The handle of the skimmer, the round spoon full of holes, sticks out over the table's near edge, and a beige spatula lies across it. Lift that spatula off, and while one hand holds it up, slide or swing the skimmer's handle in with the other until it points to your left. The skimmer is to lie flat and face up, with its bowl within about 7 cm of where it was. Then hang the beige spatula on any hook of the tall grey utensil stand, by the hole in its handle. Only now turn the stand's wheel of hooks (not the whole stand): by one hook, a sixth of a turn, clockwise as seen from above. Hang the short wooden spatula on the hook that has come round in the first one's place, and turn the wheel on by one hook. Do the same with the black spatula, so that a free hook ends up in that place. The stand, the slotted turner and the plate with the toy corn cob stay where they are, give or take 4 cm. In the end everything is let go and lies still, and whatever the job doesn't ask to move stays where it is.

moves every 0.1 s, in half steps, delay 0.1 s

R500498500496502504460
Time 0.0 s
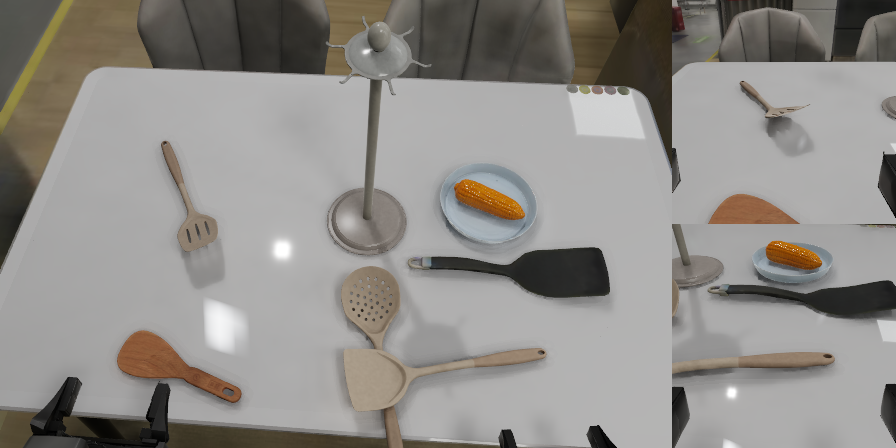C558 R562682286496536593600500504096 L424672300506513599600505493096

R500494500493504509460
R500488502483508517470
R500480506476512526490
R501476510470516532500
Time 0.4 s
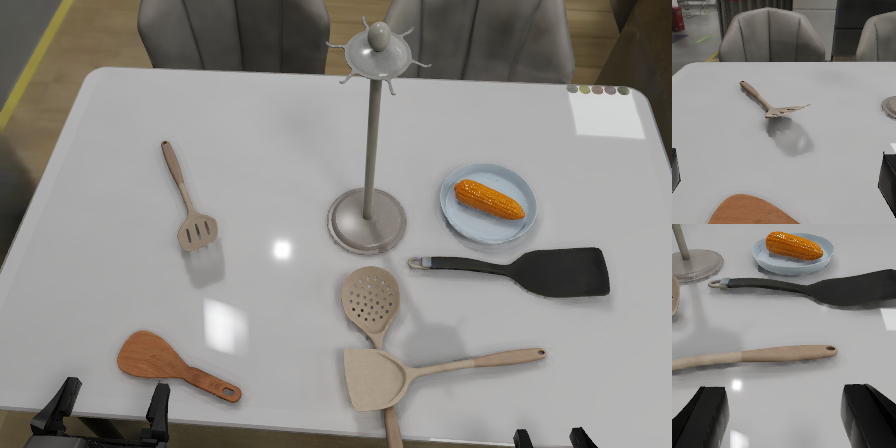C558 R562682286496541591600505502054 L424672300506513599600505493096

R501476514468518534500
R501478516466520535500
R501480520466522535500
R502484524466524533500
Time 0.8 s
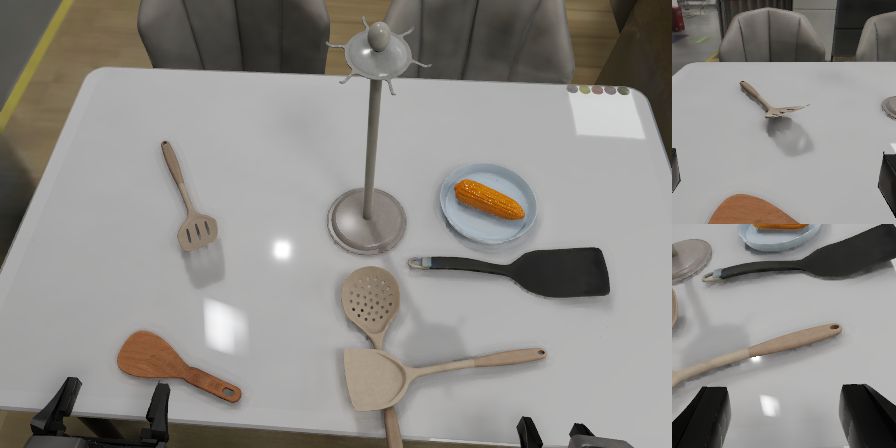C558 R562678288496557582596524488053 L424672300506513599600505493096

R502486526466524533500
R502490528466526531500
R502494528466528529500
R502498532466528525500
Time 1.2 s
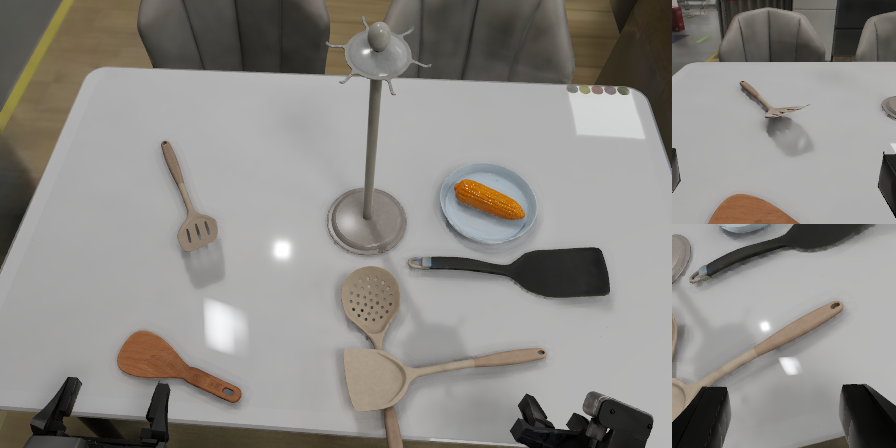C558 R562676292496569573589536472053 L424672300506513599600505493096

R504502532464530523500
R506504534463530521500
R506508534465530521500
R506512534465530519500
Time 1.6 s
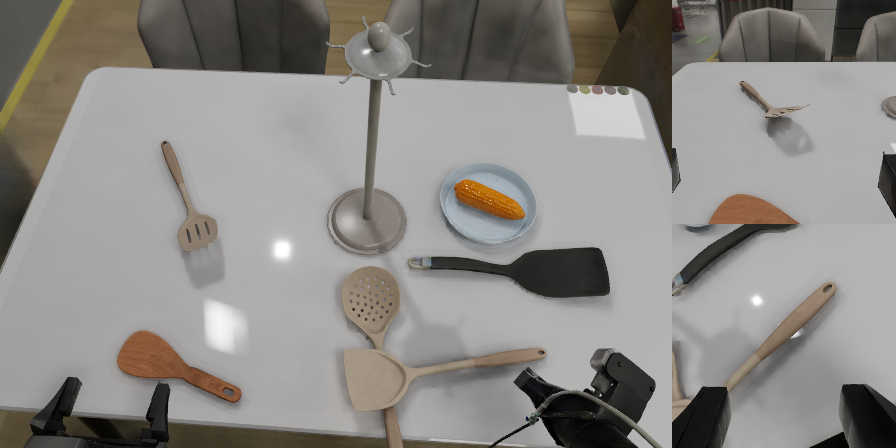C558 R562676299496580559576541450053 L424672300506513599600505493096

R506516532465530517500
R506520532463534515500
R508522529463534513500
R508526529463534511500
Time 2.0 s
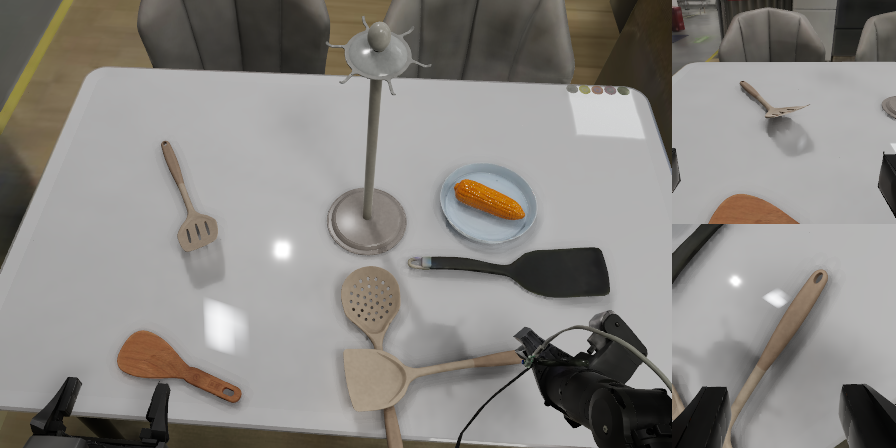C558 R562680307497590544561537430053 L424672300506513599600505493096

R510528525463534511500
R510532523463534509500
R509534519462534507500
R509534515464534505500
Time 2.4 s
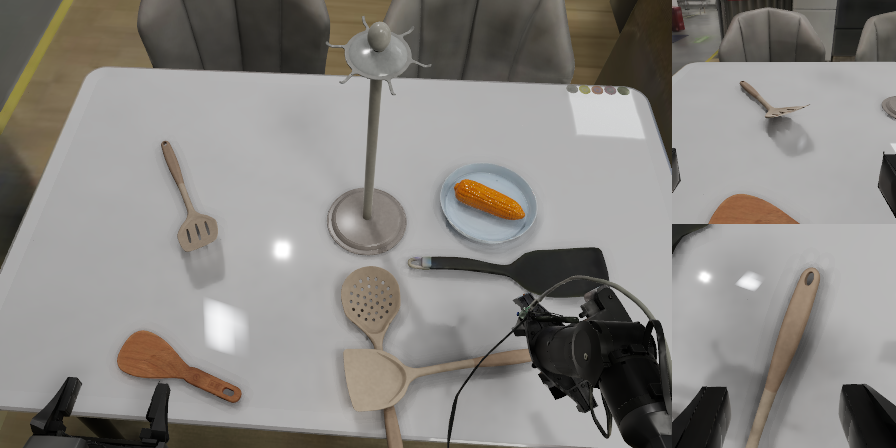C558 R563686315497596528542527413053 L424672300506513599600505493096

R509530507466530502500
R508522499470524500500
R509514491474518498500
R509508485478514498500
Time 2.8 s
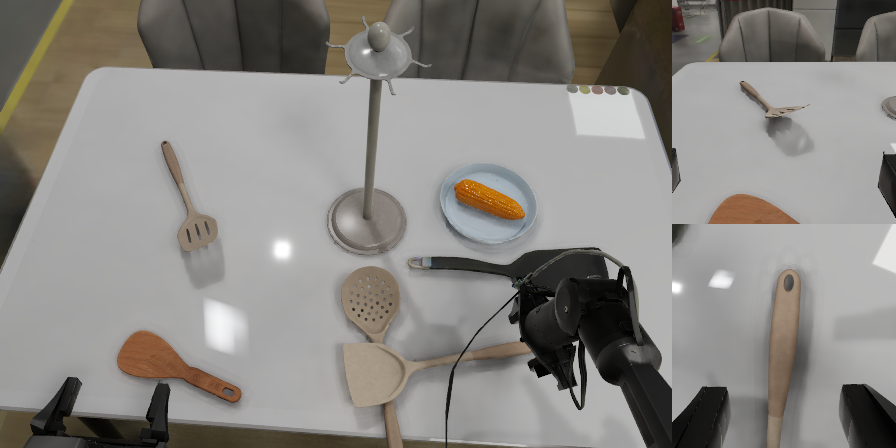C558 R564693321498599515525515404053 L424672300506513599600505493096

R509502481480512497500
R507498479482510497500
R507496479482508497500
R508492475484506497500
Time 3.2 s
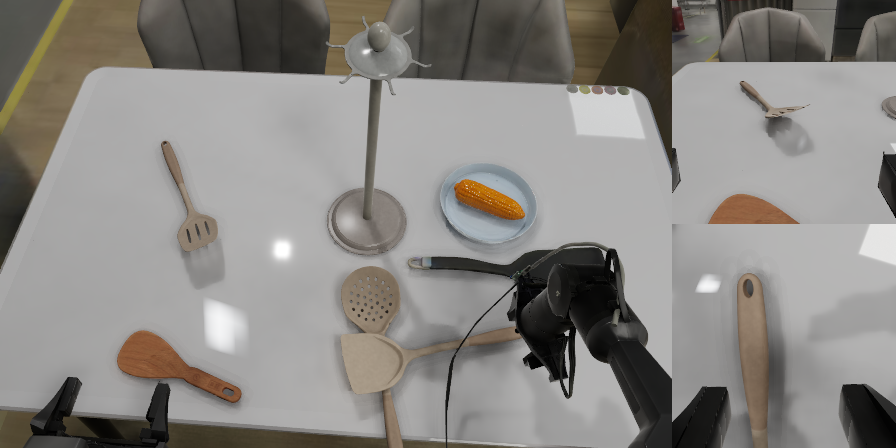C558 R564697323498600509517509402053 L424672300506513599600505493096

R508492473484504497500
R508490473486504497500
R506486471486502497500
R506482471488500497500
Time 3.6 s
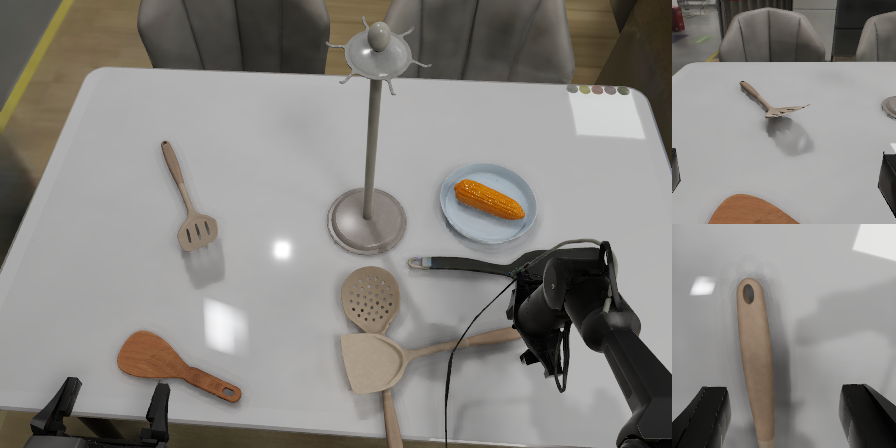C558 R564699324498600506514507401053 L424672300506513599600505493096

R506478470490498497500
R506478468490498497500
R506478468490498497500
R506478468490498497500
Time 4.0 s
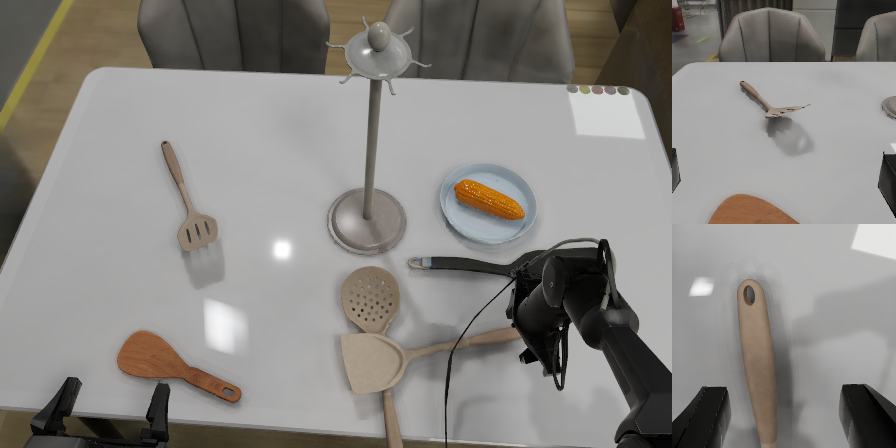C558 R564699324498600505513505401053 L424672300506513599600505493096

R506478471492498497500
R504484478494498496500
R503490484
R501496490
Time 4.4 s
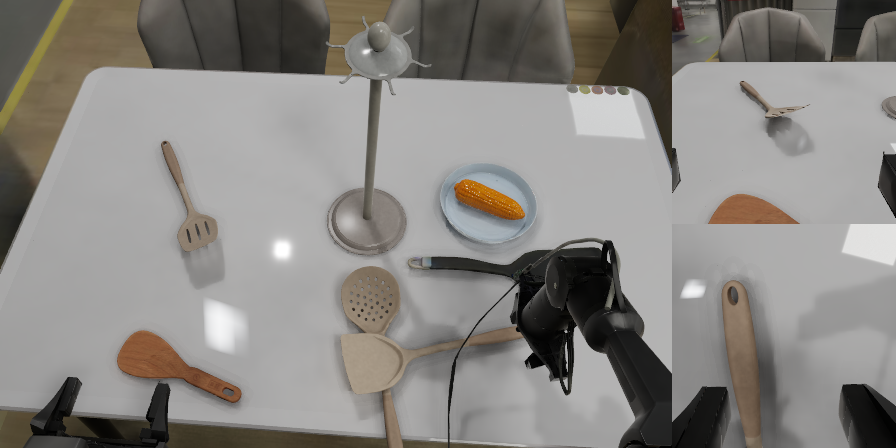C558 R565697321500600503514503401053 L424672300506513599600505493096

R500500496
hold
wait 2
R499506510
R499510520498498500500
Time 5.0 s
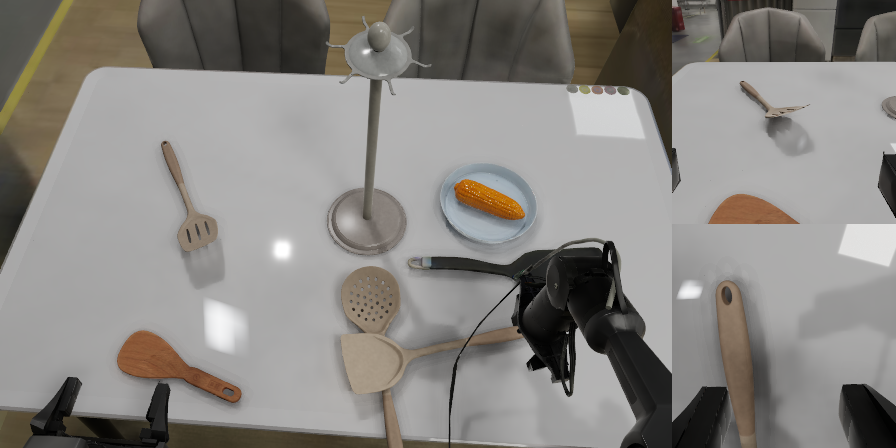C558 R565696321500600502515502401053 L424672300506513599600505493096

R501526538498494500500
R502540552498492500500
R501556546498492500495
R503566536500494500495
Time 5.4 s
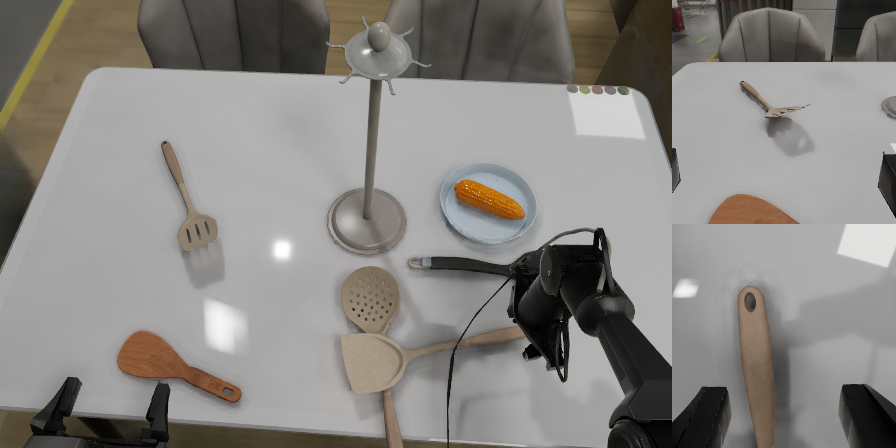C558 R565700326500600500516500401052 L424672300506513599600505493096

R502564524
R501558516
R500546506
R500536500
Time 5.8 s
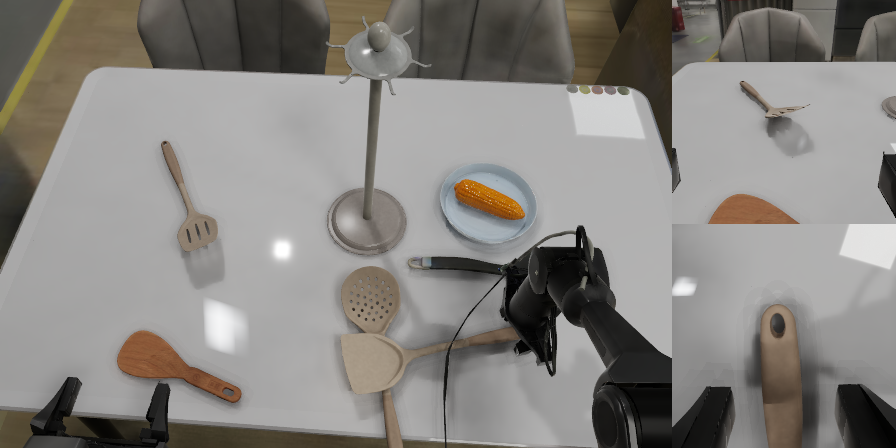C558 R565710330500600500517500401049 L424672300506513599600505493096

R500524500
R500514500
R500508500502496500460
R500506498500496500460
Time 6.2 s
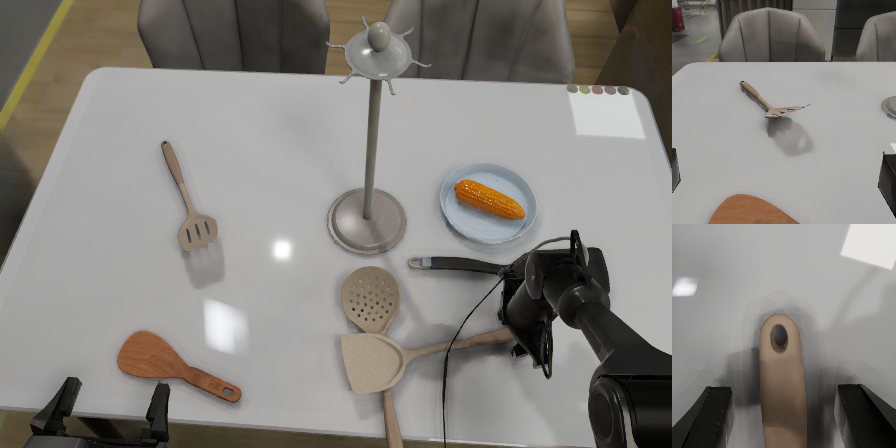C558 R565713330500600500517500401042 L424672300506513599600505493096

R500506498500496500466
R500504498500498500480
R500504498500498500480
R500504498500498500480
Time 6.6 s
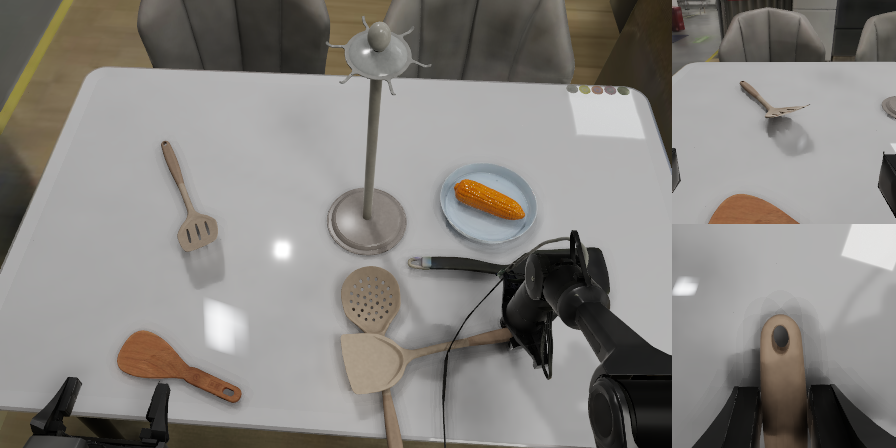C558 R565713330500600501518501402021 L424672300506513599600505493096

R500504498
hold
R500500498 L502492502496500496460
R500496498 L504484506489502493460
R500478498 L515464515479504485465
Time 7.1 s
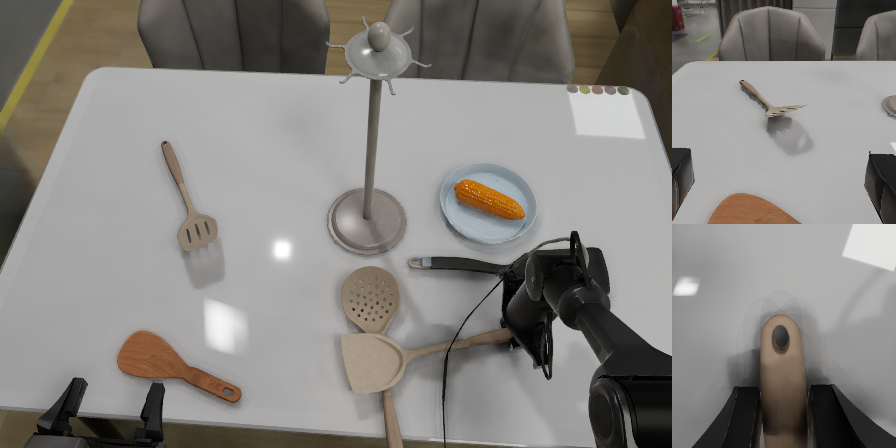C558 R565713330500600501518501402021 L424672300506515599600505493072

R500462500 L522442524472504478484
R498436506506490502490 L535432536466506474494
R497410518512486503490 L543434543462506471500
R496396532522478504490 L554444550458510471500
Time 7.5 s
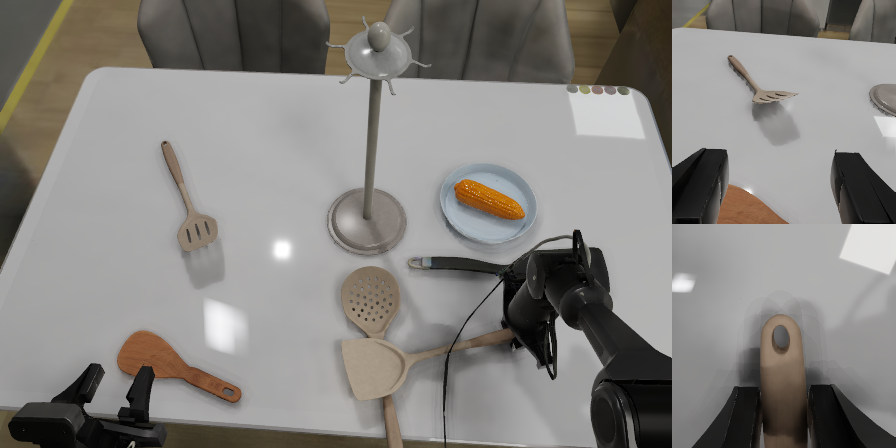C558 R565710330500600501523501403021 L427665304510531595599494491047

R494422527518486505490 L542462533473502482500
R492424529522482504490 L549468535473500484500
R494440525516490505490 L534476526481498489500
R494434530522486504490 L543474537475496490500
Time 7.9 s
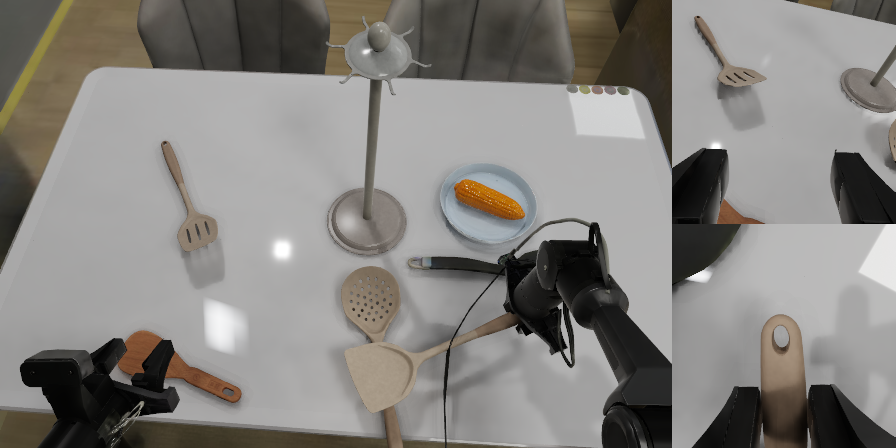C558 R565700333499600510536509407021 L435660310518547587598481490047

R494428532526482504490 L553474544471498490500
R494432532526484504490 L553476540473500492500
R495430536528482504490 L557484536473500494500
R495430540530482502490 L565492535471500494500
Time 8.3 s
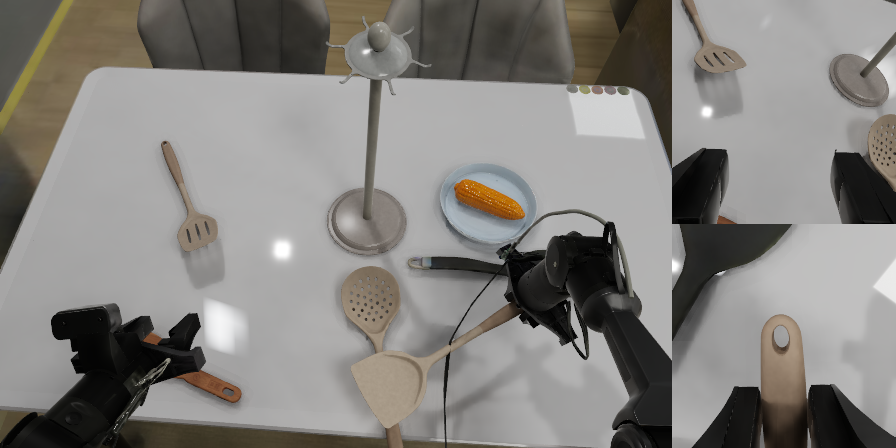C558 R564693335497598518550517415021 L444658317520560577597475494047

R495430540530484502490 L569494533469500492500
R497428540532484502490 L572498529470500494500
R497426540532484502490 L576502523472500496500
R497424540534484500490 L578504520470500496500
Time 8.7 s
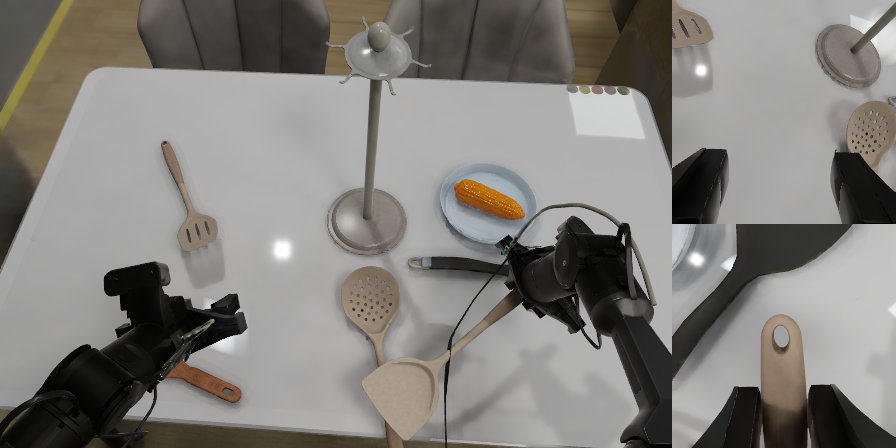C558 R564687338495596526560524423021 L455660323522572566596472498047

R497436536528490502490 L551500512480498497500
R496434534528490502490 L551502506480500497500
R497430536530490500490 L558506502478500500500
R497422538534486500490 L570510503474500500500
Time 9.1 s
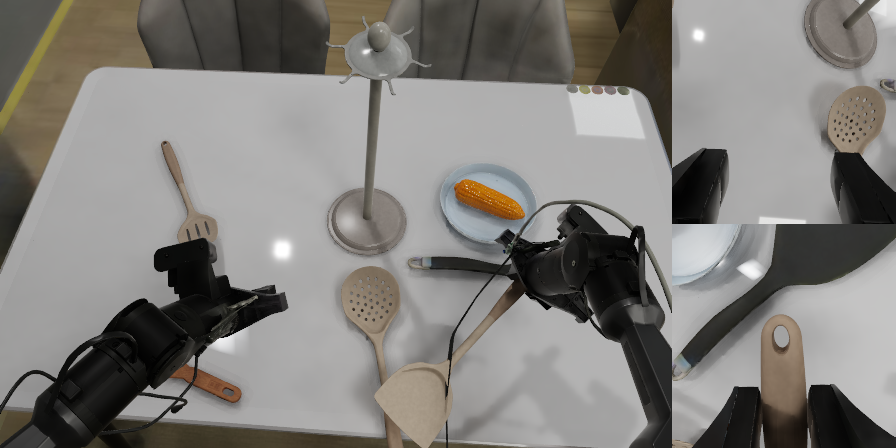C558 R563682340494594533569528433021 L466664327523580556596472501047

R499430536530492500490 L552502498482498499500
R499426536532492500490 L550504492482498499500
R499422536534490500490 L555508488480500501500
R499414536538488497490 L565512487476500502500
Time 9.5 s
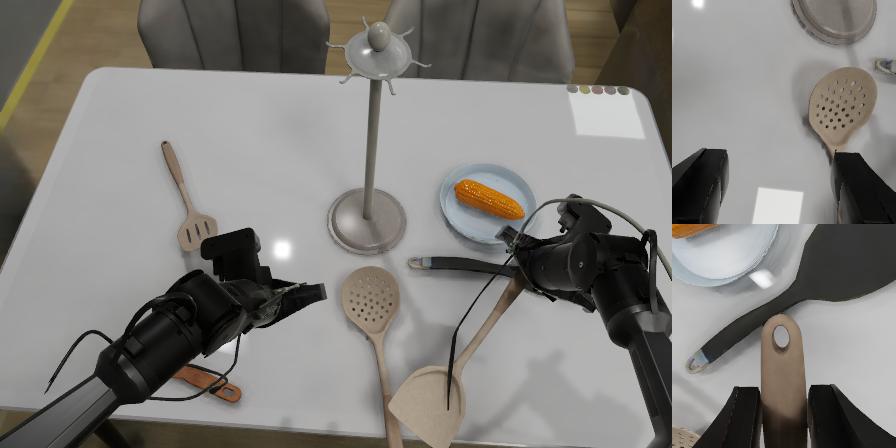C558 R563677342493591541576531443021 L477669329522586545596473504047

R498426534532492500490 L547502485482500501500
R498424532532492500490 L545504481482498501500
R500420532534492498490 L548506476482498503500
R500410532538490495490 L560512474478500504500
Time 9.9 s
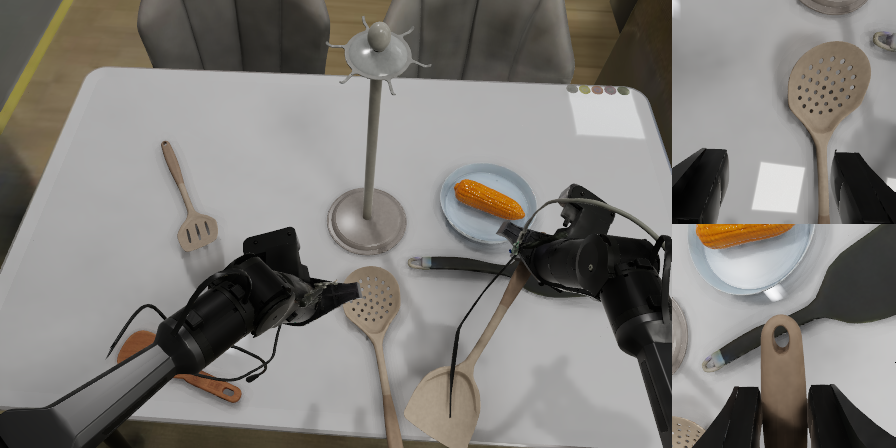C558 R563672344492587548582533454021 L487676329521591535597475507047

R500420530534494500490 L542502475482500503500
R500420530534494498490 L540500469482500503500
R500416530534492498490 L542504465482498505500
R502408530538490495490 L551510460480498505500
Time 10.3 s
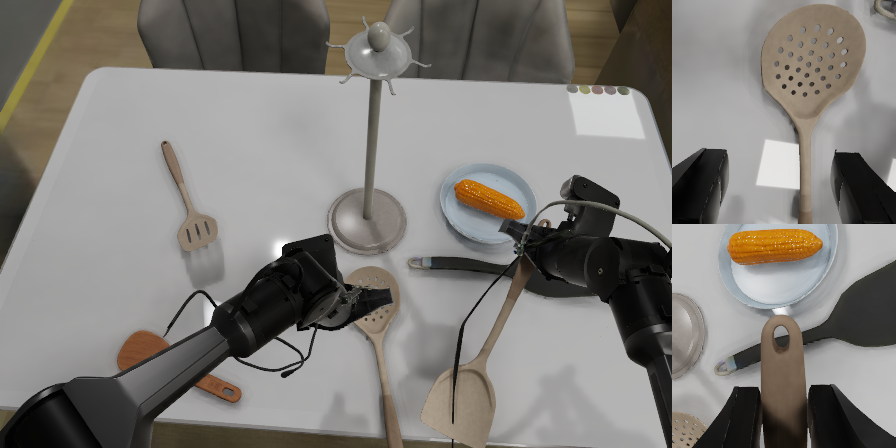C558 R563666345491583555588533465021 L497683328518595526597479508047

R502416528534494498490 L535498463484498505500
R502406528538494495490 L531496462482500505500
R502398528542492493490 L535498457482500505500
R502398528542492493490 L535496455482500505500
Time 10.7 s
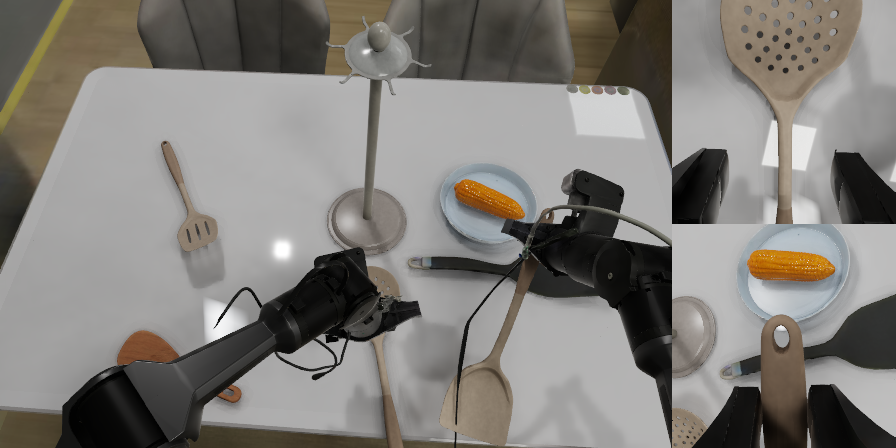C558 R563660345491578561593530476021 L506692325515597517598483510047

R504386526547488489490 L523488458486498505500
R506378524549486486490 L511474463488498505500
R505368520553486482490 L498460472492498503500
R505368516553486480490 L490450477
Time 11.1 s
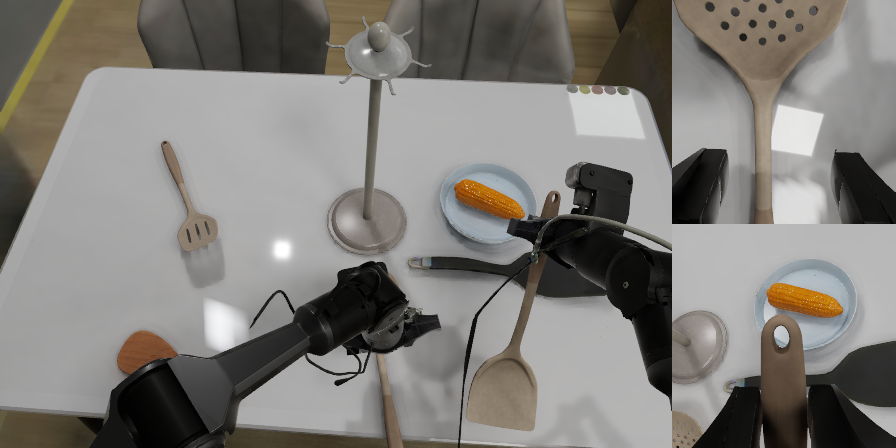C558 R563650346490570571597522492021 L512698322512599510599487510047

R505388516545494489490 L486446479
R507396516543496491490 L486444479
R507402514540498493490 L486446479
R507404512540498493490 L486446479
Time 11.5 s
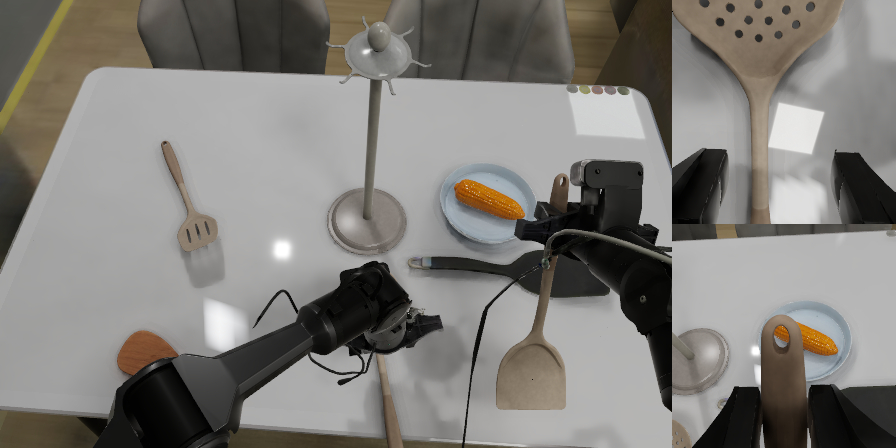C558 R563640345490560579599510505021 L513698322512599510599487511047

R507408512538500495490 L487450481
R507418514532502500490 L491460487
R507422516530504502490 L493476490
R509424513530504504490 L496492494
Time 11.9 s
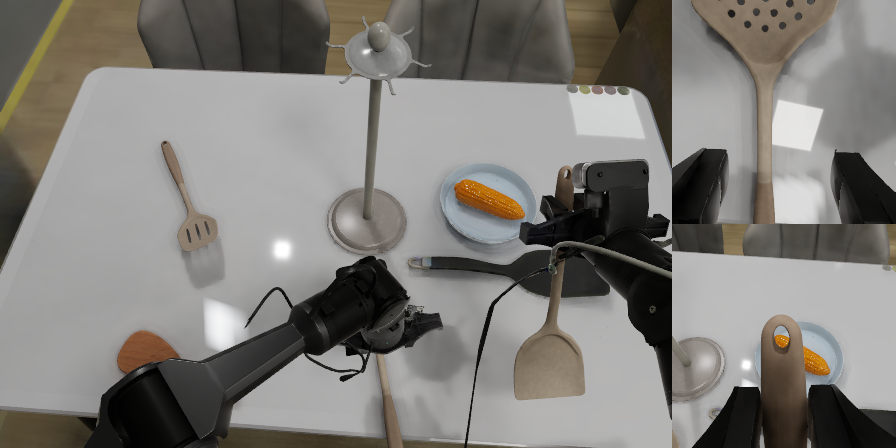C558 R563636345490556582599504510021 L511692320512599509598487511047

R509420513532504504490
R509418511532506502490
R509420511530506502490
R507426514528506504490
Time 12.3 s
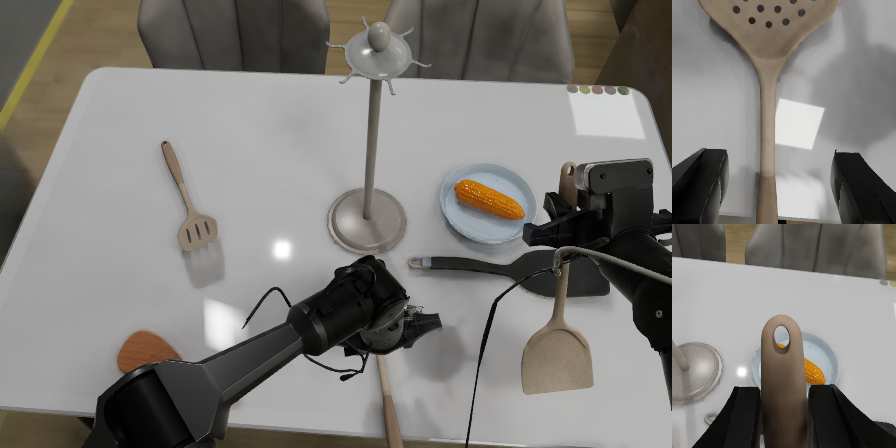C558 R564633344490552585599500512021 L511692319512599509599487511047

R507432514526506504490
R507434516527506506490
R507436516525506508490
R507438516525506508490
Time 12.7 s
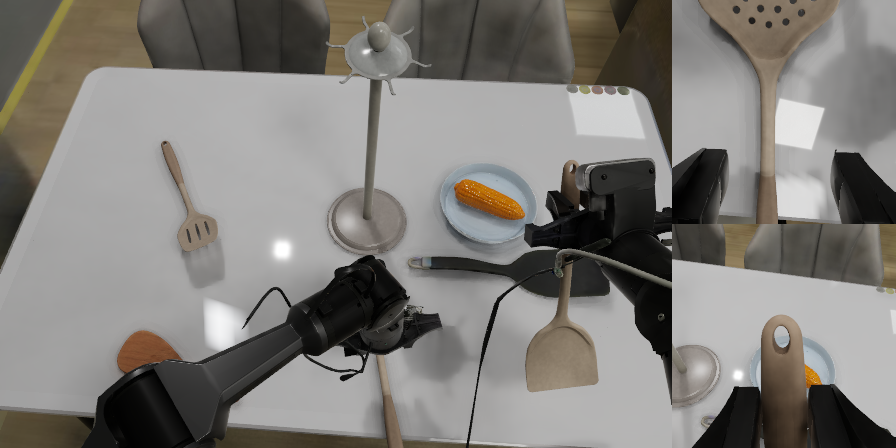C558 R564632344490551585599498513021 L511692319512599509599487511047

R507438516525508510490
R507444514521508509490
R507456510516506505490
R504474506508504503490
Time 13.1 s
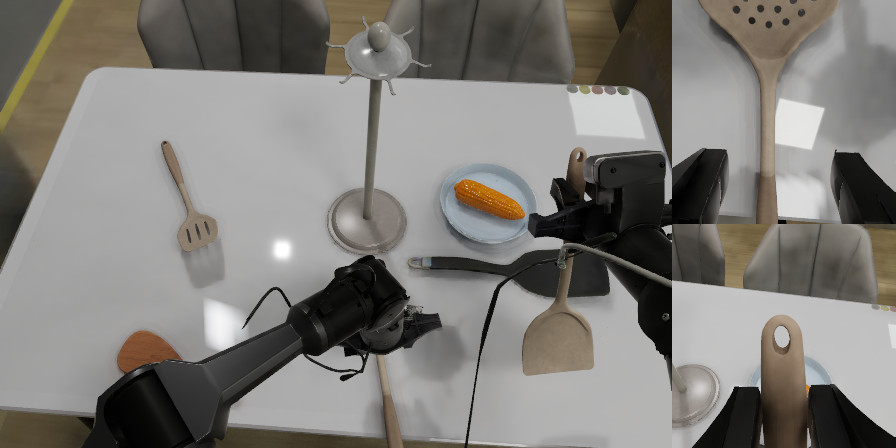C558 R564627346491544589599499511021 L511692319512599509599487511047

R502488502
hold
hold
hold
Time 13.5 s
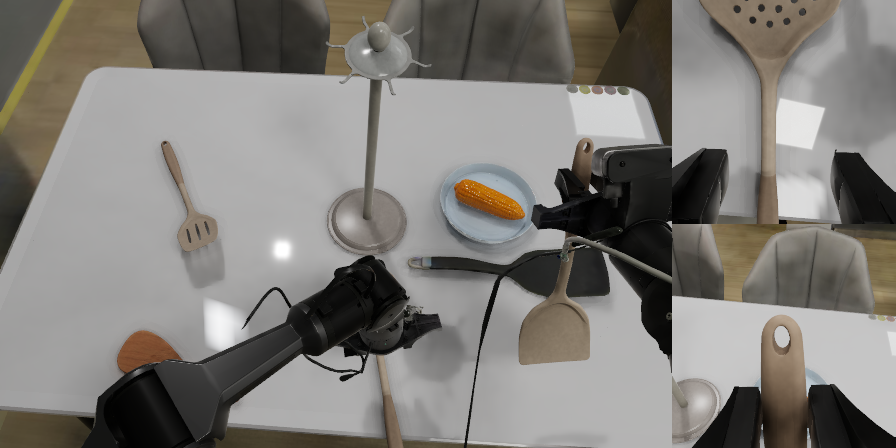C558 R564624346491542590600501509021 L511692319512599509599488511047

hold
L500512502500500502495
L500524504498500504495
L500552506495500508494
L501578510491498513500
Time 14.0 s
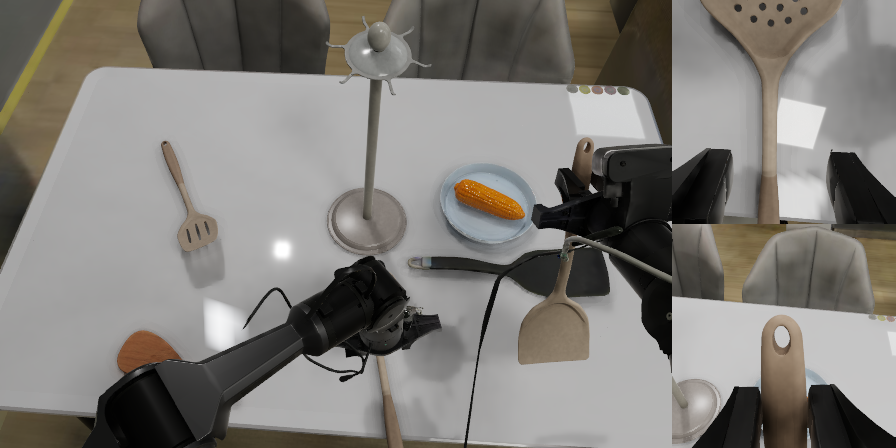C558 R564624346491542591600501509021 L511693319511599508599489512042

L503590512489498515500
L503590514491498513500
L503572514495498508500
L501556512496498506500
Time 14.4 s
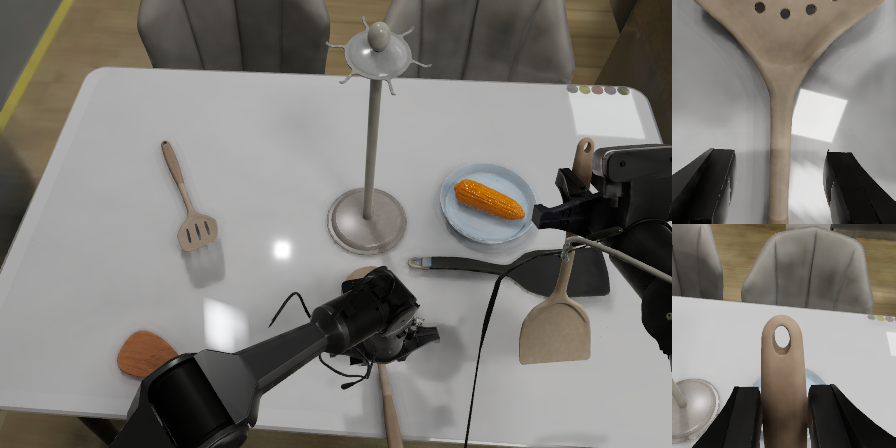C558 R565624346492542590600500509021 L511707319502600501599498512039

L501538510
L501526510
L501514510
L499508508
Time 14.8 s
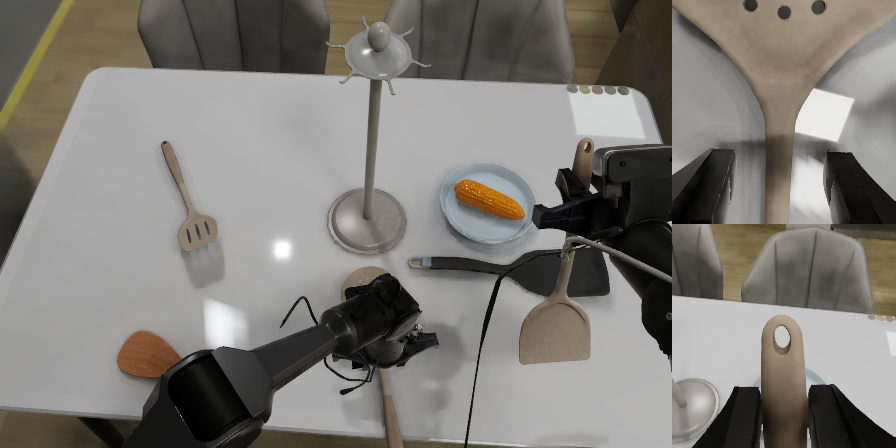C558 R565624346491542590600500509021 L511714320501600500599499512039

L496508506500500500495
L496508506500500500495
L496506506500500500490
L496506506500500500490
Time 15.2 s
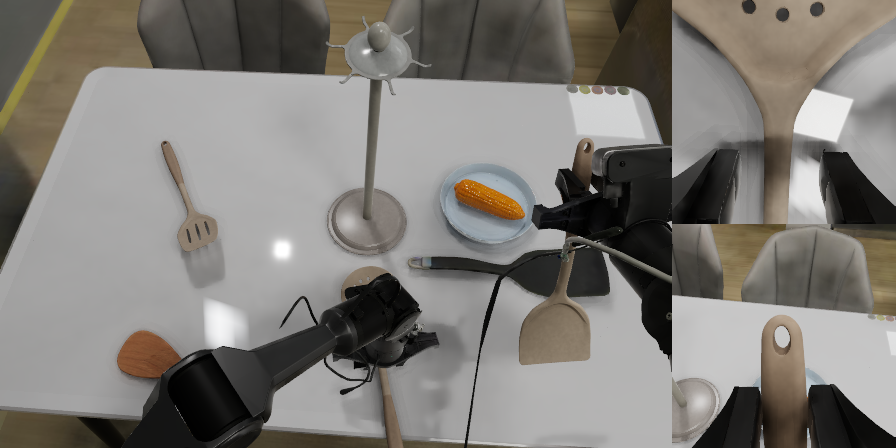C558 R565624346491542590600500509021 L511714320501600500599499512033

L498506504500500500490
L498506502500500500490
L498506502500500502490
L498506500500500502490
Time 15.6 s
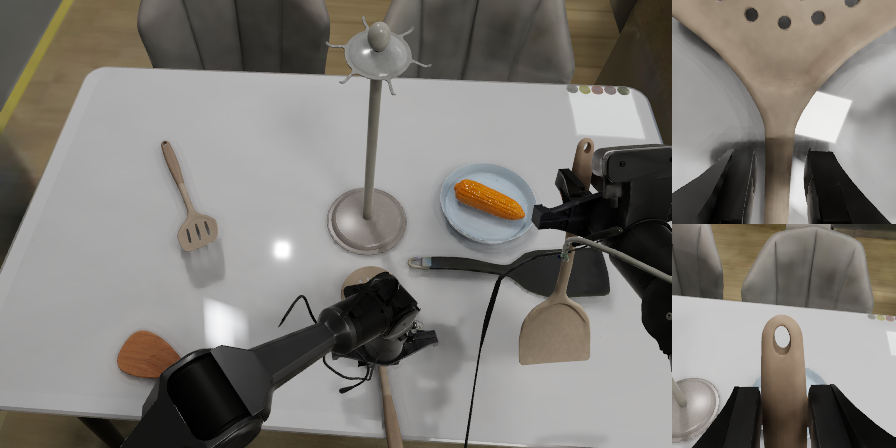C558 R565624346491542590600500509021 L511714320501600501599499513018

L498506500500500502492
L498506498500500502494
L498506498500500502494
L498504498500500502495
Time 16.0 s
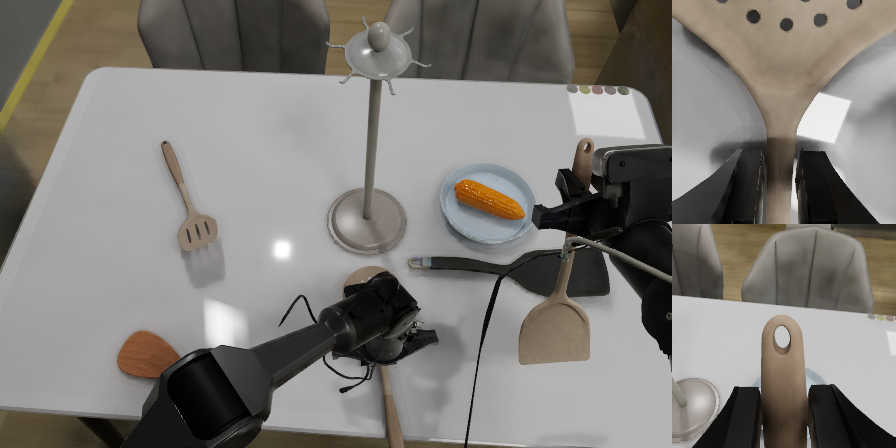C558 R565624346491542590600500509021 L511714321502600501599498513012

L498504498500500502505
L498504498
L498504500
L498504500498502500500
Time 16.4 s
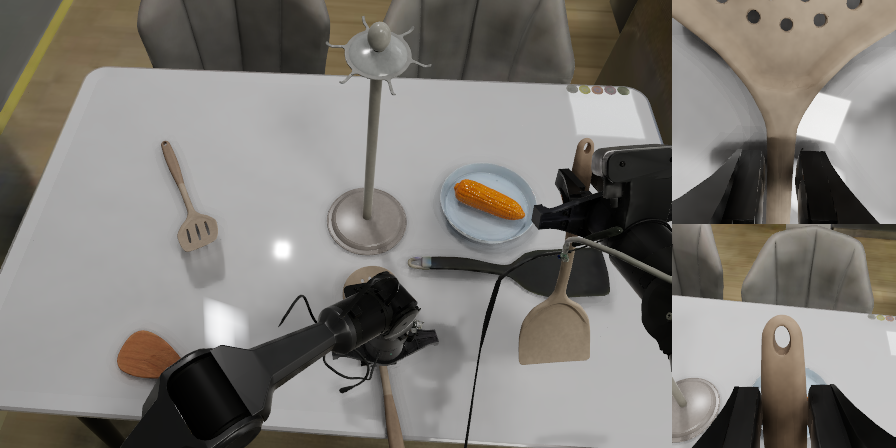C558 R565624346491542590600500509021 L511714321502600501599498513012

L496502500500504500500
L494500500500516502500
L494500500500530502500
L490498501500542502500
L484498505500550502500
L479498510500552502500
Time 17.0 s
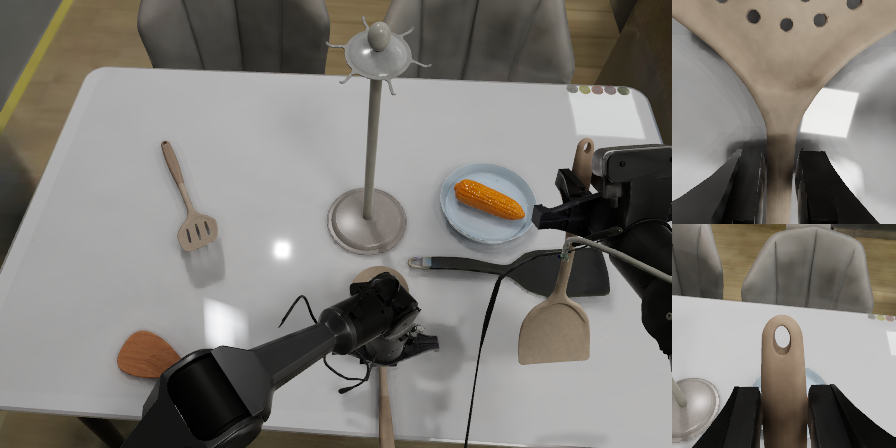C558 R565624346491542590600500509021 L511714320502600501600498495012

L473498512500552502500
L467500518502550502500
L466500523502550502500
L464498525502552502500
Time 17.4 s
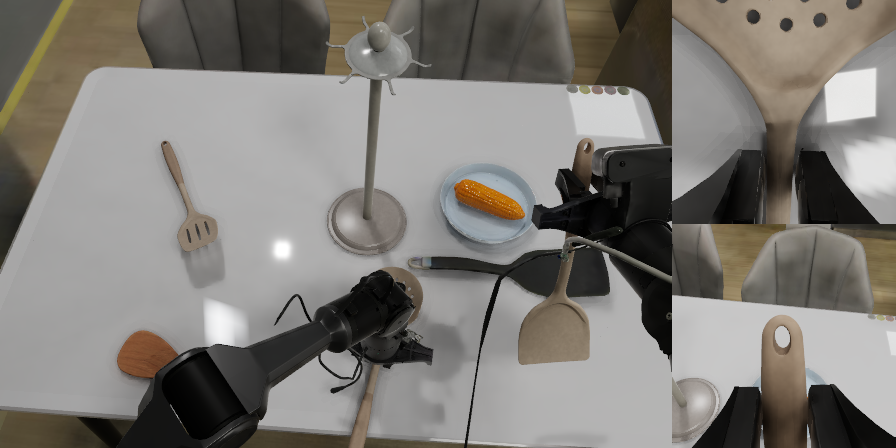C558 R565624346491542590600500509021 L509714321502600501595498470012

L464500527502552504500
L462498529502552504500
L462498531500550502500
L458498535500550502500
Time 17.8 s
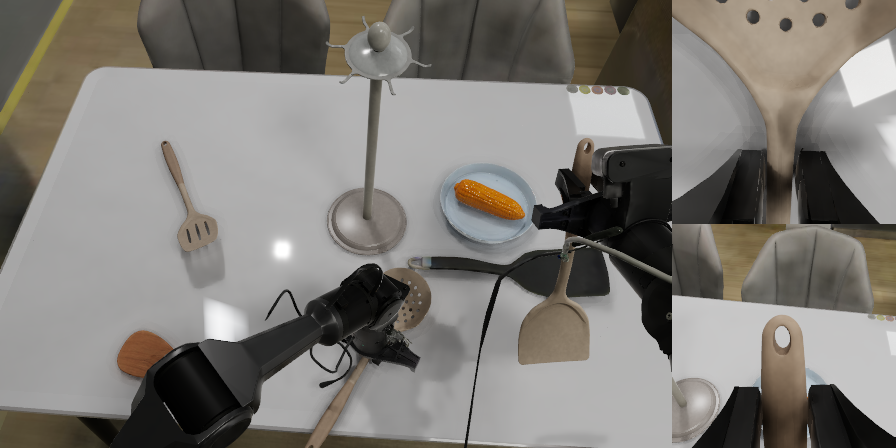C558 R565624346491542590600500509021 L506714324502600500583498444013

L455498539502550504500
L455500539502550504500
L457498539502550504500
L457498537502550504500
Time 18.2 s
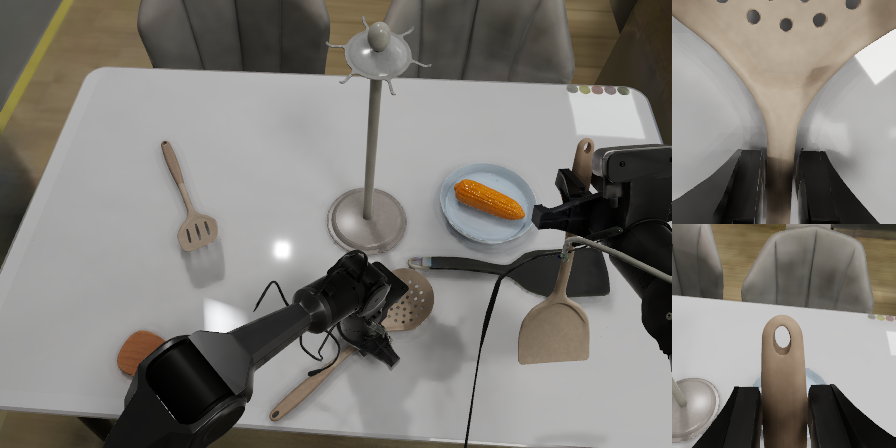C558 R565624346491542590600500509021 L502714328502600500564499423013

L459498537502550504500
L459498539502550504500
L461498539500552504500
L461498541500552504500
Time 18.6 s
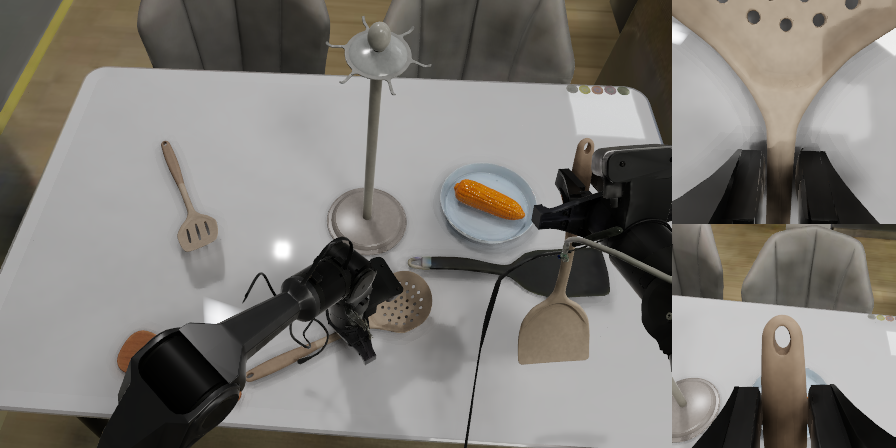C558 R565624346491542590600500509021 L498714333502600501539500408013

L461498541500550504500
L461498541502546504500
L461498539502544504500
L466496531500534502500
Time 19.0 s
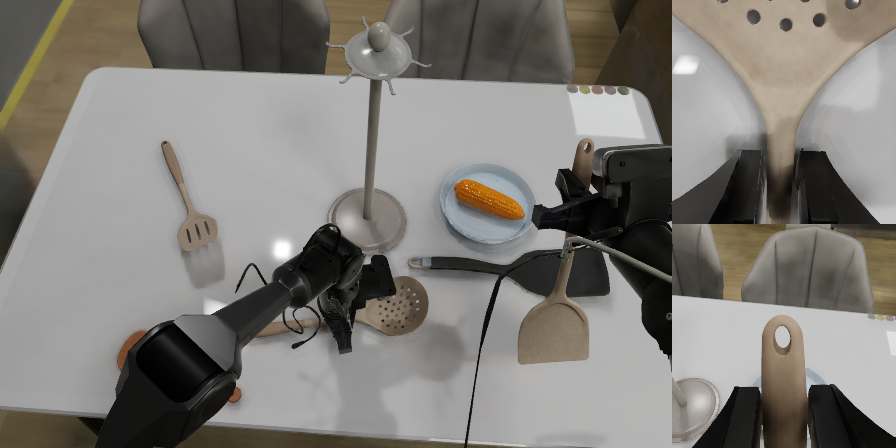C558 R565624346491542590600500509021 L494714339503600501509501400013

L472498524500522502500
L477498516500510502524
L485498509498504502524
L486498505498502502515
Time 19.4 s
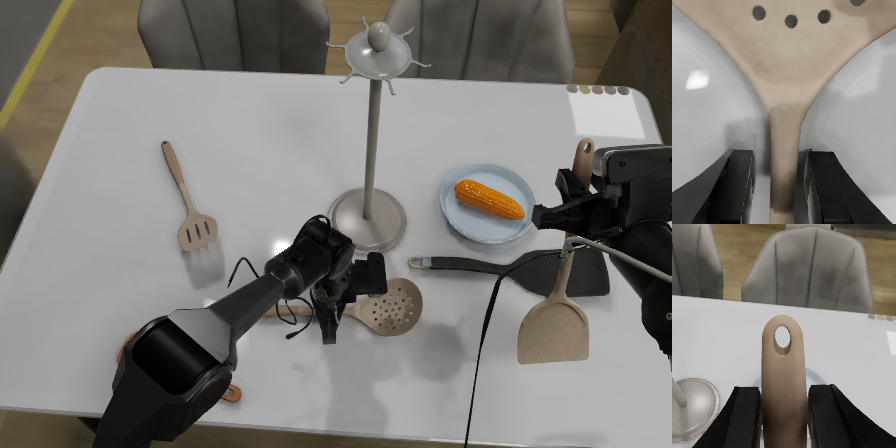C558 R565624346491542590600500509021 L491714342503600502500502400028

L492498497
L492498495
L492498495
L492498497
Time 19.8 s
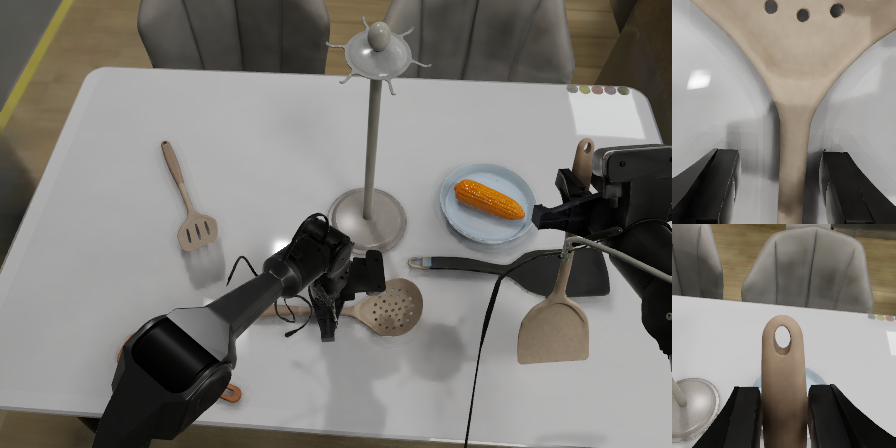C558 R565624346491542590600500509021 L491713342503600502500502400035

L492498497
L494498496
L496486498
L500476498502500498500
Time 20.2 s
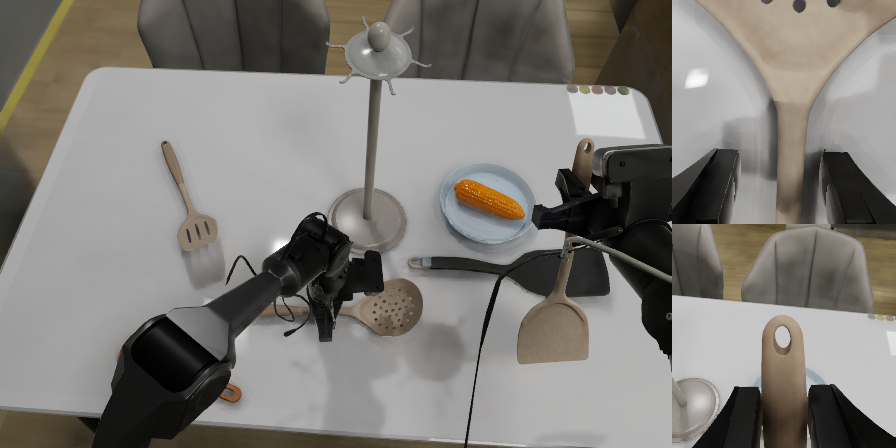C558 R565624346491542590600500509021 L490714342502600501499501400036

L500448500508500495500
L504418502513500491500
L508398505517500487500
L513388509519500485500
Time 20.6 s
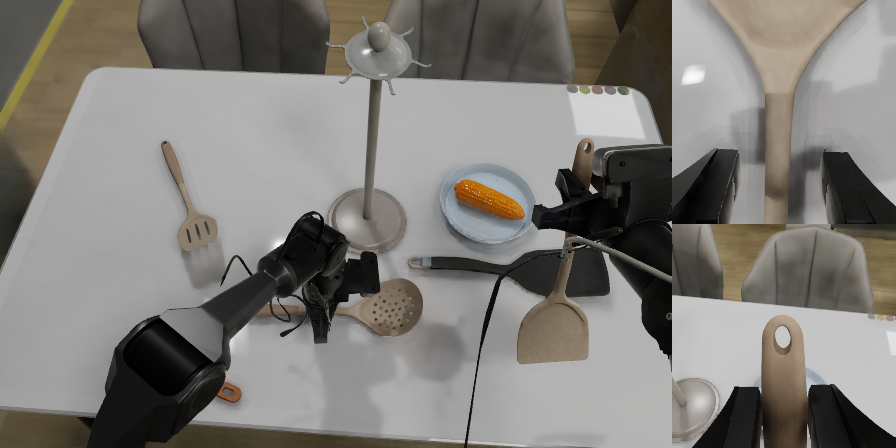C558 R565624346491542590600500509021 L488710341501600501499501400036

L513412509517500487500
L513436507513500489500
L513456507509500491500
L513464507508500493500
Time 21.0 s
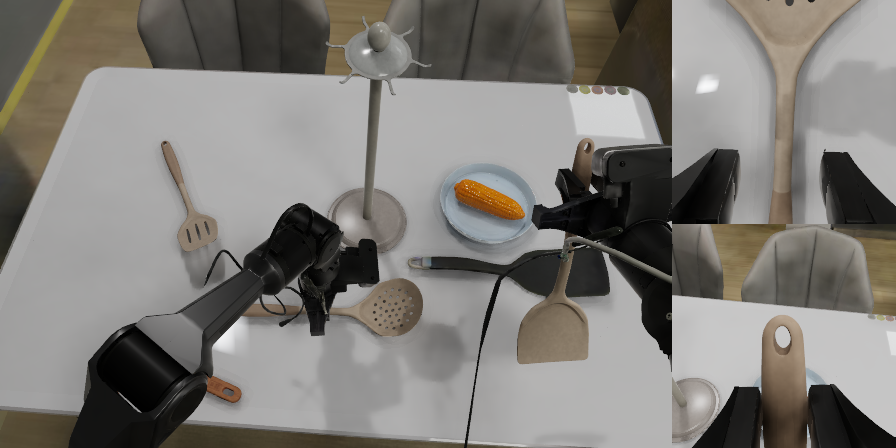C558 R565624346491542590600500509021 L488701341504600505498505400036

L513466509510500493500
L515466511509500491500
L515466513509500491500
L515466513509500491500
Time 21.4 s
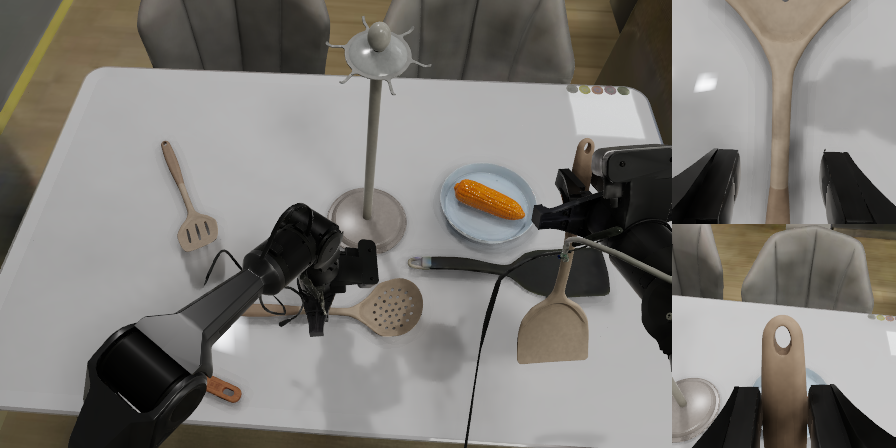C558 R565624346491542590600500509021 L488700341504600505498505400036

L515470511509500491500
L513478507508500493500
L508488503
L508496503
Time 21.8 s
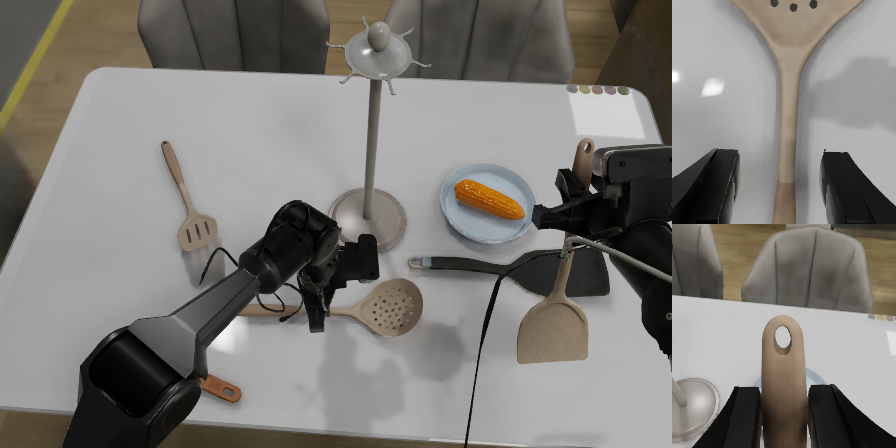C558 R565624346491542590600500509021 L488697341506600508498508400036

L506500504
L504500502
hold
hold
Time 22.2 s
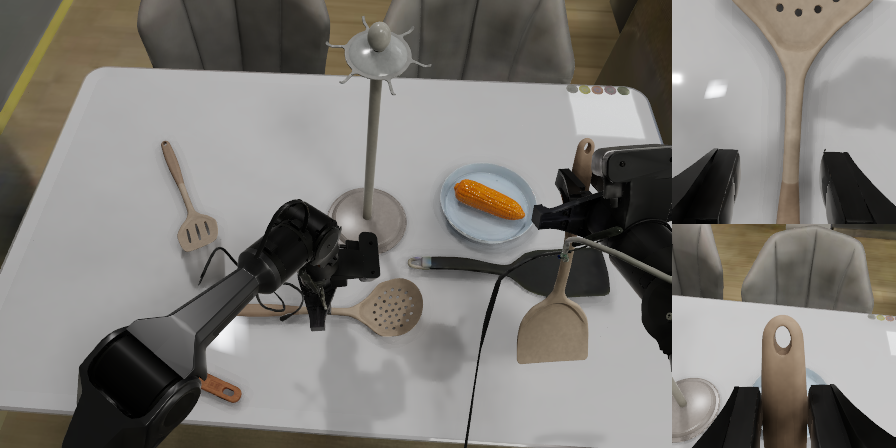C558 R565624346491542590600500509021 L489696342507599509498509400036

hold
hold
R484506507498498500490 L484500495498502502516
R469512512496496500490 L467498490498506504516
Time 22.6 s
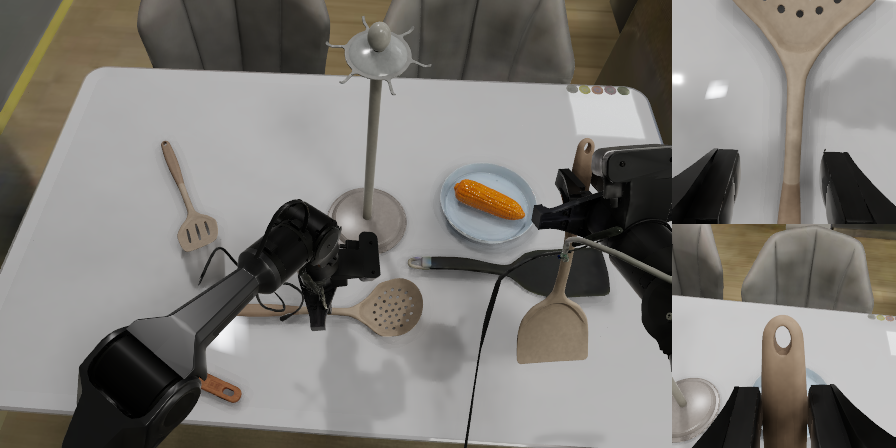C558 R564624346491542590600500509021 L489696342507599509498509400039

R445518518494496500490 L444498480498512506509
R431522521494494500490 L424498475499516508500
R425522523494496500490 L416498474499516510500
R423514524498496500490 L415502468499518510500
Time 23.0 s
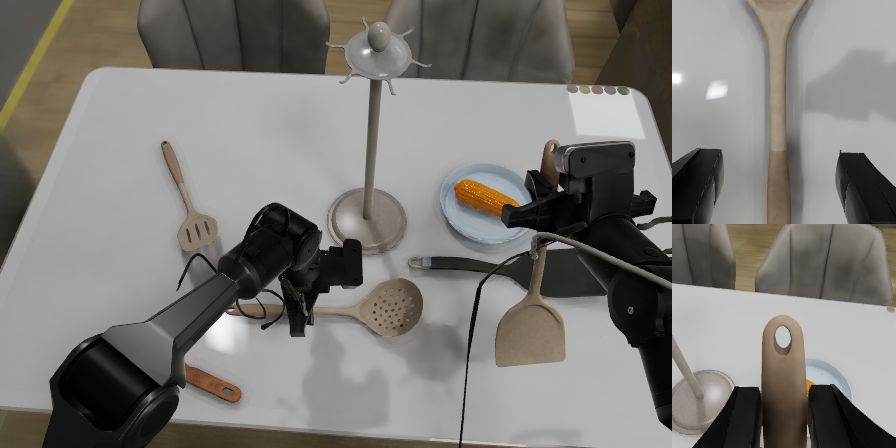C558 R555628348488546588599501513021 L481695339505600508493508401052

R421508522502496500490 L415506464499518512500
R419502518504494500490 L413508462499520512500
R445498512506496500490 L436510473497514510500
R442492508508496499490 L438512470497514510500
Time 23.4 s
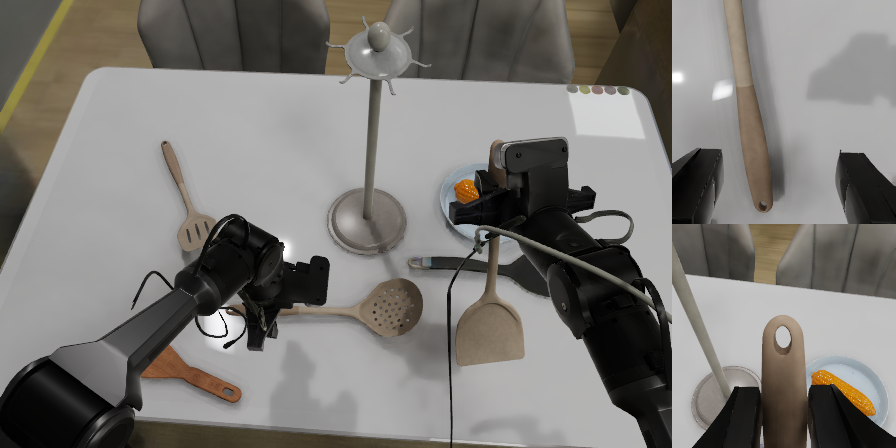C558 R541631351485548586599502516021 L469693333503600508484508402052

R434490507508494499490 L433516461495516510500
R420490508510492497490 L420520452495518512500
R442488506510494497490 L437520464495514510500
R444486504510494497490 L439522460493514511500
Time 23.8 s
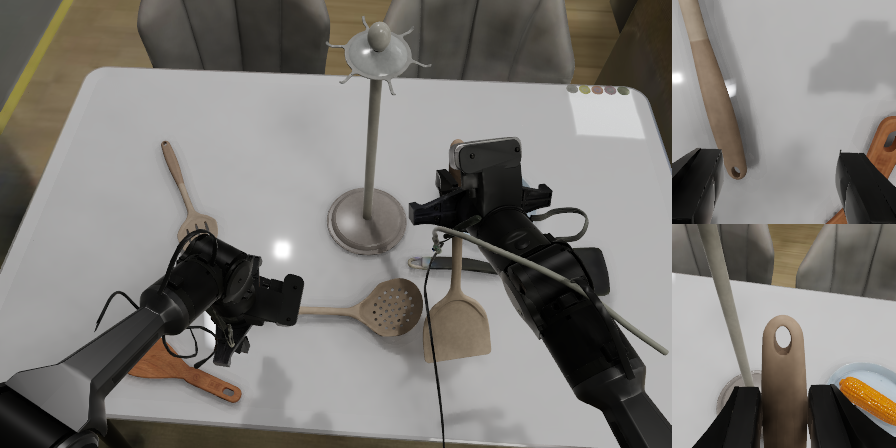C558 R530632352482547586598503519021 L459693327501600507477507403052

R442482502512492499490 L436526452493516513500
R434480501514492499490 L428528443491518513500
R450482500512494499490 L445526456491516511500
R467480510514496499490 L451526461491514511500
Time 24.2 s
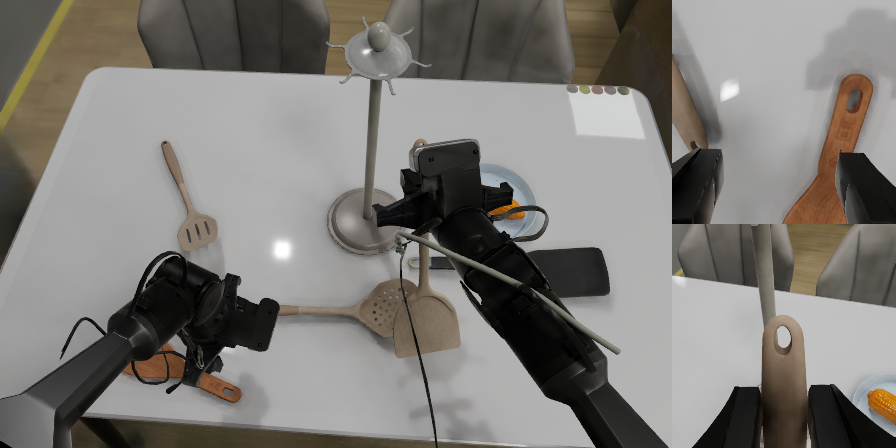C558 R519632353478544587597504523021 L450694320499600507470506405052

R479476520514496497490 L455528461491512511500
R484474525514496497490 L455530461491510511500
R487476521514498497490 L459528463491510511500
R493476513512498497490 L468526472491508509500
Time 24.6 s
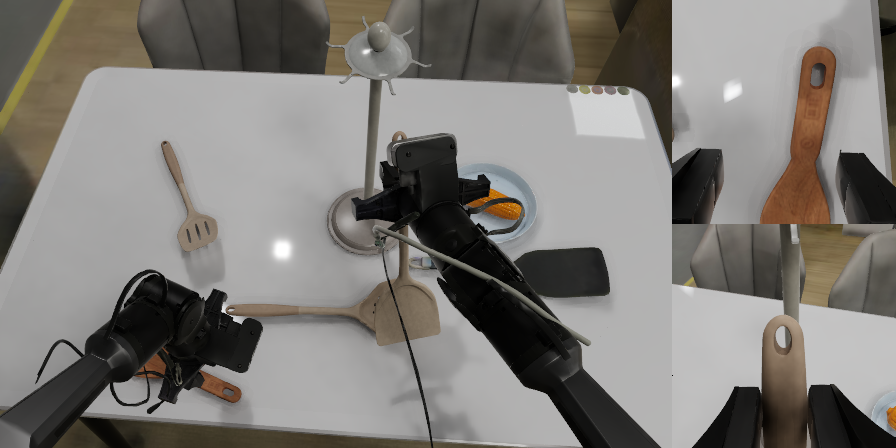C558 R514631356476540588597505525021 L445695314497600507464505407052

R501476512512500495490 L476524480491506509500
R503474514512500495490 L481524485490504507500
R507474516512500495490 L483524487490504507500
R507474516512500497490 L483522487488504507500
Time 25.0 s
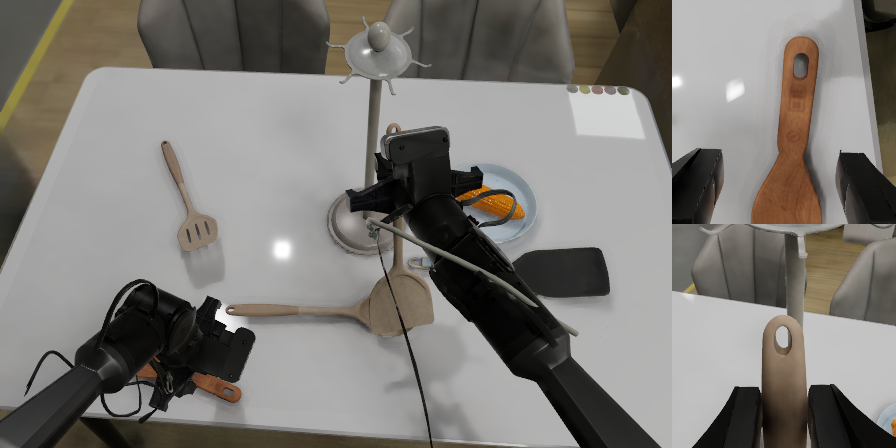C558 R512631359475538589597504525021 L443695313497600507463506407052

R509474513512500497490 L483522487489504509500
R511474513510500495490 L483524487489504509500
R513472509510500495490 L485524487489502509500
R512474505510500495490 L485522487488502507500
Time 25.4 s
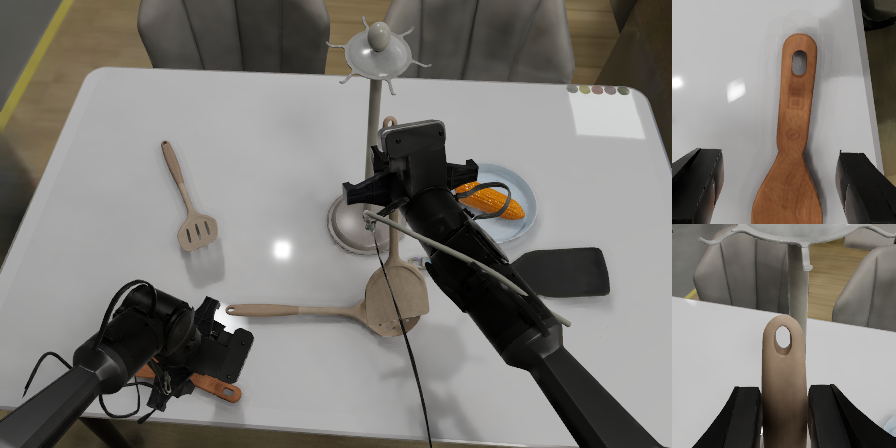C558 R512631362475537590597504526021 L443695313497600507462506408052

R512474499508500497490 L487522487488502507500
R512476497508500497490 L487522487488502507500
R512476497508500497490 L489520489490502507500
R512476497508500495490 L491516491492502505500
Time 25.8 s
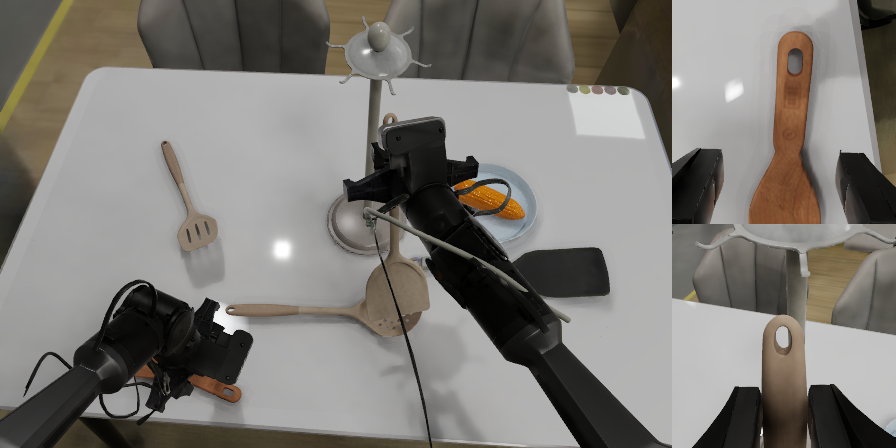C558 R512631363475536590597504526021 L442696312496600506461504408052

R510478495506500496490 L494510494494500504500
R508480495506500498490 L496506496
R508484495
R506490498
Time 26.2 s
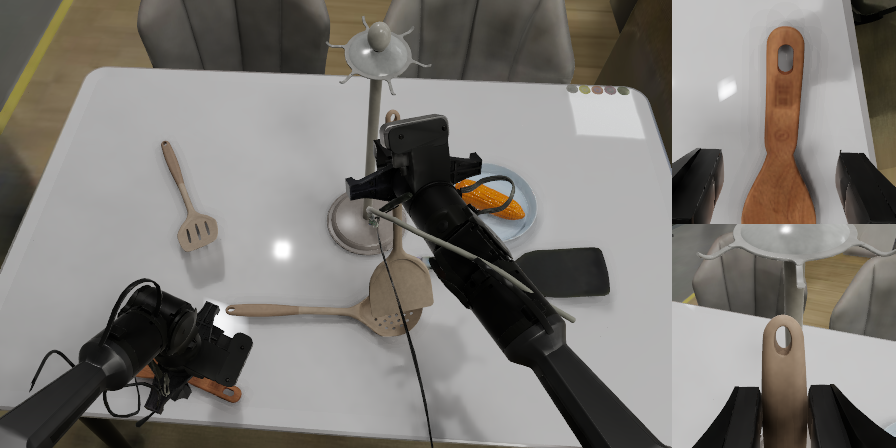C558 R513629362475534590597503526021 L441698312494600504460501408052

hold
hold
hold
hold
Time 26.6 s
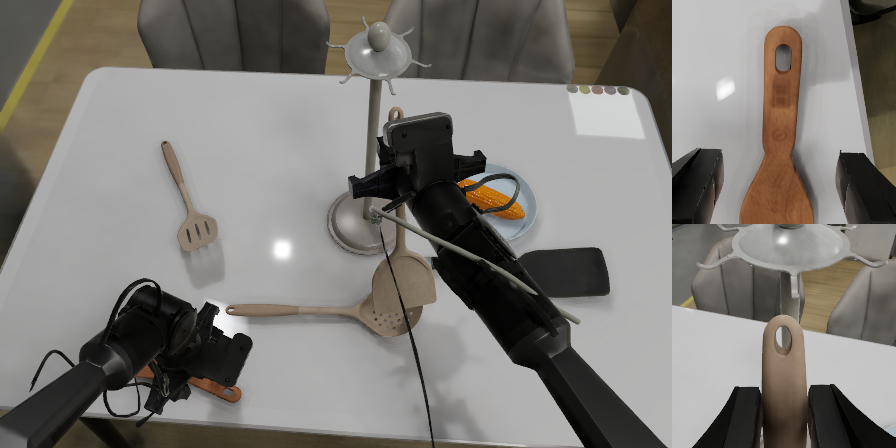C558 R513627362475533591597502526021 L441698311494600503461501408052

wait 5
R500502502
R500500506
R501496512500500498490
R501492516
R499494516
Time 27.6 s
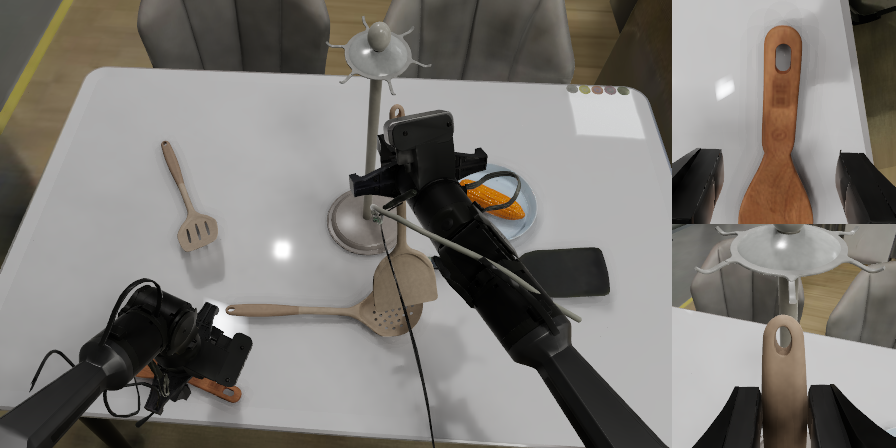C558 R513626363475533591597501526021 L441698311494600503461500408052

R501498516
R501500516498502498490
R501500516
R501500514
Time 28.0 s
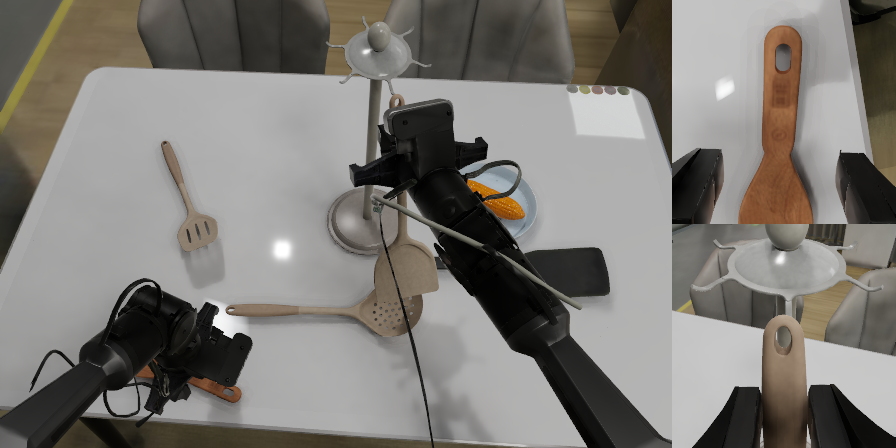C558 R513625366475532591597500526021 L441698311494600503461500408052

R503500512
R501502508
R500504506
R498504504
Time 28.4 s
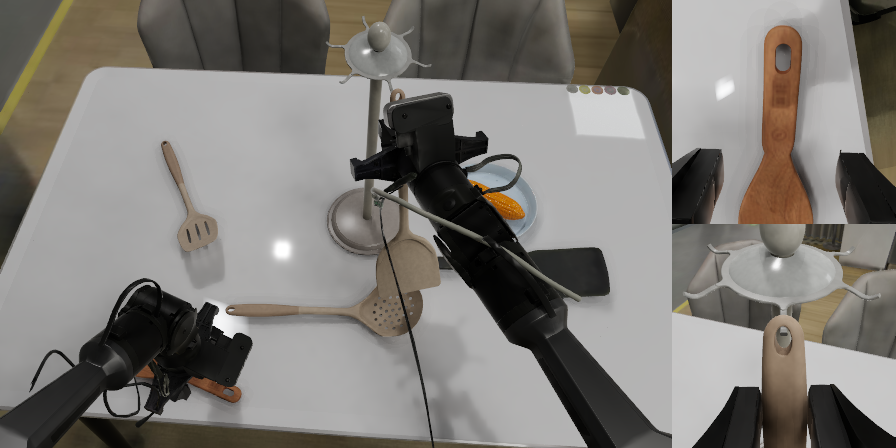C558 R514625367476532591597500526021 L441698311494600503461500408052

R498504502
R500502502
hold
R498502504
R498504504
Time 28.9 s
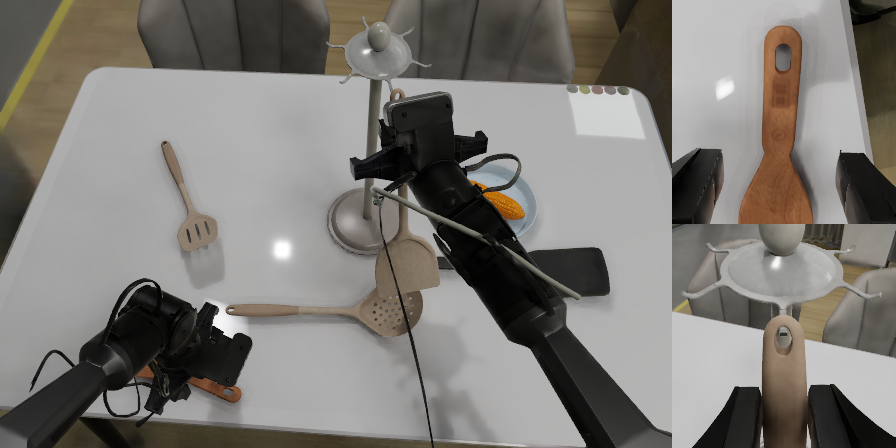C558 R514625367476533591597500526021 L441698311494600503461500408052

R498506506
R499506508
R499504508
R499502508
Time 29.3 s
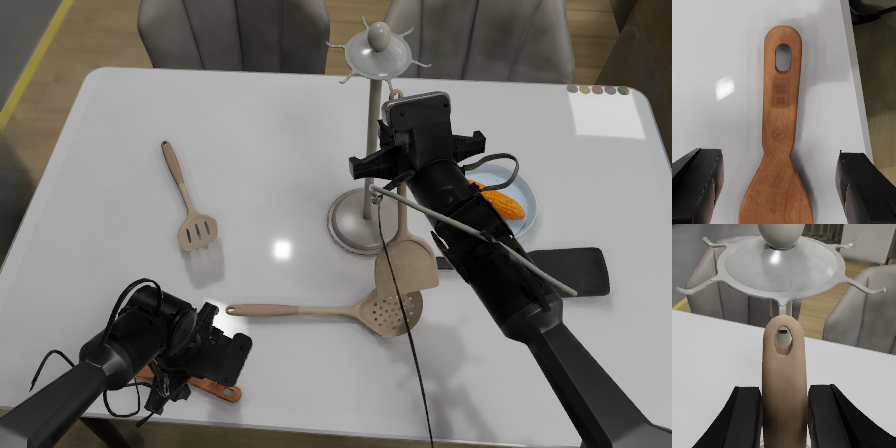C558 R514626368476534591597500526021 L441698311494600503461500408052

R497500508
R497500508
R497500510
R497500508
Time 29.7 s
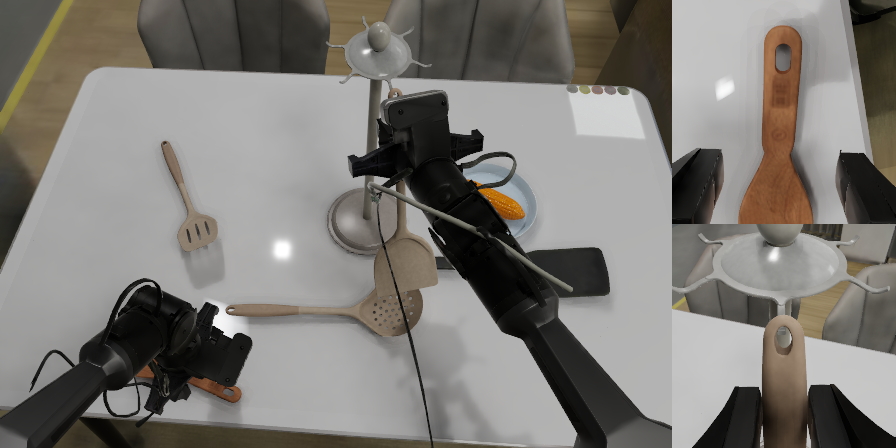C558 R513627369476534591597500525021 L441698311494600503461500408052

R497500508
R497500508
R496500506
R498500504
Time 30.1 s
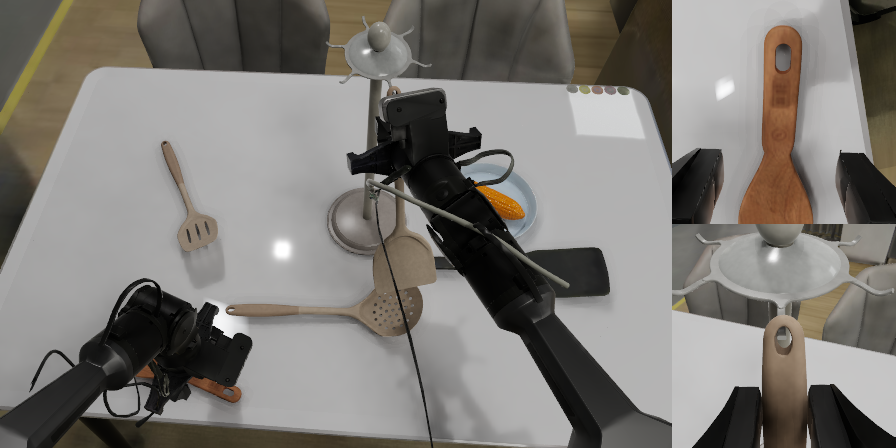C558 R513627371476534591597500525021 L441698311494600503461500408052

hold
hold
hold
hold
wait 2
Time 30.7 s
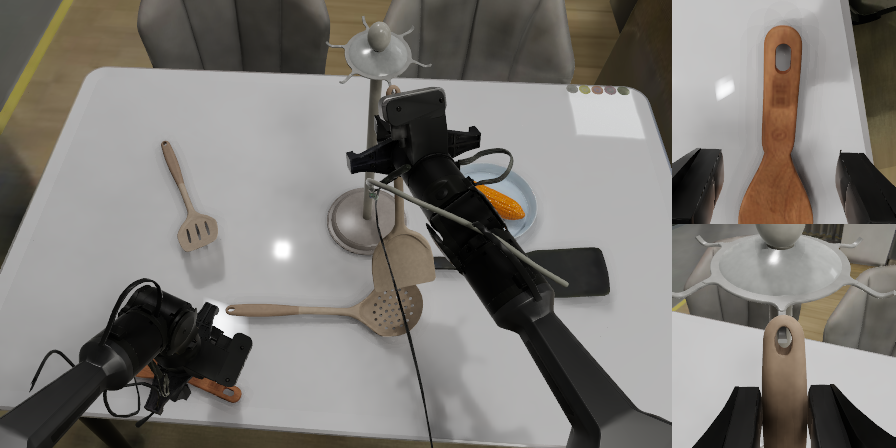C558 R513627371476533591597500526021 L441698311494600503461500408052

hold
hold
R500502502502500500490
R500502506506502500490
R501506510510504501490
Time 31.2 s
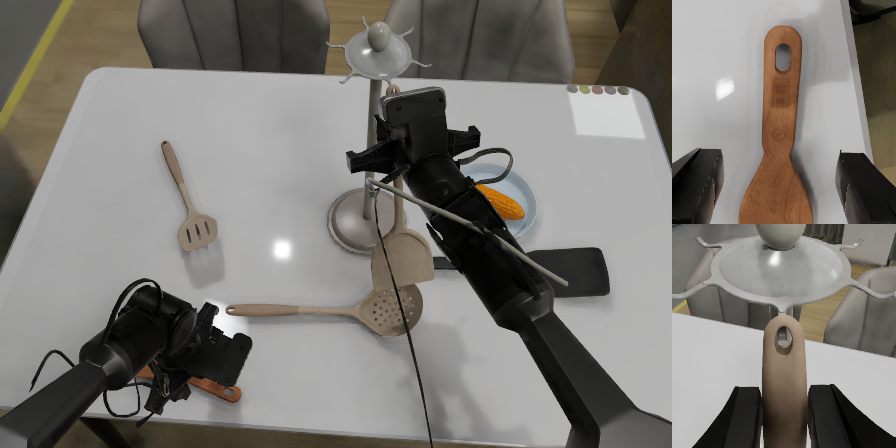C558 R513627371476533591597500526021 L441698311494600503461500408052

R501510512514504503490
R501514512516506503490
R501516510516506503490
R501516508514508501490
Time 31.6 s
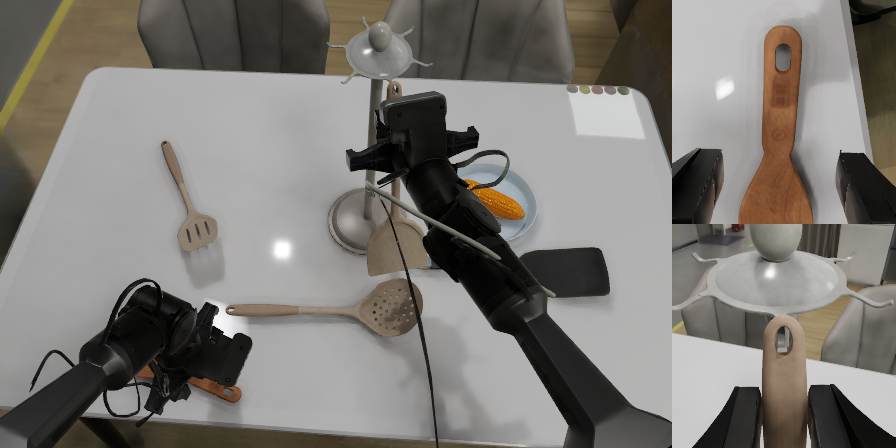C558 R513627373477523594597501524021 L441698311494600503461500408052

R502516506512508501490
R506514506508508499490
R510512503506510500490
R514512503502512498528
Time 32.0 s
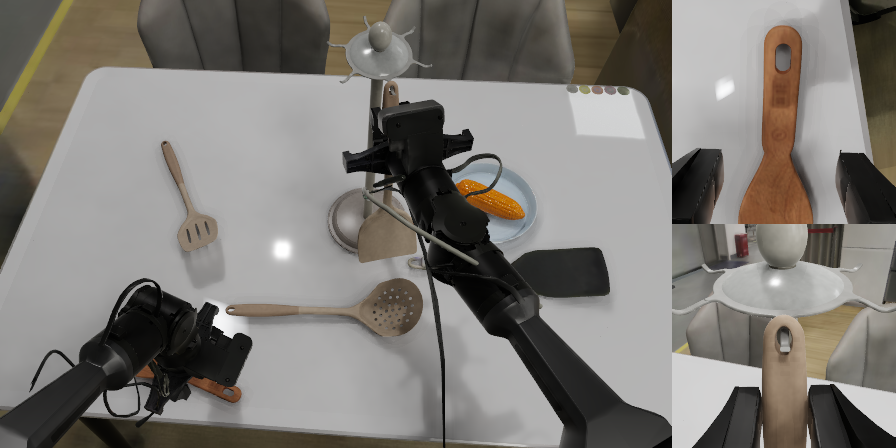C558 R511627374475515596597502525021 L441698311494600503461500408052

R518510505500514496528
R520510505500514496522
R524508504500516496500
R528504504500516498500
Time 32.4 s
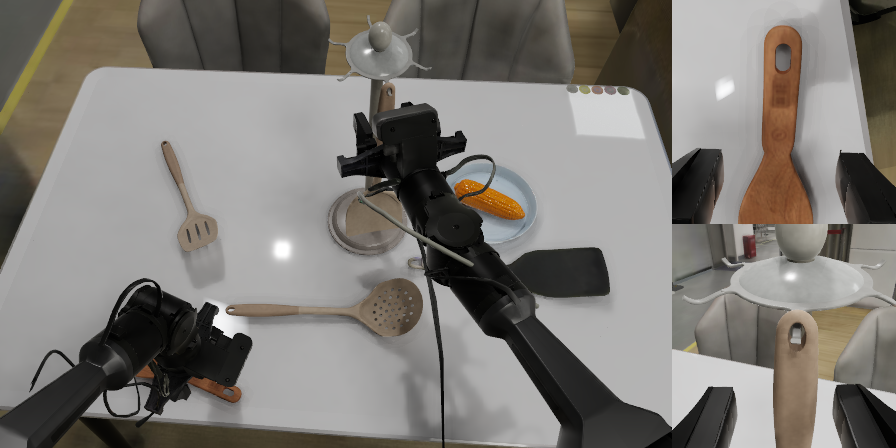C558 R509629374473515595596502527047 L441698311494600503461500408052

R527502506502514498500
R522498504502512498500
R514496503502508498500
R508498499
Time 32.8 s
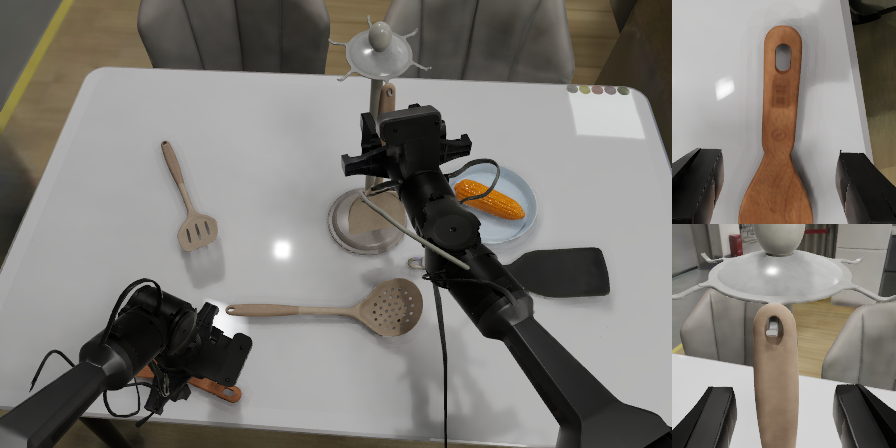C558 R512629375478515596598501522047 L441698311494600503461500408052

R505498490496500496500
R505496480492500497500
R507492463484498495500
R509486451480498497500
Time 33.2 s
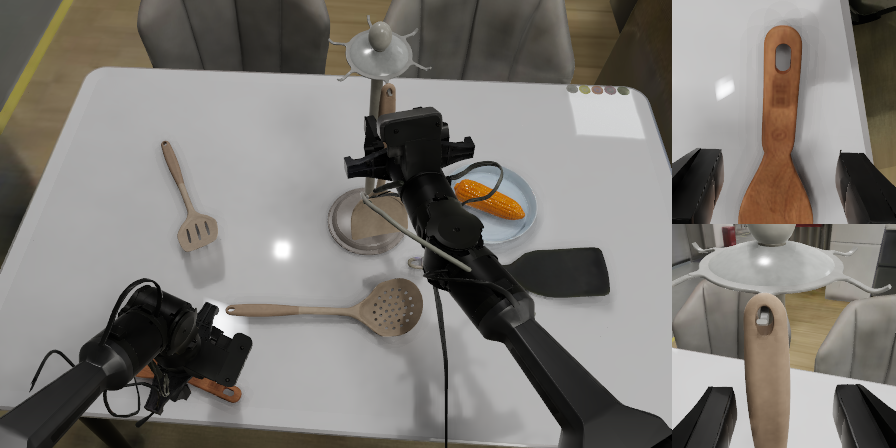C558 R513630373480519596598499520047 L441698311494600503461500408052

R508486445478494496500
R502486446478488498500
R499480464486478497500
R501472484494470500500
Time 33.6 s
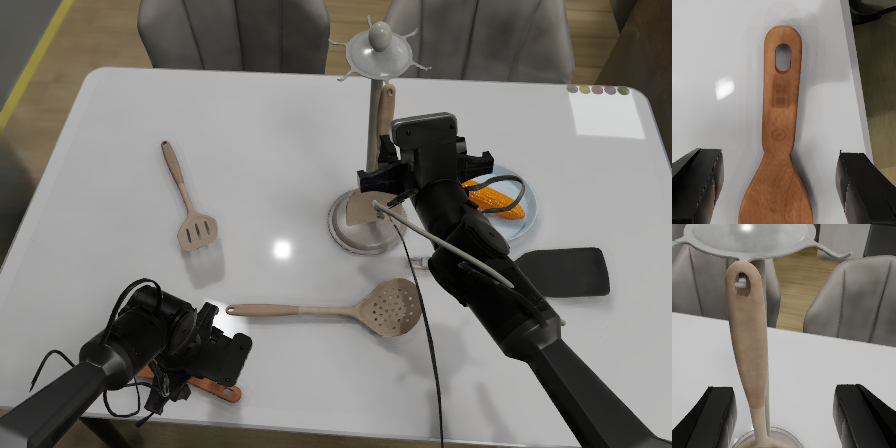C558 R518631365483536592598498519047 L441698311494600503461500408052

R504460504504468504500
R511450515510470505500
R514444523515470507500
R520440529517470509500
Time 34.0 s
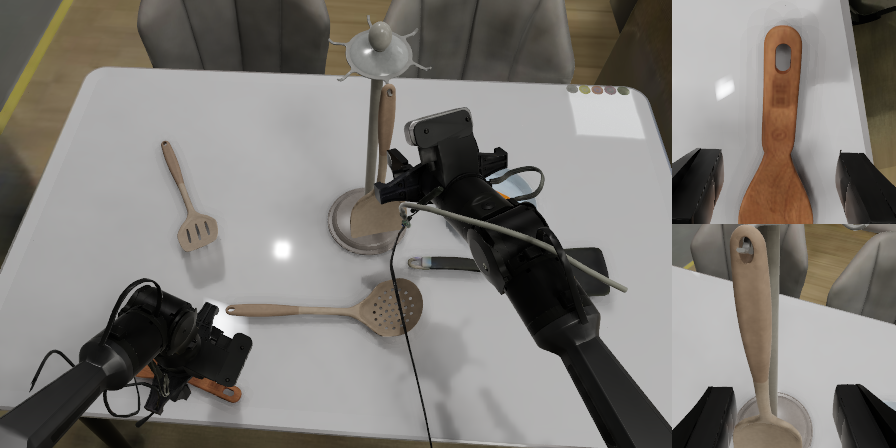C558 R520631362470546584594498534047 L441698311494600503461500408052

R525438534517464511500
R529440540515462513500
R533442542515460513500
R535442542513460515500
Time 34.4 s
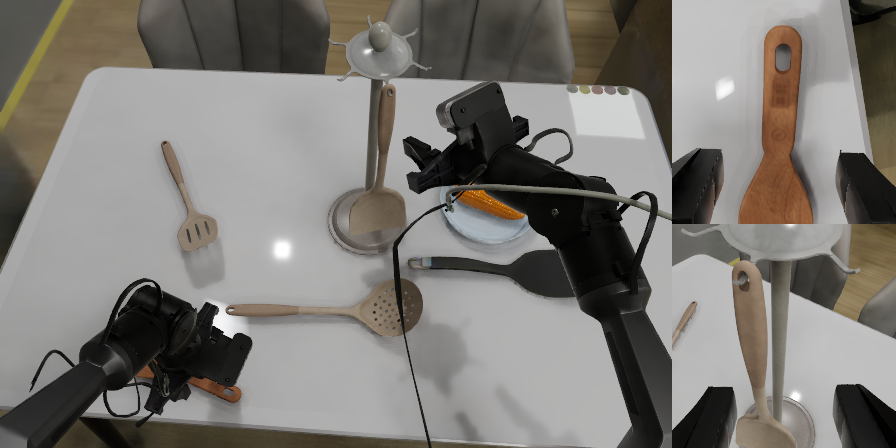C558 R524626365451545574583498556047 L441698311494600503461500408052

R528448548520468523473
R518454551526476530473
R508458556533488538485
R506458556533496542500
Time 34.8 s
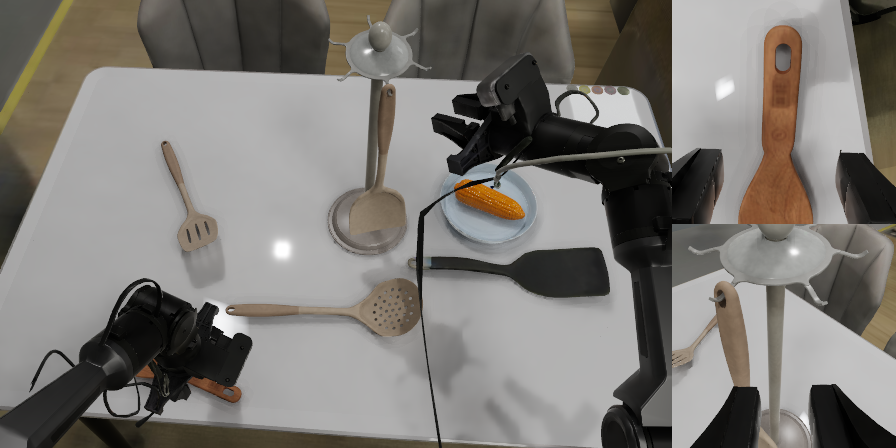C558 R529623370434539565569498572022 L441698311494600503461500408052

R508456552531502540500
R511460543523506534500
R513464539518508533500
R515464535514508533500
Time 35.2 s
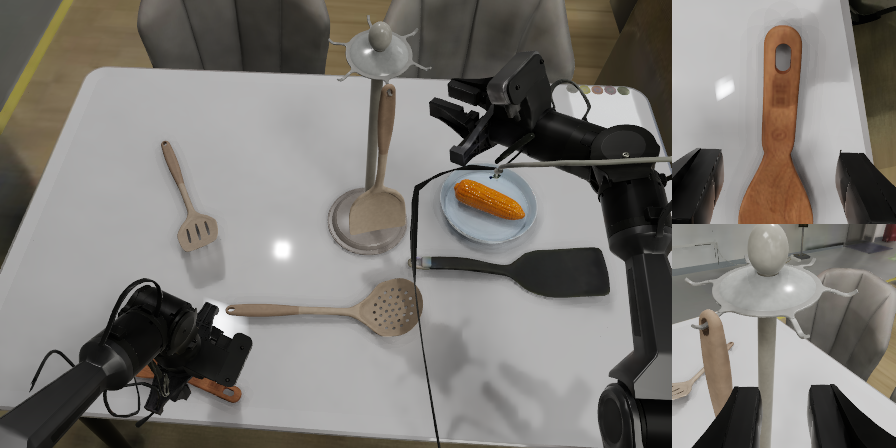C558 R528622376427523565565495575021 L441698311494600503461500408052

R517466535514508533500
R519466535514510533500
R518466531512510529500
R518468527510510527500
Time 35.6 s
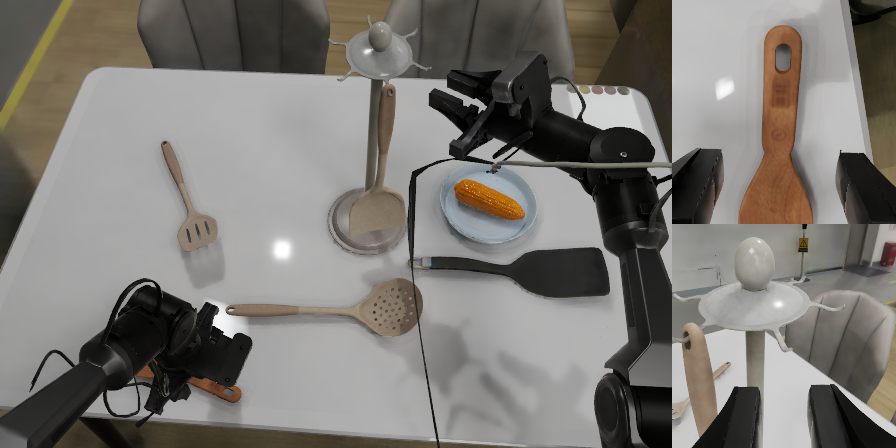C558 R528621379426514565565495576021 L441698311494600503461500408052

R518468523508508527500
R517468517508508526500
R517468513506508522500
R517468511503508520500
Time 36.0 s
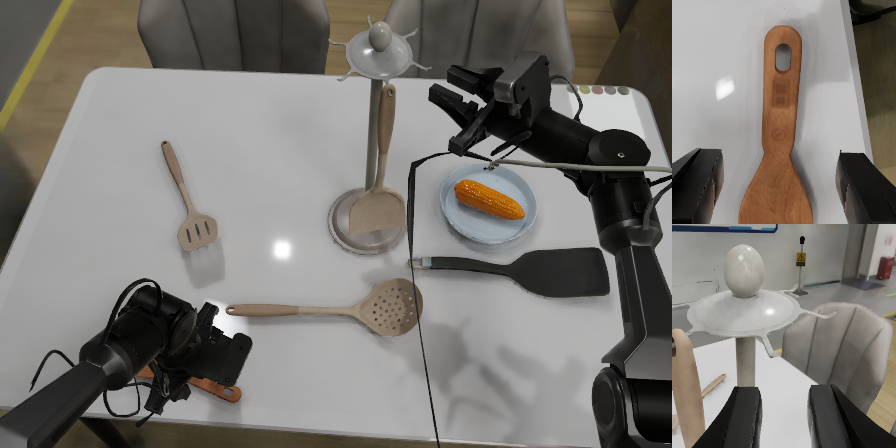C558 R528621381425509566566495575021 L441698311494600503461500408052

R515468511501508520500
R515468511501508520500
R513470509501506520500
R508476505501504516500
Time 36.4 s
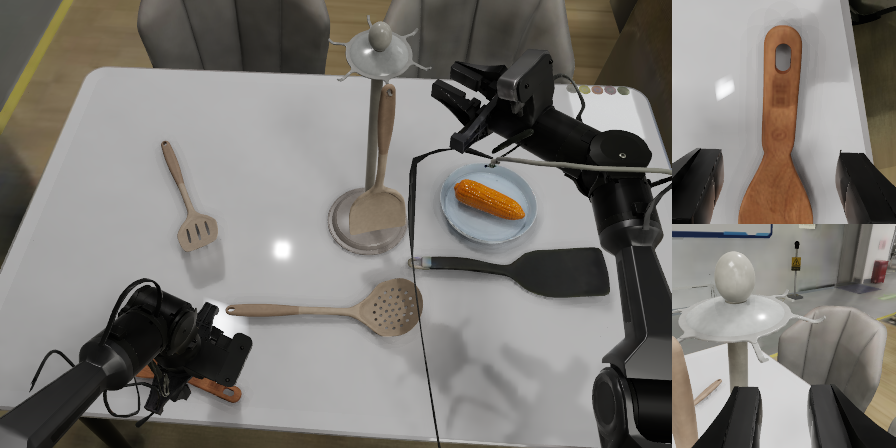C558 R530620382427506568568497573021 L441698311494600503461500408052

R504482502501502512500
R500490500500500506500
R498496498
hold
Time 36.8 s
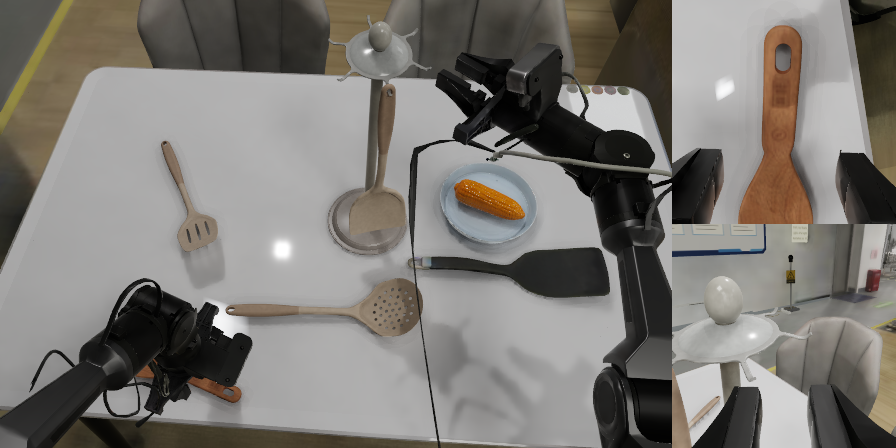C558 R530617383428502569569500572021 L441698311494600503461500408052

hold
R494500496
R490500497500496500500
R480498495
R470496494500494500500
R464496499500492500500
R458494503502492500500
R460496505500492500500
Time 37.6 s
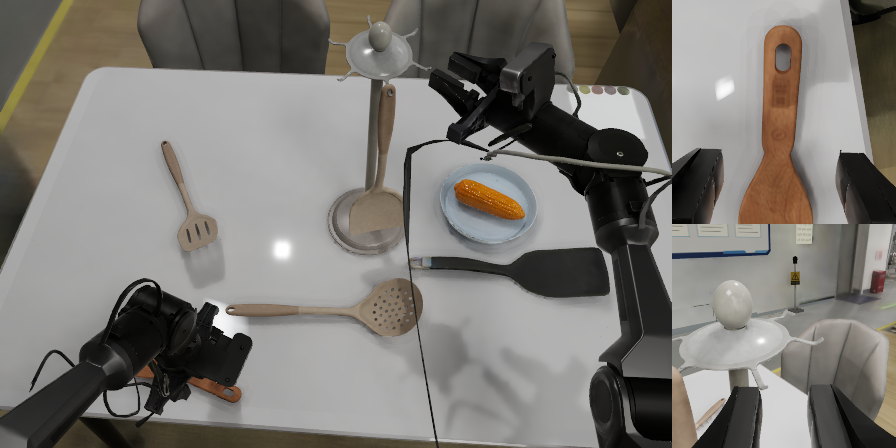C558 R527617383426501568568500574021 L441698311494600503461500408052

R462498507500492498500
R470498506500494498500
R476498502
R482500495
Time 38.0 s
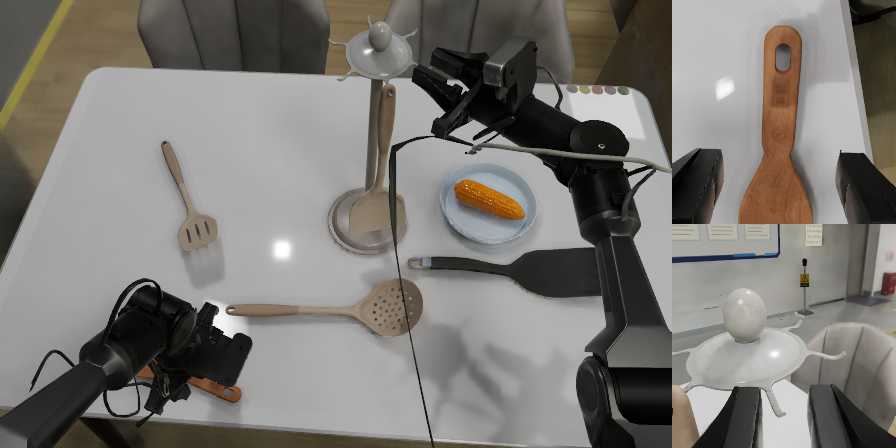C558 R522617384424501565565501576021 L441698311494600503461500408052

R487498493
R489498489
R489498487502498496500
R487496483
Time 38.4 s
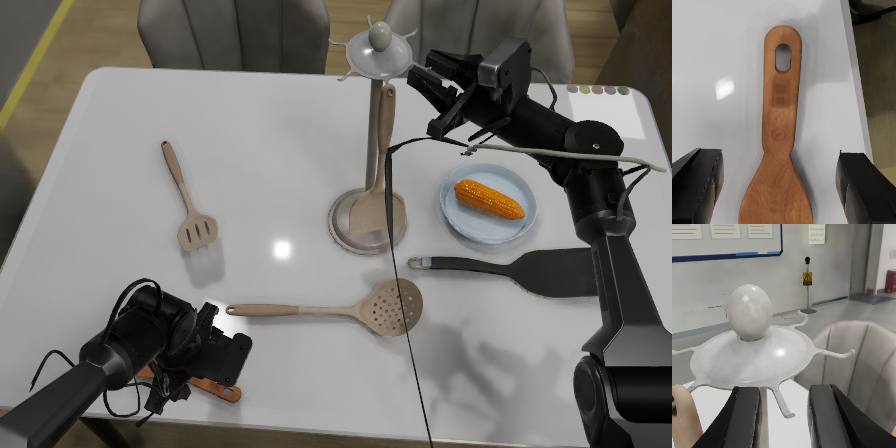C558 R521618384423502564564502577021 L441698311494600503461500408052

R486490479504496496500
R484488475504496498500
R482488473504496498500
R480488471504494498500
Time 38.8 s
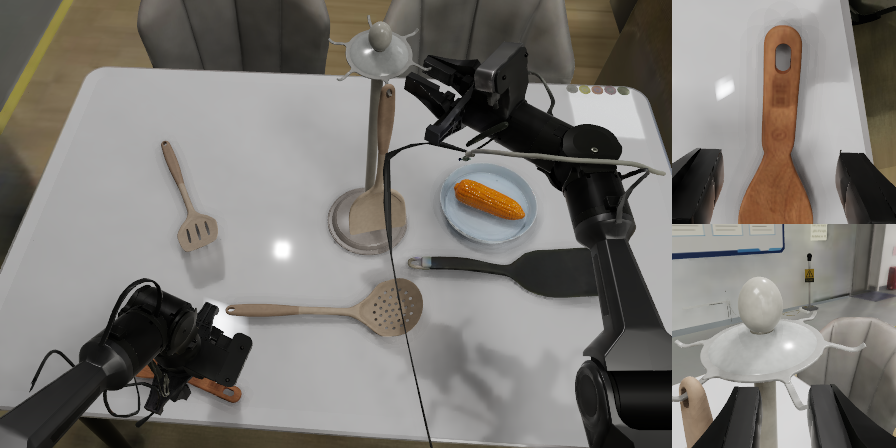C558 R520618382423503564564502577021 L441698311494600503461500408052

R476488472506494498500
R476488472504494498500
R474490474504494500500
R474490474504492500500
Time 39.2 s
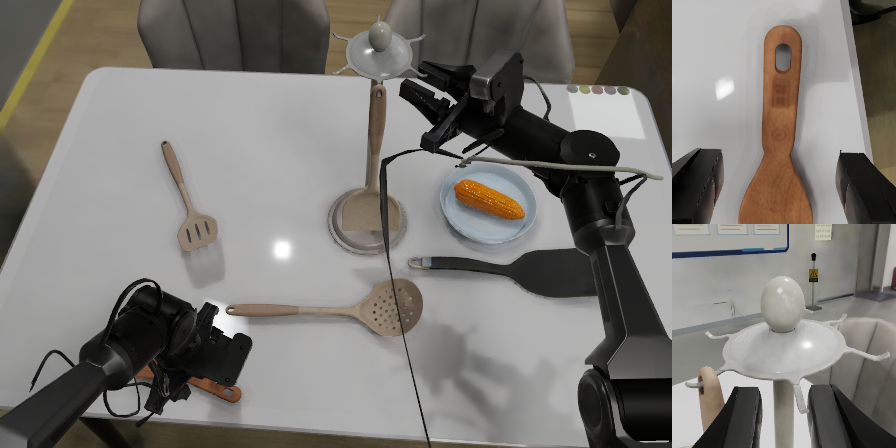C558 R518618379422503562563502578021 L441698311494600503461500408052

R474490474504492500500
R474492474504492498500
R472492476504492498500
R470492476504492498500
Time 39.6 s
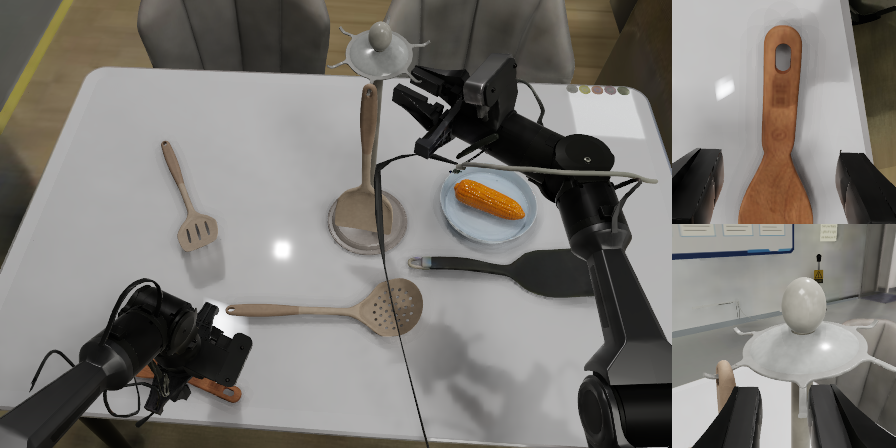C558 R515618377421502561561501579021 L441698311494600503461500408052

R472492476504492500500
R476492480502494500500
R477492482502494500500
R477492482502494498500
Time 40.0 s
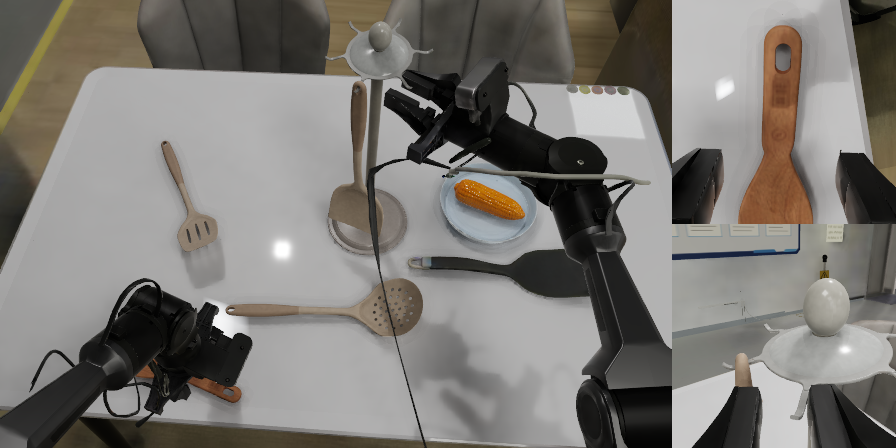C558 R513618376420502559559502580021 L441698311494600503461500408052

R477494482502494498500
R479494483502494498500
R483494485502494498500
R485494487
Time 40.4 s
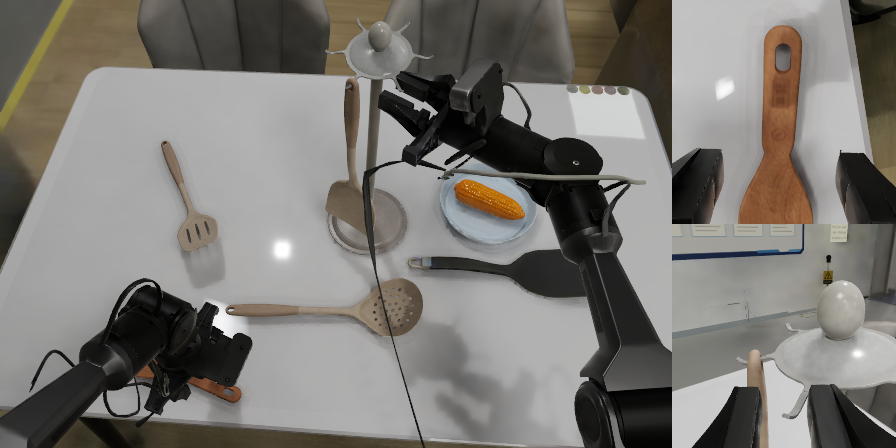C558 R511618375419502558558501581021 L441698311494600503461500408052

R487494487
R487494487
R487494487
R489496489
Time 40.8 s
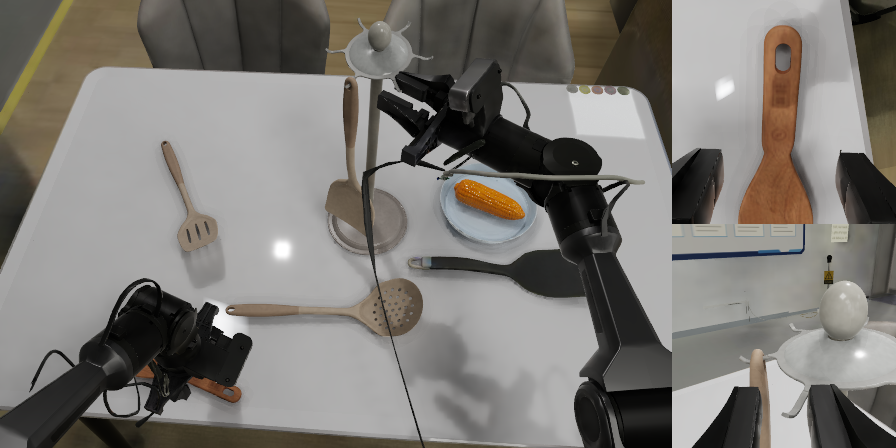C558 R511618374419502558558501581021 L441698311494600503461500408052

R491496491
R496496494
hold
hold
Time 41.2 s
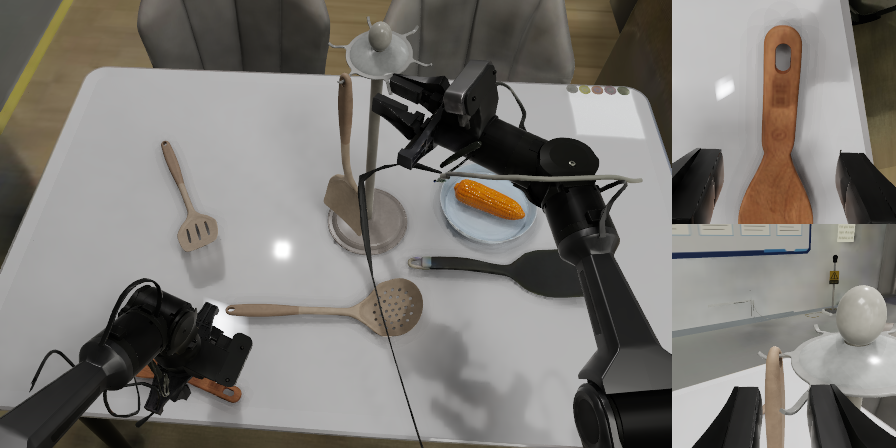C558 R509617373417502556556500583021 L441698311494600503461500408052

hold
hold
R508500495 L502512500500500500496
R509500489 L502522502
R520504468496502494500 L502550502
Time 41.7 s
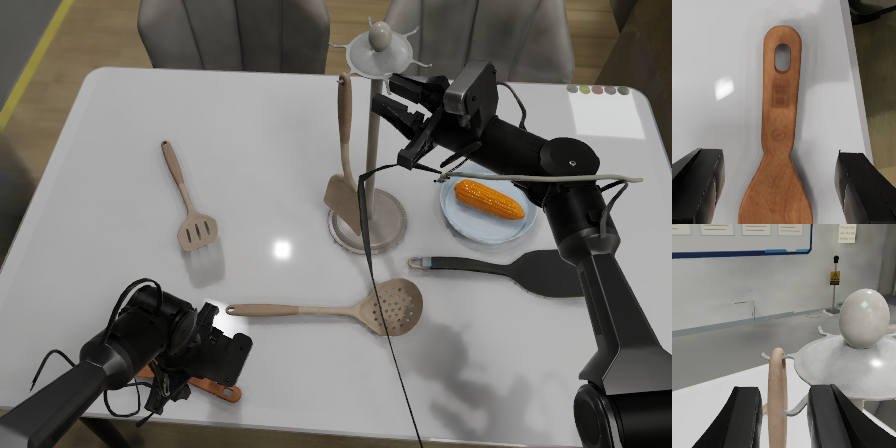C558 R509617372417502556556500583021 L441698311494600502461500408050

R533508456493502490500 L502572502
R550512448489508485500 L504574502
R558514448483512481500 L504566502
R564516467481526483500 L504550504
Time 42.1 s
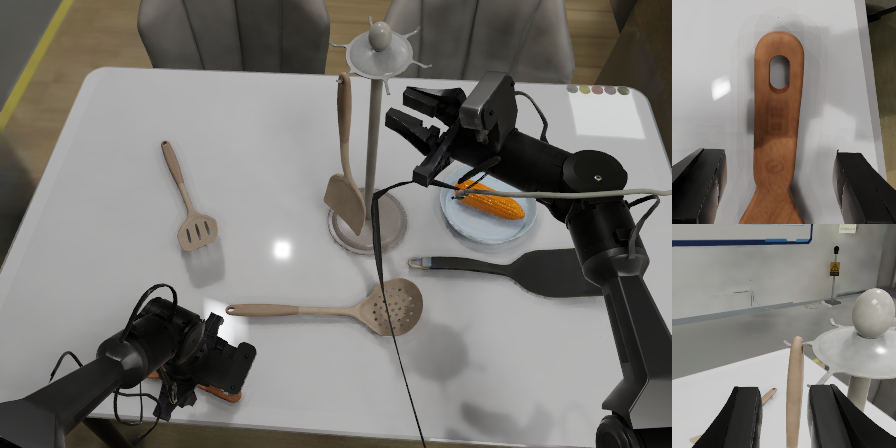C558 R514615364418508557557498582021 L441708311493600502462499408049

R563518487479538487500 L502538502
R565520507481546489500 L502524502
R572520523481554491500 L502514502
R579520534485546493500 L502510500502500498460
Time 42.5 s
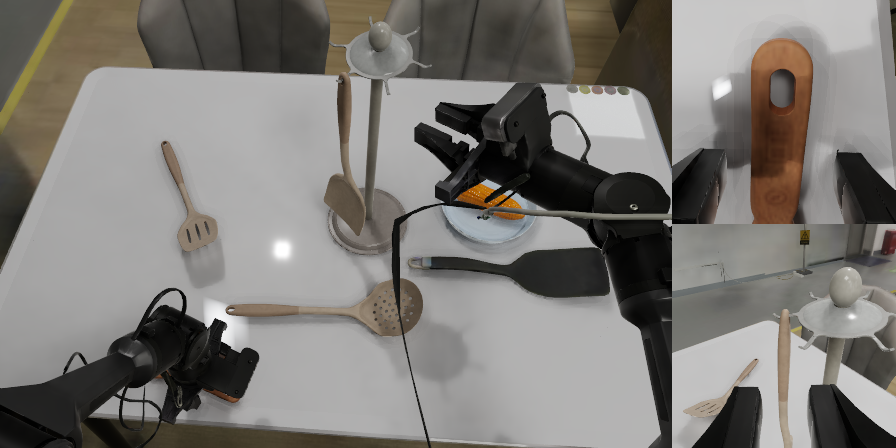C558 R522614357429519568569499572021 L441713311493600502462499408049

R585518542490540495500 L502510498502500498460
R586516554494518496500 L502510500504500498466
R595510565500504498500 L502510502504500498476
R591510568502494498500 L502510502504500498476
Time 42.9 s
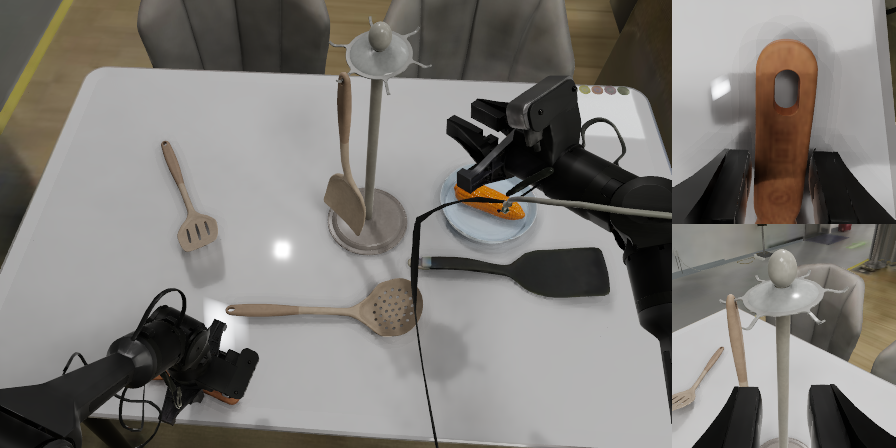C558 R533613360439525575578501563021 L441713311493600502462499408025

R585518566502486500500 L502508502502500498476
R585520564502482502500 L502506502
R566518551502488504500 L502490502
R545516537500494504500 L504474504
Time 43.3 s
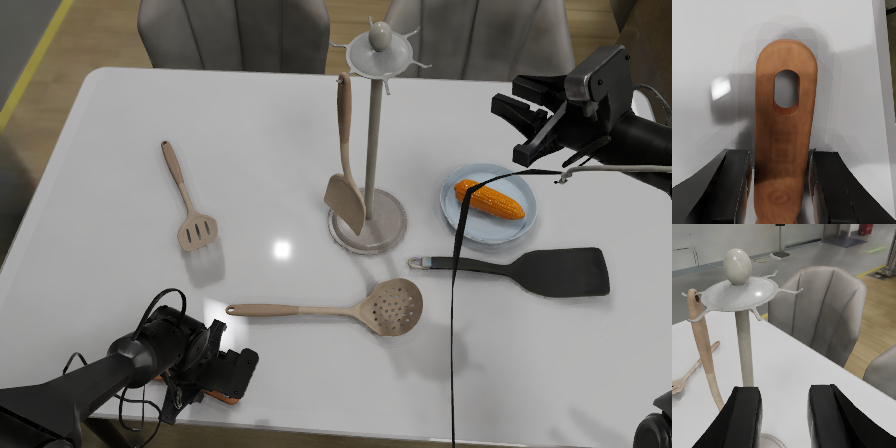C558 R546613368432525569571499570021 L441713311493600502462499408025

R526512526 L509450517508494501490
R516508521 L514428531514488501490
R516508521500506506500 L521424547520480503490
R516508521500506506500 L524426556524474504490
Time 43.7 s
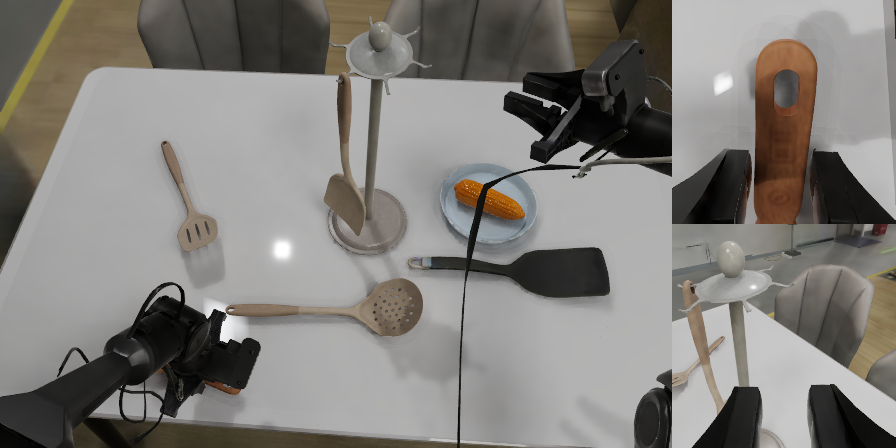C558 R548614369430525566568498573021 L442707314492600505465502406025

R516510523500506506500 L524440552522476504490
R516510523500506506500 L526442556524472502490
R515508519500506504500 L530444560528470502490
R511504513500506504500 L526456550524476500490
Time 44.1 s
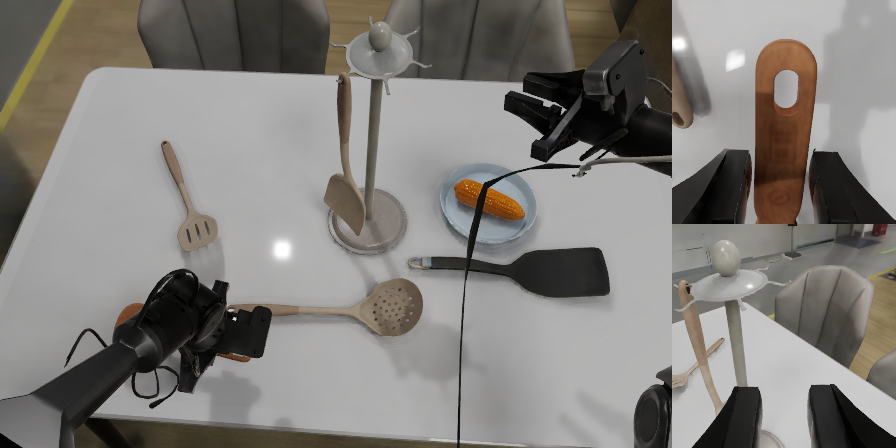C558 R549615371430524567569500573021 L446698323488598515479512403025

R507498508 L532456552526474498490
L536454560530472498490
L530460548526478498490
L534456552530476494490
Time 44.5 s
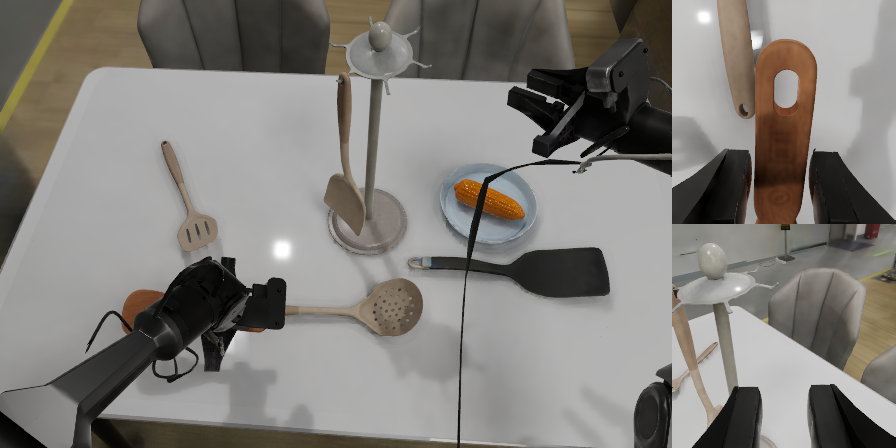C558 R550615372431523568570500571021 L451693330485596524494524403025

L540450555533474492490
L551440563539470489490
L555434564543468485490
L555430562543470483490
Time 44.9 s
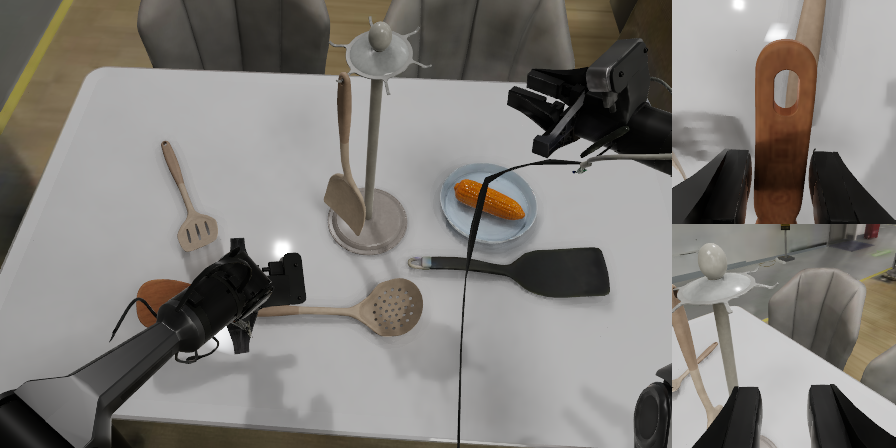C558 R550615372431523568570500571021 L458688338483592535509537408025

L556428560545470481490
L558422556544472477490
L558418554544472475490
L558414550544474473490
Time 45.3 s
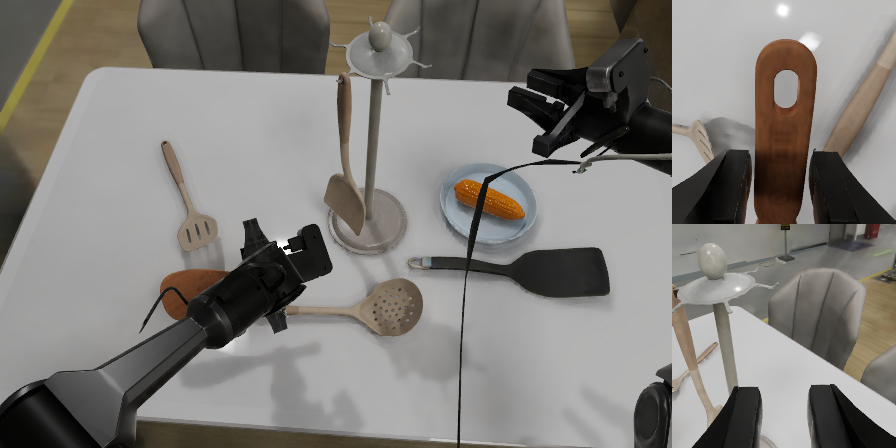C558 R550615372431523568570500571021 L468681347483585550532553421025

L558412548546476471490
L557408542546476469490
L559404540546478469490
L561400536546480467490
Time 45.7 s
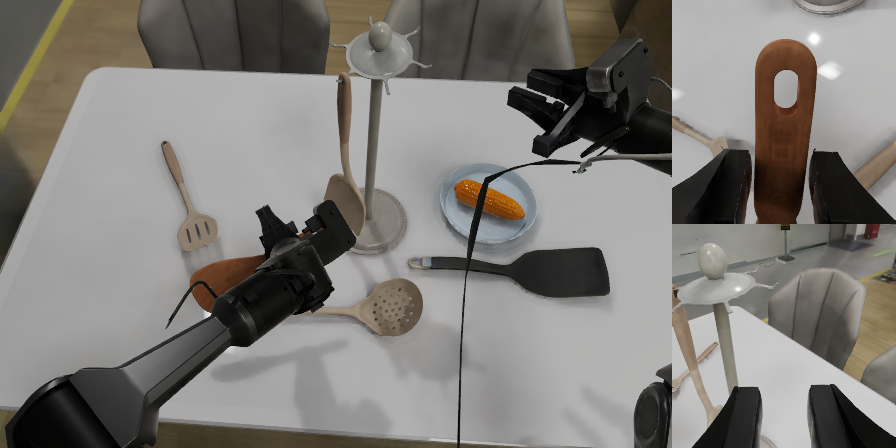C558 R550615372431523568570500571021 L476674351485578561548559436025

L559396534546480465490
L556392528543482463490
L554390526543484461490
L554386522543484459490
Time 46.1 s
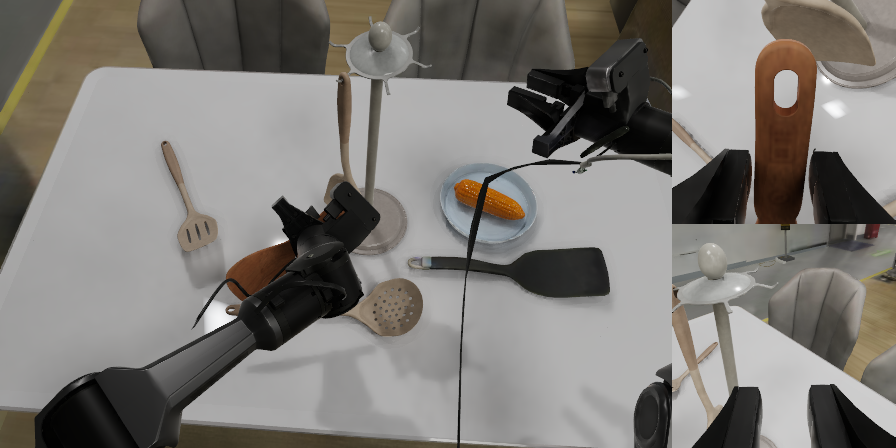C558 R550615372431523568570500571021 L486667355488569571566559453025

L551384518545486459490
L551382514545486457490
L549380511543488457490
L547376507543488455490
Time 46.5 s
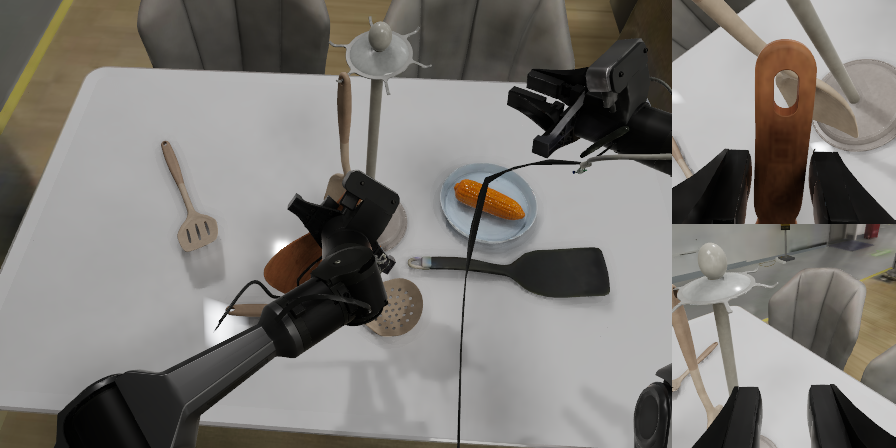C558 R550615372431523568570500571021 L496658357493559580581550470025

L544374503543490455490
L542372499543492453490
L542370497543492453490
L540368493541492453490
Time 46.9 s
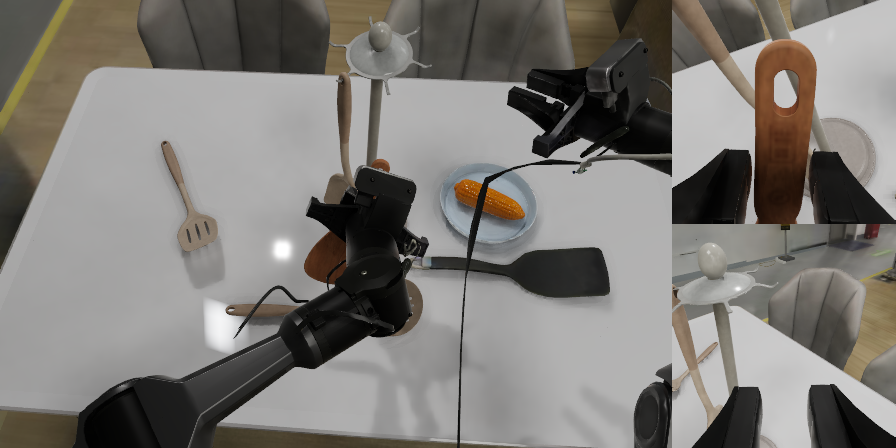C558 R550615372431523568570500571021 L504650357498549587593533484025

L537366491541494451490
L529368492539494453490
L522370496537496457490
L508386499532498472490
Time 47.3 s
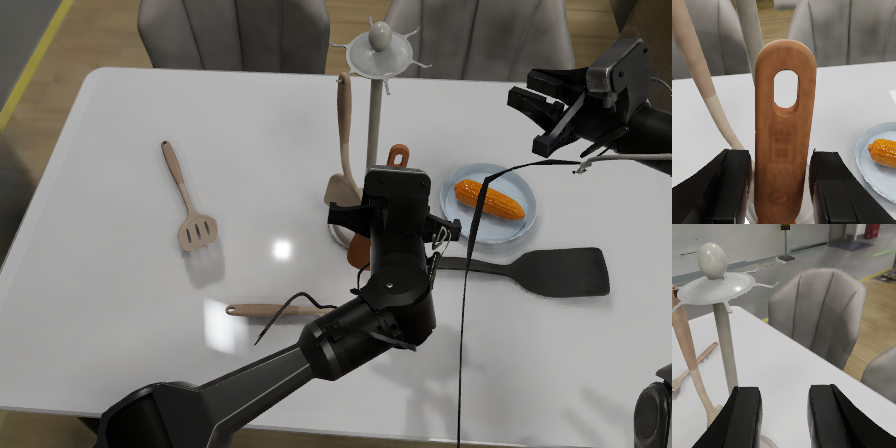C558 R550615372431523568570500571021 L513640357503537593599509494025

L495396512527498482490
L487404521525496488490
L486406525523496490490
L480408524522496492490
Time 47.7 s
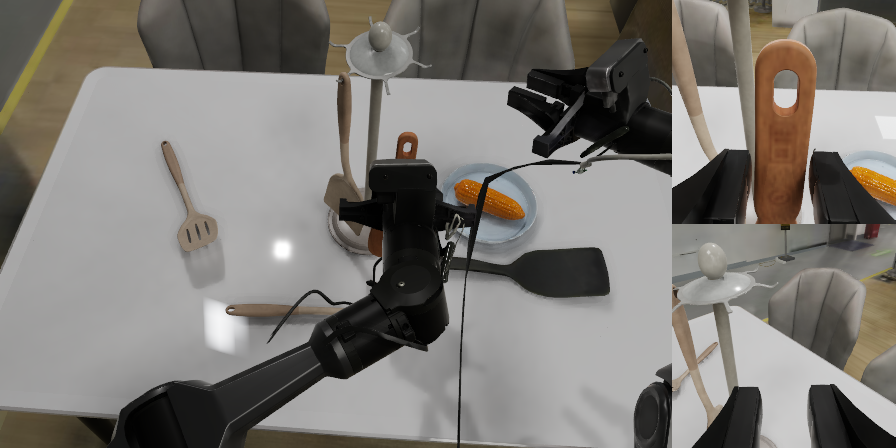C558 R550615372431523568570500571021 L515637358503533594600503496025

L477410518522498494490
L477412516520500497490
L479414514520500497490
L479414516520500497490
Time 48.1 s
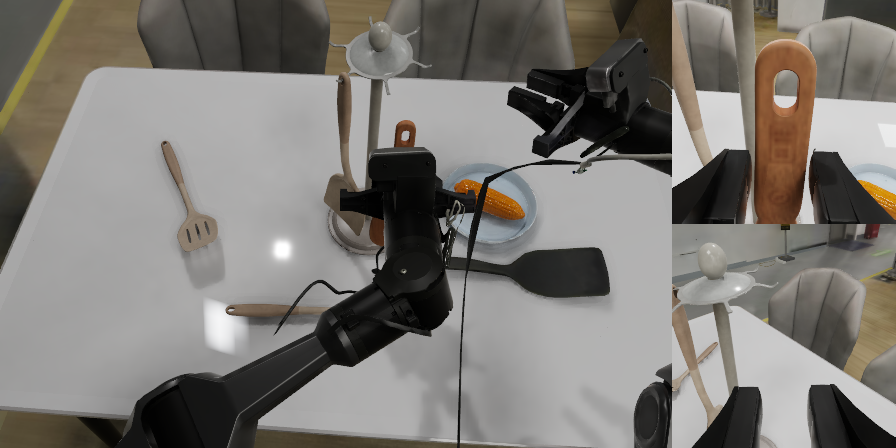C558 R550615372431523568570500571021 L515636362501532595600501499025

L477414516520500497490
L477414512520500497490
L478414506520500497490
L480412499520502497490
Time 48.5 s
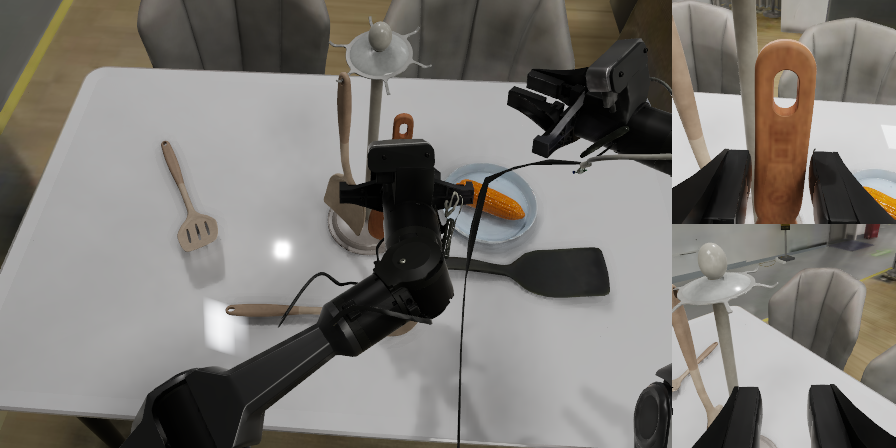C558 R550615372431523568570500571021 L514636365500532595600502500025

L482412497520502497490
L482412497520502497490
L482412497520502497490
L484422497518502497490
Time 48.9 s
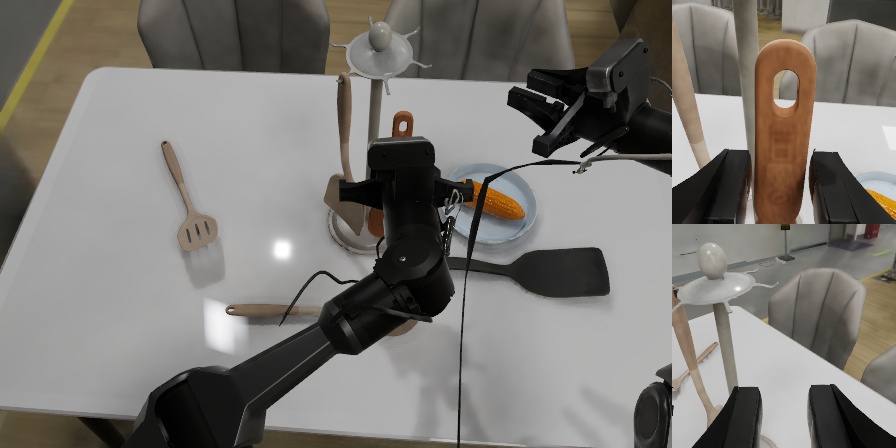C558 R550615372431523568570500571021 L514634365500531595600502500025

L486438497514502497490
L494462498510502497490
L500484500
L506500502
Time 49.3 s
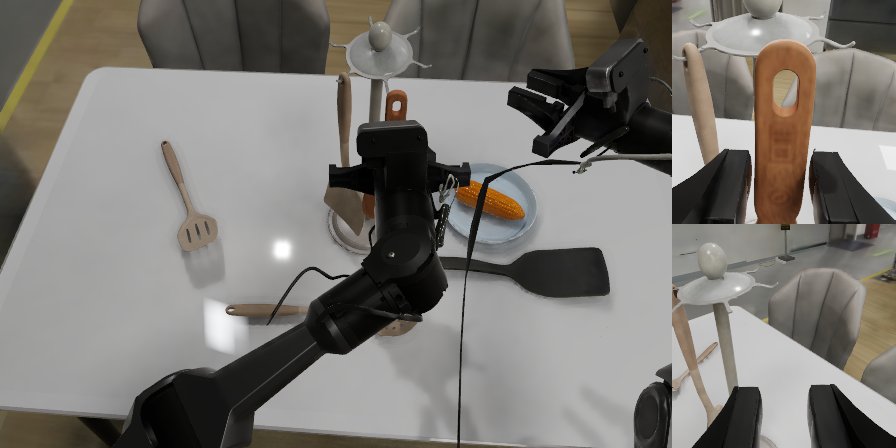C558 R550615372431523568570500571021 L512625365500524597600500500025

L506506502
L504506500
L502506500
L502506500
L502506500
L502506500
L502506500
L502504500
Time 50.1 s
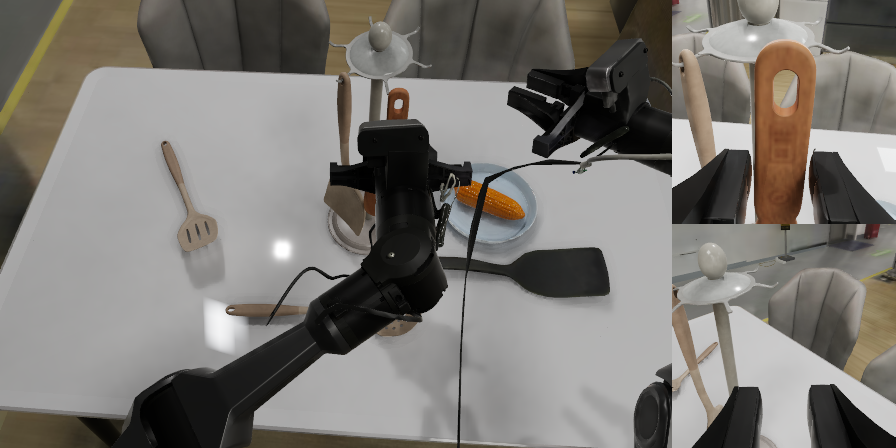C558 R550615372431523568570500571021 L512625365501524597600500499025

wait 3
L500502504
L498502506
L495502510
L493502517498502500490
L491502517
L493502517
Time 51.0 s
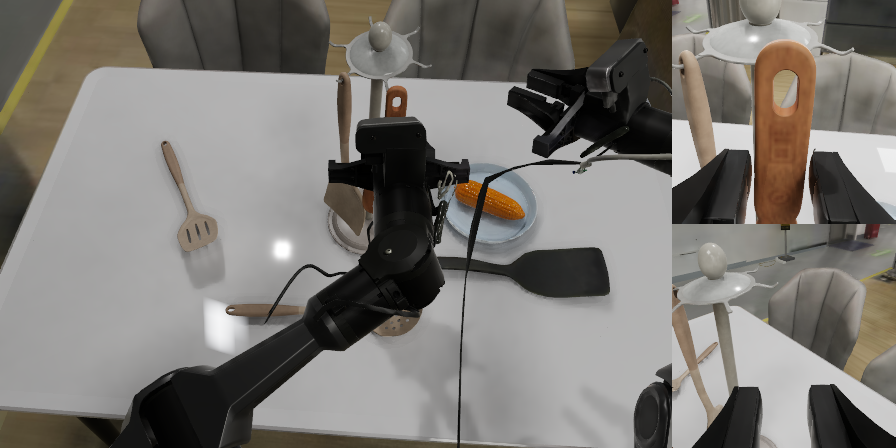C558 R550615372431523568570500571021 L511625366501524597600500499025

L493502515
L497500510
L498500506
hold
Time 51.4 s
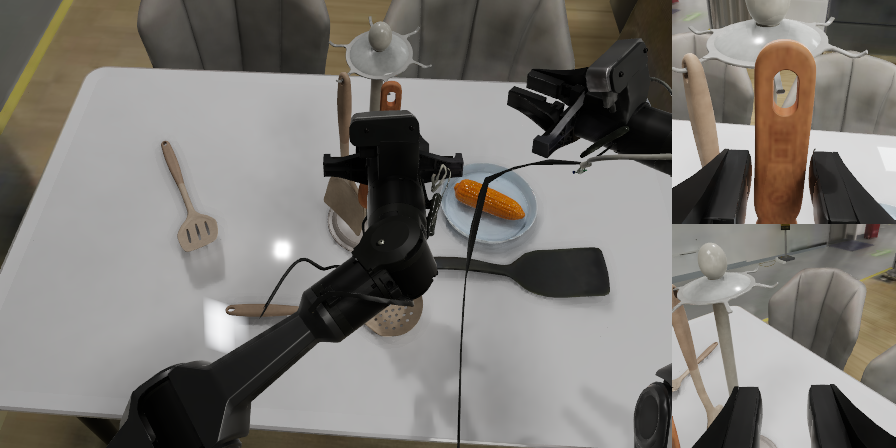C558 R550615372431523568570500571021 L510626368501524597600500499025

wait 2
L502500504
L500500504
L498502506
L499504508
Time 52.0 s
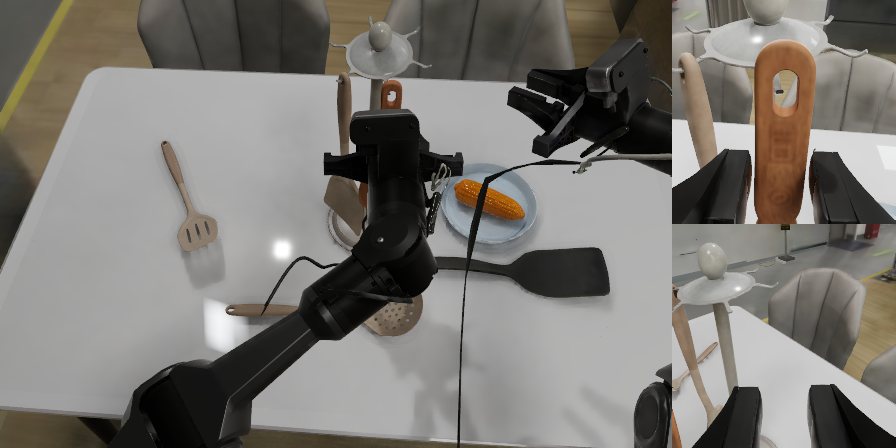C558 R550615372431523568570500571021 L510626369501525597600500499025

L499506510
L499506510
L499506510
L501504510
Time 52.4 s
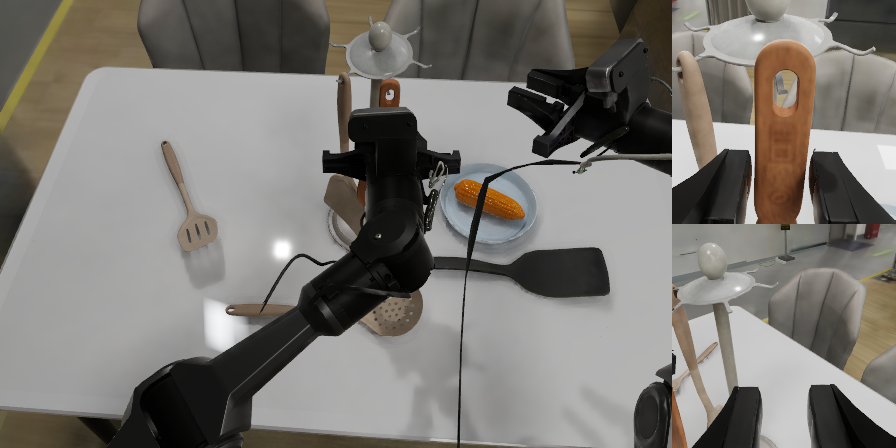C558 R550615372431523568570500571021 L510627370501525597600500498025

L501504510
L501502510
L499502508
L498502506
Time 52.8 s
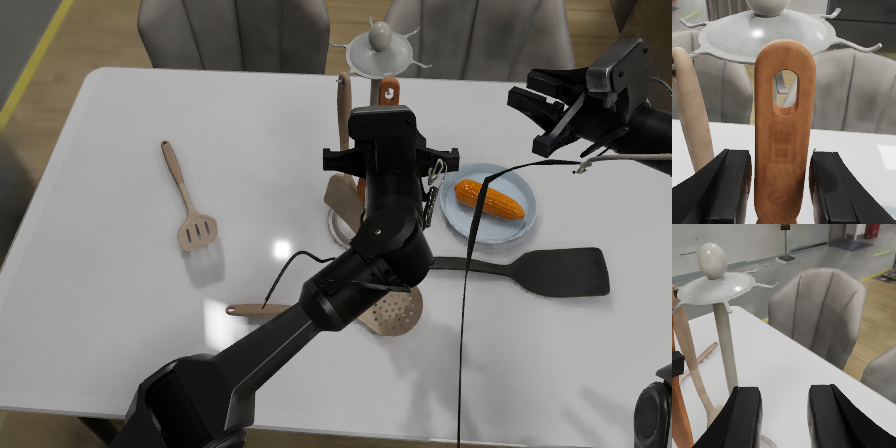C558 R550615372431523568570500571021 L510628372501525597600500499025

L498500504
hold
hold
hold
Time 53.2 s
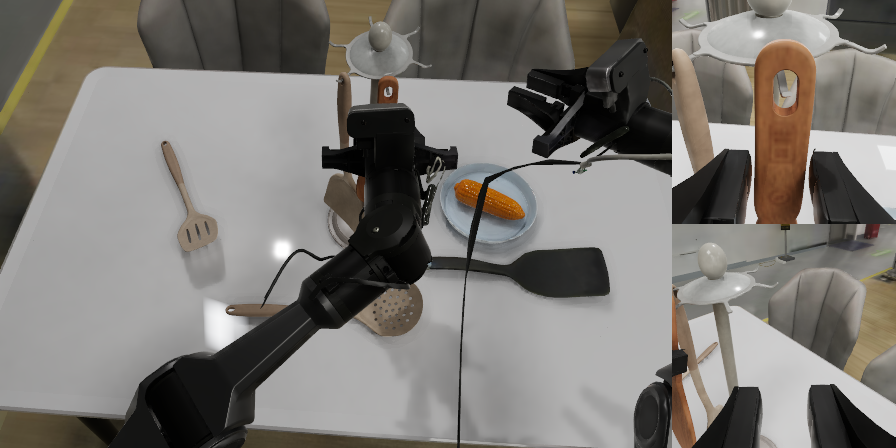C558 R550615372431523568570500571021 L510628373501525597600500498025

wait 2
L500502502504500500490
L498502504506502502490
L497506510512500501490
L493498513518498501490
L493498513522496500490
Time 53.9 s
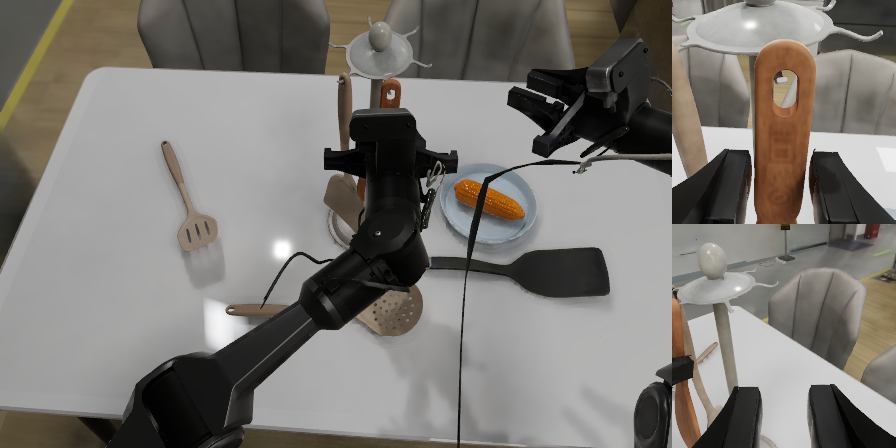C558 R550615372431523568570500571021 L511630374503520598600501497025

L491500511524492500490
L491500509520492501490
L488500505514492499490
L490500503508494499524
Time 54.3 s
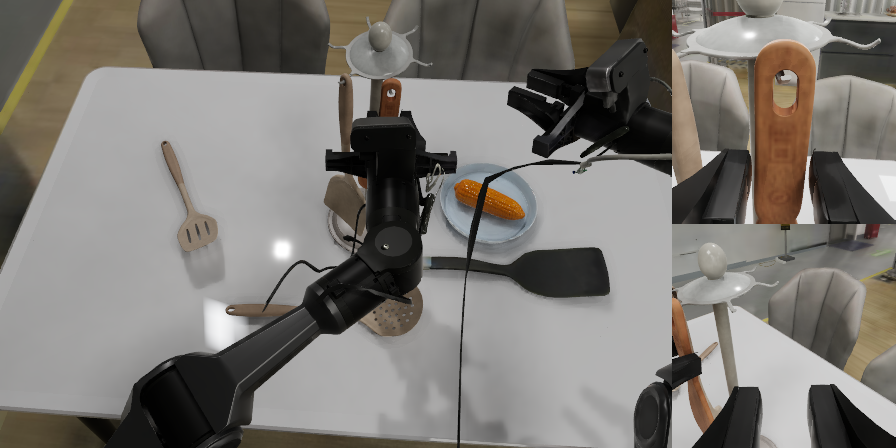C558 R550615372431523568570500571021 L511630376502510599600501498025

L490500501504494502524
L488500501502494502519
L488502501502492502500
L488502501502492502500
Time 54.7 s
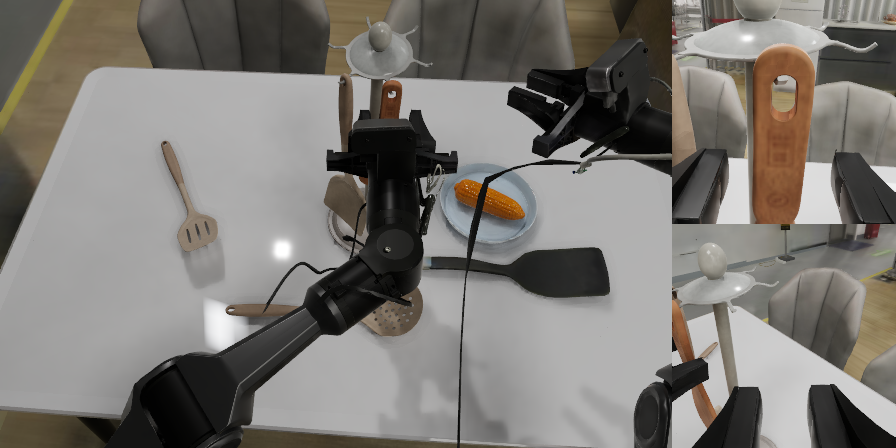C558 R550615372431523568570500571021 L511630376503509600600501497047

L488502501502494502500
L490500499
L492500497
L494498496
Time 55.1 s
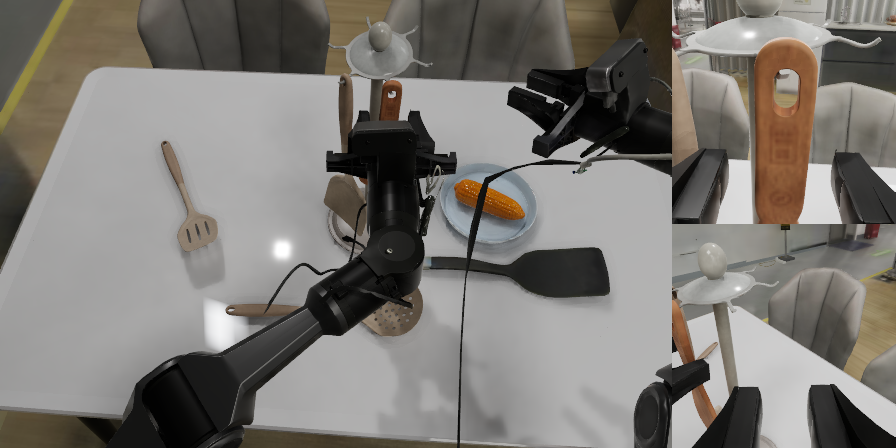C558 R550615372431523568570500571021 L510630376501508600600502499047

L497496480496498498500
L499494464492500499500
L498490442486502499500
L501490424482504499500
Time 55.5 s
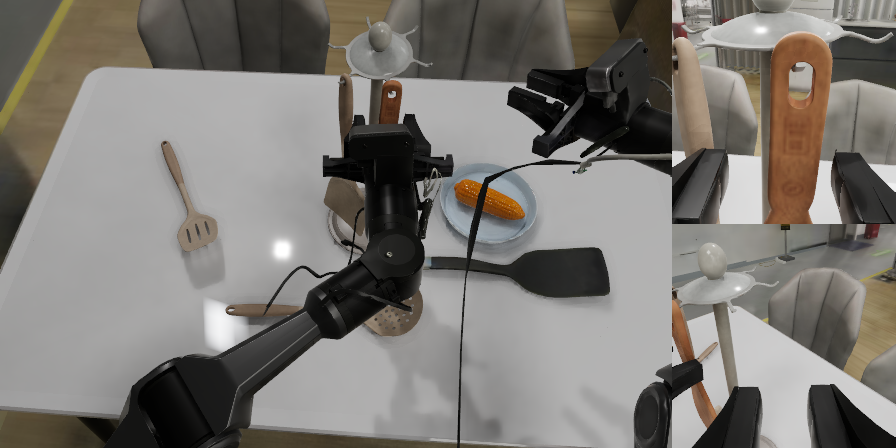C558 R550615372431523568570500571021 L509630374499510600600502501047

L486490421484512501500
L475494428488518501500
L452504447488520503500
L441512462486520503500
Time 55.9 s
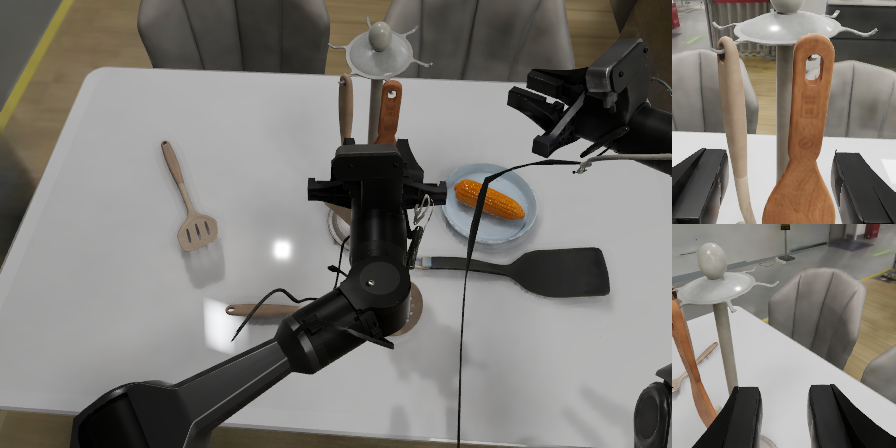C558 R550615372431523568570500571021 L505628361503517598600503496047

L454516479488514503500
L449524494484506505500
R498500500 L444534502480502507500
R496500502 L432542507475500512500
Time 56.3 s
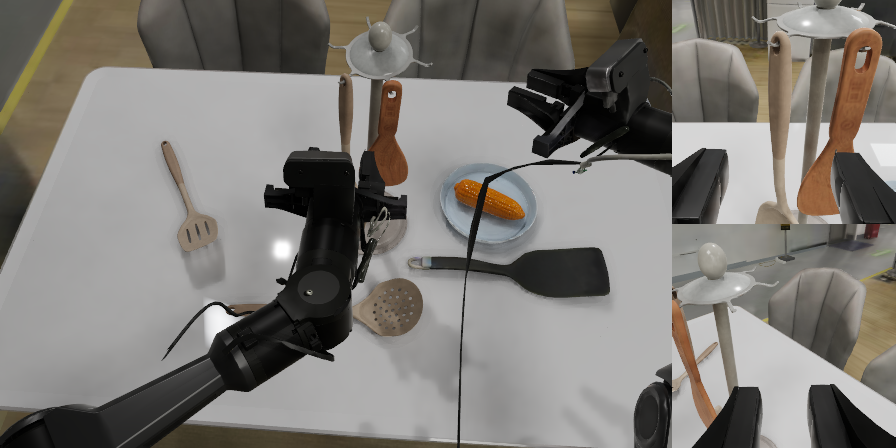C558 R550615372431523568570500571021 L492628357507524597600504492047

L454536505481502509500
R482500507502502502500 L456536501478504508500
R469498514504504504500 L452540497476504508500
R457496519506506504500 L440544496474504508500
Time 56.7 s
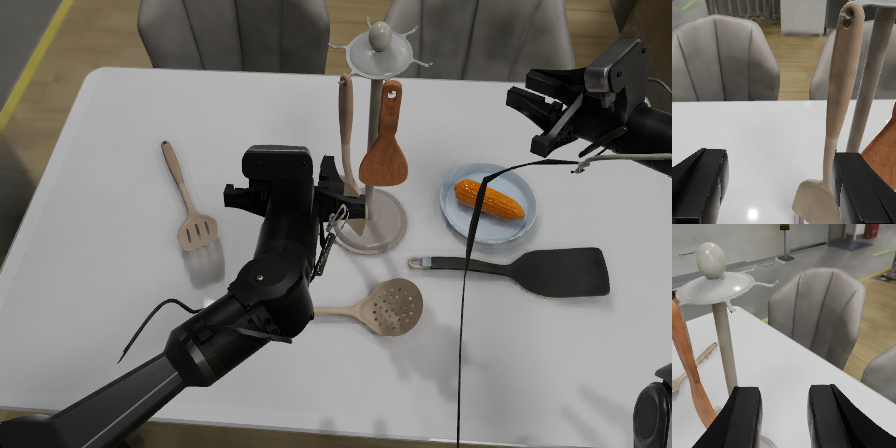C558 R549616373431523569571501571021 L482630357503532595600507494047

R467490512506504504500 L460538499480504505500
R455486515510506505500 L461538493480508501500
R441482518512508505500 L459540487478510502500
R430482525513510507500 L447542484476510502500
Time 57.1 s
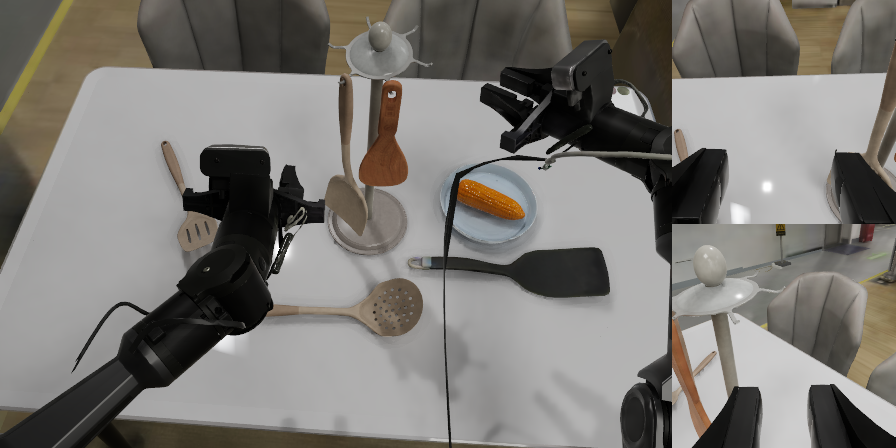C558 R542617376432520571573502569021 L470633355500542591599510495047

R445480516510508505500 L469534490482510499500
R459480509510506503500 L473532484484512495500
R469484508508506501500 L470532478483514493500
R471484508508506501500 L460534473483516491500
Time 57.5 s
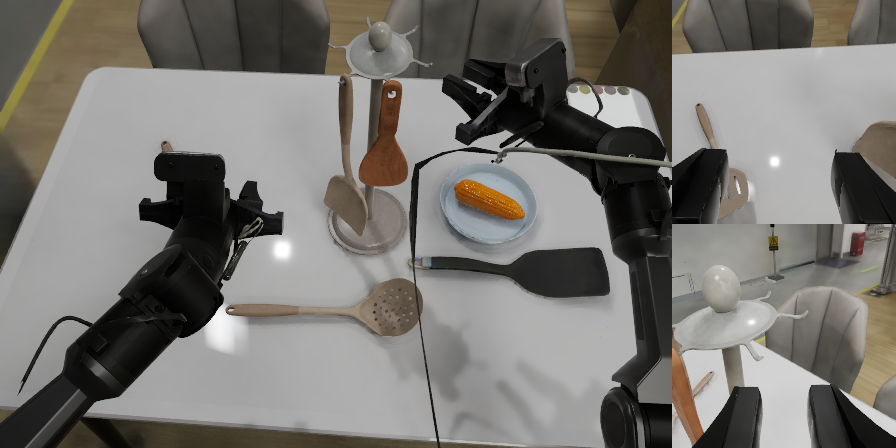C558 R532617379434515574575502566021 L458636351499550586599512494047

R480484505508504501500 L481528483487514491500
R488488501 L485522481493516488500
R494492498 L482518475497516484500
R500492500 L471516466499518482500
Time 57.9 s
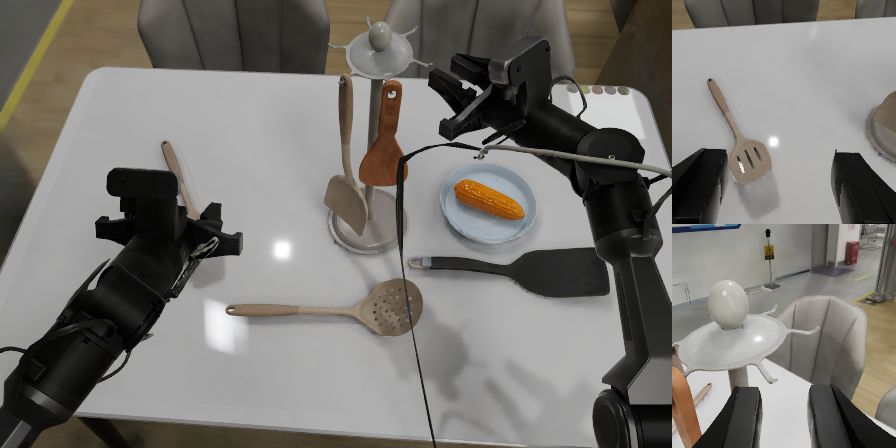C558 R528616380435512575576502565021 L447638345502556583599511491047

R500492498 L491510483501516484500
R500492498 L493500482509514483500
R500492498 L493494484515510481500
R500492498 L489490483519508479500
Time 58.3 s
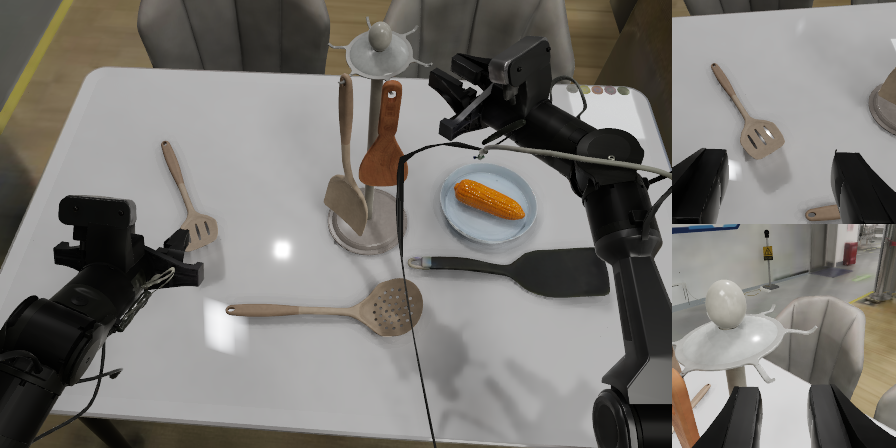C558 R528616381435512575576502565021 L437639335507557582599508486047

R500492498 L493486490519508479500
R500494498 L507488508515508481500
R502496498 L509486515515506483500
L507484520517502483500
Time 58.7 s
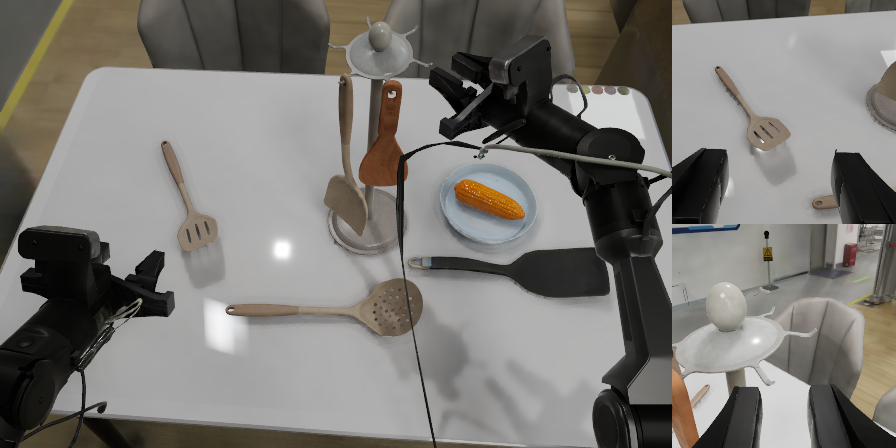C558 R528615381436512576576501565021 L433638329510553584598507483047

L505482520519500481500
L506482522519500481500
L506482524517500481500
L504482526517498483500
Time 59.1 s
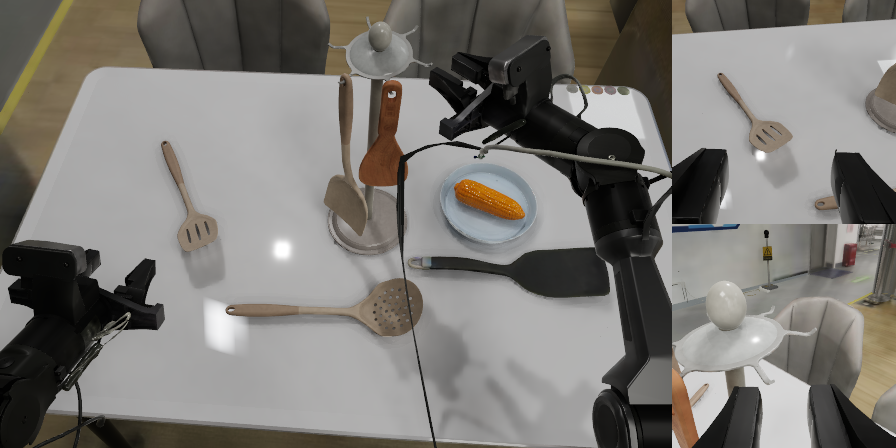C558 R528615381436512576576501565021 L431637326512549586598507483047

L504480528517498483500
L504482532515496481500
L506482534513496481500
L506484534513496481500
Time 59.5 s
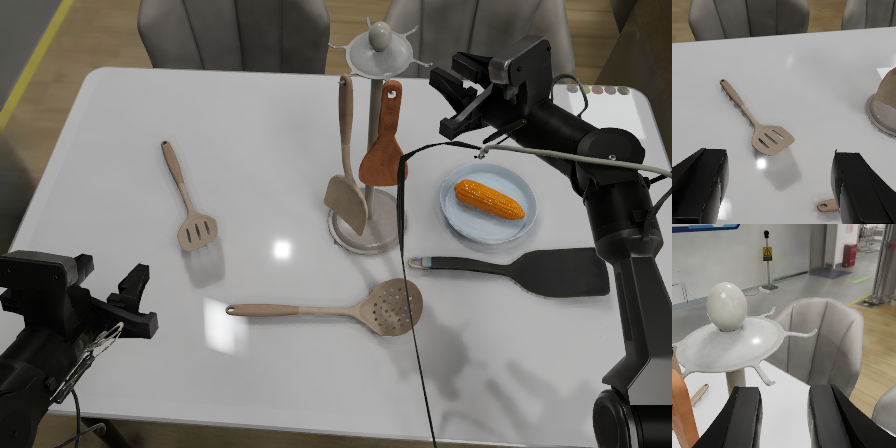C558 R528615381436512576576500565021 L430637324512546588598507483047

L507486536511496481500
L507486538511498481500
L509486539511498481500
L511486539511498481500
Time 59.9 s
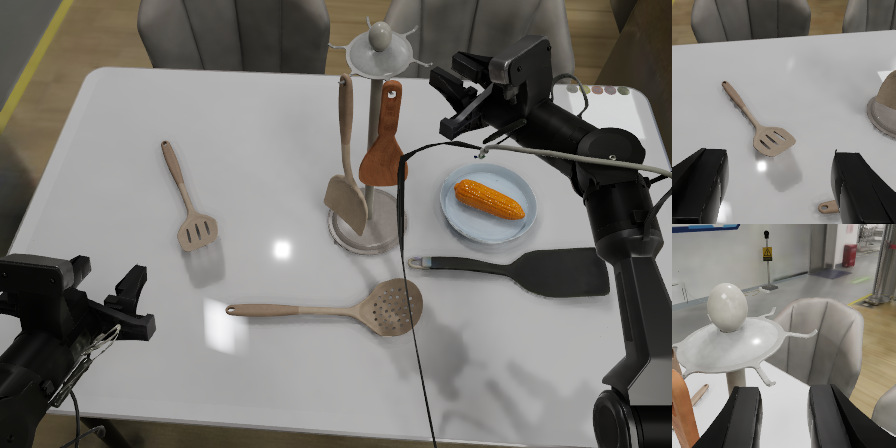C558 R528615380436512576576500565021 L430636324512545589598507483047

L509486539509496481500
L509486539509496481500
L509488535509496483500
L506486528507496485500
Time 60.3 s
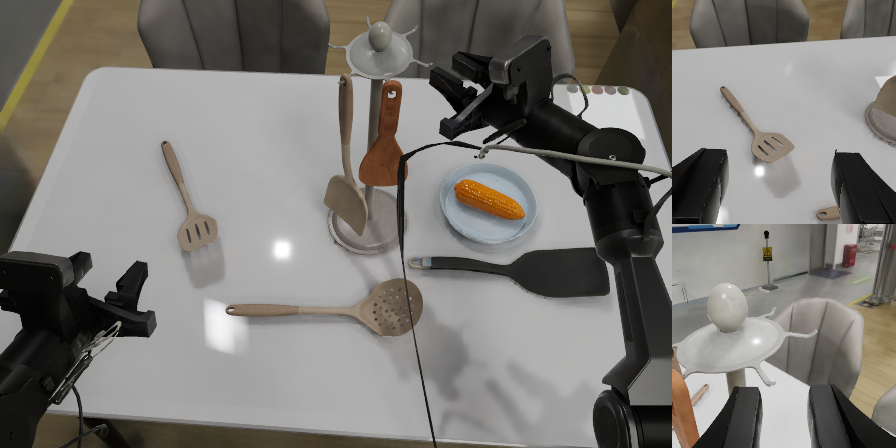C558 R528615380436512576576500565021 L430636326513543589599505484047

L505488518507498489500
L505488508506500494500
L502490504
L500494502
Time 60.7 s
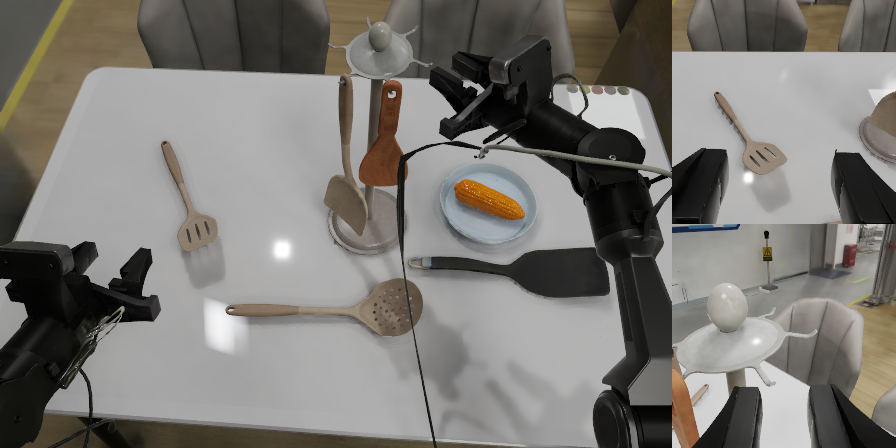C558 R528615380436512576576500565021 L431635328514540590599500485047

hold
hold
hold
hold
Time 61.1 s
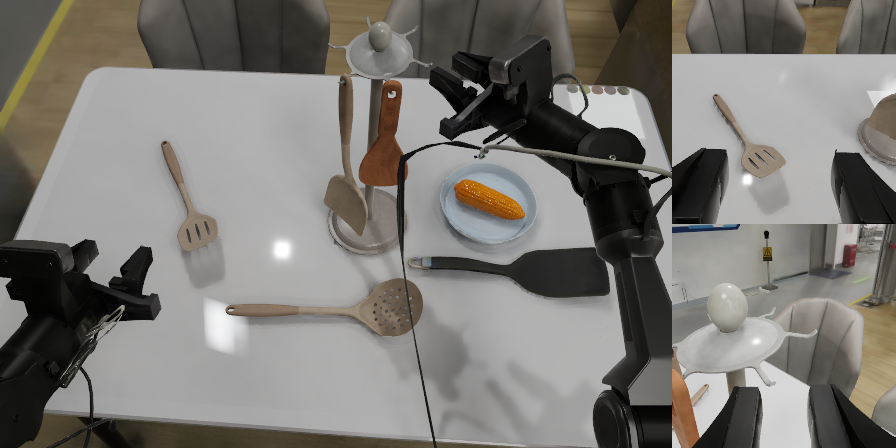C558 R528615380436512576576500565021 L431635329514540591599500485047

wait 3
R496500502
R492500507
R485502511500498500500
R479506518
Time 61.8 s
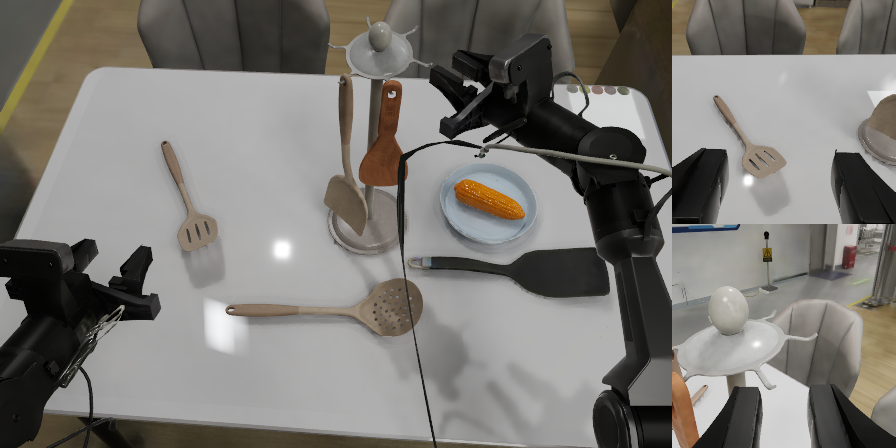C558 R528614380436511576576499565021 L431634329514540591599500485047

R474512522496496500500
R470514522494496500500
R473514518494496502500
R475512514
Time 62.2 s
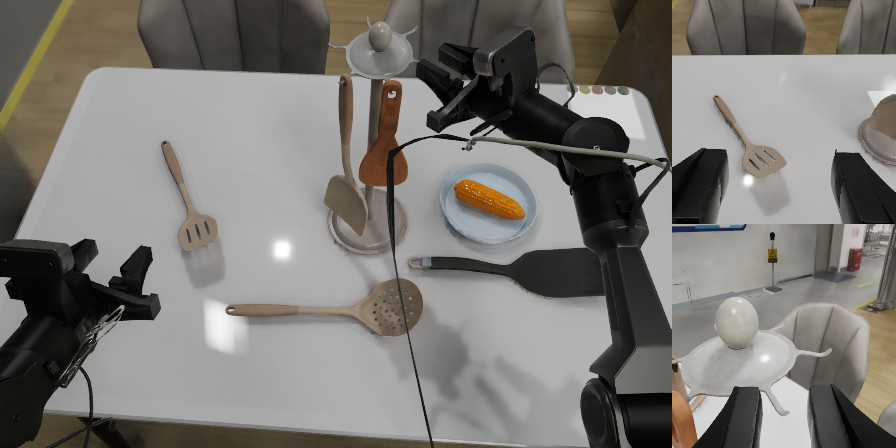C558 R523614383434511574574498567021 L431634329514540591599500485047

R483510509
R490508507
R496508500498500500500
R498508498
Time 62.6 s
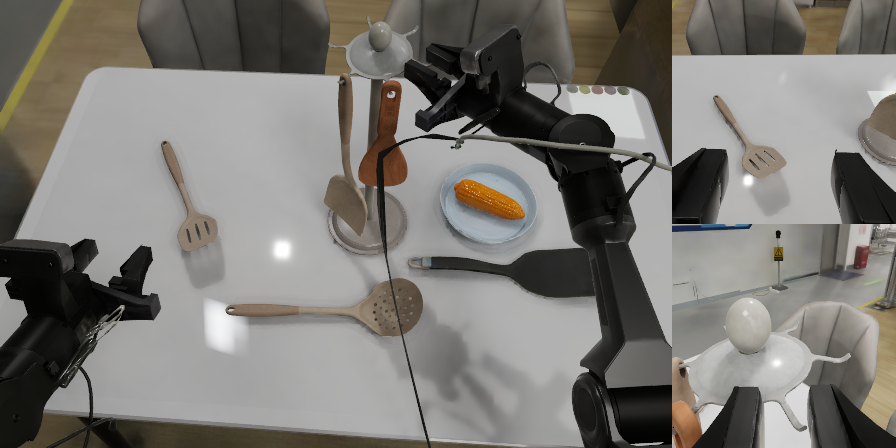C558 R520614383432512573573499568021 L431634329514540591599500485047

R496508494
R493506490498498502500
R491500487
R491498485
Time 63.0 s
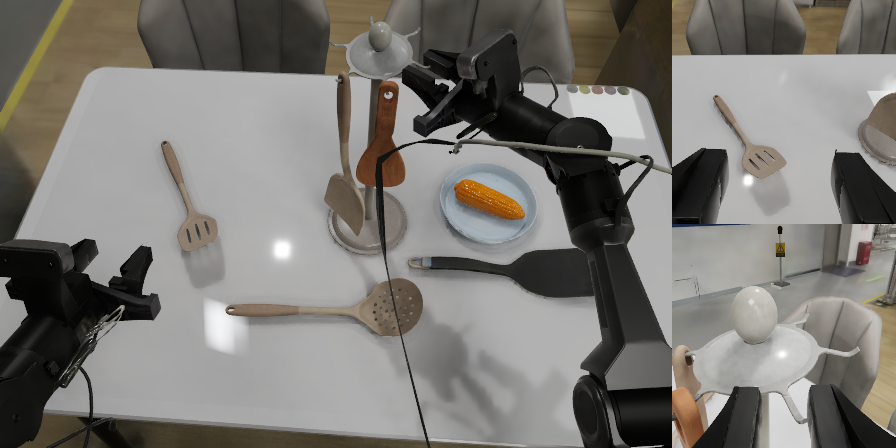C558 R520616382432513572573499569021 L431635329514540591599500485047

R489498483500498502500
R487498483
R487498485500498504500
R485498485498496504500
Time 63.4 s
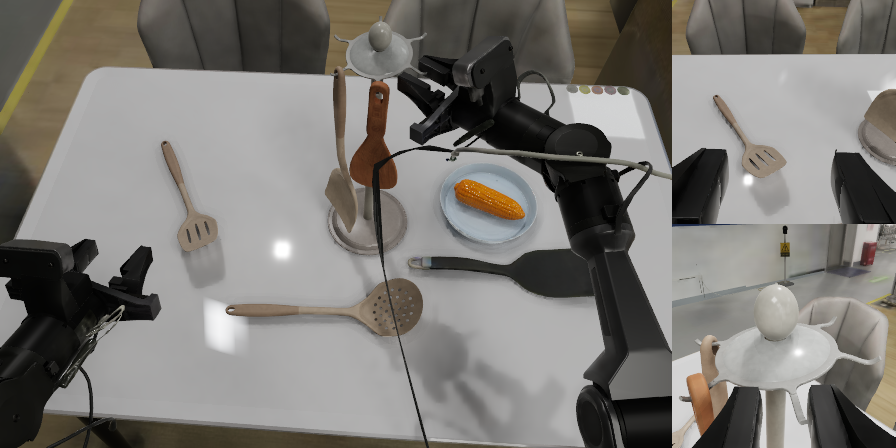C558 R518616379431513571571499570021 L431635329514540591599500484047

R485498485
R485500485
R483502485498496504500
R481502485
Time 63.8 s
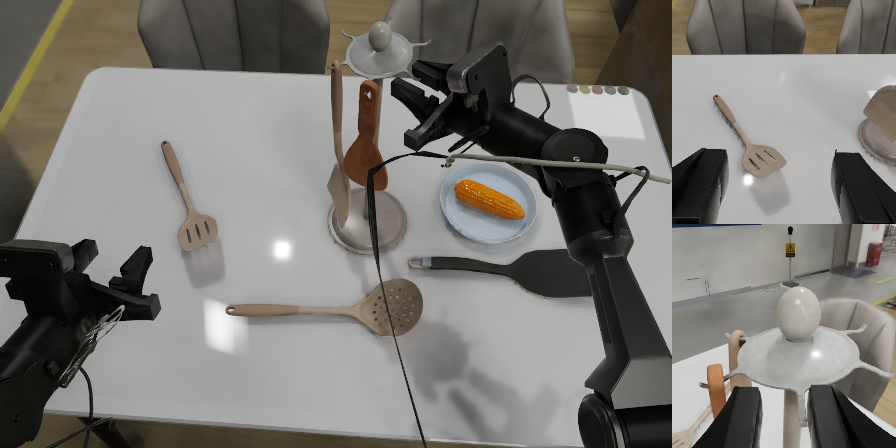C558 R516616377429513570570499571021 L431635329514540591599500484047

R481502487498496504500
R481502487
R487502493498496502500
R487504493
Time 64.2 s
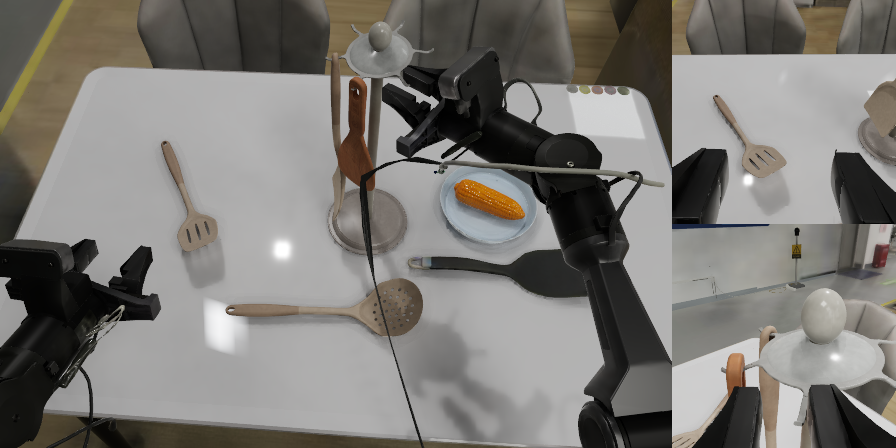C558 R513615375428513568568499573021 L431635329514540591599500485047

R485504493
R488504495
R488504495498496504500
R488504495
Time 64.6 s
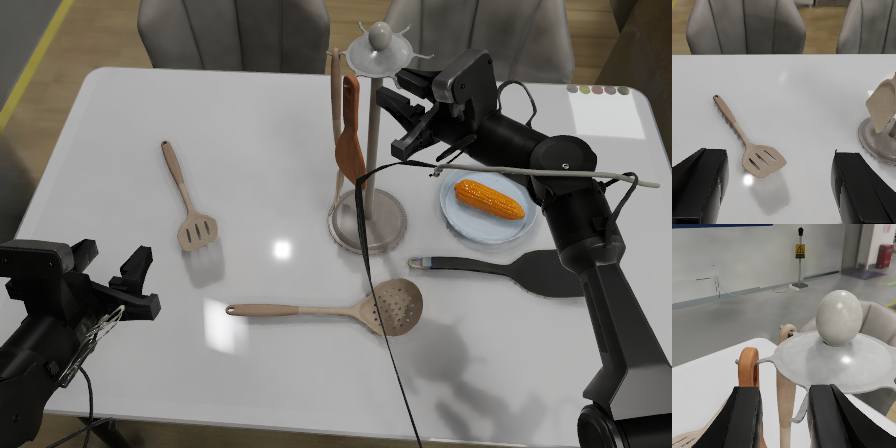C558 R511615373427513567567498574021 L431635329514540591599500485047

R490504497
R490506497
R494506498
R496504500
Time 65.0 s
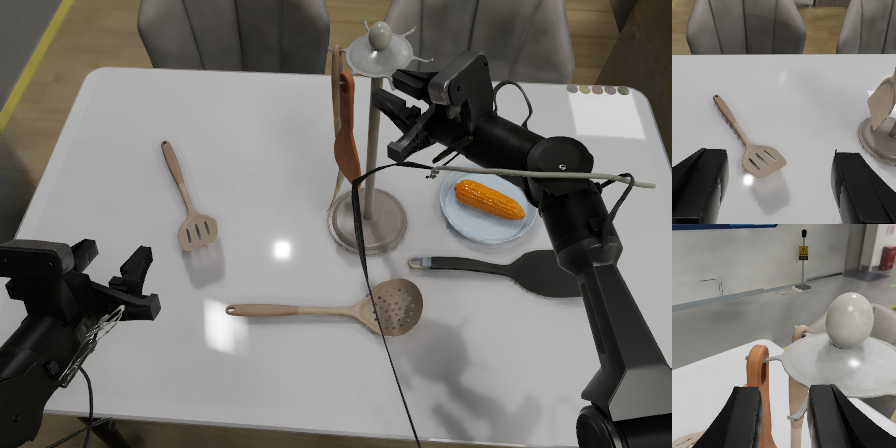C558 R510615373426512566567499575021 L431635329514540591599500485047

R498504500
R498504500
hold
hold
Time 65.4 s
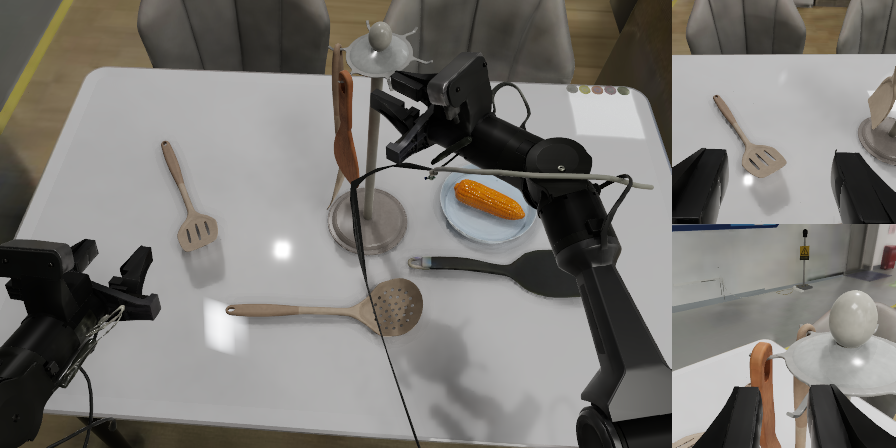C558 R509616373426512566566500575021 L431635329514540591599500485047

hold
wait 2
R506500494498500498500
R509500487
R520502467496500494500
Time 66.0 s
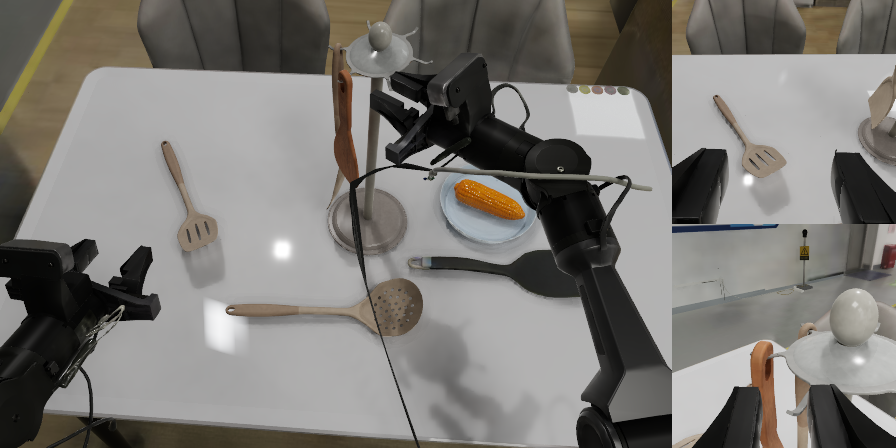C558 R509616372426512566567500575021 L431635329514540591599500485047

R526506450493498490500
R532522444487496481531
R534538443482496471531
R522570466481494463518
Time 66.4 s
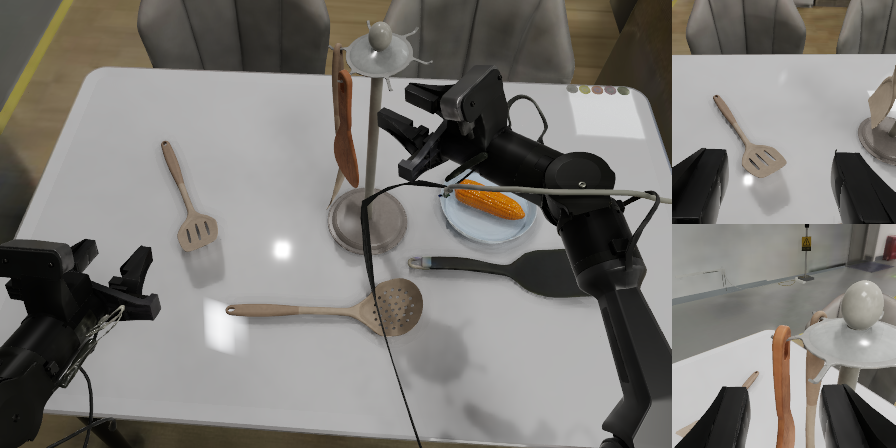C558 R513615364426518565566499575041 L431635329514540591599500485047

R511594489481492459500
R504590506484494467500
R503596514484494467500
R503602520484492467500
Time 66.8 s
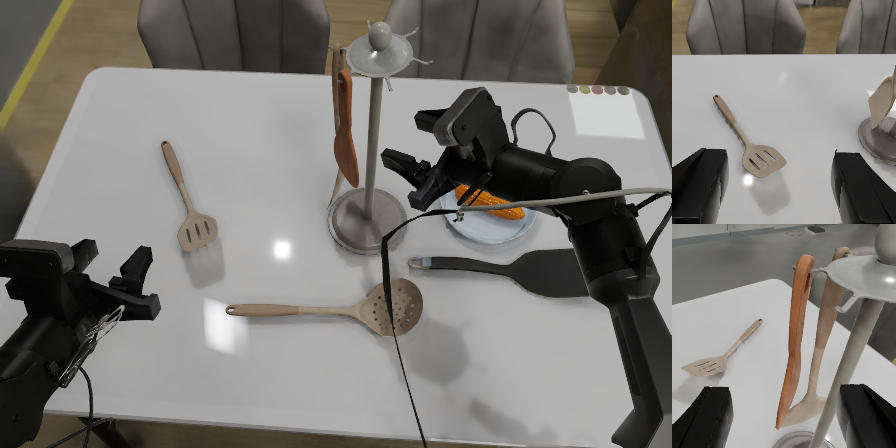C558 R515625360429536560562492578051 L431635329514540591599500485047

R501592520488492469500
R505596518488492467500
R509598517487492463500
R509586515490494467500
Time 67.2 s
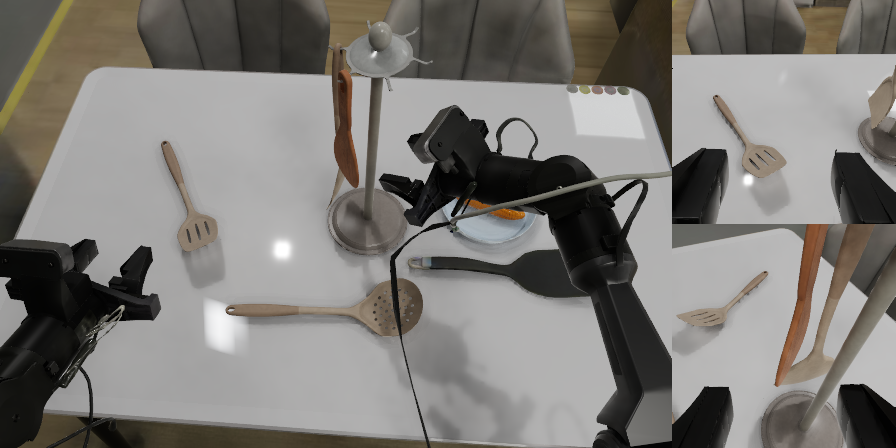C558 R515638361433552553556488582051 L431635329514540591599500485047

R513590513487494465500
R517594513487492463500
R517580513490494469500
R523586512489494465500
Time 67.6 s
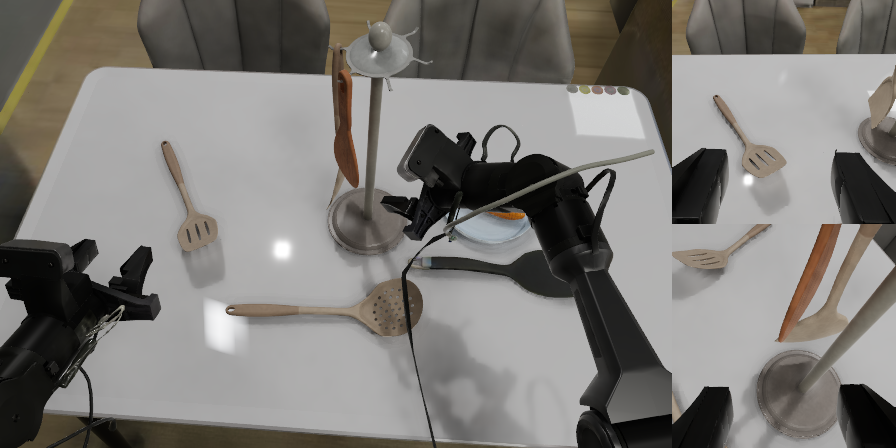C558 R516651361440566546548484586051 L431635329514540591599500485047

R527590512489494461500
R527576510490494467500
R531580508489494465500
R537584507489492461500
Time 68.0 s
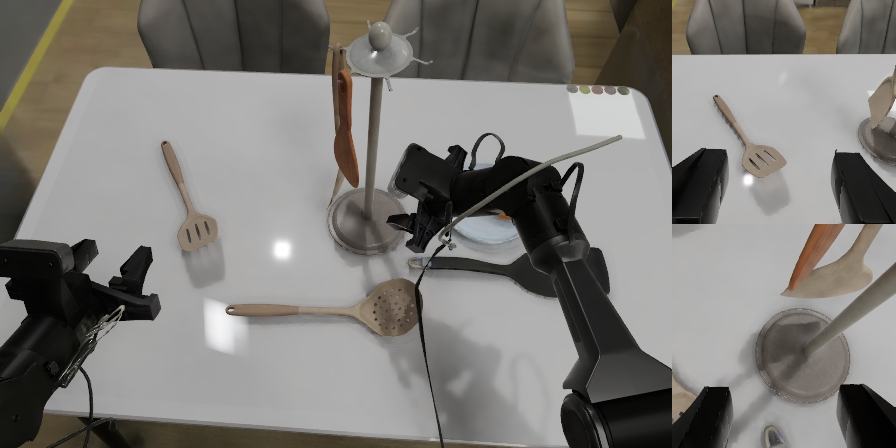C558 R518662362450577539541481589051 L431635329514540591599500485047

R533570508491494465500
R539574507491494461500
R545580507489492457500
R541562507491494465500
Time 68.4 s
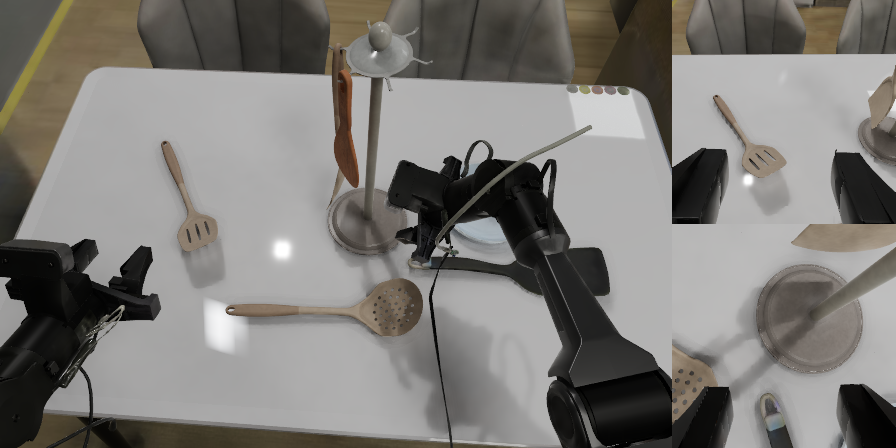C558 R522673362462587533533480592051 L431635329514540591599500485047

R546566505491494461500
R552568504491494457500
R546554505493496462500
R550554504493494462500
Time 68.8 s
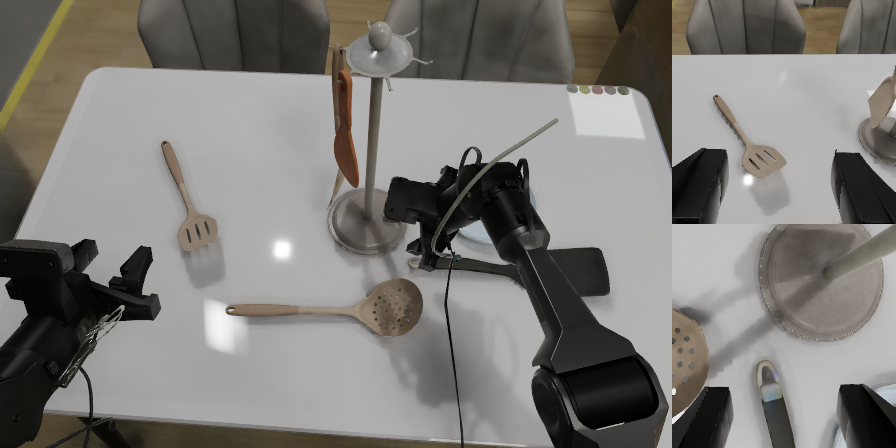C558 R526682362476593527526480594051 L431635329514540591599500485047

R551548506493494462500
R553546506493494460500
R546536505496496466500
R544530503496496470500
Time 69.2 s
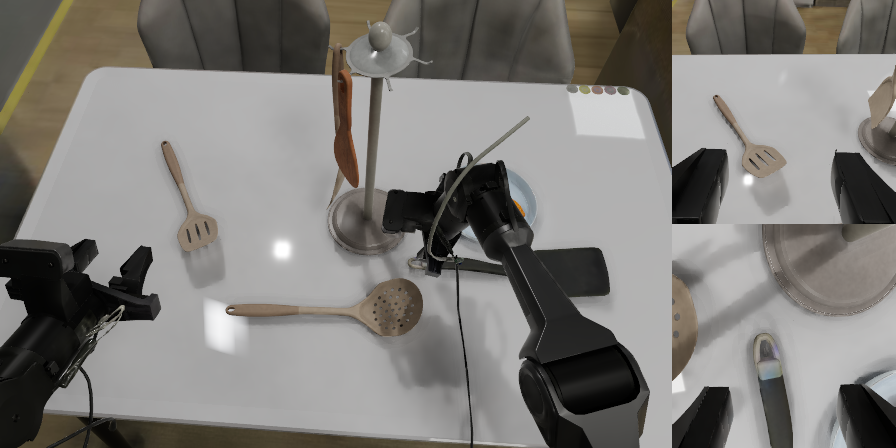C558 R530689362488597523520480596051 L431635329514540591599500485047

R542524503498498472500
R542522503496498472500
R542522503496498472500
R542522503496498472500
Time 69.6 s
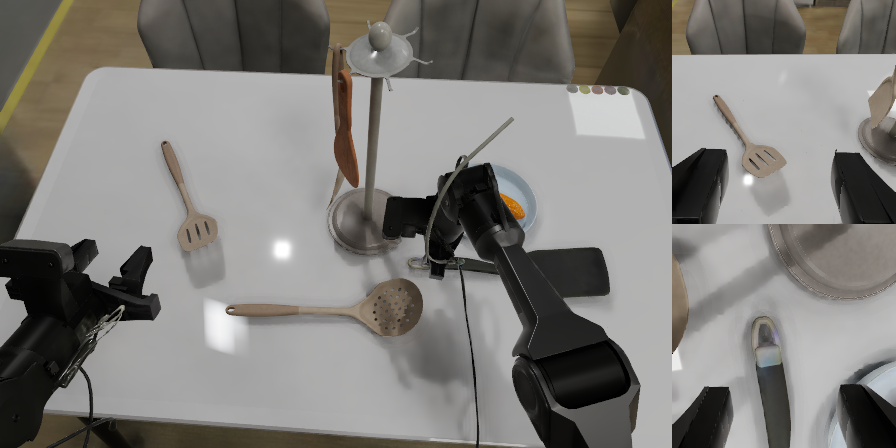C558 R532692362495598521517480597051 L431635329514540591599500485047

R542520503498498474500
R540516503498498474500
R540514503498498476500
R538512501498498478500
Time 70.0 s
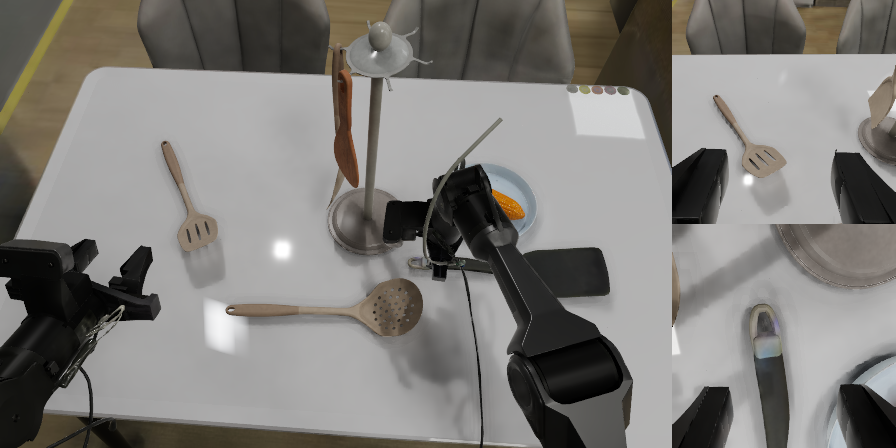C558 R534694363501598520514480597051 L431635329514540591599500485047

R534508502499498480500
R532506502499498482500
R532506500499498484500
R532506502499500484500
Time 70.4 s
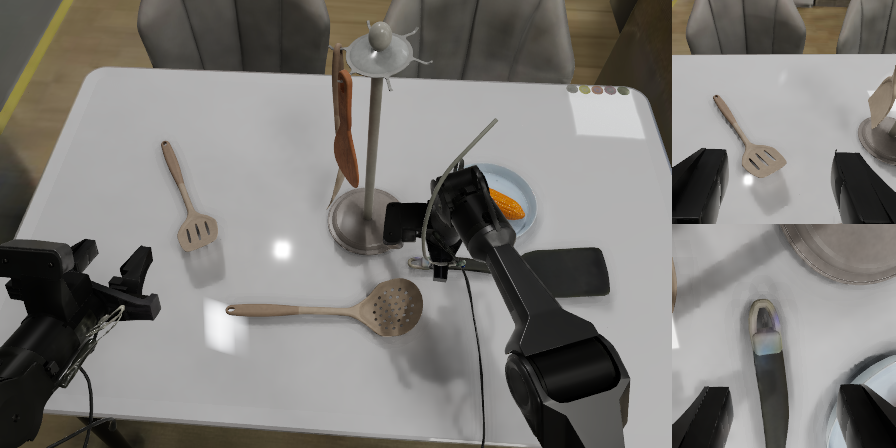C558 R535694363502598520514480597051 L431635329514540591599500485047

R530506502499500484500
R526504500499500486500
R520502501499500490500
R512500501500500494500
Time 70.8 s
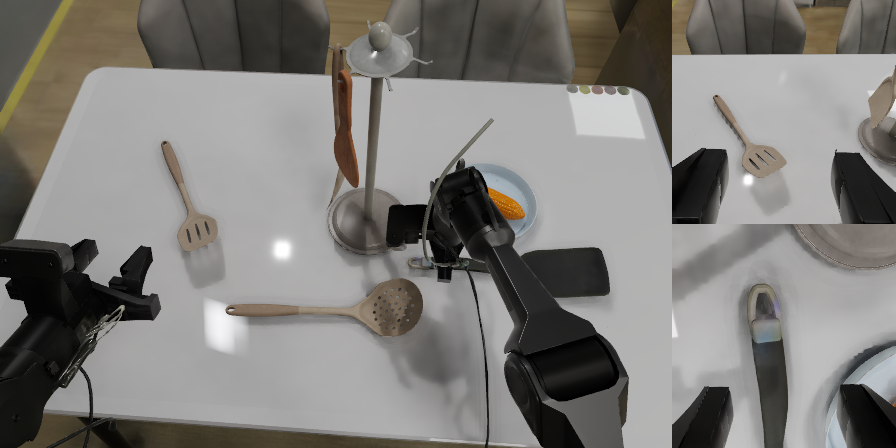C558 R537695362507598519512480597051 L431635329514540591599500485047

R506500502
hold
hold
hold
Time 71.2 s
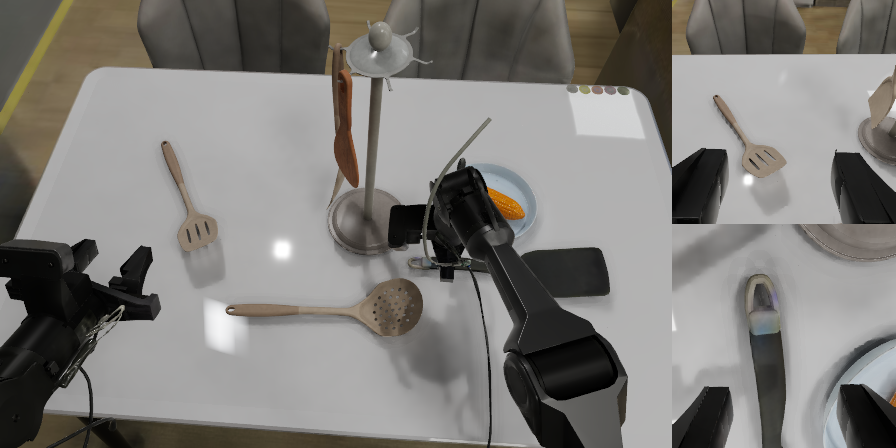C558 R538695363509598519512480597051 L431635329514540591599500485047

R502510500498500498492
R504522500494498498492
R506548500486498497495
R508568501480498495500
R510572499480498495500
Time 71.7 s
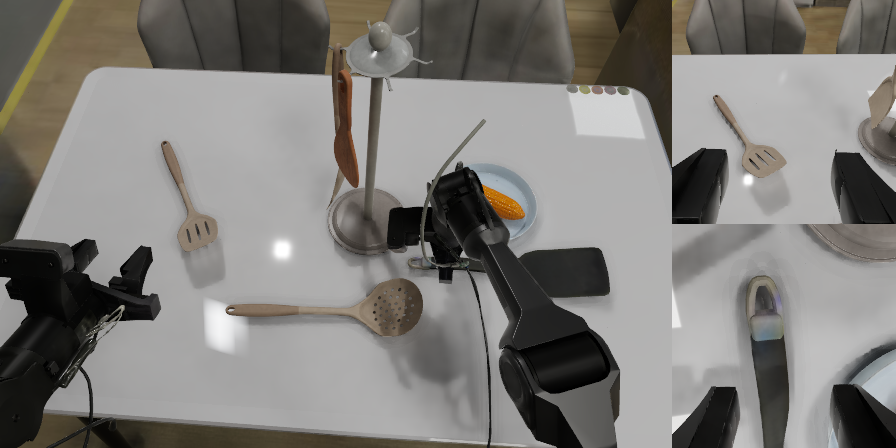C558 R538700363510598515511484598044 L431635329514540591599500485047

R510568497482498497500
R508550495490498499500
R506534496494498500500
R504518496
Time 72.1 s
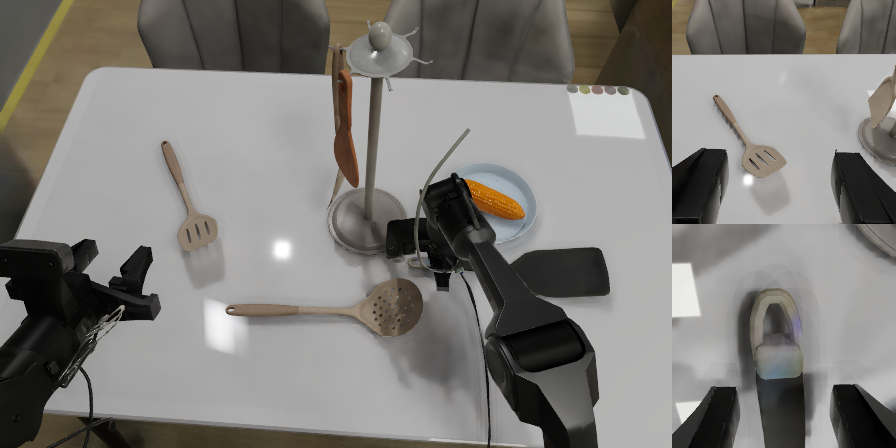C558 R539711363513599507510492599044 L431635329514540591599500485047

R504512498
R504510496498498500460
R504506496498500500460
R504504496498500500471
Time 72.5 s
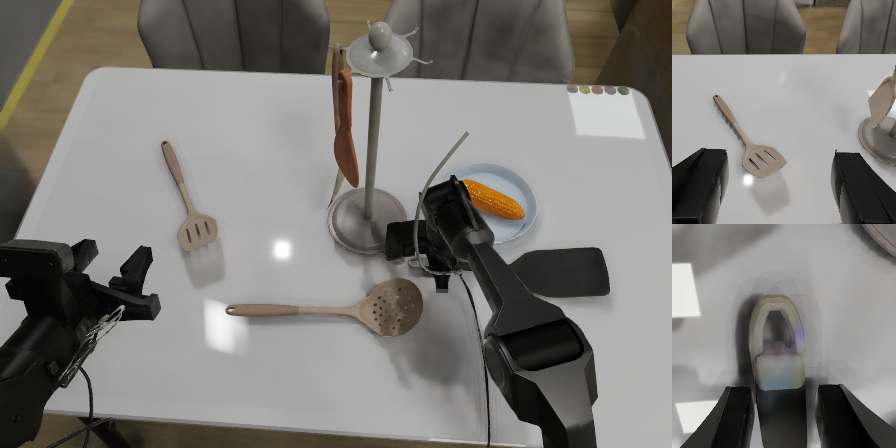C558 R539712363512599507510492599027 L431635329514540591599500485047

R504504496498500500477
R504504496498500500477
R504504496498500500477
R504504496
R504504496
R504502496
R504500496
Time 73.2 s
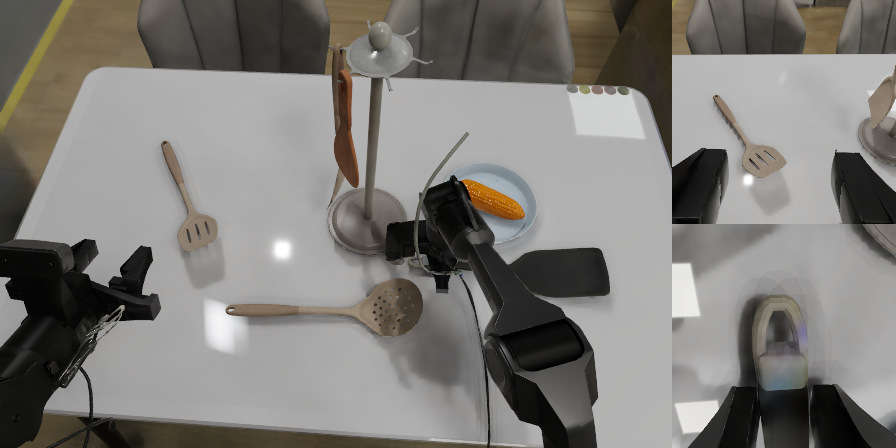C558 R539712363512599507510492599024 L431635329514540591599500485047

R504486498502500502490
R502470498506500502490
R498444502514506503490
R491416509522510502490
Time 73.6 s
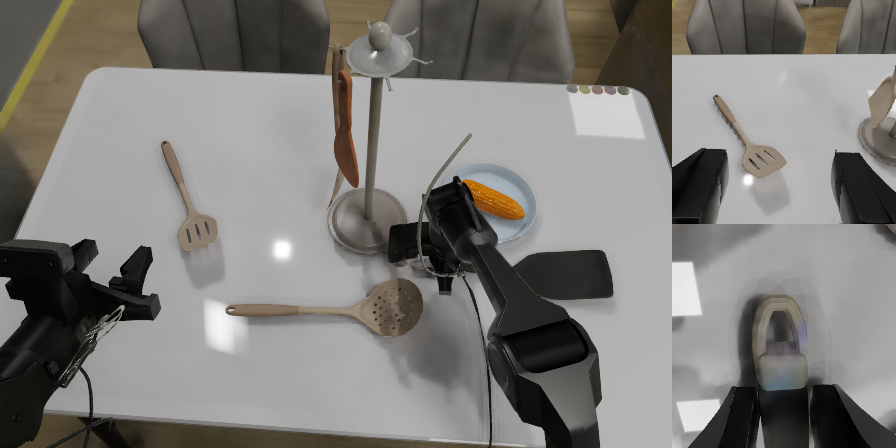C558 R541712362513599507510492599024 L431635329514540591599500485047

R481390517532520504490
R476376522538528503490
R472380522542534503490
R469388520542536505490
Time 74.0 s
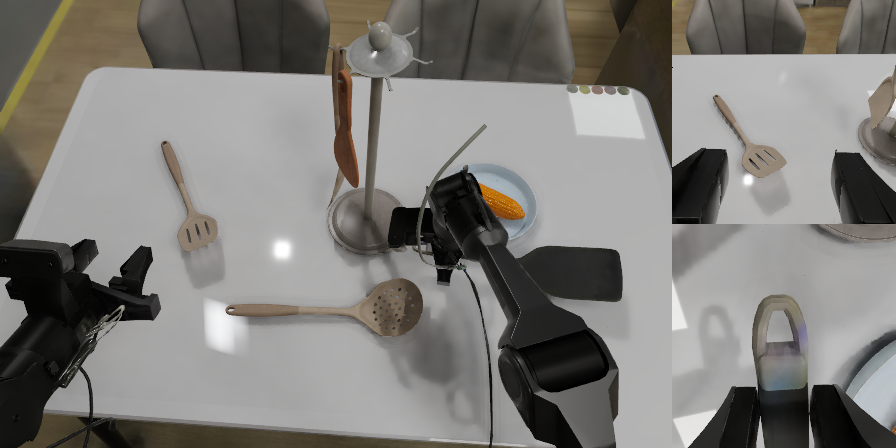C558 R539698363513598518522479595024 L431635329514540591599500485047

R469398520543534507490
R471402520545534511490
R469404520545532513490
R467402520547532517490
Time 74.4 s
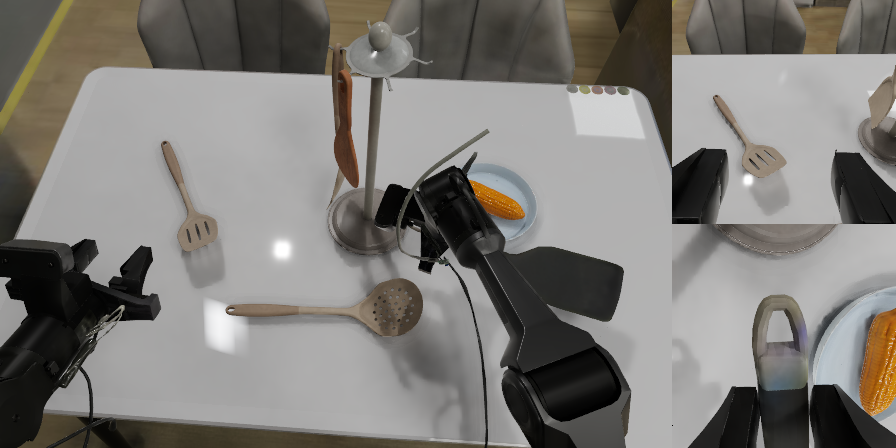C558 R536685364516593533541464584024 L431635329514540591599500485047

R467400518547530519490
R465398517548528521490
R465392515550526524490
R463390513550524526490
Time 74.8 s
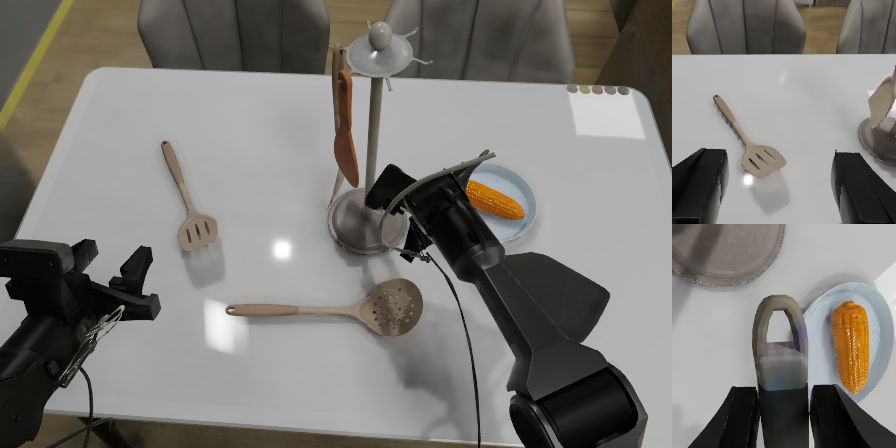C558 R532674364516587547558454567024 L431635329514540591599500485047

R463384511550522528490
R463382509548520531490
R460380505548518533490
R460380503549516535490
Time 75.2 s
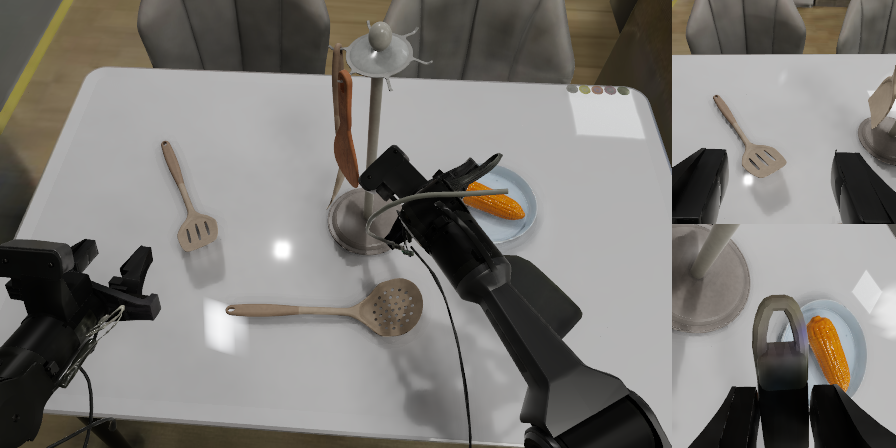C558 R528660363513578561574452547024 L431635329514540591599500485047

R460382501549514537490
R458384499547514539490
R458390495547512541490
R457392493545508541490
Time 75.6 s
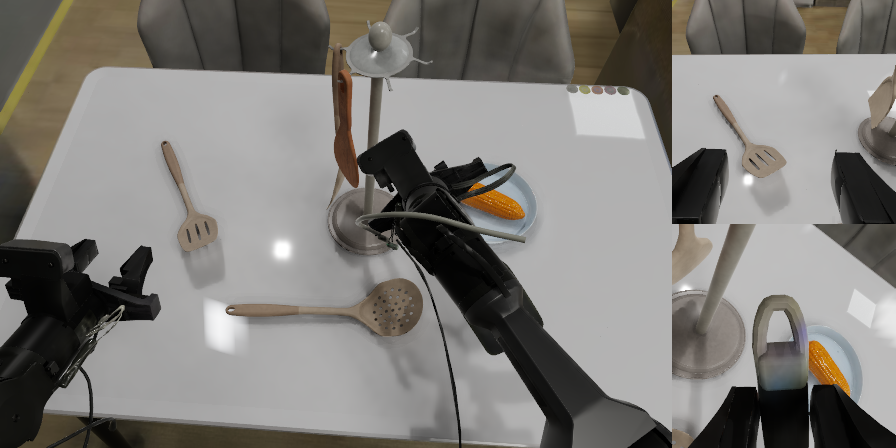C558 R523646360507567574588461527024 L431635329514540591599500485047

R457396489545506543490
R457396487543504543490
R455398483543502545490
R455398481541500547490
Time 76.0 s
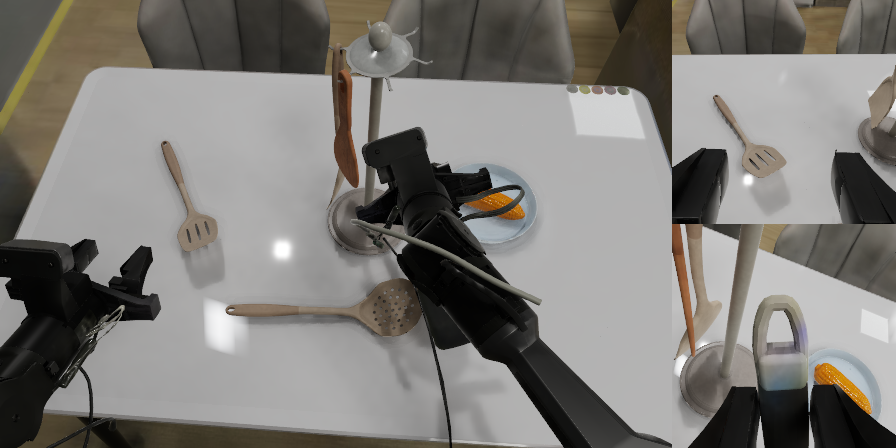C558 R520637356501557582596476515024 L431635329514540591599500485047

R457406493541496543490
R460412505539494539490
R466430525534492526490
R470444534529490514490
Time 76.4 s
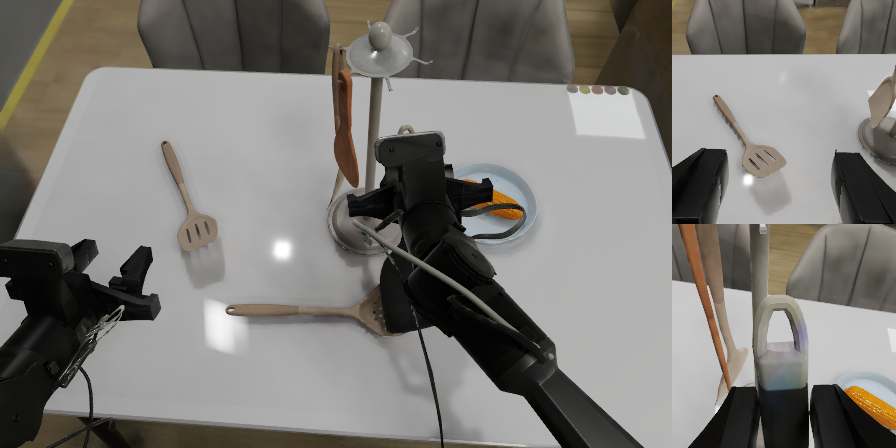C558 R516628354493543590600497509024 L431635329514540591599500485047

R475452538525490506490
R477460538520492503490
R477462536520492503490
R476460530520492503490
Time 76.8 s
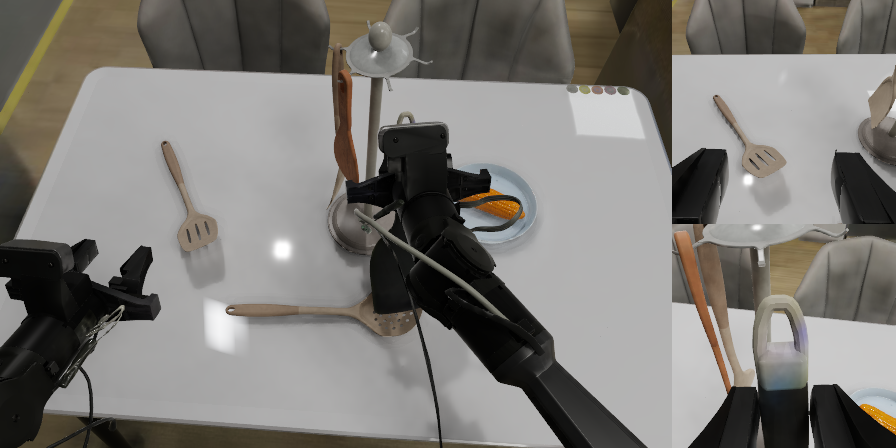C558 R516627357493540591600499509024 L431635329514540591599500485047

R478456528520490503490
R476454528520490503490
R478456530520490503490
R476458524518492503490
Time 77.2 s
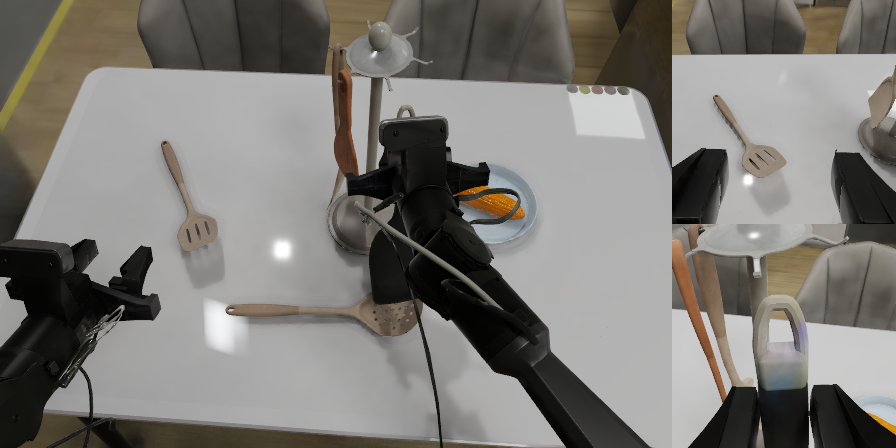C558 R516627360492538592600499509024 L431635329514540591599500485047

R477458518518492503490
R477456514516492503490
R477456512516490503490
R477456512516490501490
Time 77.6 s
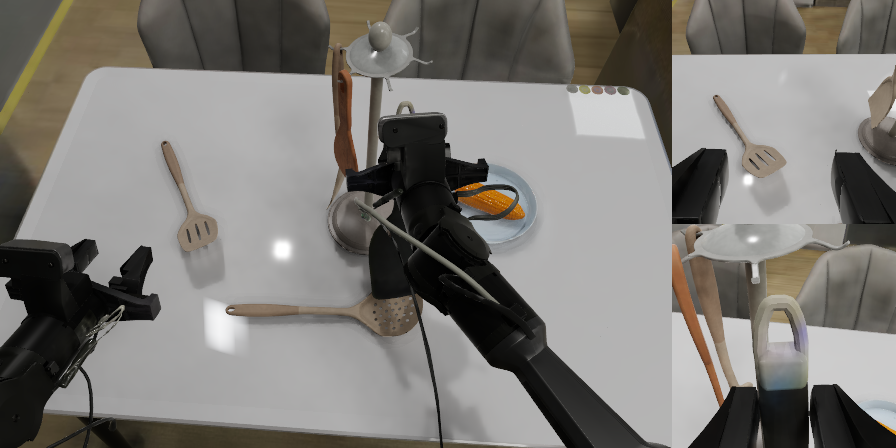C558 R516627361493537593600499508024 L431635329514540591599500485047

R477458510516490503490
R480466507514492501490
R486478505510494499490
R492490503
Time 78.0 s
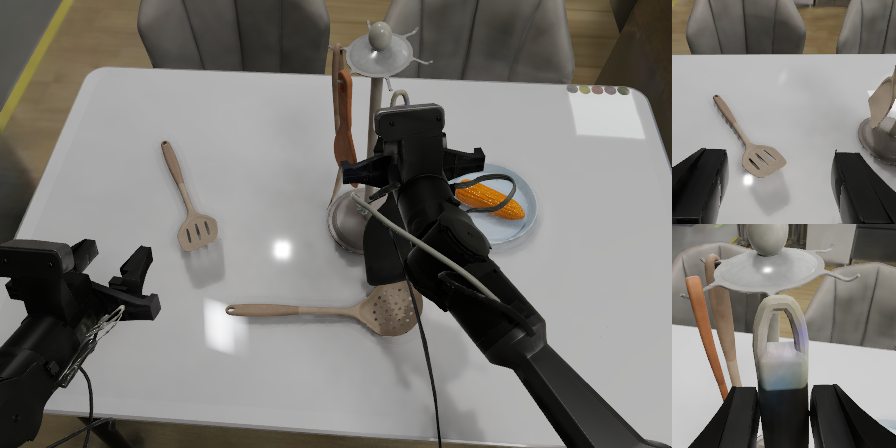C558 R514622363489531594599499512024 L431635329514540591599500485047

R496496500
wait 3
R498500502
R498500506
R499502512
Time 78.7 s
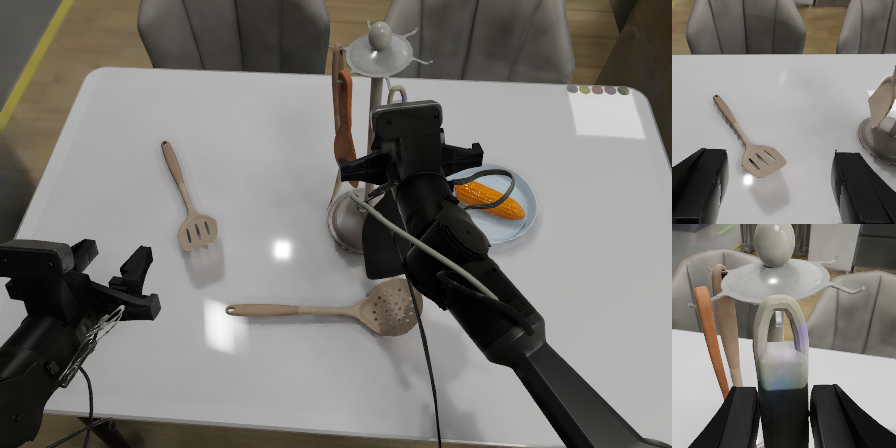C558 R513621363488530595599498513024 L431635329514540591599500485047

R499504516498502498490
R499506516
R503510516
R507512514
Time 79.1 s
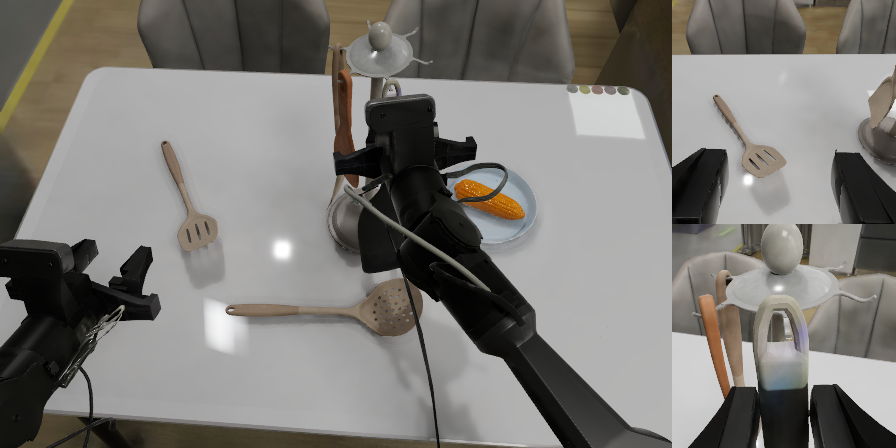C558 R512622366488529595599498513024 L431635329514540591599500485047

R509512513
R507510512
R505508510
R503506510
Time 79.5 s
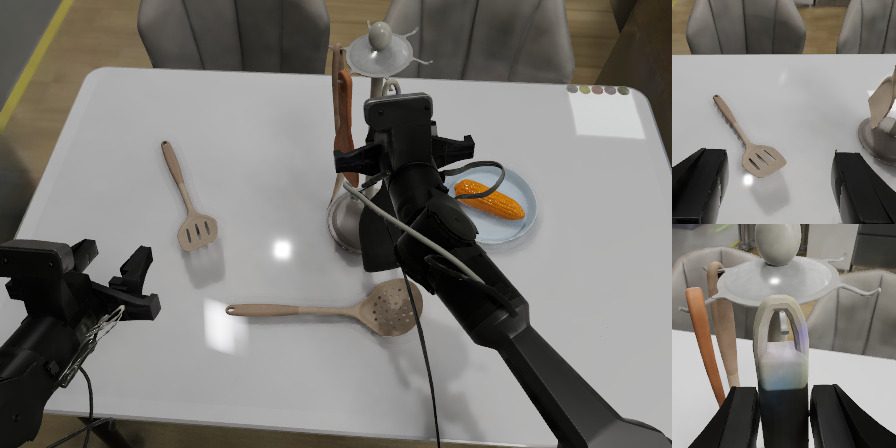C558 R512624368489531595599498512024 L431635329514540591599500485047

R503504510
R503502510
R505502510
R505500508
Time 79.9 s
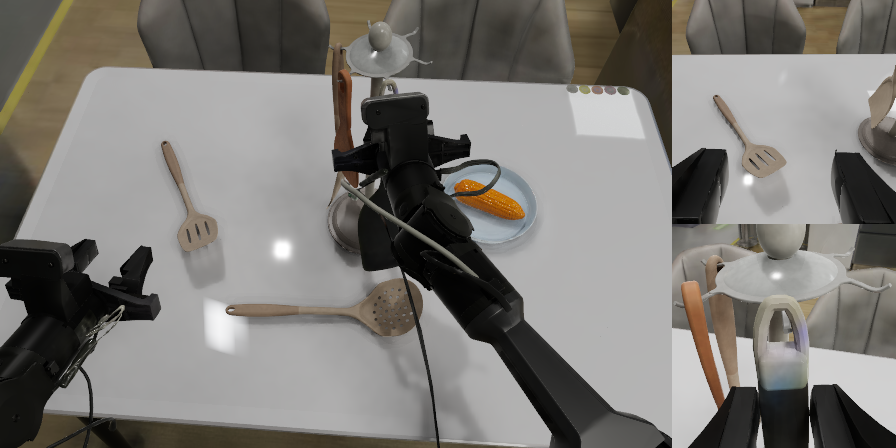C558 R511625370489531594599497512024 L431635329514540591599500485047

R506500506
R506496502
R506494500
R506494500
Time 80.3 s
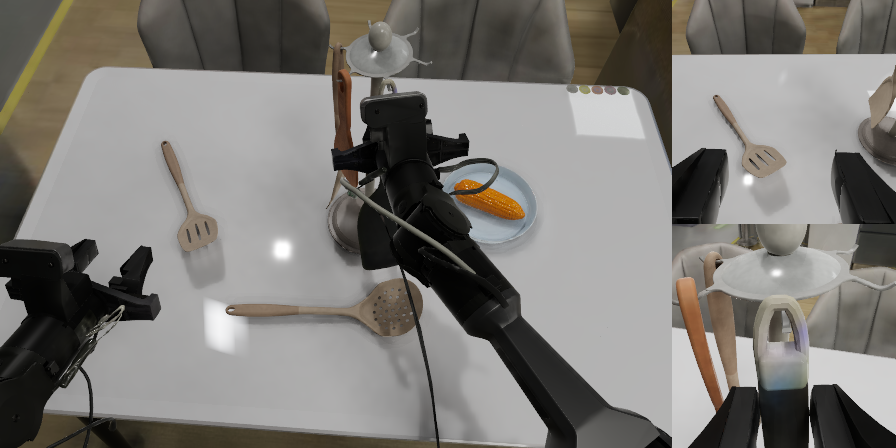C558 R511626370489531594599497512024 L431635329514540591599500485047

R506494500
R506494500
R504496498
R502496498
hold
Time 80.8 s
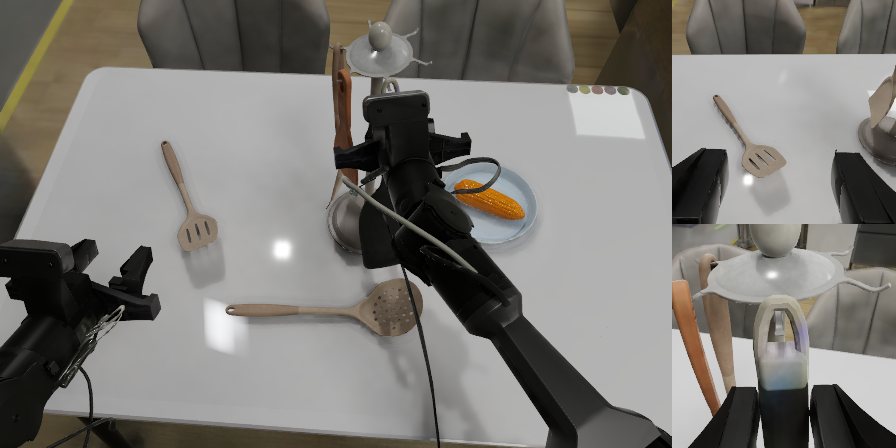C558 R512626371489531594599497512024 L431635329514540591599500485047

R500496498
R500496498
R502496498
R502496498
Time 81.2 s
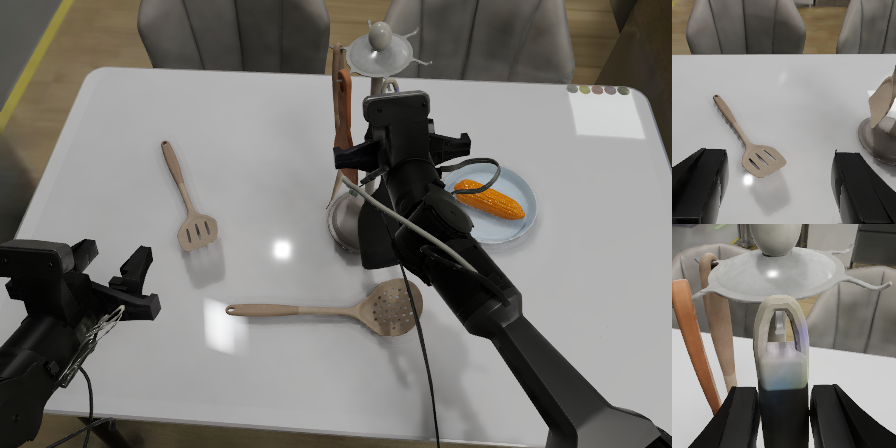C558 R512626371489531594599498512024 L431635329514540591599500485047

hold
hold
hold
hold
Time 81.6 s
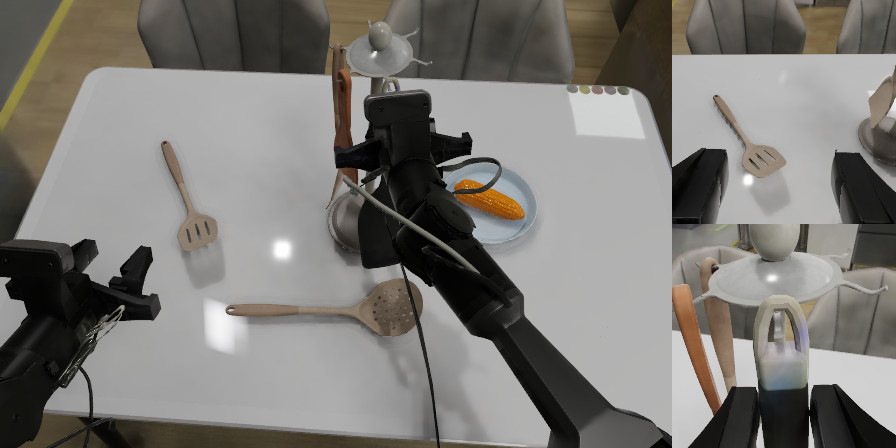C558 R512625370489531595599498512024 L431635329514540591599500485047

R500504502504500500490
R502506506506500500490
R503510510512502501490
R505512514516504501490
R505512514518504501490
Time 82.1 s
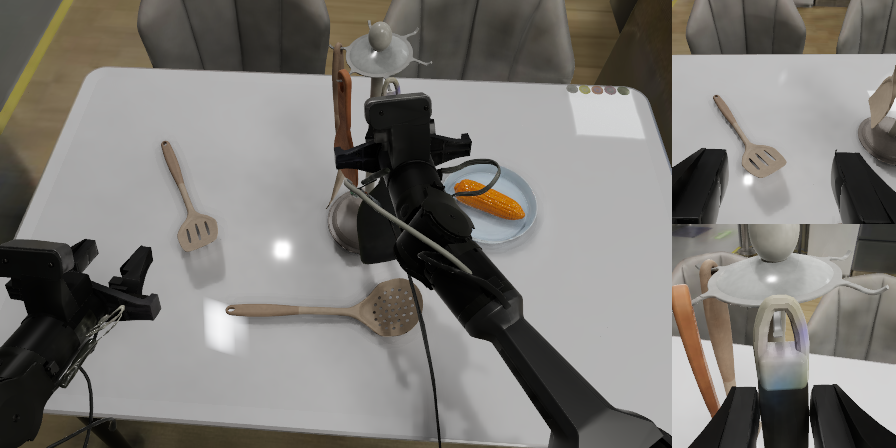C558 R512626371489527596599499512024 L431635329514540591599500485047

R505512512520504501490
R505512510518504501490
R507512510516504501490
R509508507510506499525
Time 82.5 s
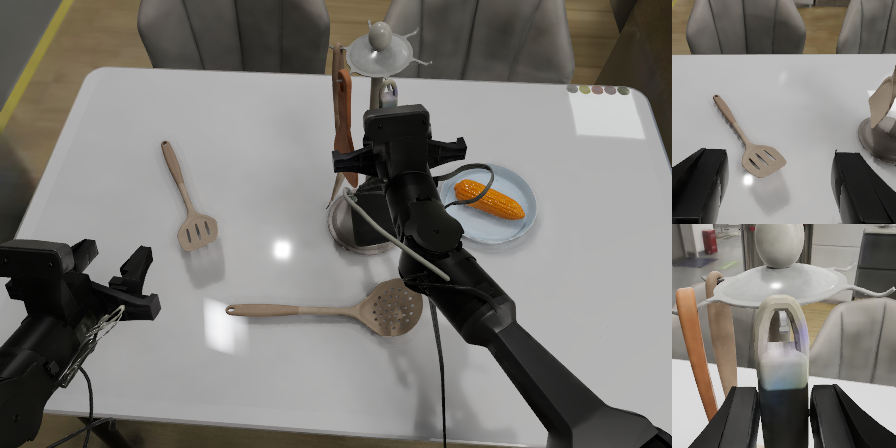C558 R511627373487515598599500514024 L431635329514540591599500485047

R515508507504508498525
R521510507502512498520
R525512506500514498500
R526512496496514496500
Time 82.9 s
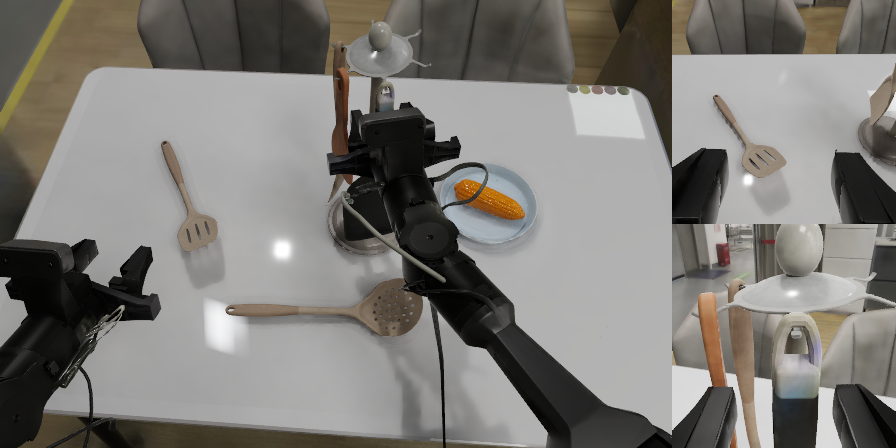C558 R509626373483511598599500517047 L431635329514540591599500485047

R525512486492514497500
R523508460482510495500
R524500438476508496500
R522496440474498496500
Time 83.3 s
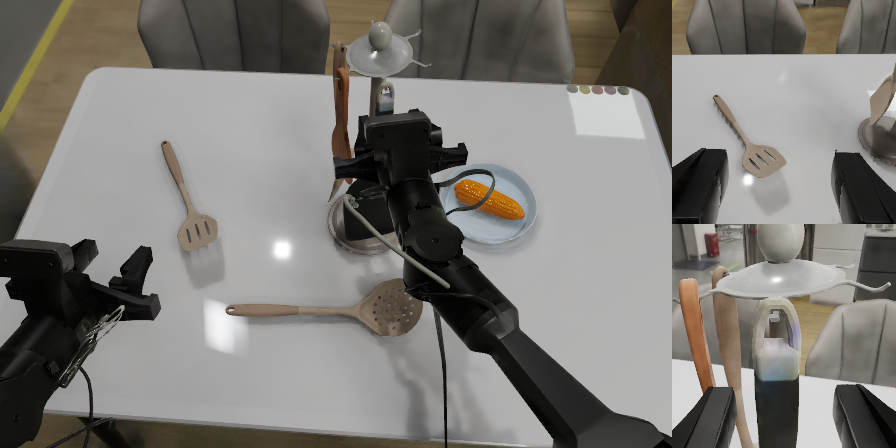C558 R512627370487517598599499513047 L431635329514540591599500485047

R521500452473488494500
R518498477482478495500
R518492497490472497500
R513484509496470498500
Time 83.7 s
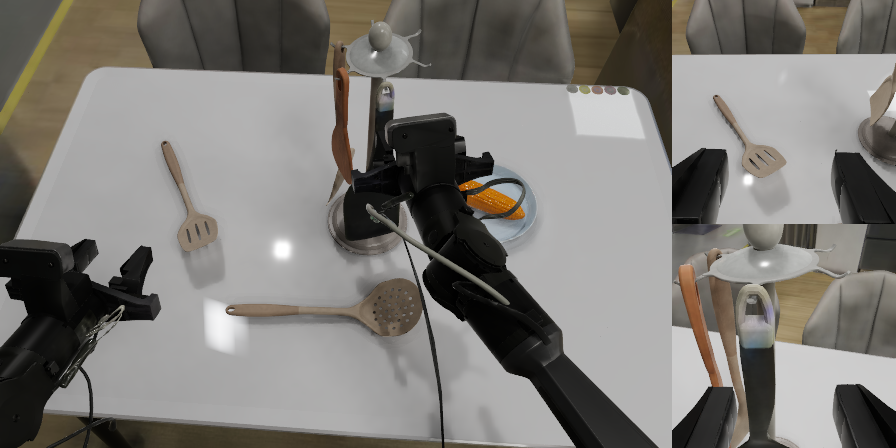C558 R517625362484530594599498517047 L431635329514540591599500485047

R507478512500470500500
R503468514504470504500
R505462514507472508500
R509456517507468508500
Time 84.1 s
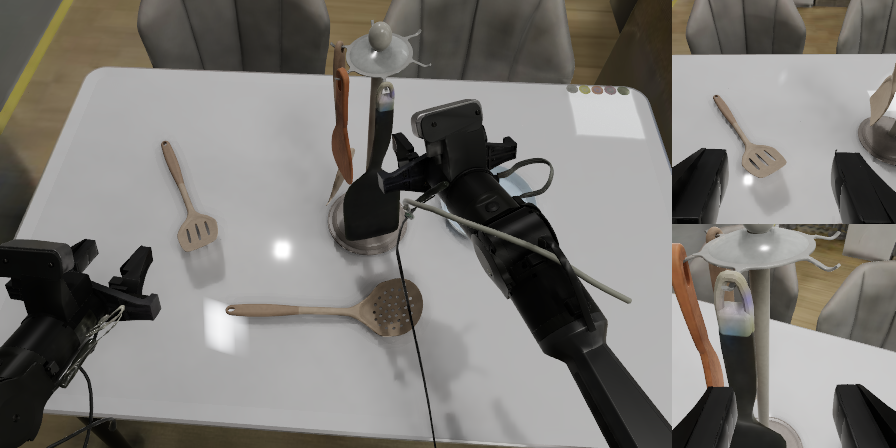C558 R522624363470537588594497533047 L431635329514540591599500485047

R516456521503466508500
R518452527503460510500
R518454531503456512500
R513460543511460519473
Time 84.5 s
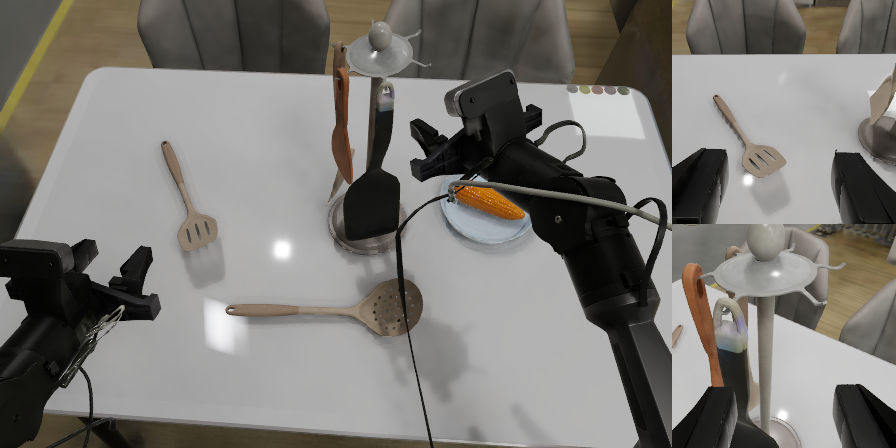C558 R526618365455538581586496550047 L431635329514540591599500485047

R505468548518468525473
R497476542516480525485
R495478540516488529500
R495476536514494529500
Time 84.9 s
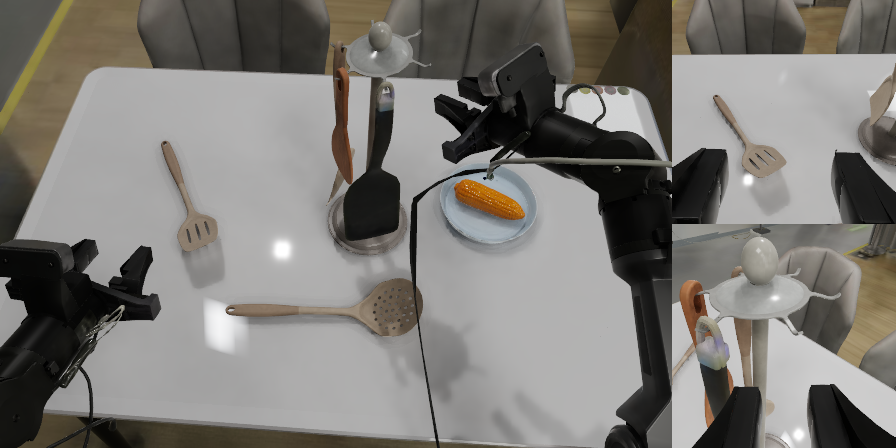C558 R529616371441533574577495564021 L431635329514540591599500485047

R497474536516496529500
R498474534514498529500
R500472532514500529500
R500472528512500527500
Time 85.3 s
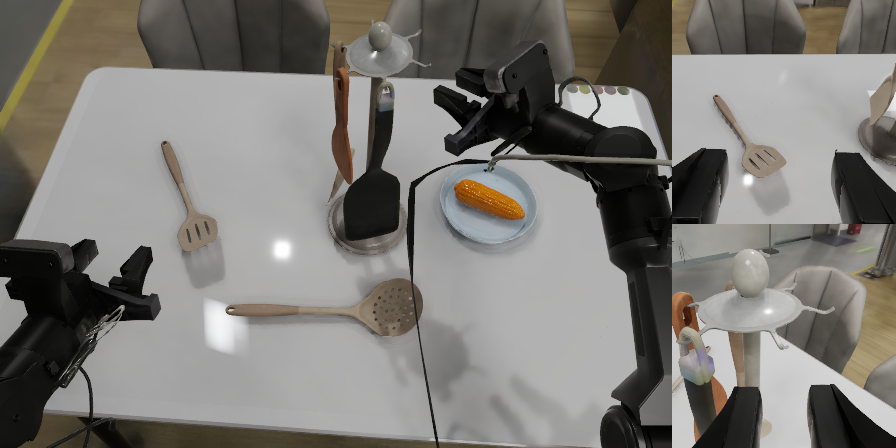C558 R529617375437525573575495566021 L431635329514540591599500485047

R502472526512500527500
R502472526510500527500
R501472520508500527500
R499472514506500526500
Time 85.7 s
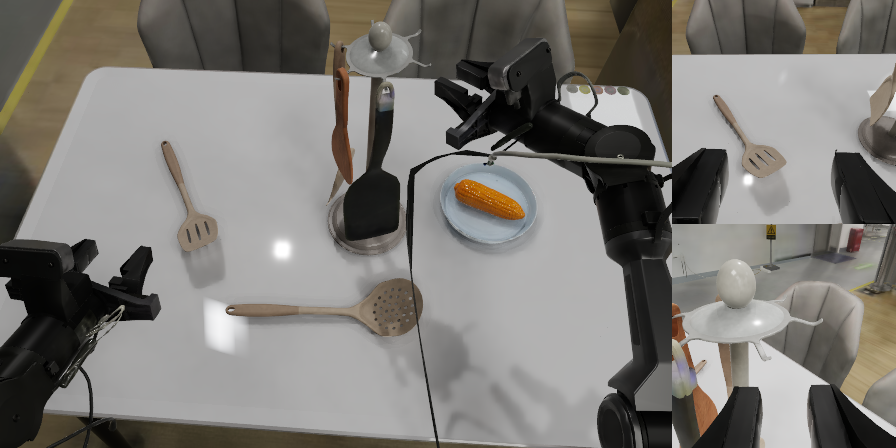C558 R530616378435519574574494567021 L431635329514540591599500485047

R499472508504502522500
R498474506504502522500
R496474506502500522500
R496476504501500520500
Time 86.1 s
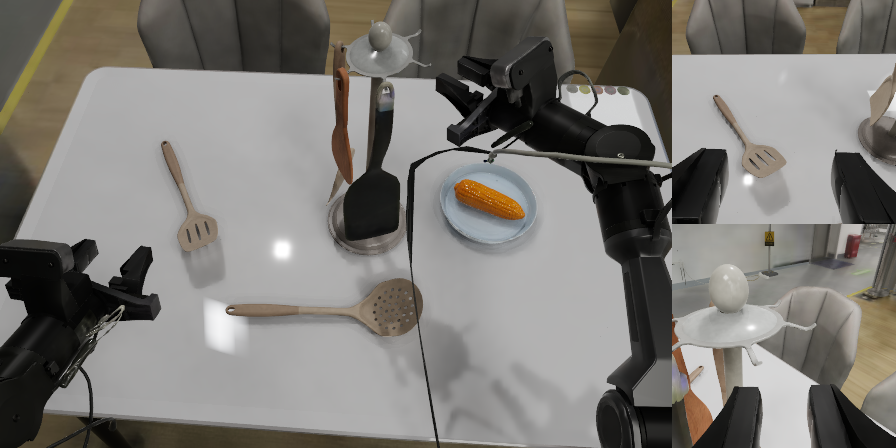C558 R530616379436516575575494566021 L431635329514540591599500485047

R496480502501500518500
R496482502501500516500
R496486500501500512500
R496494498499498508500
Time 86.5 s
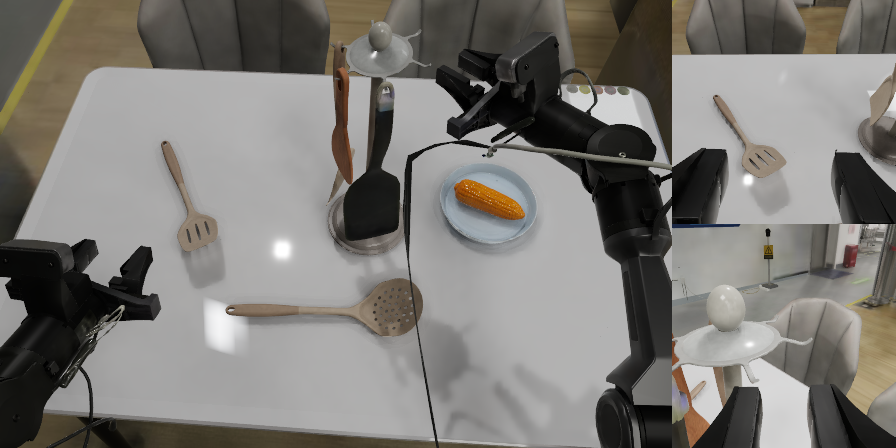C558 R530613380435512575576498565021 L431635329514540591599500485047

hold
hold
R498504498
hold
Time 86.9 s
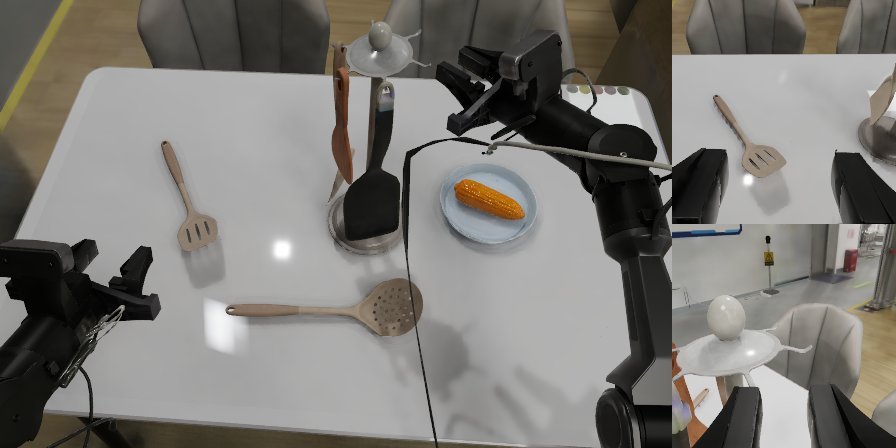C558 R530613380435510575576500565021 L431635329514540591599500485047

R498504498
hold
hold
hold
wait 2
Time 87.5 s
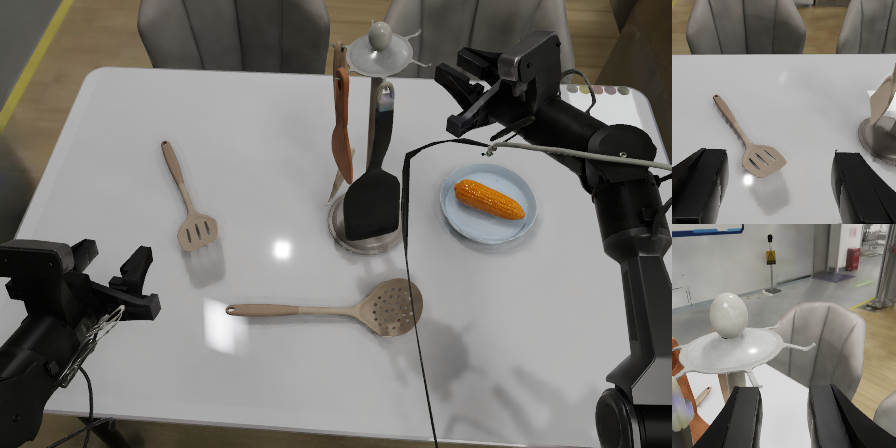C558 R529613380434511575575500566021 L431635329514540591599500485047

R496502500
R492502501
R482504501502496500500
R472504504
R466502506502494500500
R463500509502494498500
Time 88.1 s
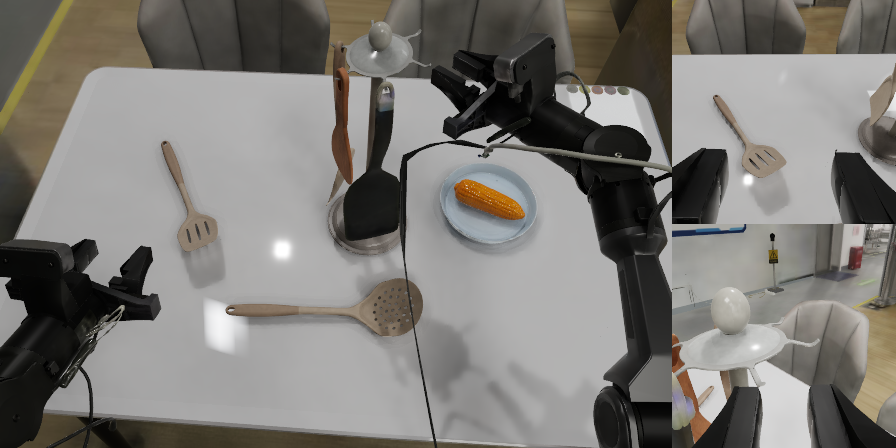C558 R528615380433511574574501567021 L431635329514540591599500485047

R465494511504494500500
R467492510
R473492508
R480490505502498498500
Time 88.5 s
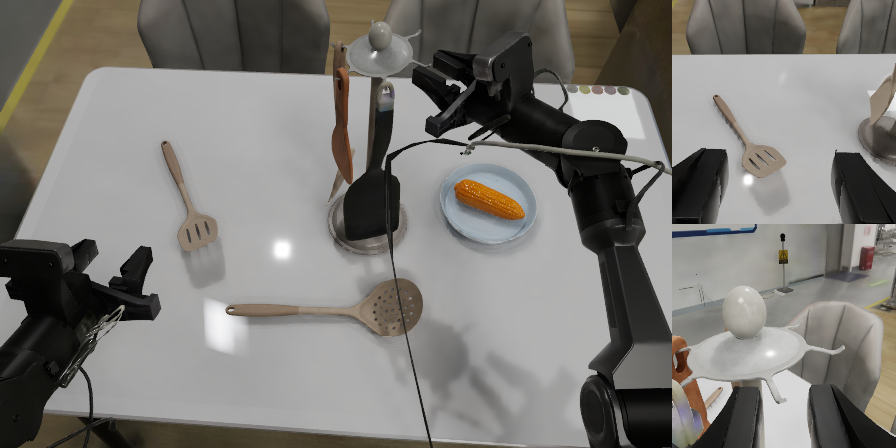C558 R522616382431511571572502570021 L431635329514540591599500485047

R488488499
R492486495
R491488489
R491488485504498498500
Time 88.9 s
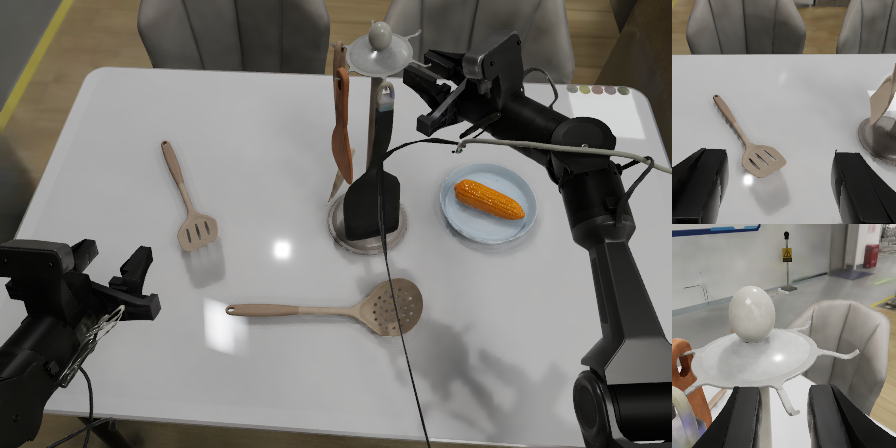C558 R520616383430511570571502570021 L431635329514540591599500485047

R489486483
R486482479506498498500
R484478475506496498500
R482478473508496499500
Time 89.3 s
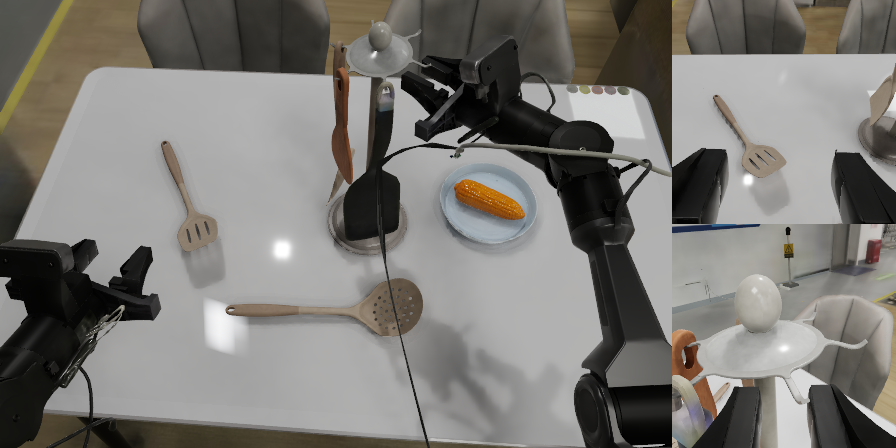C558 R519618381429513570570503571021 L431635329514540591599500485047

R480478473506496500500
R478478472506496500500
R476478474506496500500
R476478474506496500500
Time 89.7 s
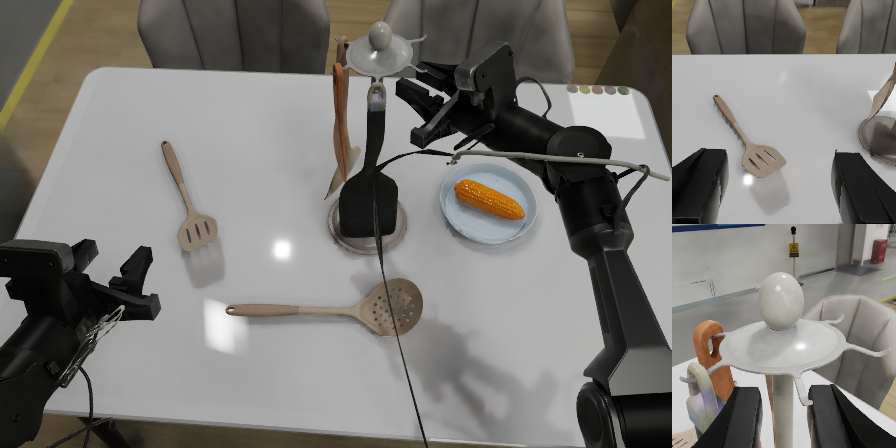C558 R517618379428513568569503572021 L431635329514540591599500485047

R476478476506494500500
R476480476506494500500
R478480478506496500500
R476482478506494500500
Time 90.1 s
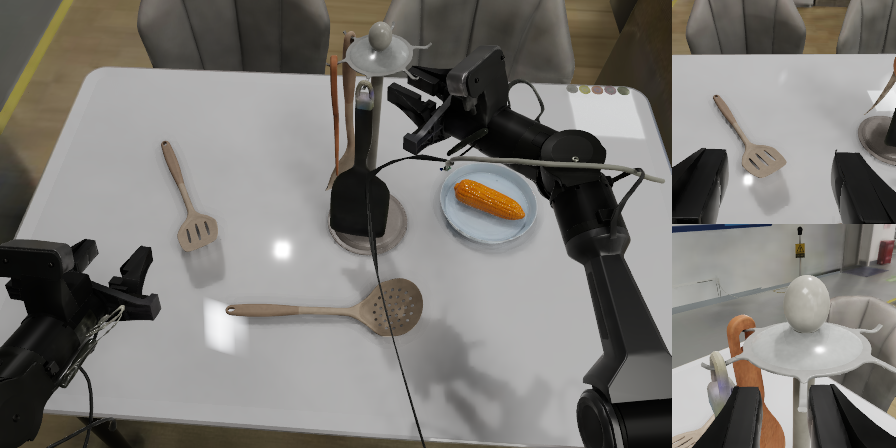C558 R514617377427513567567502574021 L431635329514540591599500485047

R481482481506496500500
R481482481506496500500
R481484481506496500500
R481484483506496502500
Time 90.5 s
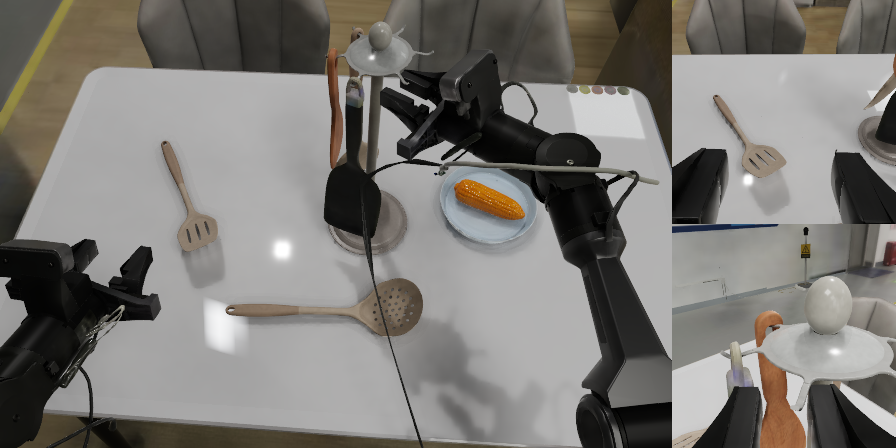C558 R512617375425513565566502575021 L431635329514540591599500485047

R483482485506496502500
R487482487
R489482489
R491482491
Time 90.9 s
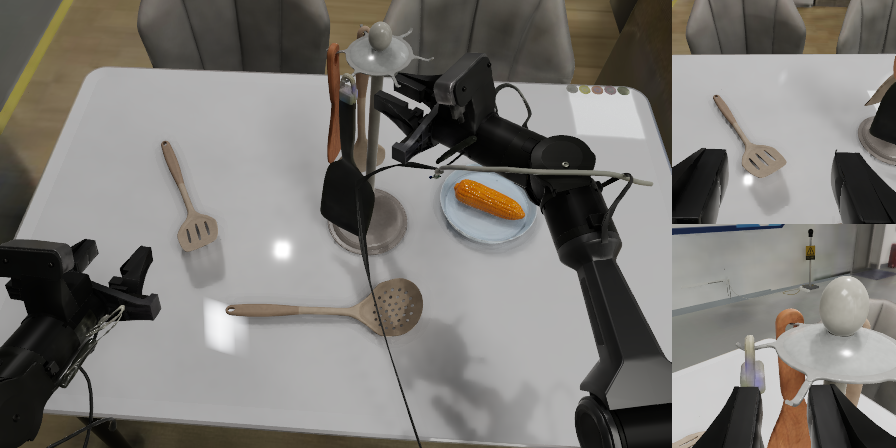C558 R510618374424512564565502576021 L431635329514540591599500485047

R493482490
R495480490
R495482490
R495482492
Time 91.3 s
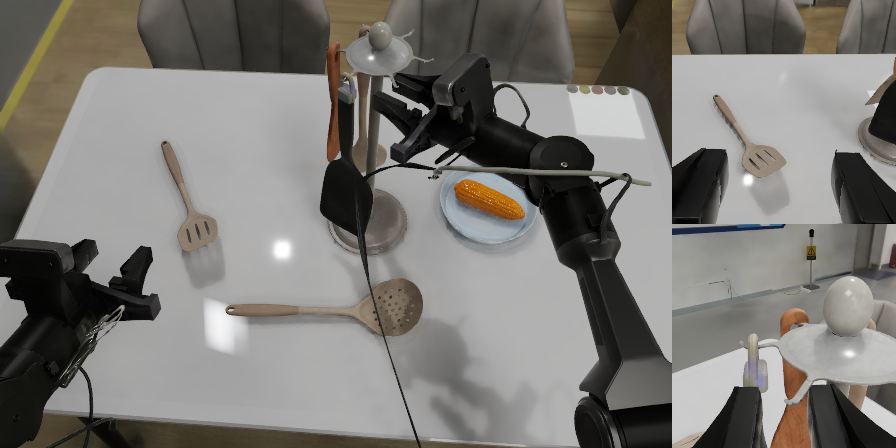C558 R510618374424512564564502576021 L431635329514540591599500485047

R497484492
R498484494
R500484494
R500486496
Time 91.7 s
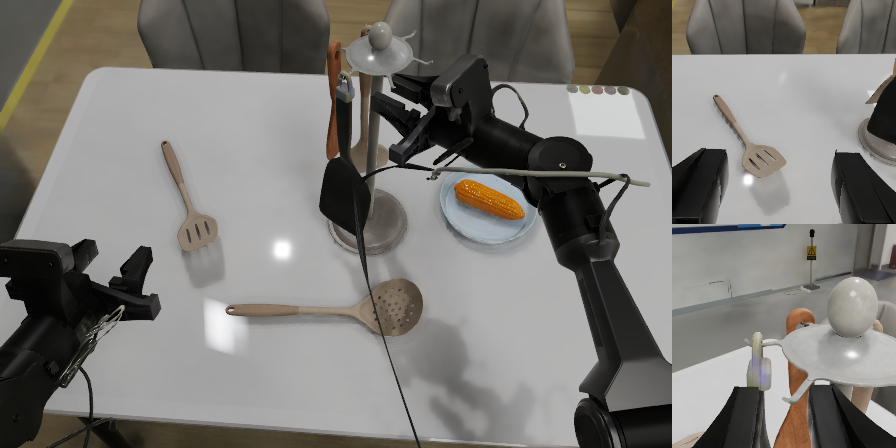C558 R509618373424512564564501577021 L431635329514540591599500485047

R500486496
R500488496
R500488496
R500488496
R500490496
R502490498
R502490498
R502490498
R502492498
R502492498
R502492498
R502494498
R500494500
R499522510494500498500
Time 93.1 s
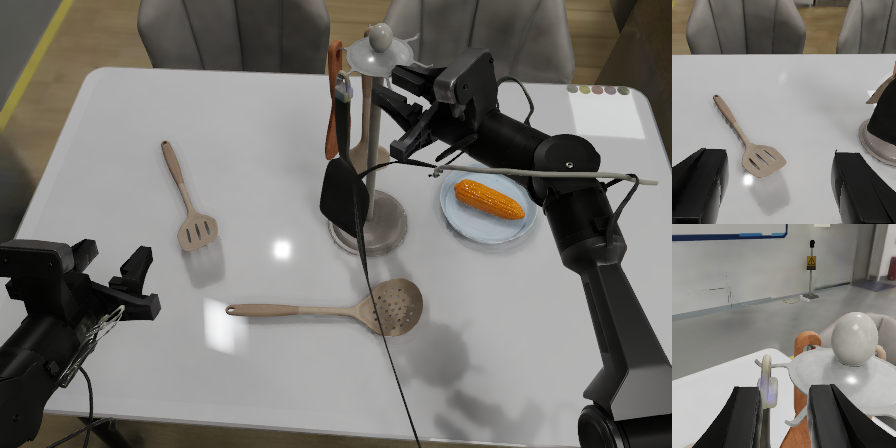C558 R509610371424507564564498577021 L431635329514540591599500485047

R498556522486500497500
R498560522486500497500
R499550518488500497500
R499532510492500497500
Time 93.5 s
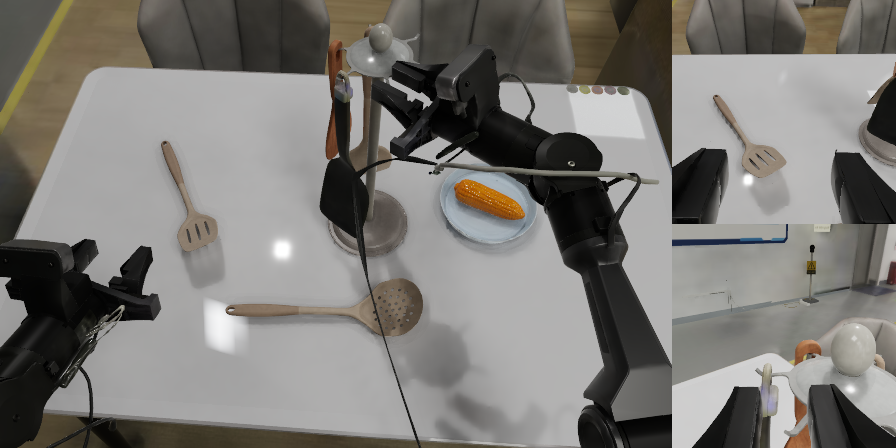C558 R509612372424508564564499577021 L431635329514540591599500485047

R500512502
hold
hold
hold
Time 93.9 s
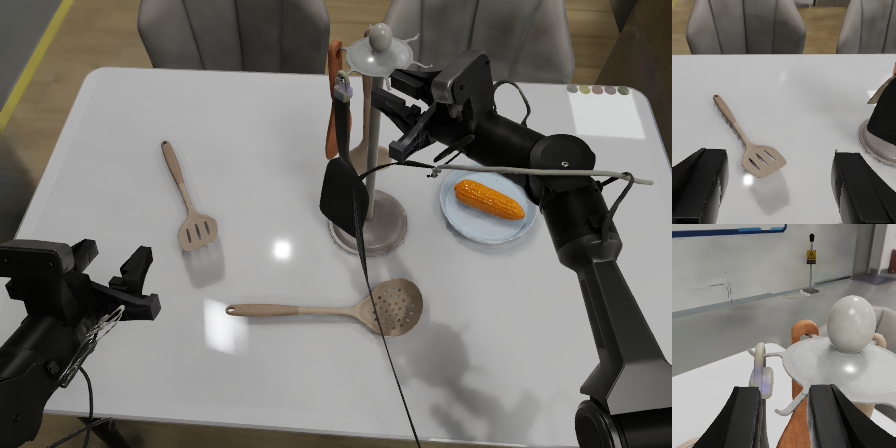C558 R509615373424511564564500577021 L431635329514540591599500485047

hold
hold
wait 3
R503498492
R507498485500500498500
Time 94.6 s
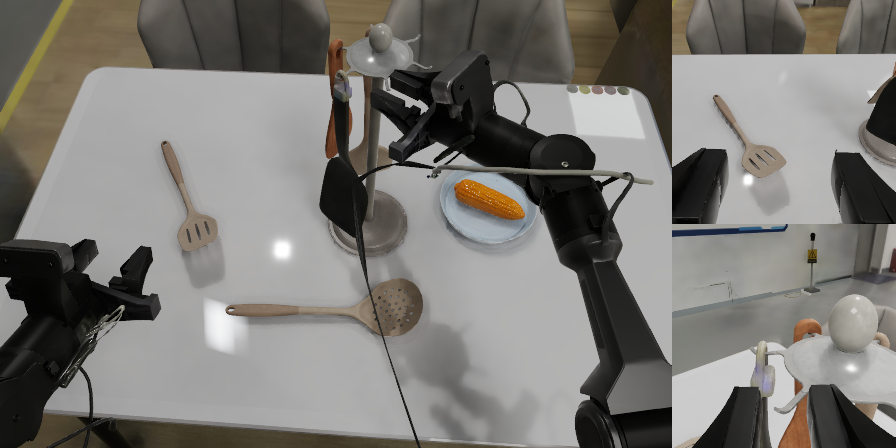C558 R509615373424511564564501577021 L431635329514540591599500485047

R518500467498500494500
R528498450495500492500
R539504435489506487531
R545510429483510485531
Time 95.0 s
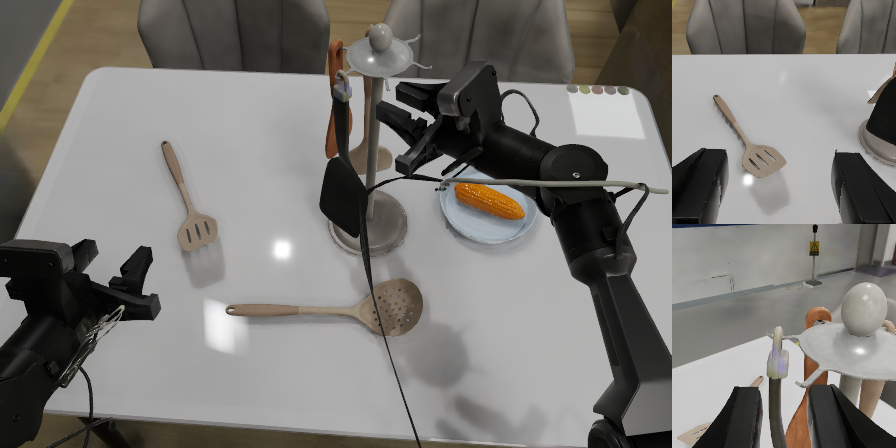C558 R511616366424515563564500577027 L431635329514540591599500485047

R534512449485510487518
R535526453483520489500
R537540453481530491500
R532538468486528495500
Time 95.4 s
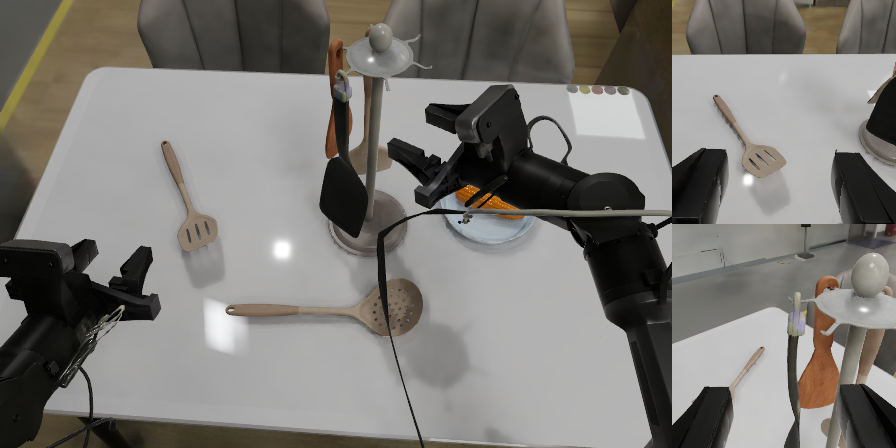C558 R517616355429526566569501573051 L431635329514540591599500485047

R536534467492532497500
R541538463496534496500
R545540463496536494500
R546538467500534496500
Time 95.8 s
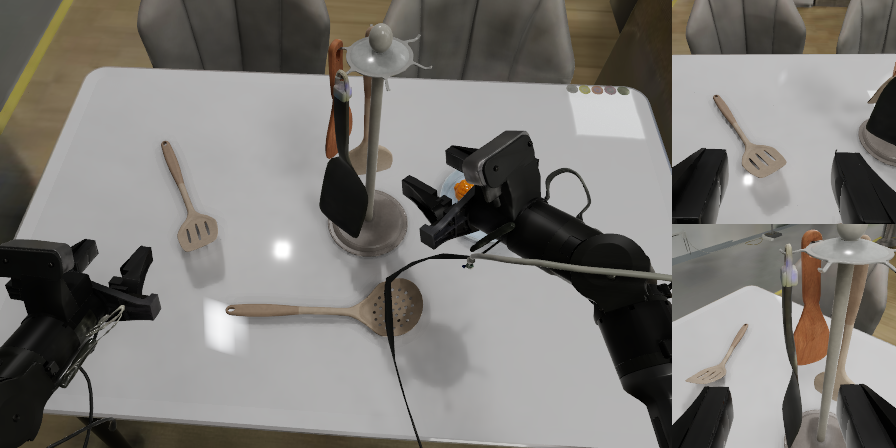C558 R522621344440532574578504562051 L431635329514540591599500485047

R544534473502530496500
R541530481504526496500
R535526491506522496500
R532522498506520496500
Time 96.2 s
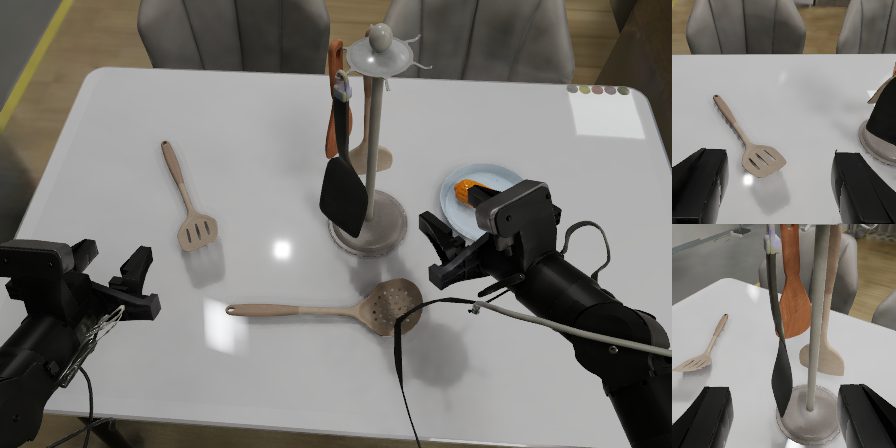C558 R526625335450533580585504552051 L431635329514540591599500485047

R527520506506518494500
R525516510506516494500
R523514514506514494500
R523514516508512493500
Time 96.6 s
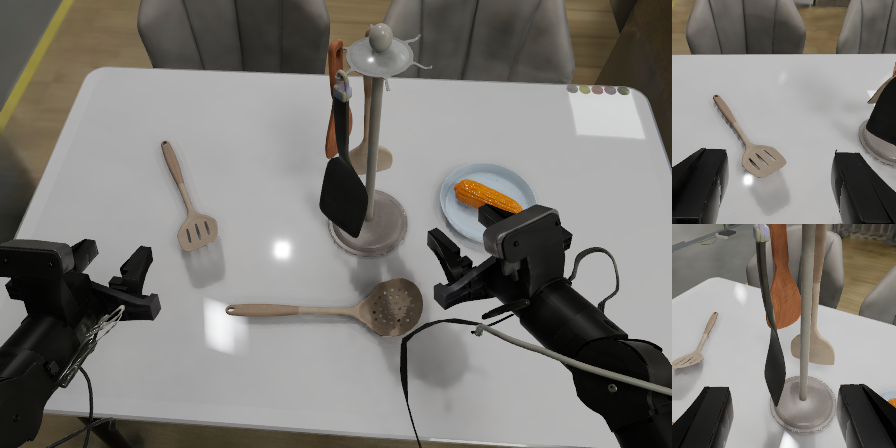C558 R529627331455533583588505547051 L431635329514540591599500485047

R521514517508512493500
R521514517508512493500
R519510517508512493500
R518508523508510493500
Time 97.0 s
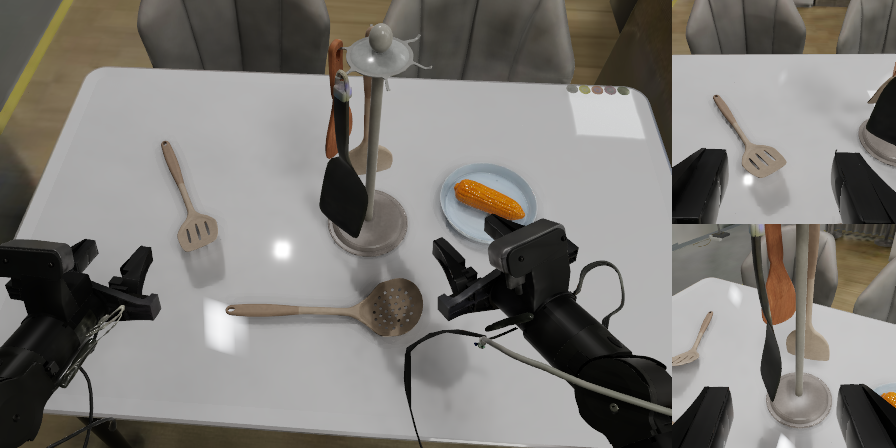C558 R530628328456532584589504545051 L431635329514540591599500485047

R514508527508510493500
R514506529508508493500
R512506531506508494500
R512506531506508494500
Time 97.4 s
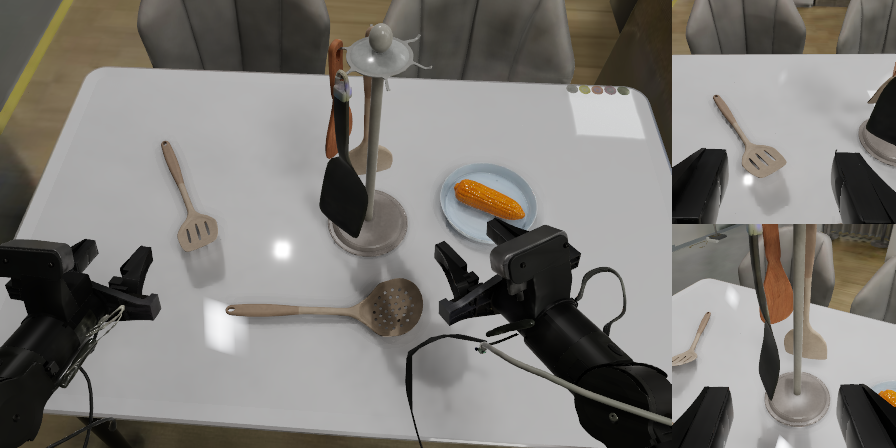C558 R531628328457531585590504544051 L431635329514540591599500485047

R512506529506508494500
R510506527506506494500
R508506522502504496500
R505502512
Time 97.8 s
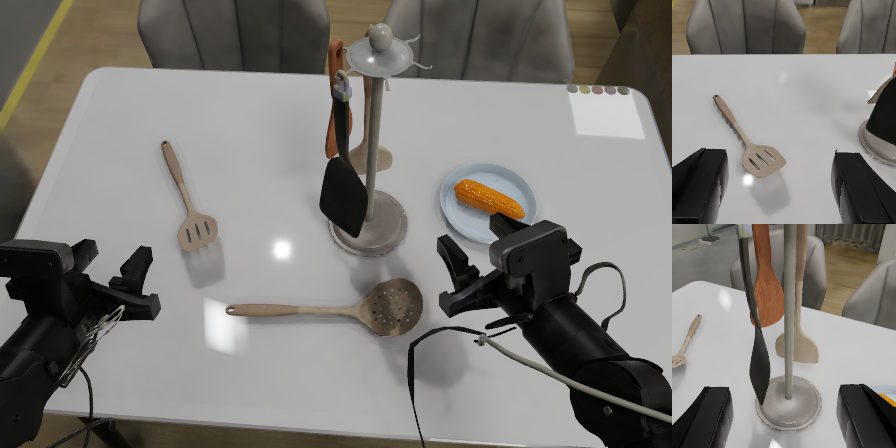C558 R532629330460531586591501542051 L431635329514540591599500485047

R500498504
R500494502
R500494500
hold
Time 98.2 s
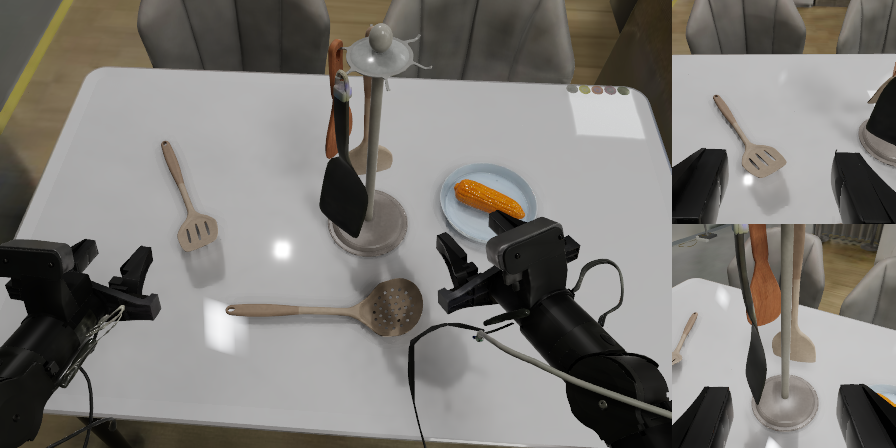C558 R532630331460531586591500542051 L431635329514540591599500485047

hold
hold
hold
hold
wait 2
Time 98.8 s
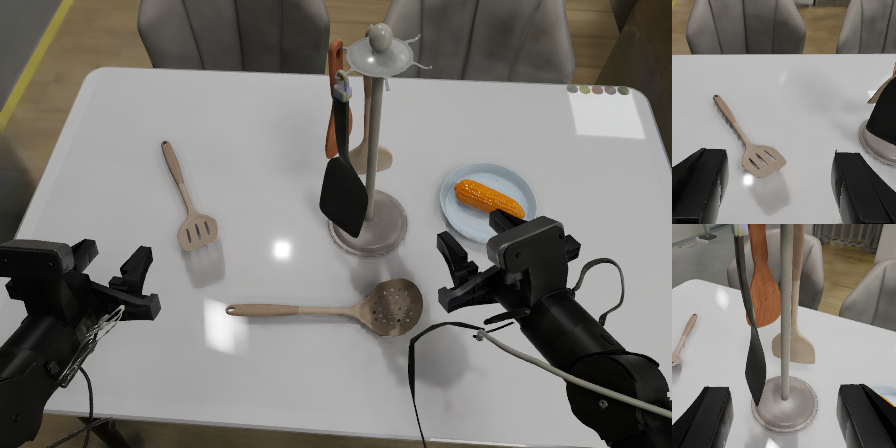C558 R532629331460531586591500542051 L431635329514540591599500485047

hold
hold
hold
hold
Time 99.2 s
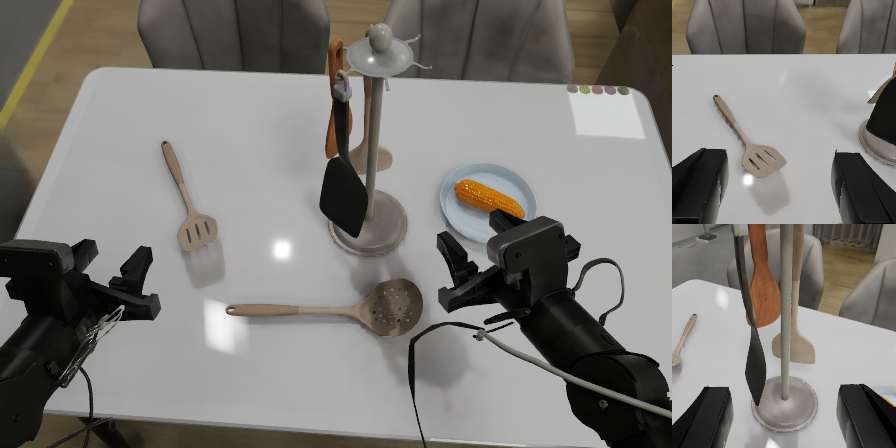C558 R532629331460531586591501542051 L431635329514540591599500485047

hold
hold
hold
hold
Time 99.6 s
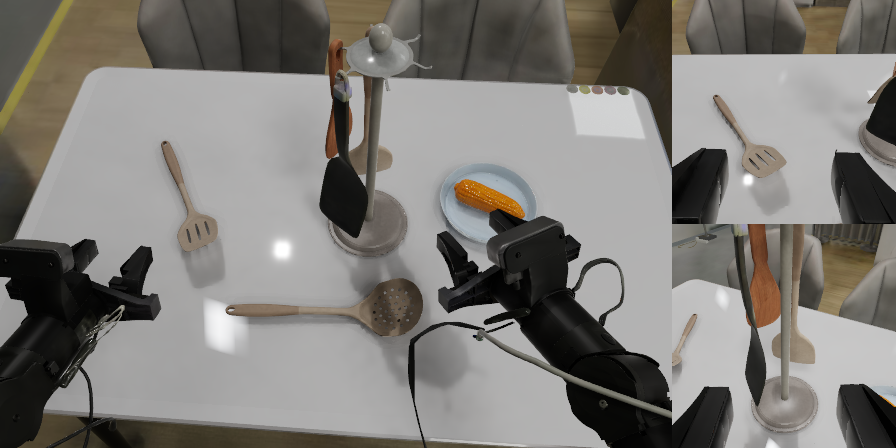C558 R532629331460531586591501542051 L431635329514540591599500485047

done
